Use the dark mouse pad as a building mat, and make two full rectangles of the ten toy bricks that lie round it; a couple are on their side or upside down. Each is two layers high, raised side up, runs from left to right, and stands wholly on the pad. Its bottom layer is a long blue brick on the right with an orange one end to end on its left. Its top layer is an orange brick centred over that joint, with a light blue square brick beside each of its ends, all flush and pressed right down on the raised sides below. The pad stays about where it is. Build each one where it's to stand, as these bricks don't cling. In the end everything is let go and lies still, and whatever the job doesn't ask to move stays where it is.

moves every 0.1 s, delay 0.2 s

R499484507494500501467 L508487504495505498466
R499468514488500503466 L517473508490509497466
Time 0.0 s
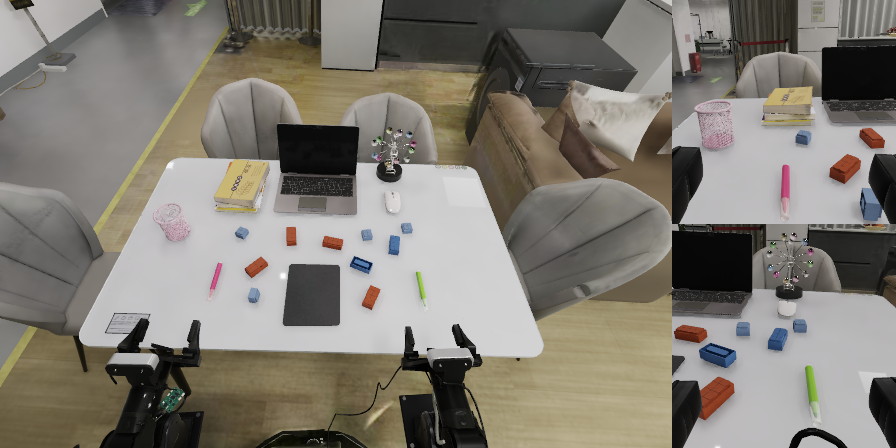C552 R556678318497515599600495503090 L415672319502499600600507498090

R498450529484501504480 L527457515487513496480
R498438542483501505500 L532445520487515495500
R498448547485502504500 L532450523488513495500
R499461547487502503500 L530458524489511495500
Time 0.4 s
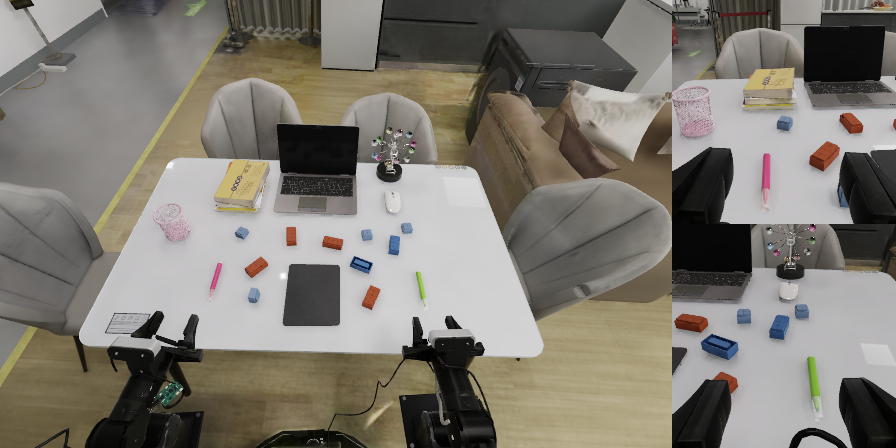C552 R556671323497530595600498504057 L420667322511513598599505488057

R499470544489502503500 L529463523490510496500
R500477533493502501500 L522470517493507496500
R499480534494501501500 L524472518494506497500
R499482538494502500500 L528473520494506497500
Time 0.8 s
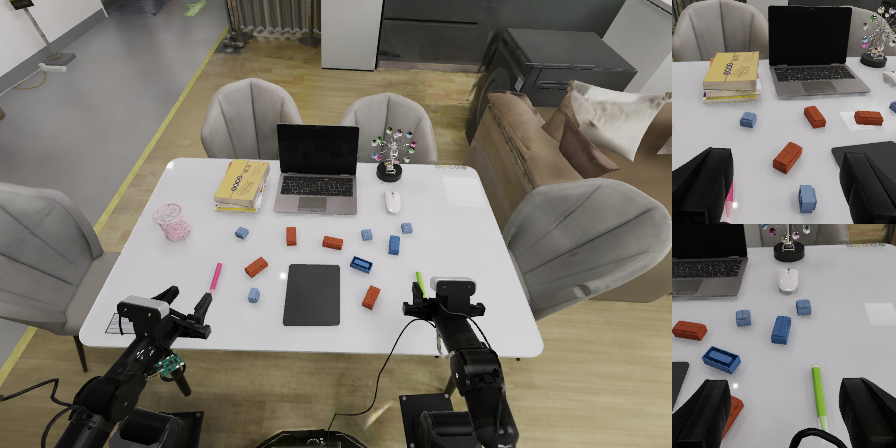C552 R556662337498546589600504501057 L429657329523528593597499476057

R499482544493502500500 L532471524493507497500
R499482535495502500500 L524474518496505498500
R500488535495502500500 L525476518496504499500
R499488537495502500500 L529478519495505499500
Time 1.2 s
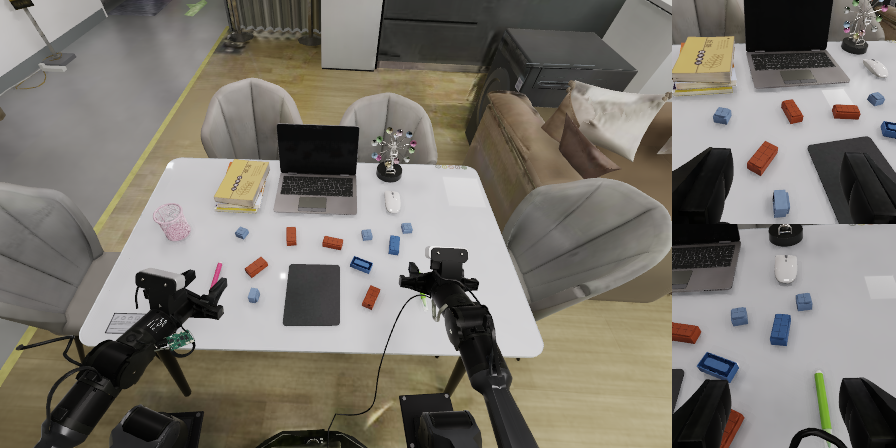C552 R555661349499557582600505498057 L437653336530538588595495470057

R499490543495502500500 L534477523494505499500
R500488533497501499500 L526478517497504499500
R500491532497501499500 L528480515498504499500
R500493534497502499500 L531483516497504500500
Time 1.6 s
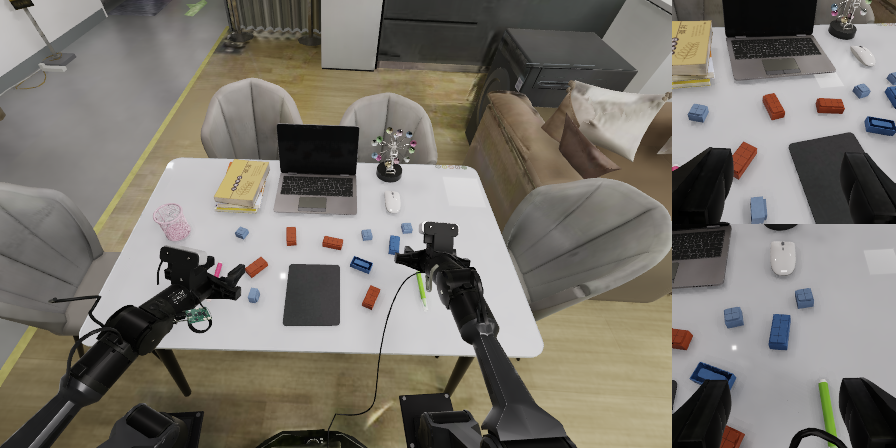C552 R555664361500565576600506495057 L446652343533548581594492466057

R499495539496502499500 L535481518497504500500
R500492529498502499500 L527481513498503499500
R500493528498502499500 L527483512499503500500
R500495530498502499500 L530484512499503500500
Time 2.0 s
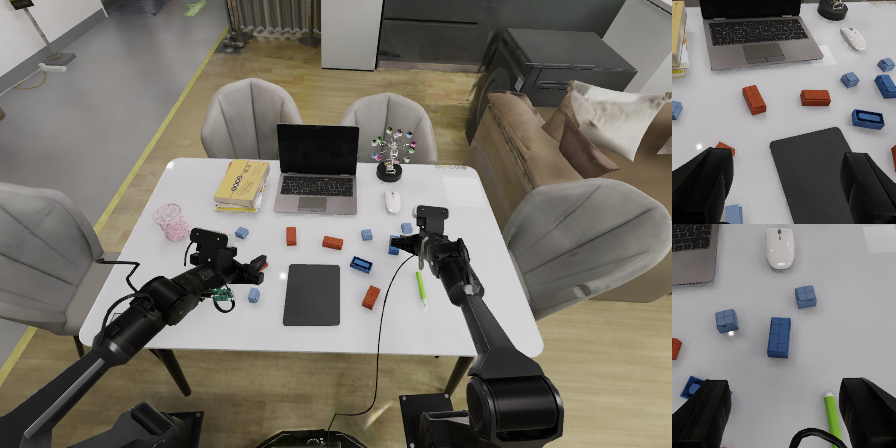C552 R554669373501572569599506492057 L456653349535556575593490464057

R500498535497502498500 L536484513498504500500
R500493526 L527482509
R500494524499502498500 L527483507500502500500
R501495525499503498500 L530485507499502500500
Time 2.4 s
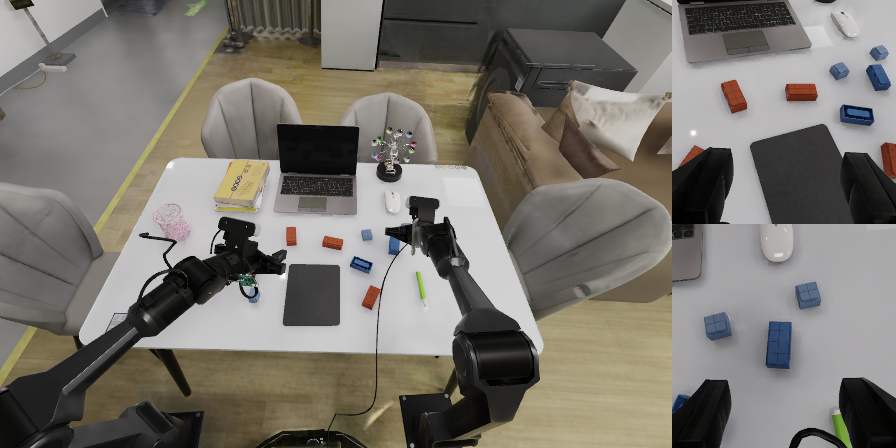C552 R554675382502577563599506489057 L465655354536561570592490462057

R501498530498503498500 L535486508499502500500
R501492522 L526483505
R501493520500502498500 L525483503501502499500
R501494521500502498500 L528484503501502499500
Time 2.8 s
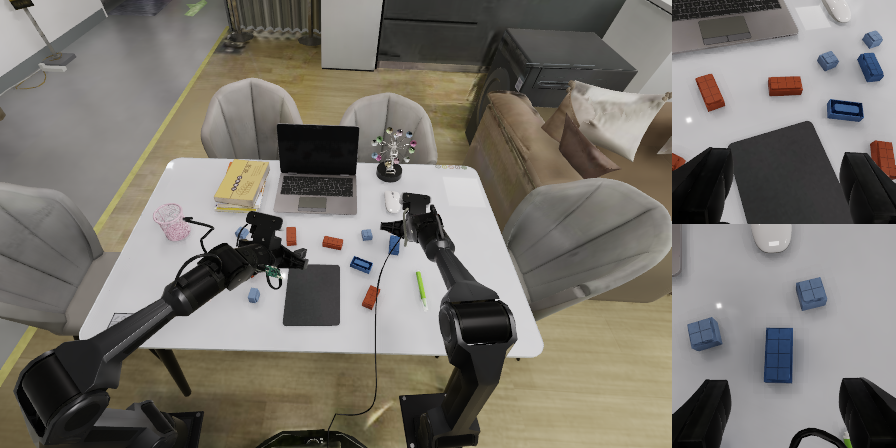C552 R553686392505583556599504486057 L477660358536568565591490460057

R501497525499503498500 L533485503500502500500
R502490519500502497500 L524482501
R502488514502502497500 L524483500502501500500
R502486512503502497500 L527483499502501500500
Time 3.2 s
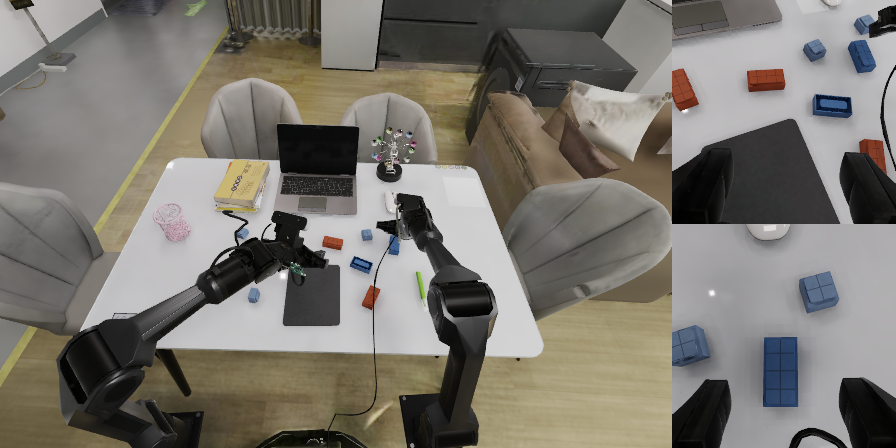C552 R553697399506587550599503483057 L488666361535572560590491458057

R502488513503502498500 L533485499501501500500
R502480511504501498500 L522480498
R503469508506500498500 L521480496502500499500
R503459507507500498500 L523481495503500499500
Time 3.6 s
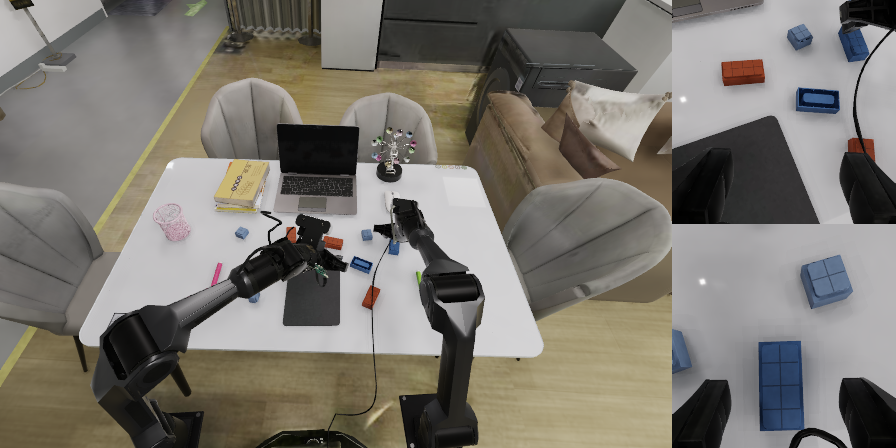C552 R553707401508589544598501480057 L499673362533576556590493457057

R503455507508499498500 L530483495503501500500
R502456506508499498500 L520477495503501499500
R502458504507499498500 L519478494503500499500
R502461503506499498500 L521478493503500499500
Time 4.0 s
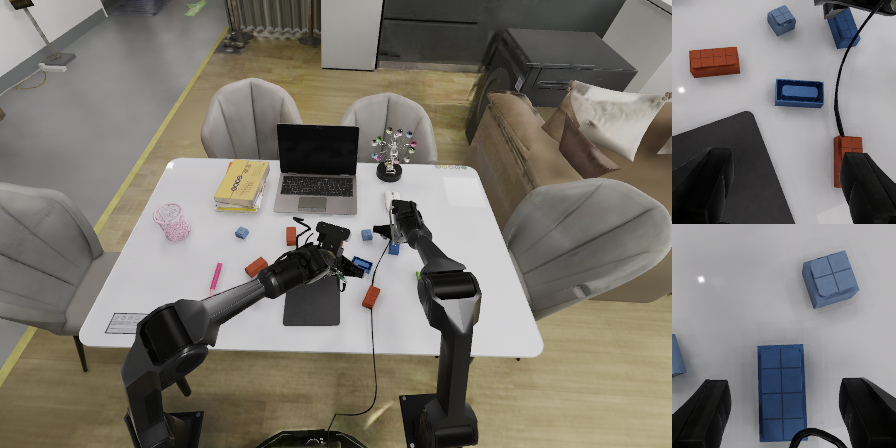C552 R553708403508589544598501480057 L508680361531579553590494456057

R502468502505500498500 L527481492503500499500
R501481500503500499500 L518475493504500498500
R500493499 L517476492504499499500
L517474492504499499500
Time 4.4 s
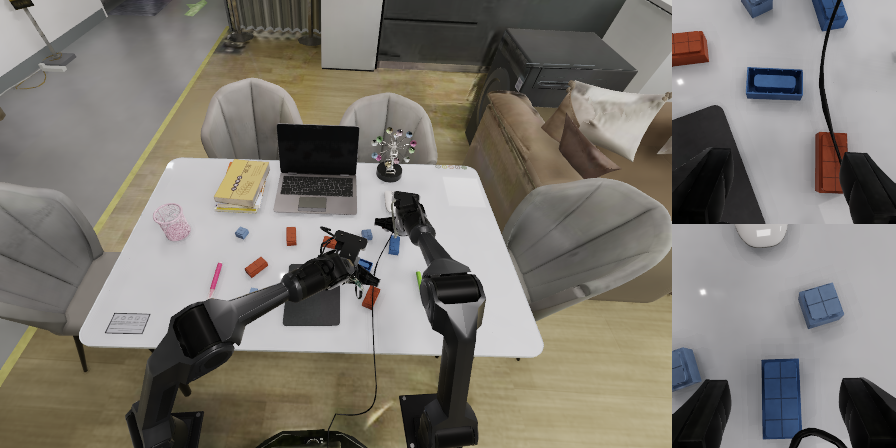C552 R553699404509587549598500481057 L517689359528582550589496455057

L518474492504499499500
L515472492504499498500
L508464495505499497500
L504460497506499496500
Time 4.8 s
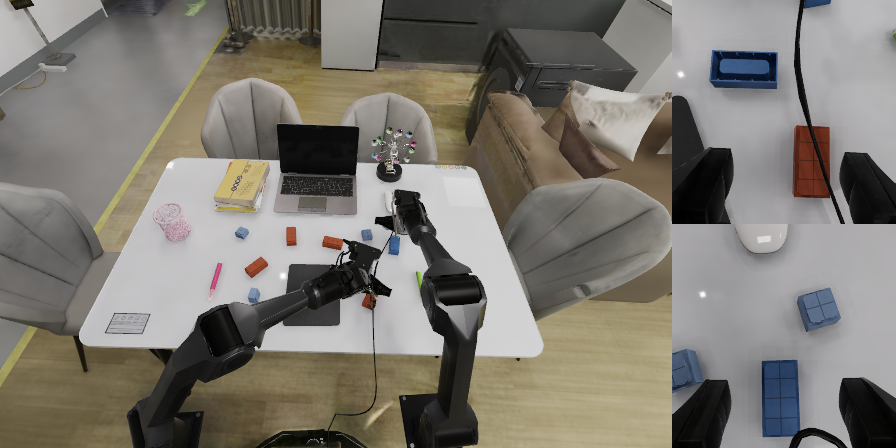C552 R553698404510586549598500481057 L524697357525584548589499455057

L503459497506499496500
L504459497506499496500
L504458498506499496500
L504457498506499496500
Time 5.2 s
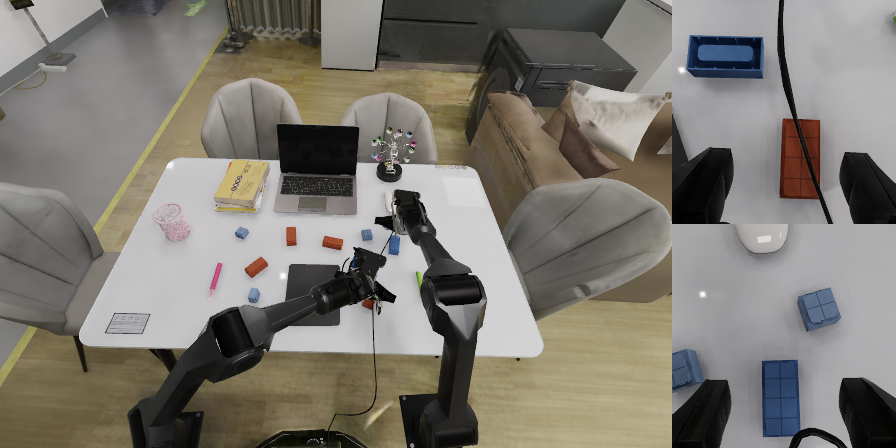C552 R553698404510586549598500481057 L527701355524585547589500455057

L503455499506499496500
L502455499506499496500
L501455499506499496500
L500453500506499496500
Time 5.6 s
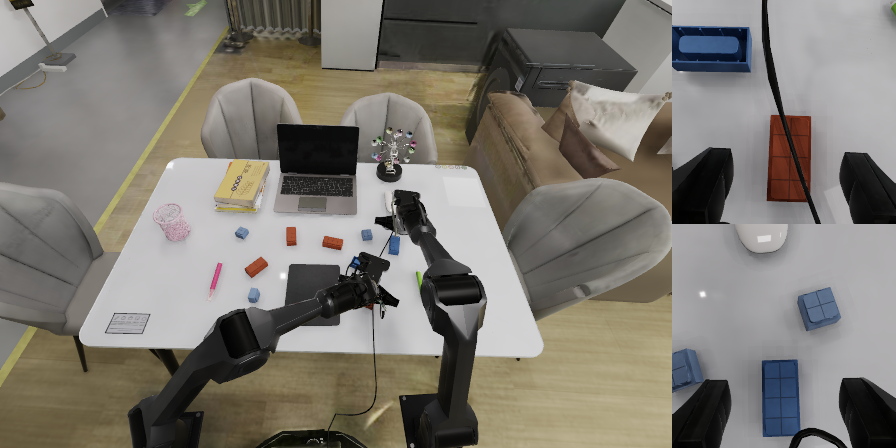C552 R553698404510587549598500481057 L529704354523585547589500455057

L500451500506499495500
L499448501506499495500
L499447501506499495500
L499447502506499495500
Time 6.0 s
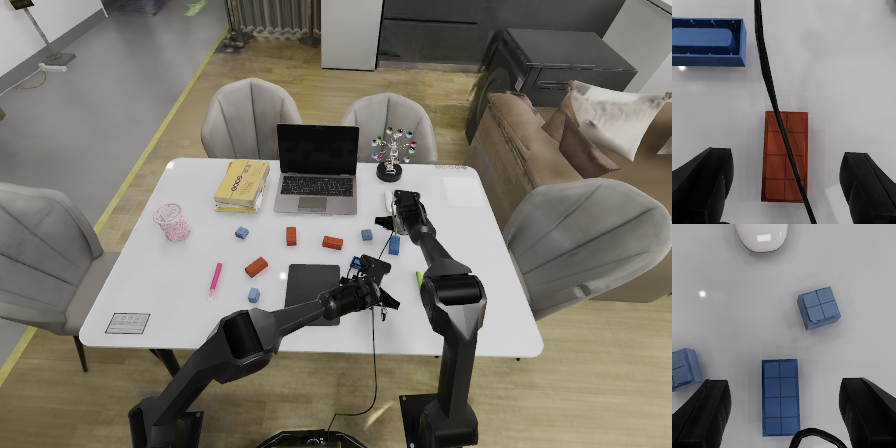C552 R553698404510587549598500481057 L529706354523586546589501454057

L498447501506499495500
L498452501506499495500
L498460501505499496500
L499473501503499497500
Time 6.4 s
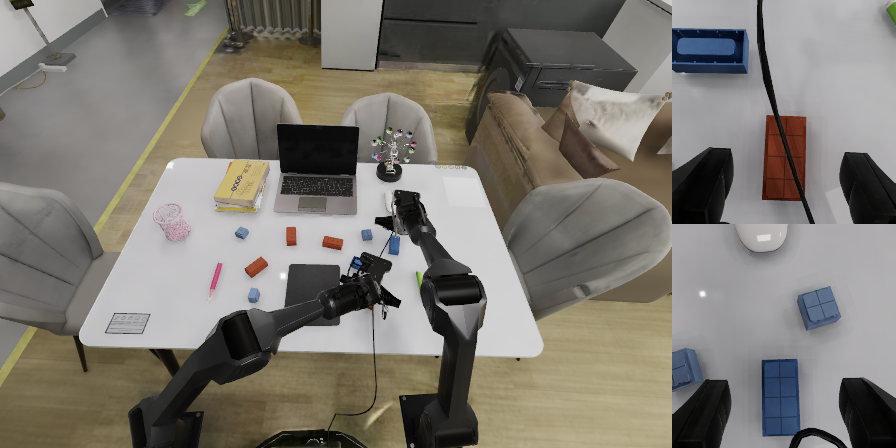C552 R553698404510587549598500481057 L530702354523585548589501455057

L499486501
L500496500
hold
hold
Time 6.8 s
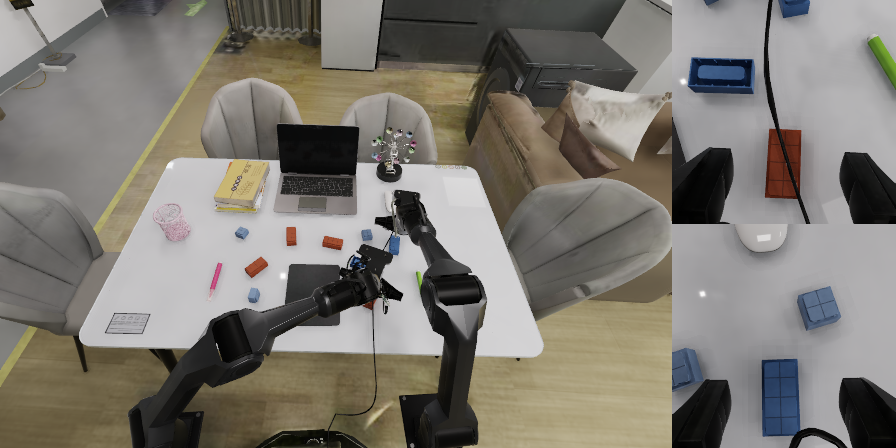C552 R553698404510587549598500481057 L529693354525582551590500456057

hold
R499511500 L501515499
R498523499500499500500 L501530498
R498521500 L501529498
R498524501 L502533498500502499500
R498524501 L503534498
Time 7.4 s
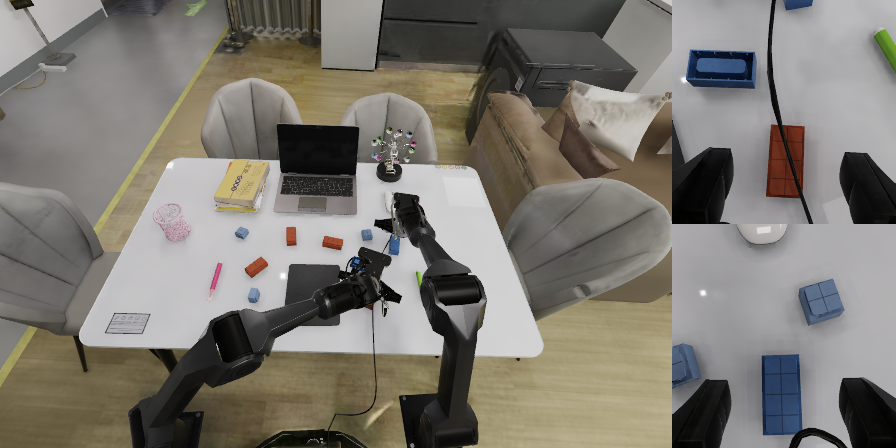C552 R553701403509587549598501481057 L529697354525582551590500456057

R498523501 L503534499
R499523502 L503531501
R500521502 L503527503
R500519502 L503523504
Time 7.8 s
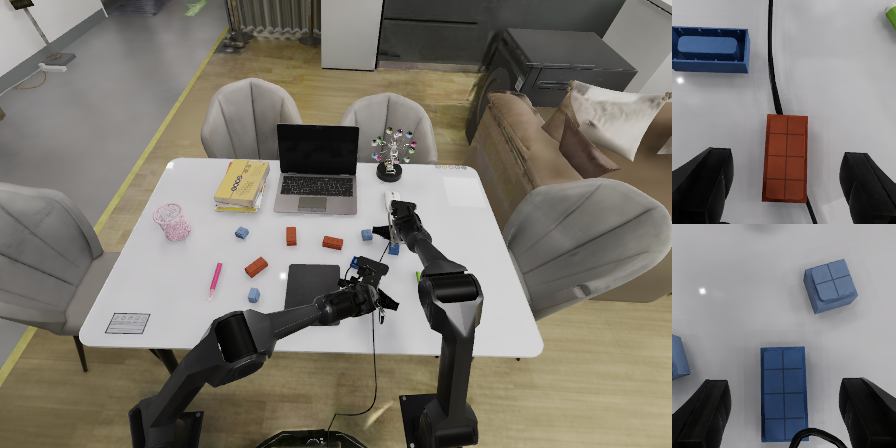C552 R552708402509587549598500481057 L529706354526582551590499455057

R500514502 L502518503
R500511502 L501516503
R500510502 L500514504
R500511501 L500514504
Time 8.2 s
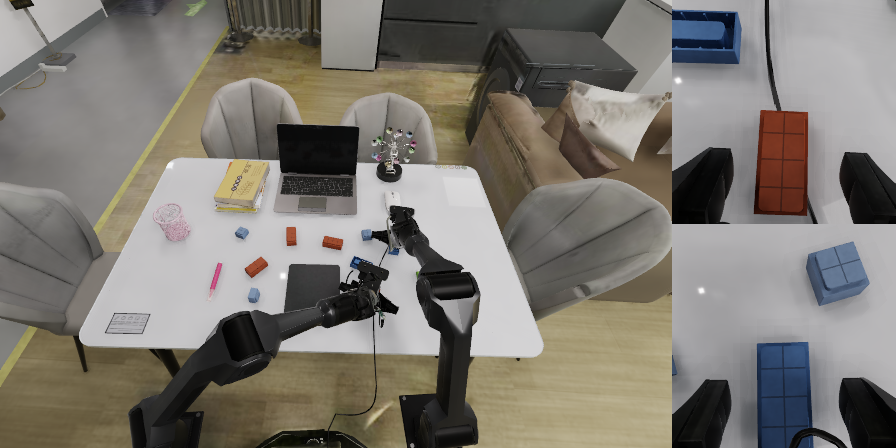C552 R552713402509587549598500481057 L530711354526582551589500455057

R500512501 L500514505
R500513501 L500514506
R501512501 L500513506
R501509501 L500510505
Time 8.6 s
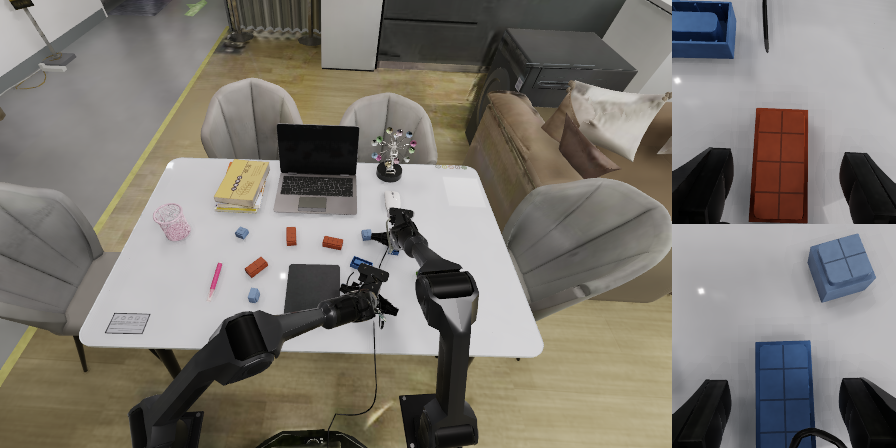C552 R552715402509587549598500481057 L531714354526582551589500454057

R501506500 L499506504
R500504501 L499504504
R500503501 L499503504
R500502501 L499503504
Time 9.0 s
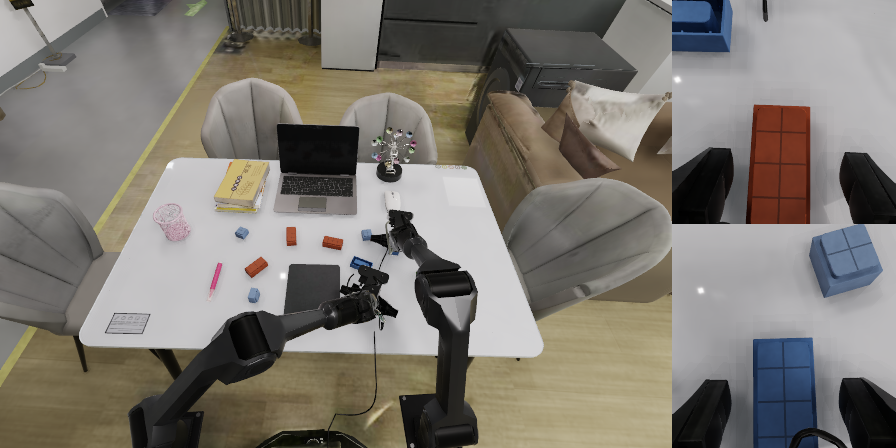C552 R552717402509587549598500481057 L531716354526582551589500454057

R500503501 L499503504
R501502501 L499503503
L500502502
hold
hold
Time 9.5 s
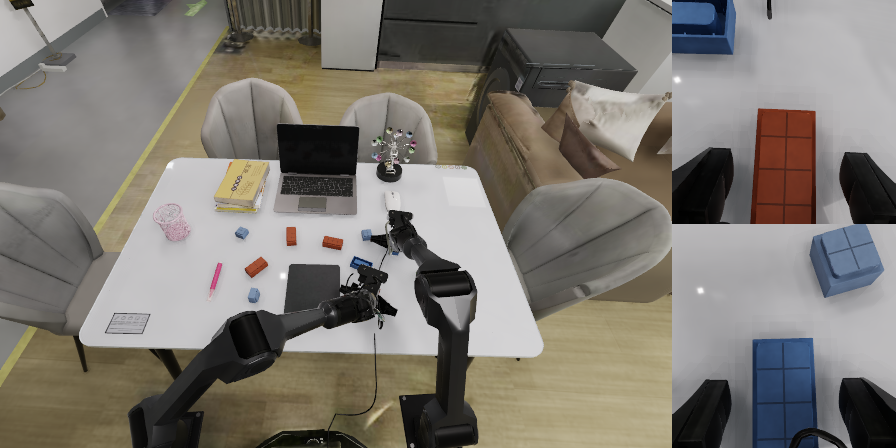C552 R552718402509586549598500481057 L530717355526582551589500455057

hold
hold
R500501500500499500460 L500500499500500500460
R500501500500499500460 L500500499500500500460
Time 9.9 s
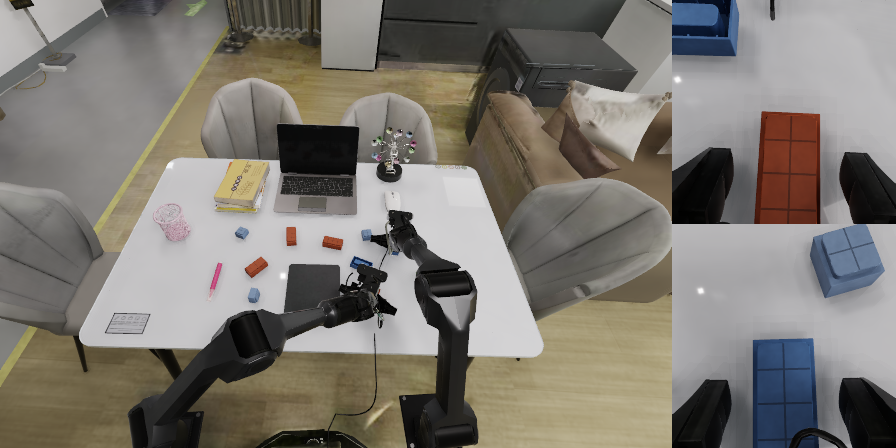C552 R552718402509586549598500481057 L530717356526582551589500455057

R500501499500499500470 L500500499500500500470
R500501499499500500482 L500500499500500500482
R501501499499500500482 L500500499500500500482
R501501499500500500482 L500500499500500500482
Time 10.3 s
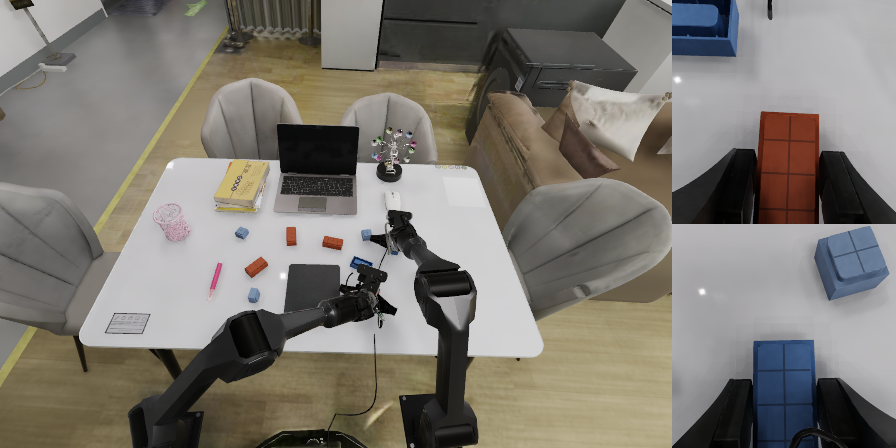C552 R552718403509586550598500482031 L530717356526582551589500455031

L498485500500501501490
L497471500
L496471500
L485473500498507505490
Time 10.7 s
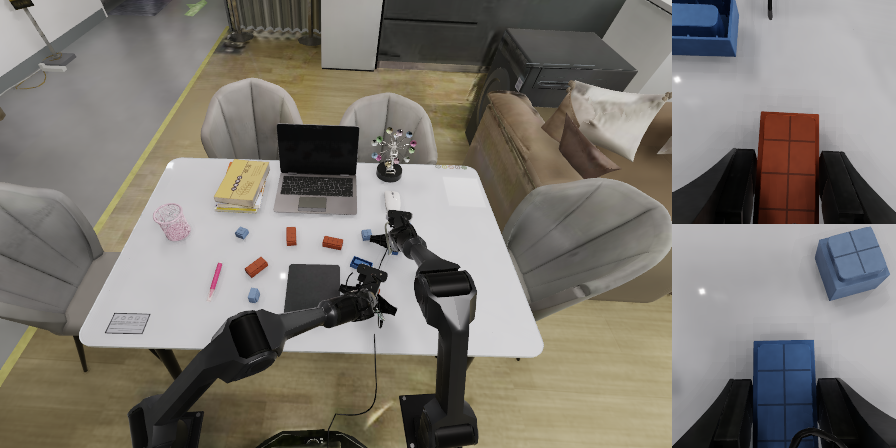C552 R552718403509586550598500482031 L530717356526582551589499455031

L473480499495512509490
L464488497493517511490
L460495496492519511490
L462500493492521510490
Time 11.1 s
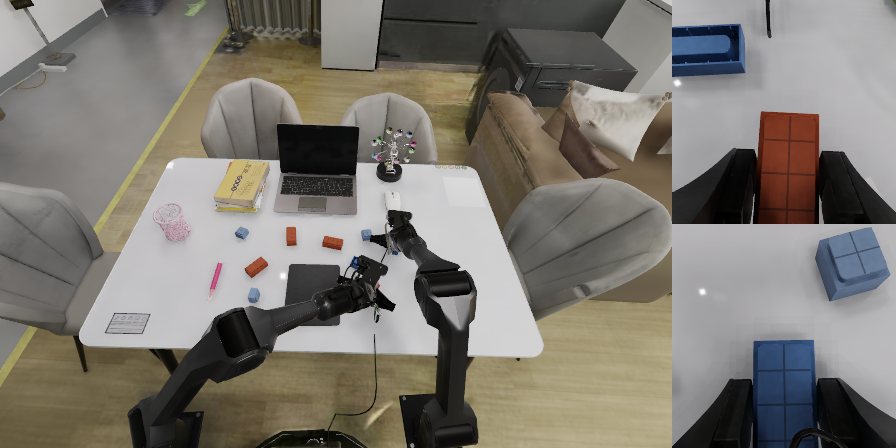C552 R552718403509586550598500483031 L527708355527584546584502447031

L464503490492522508490
L465504488493522506490
L467504486493522504490
L470503486493522501490
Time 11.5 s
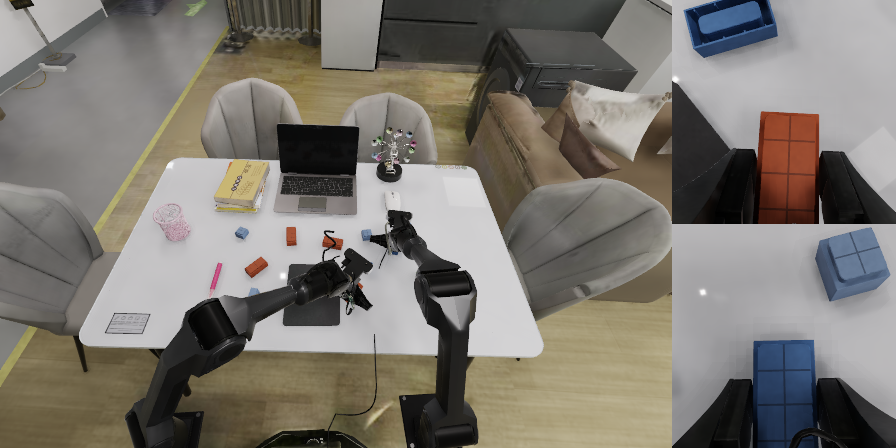C552 R552718403509586550598500483031 L515706355527590535572506431031

L473503486494523499490
L475504485495523496490
L477504484495523495490
L478505484497522493490
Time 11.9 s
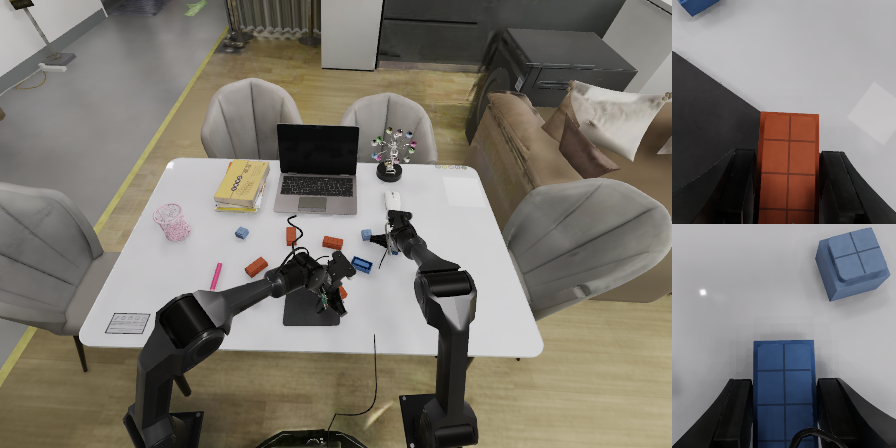C552 R552718403509586550598500483031 L503706351531593520548503413031

L479504484497521491490
L480505485499520490490
L482505486500519488490
L482506487502518487490
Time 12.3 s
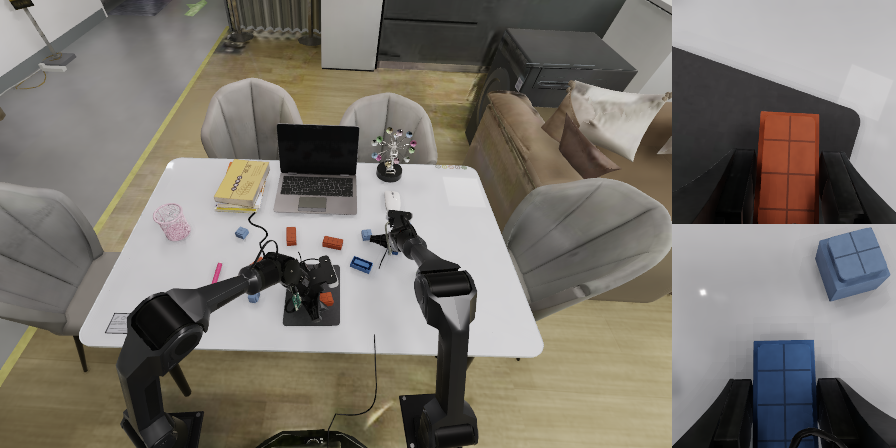C552 R552718403509586550598500483031 L493706347540591510524500403031

L483506488503517486490
L487511491502513488490
L492514492499508490490
L496516493497504492490
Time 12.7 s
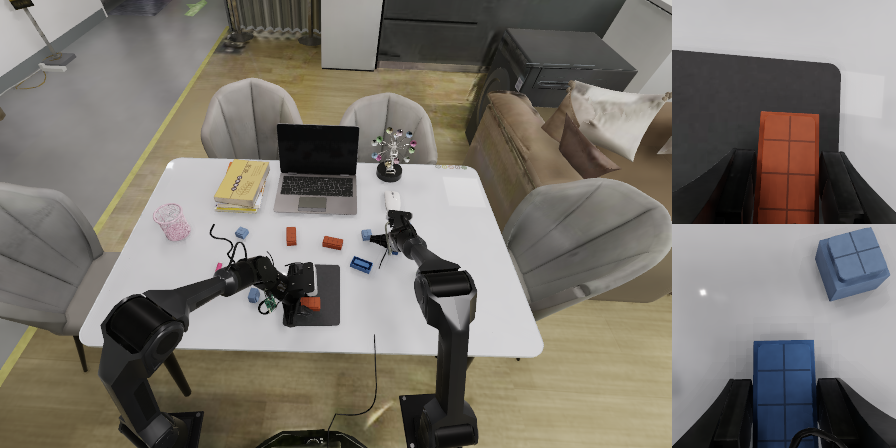C552 R552718403509586550598500482031 L485706344551586506501506400031

L499516492495502494490
L501515492493501494490
L502515492491499495490
L502516492490498496490
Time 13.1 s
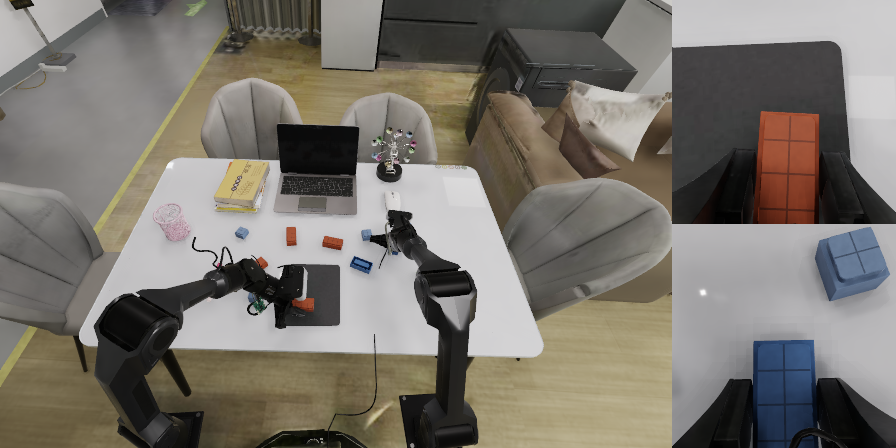C552 R552718403509586550598501482031 L482709345556583507494513401031

L502515492489497497490
L503515492489497497490
L503515492489497497490
L504512491490497497490
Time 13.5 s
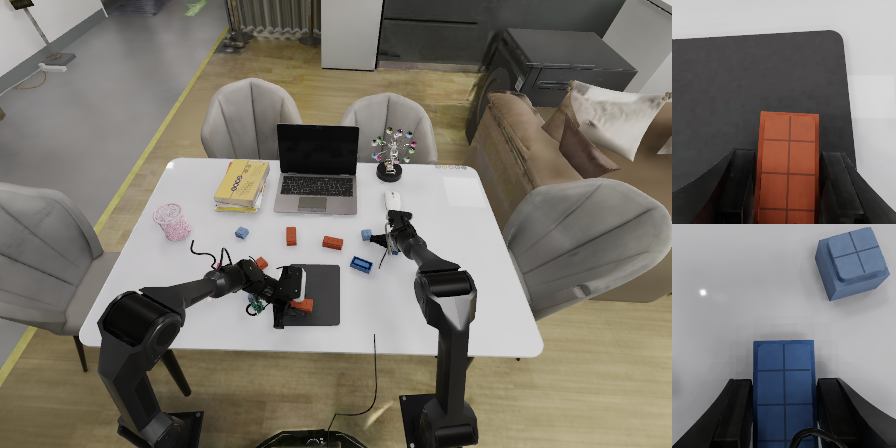C552 R552718403509586550598501482031 L481711346556583506493512401031

L505510491490497496490
L506508491491497496490
L506508491491498496490
L506508491491498496490
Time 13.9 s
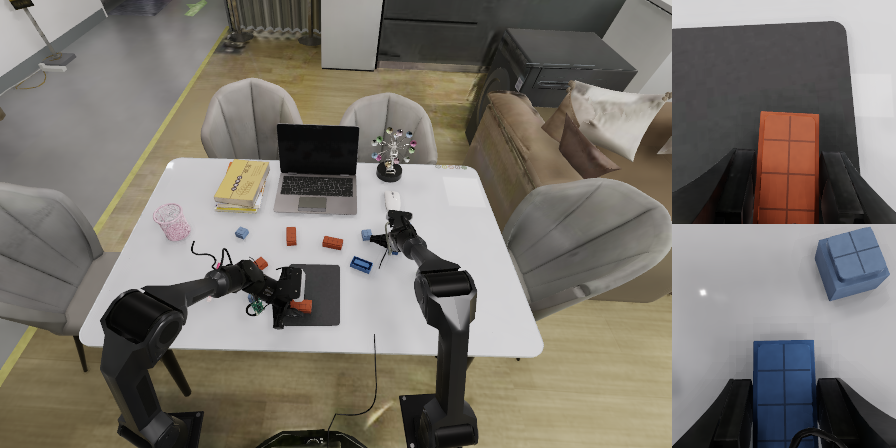C552 R552718403509586550598501482031 L480712346555583506494511401031

L506507490490498496490
L505505491492498496490
L504502492494499497490
L503500495496500498490
L501501496
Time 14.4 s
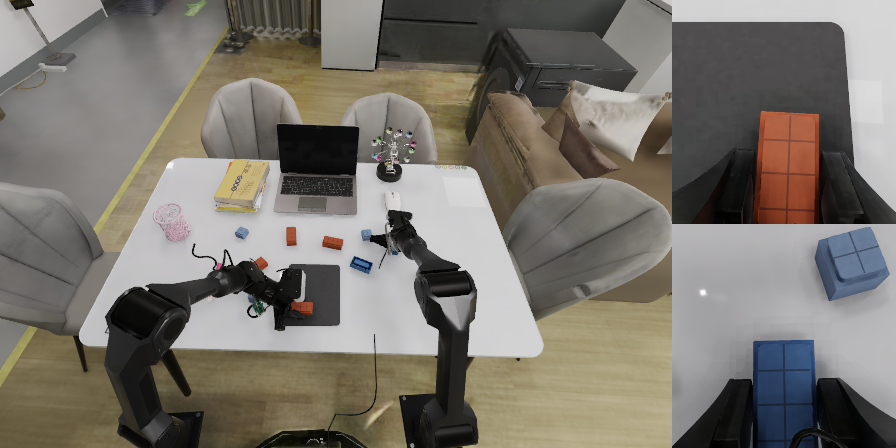C552 R552718403509586550598501482031 L481714345557582503497506400031

L500500498
L500500499
L500500500
hold
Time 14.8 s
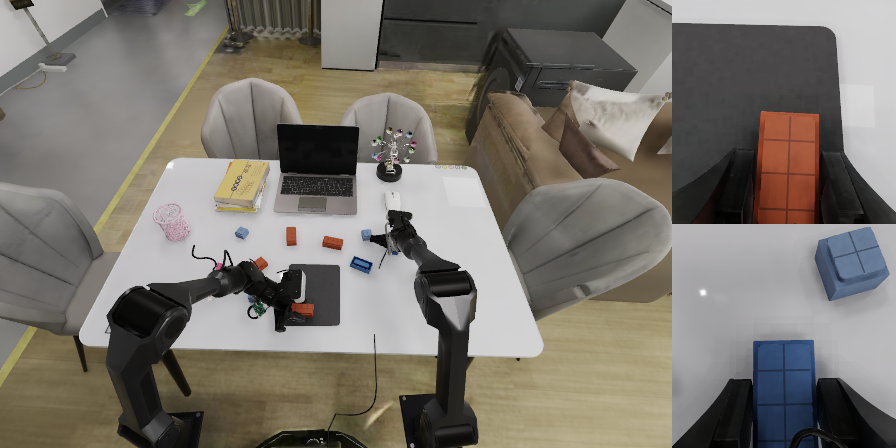C552 R552718403509586550598501482031 L482714344558581500496503400031

L498500502500499500490
L496500504
L497500504
L498501502
L500503501500499500490
L500504501
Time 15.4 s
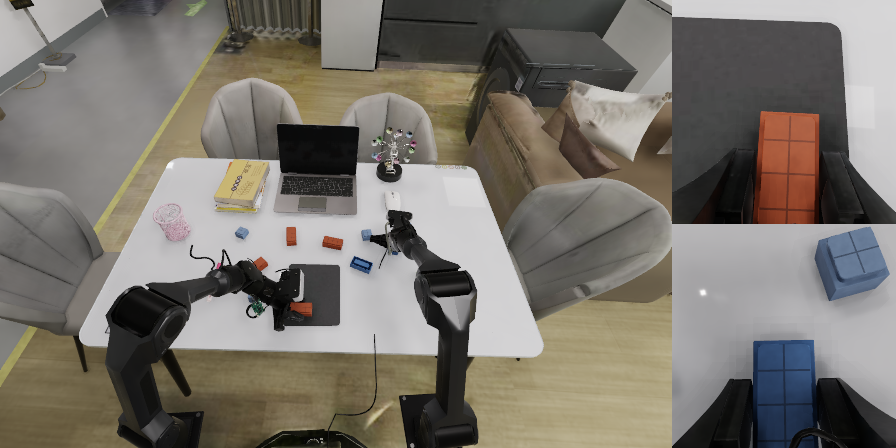C552 R552718403509586550598501482031 L481715344558581501498503400031

L500505501499500501490
L499504501
L500503501
L500500502
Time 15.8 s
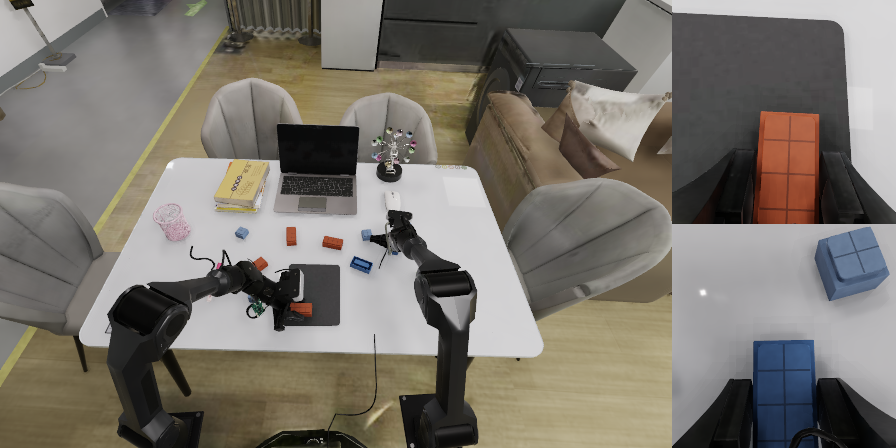C552 R552718403509586550598501482031 L481716344558581500498501400031

L500499502
hold
L500500501501500500524
L500500501501500500524
L500500501501500500517
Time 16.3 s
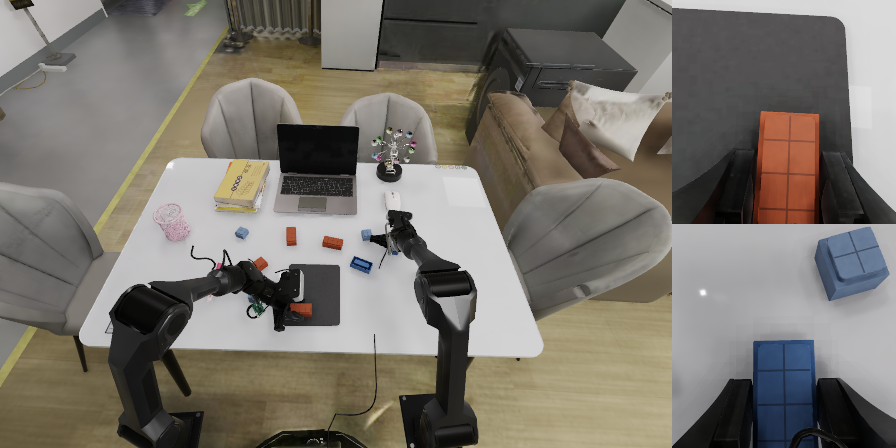C552 R552718403509586550598501482031 L481716345558582500498501400034

hold
hold
hold
hold
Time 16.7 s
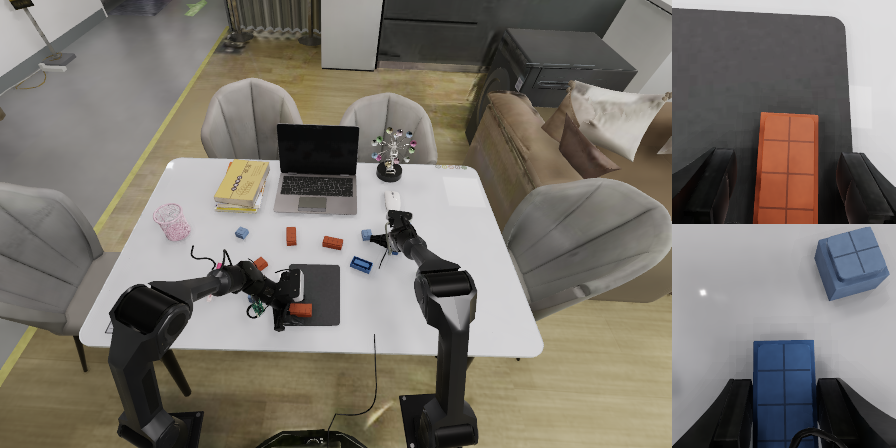C552 R552718403509586550598501482031 L481716345558582500498501400053

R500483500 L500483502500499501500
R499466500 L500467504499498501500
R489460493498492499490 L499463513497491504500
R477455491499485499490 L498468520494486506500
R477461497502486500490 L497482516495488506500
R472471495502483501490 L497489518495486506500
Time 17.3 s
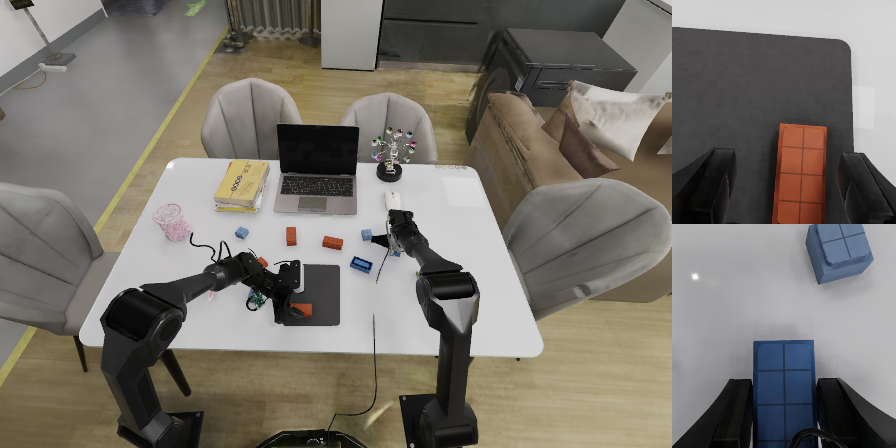C552 R552714399509589544599497485031 L481708348556583502503500400053

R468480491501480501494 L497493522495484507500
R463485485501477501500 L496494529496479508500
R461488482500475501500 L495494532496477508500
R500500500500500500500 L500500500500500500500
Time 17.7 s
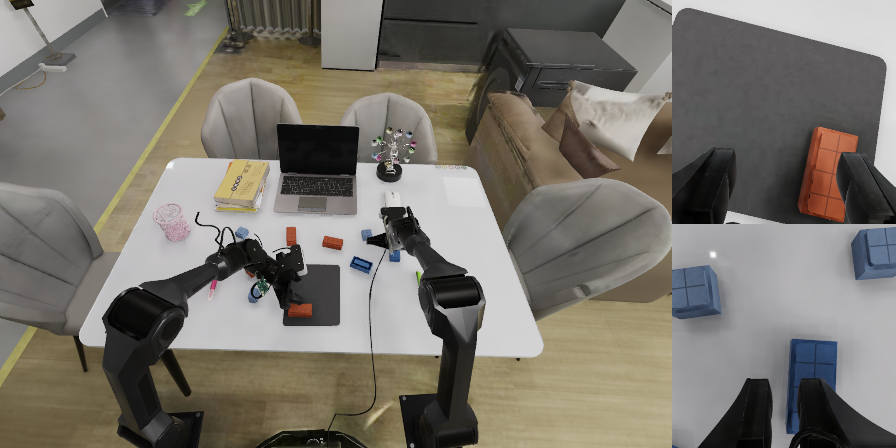C552 R545708394501591542600497504013 L479704355549587506520495402053

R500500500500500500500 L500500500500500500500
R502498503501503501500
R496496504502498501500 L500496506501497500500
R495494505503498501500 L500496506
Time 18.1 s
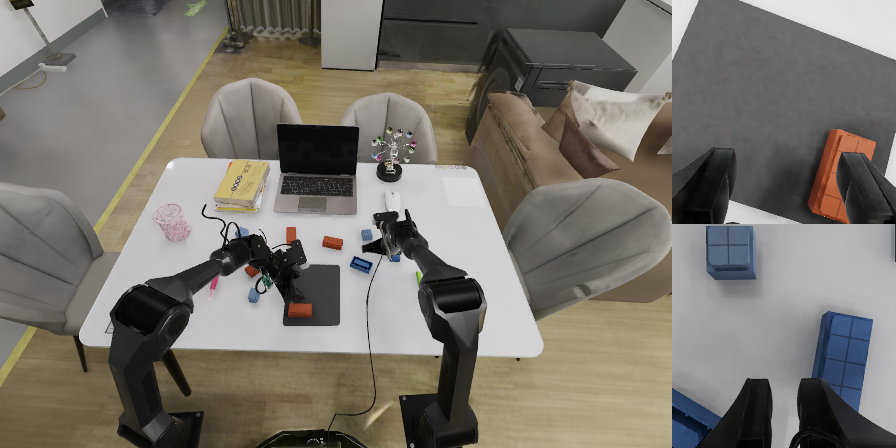C552 R542709390498592538599497513013 L479705357546589506526493404053

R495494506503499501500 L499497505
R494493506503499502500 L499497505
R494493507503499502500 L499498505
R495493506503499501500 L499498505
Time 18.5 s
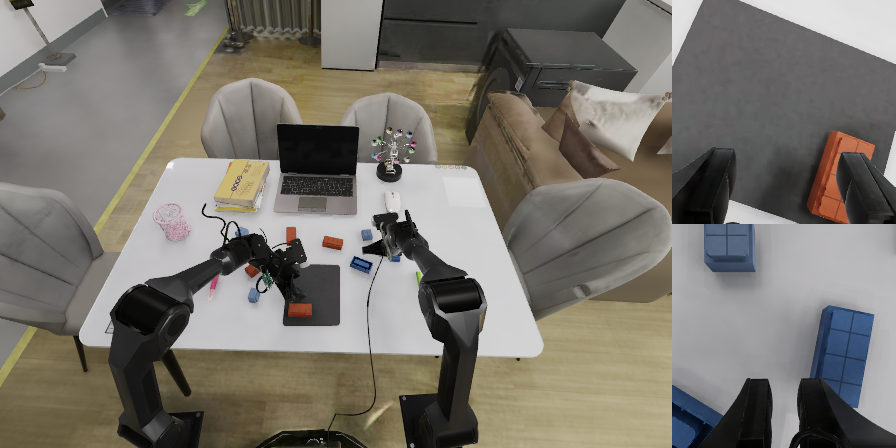C552 R542709389499593537599496514013 L479704357546589506528492404053

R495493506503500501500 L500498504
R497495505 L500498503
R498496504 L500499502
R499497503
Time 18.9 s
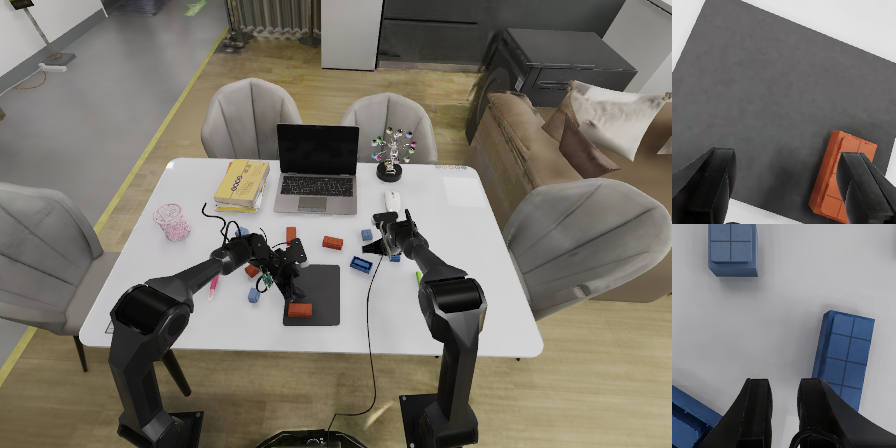C552 R542709390498592538599496514013 L479704358545589506528492404053

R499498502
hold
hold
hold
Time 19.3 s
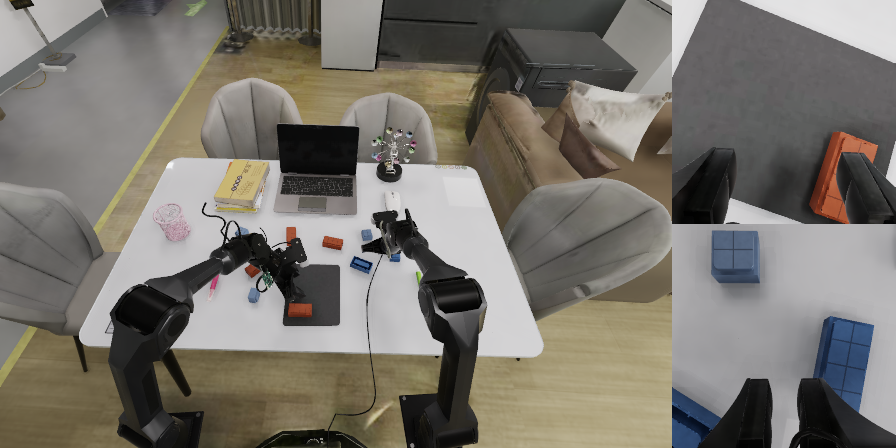C552 R541708391498592539599496514013 L479704358545589507528493404053

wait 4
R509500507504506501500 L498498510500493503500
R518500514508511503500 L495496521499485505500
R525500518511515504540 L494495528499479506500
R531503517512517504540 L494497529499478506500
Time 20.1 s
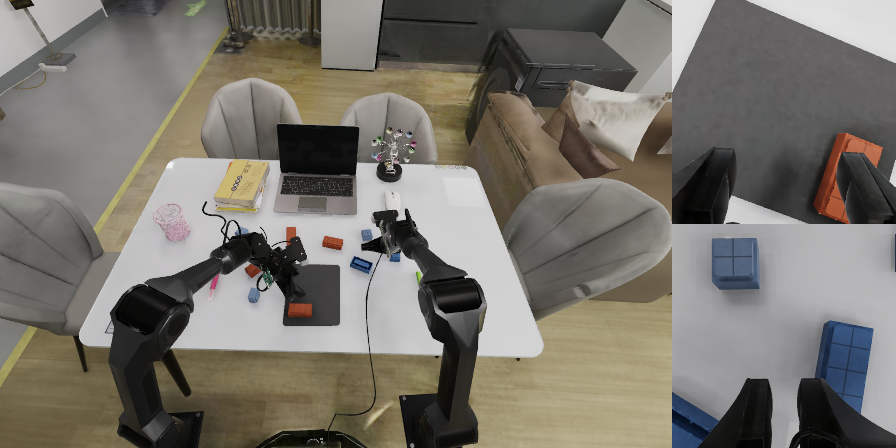C552 R542708392498591542599498511013 L478703360544590509533494406053

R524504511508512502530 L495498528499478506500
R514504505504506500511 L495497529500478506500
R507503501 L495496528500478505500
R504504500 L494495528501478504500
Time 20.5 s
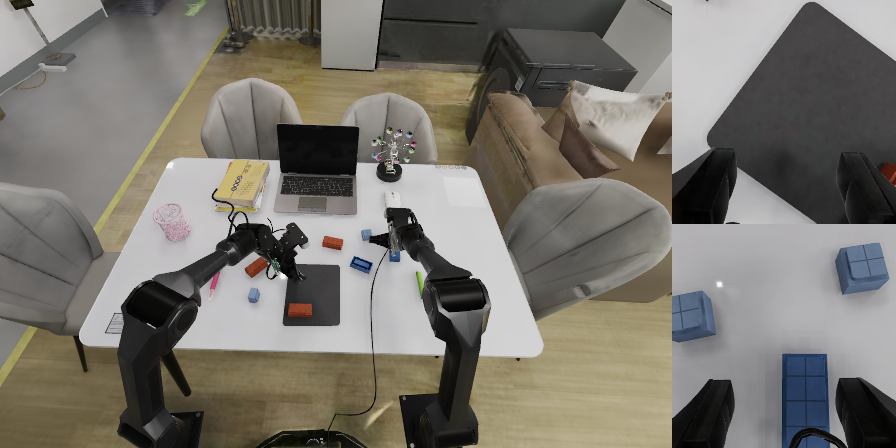C552 R548707397502585552600502494055 L476702370534592519556496417053

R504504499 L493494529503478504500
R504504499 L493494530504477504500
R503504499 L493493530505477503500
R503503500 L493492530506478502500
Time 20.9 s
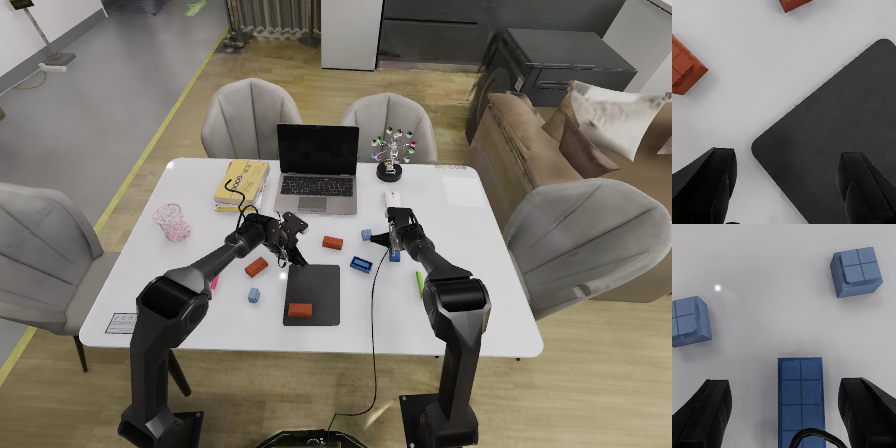C552 R549707397502585553600501494056 L474702380524593527576499435053

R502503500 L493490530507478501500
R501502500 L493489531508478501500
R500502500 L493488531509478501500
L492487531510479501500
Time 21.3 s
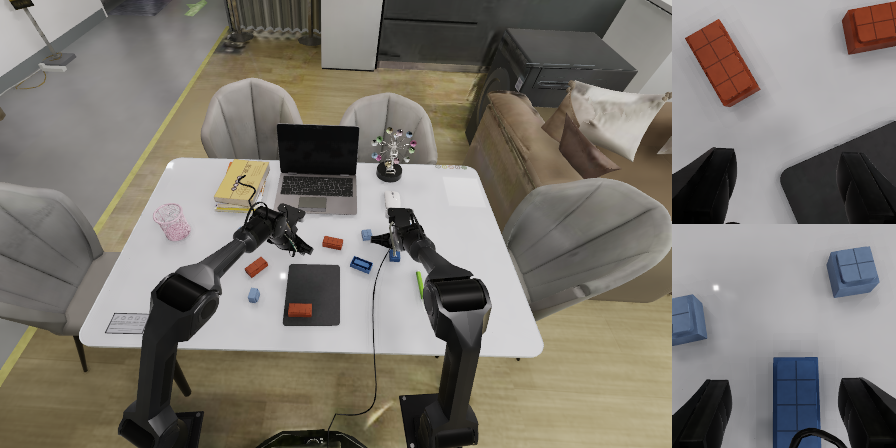C552 R550707397503585553600500494056 L472701389514593535590502457053

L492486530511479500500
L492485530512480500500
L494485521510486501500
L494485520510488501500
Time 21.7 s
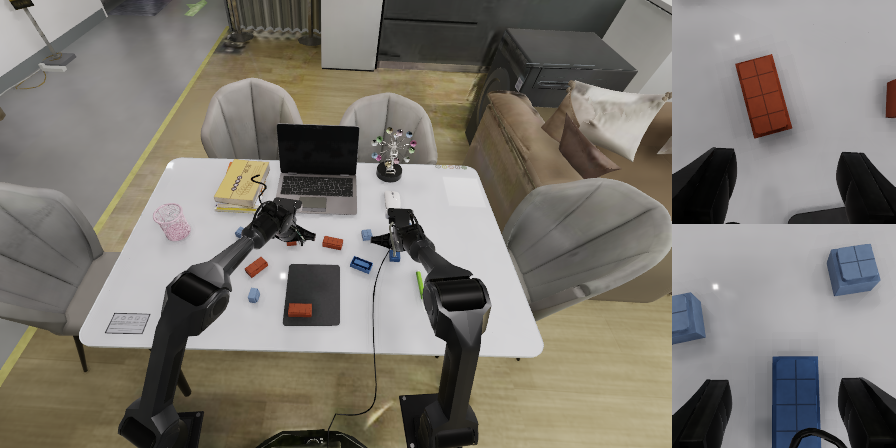C552 R550708397503585552600500494056 L471702398505590543598503482053

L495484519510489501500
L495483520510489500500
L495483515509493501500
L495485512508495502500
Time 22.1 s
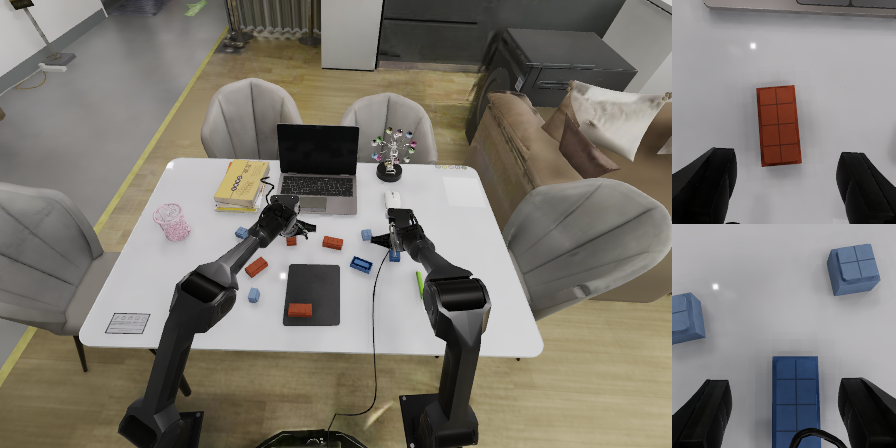C552 R550708397503585552600500494056 L470702403500588548600502497053

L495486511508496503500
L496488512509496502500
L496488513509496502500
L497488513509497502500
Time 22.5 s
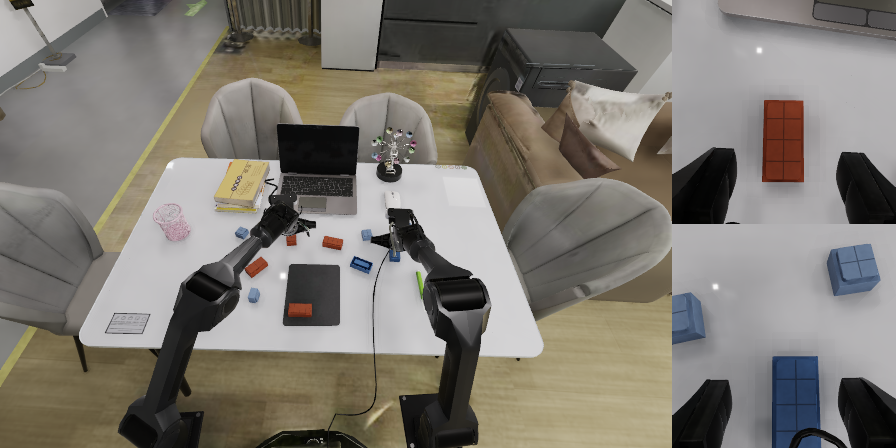C552 R550708397503585552600500494056 L469703406496586550600500507053

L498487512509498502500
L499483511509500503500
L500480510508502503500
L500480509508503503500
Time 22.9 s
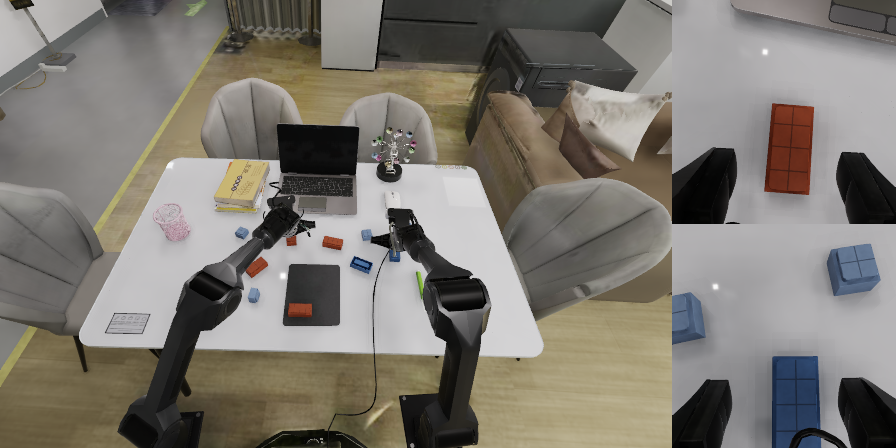C552 R550708397503585552600500494056 L468706407493586551599499514053

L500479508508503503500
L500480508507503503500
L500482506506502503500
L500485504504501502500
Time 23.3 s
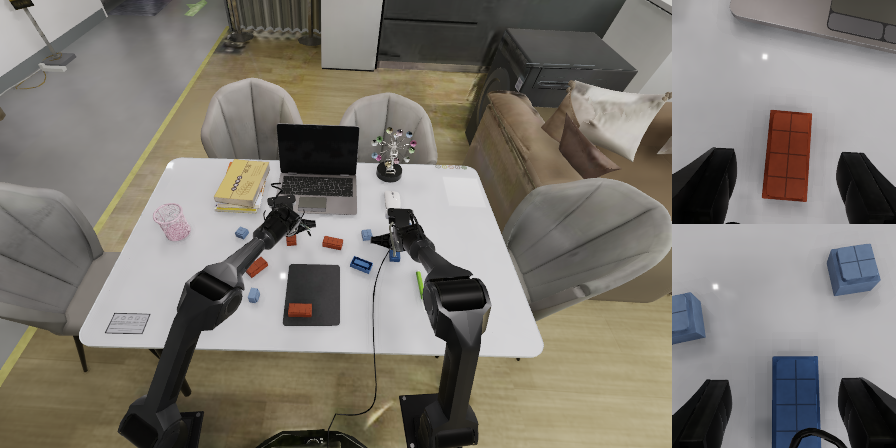C552 R550708397503585552600500494056 L468705408493584553599500513053

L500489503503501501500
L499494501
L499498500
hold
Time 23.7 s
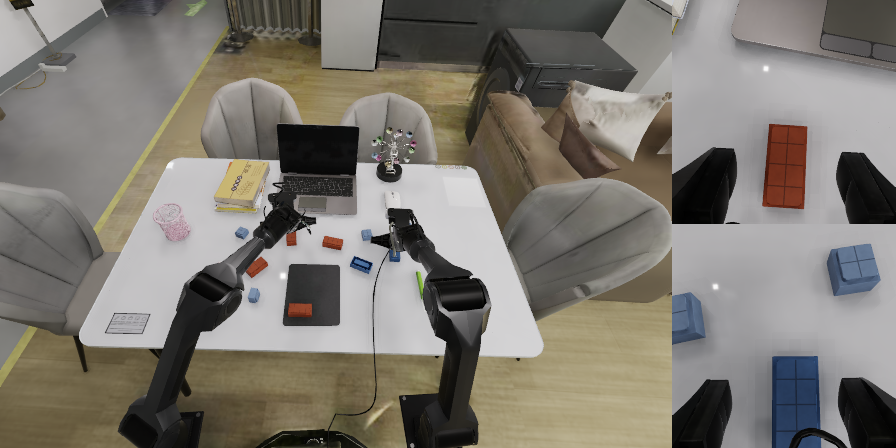C552 R550708397503585552600500494056 L468701410492582557599501512053

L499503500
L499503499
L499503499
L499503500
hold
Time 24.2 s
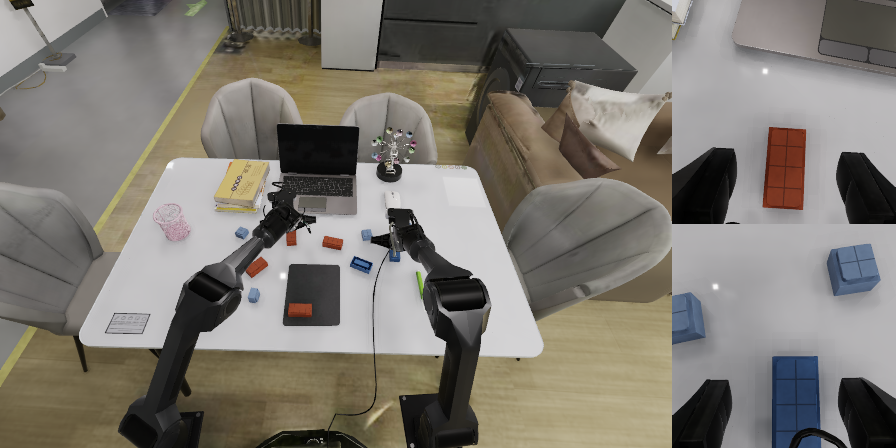C552 R550708397503585552600500494056 L468700410492582557599501512053

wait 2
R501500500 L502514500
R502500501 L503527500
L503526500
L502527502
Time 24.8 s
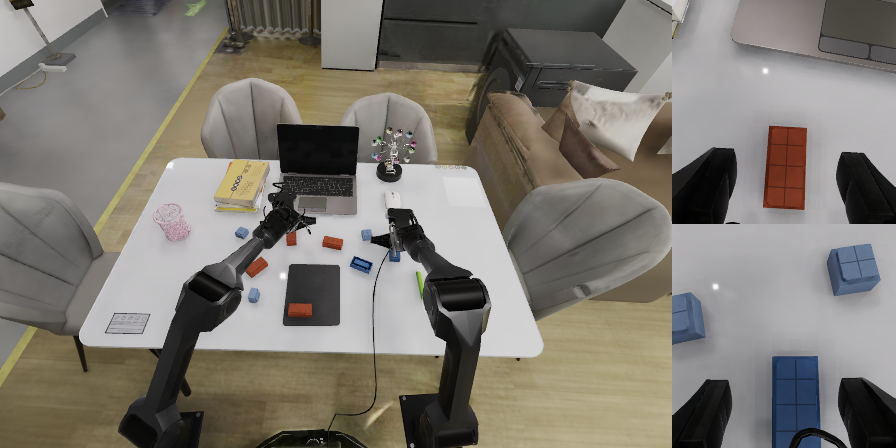C552 R550708397503585552600500494056 L468702410493581558599501511053

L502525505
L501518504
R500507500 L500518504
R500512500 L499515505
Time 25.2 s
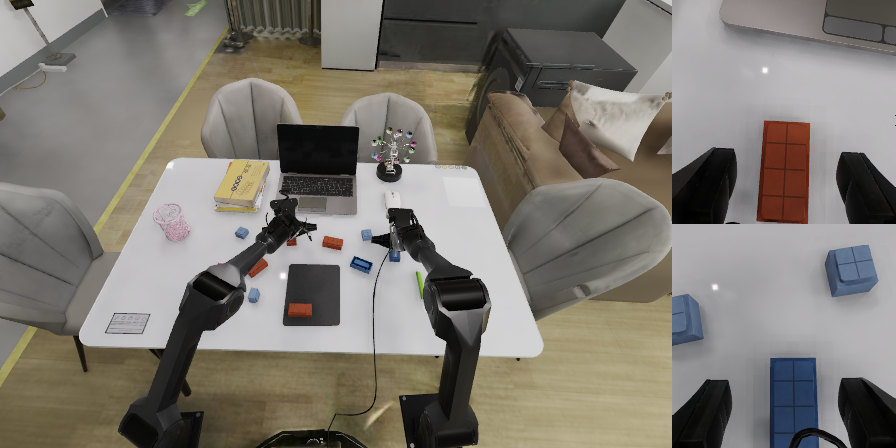C552 R550708398503585553600500494056 L468710410493582557599502511053

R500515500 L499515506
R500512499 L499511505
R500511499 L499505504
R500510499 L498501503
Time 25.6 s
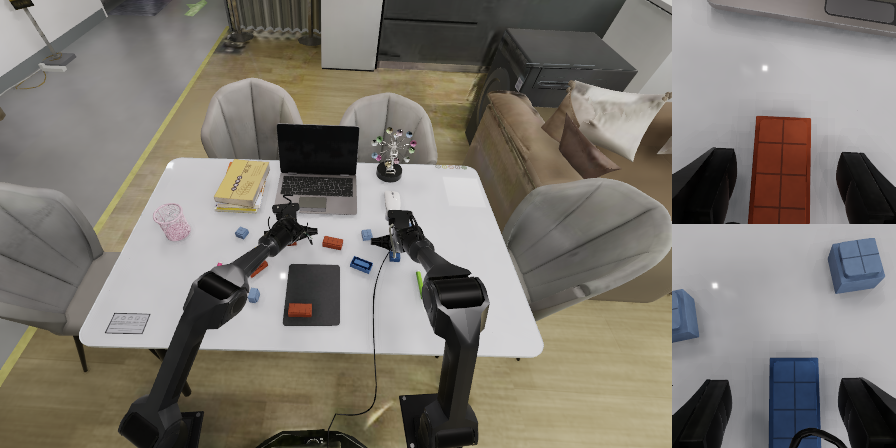C552 R550711398503585552600500494056 L469715411493582557599502510053

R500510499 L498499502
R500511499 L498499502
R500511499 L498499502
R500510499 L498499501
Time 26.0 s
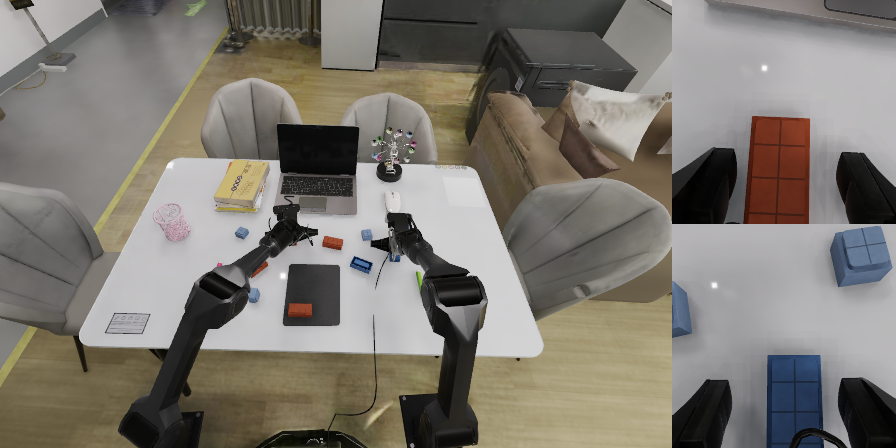C552 R550714398503585552600500494056 L469716412493582557600502510053

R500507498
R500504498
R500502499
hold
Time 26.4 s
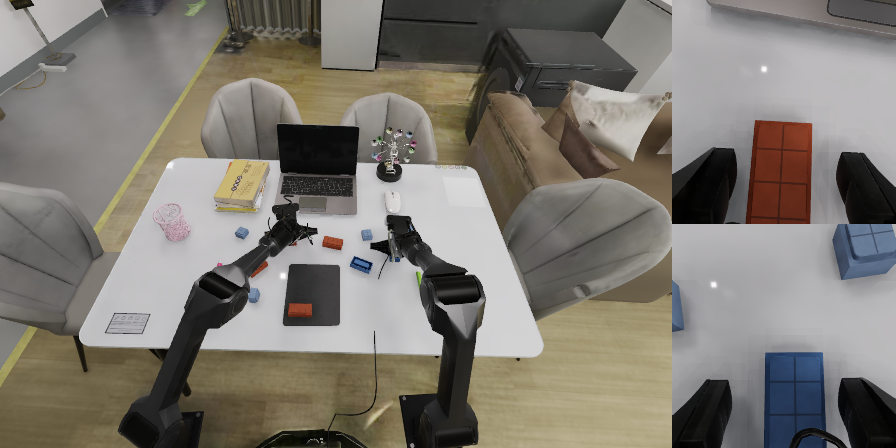C552 R550716398503585552600500494056 L469716412493582557599501511053

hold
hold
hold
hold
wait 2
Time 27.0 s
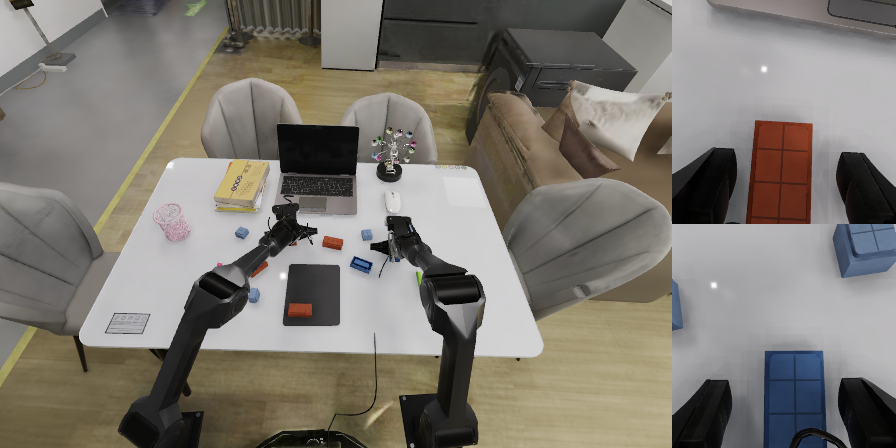C552 R550717397503585552600500494056 L469716412493582557599501511053

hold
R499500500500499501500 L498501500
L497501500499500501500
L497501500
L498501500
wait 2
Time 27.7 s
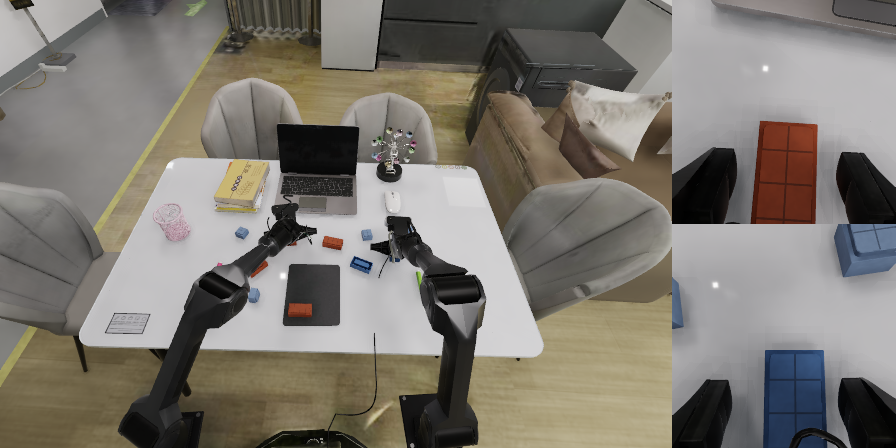C552 R550717397502585553600500495056 L468716412492582557599501512053

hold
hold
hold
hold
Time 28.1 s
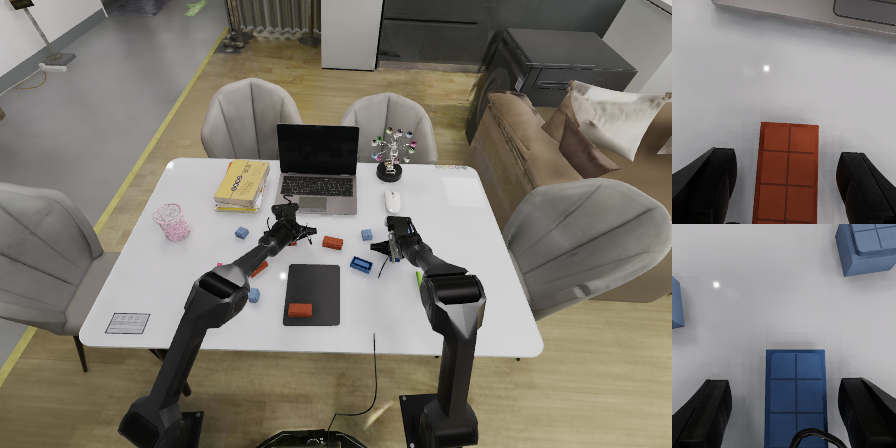C552 R550717397502585552600501495056 L468716412492582557599502511053

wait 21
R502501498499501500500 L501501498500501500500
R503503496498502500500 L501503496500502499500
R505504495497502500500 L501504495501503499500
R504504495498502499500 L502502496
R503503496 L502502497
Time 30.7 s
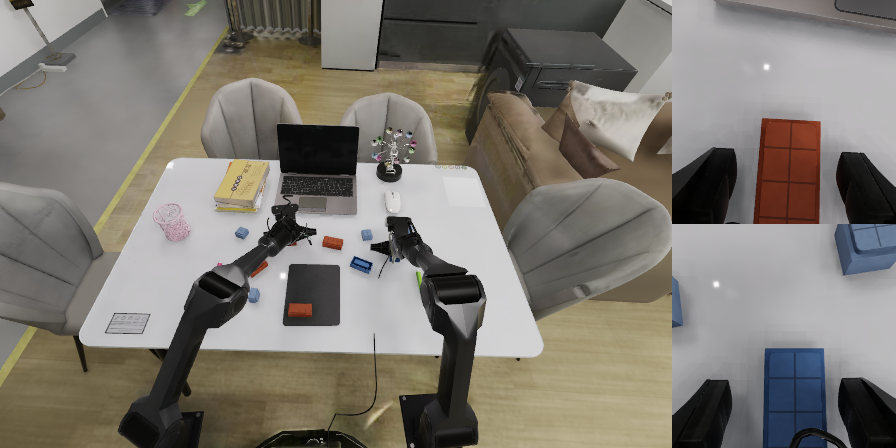C552 R550717397502585552600501495056 L468717412492582557599502511053

R502503496 L501501499
R501501497 L500501499
R501501498
R501501498
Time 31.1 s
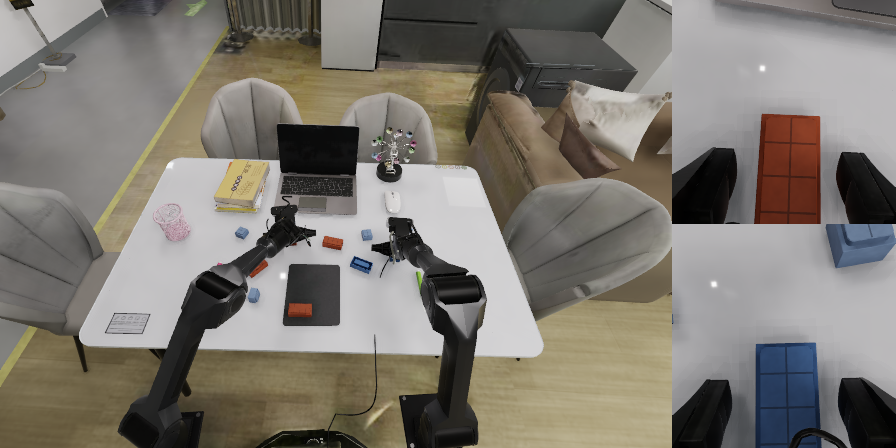C552 R551718396503586552600501492056 L468717411494582557600501509053

hold
hold
hold
hold
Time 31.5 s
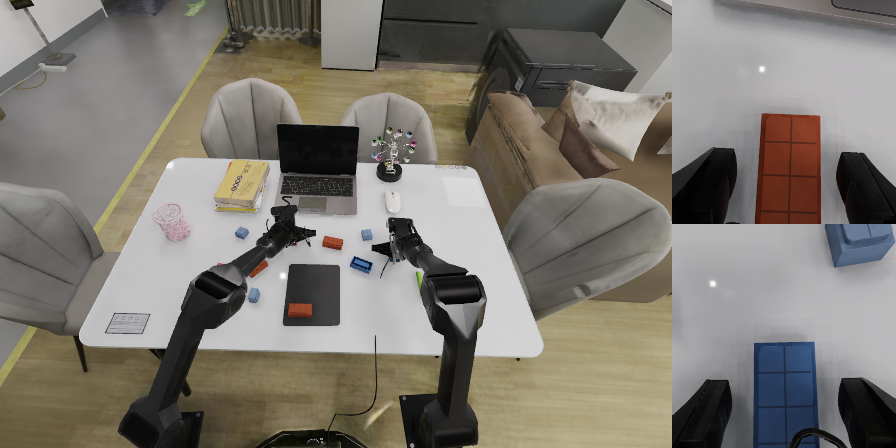C552 R551718396503586552600501492056 L468717411494581558600501509053

R500500498499500500460 L500501499499500500460
R500500498499500500460 L500501499499500500460
R500501499499500500470 L500501500499500500473
R500501500499499500482 L500501500499500500482
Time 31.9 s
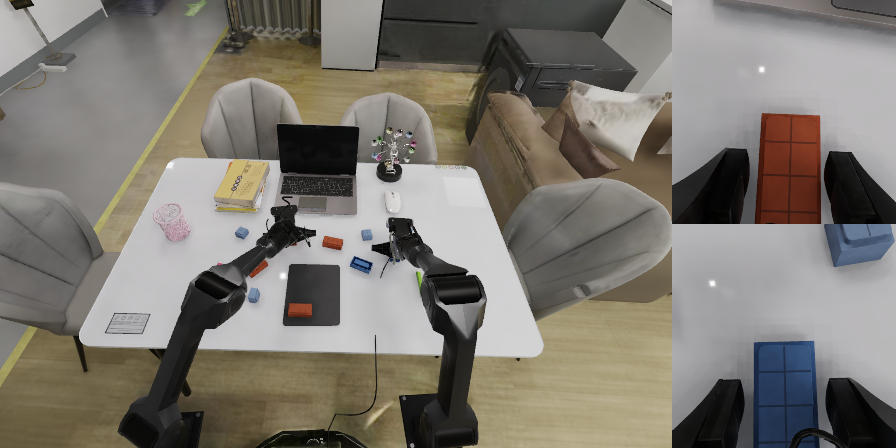C552 R551718396504586551600500492037 L468717411494581558600501509035

R500500500499500500483 L500501500499500500482
R500500500499500500483 L500501500500499500482
R500486500
R499471500
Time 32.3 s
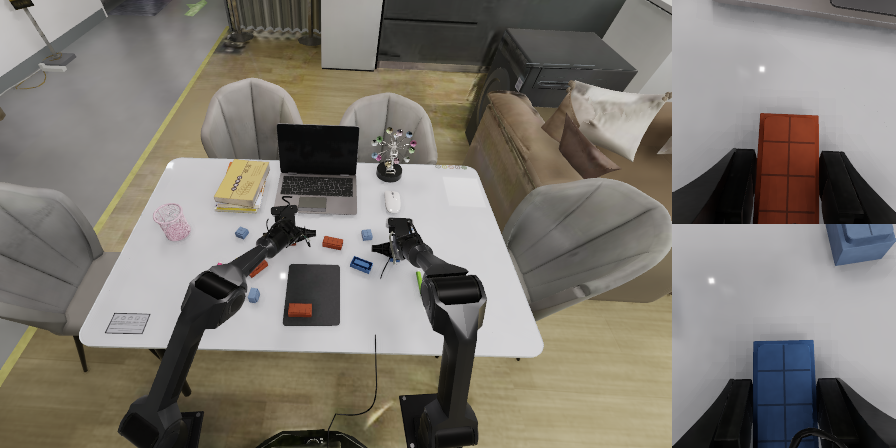C552 R552718396504586551600500493031 L468717411494582558600501509031

R499468501
R488465497501492500490
R477467490500485499490
R479477491500486499490
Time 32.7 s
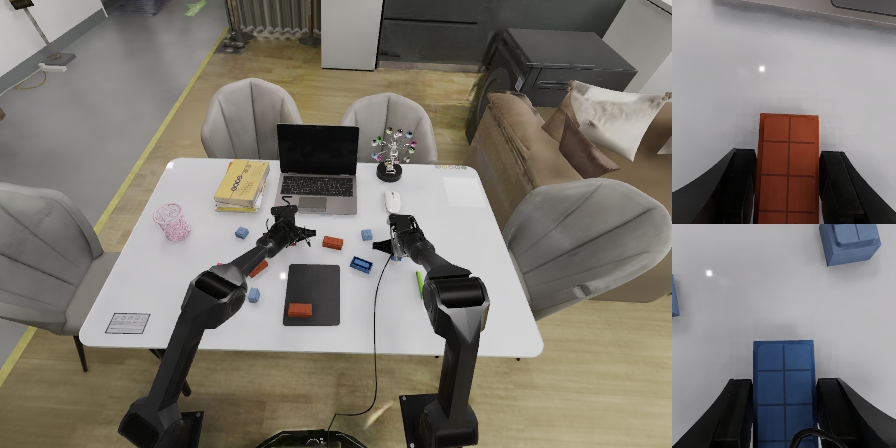C552 R552713395504588547600499493031 L468717411494582558600501509031

R475485487500484499490
R471493483499481499490
R468497478498478499490
R466498477498476499490
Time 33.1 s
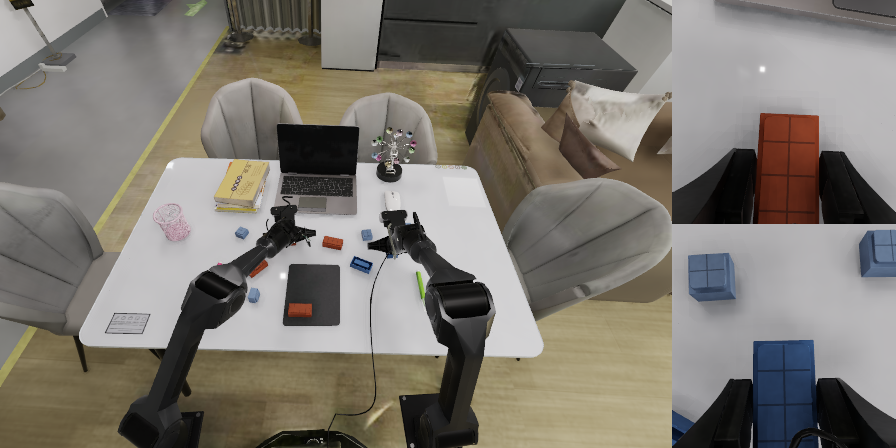C552 R545706391497589546599498510031 L468717411494581558600501510031

R465498476499476499490
R465498475499476500490
R466499474499476500490
R467499474499476501490
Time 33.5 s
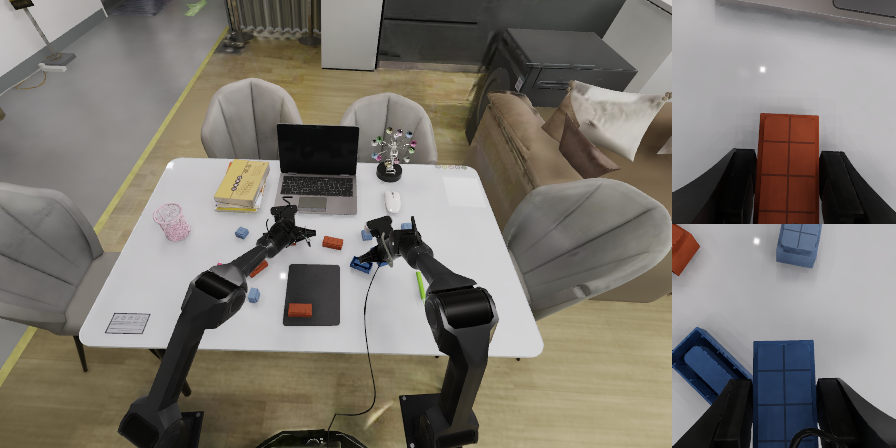C552 R535705383487590541593497537031 L468717411494581558600501510031

R467500473500476501490
R467501472500476501490
R468501471500476502490
R468502471500476503490
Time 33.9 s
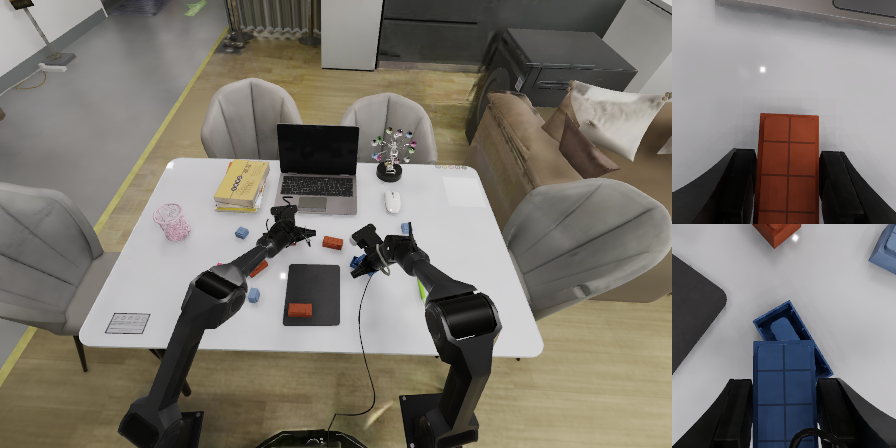C552 R525704374476590536579497561031 L468717411494581558600501509031

R469502470500477503490
R469503470501477503490
R469503469501477504490
R469503468501477505490
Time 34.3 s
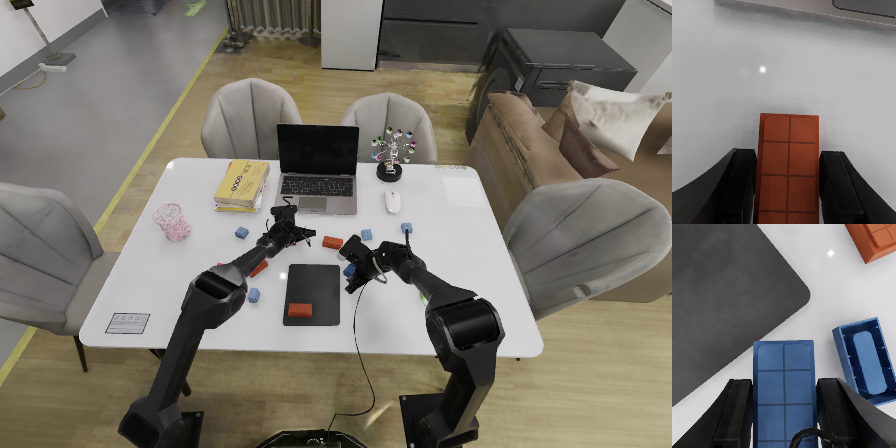C552 R516704365466589529559496581031 L468717411494581558600501509031

R470503467501477505490
R470504466501477505490
R471505465500477506490
R472506466500478506490
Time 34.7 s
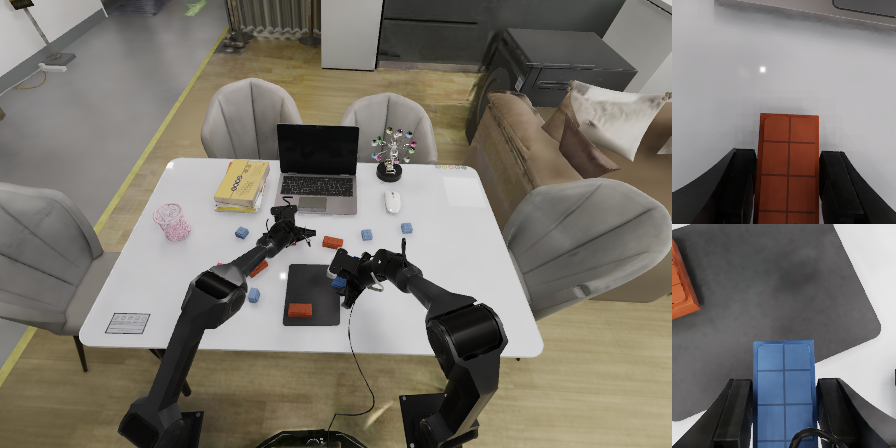C552 R507704357456587523535493593031 L468717411494581558600501509031

R479506474498485505490
R483512479495490504490
R487517483493493503490
R488521484491495502490
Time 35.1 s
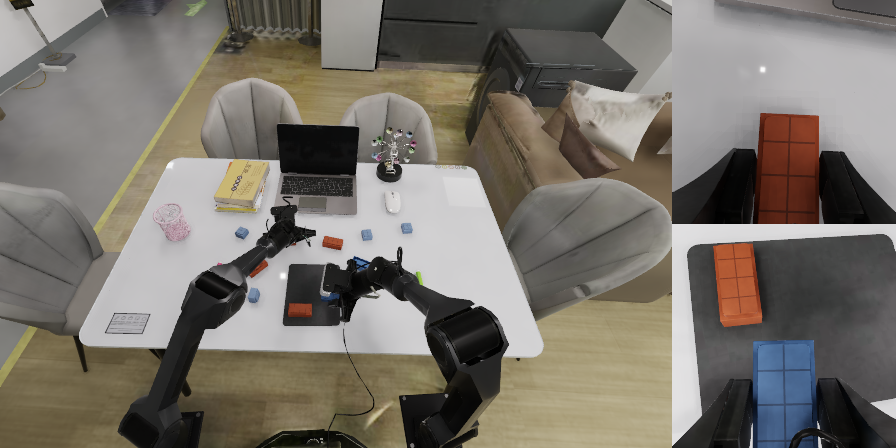C552 R501704349449584517513488598031 L468717411494581558600501509031

R489523484490495502490
R490522484490497502490
R492517486491498502490
R492515487491499502490
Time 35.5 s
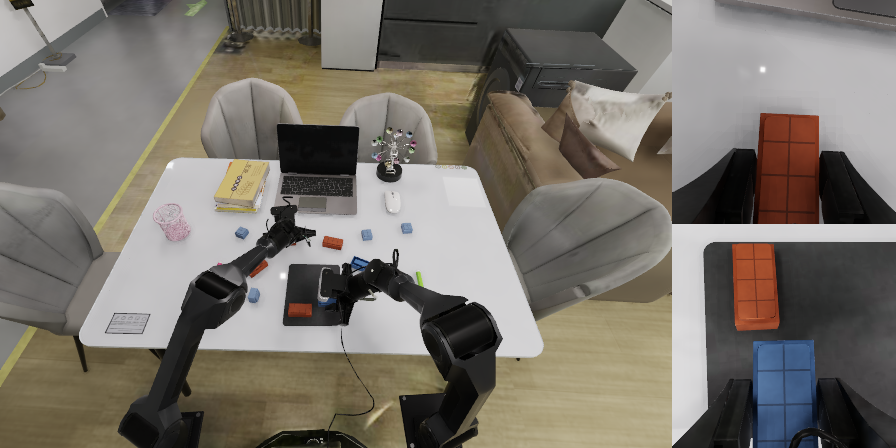C552 R499707347448584513507489599031 L468717411494581558600501510031

R491515489491499501490
R490516489491499501490
R490515490491499502490
R491513492491500502490
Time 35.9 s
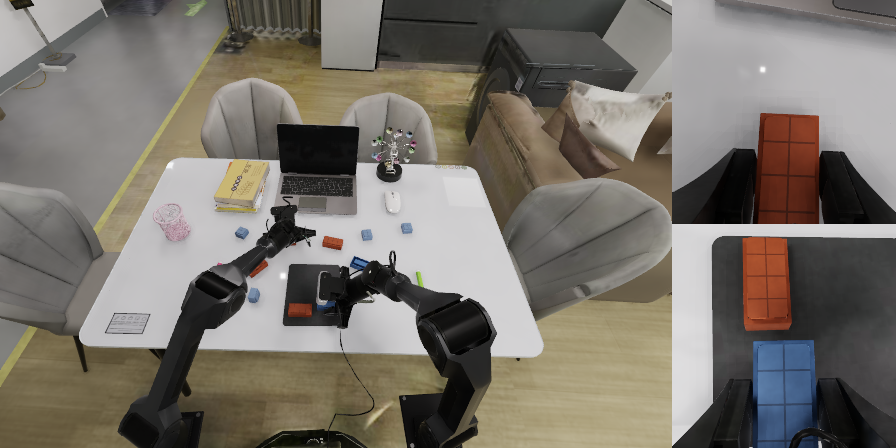C552 R498710346448585510505491599031 L468717411494581558600501510031

R492510493492500502490
R492507493493500502490
R493506492493500502490
R493506491493501502490
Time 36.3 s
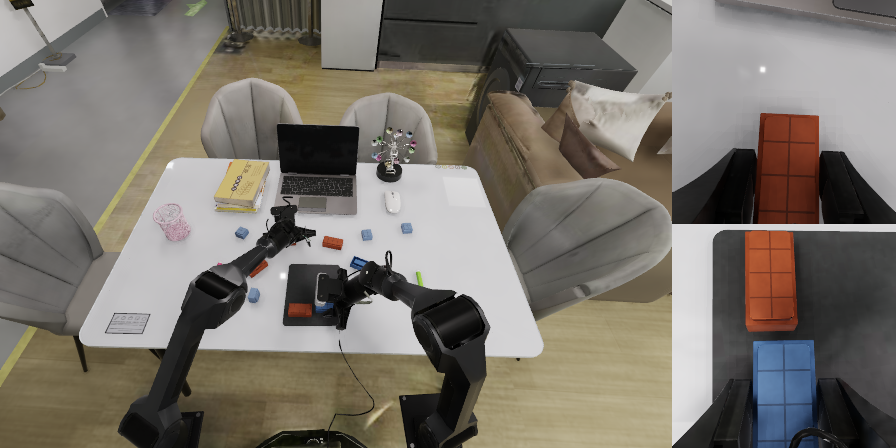C552 R497713346449586508504493600031 L468717411494581558600501510031

R494506491493501502490
R494506491493501502490
R495505492494501502490
R496503495495501502490
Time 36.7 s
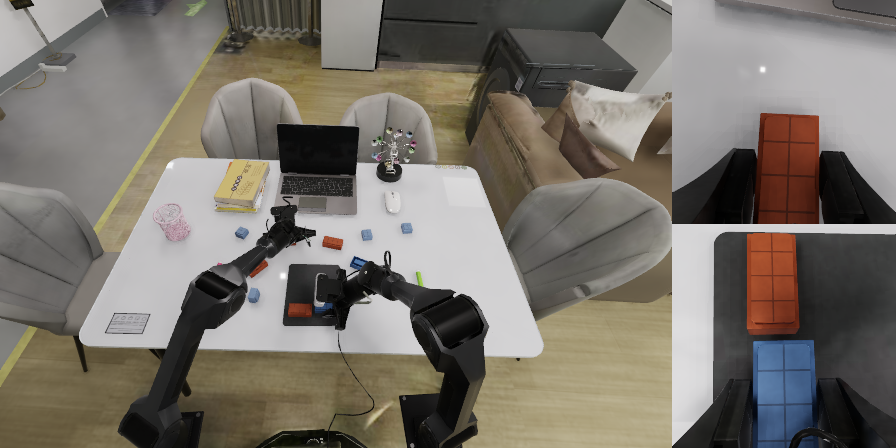C552 R496713346449586507503494600031 L468717411494581558600501510031

R498501497497500501490
hold
hold
hold
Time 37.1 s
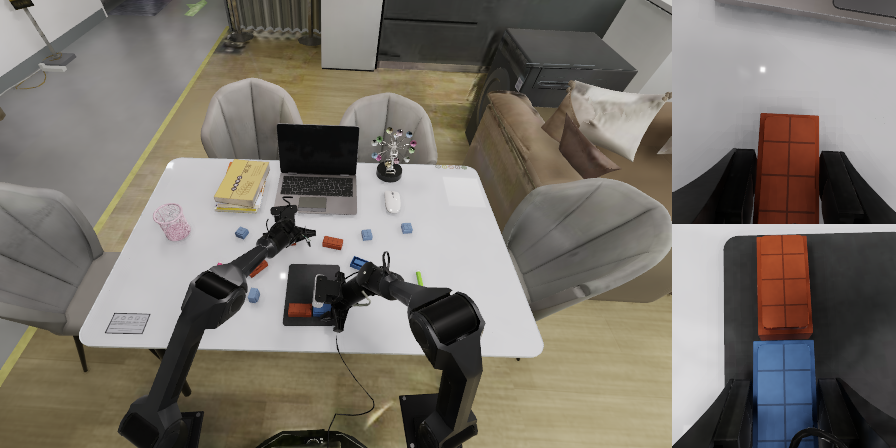C552 R495714344447585503504498600031 L468717411494581558600501510031

hold
R498501502
R496502503
R496504502
R497504501
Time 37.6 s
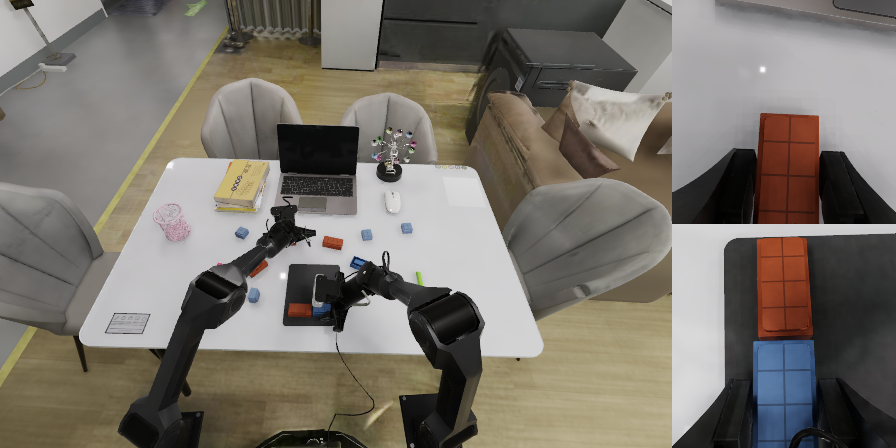C552 R495714344447585503504499600031 L468717411494581558600501510031

R498505500500499500490
R499504501
R499503501
R500501502
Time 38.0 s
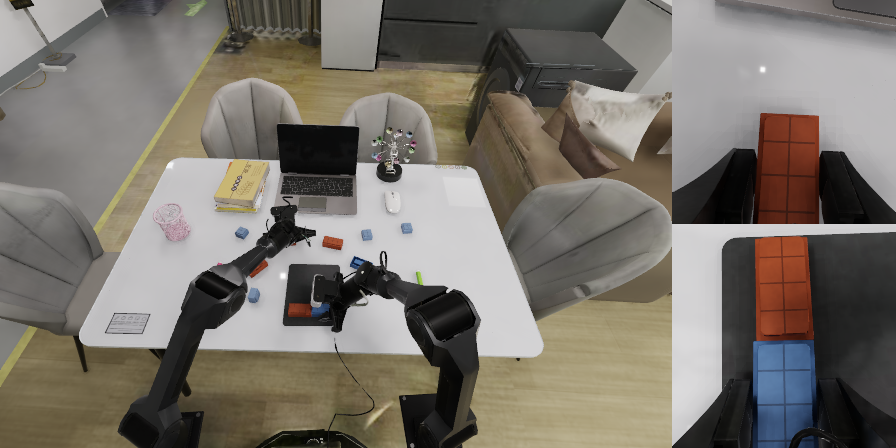C552 R494715344447585502504500600031 L468717411494581558600501510031

R500500502
hold
hold
hold
hold
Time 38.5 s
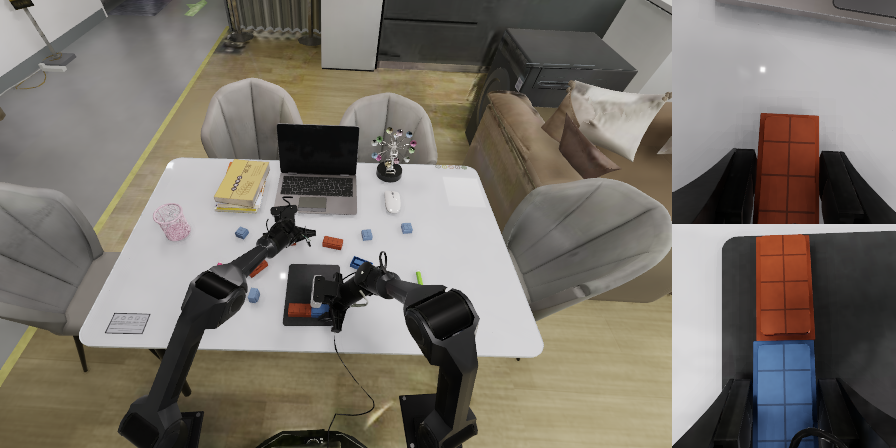C552 R494716344447585501503500600031 L468717411494581558600501510031

hold
hold
hold
hold
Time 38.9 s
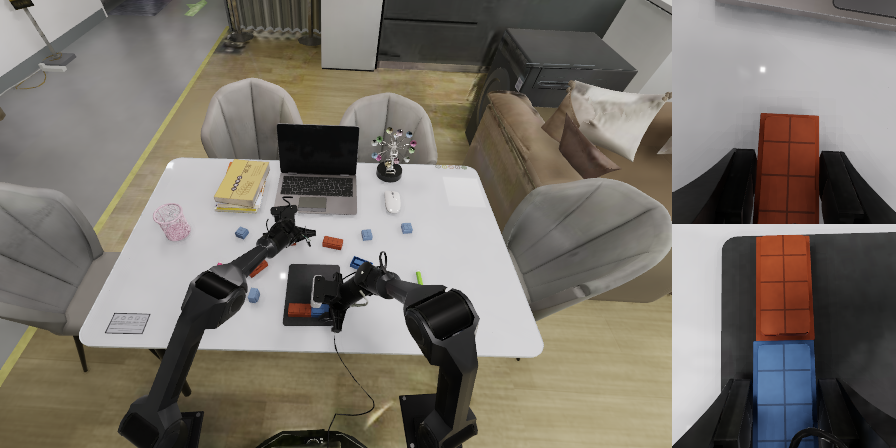C552 R494716344447585502503500600031 L468717411494581558600501510031

hold
hold
R499500501
hold
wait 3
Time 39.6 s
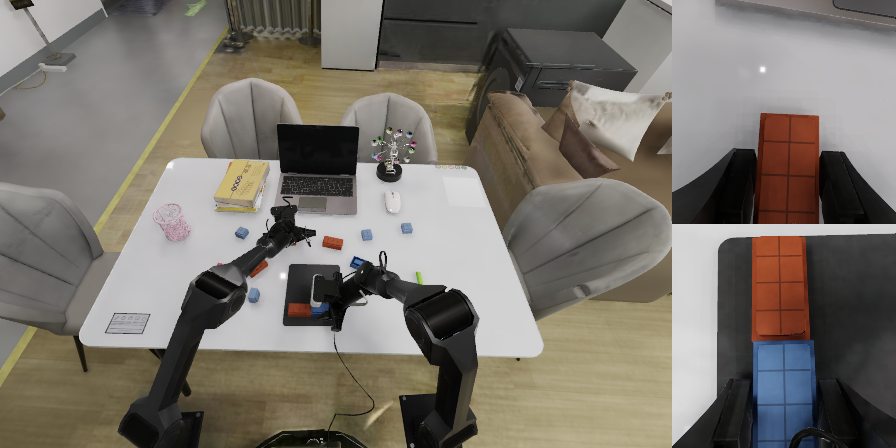C552 R494716345447585502503499600031 L468717411494581558600501510031

hold
R500501499
R500501499499500499490
hold
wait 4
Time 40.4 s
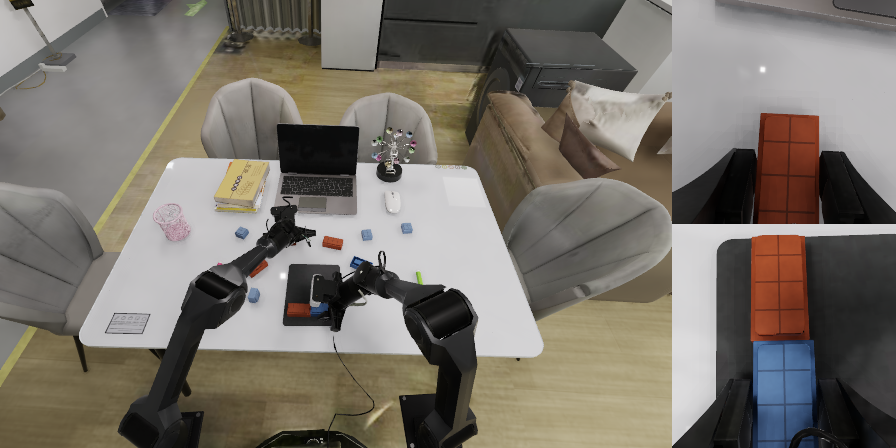C552 R493716345447585502504500600031 L468717411494581558600501510031

hold
hold
hold
R499500498
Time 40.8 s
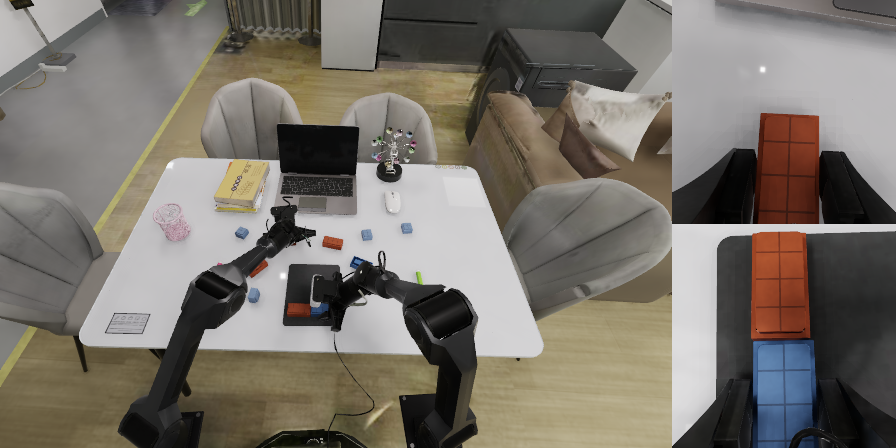C552 R494716345448585502503500600031 L468717411494581558600501510031

R498500497
R498500498
hold
hold
hold
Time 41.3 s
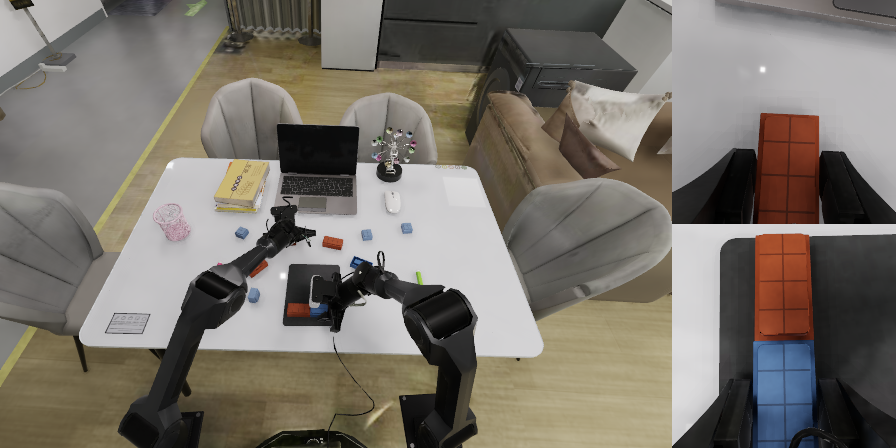C552 R493716344448585502503500600031 L468717411494581558600501510031

R500500499500499500524
R500500499500499500524
R500500500500499500517
hold
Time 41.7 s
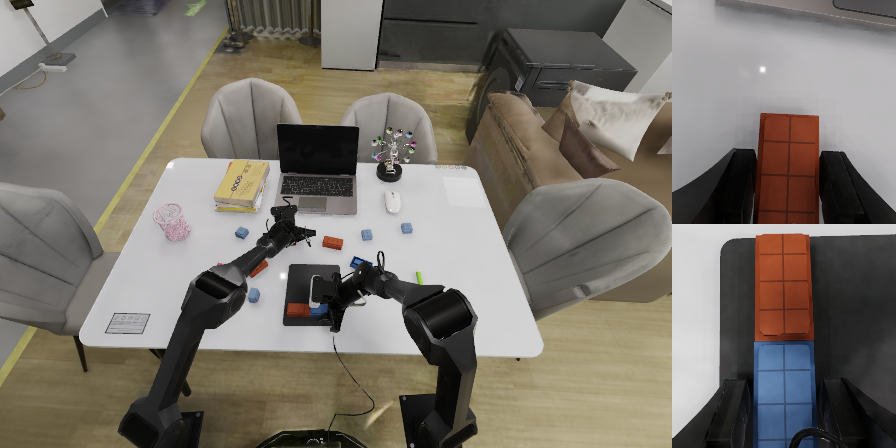C552 R493716344448585502503500600044 L468717411494581558600501510031

hold
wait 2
L500485500
L500470500499501500490
L500466500
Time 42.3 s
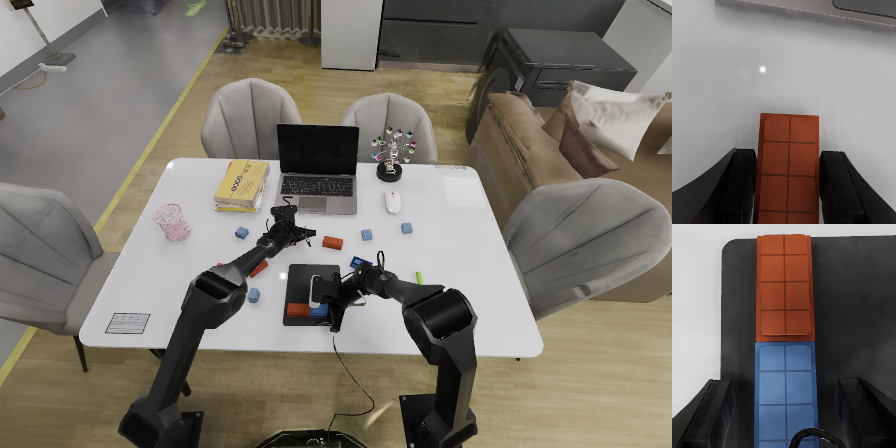C552 R493716344448585501502500600054 L468717411494581558600501510031

R500484502 L500461495498508501490
R499468503500500501500 L500459488496514502490
R499465516500502502500 L499466486495518503490
R500468529500504503500 L498477485495518503490
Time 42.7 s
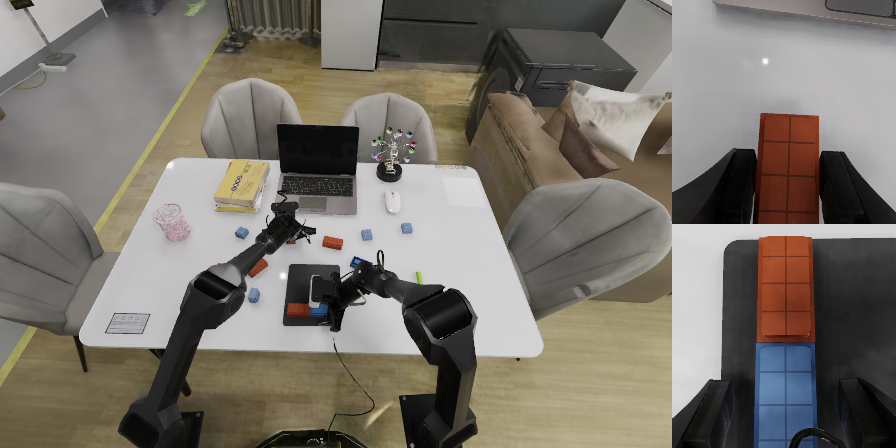C552 R493715344448585500501500600054 L468711409494584554600504505031

R502475538500505502500 L496486487496516502490
R506484542500506502500 L497490487496515501490
R508491543499506502500 L498490488497515500490
R508493543500506503500 L499488488498515499490
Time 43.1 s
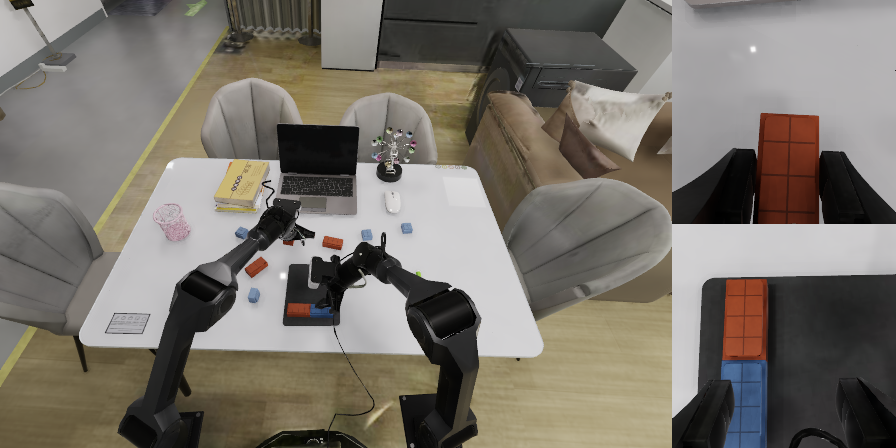C552 R492706352446584501502500600054 L469707404500588548599507486031

R509491544501506503500 L500488488498515499490
R510489545501507503500 L501488489499515498490
R510488545502507503500 L502489489499516497490
R510487545502507503500 L503490489499516497490
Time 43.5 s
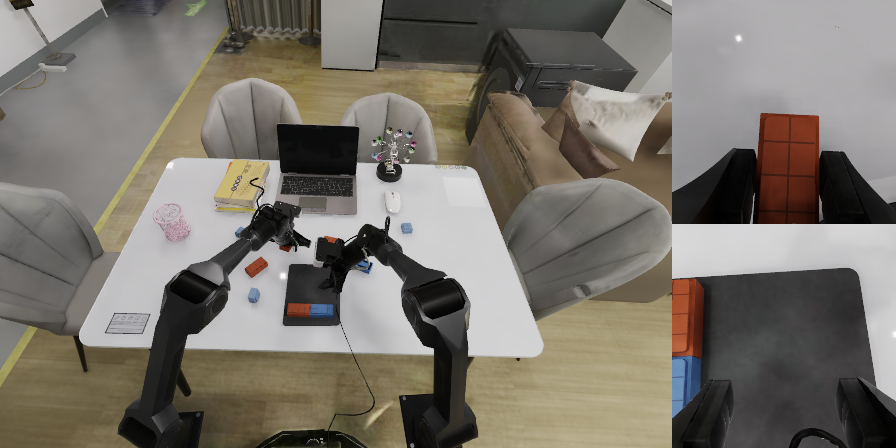C552 R494704367445583503507501600054 L468707397506591540594509466031

R509486545503507503500 L504490489500516496490
R508485545503507503500 L504490489500515496490
R509483546504507503500 L505490488500515495490
R510481546504508503500 L506491488501515495490
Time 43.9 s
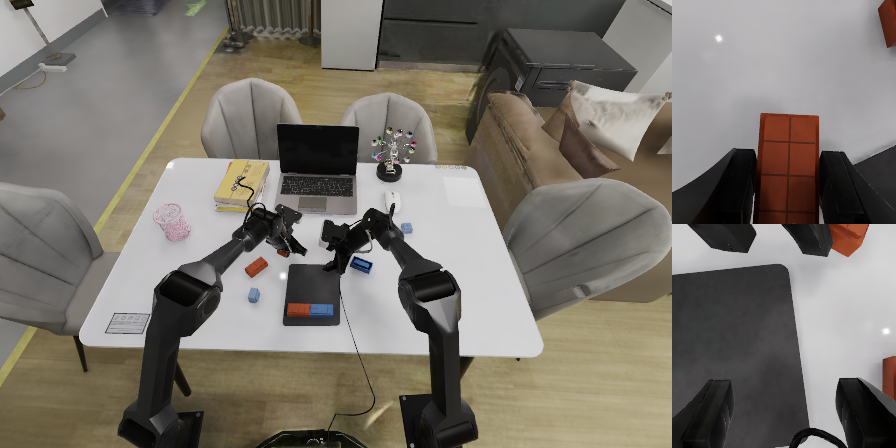C552 R498704381444583507512500599054 L468706391513593534585507448031

R510479545505508503500 L506492489501515495490
R511485541504508503500 L509492487501518494490
R512491537503508502500 L511492484501520493490
R508490525503506502500 L514492483501522492490
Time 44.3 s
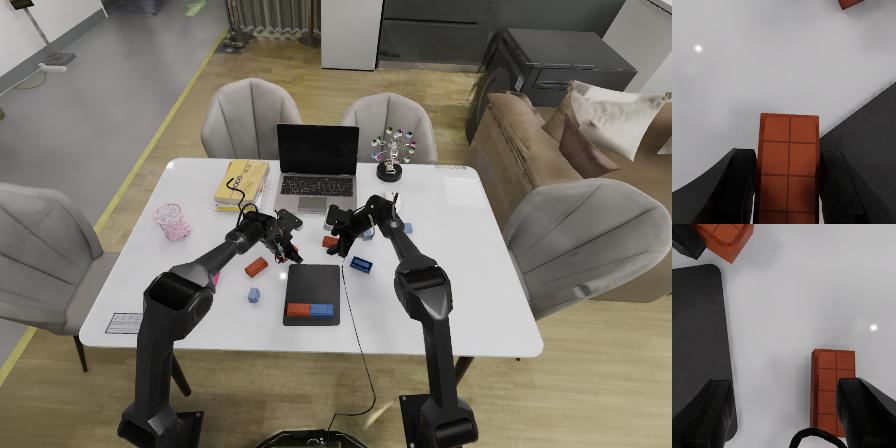C552 R501704395444582511517499598054 L469706385520594528574505433031

R504486515503505502500 L517493483502522491490
R500480508504503503500 L519493483503522490490
R498476507505503503500 L519494483503522490490
R498476507506503503500 L519493484503522489490
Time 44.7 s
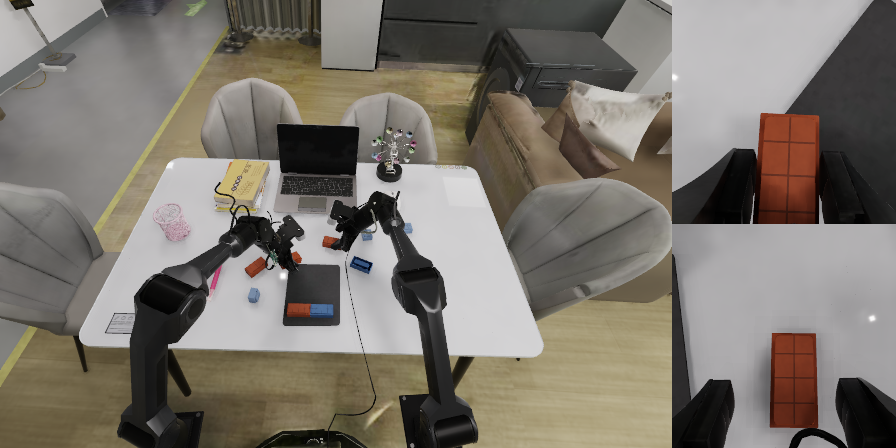C552 R504708401446583511521501598054 L472706378530593521553502415031

R498476508506503504500 L519493484503521489490
R498478507505502503500 L519494483504521488490
R498482506504502503500 L520494482504521487490
R499488505503502502500 L520495482504520486490
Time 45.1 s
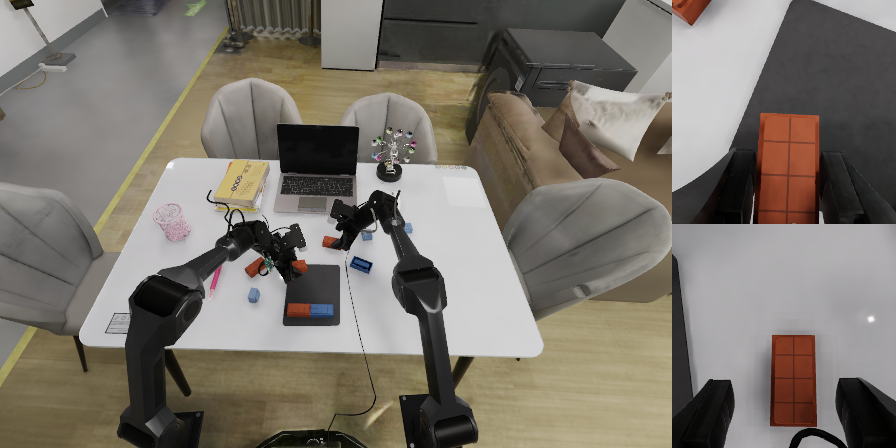C552 R504706401445583512521500598054 L476706372541590514528502404031

R499493503502502502500 L521495483505520485490
R500498502 L517502488502514487490
L513507493499509490490
R500503500 L510510496496504492490
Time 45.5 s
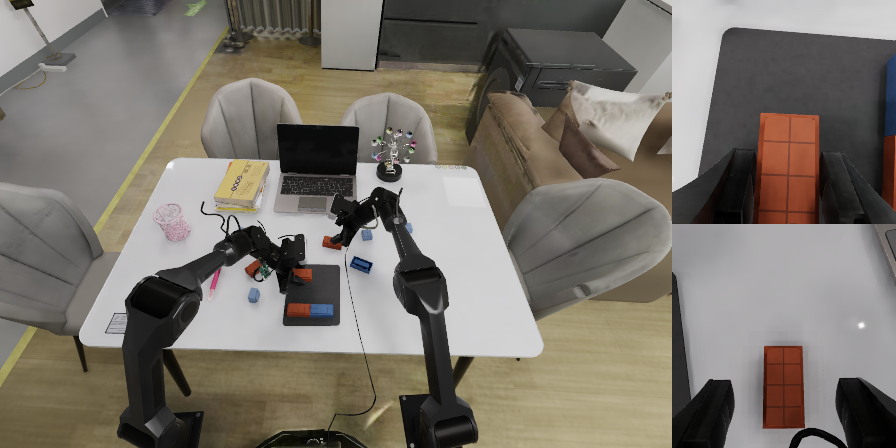C552 R503702403444581516523497597054 L481706366552585507502507400031

R500502500 L509512496494501493490
R500502499 L508510497494500493490
R500502499 L508505498495499493490
L506503500495497493490
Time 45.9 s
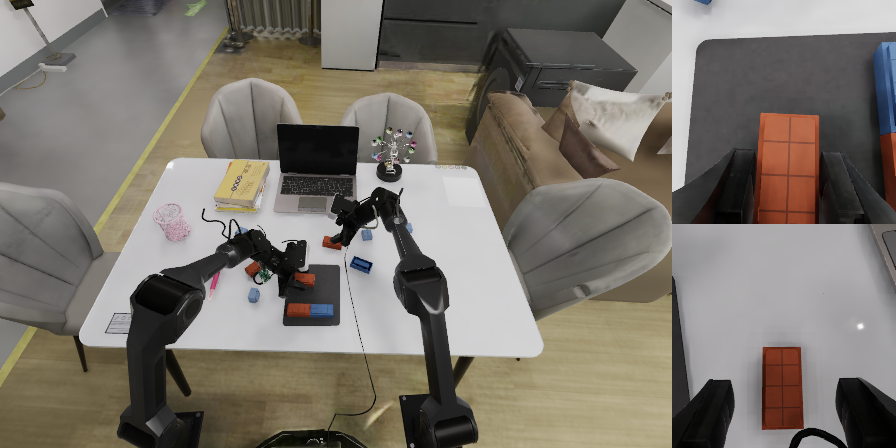C552 R503702403444581516524497597054 L482710365555584504493509401031

L504504501494496494490
L503504502494495494490
L503504501494495494490
L503503501494495494490
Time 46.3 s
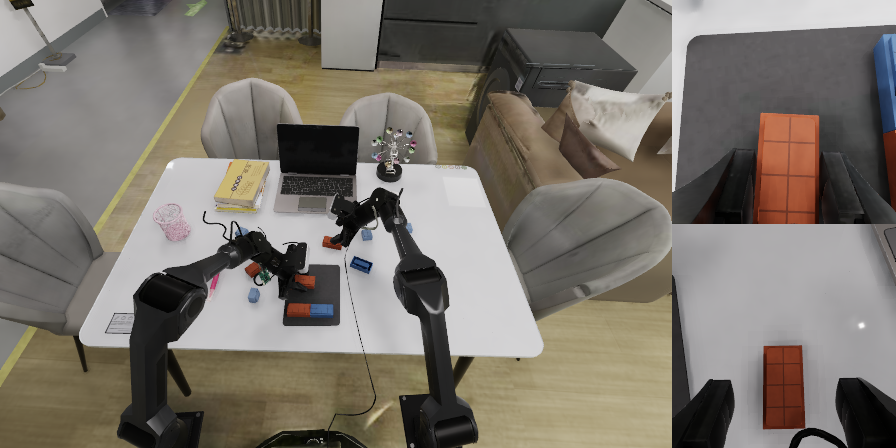C552 R503702403444581516524498597054 L482712365555583502491508401031

L505501500494496494490
L505500500494496494490
L506498500495496494490
L506496500495496494490
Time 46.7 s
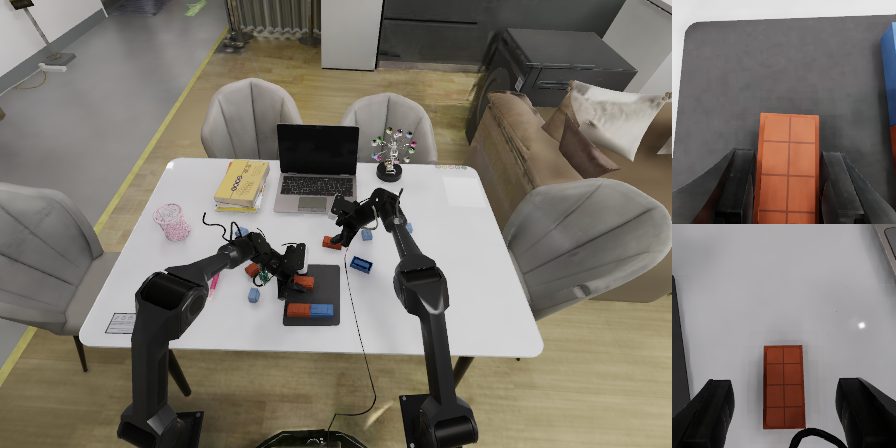C552 R503702403444581516524498597054 L481714365555584502492507401031

L507496500495496494490
L507496500495496494490
L506496500496497494490
L505496499497498495490
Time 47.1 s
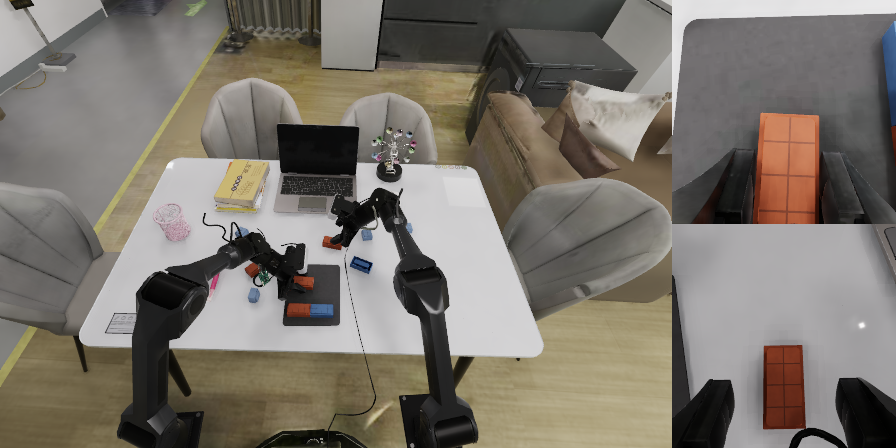C552 R503703403444581516524498597054 L481715365555583501494506400031

L504497498498499497490
L502498498
L501499498
hold
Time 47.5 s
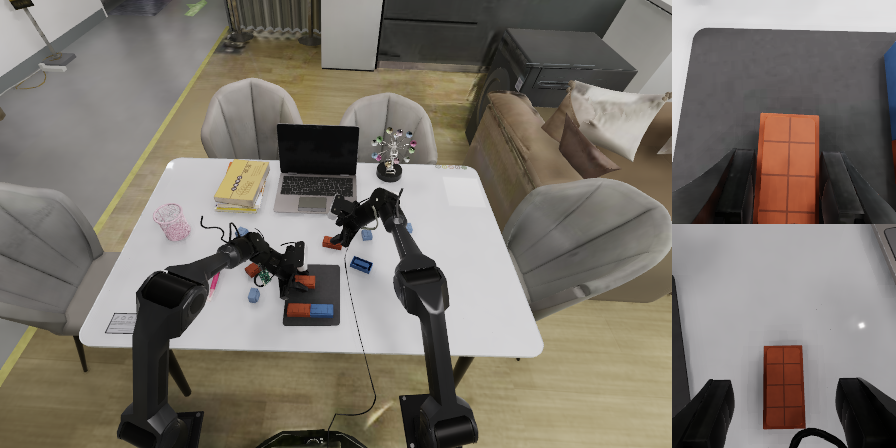C552 R503702403444581516524498597054 L482714365559581501497503400031

hold
hold
R500513501499500499500 L498501501
R501522501498500499500 L496502503499499500490
R501524501 L496503503
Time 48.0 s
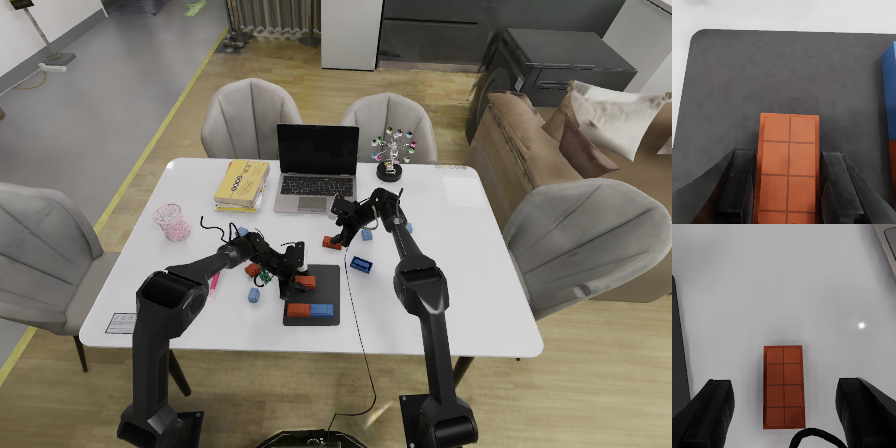C552 R503702403444581516524498597054 L483714365559581500497503400031

R498528501497500499500 L496504502
R496528501 L498504501
R494525501 L500503500
R495518500 L500503500
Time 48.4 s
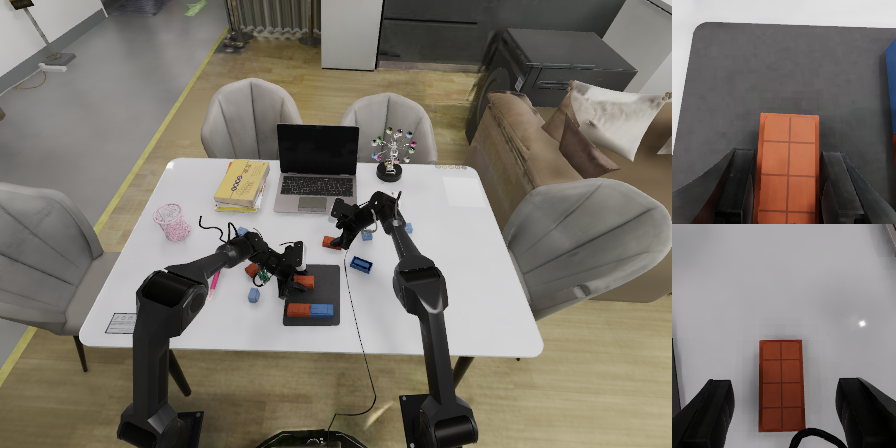C552 R504707403444582515524499597054 L482714366559581500497502400031

R495515499 L499503500
R495515499 L499504500
R495516499 L499504500499499501490
R495517498 L499504500
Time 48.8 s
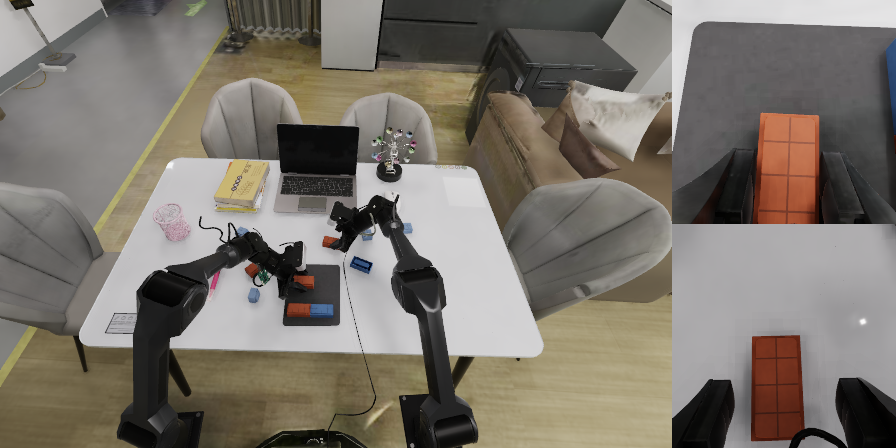C552 R503711404444582516525499597054 L482715366559581500497502400031

R495517498 L499504500
R495516498 L499504501
R495513498 L499503501
R496511498 L499503501
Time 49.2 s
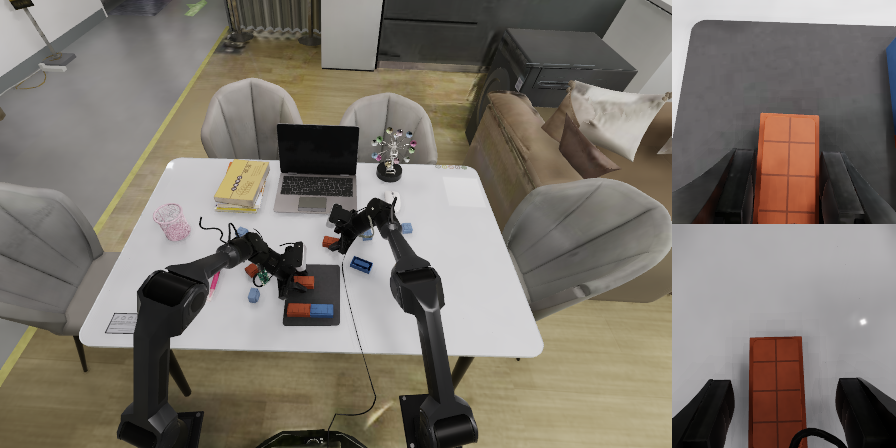C552 R502714404444582516525498597054 L482715366559581500497502400031

R497509498 L499502501
R498507498 L499502501
R498506498 L499501501
R498506498
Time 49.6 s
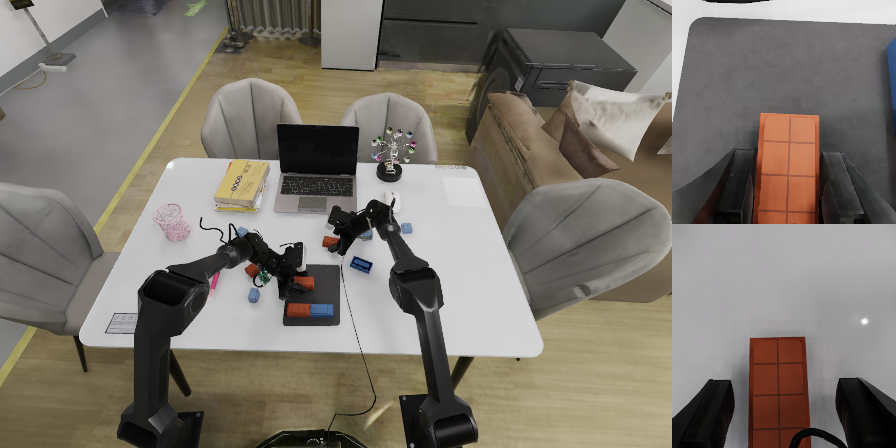C552 R502716404444582515525499597054 L482716366559581499497501400031

R498505499
R499504499
hold
hold
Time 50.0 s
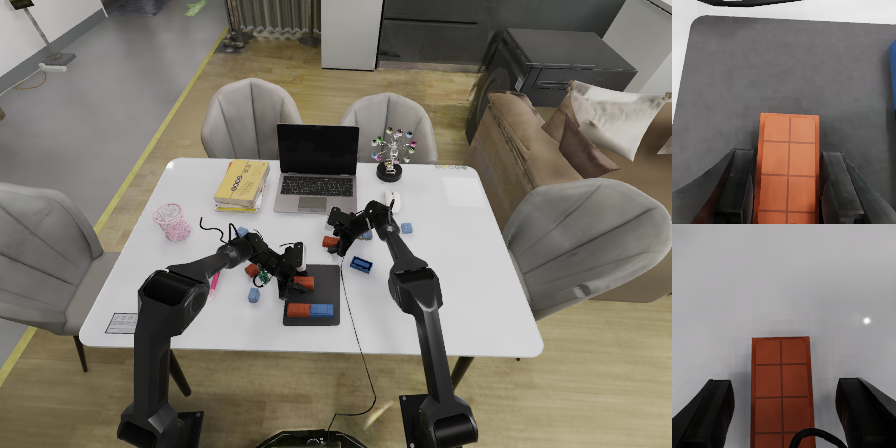C552 R501717404445582514525500597054 L481716366559581500498501400031

hold
R500500500500499500460 L500500500500500500524
R500500500500500500460 L500500500500500500524
R500500499500500500473 L500500500500500500517
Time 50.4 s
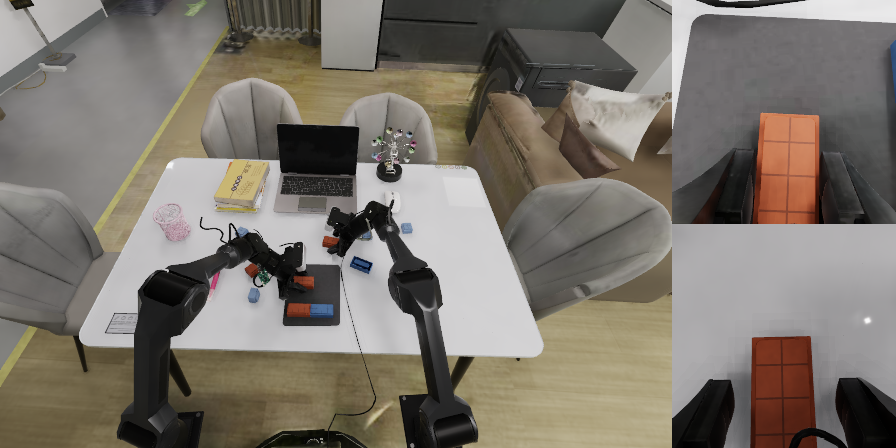C552 R501717404444582514525500597047 L481716366559581500498501400034

R500501499500500500482
R500501499500500500482
R500501499500500499482
hold
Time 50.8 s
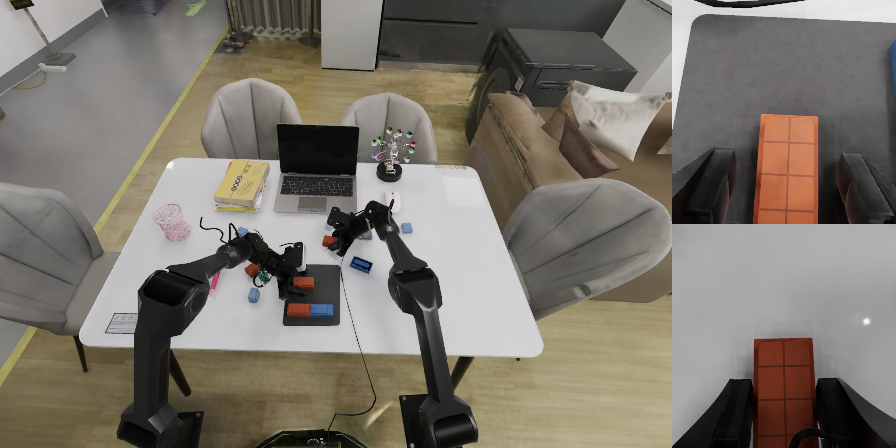C552 R501717404444582515525499597031 L481716366559581500498501400053

L500485500
L500470499500501501500
L500471499
L492471490500503506500
L484475481500505513500
R500485500500499500490 L477482477501506518500
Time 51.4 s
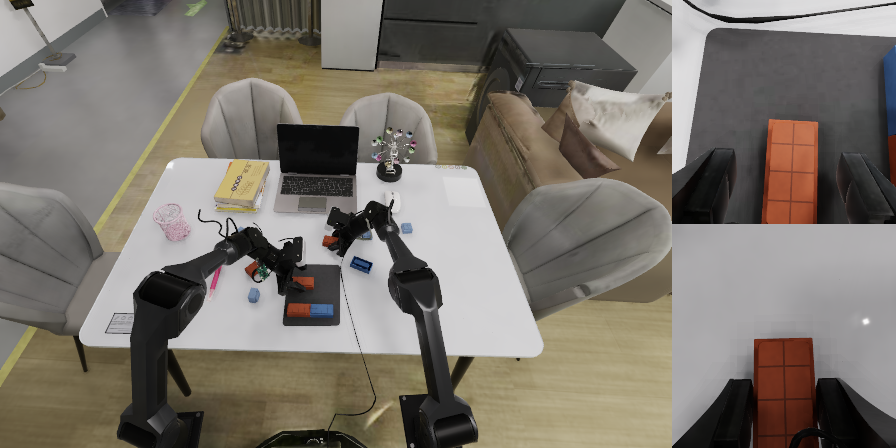C552 R501717404444582515525499597031 L481710366557582500498502400053

R500470500501499501490 L475489476501506520500
R500469501 L481496482501505515500
R492469491502498502490 L481501485501504514500
R483469482502496503490 L480503487501503514500
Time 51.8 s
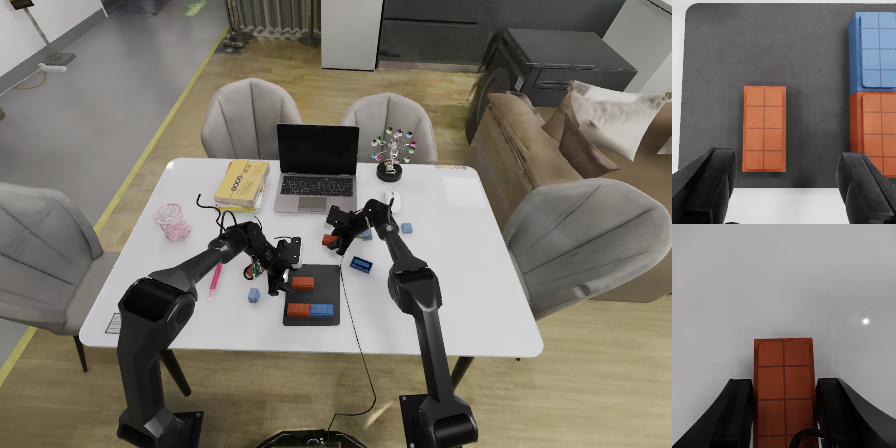C552 R501714404445582514524499597031 L474704361542591499493503400053

R479471477502495504490 L480502488501503515500
R475478473502495505490 L478502489502502515500
R476486470502496505490 L477502490503502516500
R477492467502496505490 L476503491503502516500
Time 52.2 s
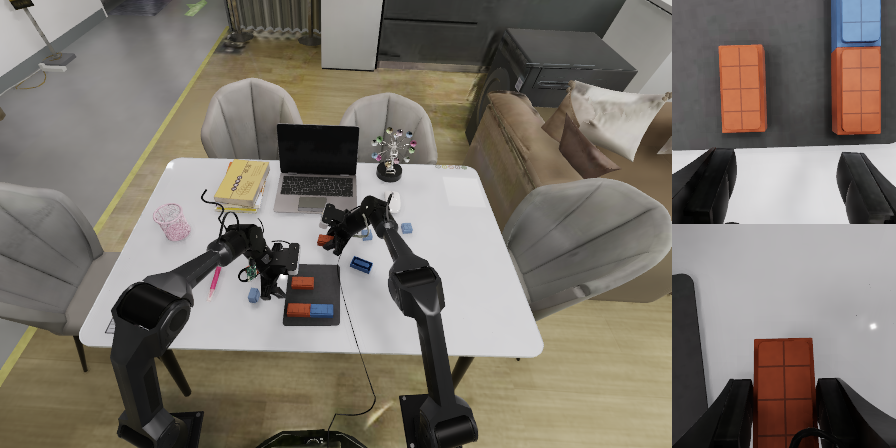C552 R497708398444582511521500598031 L468704358530595500490503401053

R480494465503496504490 L475503494503503517500
R482494464503496504490 L474503495503503517500
R485494464503497503490 L474503496503502517500
R489495463503498503490 L474503498504502517500
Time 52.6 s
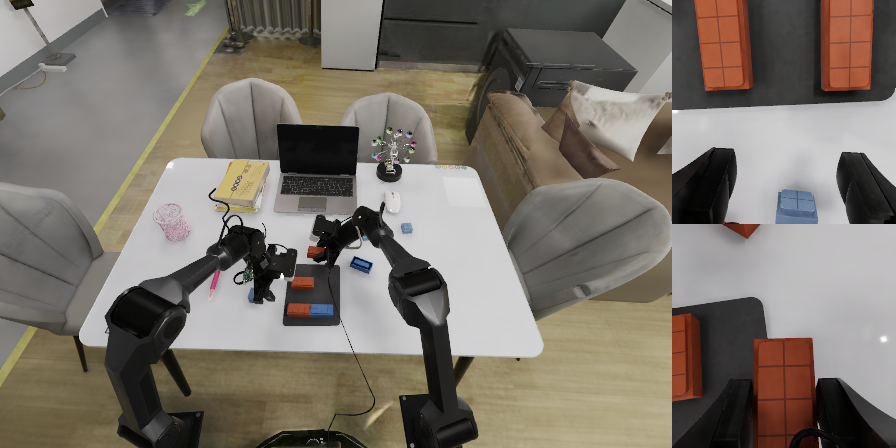C552 R489706384440580508515501599031 L461704356513599502488504401053

R492496461502498502490 L474503499504502518500
R494497460502498502490 L473503500504503518500
R497499461502498501490 L474506501503503518500
R500500460502498500490 L476509502501503517500
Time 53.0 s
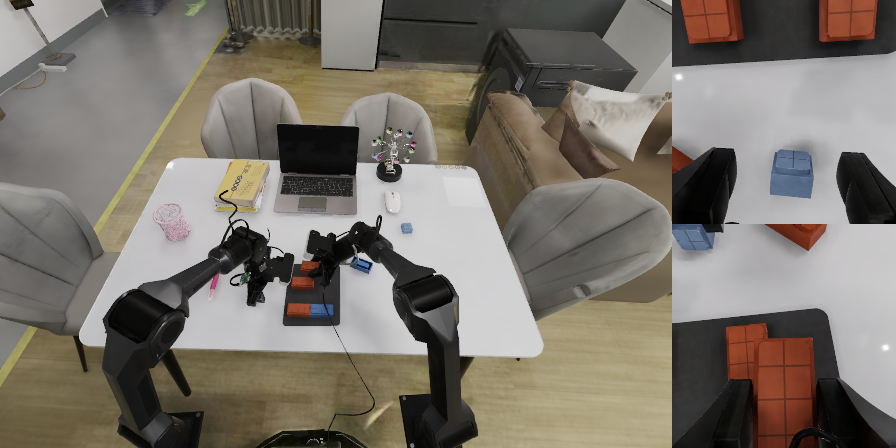C552 R486704370439579509512498599031 L454704355498600506486506401053

R502502463502498500490 L478511502500503516500
R501503475 L482511501500503513500
R502507480500499500490 L487508501500503510500
R503510482 L490506501500503507500
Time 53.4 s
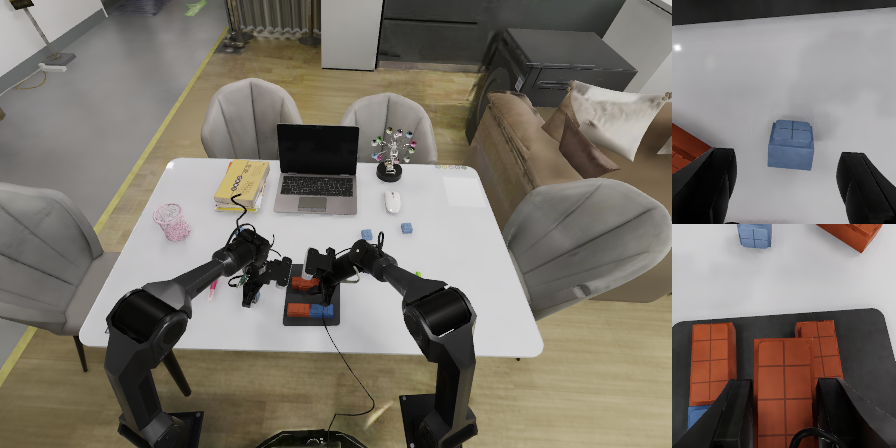C552 R486703356439579510509495599031 L449705355486599508485505401053

R504511482499499498490 L492505501499503506500
R502511485 L492505500499502506500
R501510488 L492505500499502506500
R502510491 L493504501500502505500
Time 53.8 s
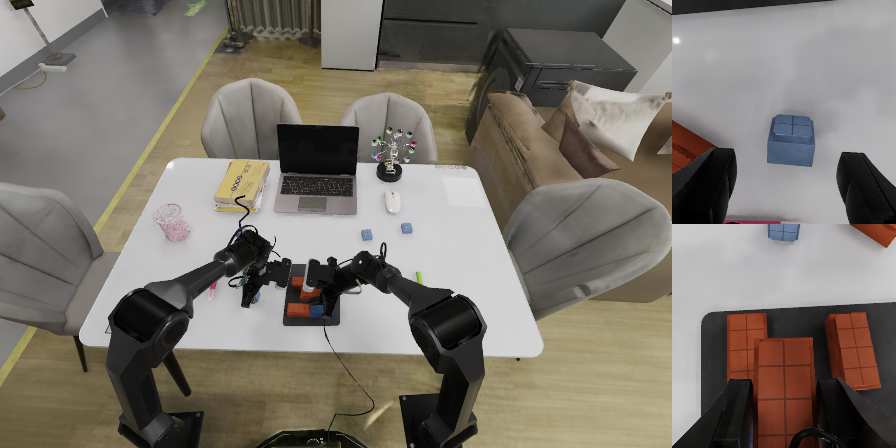C552 R487703350440579510508493599031 L448705355483598508485505401053

R500512494497499499490 L495502501500502503500
R498513496496499499490 L498501500
R497514497496499499490
R497516497496499498490
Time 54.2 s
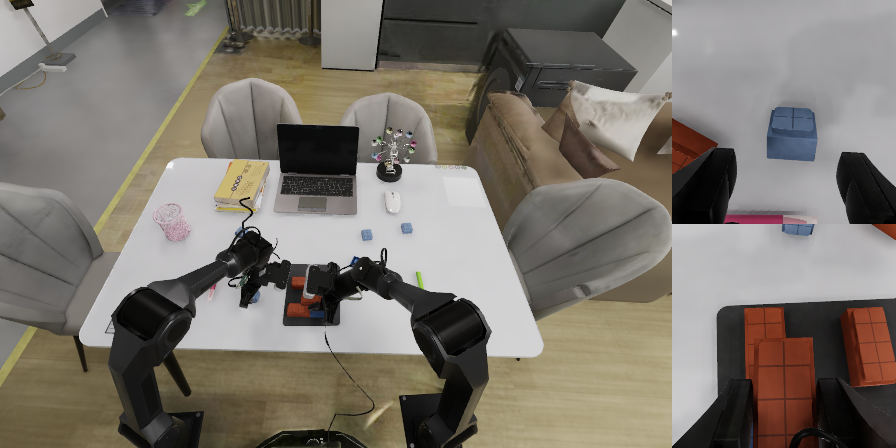C552 R487704347440580511508493599031 L446706356480598508483504402053

R498517497495499498490
R499517498495499498490
R500516499495499498490
R500515499496499499490
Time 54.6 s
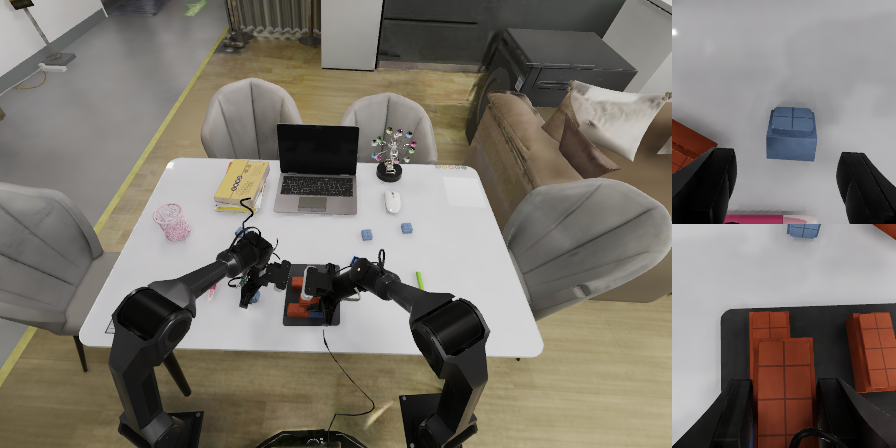C552 R487705346440580510507493599031 L446706356479598508482504402053

R500513499496499499490
R500513499496499499490
R500513499496499499490
R500510499497499499490
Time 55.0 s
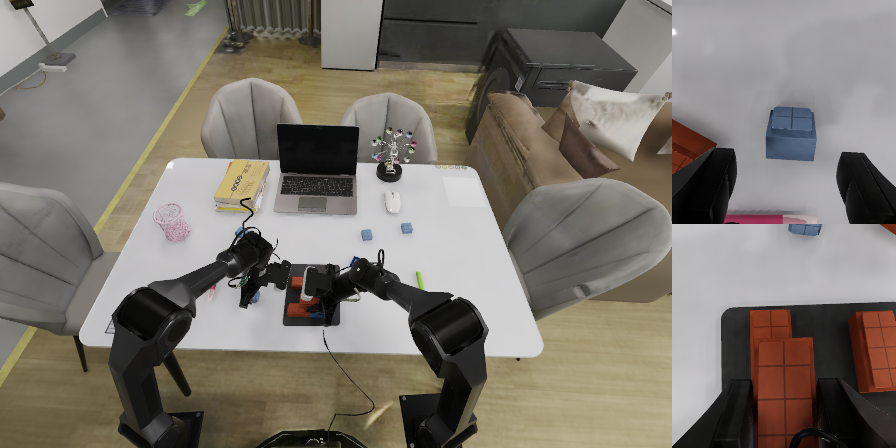C552 R487706346441580509507493600031 L446706356479597508482504402053

R499504500
hold
hold
hold
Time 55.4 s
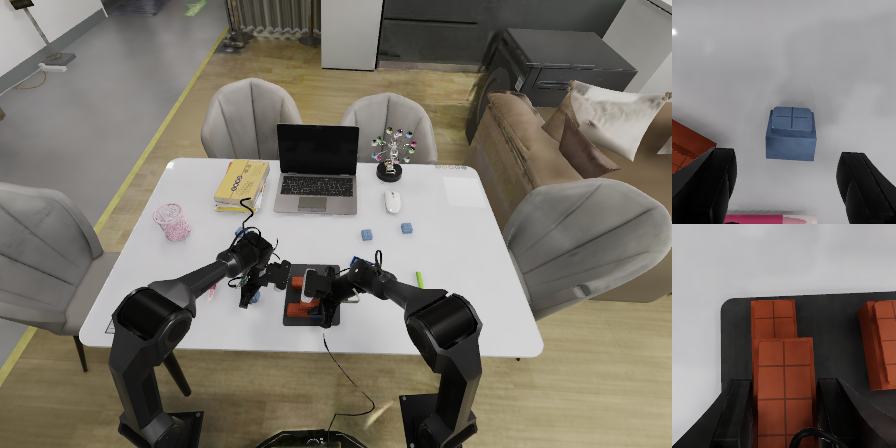C552 R487709346442581507506496600031 L446706356479597508482504402053

hold
hold
hold
hold
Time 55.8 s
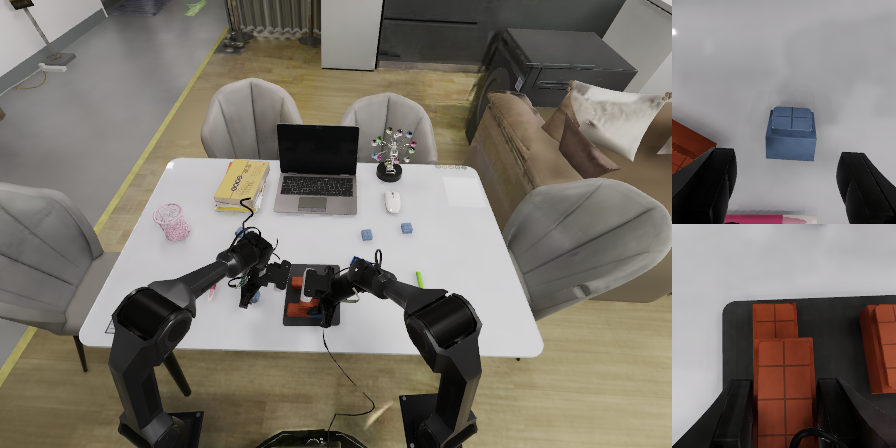C552 R486708345441581506506496600031 L446706356479597508482504402053

R500501499 L500493500503500499500
R499502499 L500487500504500499500
R498503498 L501483501506500498500
R498503498499500500490 L502482502507500497500
R499503499 L501484502506499497500
R499502499 L502488503505499498500
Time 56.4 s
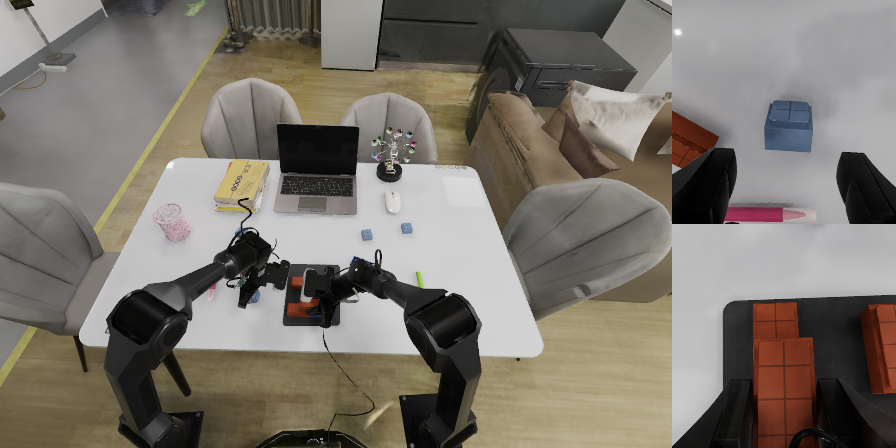C552 R486709345441581506505496600031 L446704355479597510481506402053

R499502499499500500490 L502492504504499498500
R499504499 L502495504503499498500
R499505499499500499490 L502495504503499498500
R499505499 L502496503503499499500
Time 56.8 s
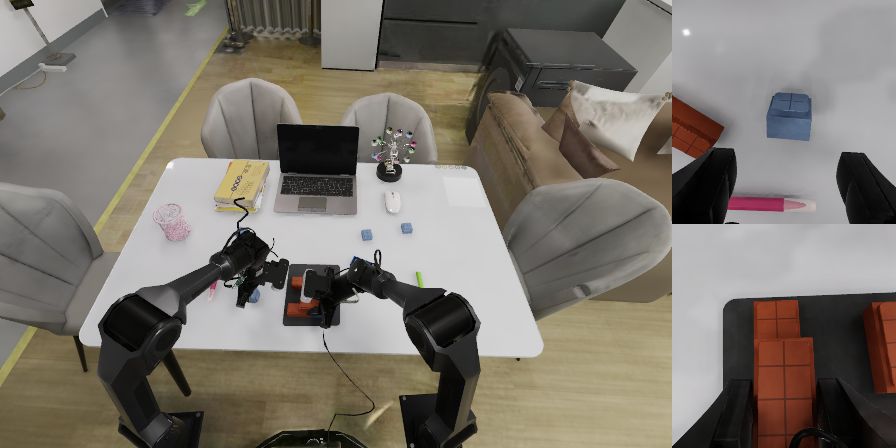C552 R486709345442581505505497600031 L446701355480597512482509402053

R499505500499500499490 L502496503503499499500
R499506500 L502497503
R500506499 L502498503
R500506499 L501499502
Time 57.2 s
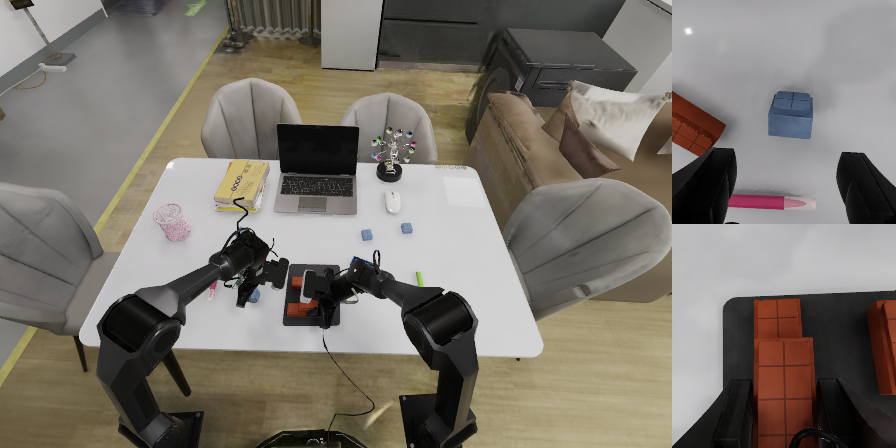C552 R486710345442581505505498600031 L446701355480597513483510402053

R500506499
R500506499
R501506499
R501506499
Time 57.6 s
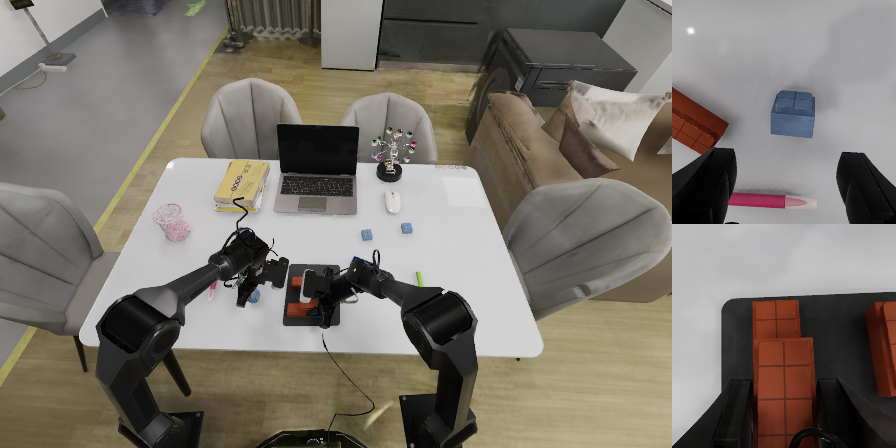C552 R486710345442581505505498600031 L446700355481597514483511402053

R501505499
R501505499
R501496499501500500490 L501487500503500498500
R501488499503500501490 L501475500507500497500
R502489500 L501478500506500497500
R503491501502499501490 L500488500504500499500
R501494500501498500490 L499498499
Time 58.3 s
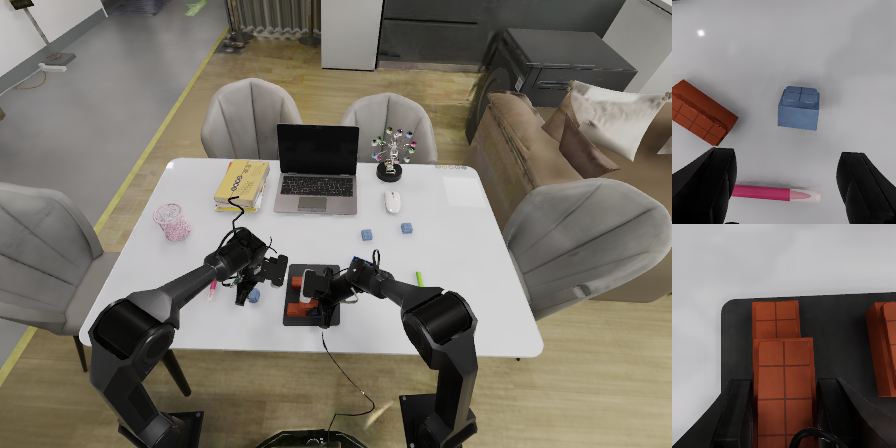C552 R486710345442581505505498600031 L446696355483597519483516403053

R498495498
R498495497
R499497498
R499499499500499500490
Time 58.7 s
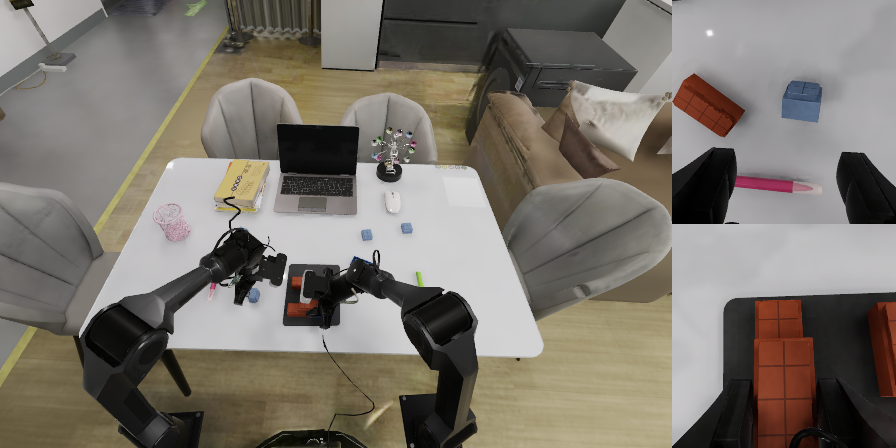C552 R486710345442581504505498600031 L446694355483596521483518403053

R500500499
R500501500499499500490
R500500500
R500501500499499500490
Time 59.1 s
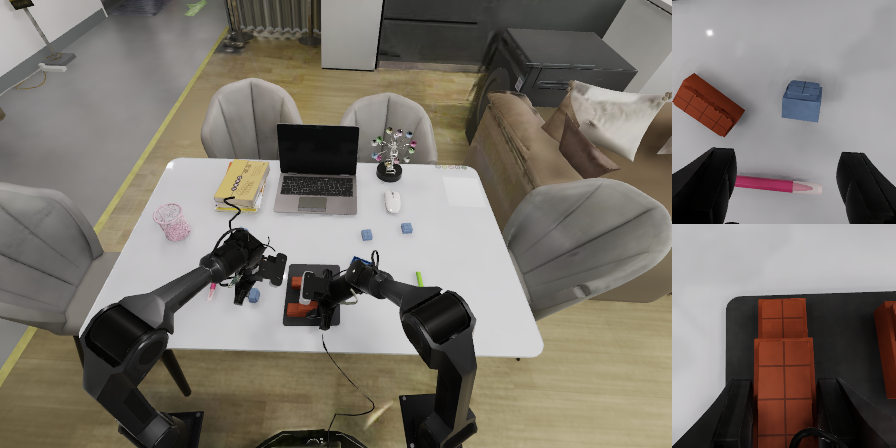C552 R486711345442582503504499600031 L446694355483596521483518403053

hold
hold
hold
hold
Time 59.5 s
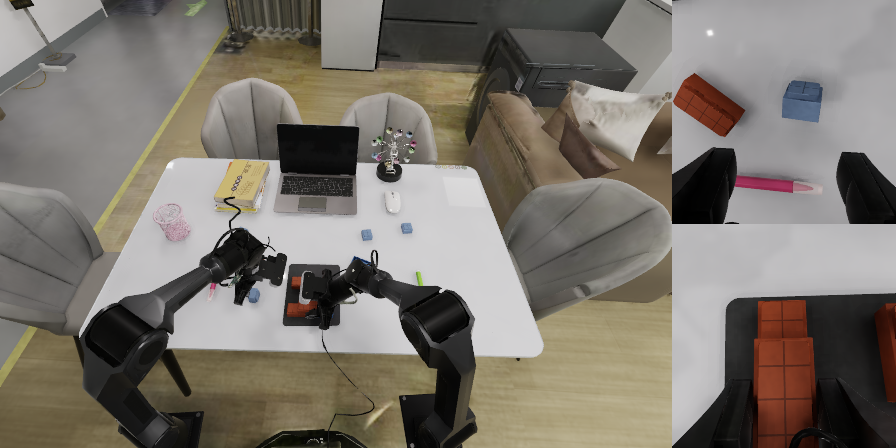C552 R485712345442581503503499600031 L446694355483596521483518403053

R501501499500500499524 L500495500501500499500
R501501499500500499524 L500491500502500498500
R501500499500500500518 L500488500503500498500
R501497501 L500488500503500498500
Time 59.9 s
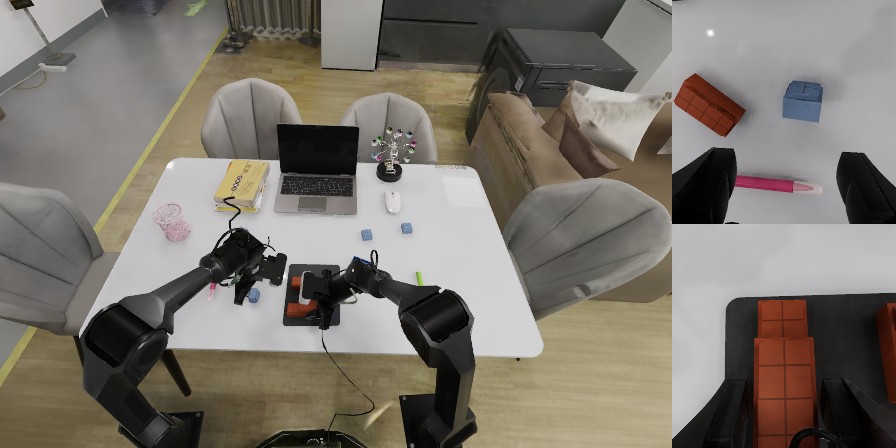C552 R485712345442582502503500600044 L446693355483596521483518403053

R500497500 L500490500
R499497500 L500490500502500499500
R499497500 L500490500503500499500
R500497500 L500491500
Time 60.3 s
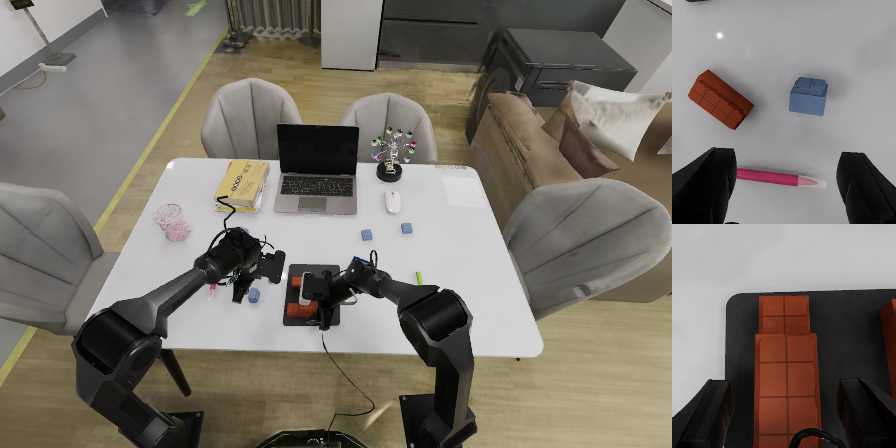C552 R485713344443582502503500600054 L446690355485596524483522404053

R500497500 L500494500
R500497501 L500497500
R499498501
hold
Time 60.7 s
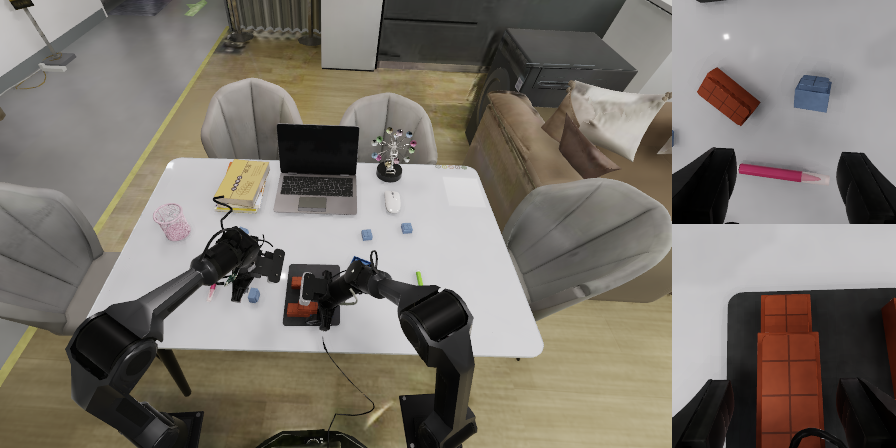C552 R485713344443582502503500600054 L447688355486595526483524404053

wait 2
L500487500504500499500
L501475500507500497500
L501478501507500497500
L500488501504500498500
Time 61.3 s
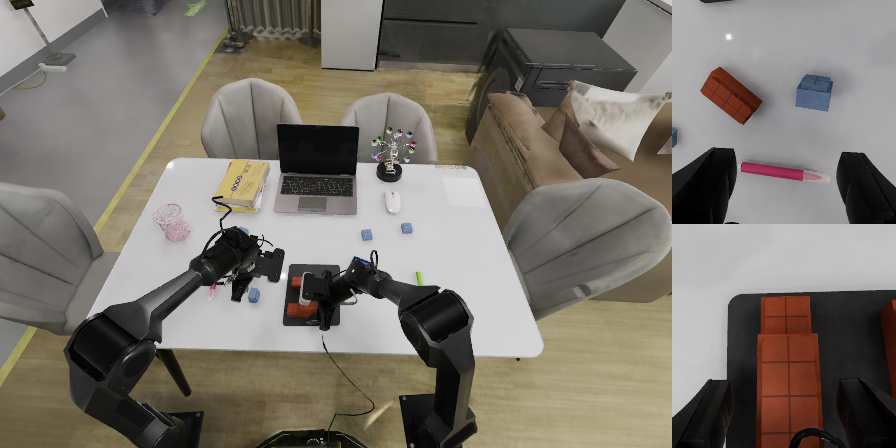C552 R485712344442582502503500600054 L447686355487595529483526405053

L500497501
hold
hold
hold
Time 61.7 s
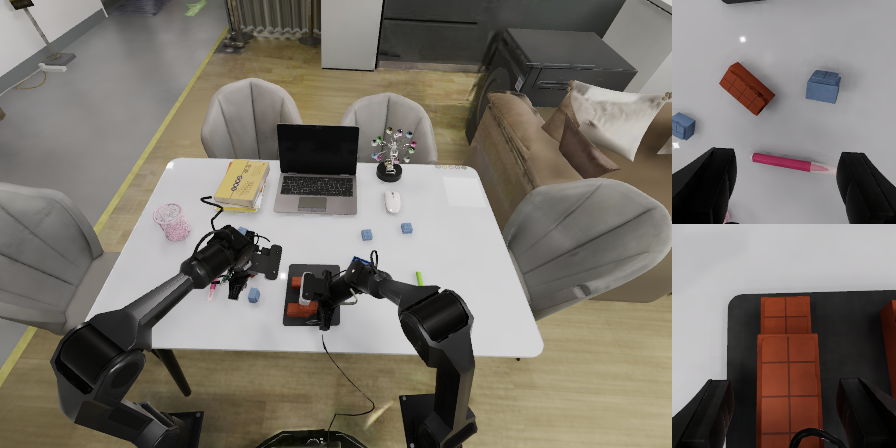C552 R485712344442582502503500600054 L447681355488594533484531406053

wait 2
L501487501504500499500
L501474500507500497500
L501477500507500497500
L500485500504500498500
L500495500
hold
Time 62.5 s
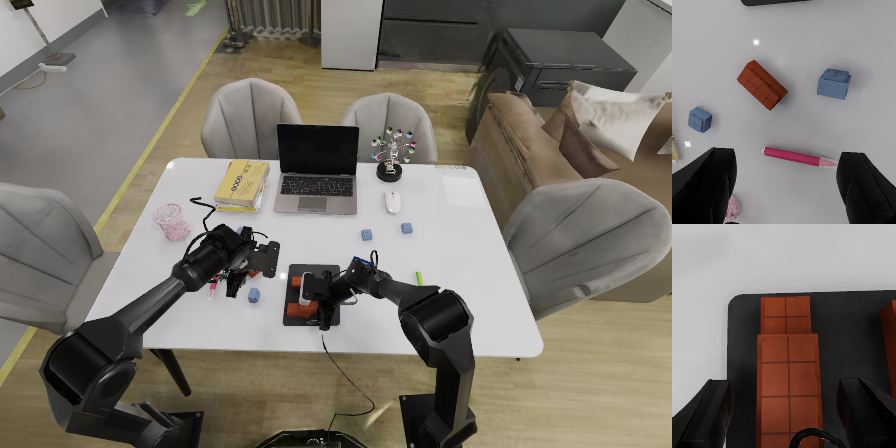C552 R485712344442582502503500600054 L447676355491592538485537408053

hold
L500486500504500499500
L500474500508500497500
L500477500507500498500
L501487501504500499500
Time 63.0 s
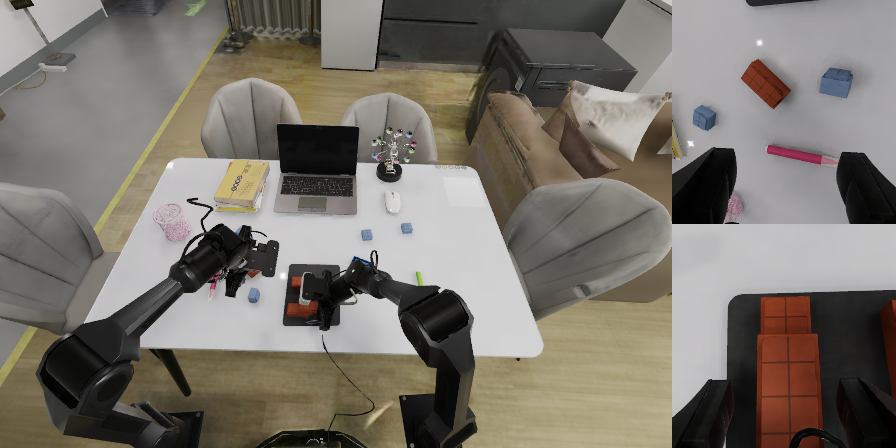C552 R485712344442582502503500600054 L447674355491591540485539409053

L501496501
hold
hold
hold
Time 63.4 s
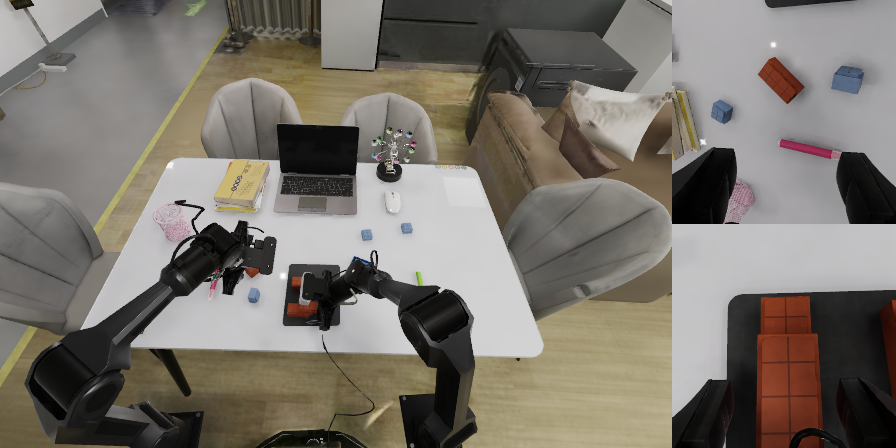C552 R485712344442582502503500600054 L447669355493589544486543411053

hold
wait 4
R501485500500499499500
R501470501501498499500
R501470499
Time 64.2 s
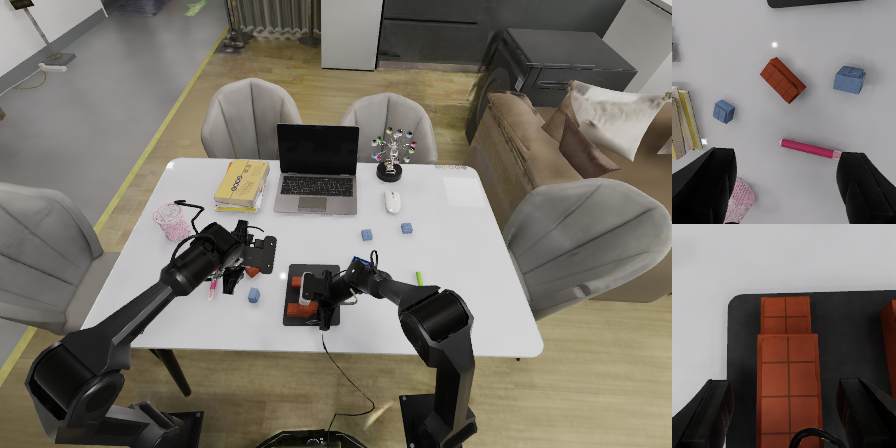C552 R485712344442582502503499600054 L447669355493589545486544411053

R509477499504494494500
R517485500508490489500
R522492503511488486500
R524496506512487485500
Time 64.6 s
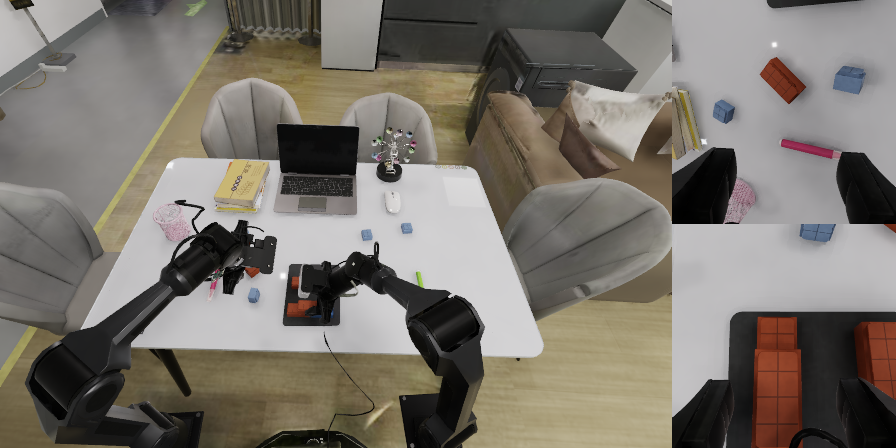C552 R486703346444583504499495600054 L447669355493589545486543411053

R524500508512488484500 L501515502496500502500
R524501510512488484500 L501530505491500504500
R518502508509491488500 L501529504491500503500
R516502508509492489500 L500533503490500503500
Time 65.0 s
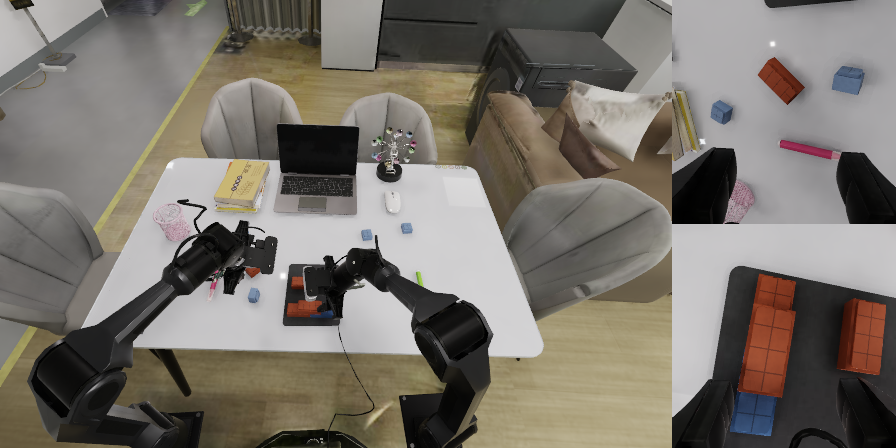C552 R492700347454589507485484598054 L447670355492589544486543411053

R516501509509493490500 L500535502489500503500
R517501511510492489500 L499540502488500504500
R518501513510491488534 L498543500487500504500
R518501515510490487534 L497543499487499504500
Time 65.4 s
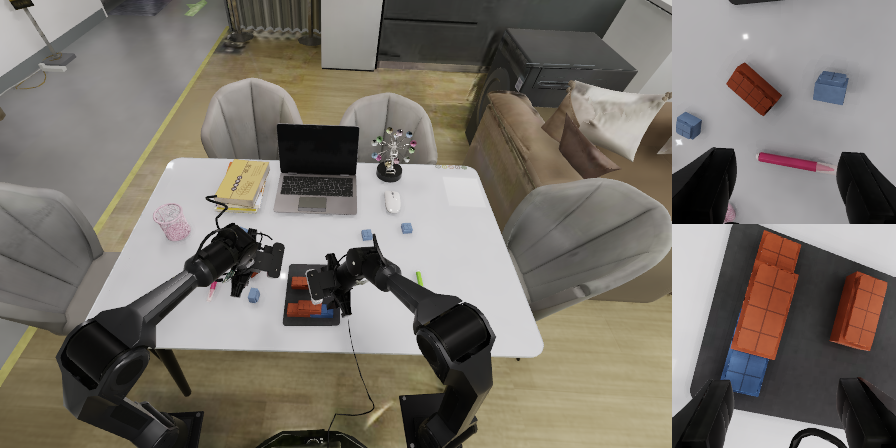C552 R498700350465593512473478594054 L448683357486594532484530406053

R518500515510491487520 L497542497487499504500
R521501518511490485500 L496542494486499504500
R523502520512488483500 L495542492486499504500
R518501517510490486500 L495527493489499502500
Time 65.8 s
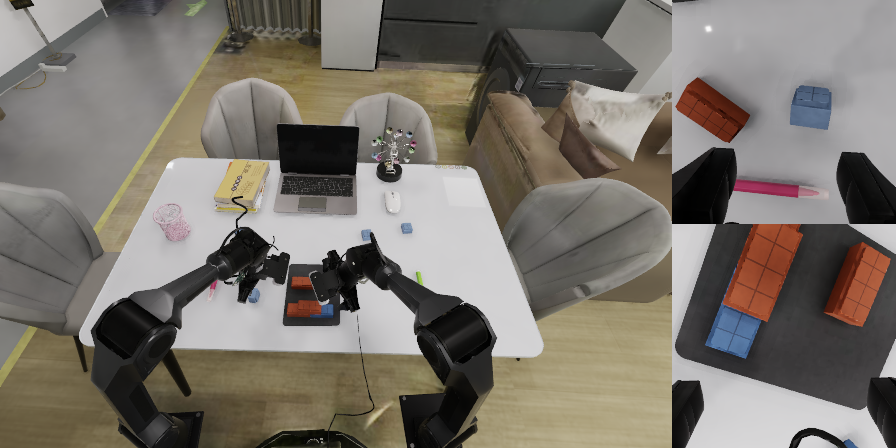C552 R502700352473595517463474589088 L447696357481596520483517403053

R518502519510490485500 L496512494494499501500
R520502521511489483500 L497501495497499499500
R523503526512487480500 L497497495
R524504528512486478500 L497497495
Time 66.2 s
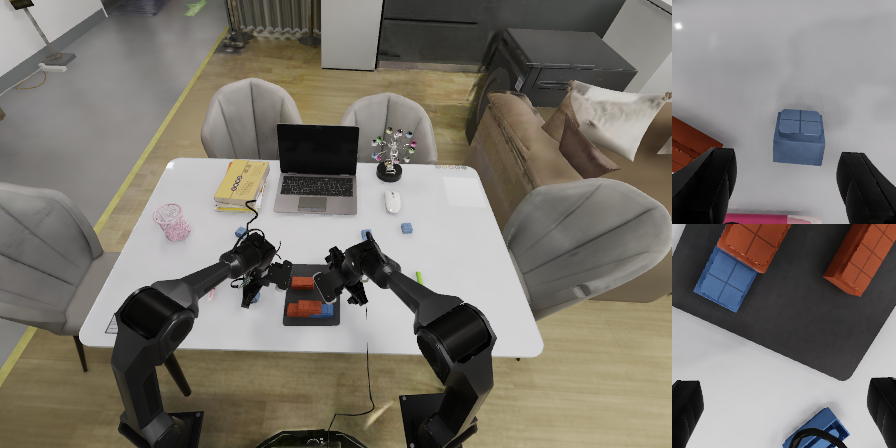C552 R508699357484596524450471581088 L447707357477597510483506402053

R524504530512486478500 L497497494
R523503531512485477500 L497497494
R522502532511485477500 L498497495
R521501533511485477500 L497498495
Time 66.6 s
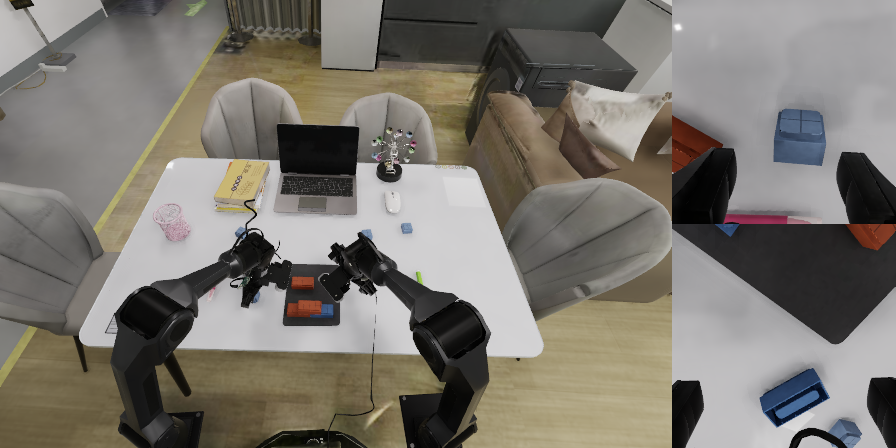C552 R514699363497595532437473573088 L446707357478597510483506402053

R519501533511485476500 L498500496
R519500533511484476500 L498500497
R517502534511484475500 L499500498
R516503533510484476500
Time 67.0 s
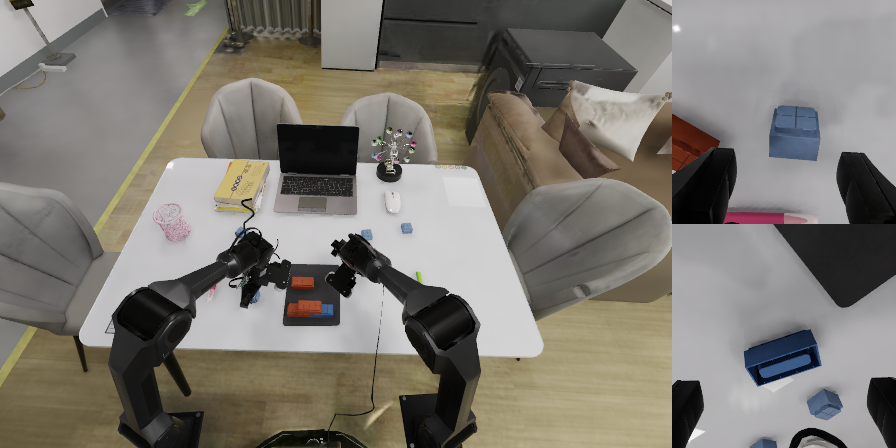C552 R520700372512590542422483560088 L446706356479597509484506402053

R511502527508487481500
R507505520507490487500
R503507515506492491500
R502508513505493493500
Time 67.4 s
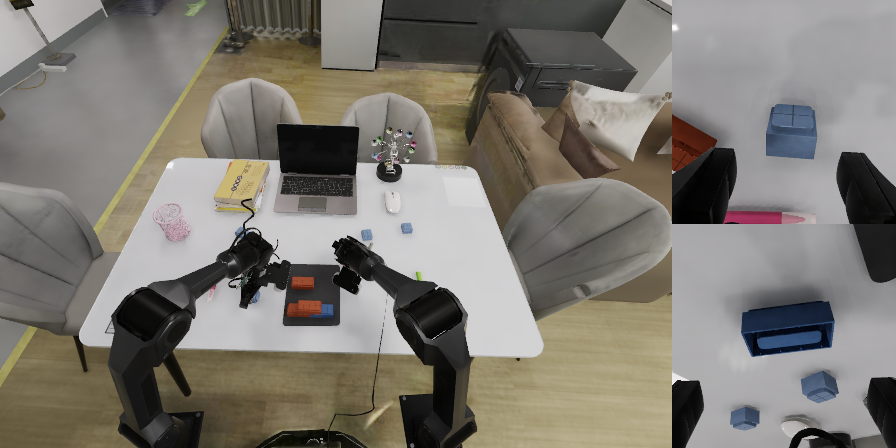C552 R524702379523584548414495550088 L446706356478597509484505401053

R503510509504494493500
R504509508503494493500
R504509508503494493500
R503508508503494493500
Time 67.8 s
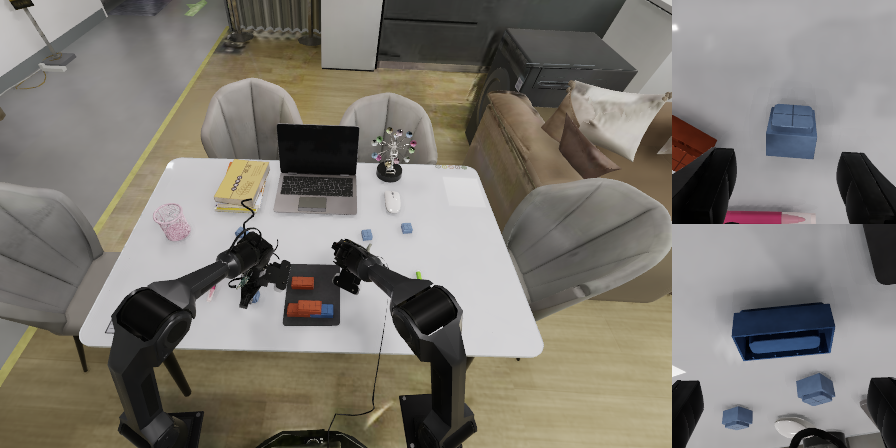C552 R524705381524583551412496548088 L446706356478597509484505401053

R503508508504494493500
R503505507504494494500
R503502507503494494500
R503500506503494494500
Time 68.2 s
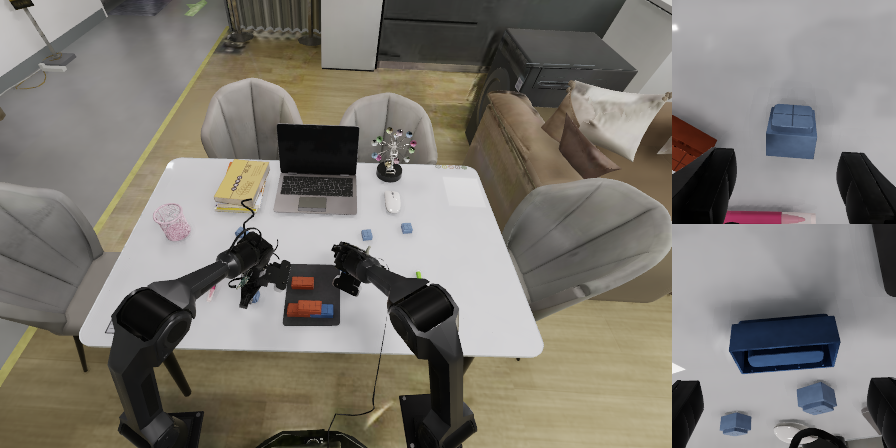C552 R524708381524582552412496547088 L446706356478597509484505401053

R503499506503495494500
R503500506503495494500
R503499506502495494500
R503499505502495495500
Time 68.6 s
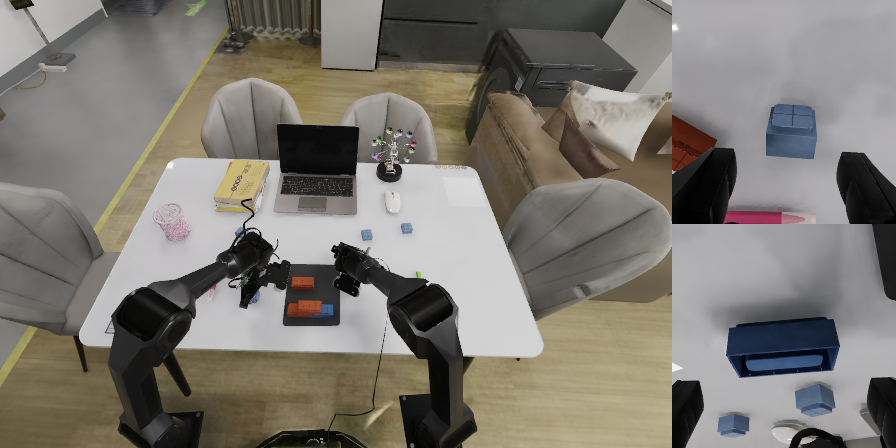C552 R524708382524582552412496547088 L446706356478597509484505401053

R502499504502496496500
R501499503501497497500
R501499502
hold
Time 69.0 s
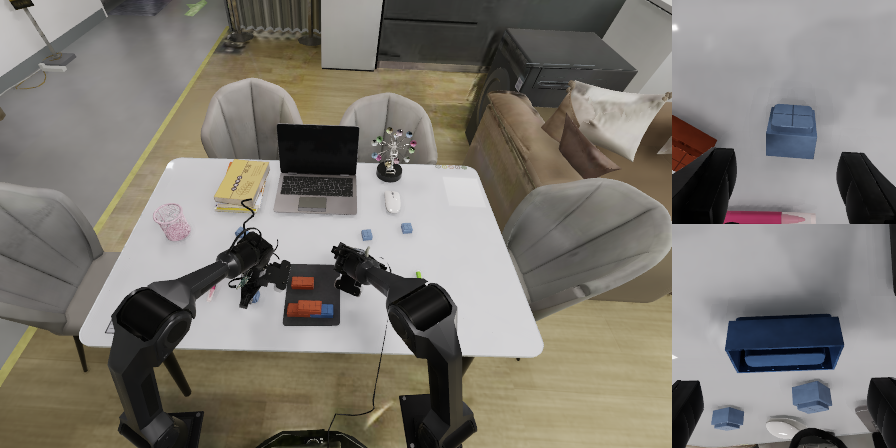C552 R525708383525580555410499543088 L446706356478597509484505401053

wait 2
R500506501 L500509500499500501500
R501511502 L499516500498500501500
R501514502 L499520500497500501500
R500511501 L501517501
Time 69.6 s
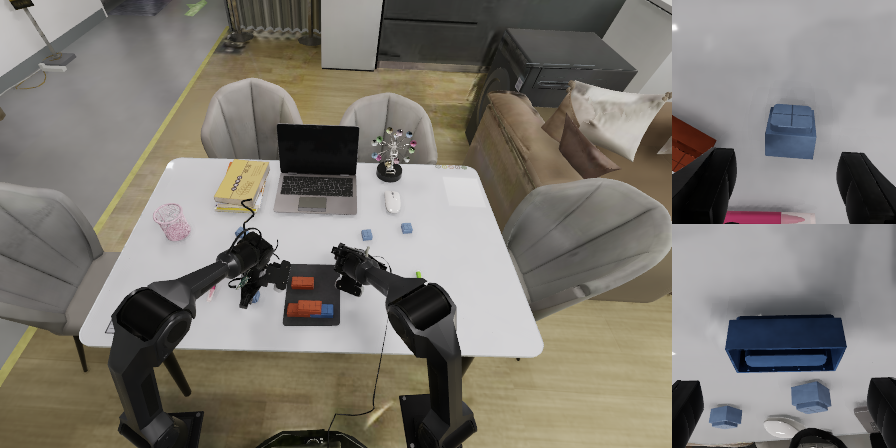C552 R525709383525580555409500542088 L446707355478597508484504401053

R500510500 L502515502499501500500
R500509500 L502513502499501500500
R501508499501500500500 L501514502
R501508499 L501514502499500501500
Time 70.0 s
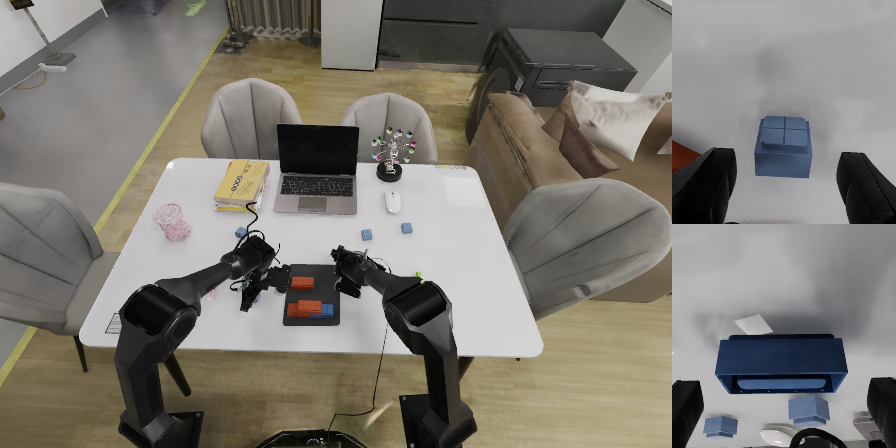C552 R524712384525580555409500541088 L445711355477597505483501401053

R501508499 L501513502
R501508500 L501513502499500500500
R502507499 L501511503
R502505499 L501508502
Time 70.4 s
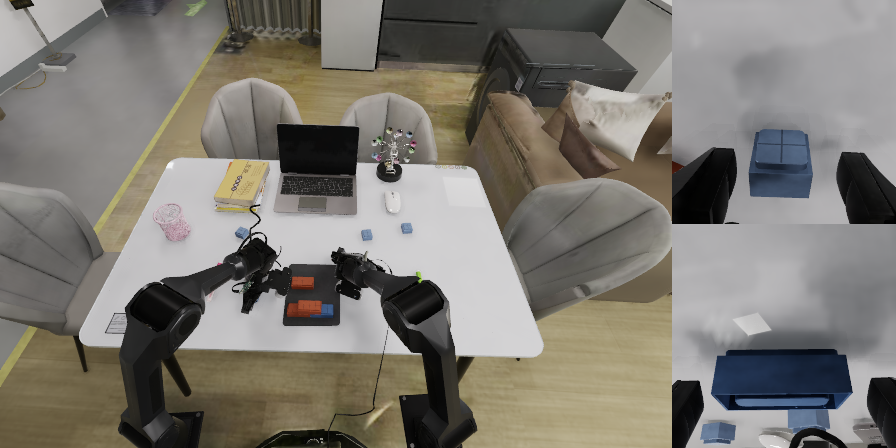C552 R525715384525579556409500540088 L445714354476597503483499401053

R502503498 L501506502
R501501498 L501505502
R501501498 L501504502
R502501499 L501504501
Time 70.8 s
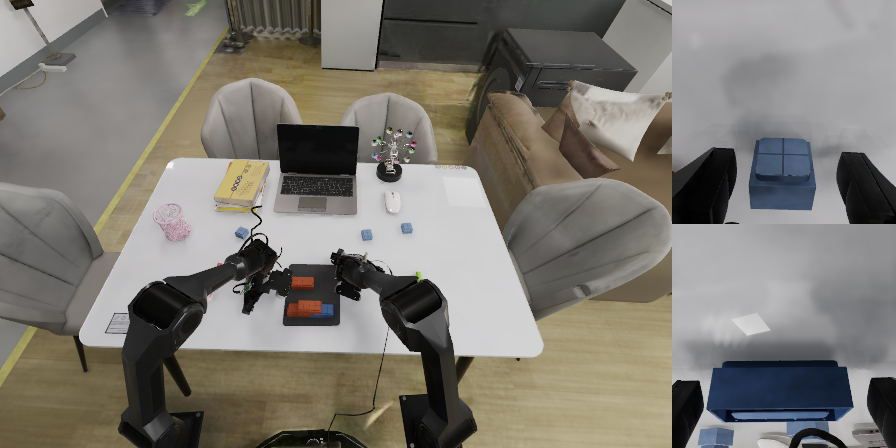C552 R524716384525579556408500540088 L445716355476597503483499401053

R502501499 L500503501
R502501499 L500502501
hold
hold
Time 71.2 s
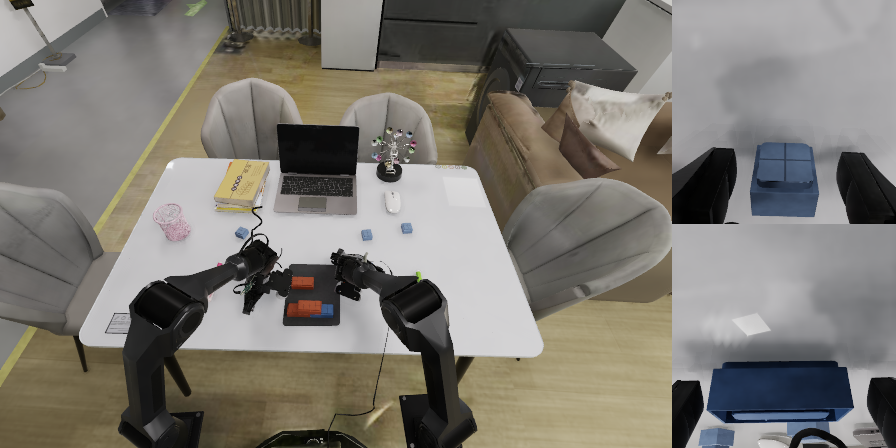C552 R524717384525579556409500541088 L446717355476597503483499402053

hold
hold
R501500499500500500460 L500500500500500500460
R501500499500500500460 L500500500500500500460
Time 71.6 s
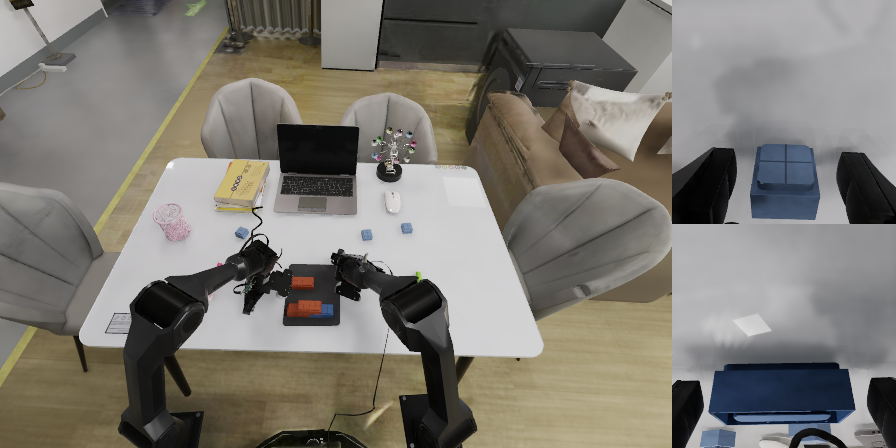C552 R525717384525579556409500541088 L446717355476597503483499401053

R500499500500500500470 L500500500500500500472
R500499501500500500482 L500500500500500500482
R500499501500500500482 L500500500500500500482
R500499501500500500482 L500500500500500500482
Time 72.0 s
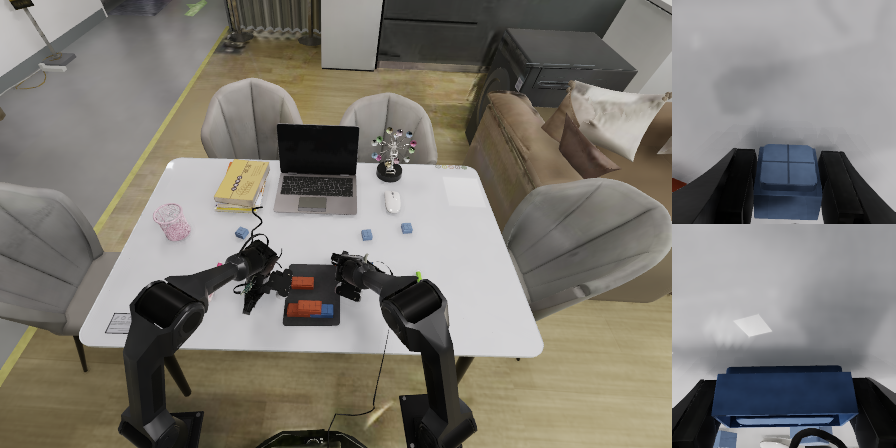C552 R525717383525579556409500541063 L446717355476597503483499401031

R501481501 L500483501503499499490
R502463501500501500490 L500465503507499498490
R512458497497508504490 L493461511514496497490
R523460493495515508490 L485464517519493497490
R529476487492519511490 L478477524521490497490
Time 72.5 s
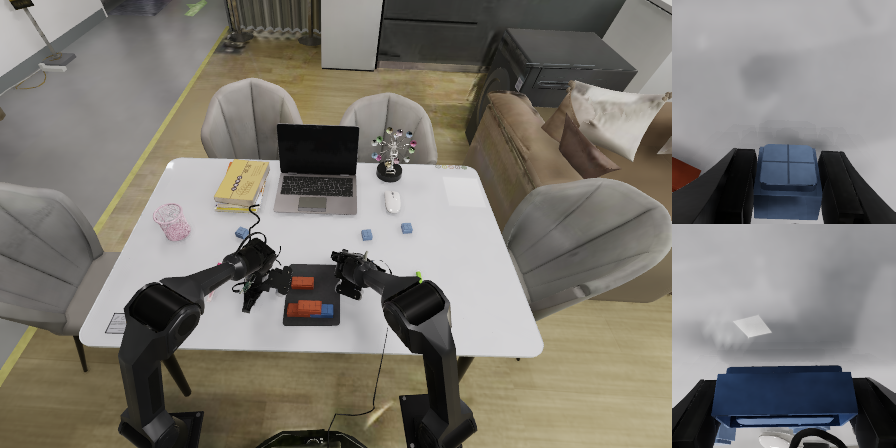C552 R525712383525580555409500541063 L446712356478597507484504401031

R529488485491520513490 L477485529523490496490
R524495484491519514490 L479491532524490495490
R520497484492519515490 L480493532524491494490
R516496485492518516490 L483493532524492491490
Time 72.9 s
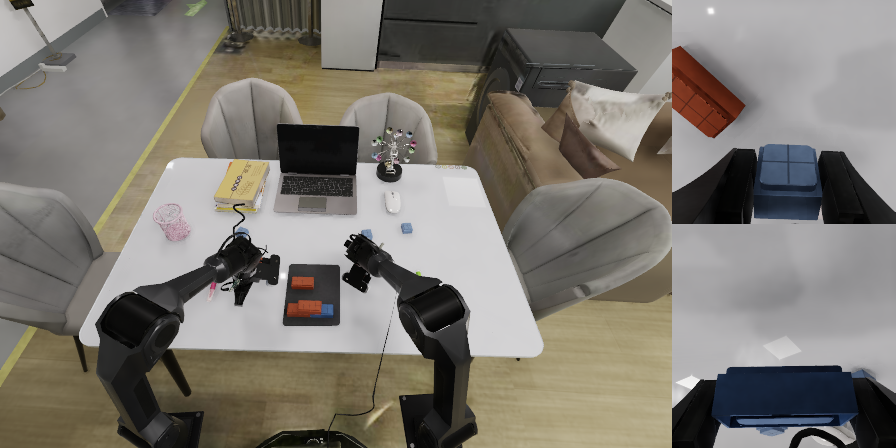C552 R534705379527587542419496559063 L439706361479595524496524403031

R513497484492518516490 L485493531524494489490
R510497484492518517490 L491492527524496486490
R506498485492518518490 L495492524523497484490
R503498487492517519490 L502491518521499481490
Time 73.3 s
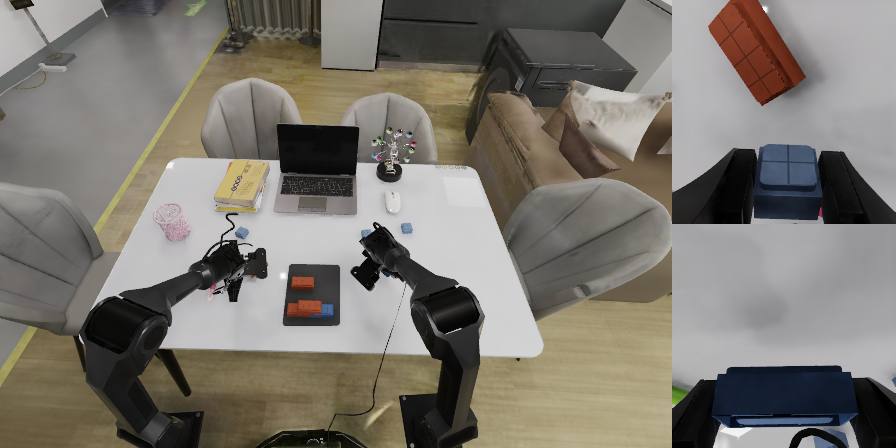C552 R540705374521594528435492575063 L431706369482589543510545411031

R500498488492516520490 L507490514520500479490
R497498489493516521490 L513490506517502476490
R494498491493516521490 L518490501514504474490
R491498493493516522490 L523490494510505473490
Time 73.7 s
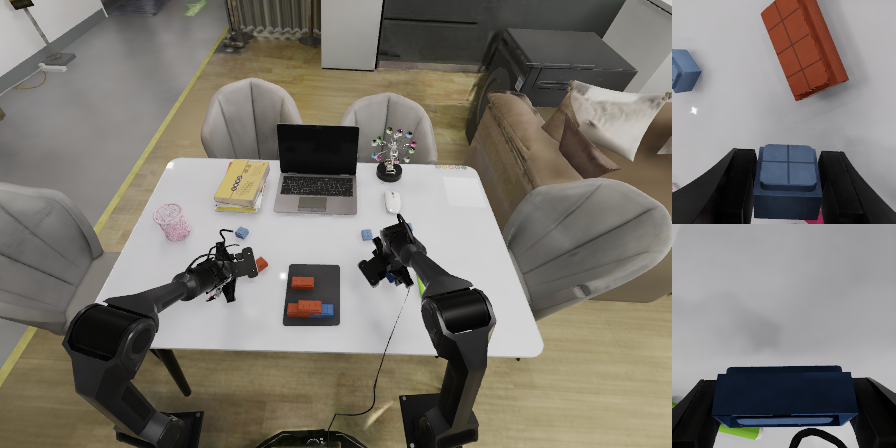C552 R543705369510598517450490586063 L429707372492582557522557421031

R489498495492516523490 L526489489508506472490
R488498498493515524490 L528489483505506472490
R486499500493515524490 L531489479502507471490
R485501503492515524490 L532489474499507471490
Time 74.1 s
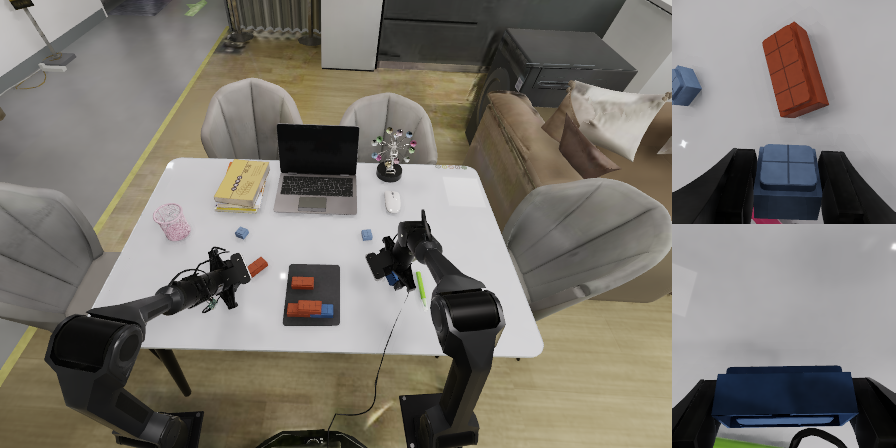C552 R544704366491599508469490595063 L432707368515575564537556426031

R485502505492515525490 L532490471497507471490
R485501507492515526490 L532490467495507472490
R484500509492515527490 L532491465493507472490
R485503512493515528490 L532491464491507473490
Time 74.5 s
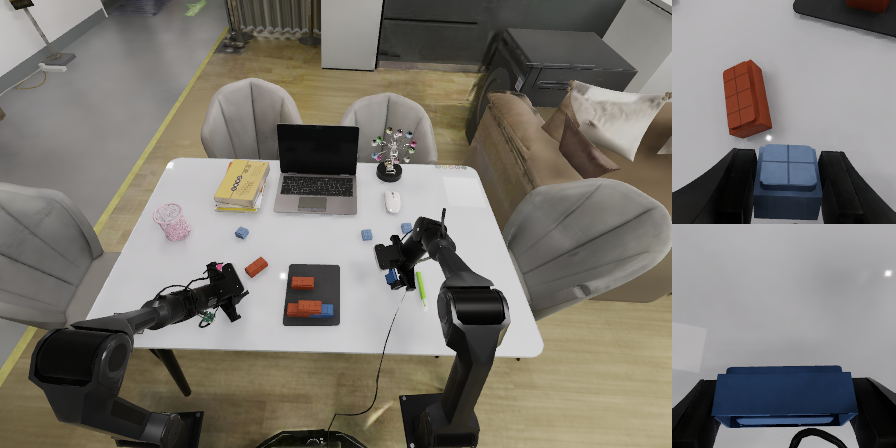C552 R543704366472596504486492599063 L439707358537570561546543422031

R485506514493515528490 L531492463489507473490
R486516511495512523490 L529495465489506475490
R487521508497509517490 L526496470490505478490
R487522506498506513490 L522496476491504481490
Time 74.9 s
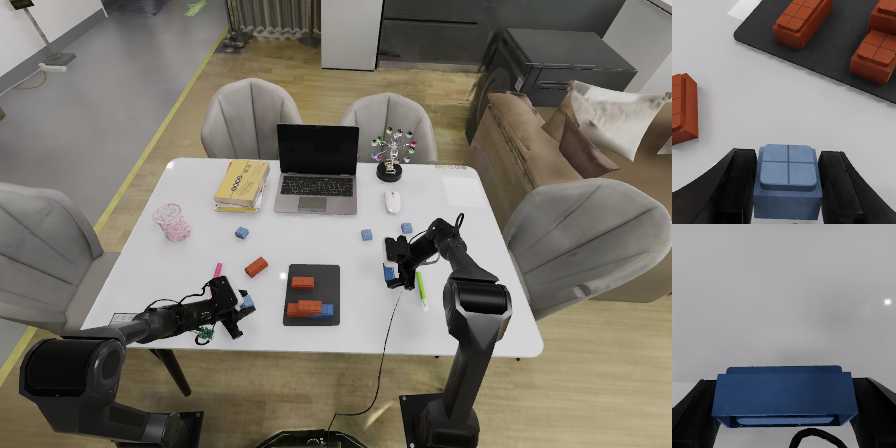C552 R542707369452588503501497600063 L446707345556566550550522416031

R488516505499506510490 L518495485494503484490
R489507505499506508490 L514501491496502487490
R489500504499505508490 L512505496497501489490
R489497504499505508490 L511506498499501491490
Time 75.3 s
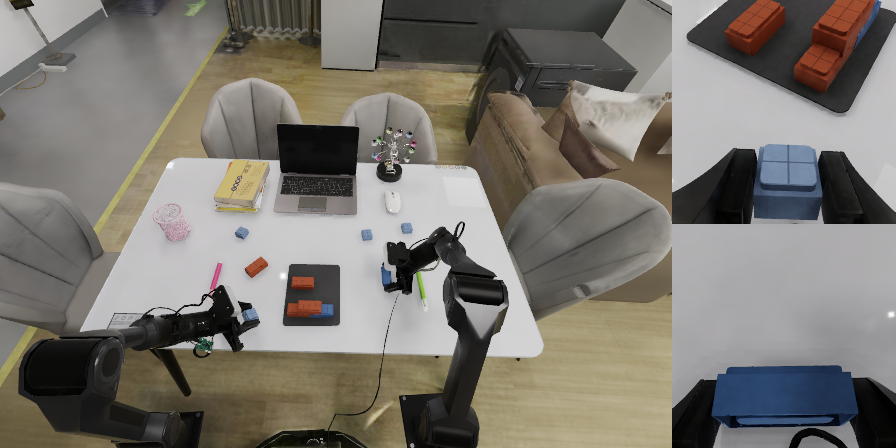C552 R541715370447585503503499600063 L450708337565562543549508413031

R489496503499505508490 L510503500500500491490
R489496503499505508490 L510501501500500491490
R490496503499505507490 L510500501500500491490
R491497503499504506490 L510500502501500491490
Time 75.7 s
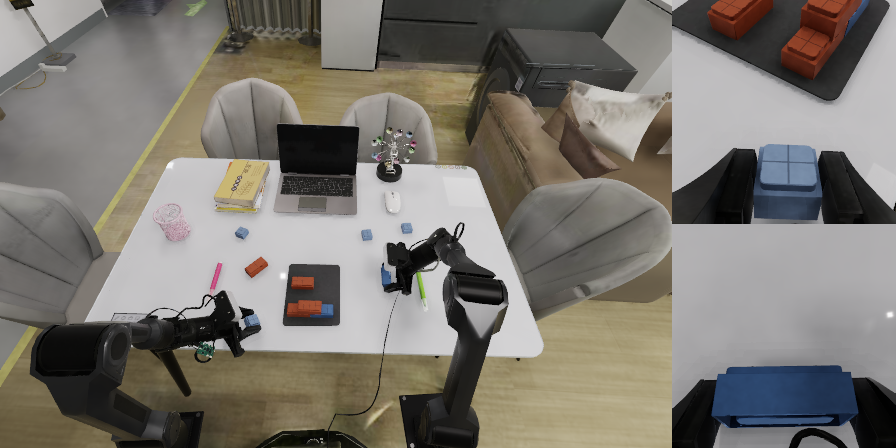C552 R541715370446584503504499600063 L451712335567563540549504413031

R493497502499503505490 L510500501501500491490
R495498501499502503490 L510497502501500491490
R498499500 L510494503502500492490
L509492504502500492490
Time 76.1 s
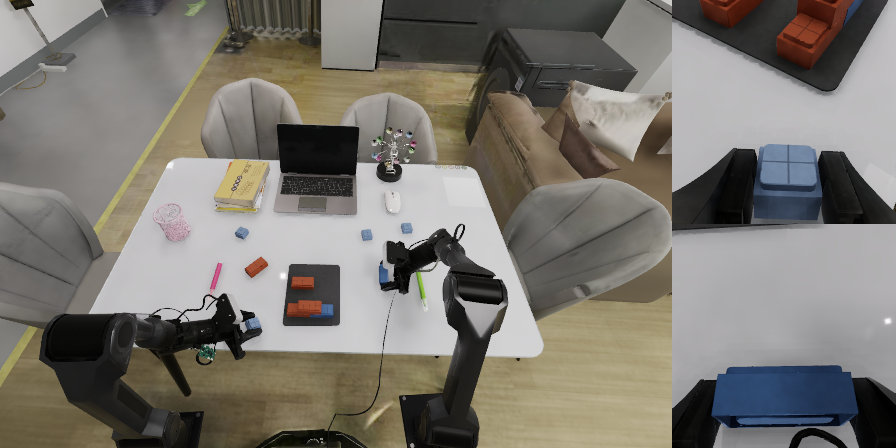C552 R539714371443582505507499600063 L451715335568562539549502413031

L509492503502500492490
L509492503501500492490
L509492503501500492490
L508492503501500493490
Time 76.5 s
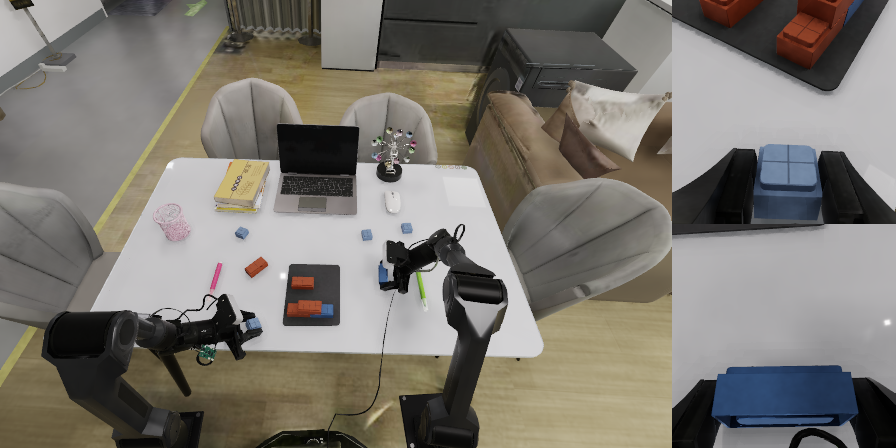C552 R539714371442581505508499600063 L451715335568562539549502413031

L506493503502500495490
L504495502502500497490
L502497501
hold
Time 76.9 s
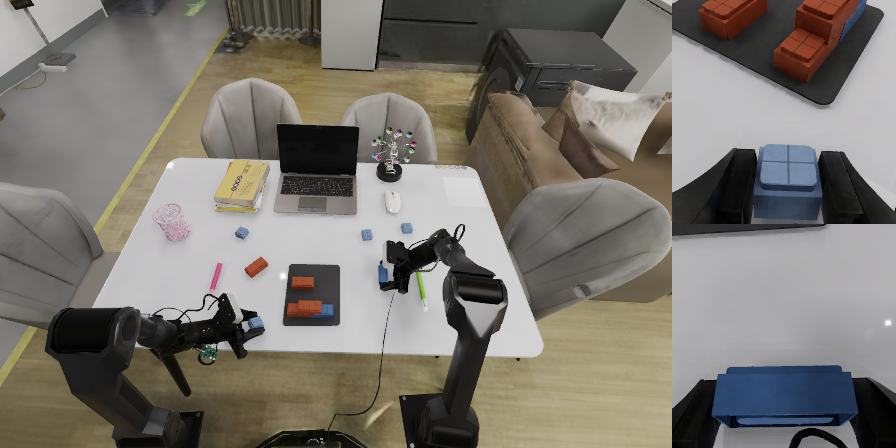C552 R539714371442581505508499600063 L453714335571558540549500413031

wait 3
R500503500 L500501499
R499505500 L500503499
R500508500 L500504500
R500507501 L500504500
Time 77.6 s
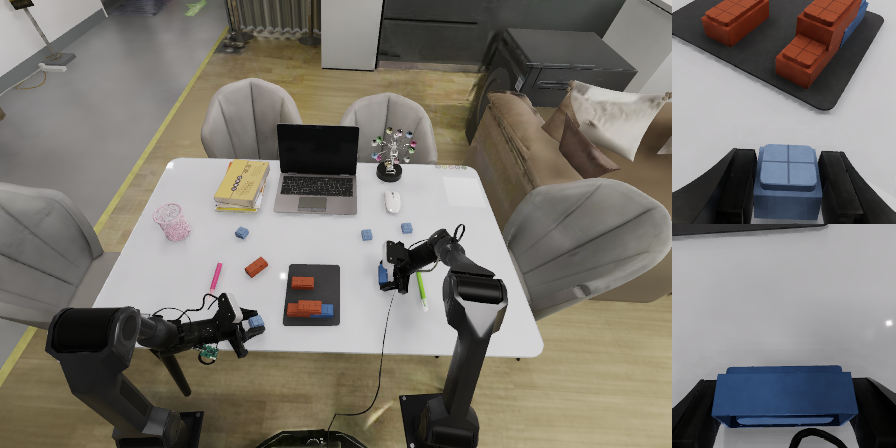C552 R538715371442581504508500600063 L453714336571557541549500413031

R500505502 L500505500
R500503502 L500506500
R500501503 L501504499
R501501503 L501502499
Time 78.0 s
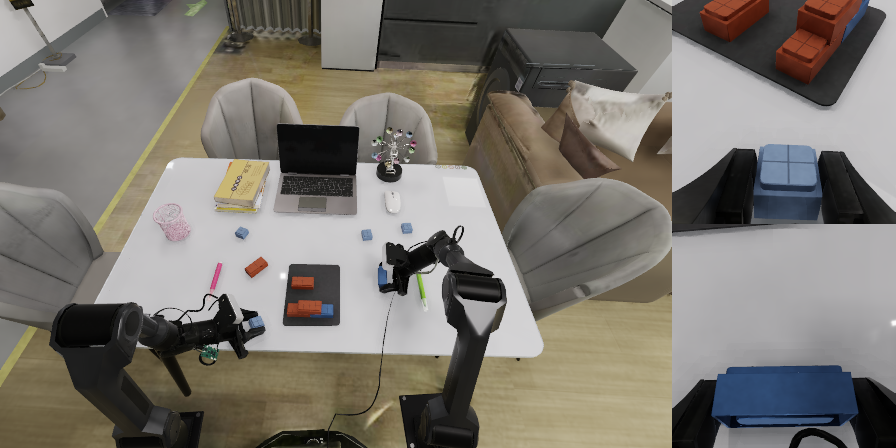C552 R538716370441581503508502600063 L453715336571557541549500413031

R500501502 L500502499
L500502498
L500502498
L500502498
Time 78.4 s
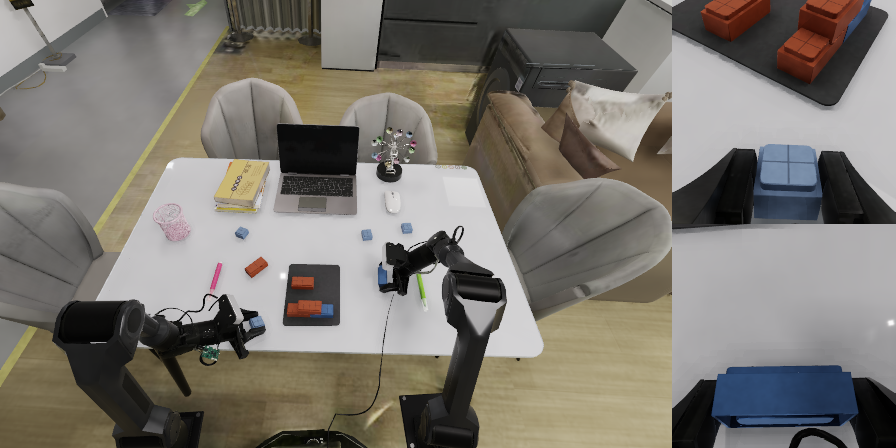C552 R538716371442581504508500600063 L453715336572556541550500413031

L500502498
L500502499
L500502499
L500502499
L500502499
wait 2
R501500500500500500526 L500501499499500500526
R501500500500500500526 L500501499499500500526
R500500500500500500519 L500501499499500500518
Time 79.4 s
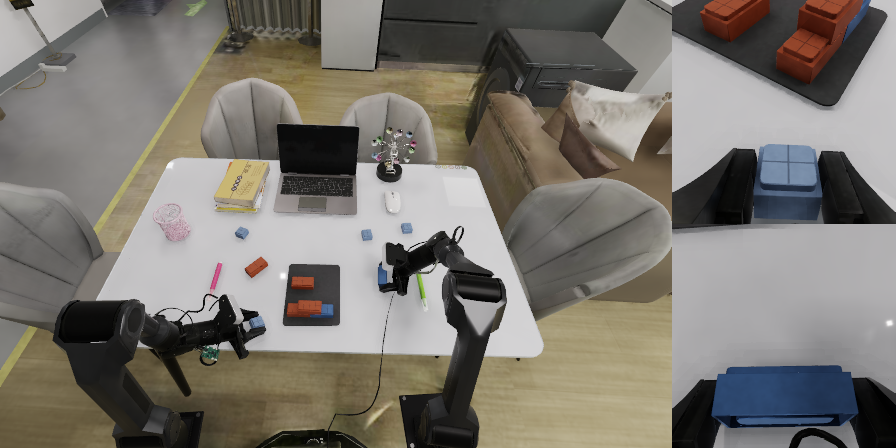C552 R538717371442581505508500600066 L453716336572556541550500413034

hold
L501498501
L501498501
L500498501
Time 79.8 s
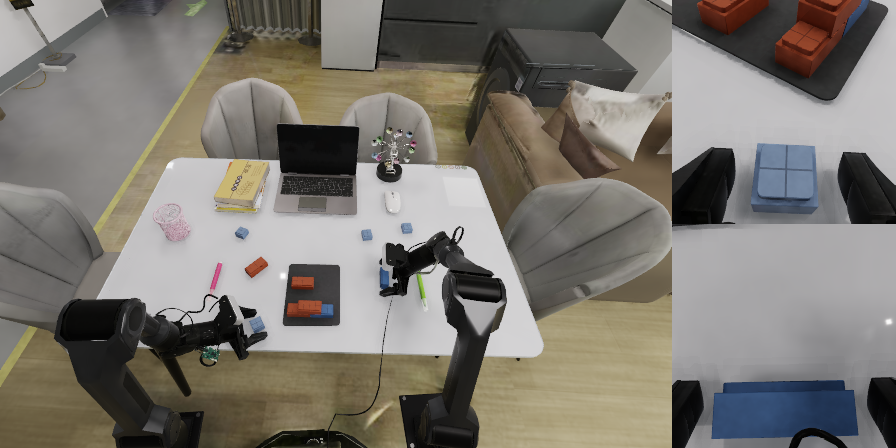C552 R539717371442581505508500600088 L453716335571557540550499413055

R499483500 L500481503
R499468500 L501465504
R497463495497498494500 L493464517506496504500
R496464490495496488500 L485473529510491509500
R497477490496497489500 L485485527510491508500
R498488490495497486500 L480490532510489509500
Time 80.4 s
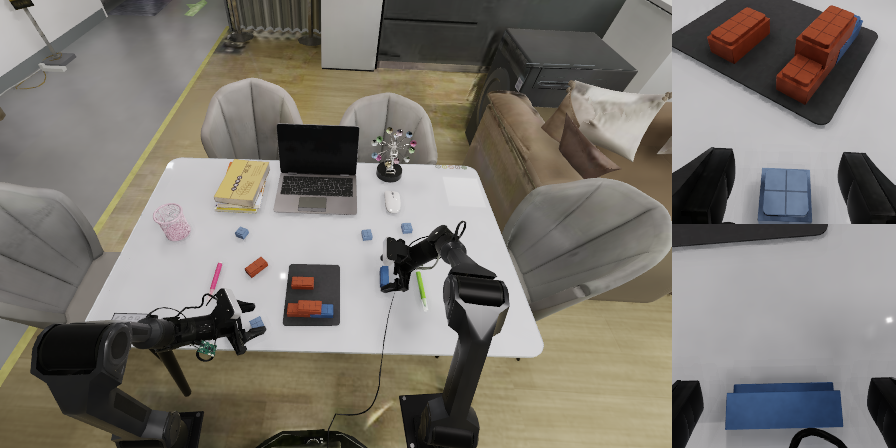C552 R539711371443582505509500600088 L453709336572557541549500413055

R500494491496497483500 L476490537511486511500
R502496495497499486500 L480491531510489509500
R503496496498499485500 L476491531509487511500
R504497497499499483500 L472491533510485513500
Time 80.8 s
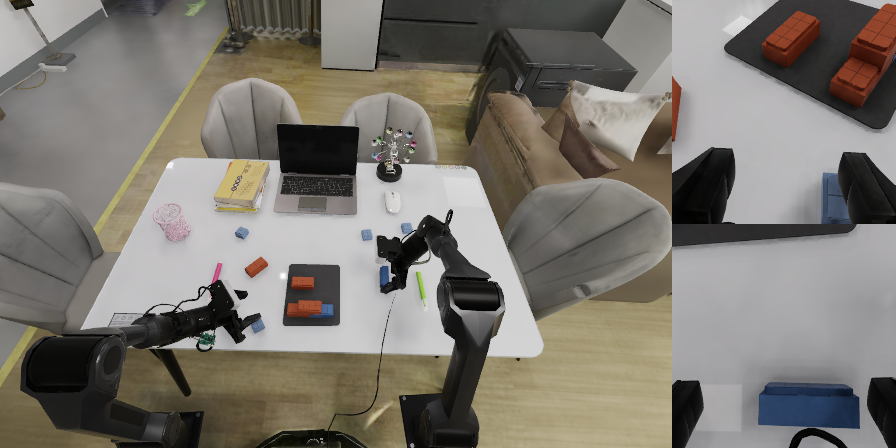C552 R537707367458590496504507600088 L447706345560560554557516419055

R507497499500500478500 L465491535509483516500
R507497501501500476500 L461491534508481517500
R508497505503501476500 L460491526504481518500
R509497508504501476500 L459492520501482519500
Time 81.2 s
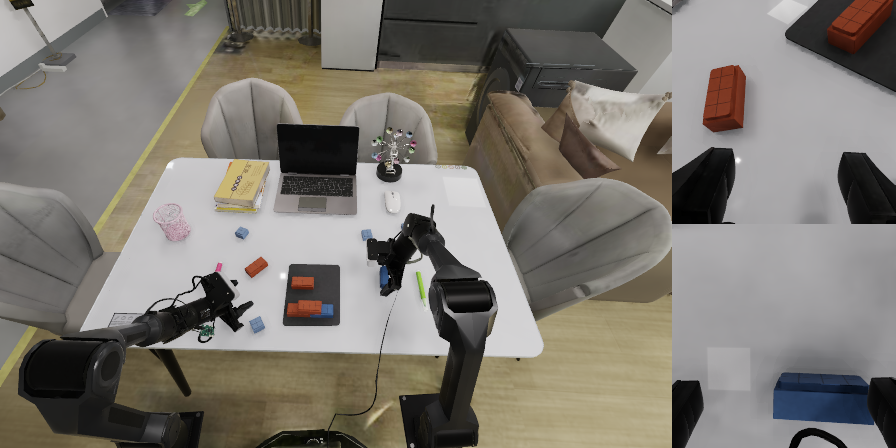C552 R537707365475596492504510599088 L439705353542562566564531429055

R509498512506502476500 L464493507495484518500
R509499514507502475500 L470493497491486516500
R509501517508501475500 L489495482487490511500
R509501514506500482500 L496495485489496505500
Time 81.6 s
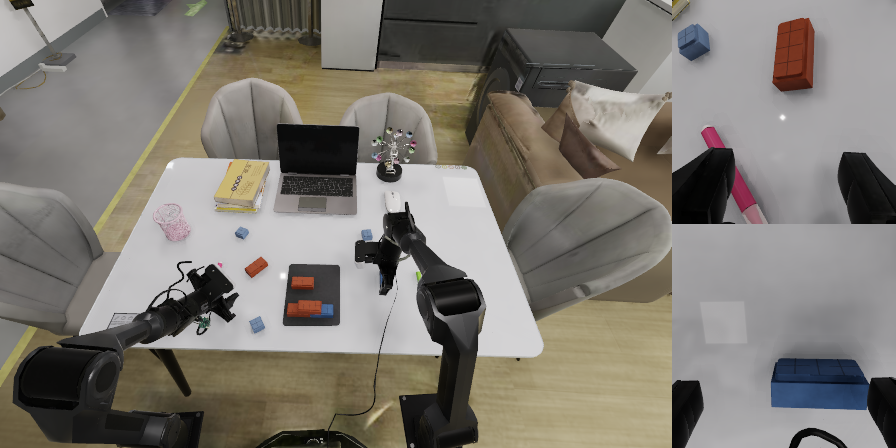C552 R537706366498600494508506600088 L428705357517570570567544440055

R509499516508500482500 L504496481487500501500
R509498514507500487500 L505495487490503499500
R510497513506500490500 L519495480487507495500
R509497510504498494500 L530496475485511492500
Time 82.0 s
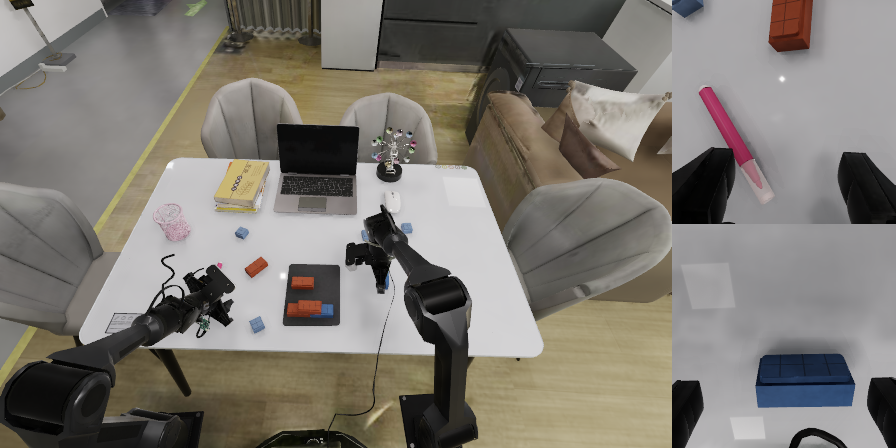C552 R537707368514599497509501600088 L426705352507578562568542440055

R509496509503498495500 L526496480489509492500
R509496509503498495500 L530497481489511491500
R509496509503498495500 L534498480489512490500
R508497507503498496500 L530498483491510491500
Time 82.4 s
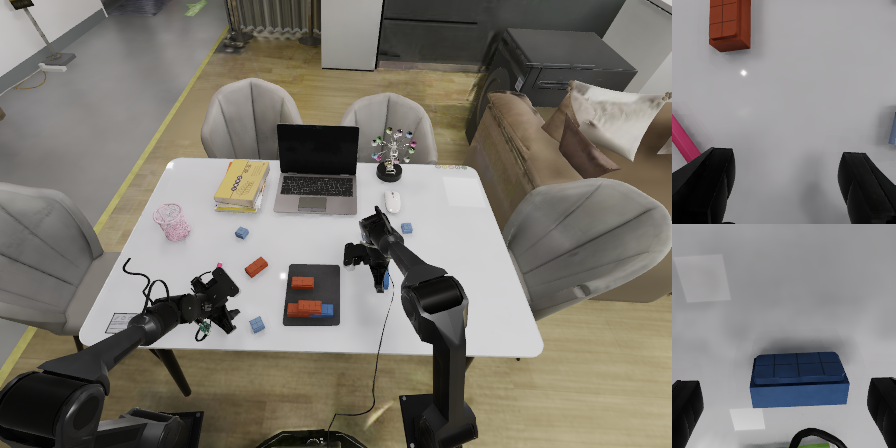C552 R537708369519598499510499599088 L433704345518586548564527428055

R506498505502499497500 L530499484490510491500
R503499503 L528500485491509491500
R501500502 L529501485490510491500
L525501486491509492500
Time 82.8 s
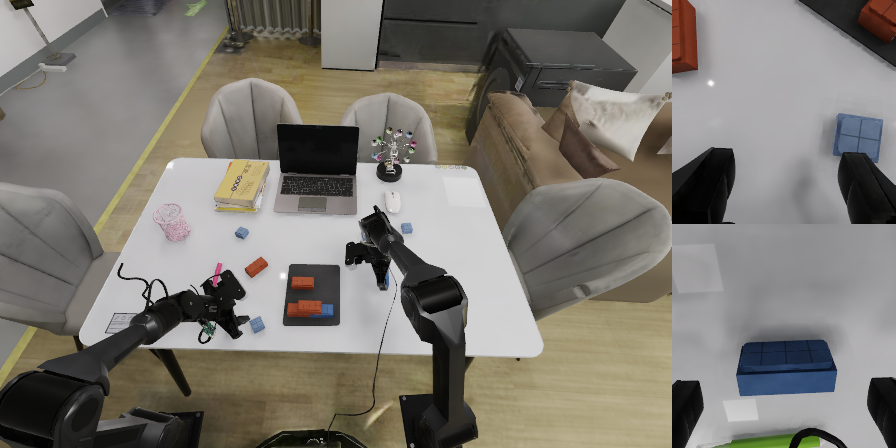C552 R539707370522597501508497600088 L441704340530587540559516421055

L521503488492507493500
L517505489493506493500
L515507490494505494500
L514507489494505494500
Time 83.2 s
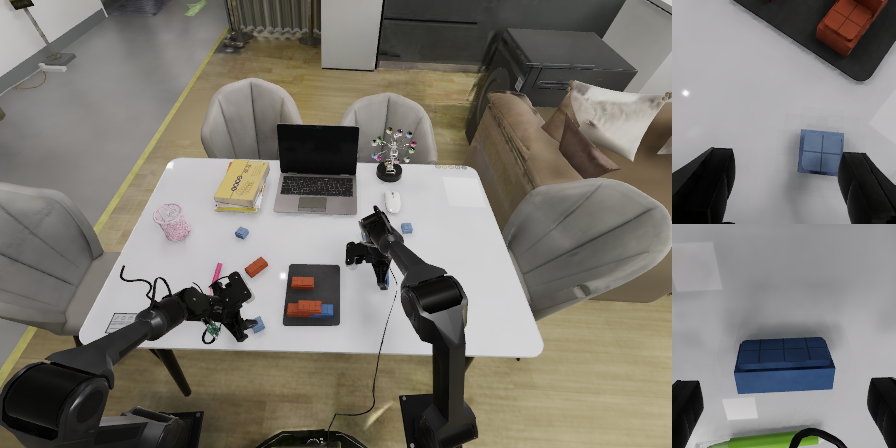C552 R539707370523597502508496600088 L447705338537587533554509416055

L513508489493504495500
L513507489494504495500
L513507489494504495500
L511505490495503495500
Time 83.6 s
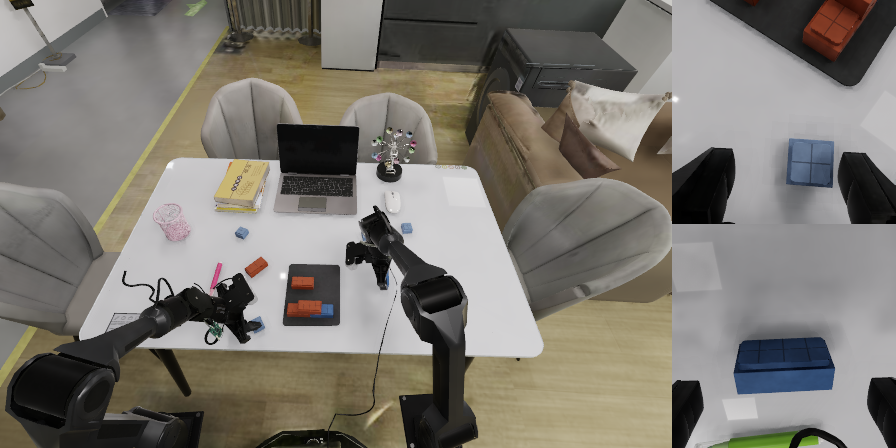C552 R539707371523597502509496600088 L449707338540587530552506414055

L509502491495503496500
L508500491495502496500
L508500491495502496500
L508500491495502496500
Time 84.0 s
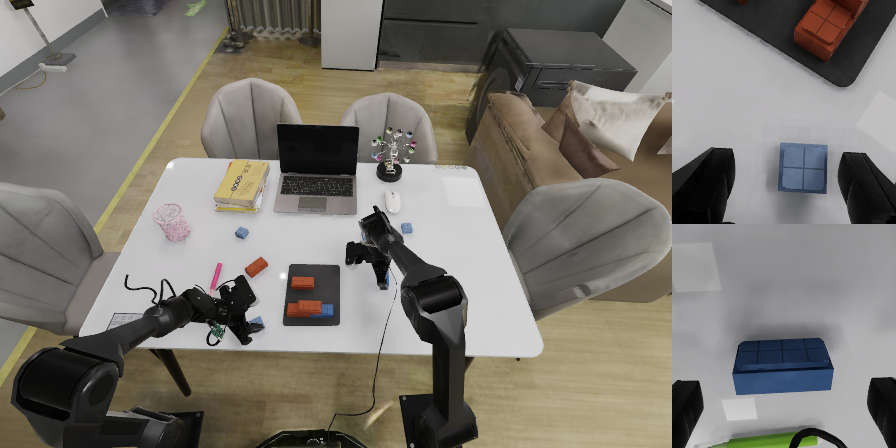C552 R539707371523597502508496600088 L450709337541586529551505414055

L508500491495502496500
L506500493496502497500
L505499494497502498500
L503499496
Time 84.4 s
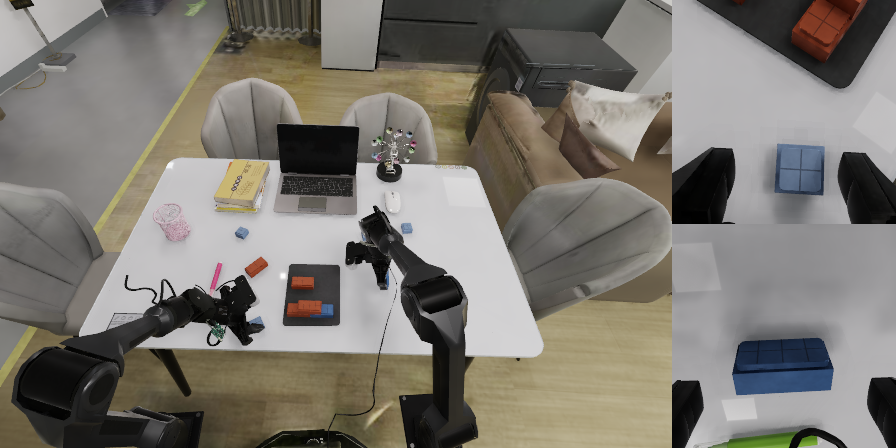C552 R539707371523597502508496600088 L451709337542586528551503414055

L502499499
hold
hold
hold
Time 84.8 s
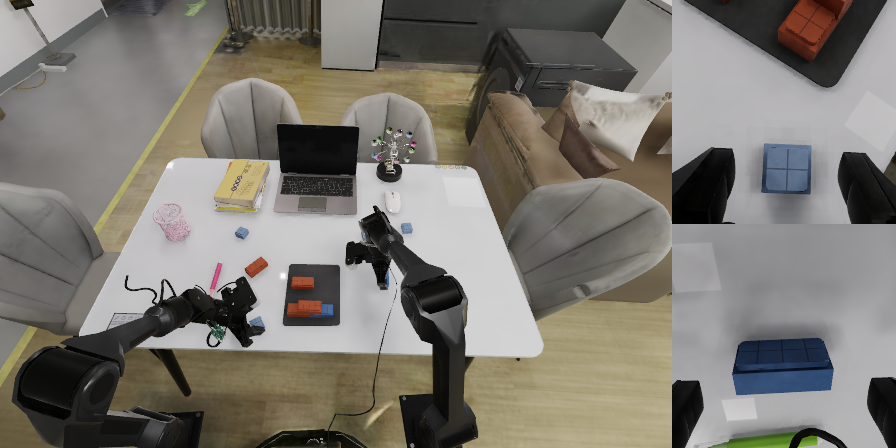C552 R539707371523597502508496600088 L452709335544586525549500413055

R504500500 L500508500
R507501500499499499500 L500518499
R507501500 L499525498
R506501500 L498528498501500501500
R504509499 L497519499
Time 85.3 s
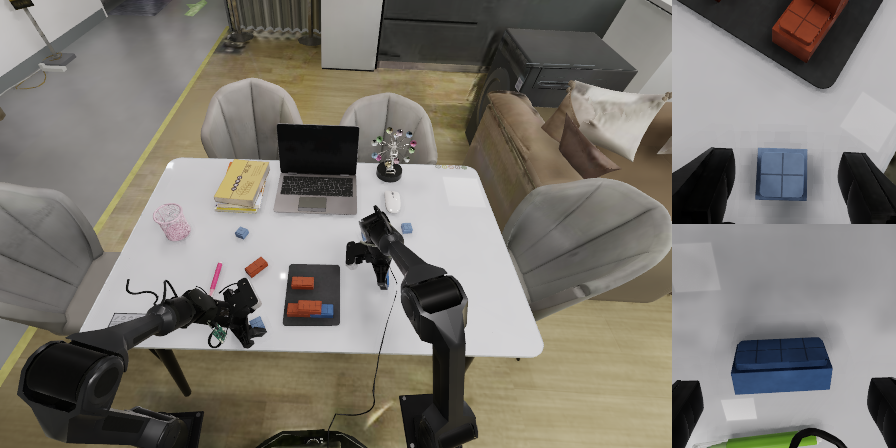C552 R539707371523597502508496600088 L453711335545586524549499413055

R503516499497499500500 L498510498
R503520499497500500500 L498504498
R503515498 L498503497
R503512498 L498503496
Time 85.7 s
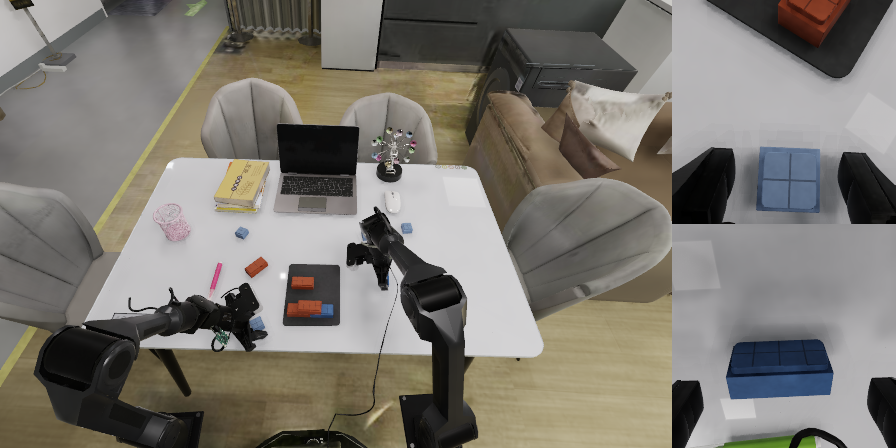C552 R540710371523597502508497600088 L452717336545586526549500413055

R503510498498500500500 L498503496
R503510498 L499502497
R503511498 L499501498
R503511498
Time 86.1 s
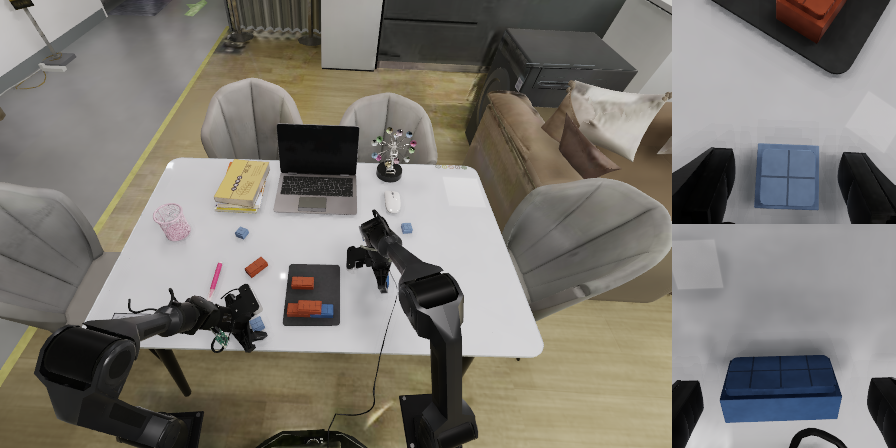C552 R540713371523597500507498600088 L452717335544586525549500413055

R503510498
R503509498498501499500
R503505498
R503503498
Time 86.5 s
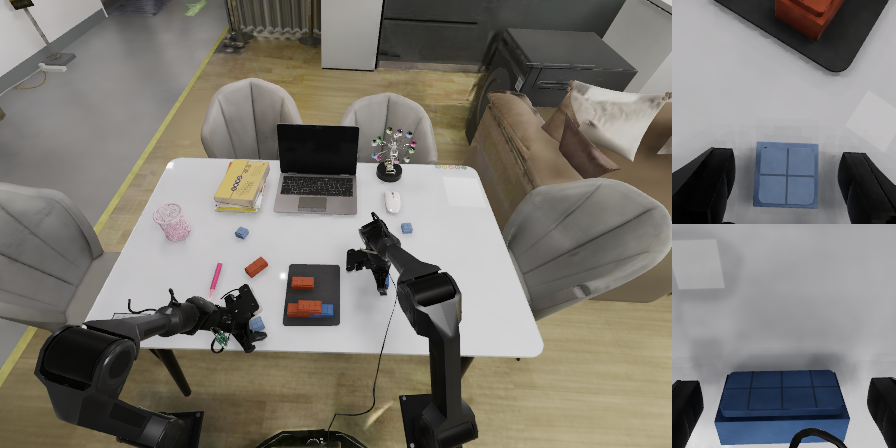C552 R540717371523597500507499600088 L452717335544586525549500413055

R502500499
R502498499
R502498499
R502499499
R502499499
R502499499
R502499499
R501499499
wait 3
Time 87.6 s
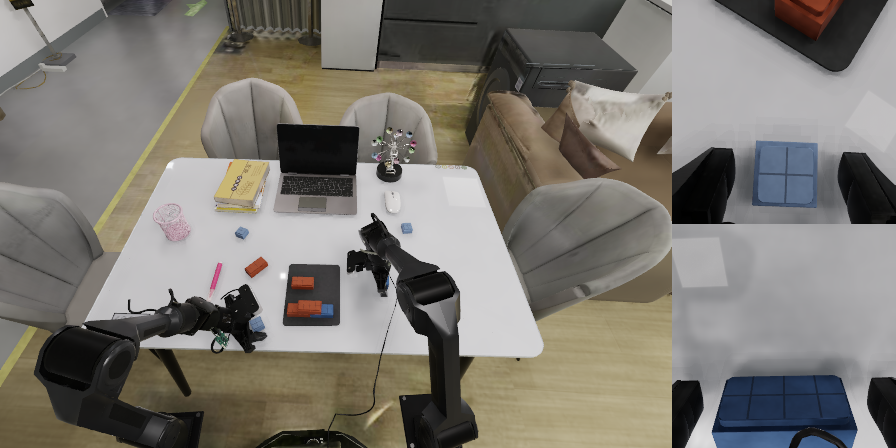C552 R540718371524597498508500600088 L452717335544586525549500413055

hold
R500499500500500500460 L500500500500501500460
R500499500500500500460 L500500500500501500460
R500500500500500500470 L500500501500500500471
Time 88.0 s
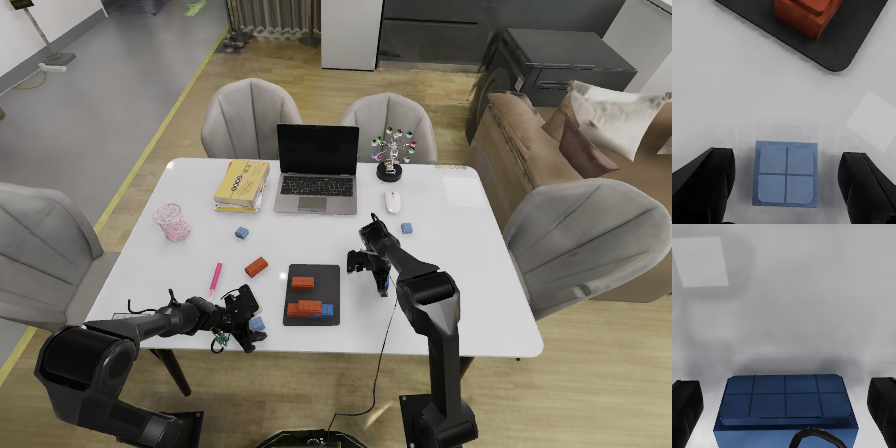C552 R541718370524597498508500600081 L452717335544586525549500413048

R500500500500500500482 L500500501500500500482
R500500500500500500482 L500500501500500500482
R500500500500500500482 L500500501500500500482
R500485501503500501490
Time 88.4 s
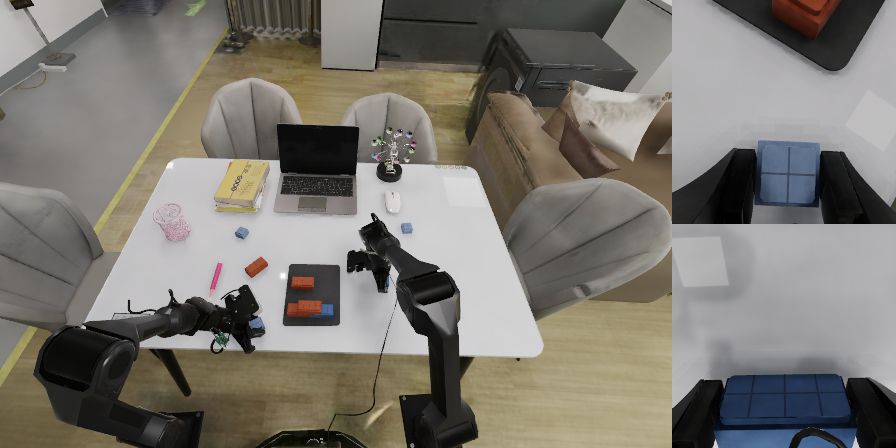C552 R541718370524597498508500600063 L452717334544586525549500413031

R500470501505500501490
R500468501506500501490
R505464507511502501490
R511463513515505500490
R510473511513505500490
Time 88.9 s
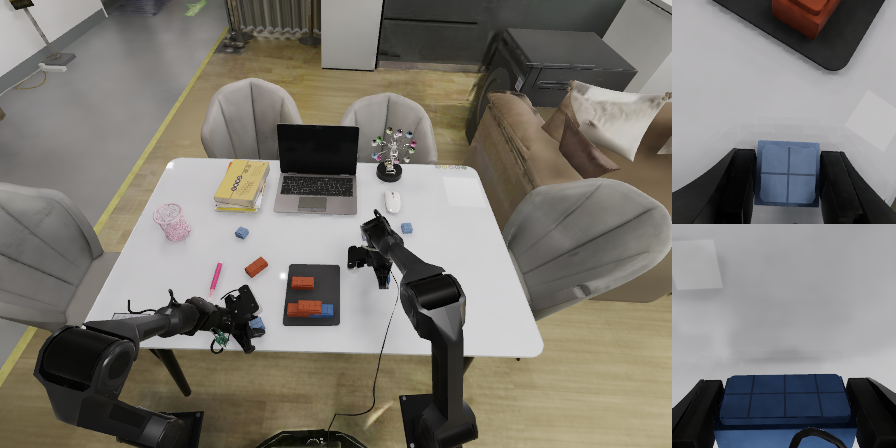C552 R541711371523597502508496600063 L452717334544586525549500413031

R514482516515507500490
R518489521518509500490
R522493527522510500490
R523494531524511501490
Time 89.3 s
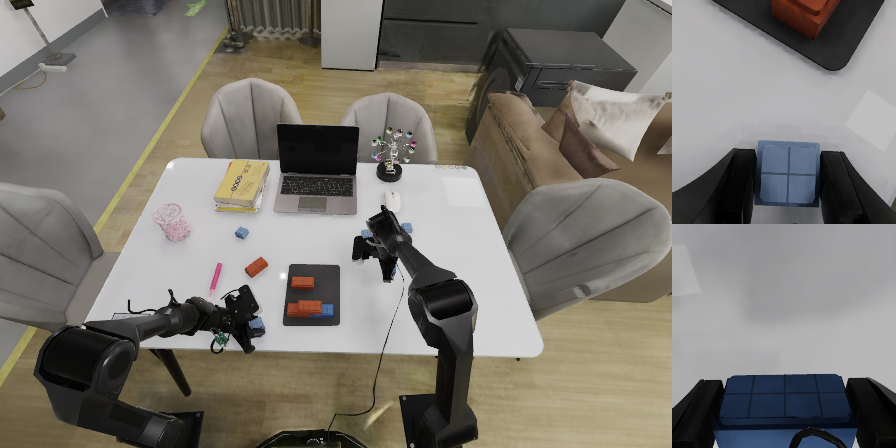C552 R545702374525596512515483597063 L452717334544586525549500413031

R521495532525510503490
R520496532526509504490
R517495532526508506490
R515494532527507508490
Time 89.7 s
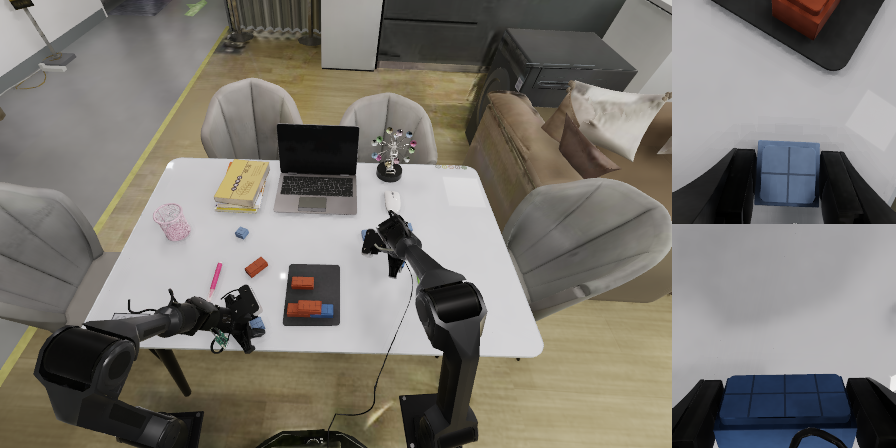C552 R553702381529591529528463589063 L452717334544586525548500412031

R510493531527505511490
R506492529526503513490
R499491526525501516490
R494490522524499518490
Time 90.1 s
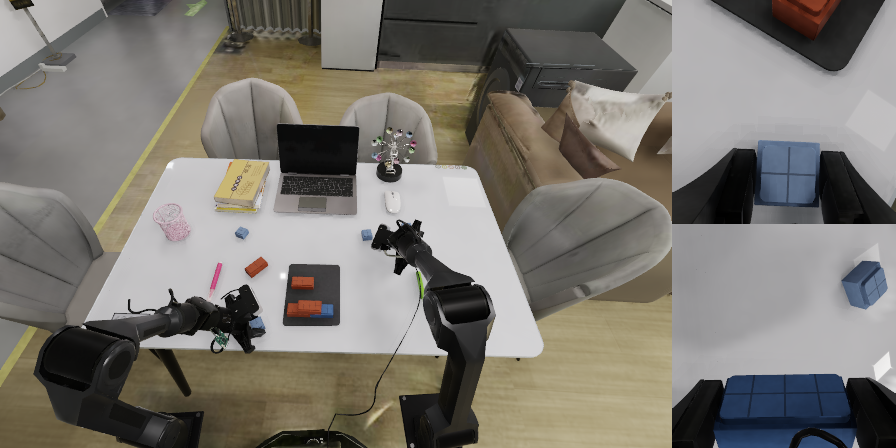C552 R560704388528584546541446574063 L452717335544586525548500412031

R488489517522498521490
R483489514521496523490
R478488508518495525490
R474488504516494526490
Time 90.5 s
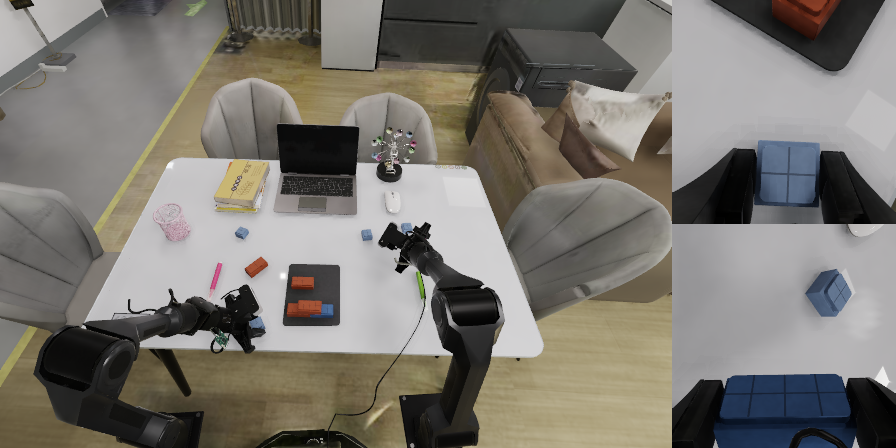C552 R562704392518577562553440560063 L452717335544586525548500412031

R470487499513493527490
R468487495511493529490
R466487491508493530490
R464487487506492531490
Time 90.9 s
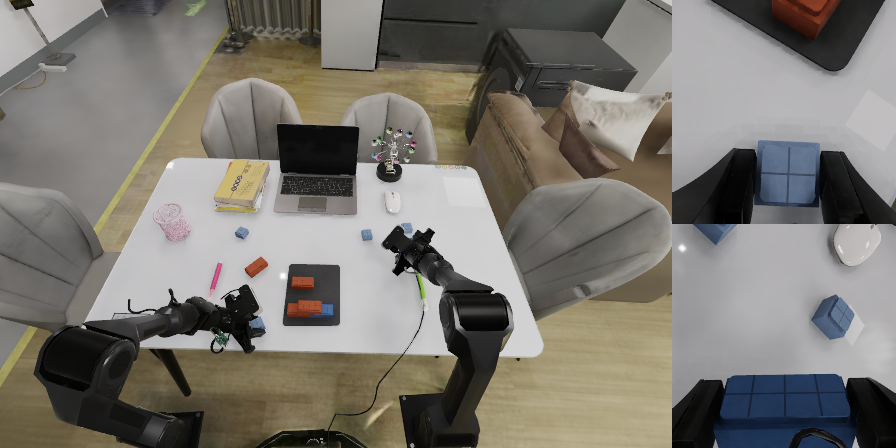C552 R558705391500571570565446554063 L452717335544586525548500412031

R463487482503491531490
R462487479501491531490
R462489476499492531490
R462492473497492531490
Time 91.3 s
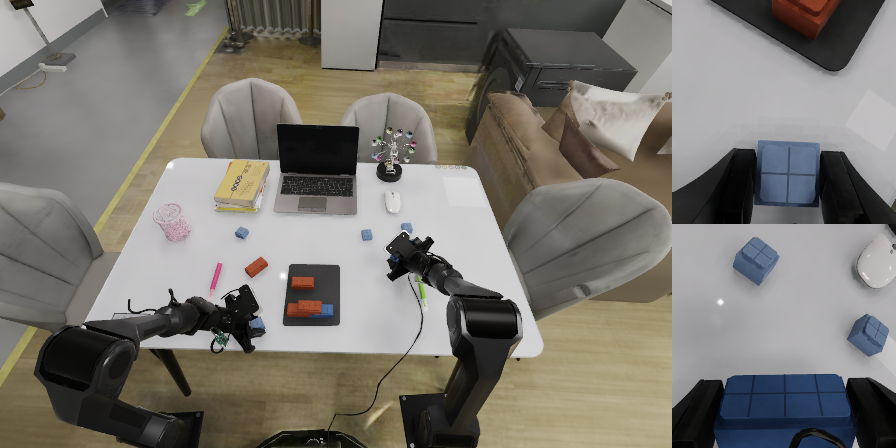C552 R551704385479567572574463556063 L452717335544586525548500412031

R464499474495493529490
R468502477495493527490
R471503481497494524490
R478507489499496518490
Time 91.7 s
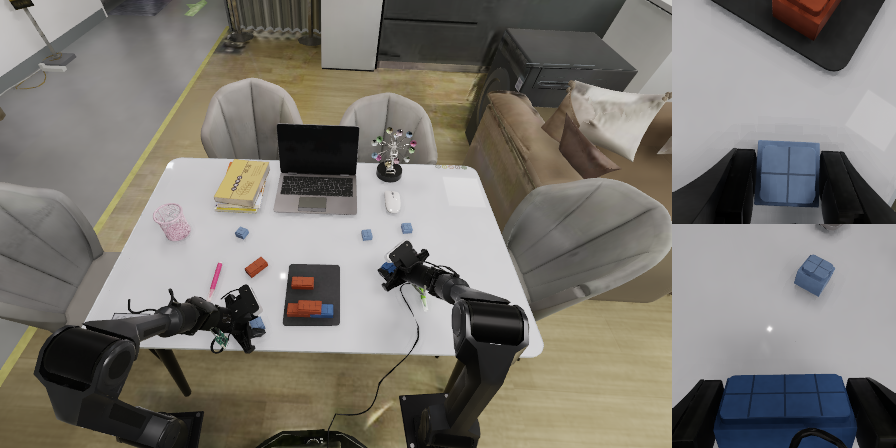C552 R543705376460564566577485562063 L452717335544586525548500412031

R483509495500498514490
R487507501501499511490
R489503503502500511490
R489501503503500511490
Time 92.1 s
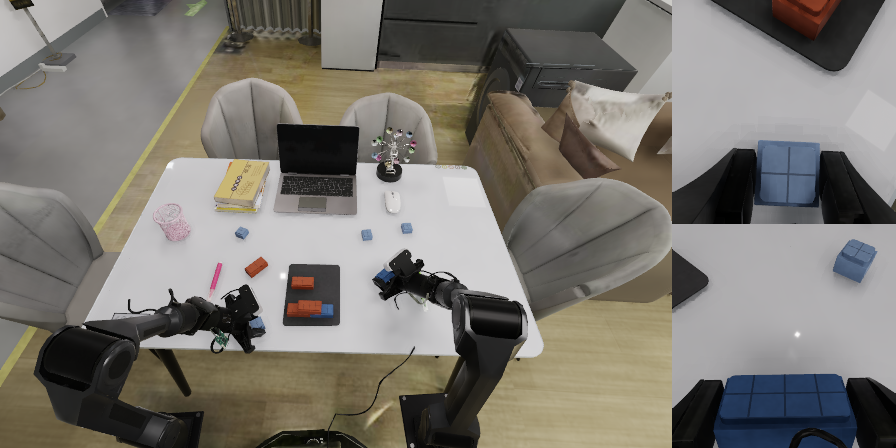C552 R540710372452563561576495565063 L452717335544586525548500412031

R489500503503500511490
R488500503503500511490
R488499503504500511490
R489497503504501510490
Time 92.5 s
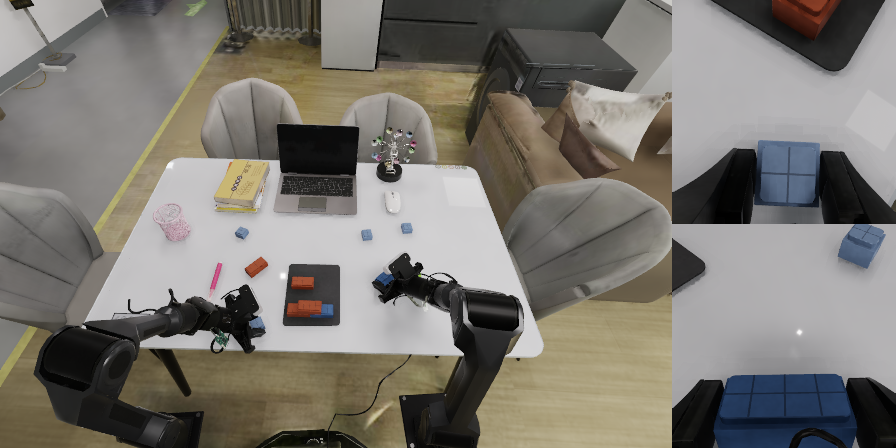C552 R540714371452563561576495565063 L452717335544586525548500412031

R489494504504501510490
R489492505504500510490
R488492504503500510490
R488492504503500510490
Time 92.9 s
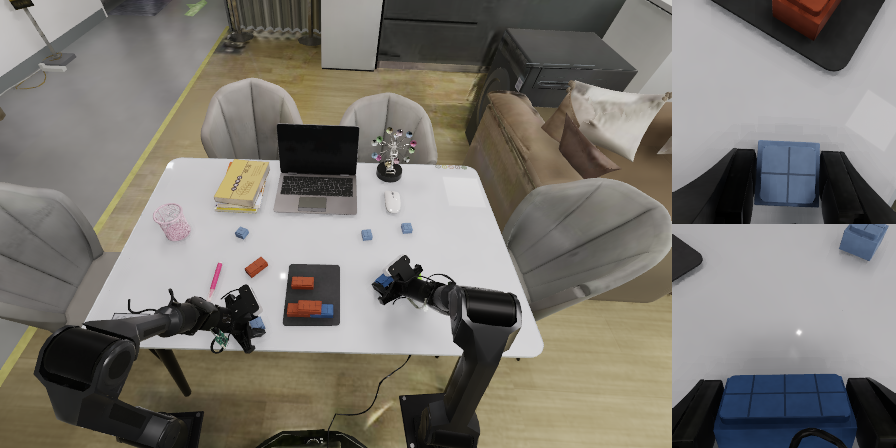C552 R540716371452563561576495565063 L452717335544586525548500412031

R489492504503500510490
R488492504503500510490
R489491503503500509490
R491491502503499507490
R493492501503499505490
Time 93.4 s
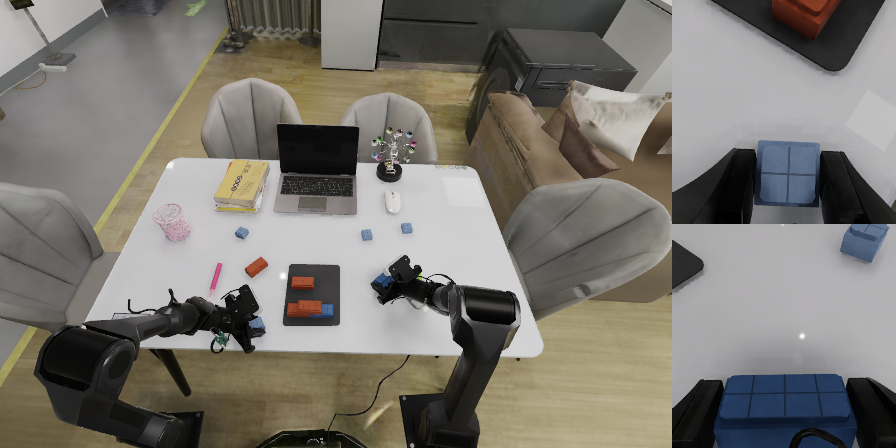C552 R539716372450561562577498564063 L452717335544586525548500412031

R495495501502499503490
R497497500
hold
hold
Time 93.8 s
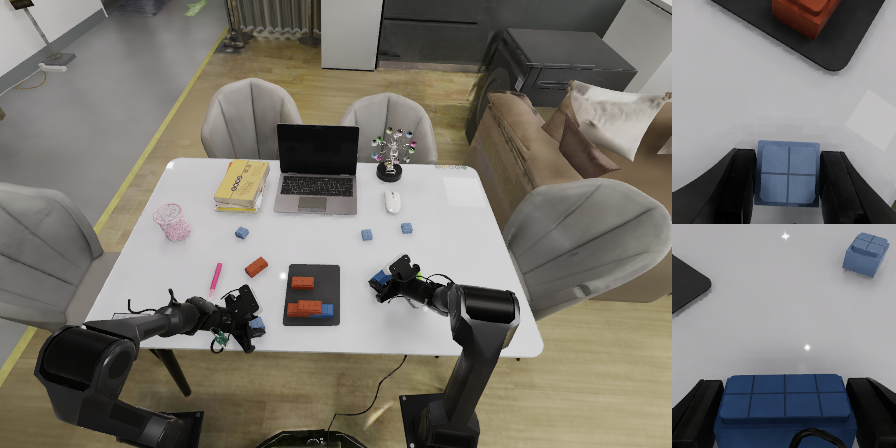C552 R537714372447557563577500564063 L452717335544586525548500412031

hold
R500502500
R500505500
R500507500
R500509500
R500506500
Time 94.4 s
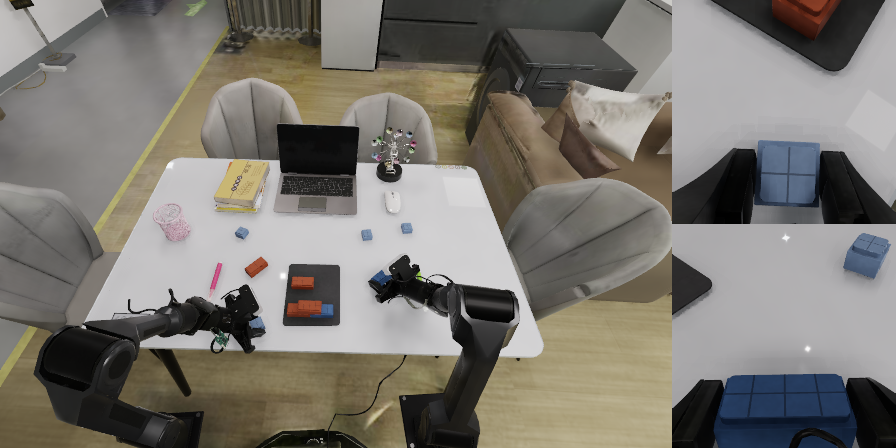C552 R537715372447557563577500564063 L452717335544586525548500412031

R500503500
hold
hold
R500501499500499500526
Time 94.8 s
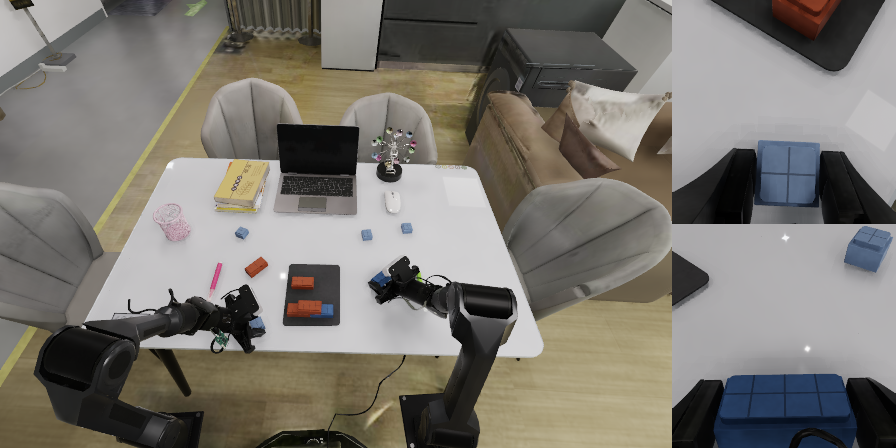C552 R537716372447556563577500564063 L452717335544586525548500412031

R500501500500499500526
R500501500500500500519
hold
hold
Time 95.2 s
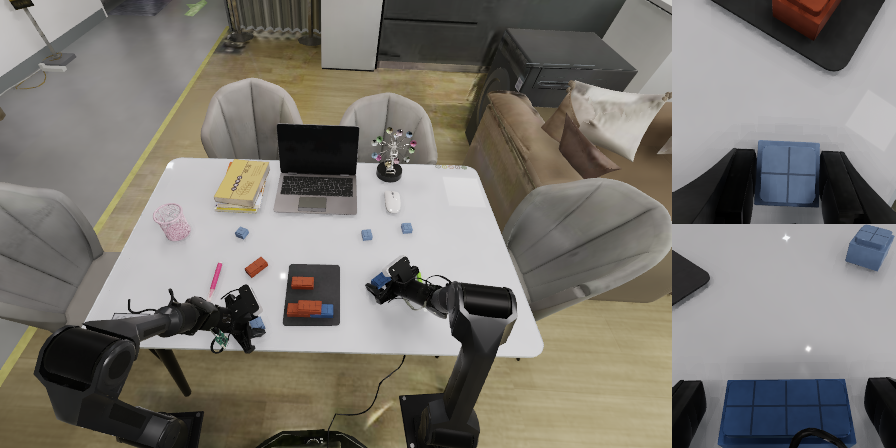C552 R537716372447556563577501564086 L452717335544586525548500412031

hold
hold
R500484502499501499500 L504485501500501498490
R501468503 L507470502499501497490
R505468509497507498500 L509458503500504497490
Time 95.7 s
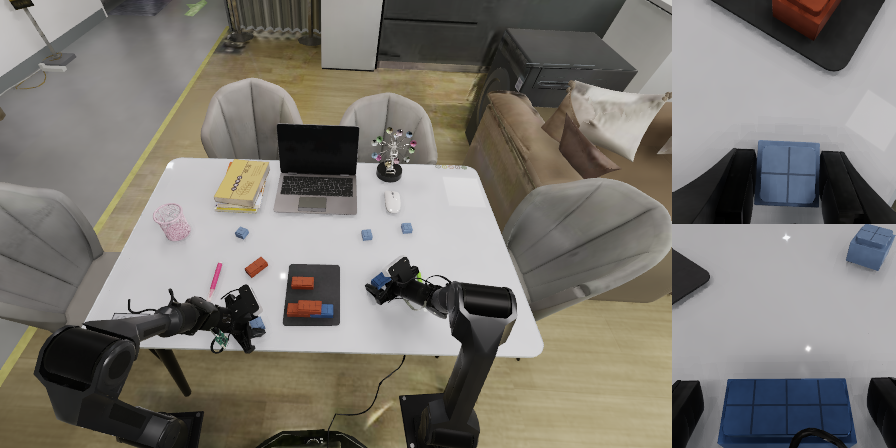C552 R537716372447556563577501564088 L452717335544586525548500412031

R508476515496512497500 L509452504502507499490
R510487517495515497500 L506457503502508501490
R513493519493518497500 L512467507504512502490
R515495522493521497500 L518475511506516502490
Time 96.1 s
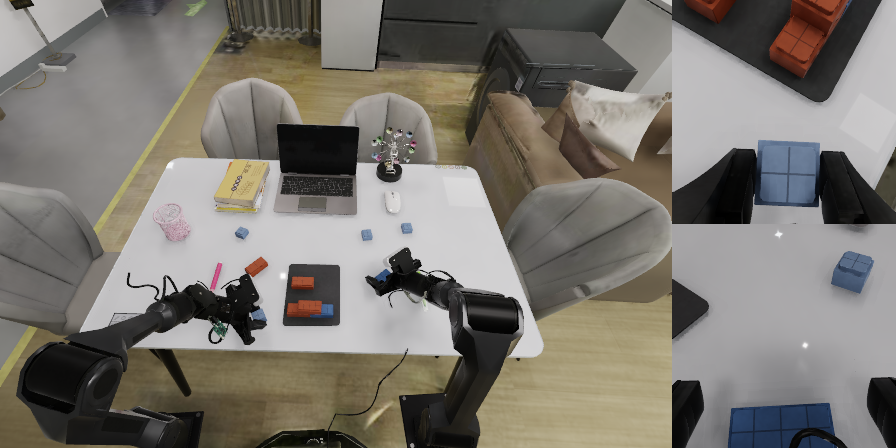C552 R537709374451559564580502560088 L454706336547585523545499411031

R516495523492525498500 L526482515508519501490
R517495522492526498500 L529488515508521500490
R516495518492526499500 L531492515508522499490
R516495516493526499500 L533494514508522498490
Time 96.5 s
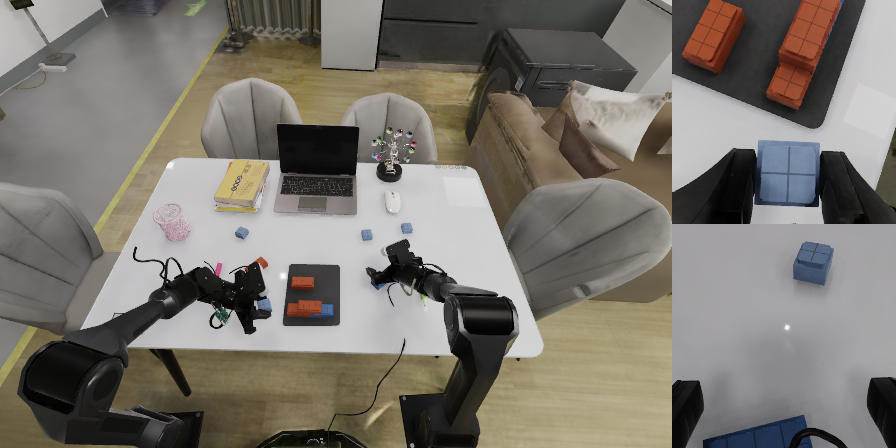C552 R539709380465566567590504543088 L460699340549585518529504404031

R515496513493527499469 L530506511504519498490
R515497511493527499469 L526517508500515499490
R514498507492527499481 L520516504498509499490
R514500504492526499500 L516509502499506499490
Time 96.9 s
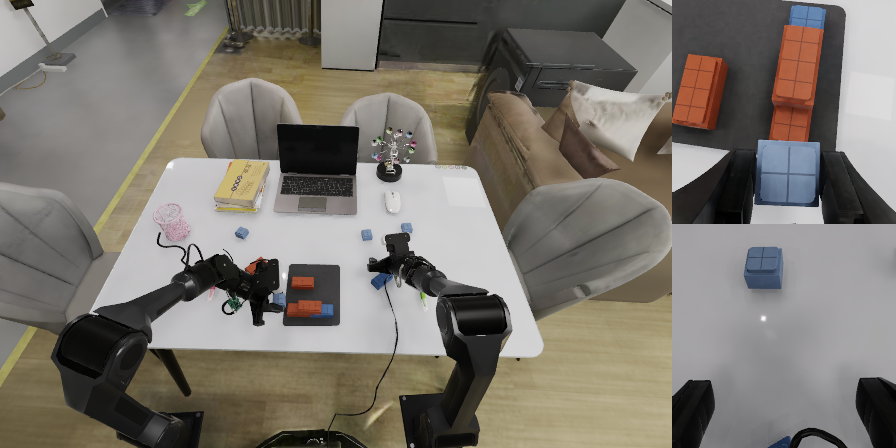C552 R541709384480571568597507521076 L467701344552585511508508401031

R512500501493526499500 L513500501500503498490
R512499499493526498500 L511496500501502498490
R511497497493525497500 L509493500
R512496495493525496500 L507491500502501498490
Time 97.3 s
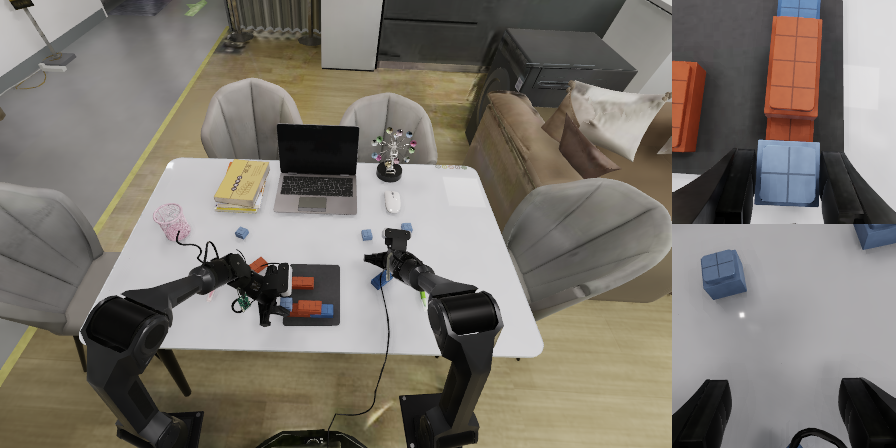C552 R542710385497577564599512490057 L471709345551586503500503400031

R510497491493526497500 L506490501502501497490
R510497489493526496500 L506489500502500497490
R509496485493526496500 L506489500502501497490
R509496483493526495500 L506489500502500497490
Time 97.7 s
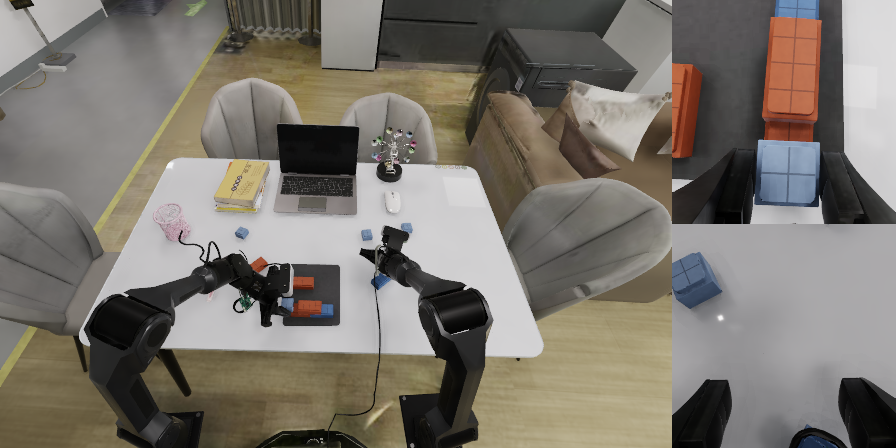C552 R541710384511581557593512466057 L472709345550586502499503400031

R508495480493525494500 L505490500
R509495480493523493500 L504492500
R511494482494519492500 L502495500
R513494485495516492500 L501497500
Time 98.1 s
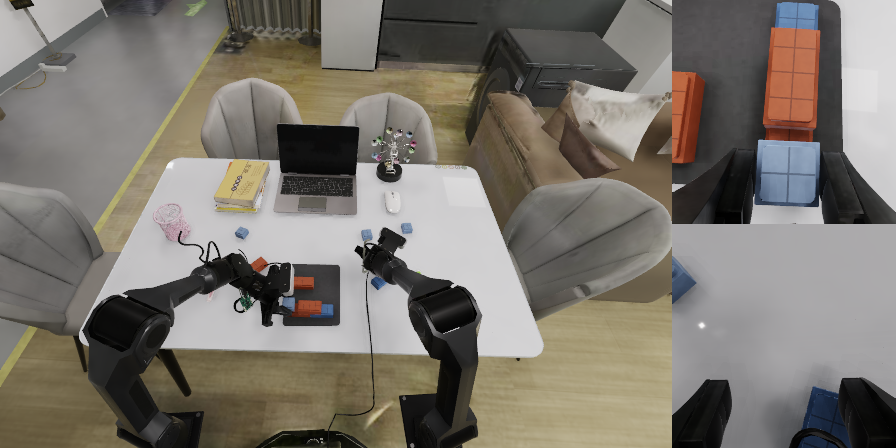C552 R539711379521585548582511443057 L473708345552585503499504400031

R513493486495513491500
R514492487496512491500
R514492487496511491500
R514492487496511491500
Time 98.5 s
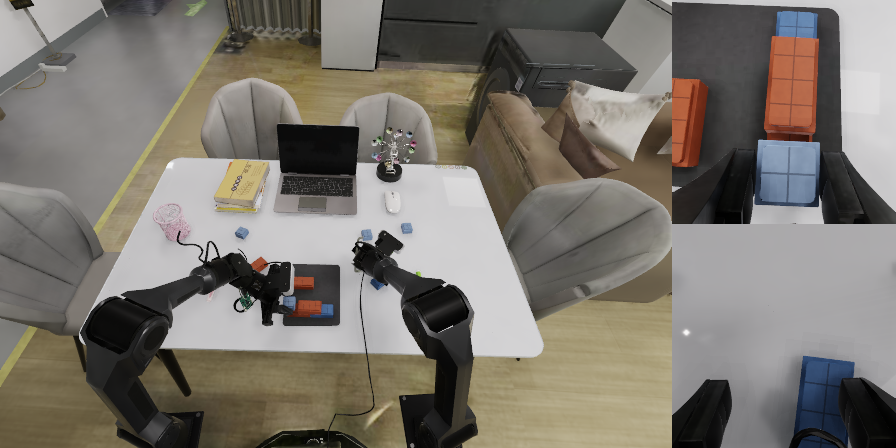C552 R537711376527587540573509432057 L473707345553585503499504400031

R514492487496510490500
R516492489496508490500
R518492492497505490500
R519491494498504490500
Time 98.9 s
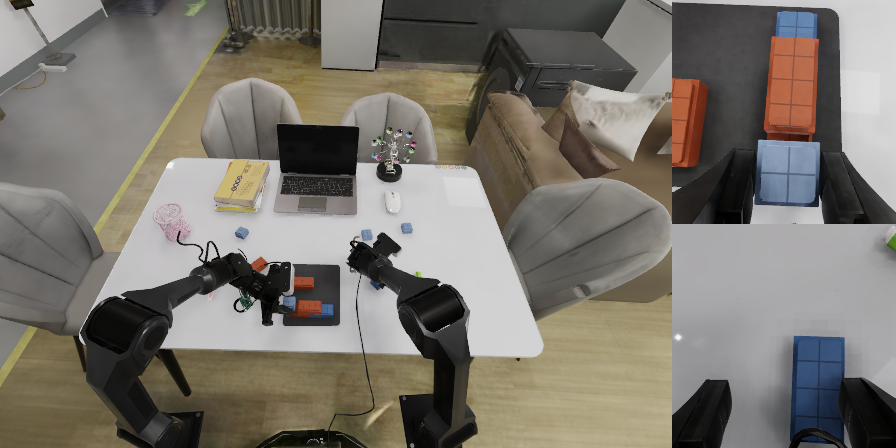C552 R535711373530588536567507426057 L473707345553585503499504400031

R519491495498503490500
R519491495498503490500
R519491495498503490500
R517491495498503491500
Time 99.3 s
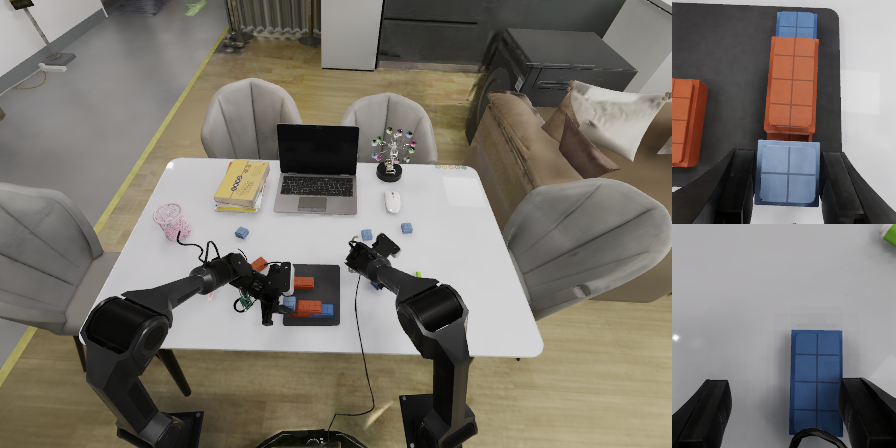C552 R535711372531589535566506425057 L473707345553585503499504400031

R514493496499502493500
R510495496499502495500
R506497497499501497500
R503498498
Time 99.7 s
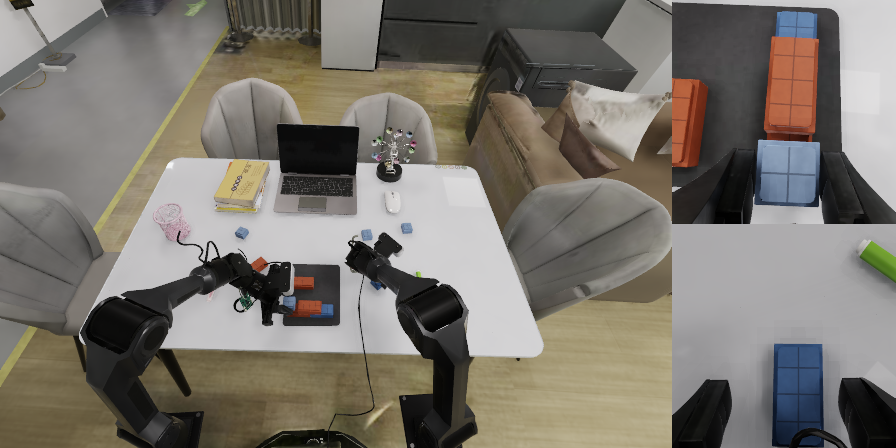C552 R538710372537587533565501424057 L473707345553585503499504400031

R502498499
hold
hold
hold
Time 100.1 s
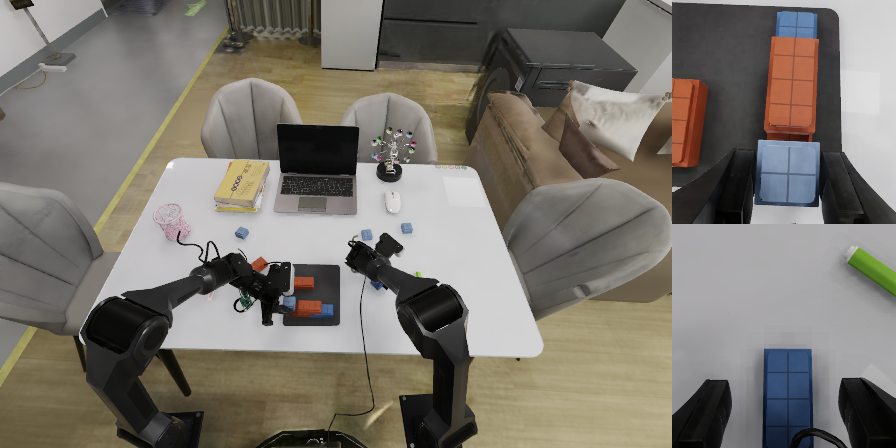C552 R539710371539586532564499423057 L473707345553585503499504400031

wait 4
R500509500 L502503500499501501490
R500516499500501500500 L504506499
R500516499 L503507499
R499521498 L502510498498501501490
R499522498 L502510499498501501490
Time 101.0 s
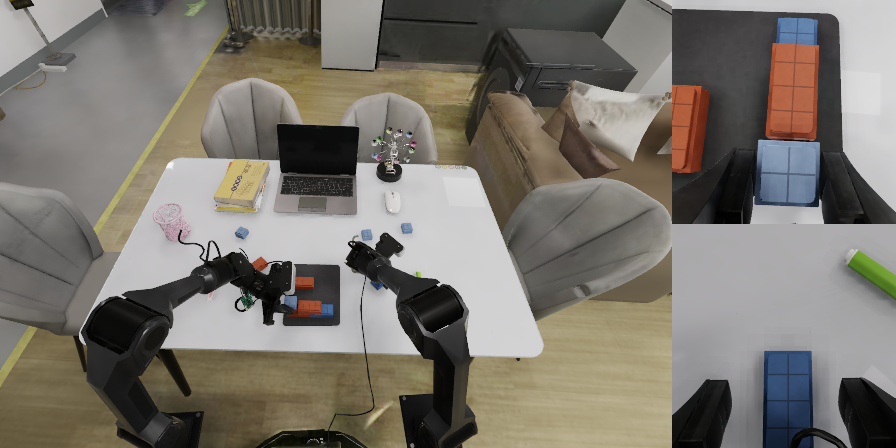C552 R540709371539586532564500423057 L474706345553585504499505400031

R499522499 L502509500
R499521499 L502508500498501501490
R499516498 L501507500
R499512498 L501508500
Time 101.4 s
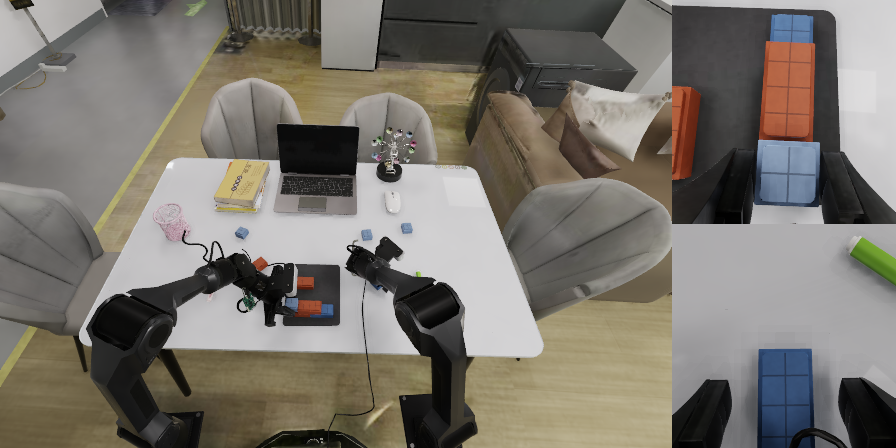C552 R540714371540586532563500423057 L475708345552585501497503400031

R499510498 L500509499498500501490
R499509498 L500509499
R499509498 L500509500498500501490
R499509498 L499510500498500502490
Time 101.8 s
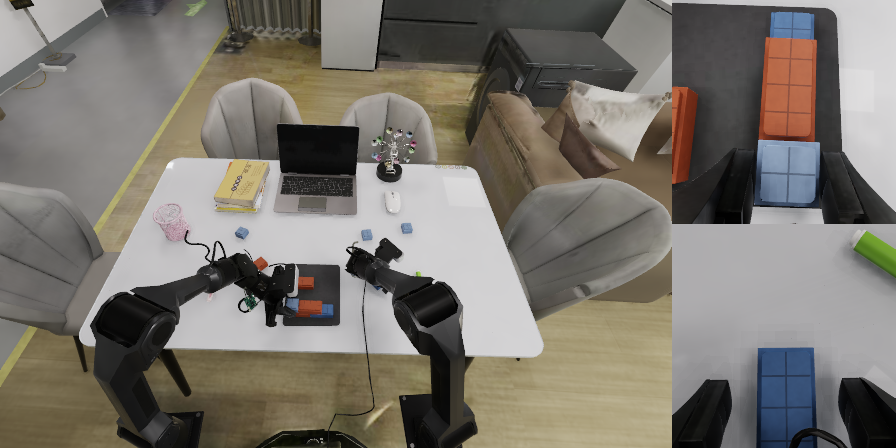C552 R540715371540586533563500423057 L475709345552585500497502400031

R500508498 L499510500
R500505499 L499508500
R500502499 L499507500
L499506500
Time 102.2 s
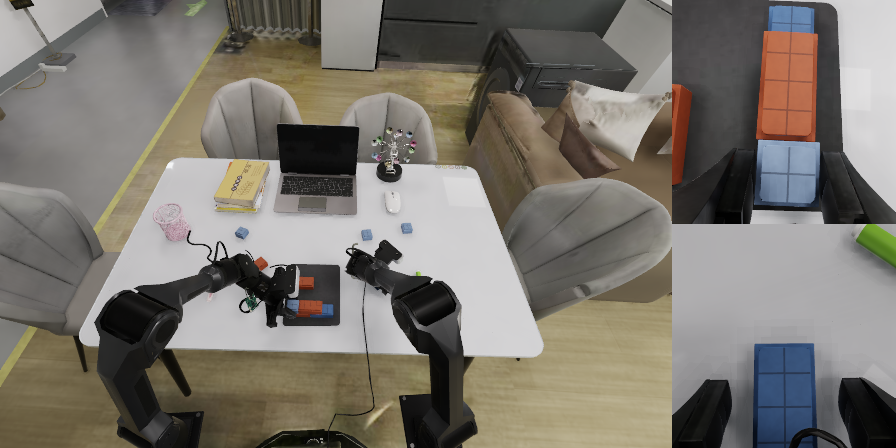C552 R540717371539586532564500423057 L476711345552586499497501400031

L499506500
L499506500
L499506500
L499506500
L499505500
R500500500500501500460 L499497500501500500490
R500500500500501500460 L499488500503500499490
R500500500500501500471 L499485501504500498490
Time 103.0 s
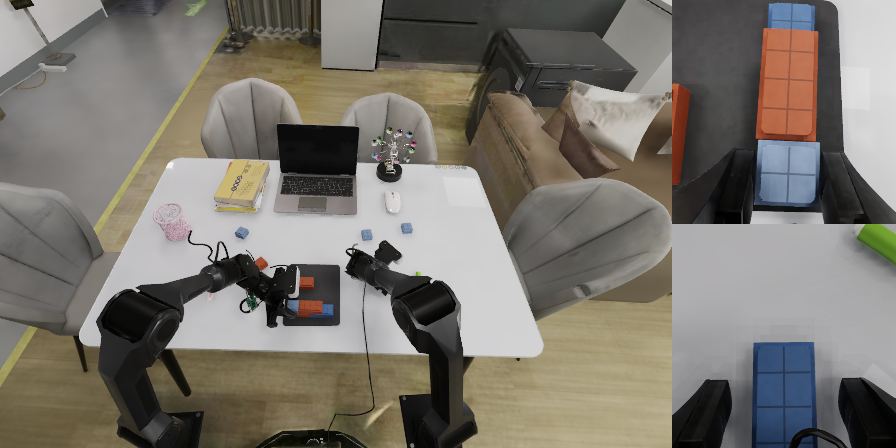C552 R540717371539586532564500423050 L476712344551586499497500400031

R500500500500501500482 L495488501503499499490
R500500500500501500482 L491493500501498500490
R500500500500500500482 L495498500
L499500500500500500490
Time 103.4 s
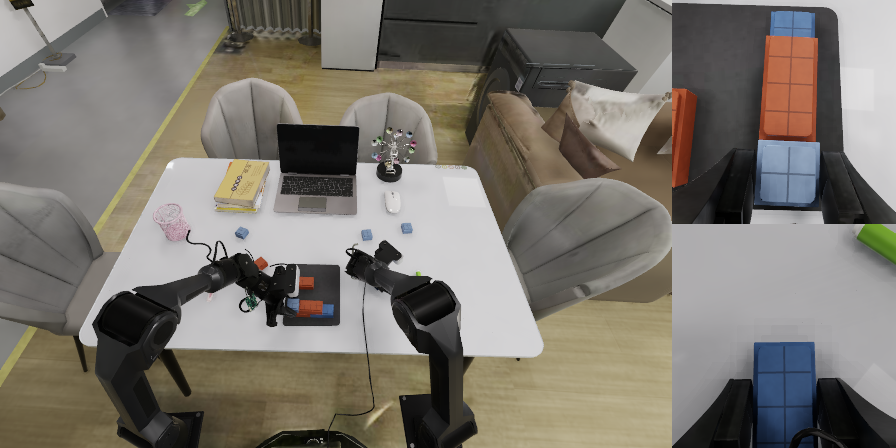C552 R540717371539586532563500423031 L476710345552586500497502400031

L501500500
L500501501
L500502501499500500490
L500502501
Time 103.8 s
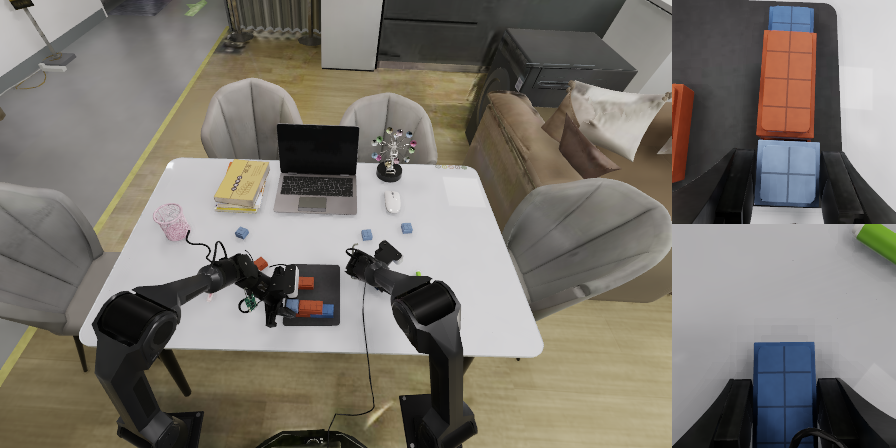C552 R540717371539586532563500423031 L475710344551586500497502400031

L500502501
L500503501499500500490
L500503501
hold
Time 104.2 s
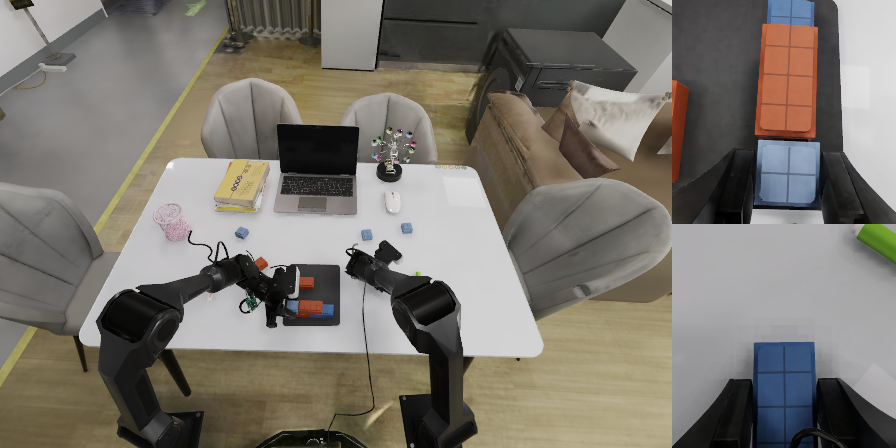C552 R540717371539586532563500423031 L475712344551586499497500400031

hold
hold
hold
L499501500499500500524
L499501500499500500524
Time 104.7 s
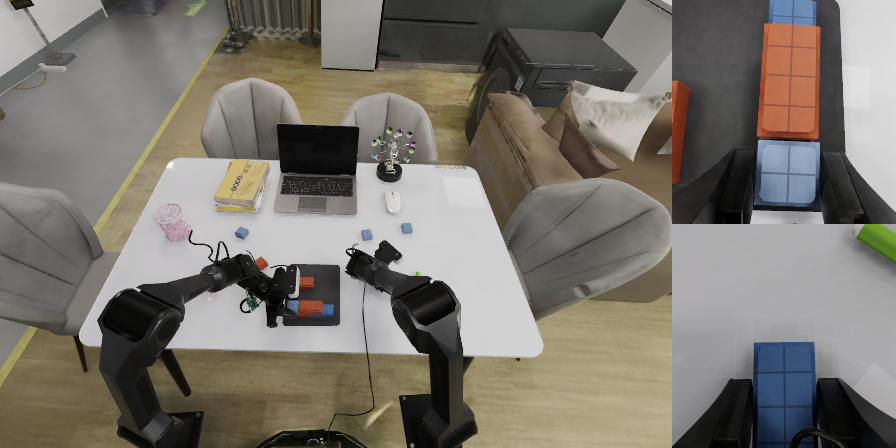C552 R540717371539586532563500423031 L475712345551586499497500400031

L499501499499500500517
L499498500
L499496500
L500497500
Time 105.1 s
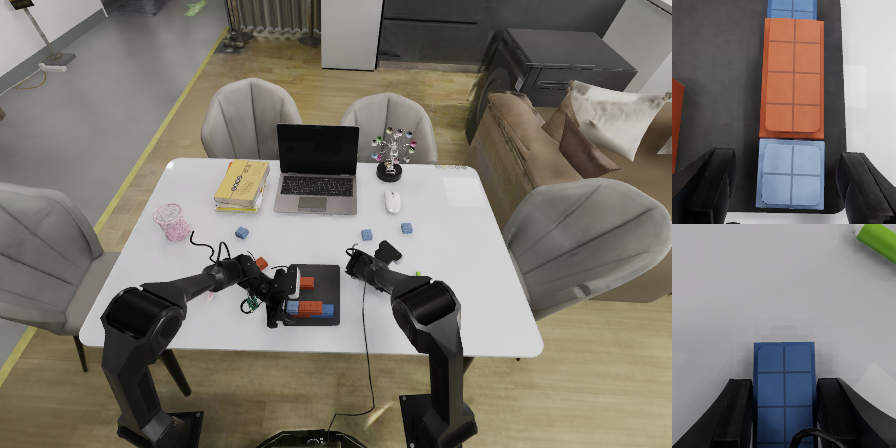C552 R540717371539586532563500423031 L475713345550586497497499400053

L500497500
R500482501 L500481501
R500464502500501499490 L500465501
R498452499497496500490 L493462512501492499500
R495446496495491501490 L485468522501485500500
R495459495495491502490 L484481522500486500500
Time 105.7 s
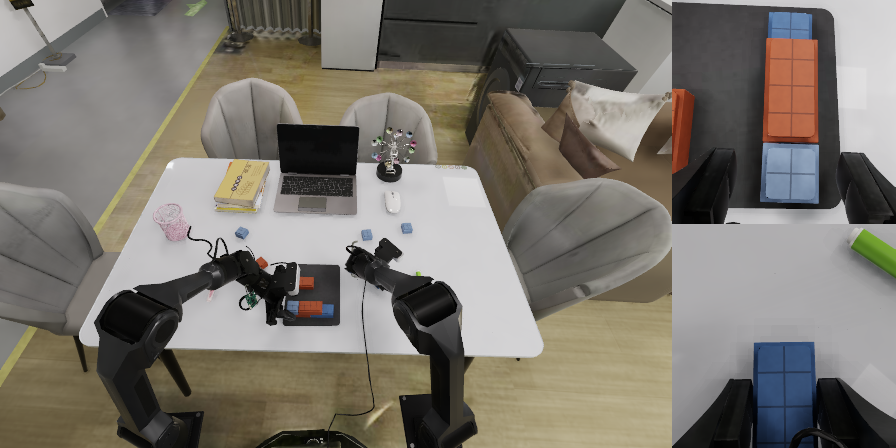C552 R540715371540586531563498422031 L476709345551586497496499400053

R493473493493487502490 L481489527500484500500
R491484493492483503490 L478493531501481500500
R489489493491479504490 L473495536502478499500
R488491494491478504490 L470495540503476499500
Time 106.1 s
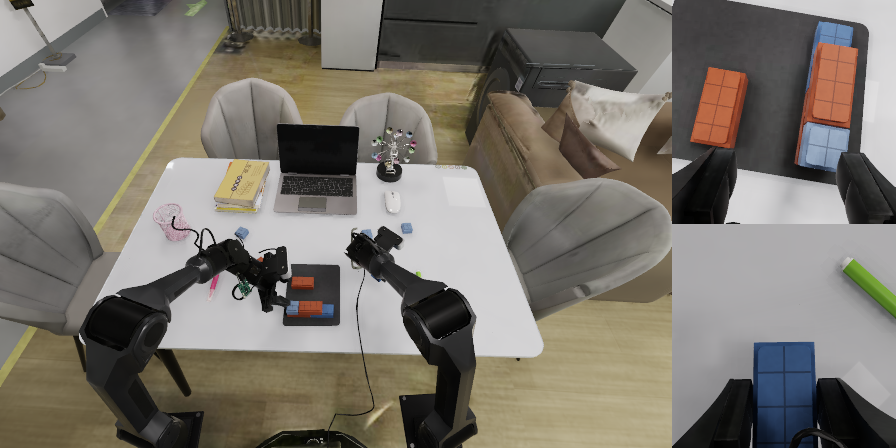C552 R538702369536589529572493431031 L470701352551586506512499401053

R492492497495485504490 L479496531504482499500
R491493498495485504490 L478496531503482499500
R490493498495483505490 L475497533503480499500
R491493499497486505490 L480497528503484499500
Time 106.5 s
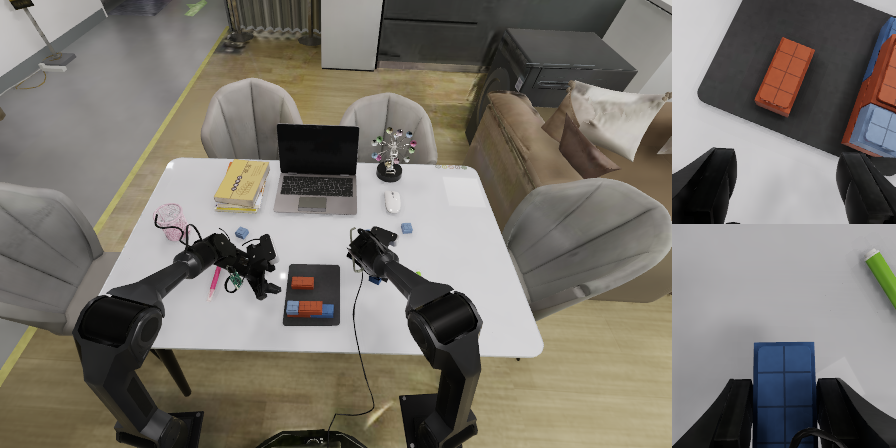C552 R535701366528593525585488449031 L462700360550585516533499406053

R489492499498484505490 L475498530503482499500
R487493499497482506490 L471497532504480498500
R489494500498485505490 L477497528504483498500
R488495499498484506490 L473500530504482498500
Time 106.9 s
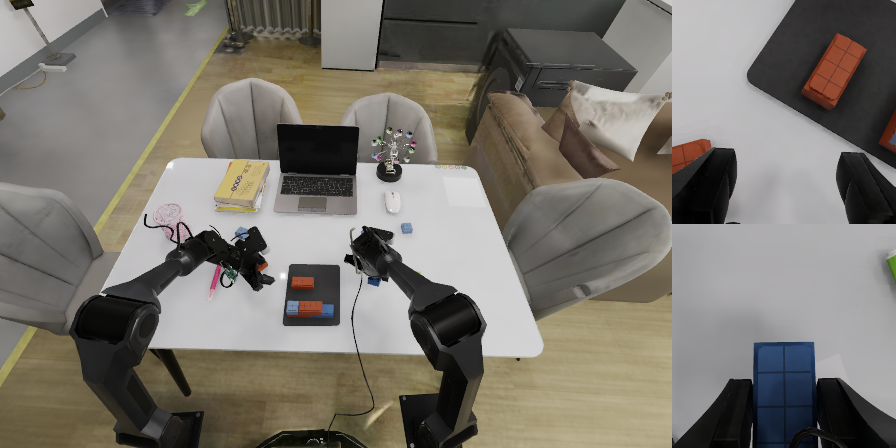C552 R532701364522595522593487464031 L455699367547585524548498412053

R486494499498483507490 L469503531504480498500
R488494500499485506490 L475502527504483499500
R486495500500483507490 L480514522504487499500
R484494501500481508490 L486527516503490500500
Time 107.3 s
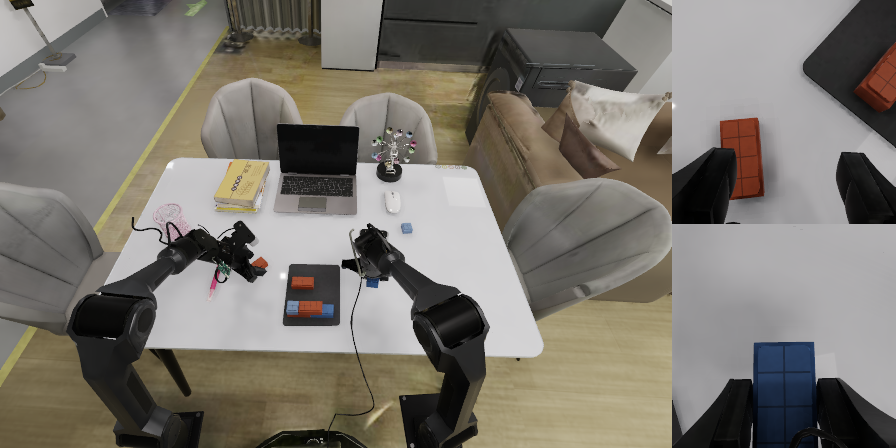C552 R530701363515597519598488482031 L447700374544583533562498422053

R481494501500478509490 L490524511503494501500
R479494501500476510490 L492514509503496502500
R478494502502476510490 L494503508503497502500
R478493503502476510490 L495500507503498501500
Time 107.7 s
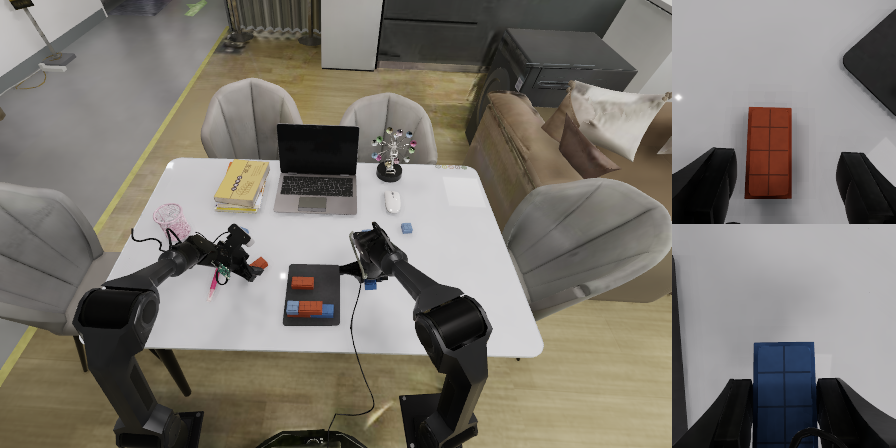C552 R527701361507598516600492505031 L444707376542583537569497428053

R478493504503476511490 L495500506503498501500
R478492505504476511490 L495500506503498502500
R477492506505477512490 L496500505502498502500
R476492506506477512490 L498500503
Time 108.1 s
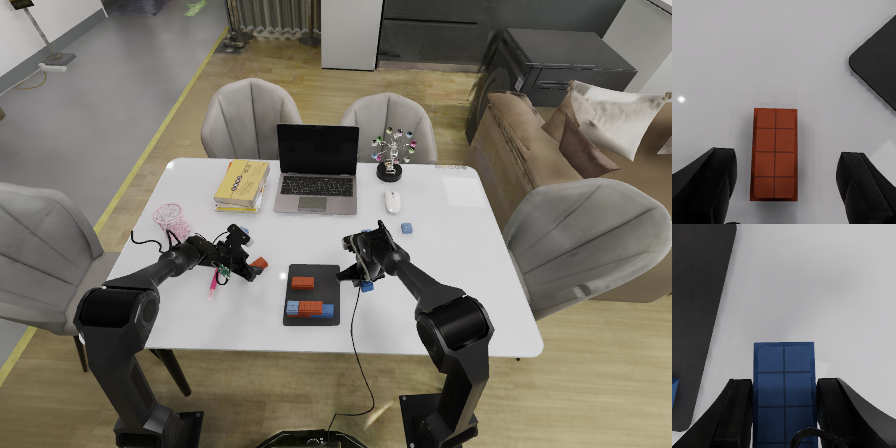C552 R522701359497599513595499532031 L443707377542582539569498428053

R476492507507477512490
R476492508507478512490
R476492508508478512490
R476492509508479513490
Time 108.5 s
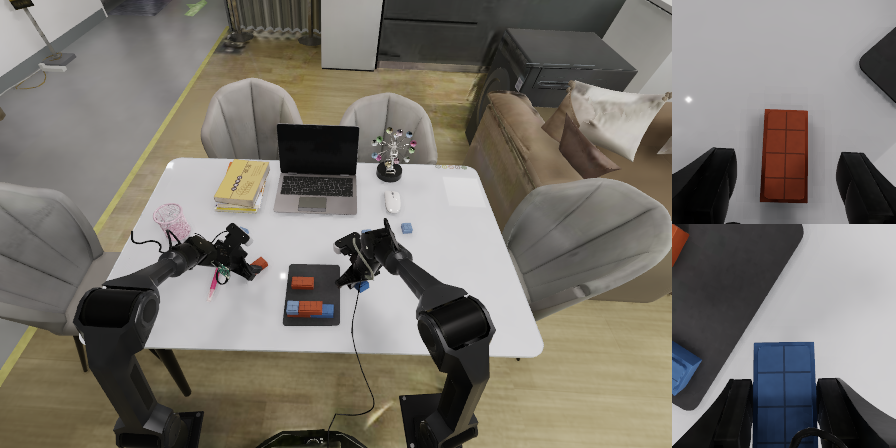C552 R518700359486598511582505558031 L442707378541582541571500429053

R476493510509479513490
R476494511509479513490
R476494512510480513490
R476493513511480513490
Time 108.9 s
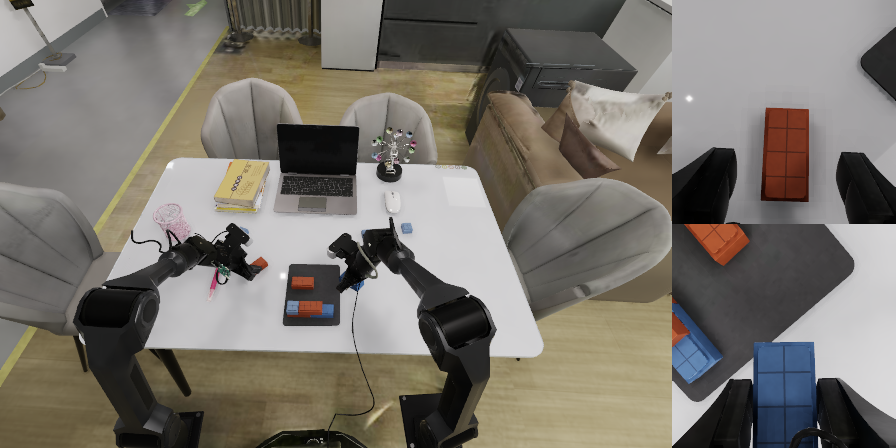C552 R513700359475596510562508578031 L442707378540582541571500429053

R477492514512481513490
R477491515513482513490
R477491516513483513490
R477490517514483514490
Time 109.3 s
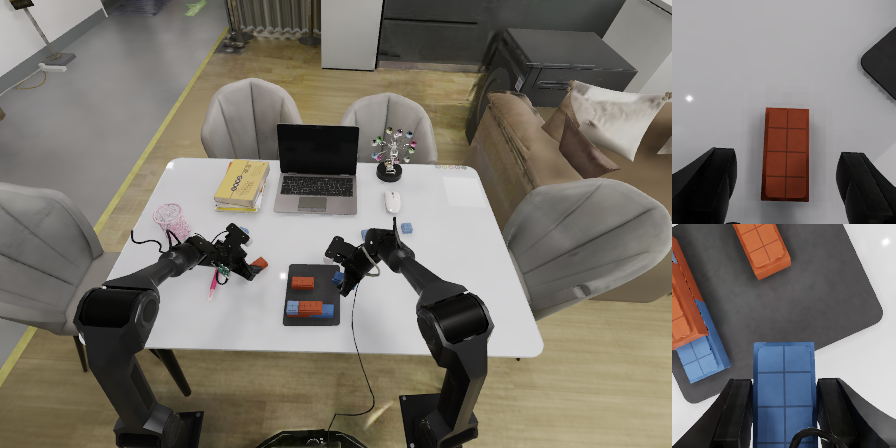C552 R508700360465593509538506592031 L442707378540582541571500429053

R478494518514483514490
R478497519514483513490
R481507517508490511490
R484513515503496509490
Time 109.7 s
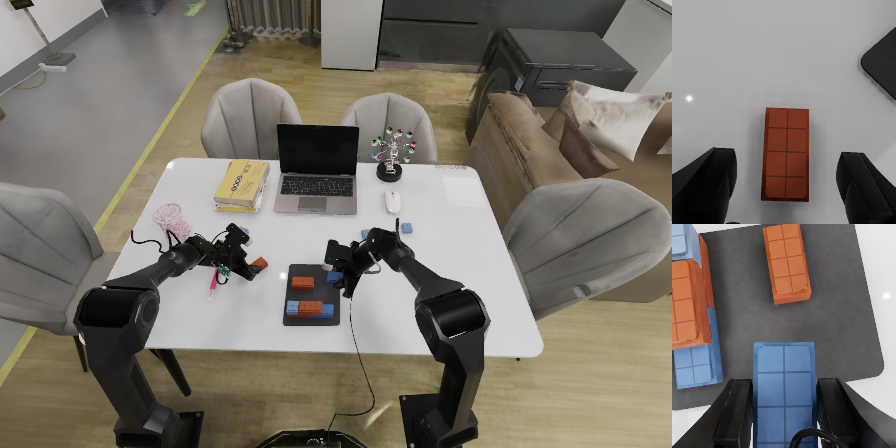C552 R504701361455589508513498599031 L442707378540582541571500429053

R487514513500501507490
R489511512499503506490
R489506512500504507490
R489500511500505507490
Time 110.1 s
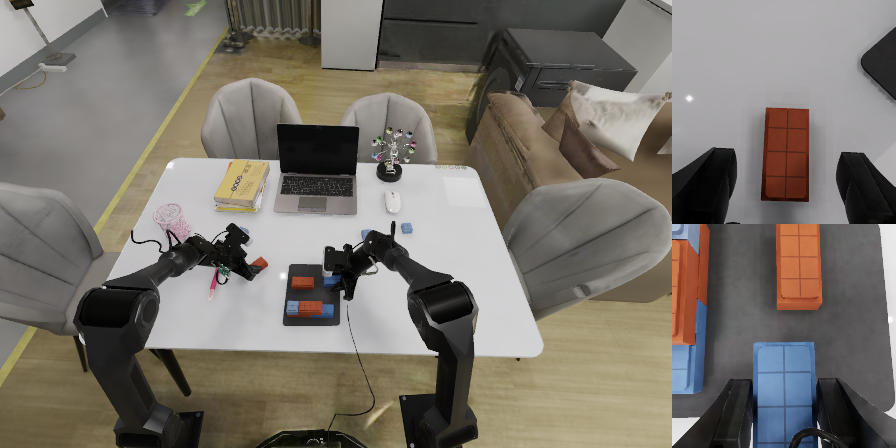C552 R502709363452588504501497600031 L442707378540582541571500429053

R487496511501505507490
R485493511501505507490
R482493511502504507490
R482493510502504507490
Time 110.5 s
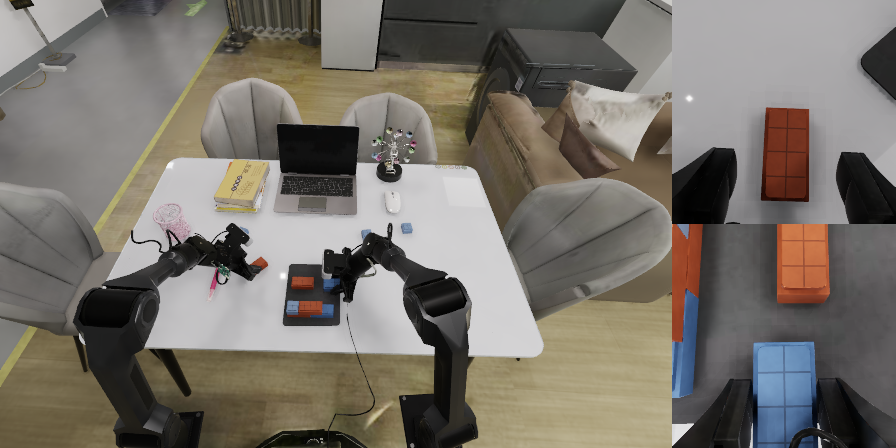C552 R502713363453588501500499600031 L442707378540582541571500429053

R482493509501504507490
R482493509501504507490
R484492509501504507490
R486490508501505507490
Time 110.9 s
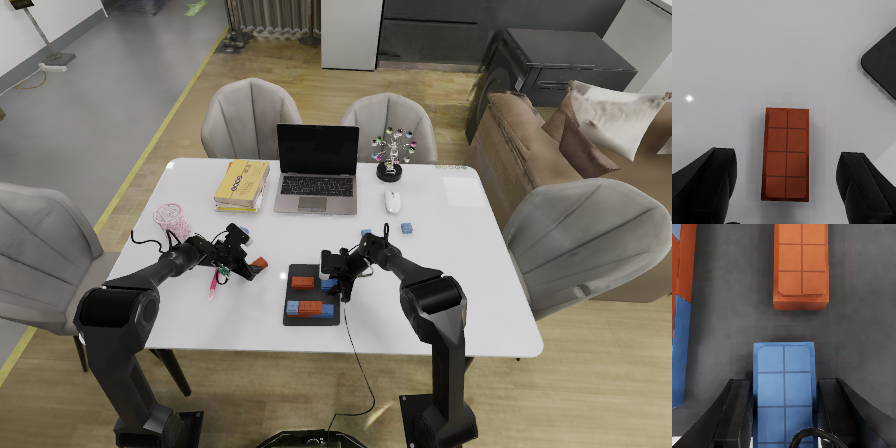C552 R500715364453588500499499600031 L442707378540582541571500429053

R488488508501505507490
R488488508501505507490
R488487508501505507490
R489488507501505507490
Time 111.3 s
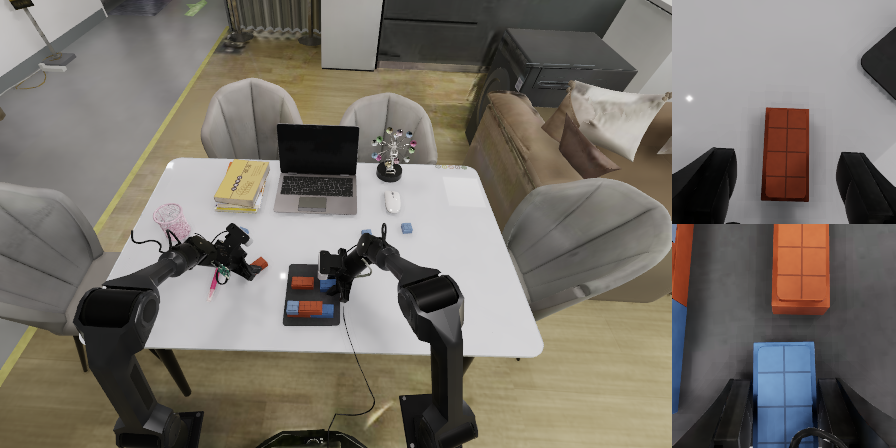C552 R499716364453588500498499600031 L442707378540582541571500429053

R490489506501505507490
R492491505501504505490
R495494503501502503490
R498495502
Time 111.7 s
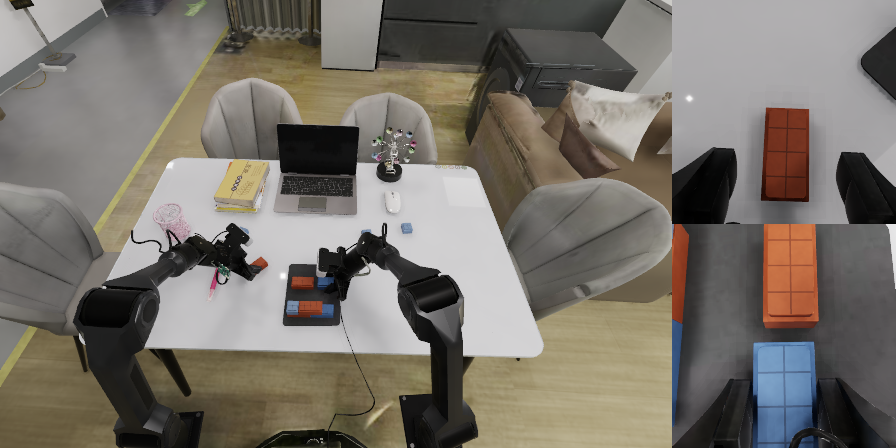C552 R497715365449586502502499600031 L442707378540582541571500429053

R499496501
R500497501
R500498501
hold
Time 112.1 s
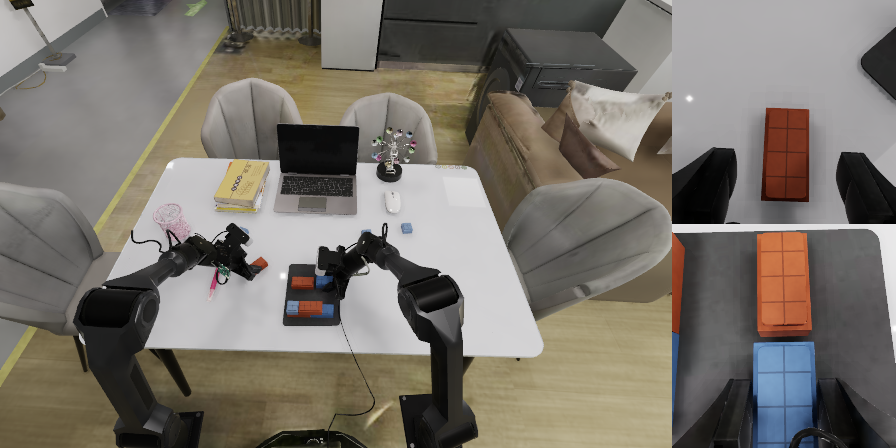C552 R496714365448585502503499600031 L442707378540582541571500429053

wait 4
R497502500 L502509502
R494504500500499500490 L504515503
R493505500 L504518504
R494506500 L505516503
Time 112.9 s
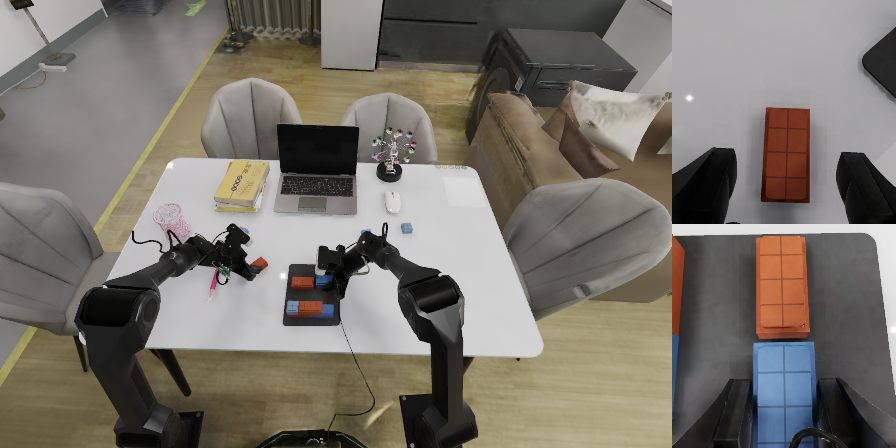C552 R496713366448585503503498600031 L442709379540582540571500429053

R497508499 L504513502
R499509499 L504511501
R499509499 L503509500
R499509499 L503509500
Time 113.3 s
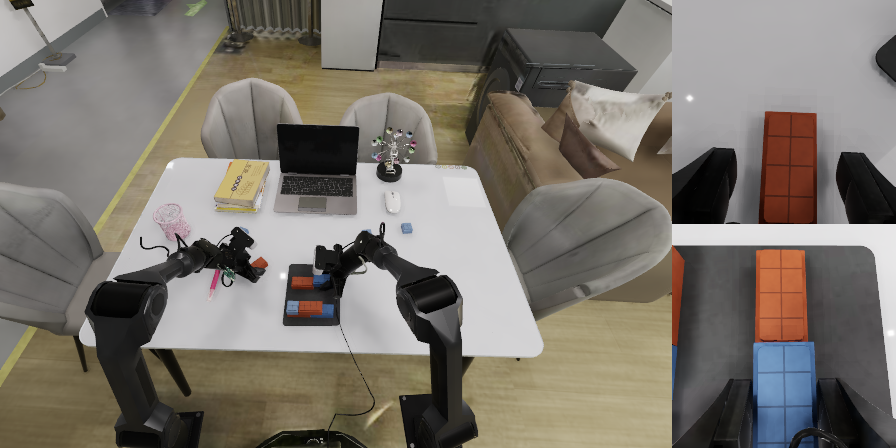C552 R494713366447585504502497600031 L444714380540582541571501430053

R500509499 L503509500
R500508499 L502506499
R500509499498499499490 L502503498
R499510499 L501500498
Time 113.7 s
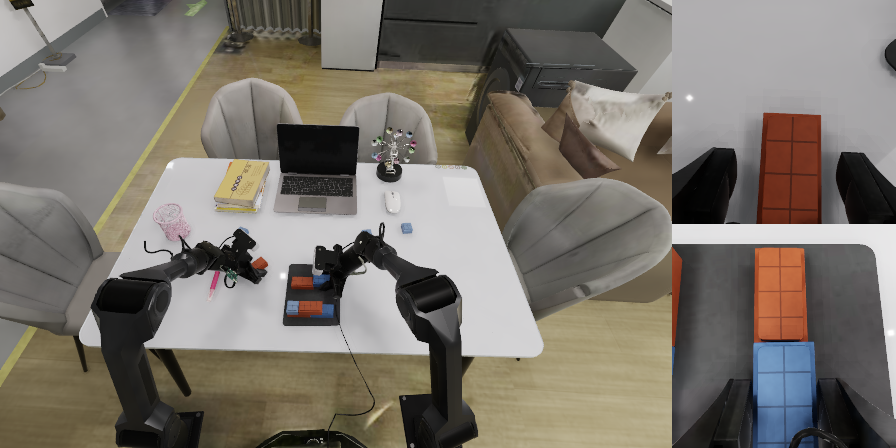C552 R494713366448585504502497600031 L444717381540582541571501430053

R499509498 L501500497
R500506498 L501501497
R500505498 L501501497
R500504498 L501501497
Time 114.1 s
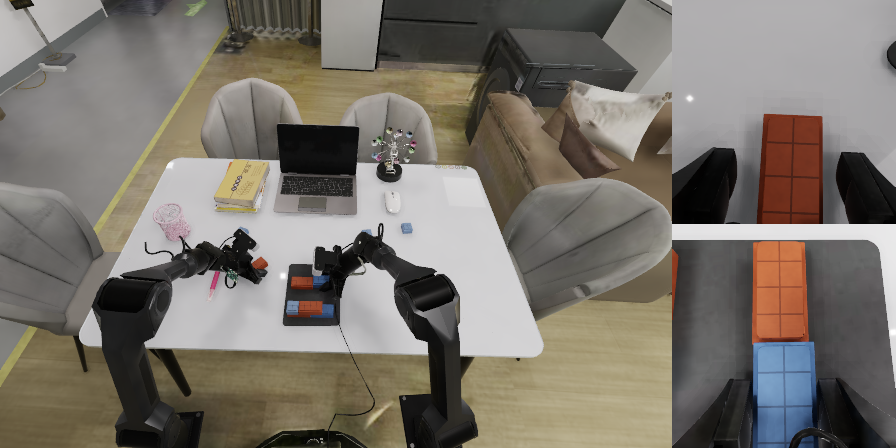C552 R494715366448585503501498600031 L444717381540582541571501430053

R500504498 L501501498
R500504499 L501501498
R501503499 L500500498
hold
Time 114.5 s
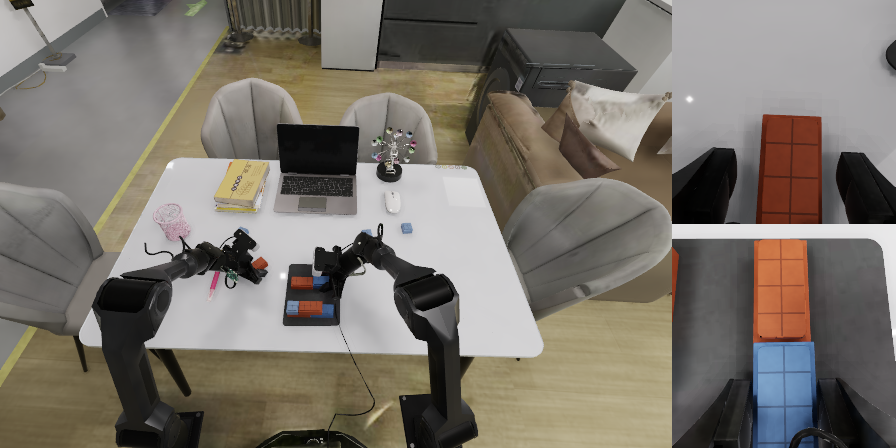C552 R494716366448585502501498600031 L445717381540582541571501430053

hold
hold
R500500500499500500524 L500500499500500500460
R500500500499500500524 L500500499500500500460
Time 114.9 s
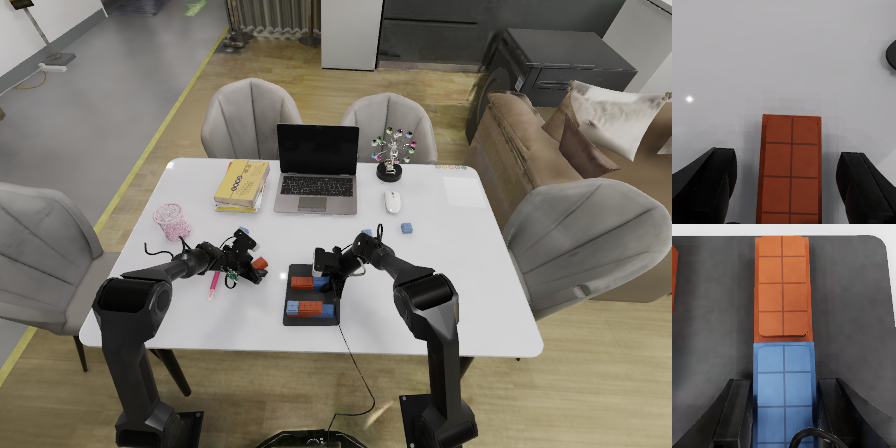C552 R494716366448585502501499600031 L445717381540582541571501430053

R500500499499500500518 L499500500500500500473
L499500500500500500482
L499500501500500500482
L499500501500500500482
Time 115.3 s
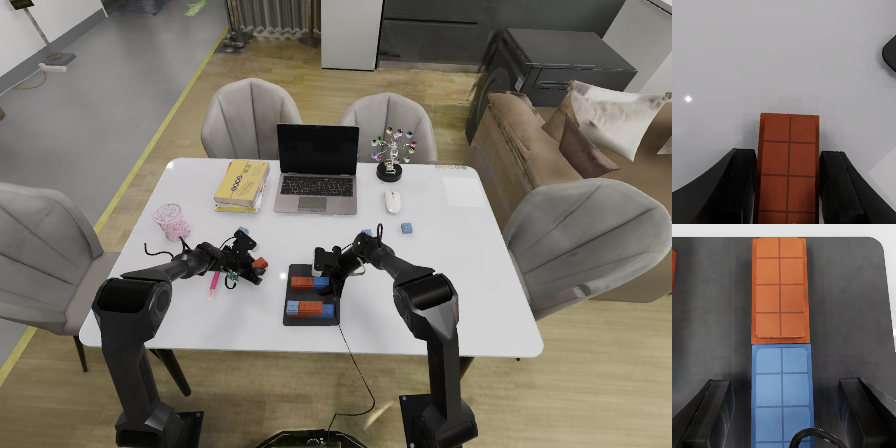C552 R494716366448585502501498600054 L445717381540582541571501429031

hold
R502484501499501500500 L500483501
R503467504500502500500 L502467502
R510465516500508499500 L514460500500506500490
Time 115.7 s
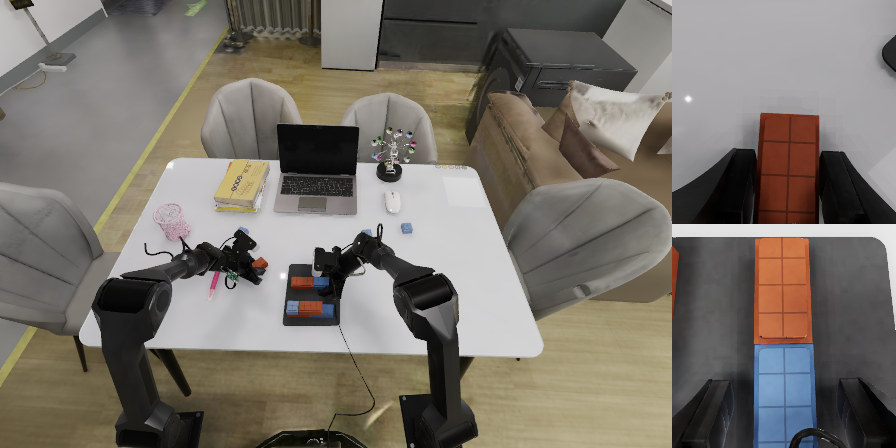C552 R494716366448585501501499600054 L445717381540582541571501429031

R519468528501514498500 L526459499502512500490
R521479528501515497500 L528470497502514500490
R525486531500517497500 L533481495502516500490
R526490533500519497500 L537487495502517500490
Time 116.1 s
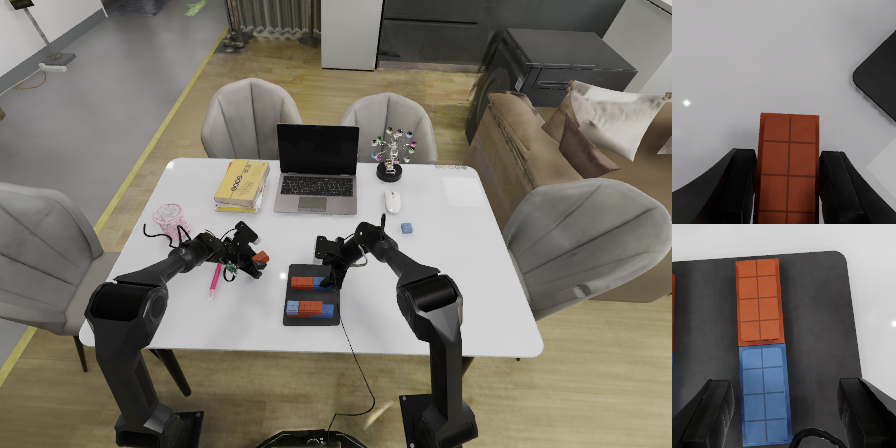C552 R496708371449586504509501600054 L448708380542582538566501425031

R523493529501516498500 L532490497502515500490
R526496530501518498500 L534494495502516500490
R528496533501519498500 L536495492502518500490
R524496530502516499500 L532495493502516499490
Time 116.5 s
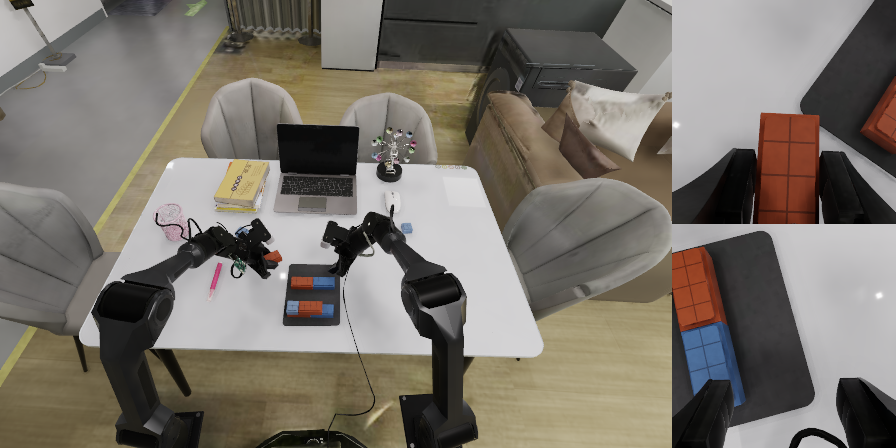C552 R502705378453588511526502597054 L457704379547582532554502416031

R528494532502517499500 L534494492502517499490
R531494533503519498500 L536494490502518499490
R527493529503517498500 L532494491502515499490
R530492530503518499500 L534494488502516498490
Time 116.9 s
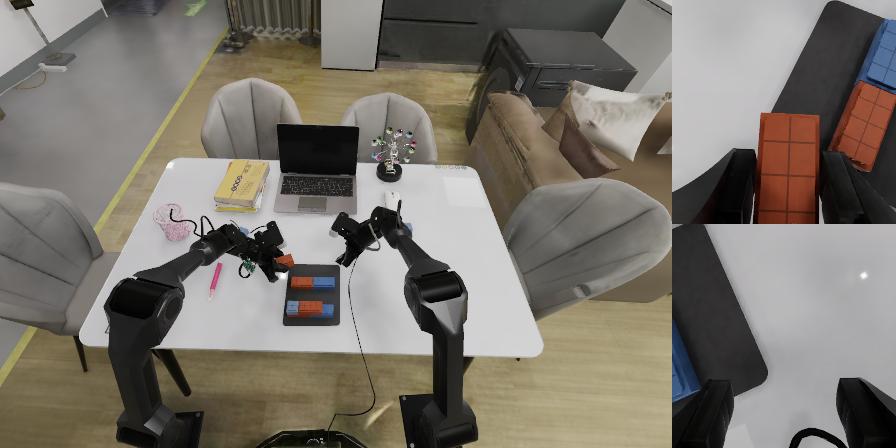C552 R510705387458589518544503590054 L468704376552582523535504407031

R532492532503519499500 L536494487502518498490
R528492528504516499500 L531493489502515498490
R532491529504517499500 L531497487501515498490
R535490531505519499500 L531502485500515498490
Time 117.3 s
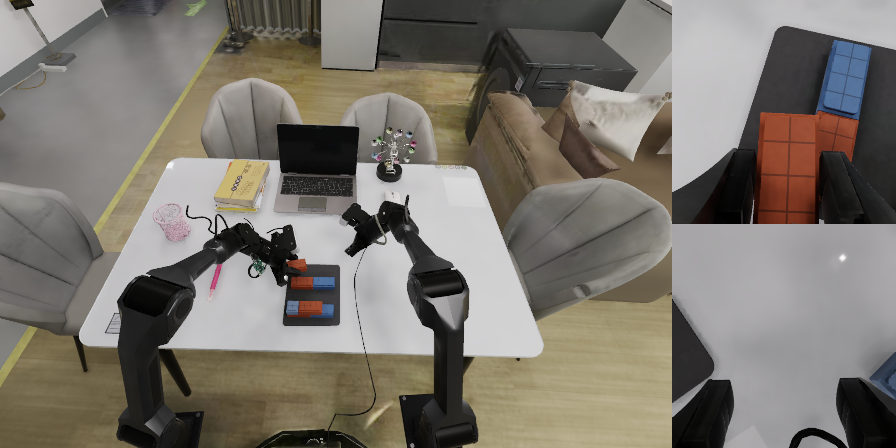C552 R519705394463590524560504580054 L477704372556582515518506402031

R530489528505516499500 L526502487499513498490
R534489528506518499500 L520502490498508498490
R537488529506519499500 L514501494498504498490
R532487526506516499500 L510499496
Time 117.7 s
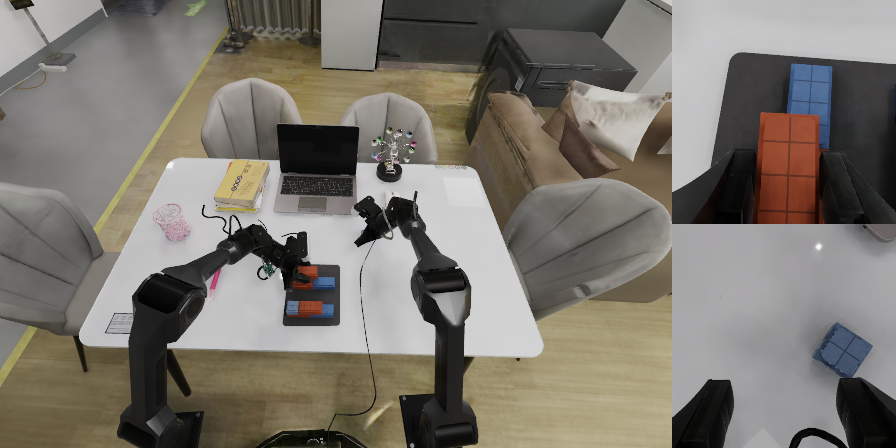C552 R528705401468590529573504568054 L485707369557582506503505400031

R536486528507518499500 L509498497
R540485529508519498500 L509497497499501498490
R534485525508516498500 L508496497
R538484526508517499500 L508495498
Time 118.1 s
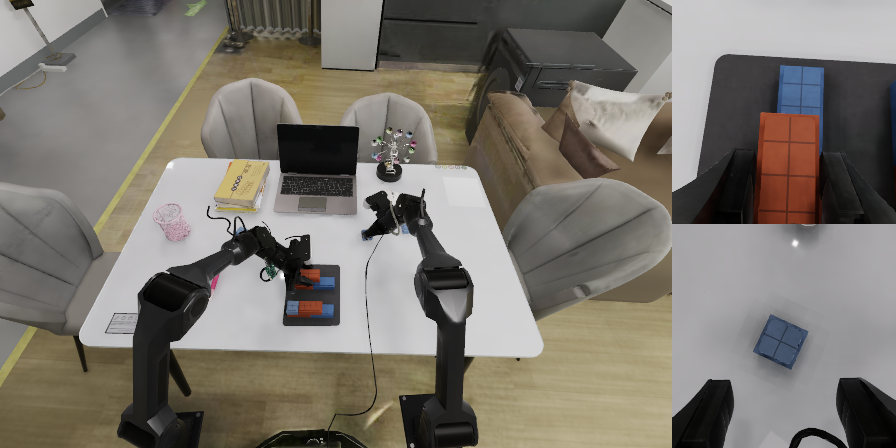C552 R537705407474591534584504554054 L486709368557582504501504400031

R541483528509519499500 L507493499
R536483525509516498500 L507493499
R537482523509516498500 L507493499
R535482522510514498500 L507493499
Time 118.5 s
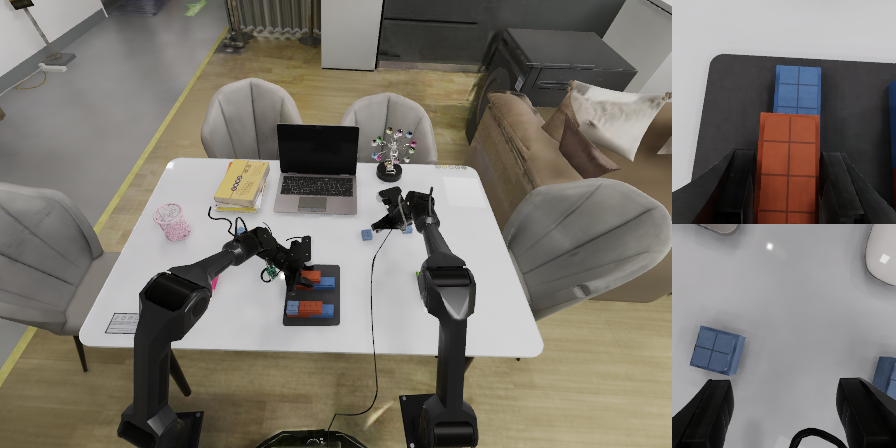C552 R547705412481590538593504537054 L486710367557582503500504400031

R533481521510514498500 L506494499
R530481520510512498500 L504495500
R526483520510510497500 L502496499
R522484519510508497500 L501498499
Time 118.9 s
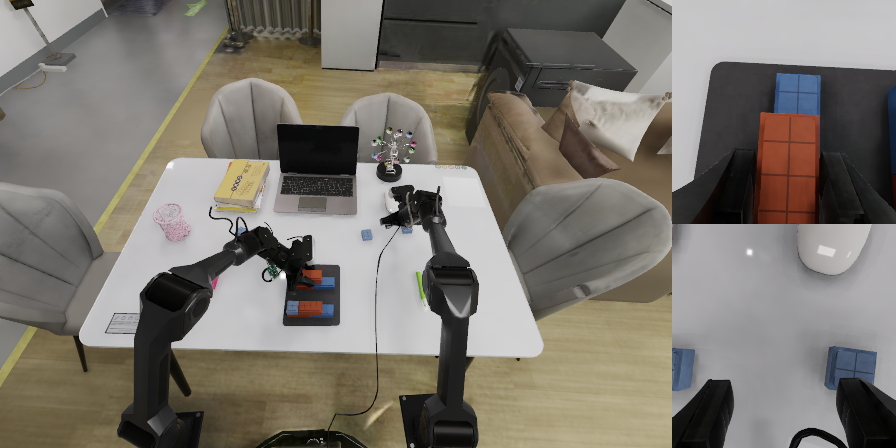C552 R555706415487590541597504522054 L488709367558582503500504400031

R520485517510506497500
R519484517511505497500
R519483517511505496500
R519484517511505496500
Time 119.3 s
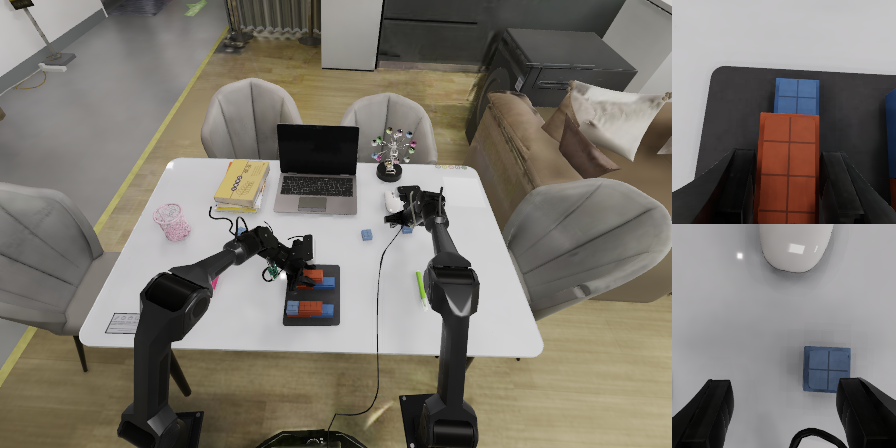C552 R559707416489590541599505515054 L488708367558581503500504400031

R518486516510505496500
R516485515510504496500
R514483514510503496500
R512481514510502496500
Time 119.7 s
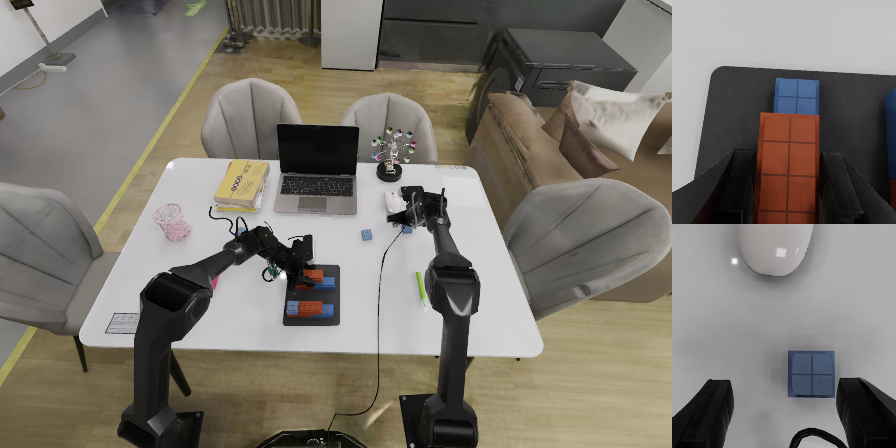C552 R561708417491590543599505510054 L488708367558581503500504400031

R511480514510501496500
R511480514510501496500
R511480513510501496500
R509482512509501496500
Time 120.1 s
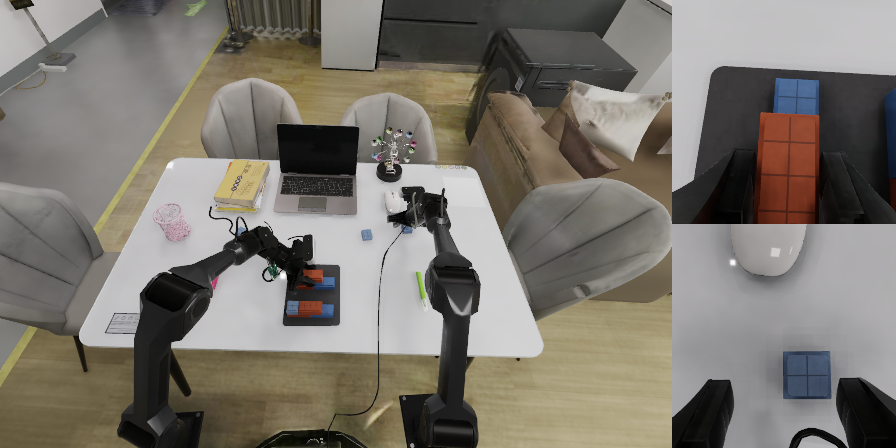C552 R562709417492590543599505509054 L488708367558581503500504400031

R506484509507501497500
R503487505505500499500
R501492503
R500496501
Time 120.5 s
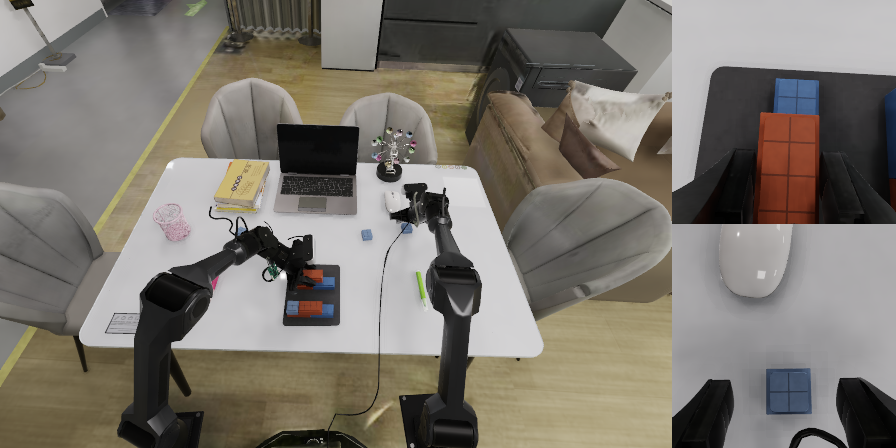C552 R564706420495587549600501509054 L488708367558581503500504400031

hold
hold
hold
R499510500 L501502498499501500490
R500520501 L503505496
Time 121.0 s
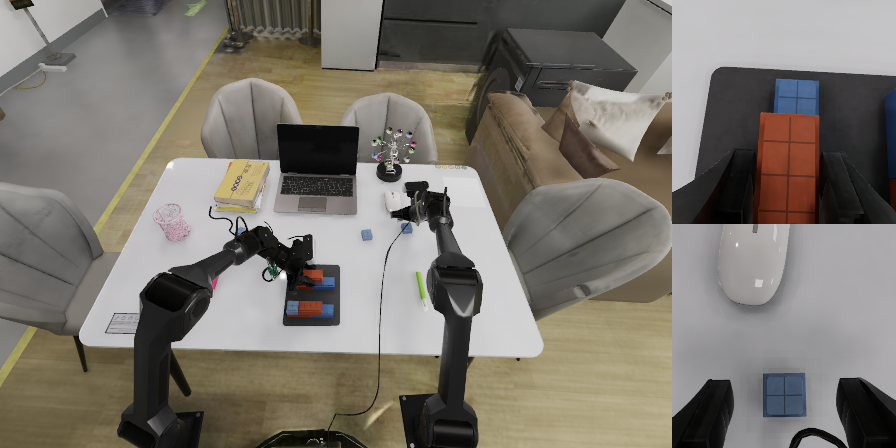C552 R565704421496586550600500509054 L488708367558581503500504400031

R500518501 L503505496499501501490
R499520501 L502506497
R499523500 L500507499499500501490
R499524500 L499508500
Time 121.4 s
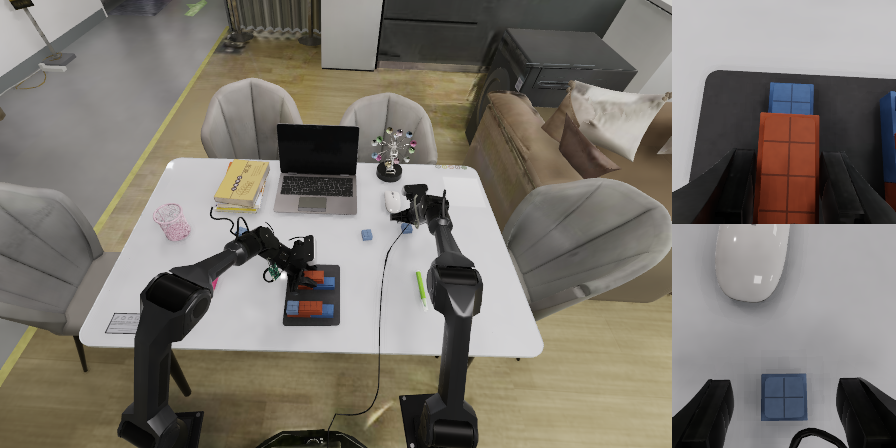C552 R565707421496586552600500509054 L489708366558581502499503400031

R499524499 L499508500
R499521499 L498509500498500501490
R499519500 L498509500
R499518500 L499509500
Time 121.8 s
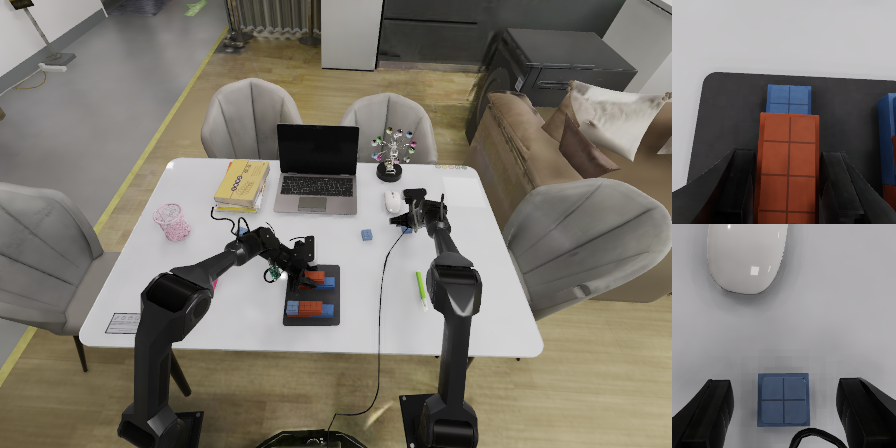C552 R565712421496585552600500509054 L489708366558581502499503400031

R499518499 L499508501
R499516499 L499507501
R499513499 L499508501
R499511499 L499509501499500501490
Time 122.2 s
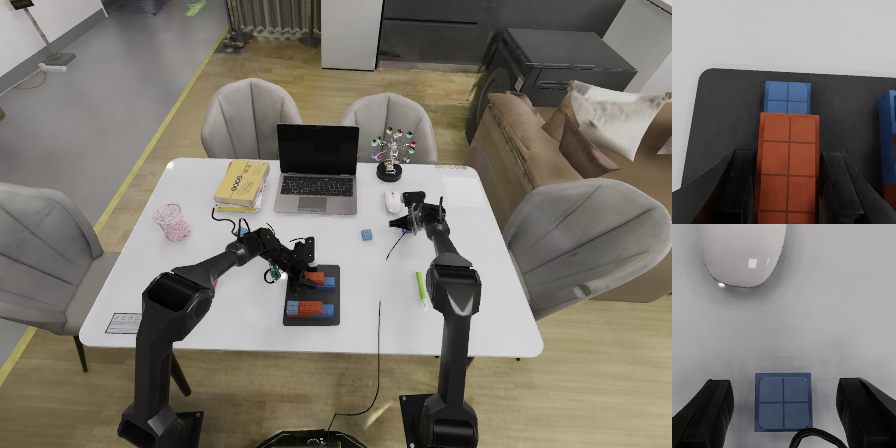C552 R565715421496585552600500509054 L489709366558581501499502400031

R499509499 L499509501
R499509499 L499508501
R499509499 L499506502
R499508499 L499505502
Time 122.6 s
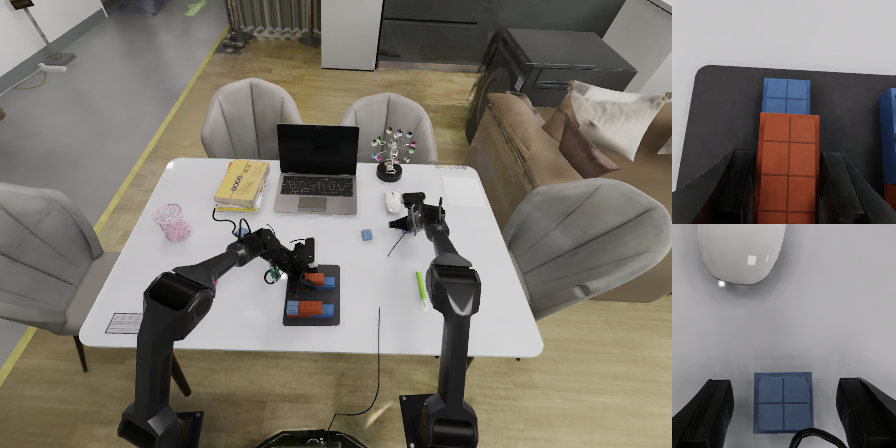C552 R565716421495585552600500509054 L489710365558582500499501400031

R499505500 L499505502
R500502500 L499505502
L499505501
L499504501
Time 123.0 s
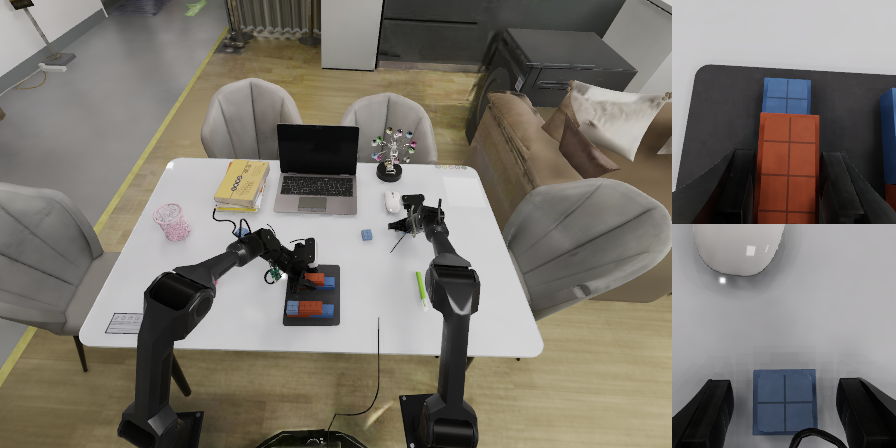C552 R565718420495586551600500509054 L489711365558582500499501400031

hold
hold
R500500500500500500460 L499500501500500500524
R500500500500500500460 L499500501500500500524
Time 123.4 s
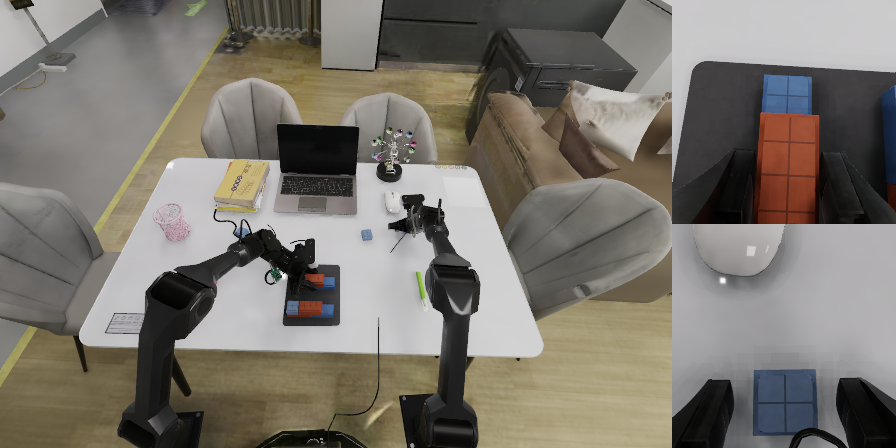C552 R565718420495586551600501509054 L489712365558582500499500400031

R500500500500500500472 L499500501500500500517
R500500500500500499482 L500498501
R500500500500500499482 L500497501
R500500500500500500482 L500497501
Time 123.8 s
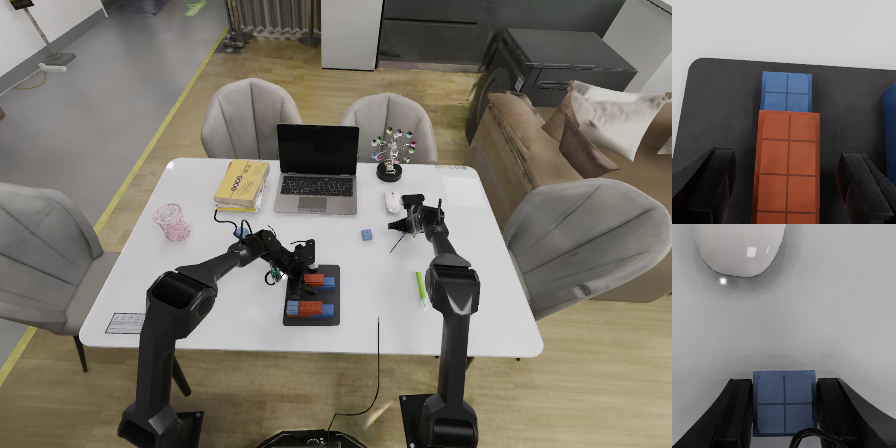C552 R565718420495586551600501509031 L489713365557582499499499400053

L500498501
R500482501 L499481502
R500464502 L499465503500499500500
R492455497499496500490 L490464511499494501500
R484452491499493499490 L481470520499489502500
R480456488499491499490 L477480524498486503500
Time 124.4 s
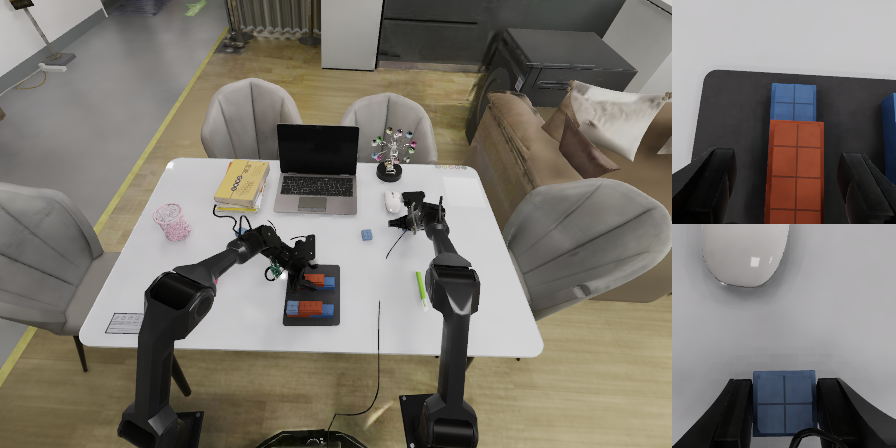C552 R564714421494586551600501509031 L489707367558582501500501400053

R471468484499486498490 L473488528498484503500
R463479481498482498490 L472492529498483503500
R463488481498483499490 L474496527498484503500
R461495478497482500490 L472498527498483502500
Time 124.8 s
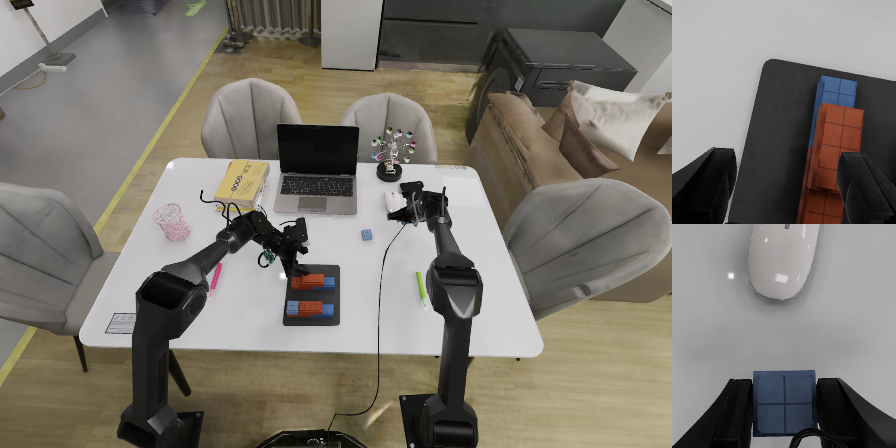C552 R560702418491587549598499519031 L482700376555583509515500401053

R460497475497482500490 L470499528498483502500
R464496476498483501490 L473499526499484502500
R464496475499483501490 L471499527499484502500
R462495473499482501490 L469498528500483502500
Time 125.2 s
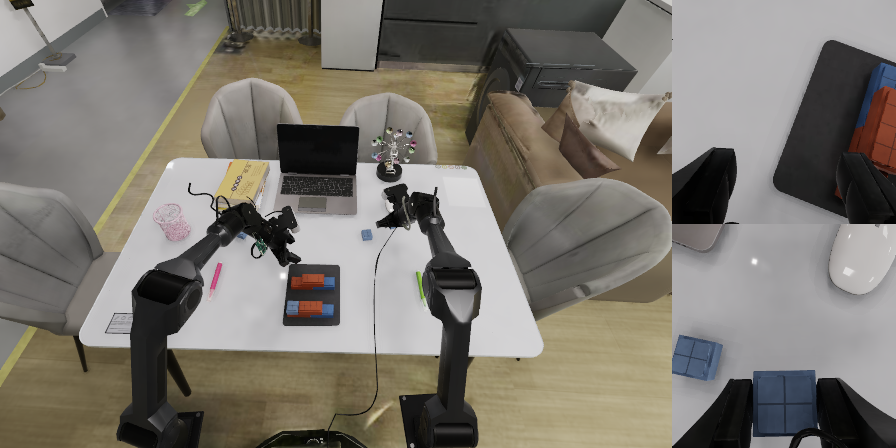C552 R548702412483588544593499538031 L473699384551585516532499405053

R465496475500483501490 L471498526500484502500
R465497473500483501490 L468497526501483501500
R463497471500482502490 L466496528501482501500
R466498471500483502490 L468496527502483501500
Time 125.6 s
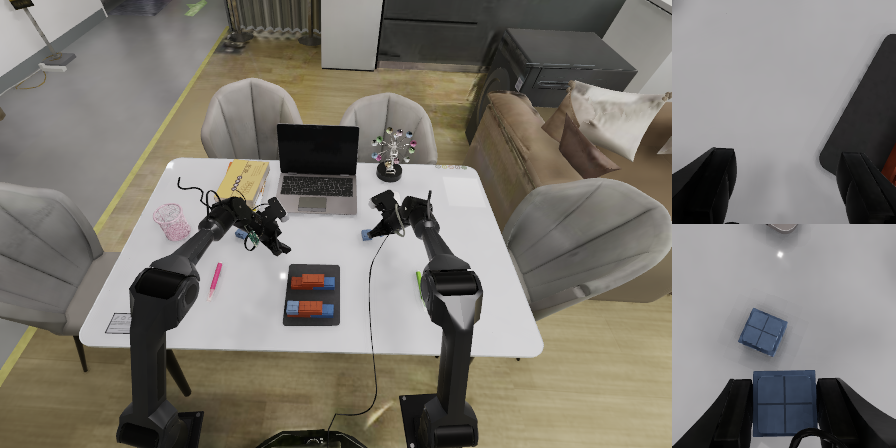C552 R538701404476588540584499555031 L464699392546586523548498412053

R466499469500483502490 L466495528502482501500
R466500466499483502490 L464495527503482502500
R468500467499484502490 L465494527503483502500
R468501465499483502490 L463493527504482501500
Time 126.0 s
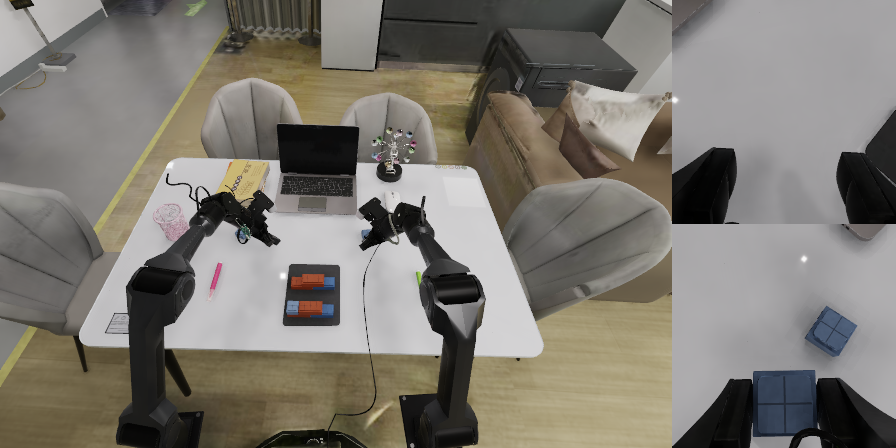C552 R529700395468588536572498569031 L454699399540587529563497422053

R468502462499482503490 L462493527504482501500
R470503462499483503490 L463493525504483501500
R470503460499483503490 L461494525505482501500
R471504458499483503490 L460495525505482501500
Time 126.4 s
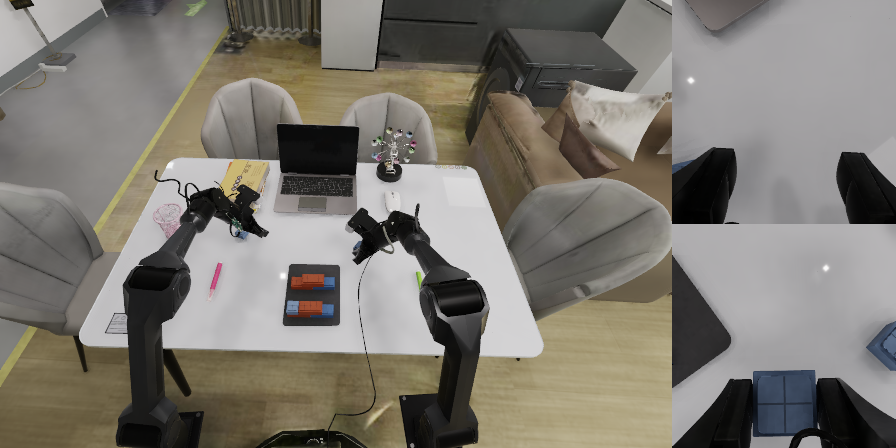C552 R520699385462587531558496582031 L443699405534588535576496435053

R472504457499483503490 L461495525506482501500
R474505456499483503490 L469504520506487502500
R475506454499483503490 L478513516506491502500
R476506453498483503490 L485519513506494502500
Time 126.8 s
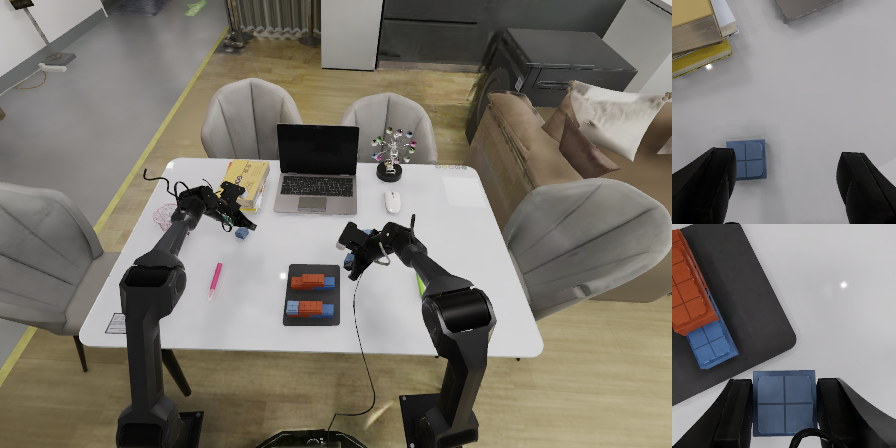C552 R513699373456586526542494591031 L432700410527588540586496450053

R477507452498483503490 L490513510505496502500
R478508450498483503490 L493503509505498502500
R480509451498484503490 L496494508505499502500
R485509463496488503490 L496491508506499502500
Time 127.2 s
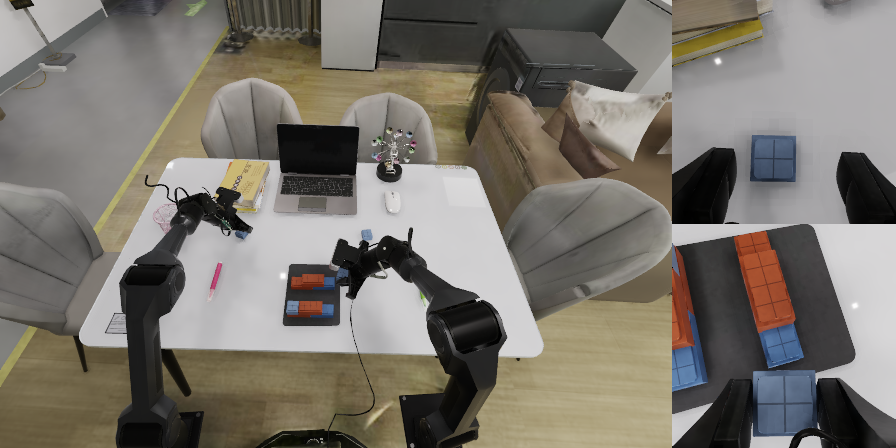C552 R508698362452585522527490596031 L428706412524588542589496455053

R488516470493491502490 L496491508506499502500
R489521474491493502490 L496492508506499502500
R490524475490494501490 L497492506505499502500
R490524476489494501490 L498493504503500502500
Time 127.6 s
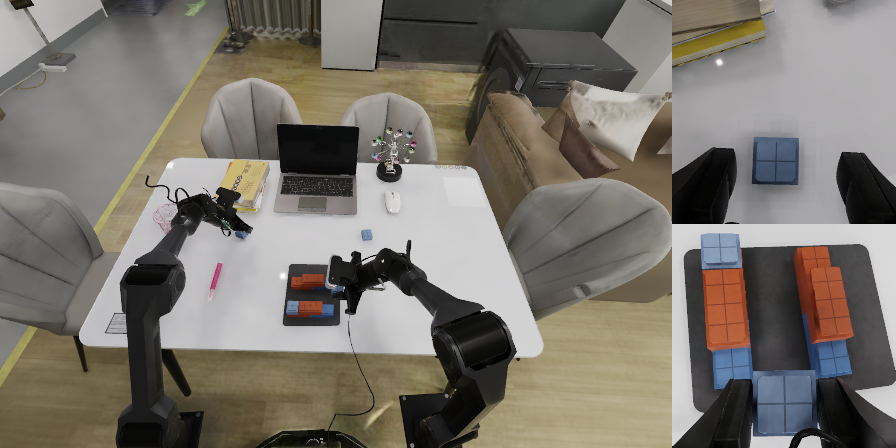C552 R504698352448584519513486598031 L428707412524587542590497456053

R491523478489495501490 L498494502
R492523479489496501490 L498496501
R492522481489497501490 L499497501
R491522483488497501490 L500498501
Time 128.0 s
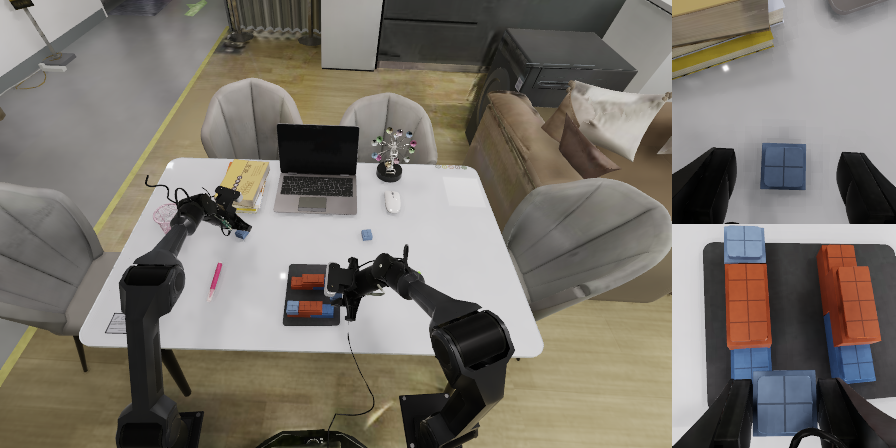C552 R503701348448584515507487599031 L427706413523586545590499456053

R490522485488497501490
R490521486488497501490
R490519487489497501490
R491515488490498501490
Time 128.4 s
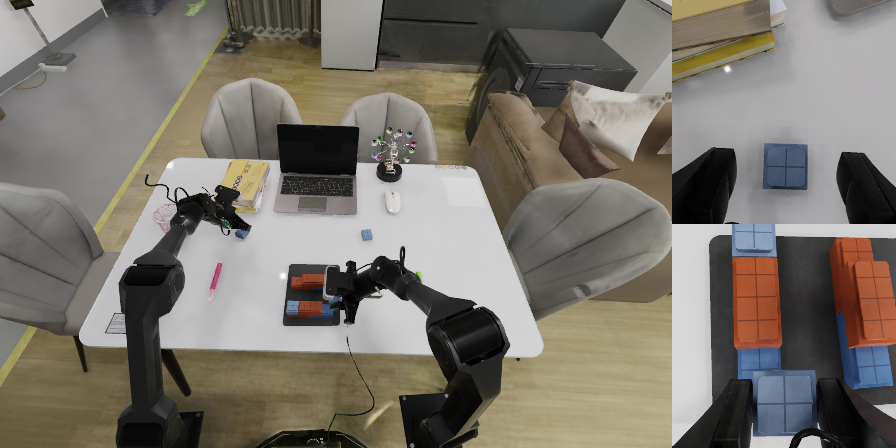C552 R502705347449585513506489599031 L427705414522586546590500456053

R492513487490498502490
R493512487491499502490
R494512487491499502490
R494512487491499502490
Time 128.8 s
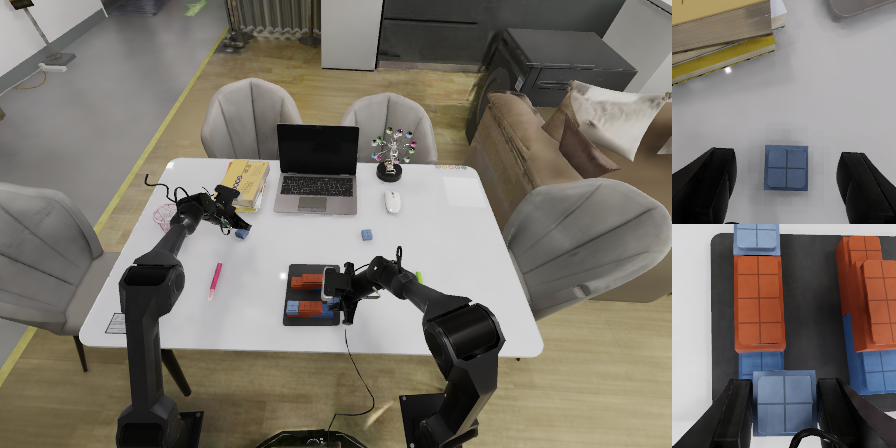C552 R501706347449585511505490599031 L427705414522586546590500456053

R494512486490498501490
R495510487491498501490
R496506490493498501490
R498502494496499501490
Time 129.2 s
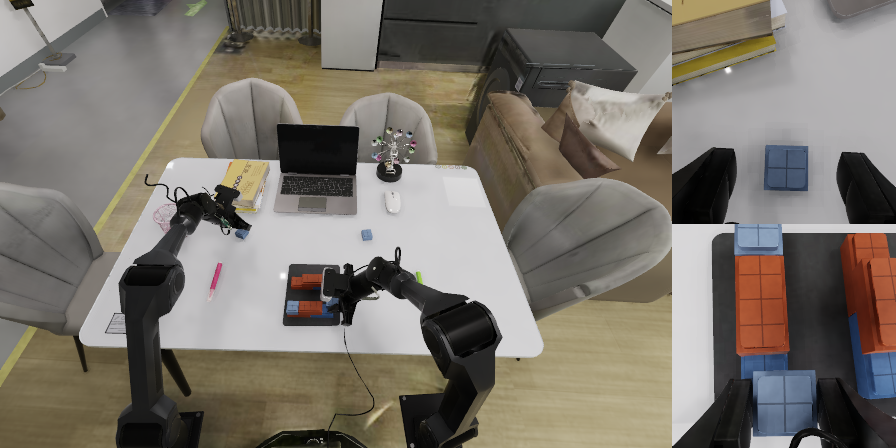C552 R500708346449585508505493600031 L427705414522586546590500456053

R499499498
R499499499
hold
hold
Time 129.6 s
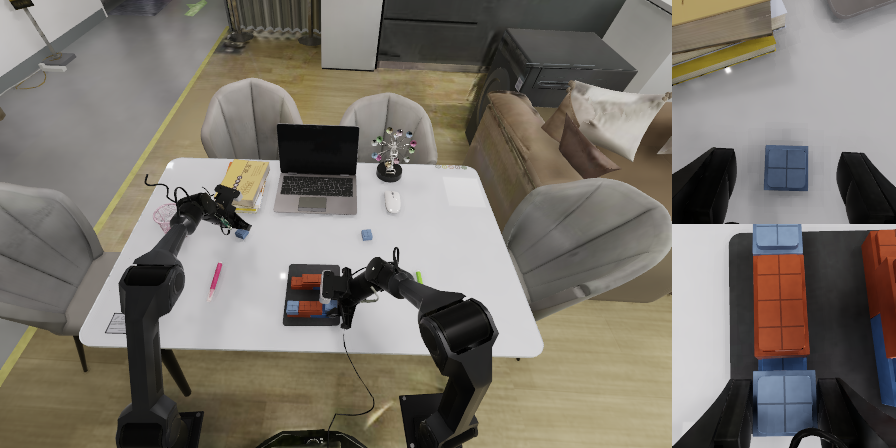C552 R499709344448585504504498600031 L427705414522586546590500456053

hold
R496501500500499500490 L501507500
R491503500500498500490 L501514500
R493504499 L501521500
R496505499 L501525500
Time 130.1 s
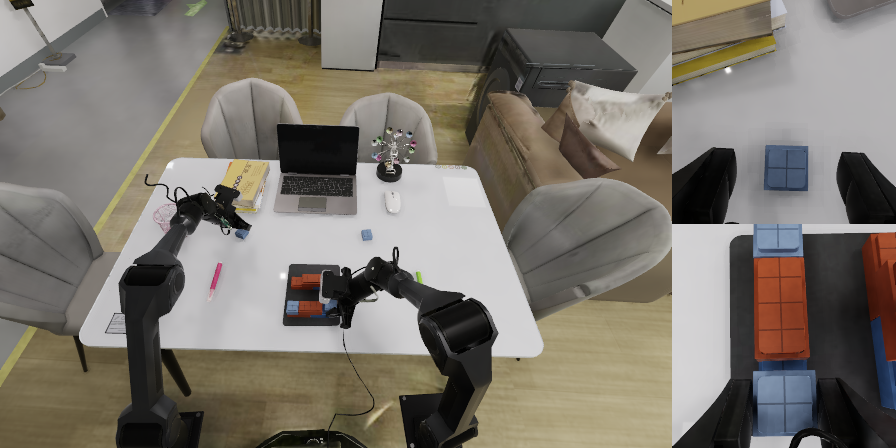C552 R499709344448585503503498600031 L427705414522586546590500456053

R499504500499500499490 L502523500
R500503501 L502520500
R500503501 L503516500
R501503501 L503515500
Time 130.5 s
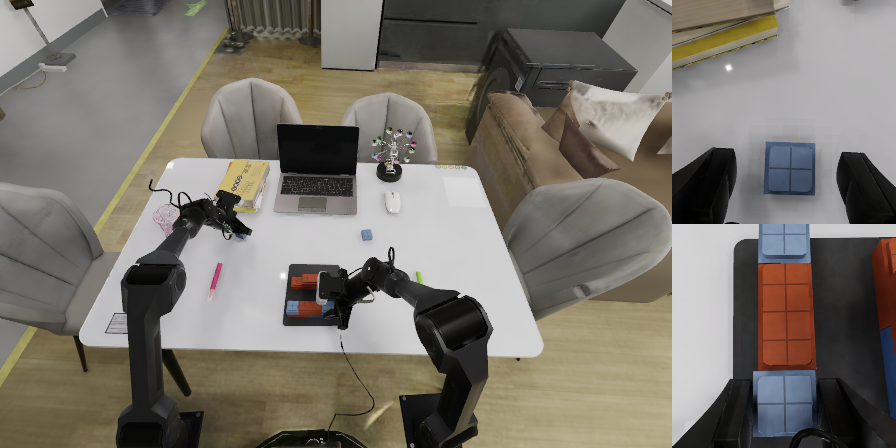C552 R497710344448585502502499600031 L427711414522586546590501456053

R501503500 L503514500
R501502501 L503514500
R501502501 L503512499
R501504501500499499490 L503509499
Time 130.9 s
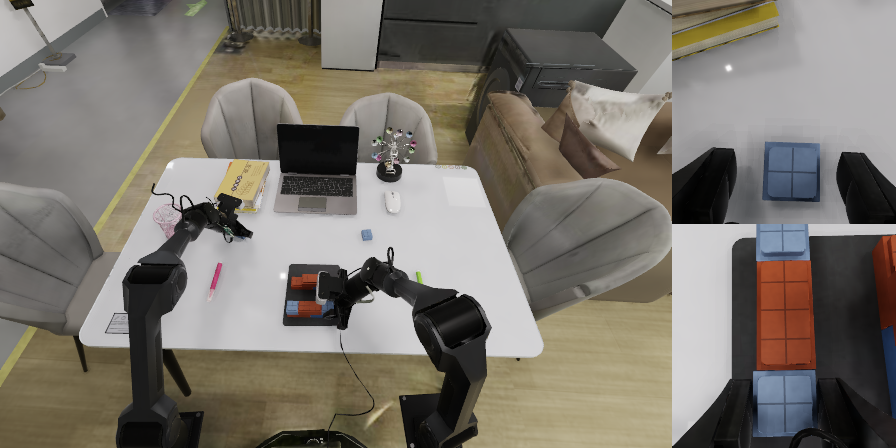C552 R497711344448585501502500600031 L427714414522586546590501456053

R501506501 L503507499
R501505500 L503505499
R501502501 L503505499
R501502501 L503505499
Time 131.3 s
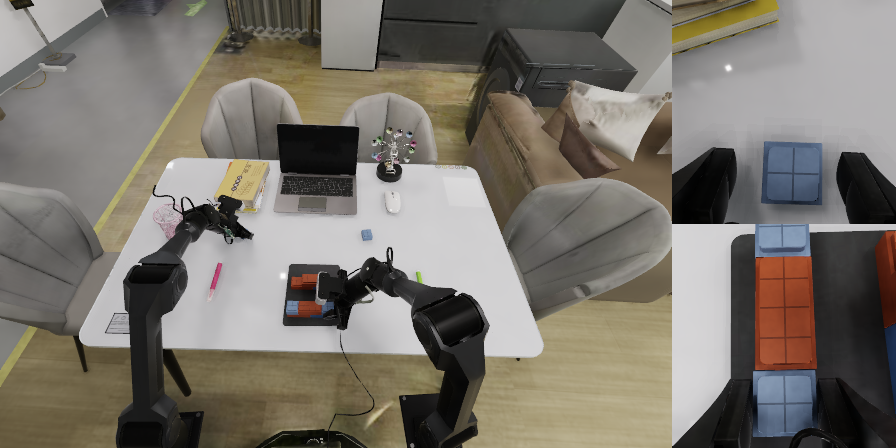C552 R497712344448585500502501600031 L427716414522586546590501456053

R501502501 L502504499
R501502500 L502503499
L502501499
L501500500
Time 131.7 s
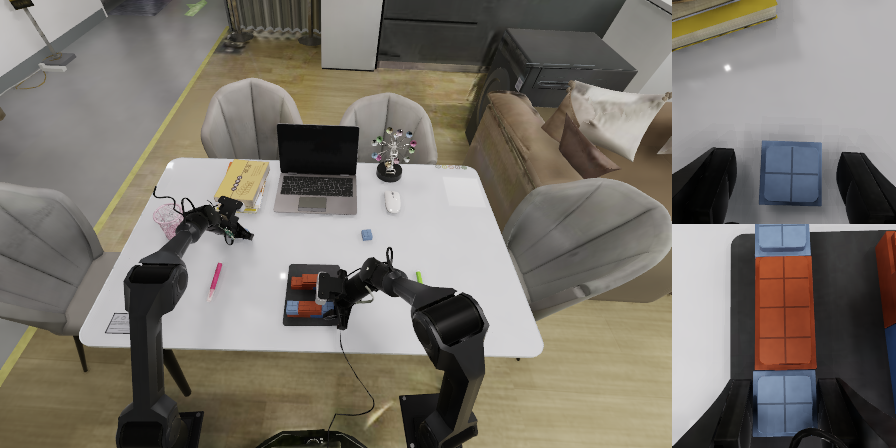C552 R497712344448585500502501600031 L427717414522586546590500456053

hold
hold
hold
R501501501500501499524 L500500500500499500460
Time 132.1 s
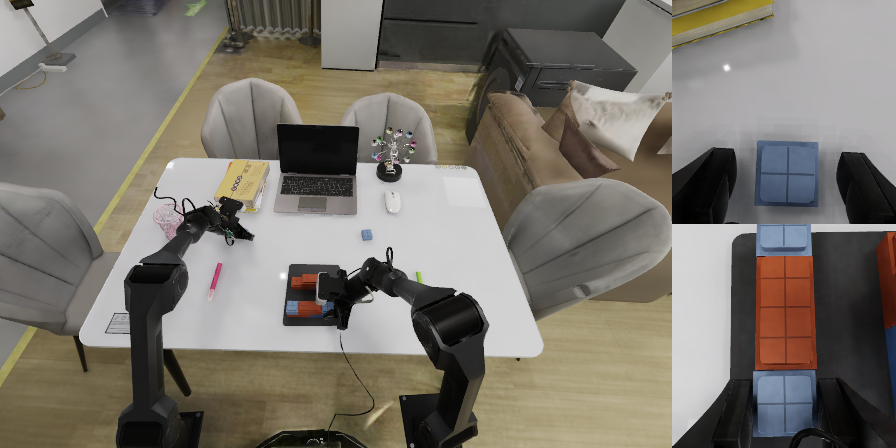C552 R497712344448585500501500600031 L427717414522586546590500456053

R501501500499501499524 L500500500500499500460
R501501500499501500517 L500500500500499500473
L500500500500499500482
L499500500500499500482
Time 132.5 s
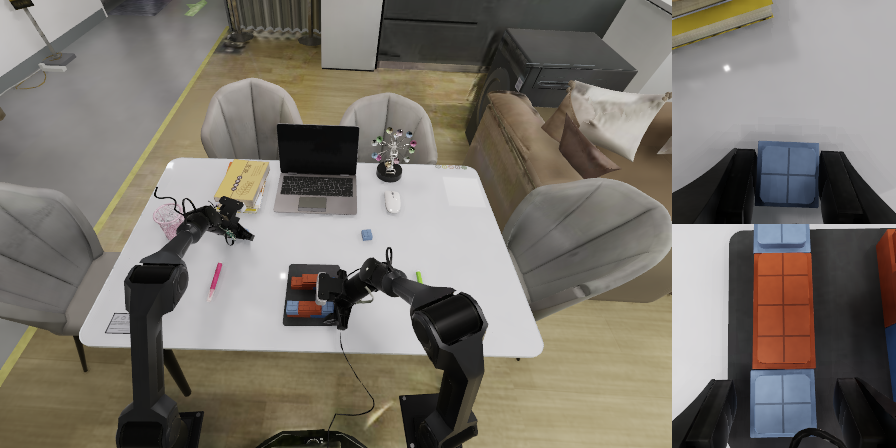C552 R497713344448586501501500600052 L428717414522586546590500456030

L499500500500500500482
hold
R500482501 L500483501
R499465503500501500500 L500466501
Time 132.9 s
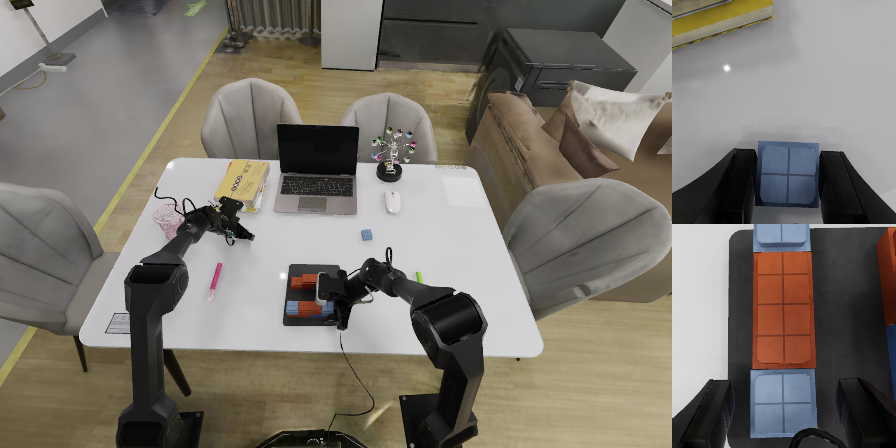C552 R497713344448586500502500600053 L428717414522586546590500457030

R502461514499506499500 L507455496500504500490
R505465525499511498500 L513450491500508501490
R507475529499514497500 L516456488500509501490
R510482535499517496500 L524471482500515502490
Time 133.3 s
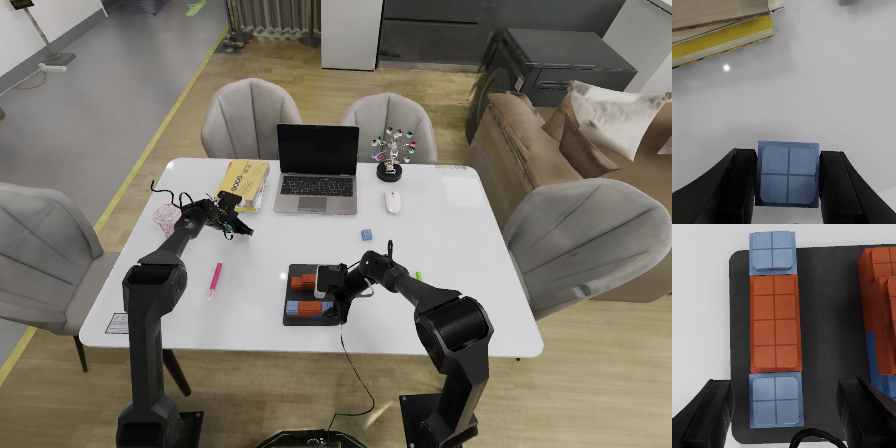C552 R497705346449586501505502600053 L428709414523586545590500456030

R512488540499520496500 L530483477499519503490
R510493532499516497500 L525492480499517503490
R512494534500517498500 L529497477499518502490
R513492538501518498500 L531498473499519501490
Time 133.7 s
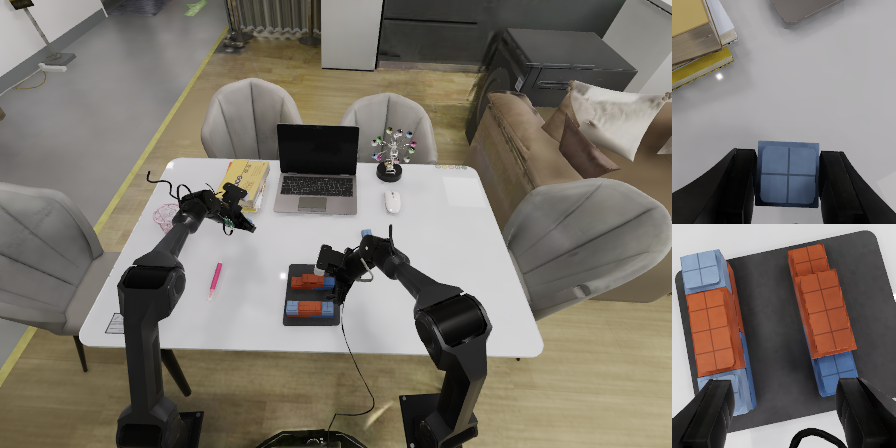C552 R500700357454589508523503597053 L435700409527586542582502443030

R511492533501515498500 L526498478499516500490
R512490536502517498500 L528498476499517500490
R514489539503518498500 L530499472499519500490
R512489533503516499500 L525499475499517500490
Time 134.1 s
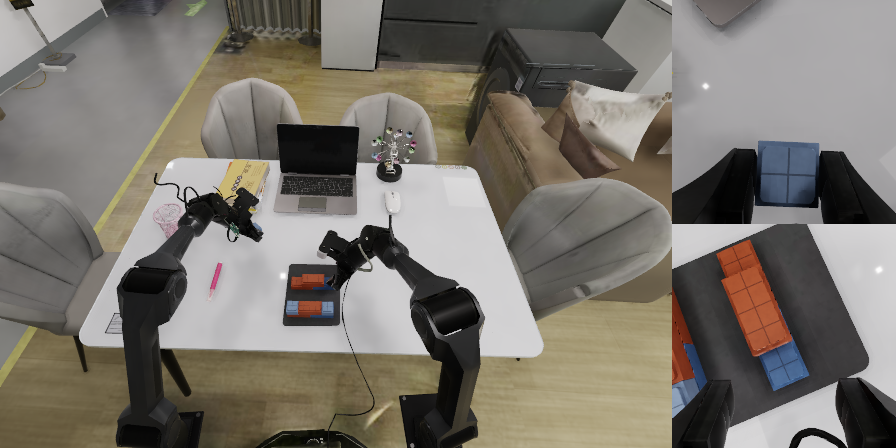C552 R503700366459590513540505591053 L443700403532587537571504429030

R515489535504517499500 L528499472499518499490
R516488538504519499500 L529500468499520499490
R514487534505516499500 L524501473499516499490
R516486536506517500500 L526501470499518499490
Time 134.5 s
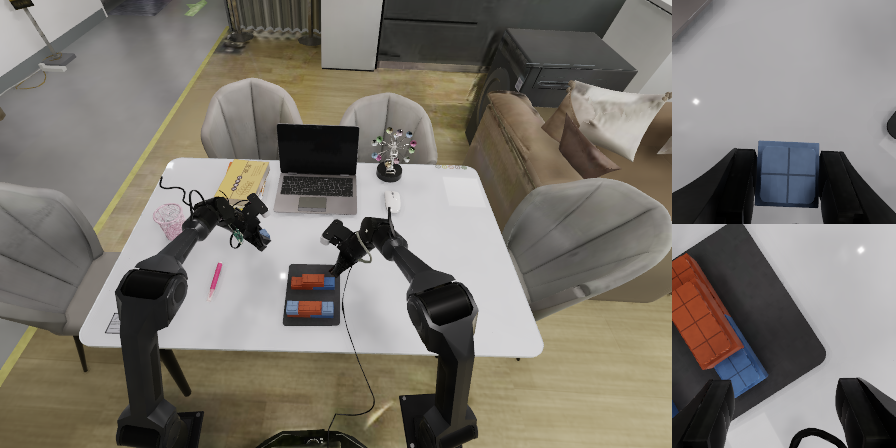C552 R506700375464592518556505583053 L451699396537587532557506418030

R518484539506518500500 L528501466499519498490
R516484534506515500500 L524501471498517498490
R518483535507517500500 L525501468498518498490
R520482537508519500500 L526502464498519498490
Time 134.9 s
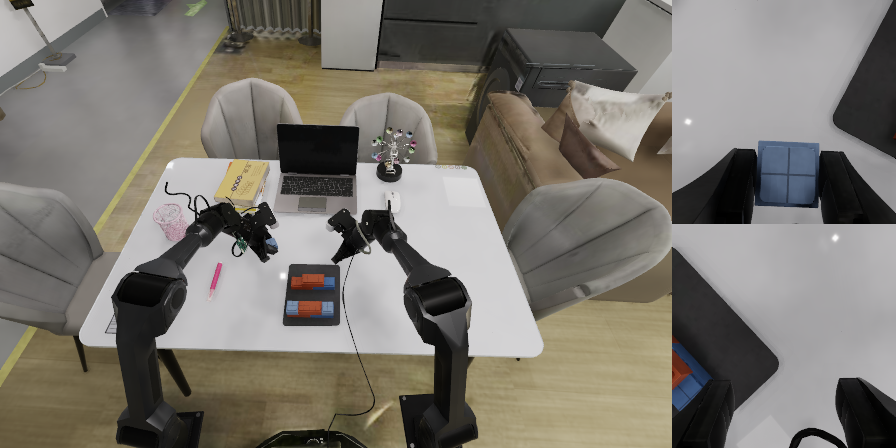C552 R510700384470592524570504571053 L458699387542587526540507409030

R517481533508516500500 L522503467498517498490
R519480535509517500500 L524504464498518497490
R521478537510518500500 L525505461498520497490
R518478533510515500500 L521505466497517497490
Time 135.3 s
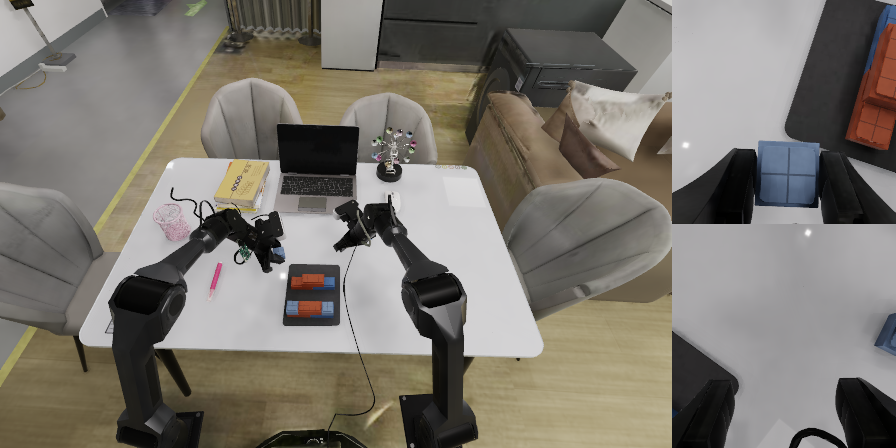C552 R515700392476592530582504557053 L464699379546586520524510403030

R522477535511517501500 L520516469494515497490
R524475537511518501500 L517527471491513498490
R520475532511515501500 L514526475491510498490
R521476532512516500500 L512523481491507499490
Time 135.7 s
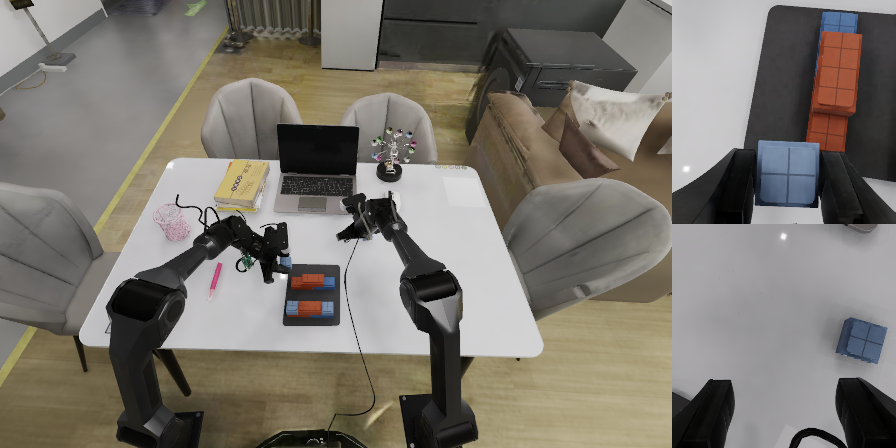C552 R520700399482592535591503541053 L470700371550586514508511401030

R521476531512515500500 L510517486492505498490
R521476532513515500500 L509514489492503498490
R518480527512511500500 L508512491493503498490
R514483522512506500500 L507510491493502498490
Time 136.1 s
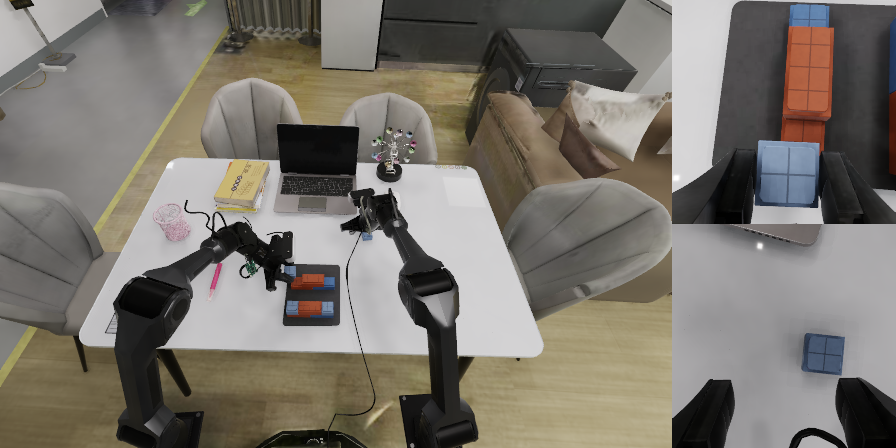C552 R525701406488591539597502524053 L472705368550586508501508400030

R509483520512503500500 L507508492494502498490
R507482519513502499500 L506507492494502498490
R507482518512502499500 L506507492494502498490
R507482517512501499500 L506507492494502498490
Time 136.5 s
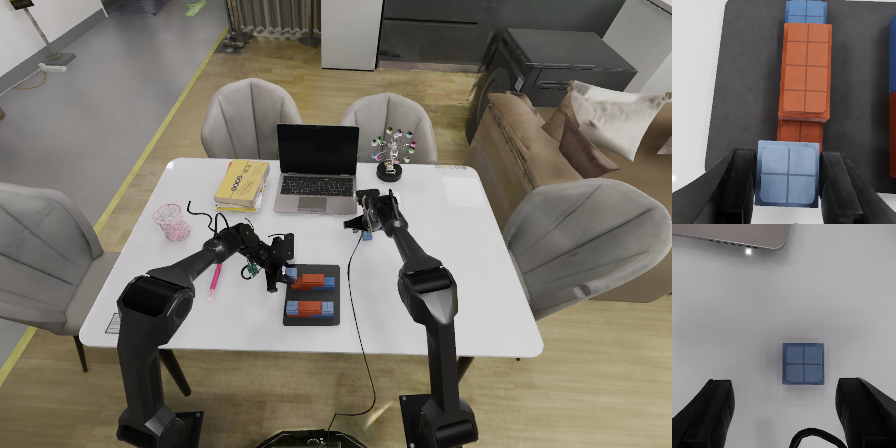C552 R528704408491591541599503516053 L473707368550586506501507400030

R507482517512501499500 L506507492494502498490
R507482517512501499500 L506506492494502498490
R507479517512500499500 L506506492494502498490
R506476517512500498500 L506505492494502498490
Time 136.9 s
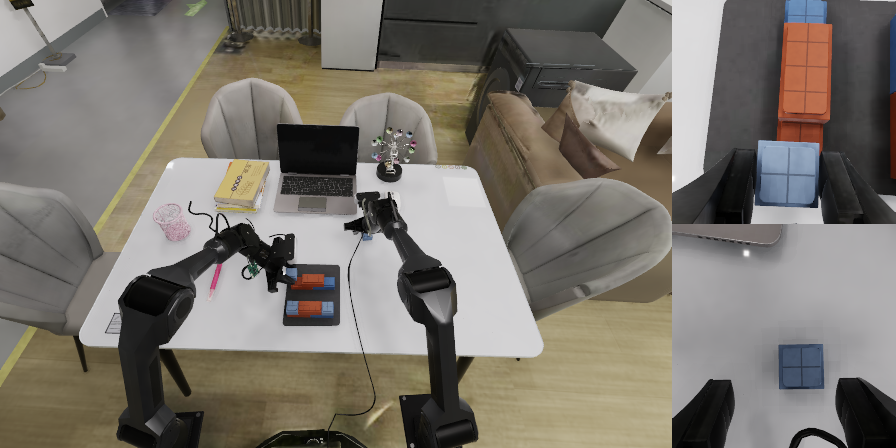C552 R528707408492591541599503514053 L473707368550586506501507400031

R506474517512500498500 L505506492494502498490
R505473516512500499500 L504505492495502498490
R504472516512499499500 L503502493496501499490
R504472516512499499500 L502500496
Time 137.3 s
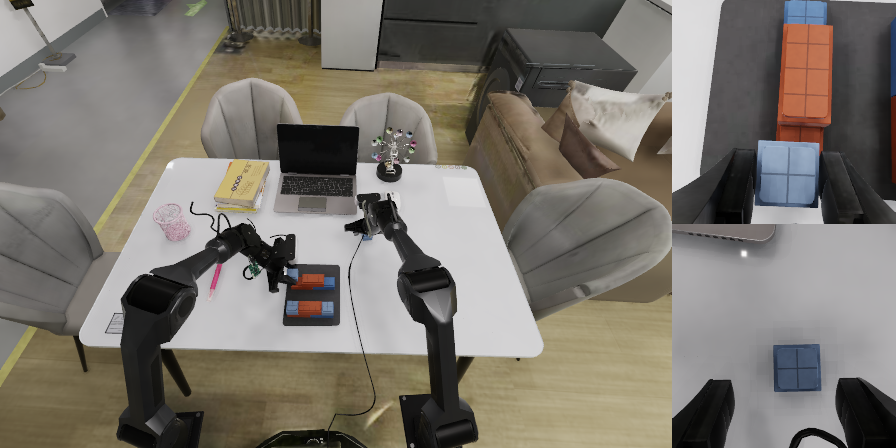C552 R529708409492591541599502513054 L474708367551586504500505400031

R504474514510499499500 L501500497
R503478510508499499500
R502485506505500500500
R500491504503500500500
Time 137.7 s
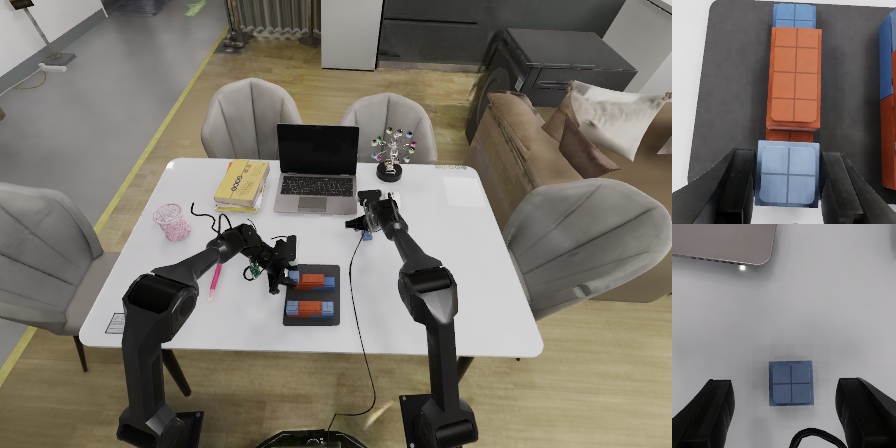C552 R530705411493588547599501513054 L474708366551586502499502400031

R499496502
hold
hold
hold
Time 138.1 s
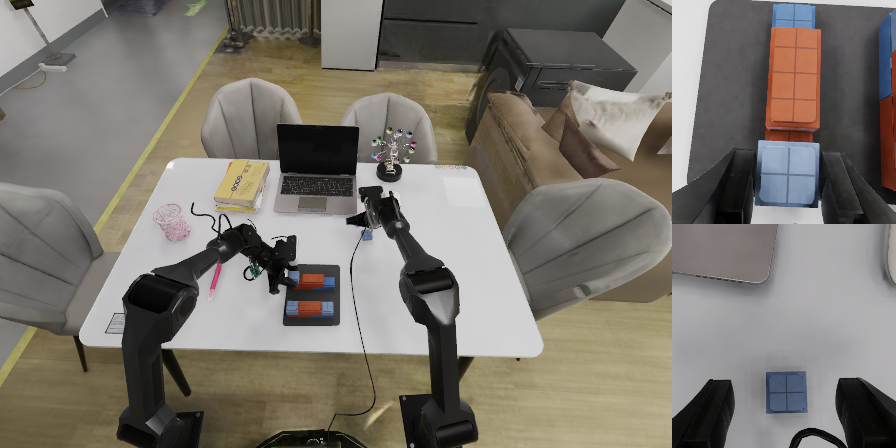C552 R530702413493586550599500513054 L475708366551586502499502400031

hold
R500514501 L503503500500501500490
R500525501 L506504499500502500490
R500529501500499500500 L506504499
R501534499 L504503501
R501533498 L502502502500501500490
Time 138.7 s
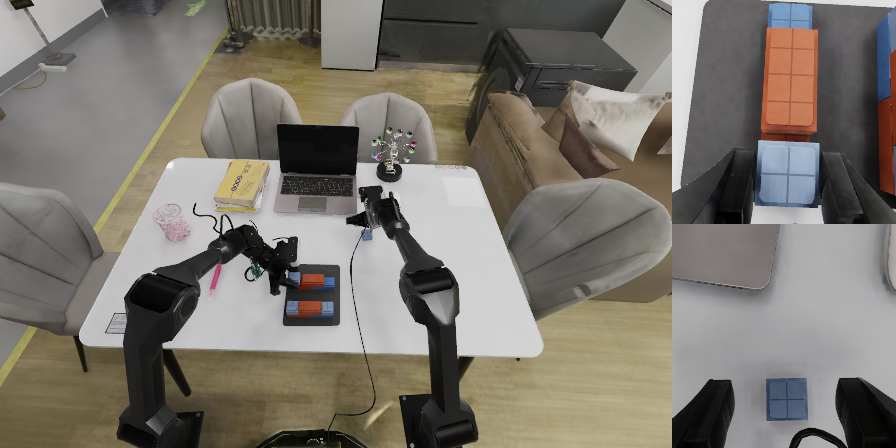C552 R530703414493585552599500514054 L475710365551586500498501400031

R501527498 L501502503
R502523498 L501502503
R502521498 L500501502
R502520498 L500501501
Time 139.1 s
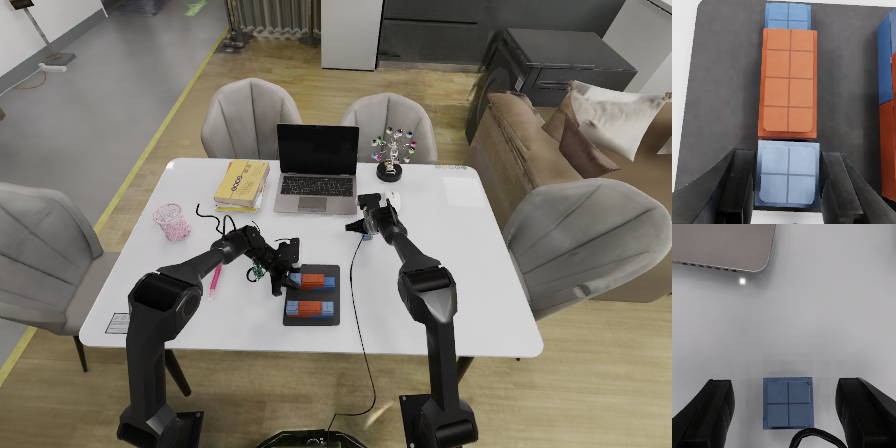C552 R530710414492585552599500514054 L476711365551586499498501400031

R502520498 L500502501
R502520497 L500502501500500500490
R502517497 L500503501
R502514497 L500505501
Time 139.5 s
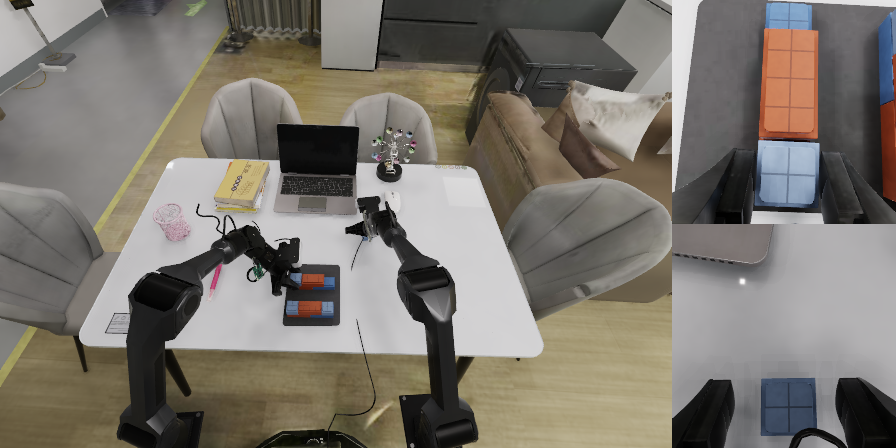C552 R530714414492585552599500514054 L476711365551586499498501400031

R502512497 L500507501499500500490
R502511497 L500506501
R502511497 L499506501
R502509497 L499504501
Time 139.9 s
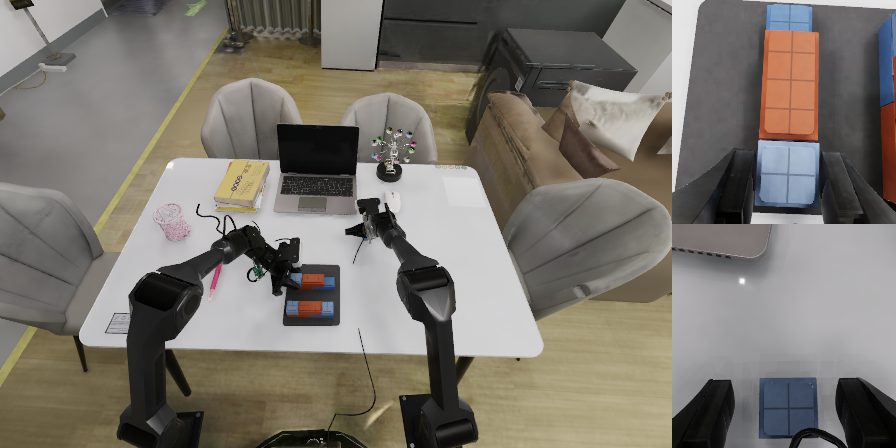C552 R530715414492585552599500515054 L476711365551586499498500400031

R501505498 L499502501
R501502500 L499502501
L499502501
L499502501
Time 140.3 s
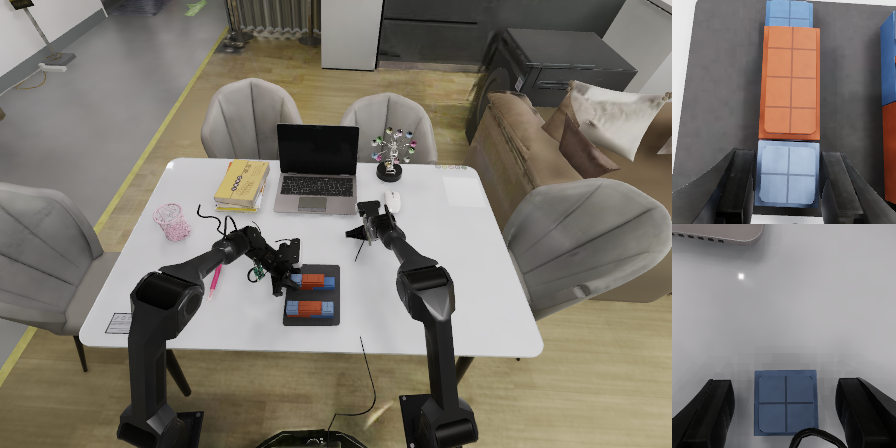C552 R530718413493586551599500514054 L476712365551586499498499400031

L499502501
R500500500500500500460 L499502501500501501524
R500500500500500500460 L499502500500500501524
R500500500500500500473 L499501500500500500517
R500500500500500500483 L499498500
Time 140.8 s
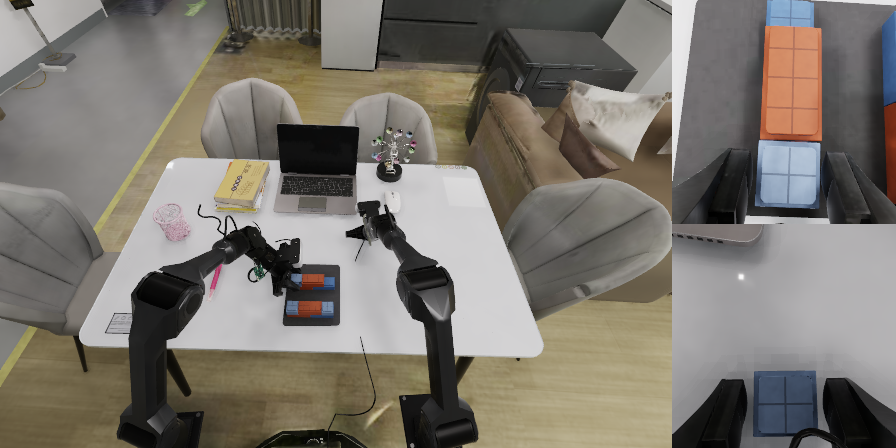C552 R530718413493586551599500514035 L477713366551586498498499400044

R500500500500500500483 L499497500
R500500500500500500483 L499497500
L499497500
R500483501 L498480501
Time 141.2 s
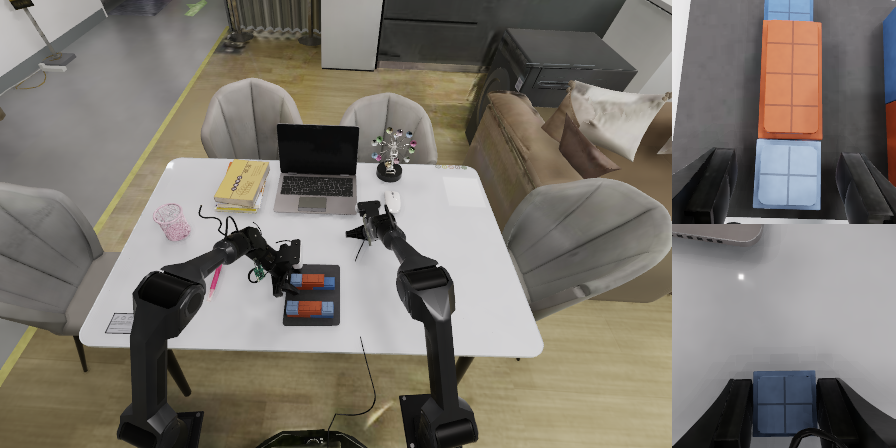C552 R530718413493586551599500514031 L476713365551586498498499400053

R500465502 L497463503
R497457497499497499490 L484463505500496500500
R494454491498493498490 L471470508500492500500
R491455487498490498490 L461480511499490501500
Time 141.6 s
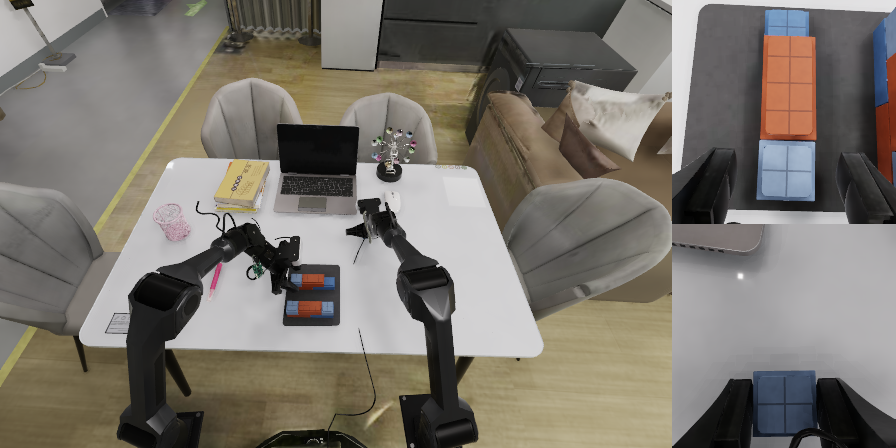C552 R530714413493586550599500514031 L476707366551586498497500400053

R491468489498492499490 L471490507499492501500
R489480486498490500490 L470495505498492500500
R486488484498487499490 L466498504498491500500
R484491480497485499490 L460499504499489500500
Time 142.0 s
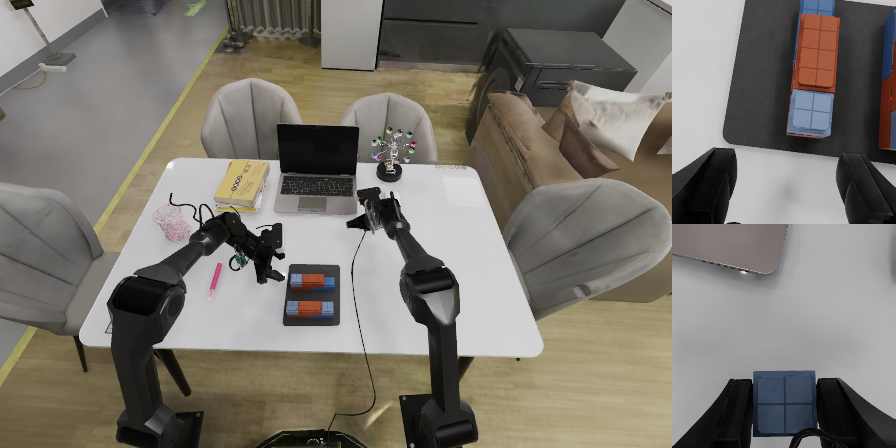C552 R530703412492587548598498521031 L466700369551586504506501400053

R486493483497488499490 L469499504499492500500
R486494482497488499490 L469499503500492499500
R485496480497486499490 L466499503500491499500
R483497478497484499490 L460499502500489499500
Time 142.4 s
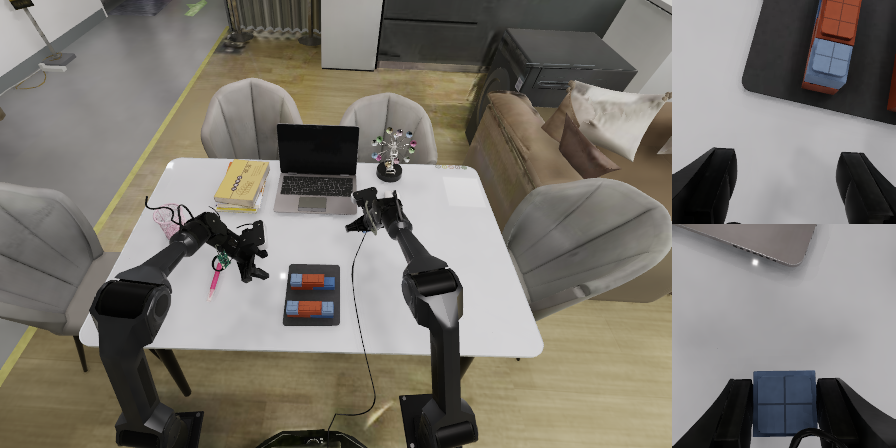C552 R527701408487588546594496534031 L454699370550586508517500401053

R484497482497487500490 L469499504501491499500
R483497479497485500490 L469499502501491499500
R481498474497482500490 L466499501501490500500
R482498476497484500490 L472500500500491499500
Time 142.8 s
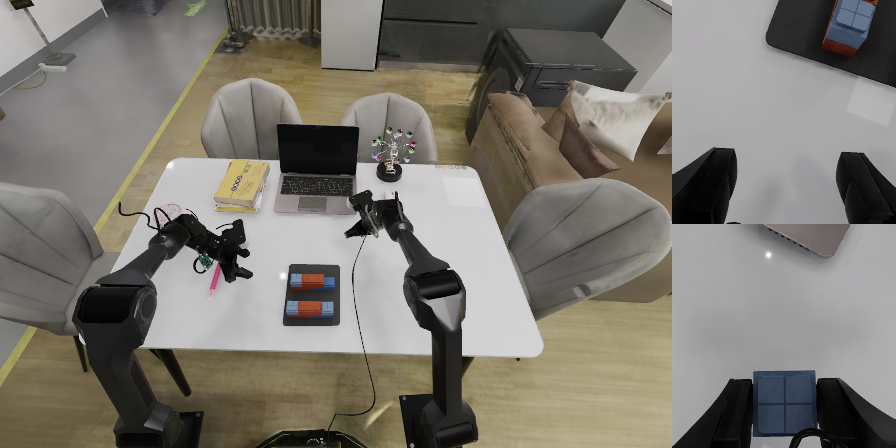C552 R525701404483589543589495546031 L443699370549586513526499403053

R479498474497482501490 L483501502500494499500
R478499470496479501490 L494502503
R476500465496475501490 L500502502
R475500463497474501490 L501502502
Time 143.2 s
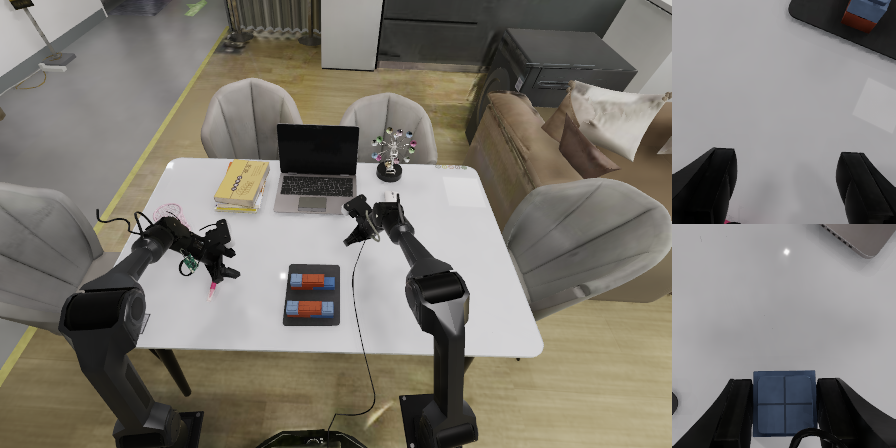C552 R522700399478589539580494560031 L434698370548586517534500406053

R474500463498474502490 L501502502
R474501462498474503490 L501502502
R474501461498474504490 L501502502
R474501461498473504490 L500502501
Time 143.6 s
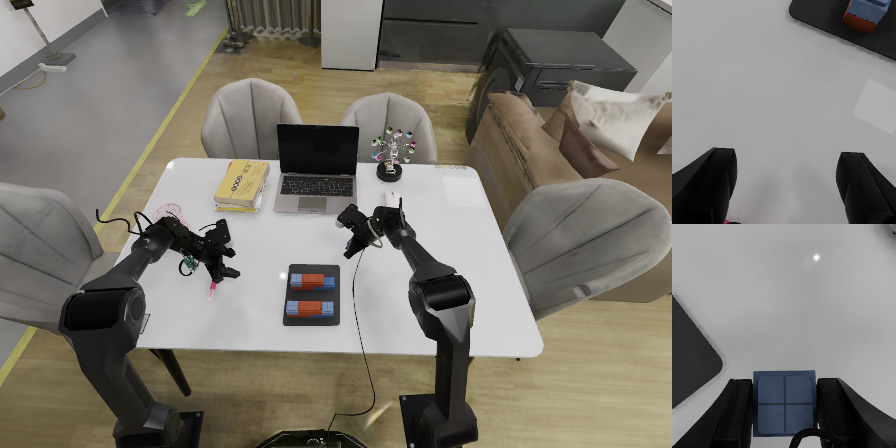C552 R516700390469590531559493580031 L434697370548586518534500406053

R474502460498473505490 L500503501
R473502459498473505490 L500503501
R473504457498474506490 L500503500
R473504457497474507490
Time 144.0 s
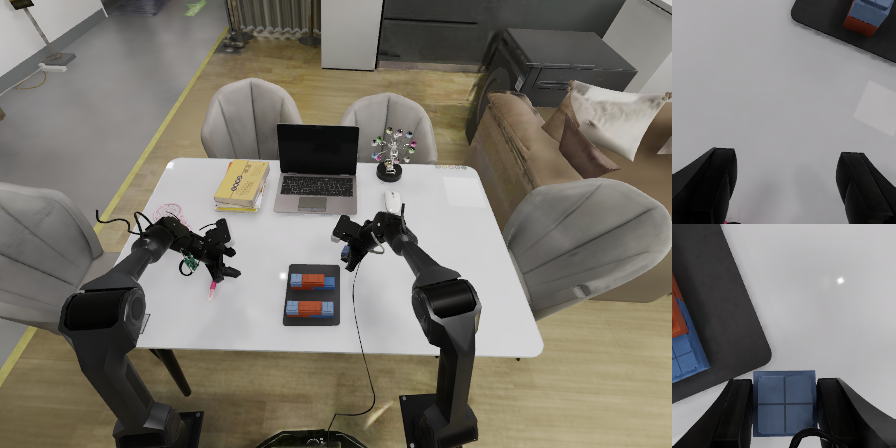C552 R511699381460588524535490593031 L434697371548586518535500406053

R478504466496482506490
R482510472493487506490
R484515475491490505490
R484518476490491505490
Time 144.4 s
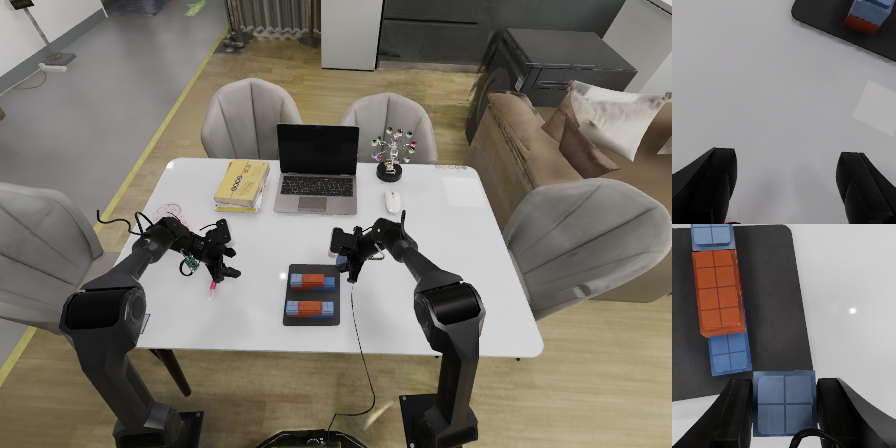C552 R507700374453586518513486598031 L434698371548586518535500406053

R485520476489492505490
R485521476489493504490
R487517478489495504490
R486515480489496504490
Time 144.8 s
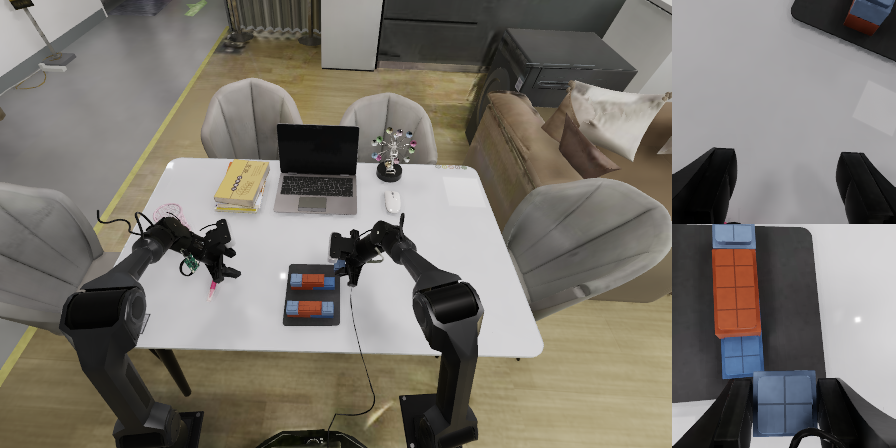C552 R505702372451586515506487599031 L434698371548586518535500406053

R485514482489496504490
R484514482489496504490
R484513483490496504490
R484511484490497504490
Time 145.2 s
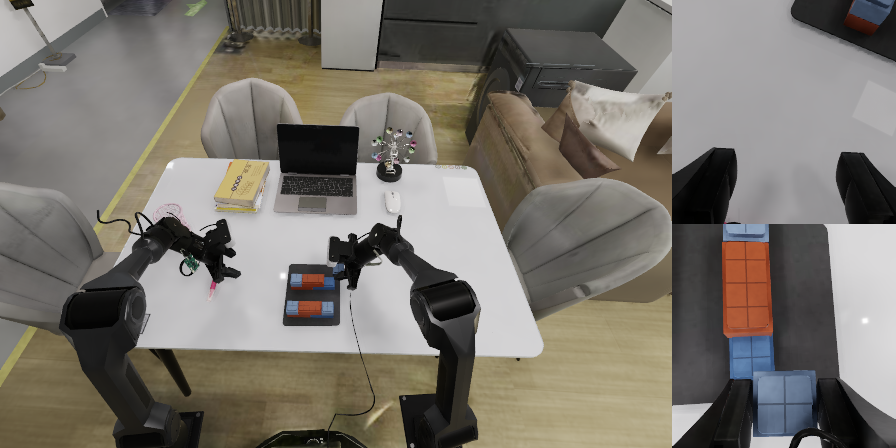C552 R505705370452587512504489599031 L434698370548586518535500406053

R486509484490497505490
R487507485491498505490
R488506485491498505490
R488505485491498504490
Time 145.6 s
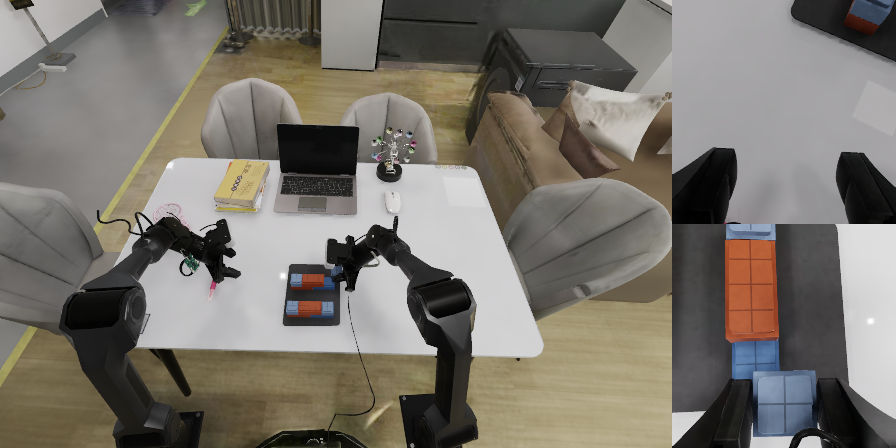C552 R503707370452587510503490599031 L434698370548586518535500406053

R489505485491498504490
R489505485491498504490
R491504486492498504490
R493502490495498503490
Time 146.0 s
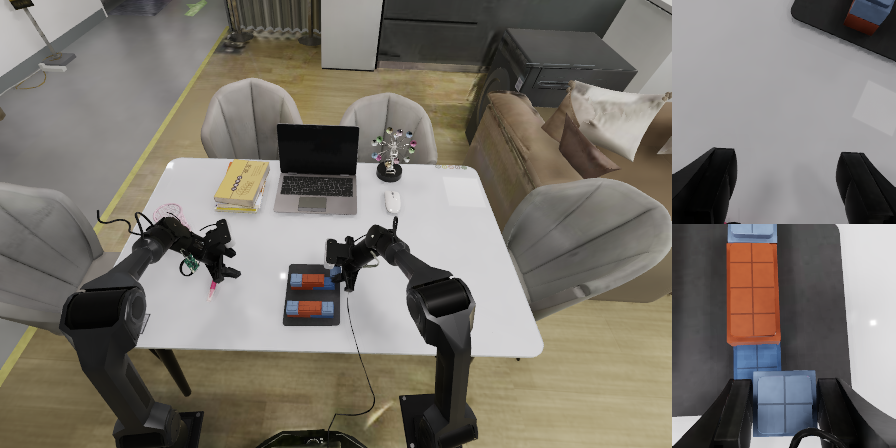C552 R502708369451587508503492600031 L434698370548586518535500406053

R497501494497499501490
R499500497
R500500498
hold
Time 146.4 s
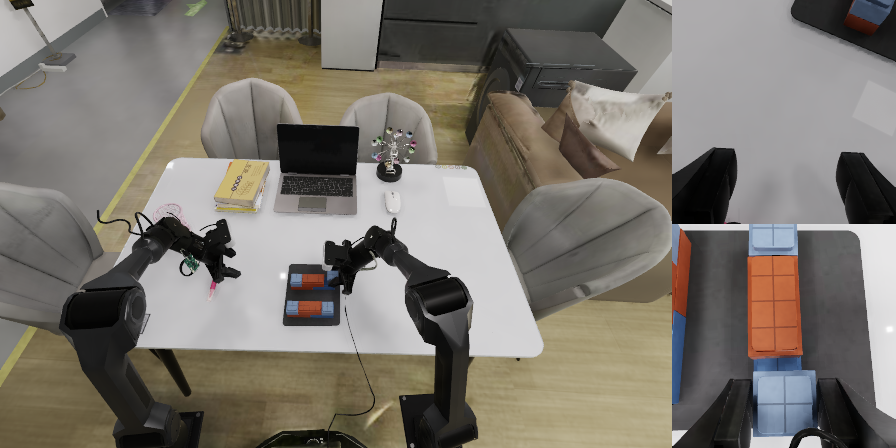C552 R500709367448585503502497600031 L434698370548586518535500406053

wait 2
R497502500500499500490
R494504499
R493504499500498500490
R495504499
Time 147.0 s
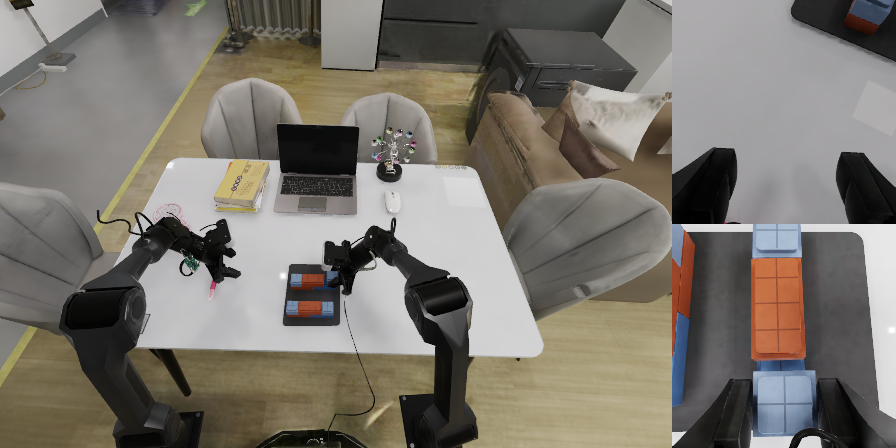C552 R500709366448585502501498600031 L434698370548586518535500406053

R498504501
R499505501500500500490
R500505501499500500490
R500506502
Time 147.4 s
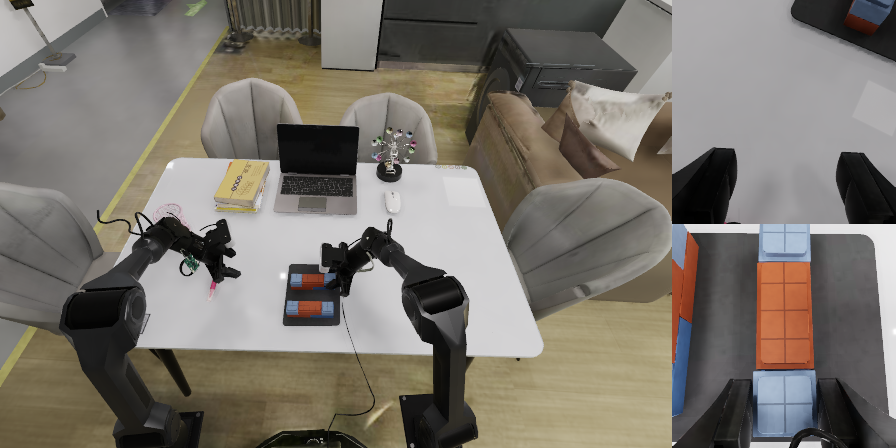C552 R499710365448586501500499600031 L434698370548586518535500406053

R500506502
R500506500
R500504500
hold
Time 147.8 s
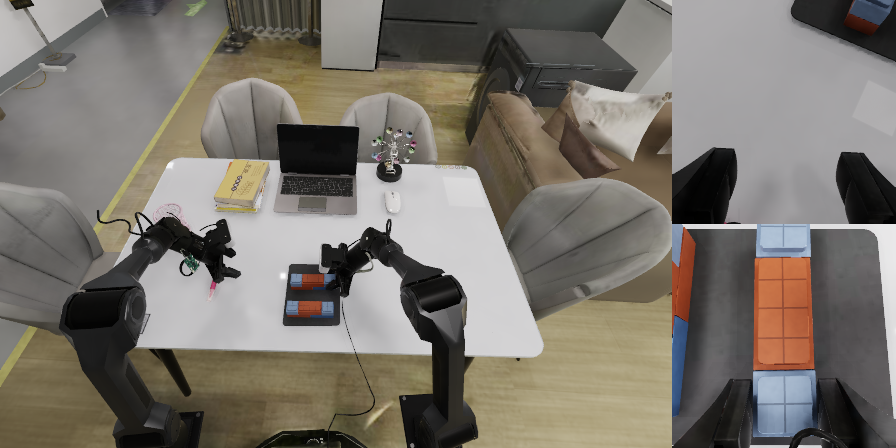C552 R498712366448586500500500600031 L434698370548586518535500406053

hold
hold
hold
hold
hold
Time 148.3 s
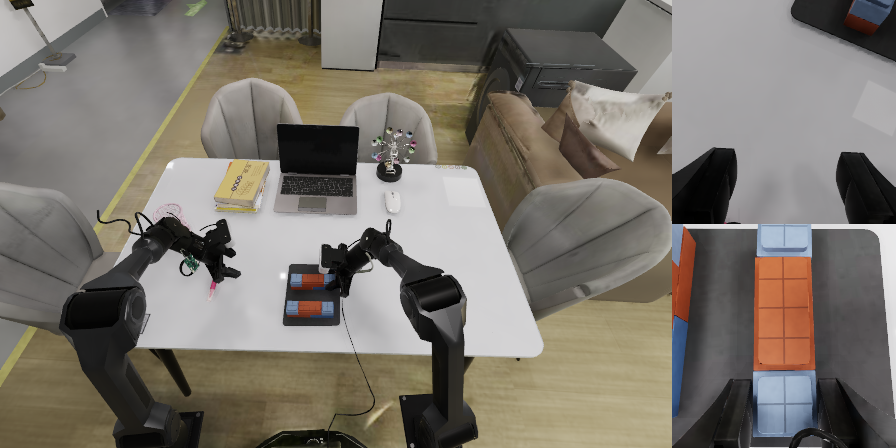C552 R498712366448585500499500600031 L434698370548586518535500406053

hold
R501501500500500499524
R501501500500500499524
R501501500500500499517
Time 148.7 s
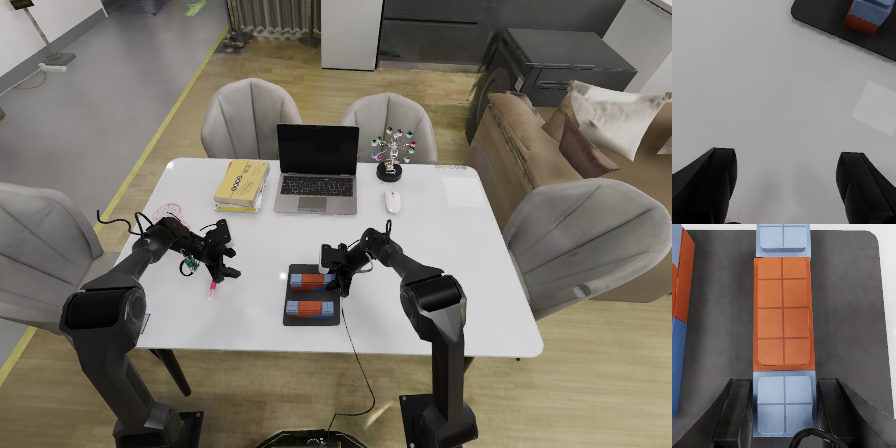C552 R498712366448585500500500600034 L434698370548586518535500406053

hold
hold
hold
hold
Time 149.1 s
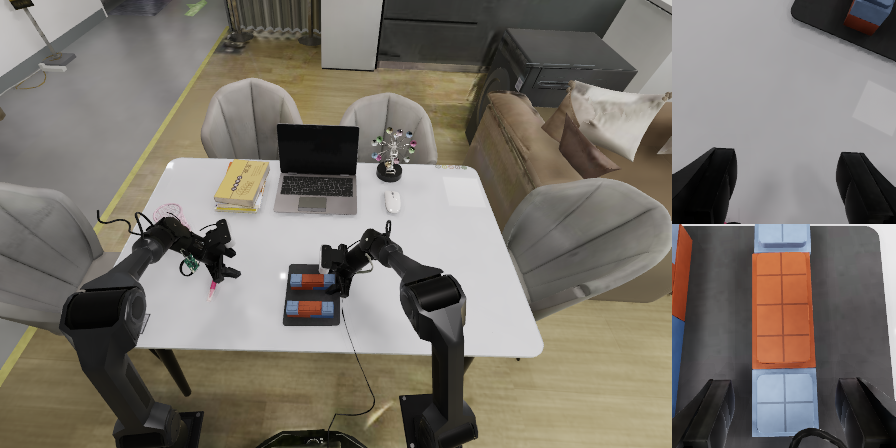C552 R498713366448586500500500600053 L434698370548586518535500406053

R501481501
R502463502
R516462503500504501500
R529466504500508501500
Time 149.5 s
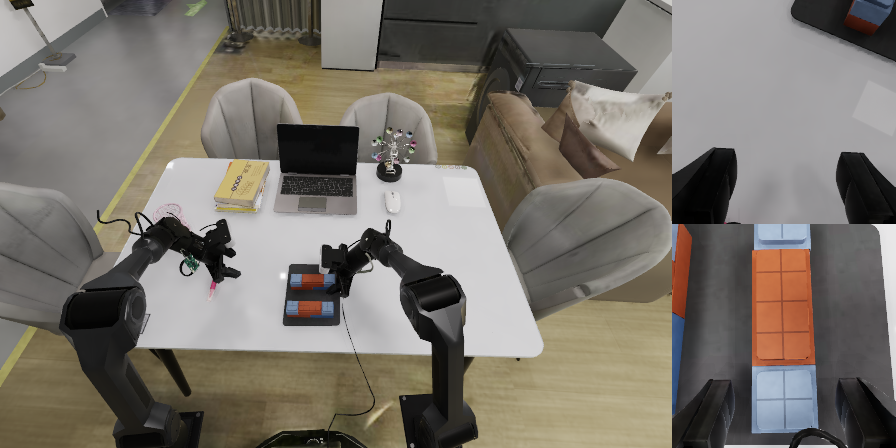C552 R499712366449586500500500600053 L434698370548586518535500406053

R540475506500510500500
R532486503499508500500
R533491500499508500500
R534494499499509501500
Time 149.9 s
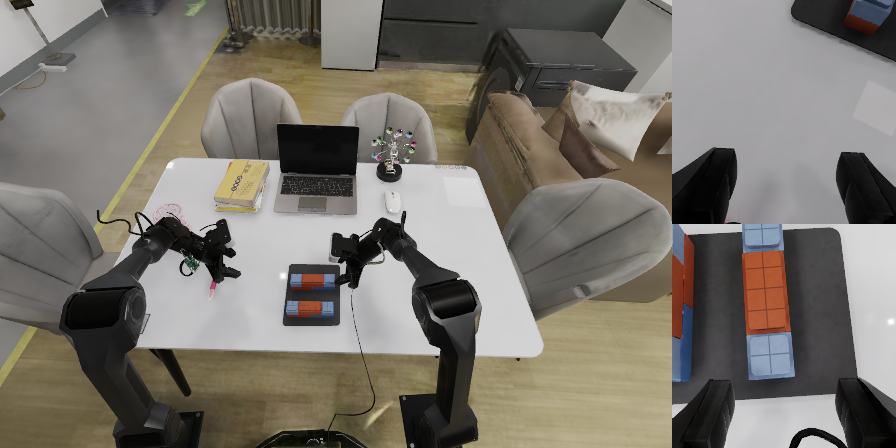C552 R505702368449586504506499600053 L434698370548586518535500406053

R537495499500510501500
R533495501500509501500
R526494501501507501500
R521495501502506501500
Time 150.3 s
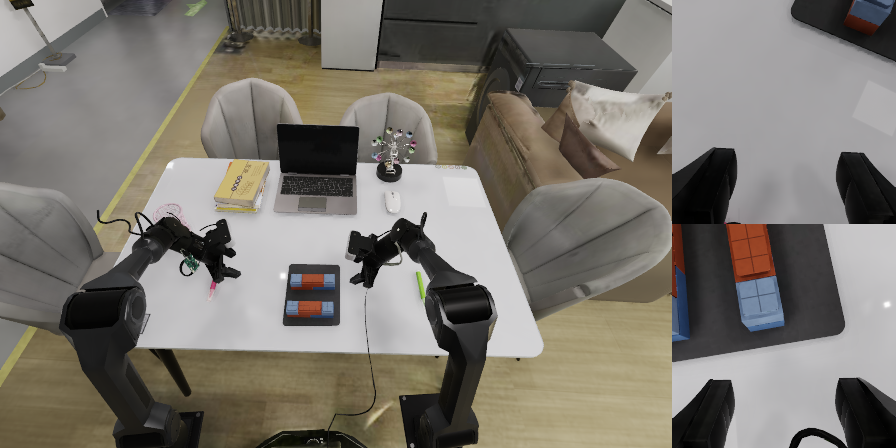C552 R518701367450586508517501598053 L434698370548586518535500406053

R517496500502505501500
R514496501502504501500
R511496501501504501500
R510496502501504501500
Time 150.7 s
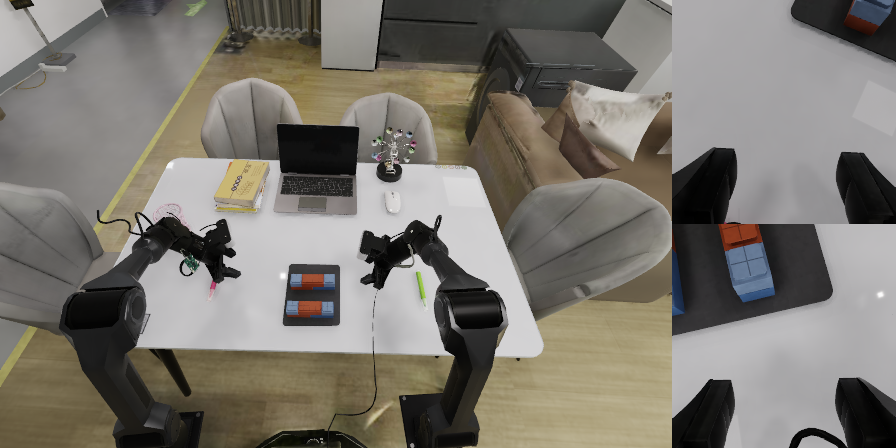C552 R525700367451587511523501597053 L434698370548586518535500406053

R509497501501504501500
R510498501501504501500
R509498501501504502500
R506498502501503502500
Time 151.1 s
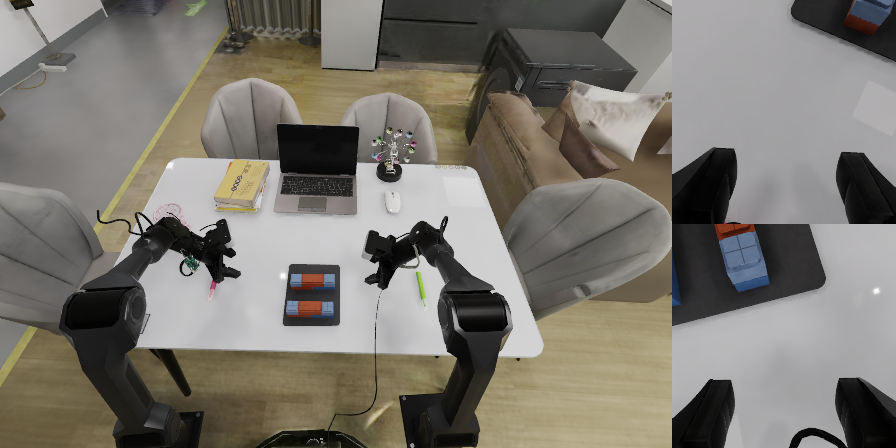C552 R528699367452587512526501597053 L434698370548586518535500406053

R503498502
R500498502
R500498502
R500498503
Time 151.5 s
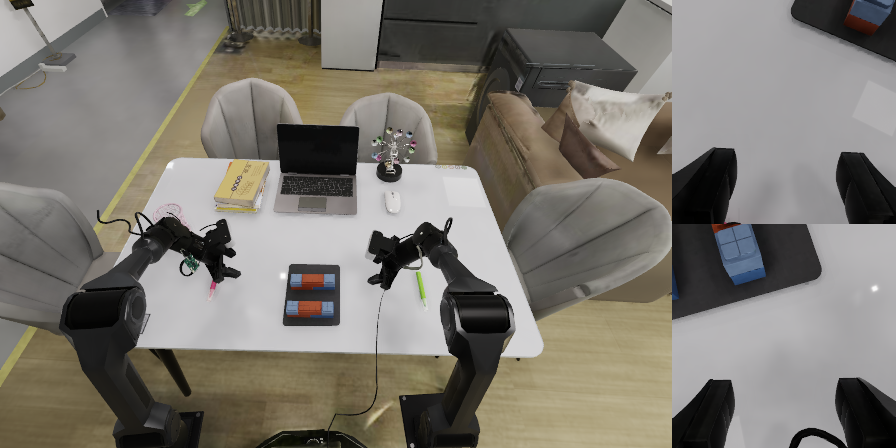C552 R530699367452587513528501596053 L434698370548586518535500406053

R500498502
R500498502
hold
hold
hold
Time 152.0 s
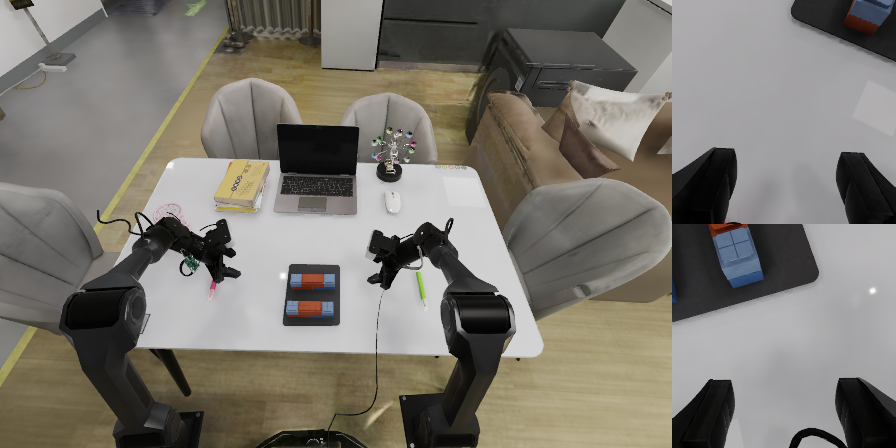C552 R530699367451586514529500596053 L434698370548586518535500406053

hold
hold
hold
hold
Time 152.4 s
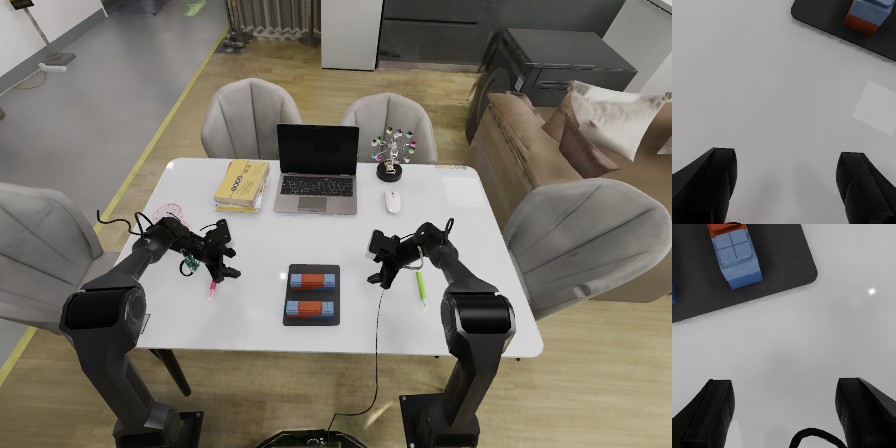C552 R530699367451586515529500596053 L434698370548586518535500406053

hold
hold
hold
hold
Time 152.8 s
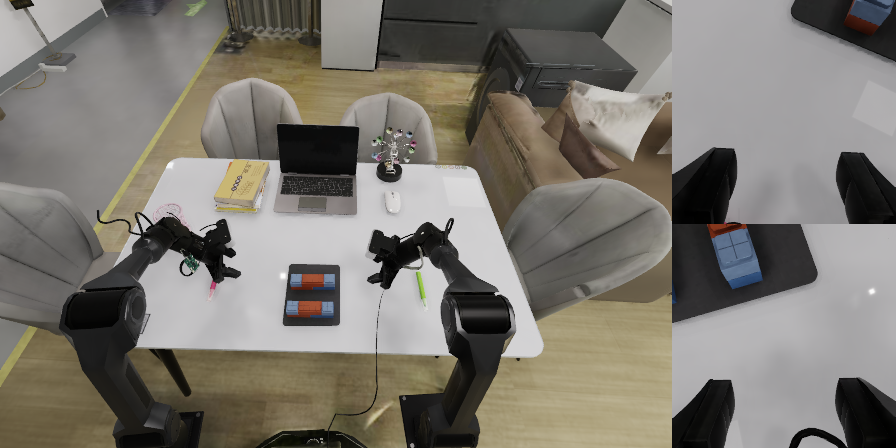C552 R530699367451586515529500596053 L434698370548586518535500406053

hold
hold
hold
hold
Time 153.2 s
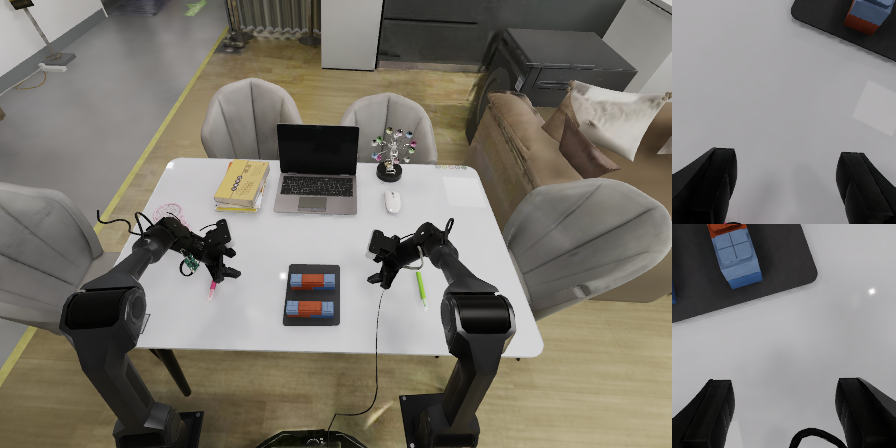C552 R530699367451586515529500596053 L434698370548586518535500406053

done
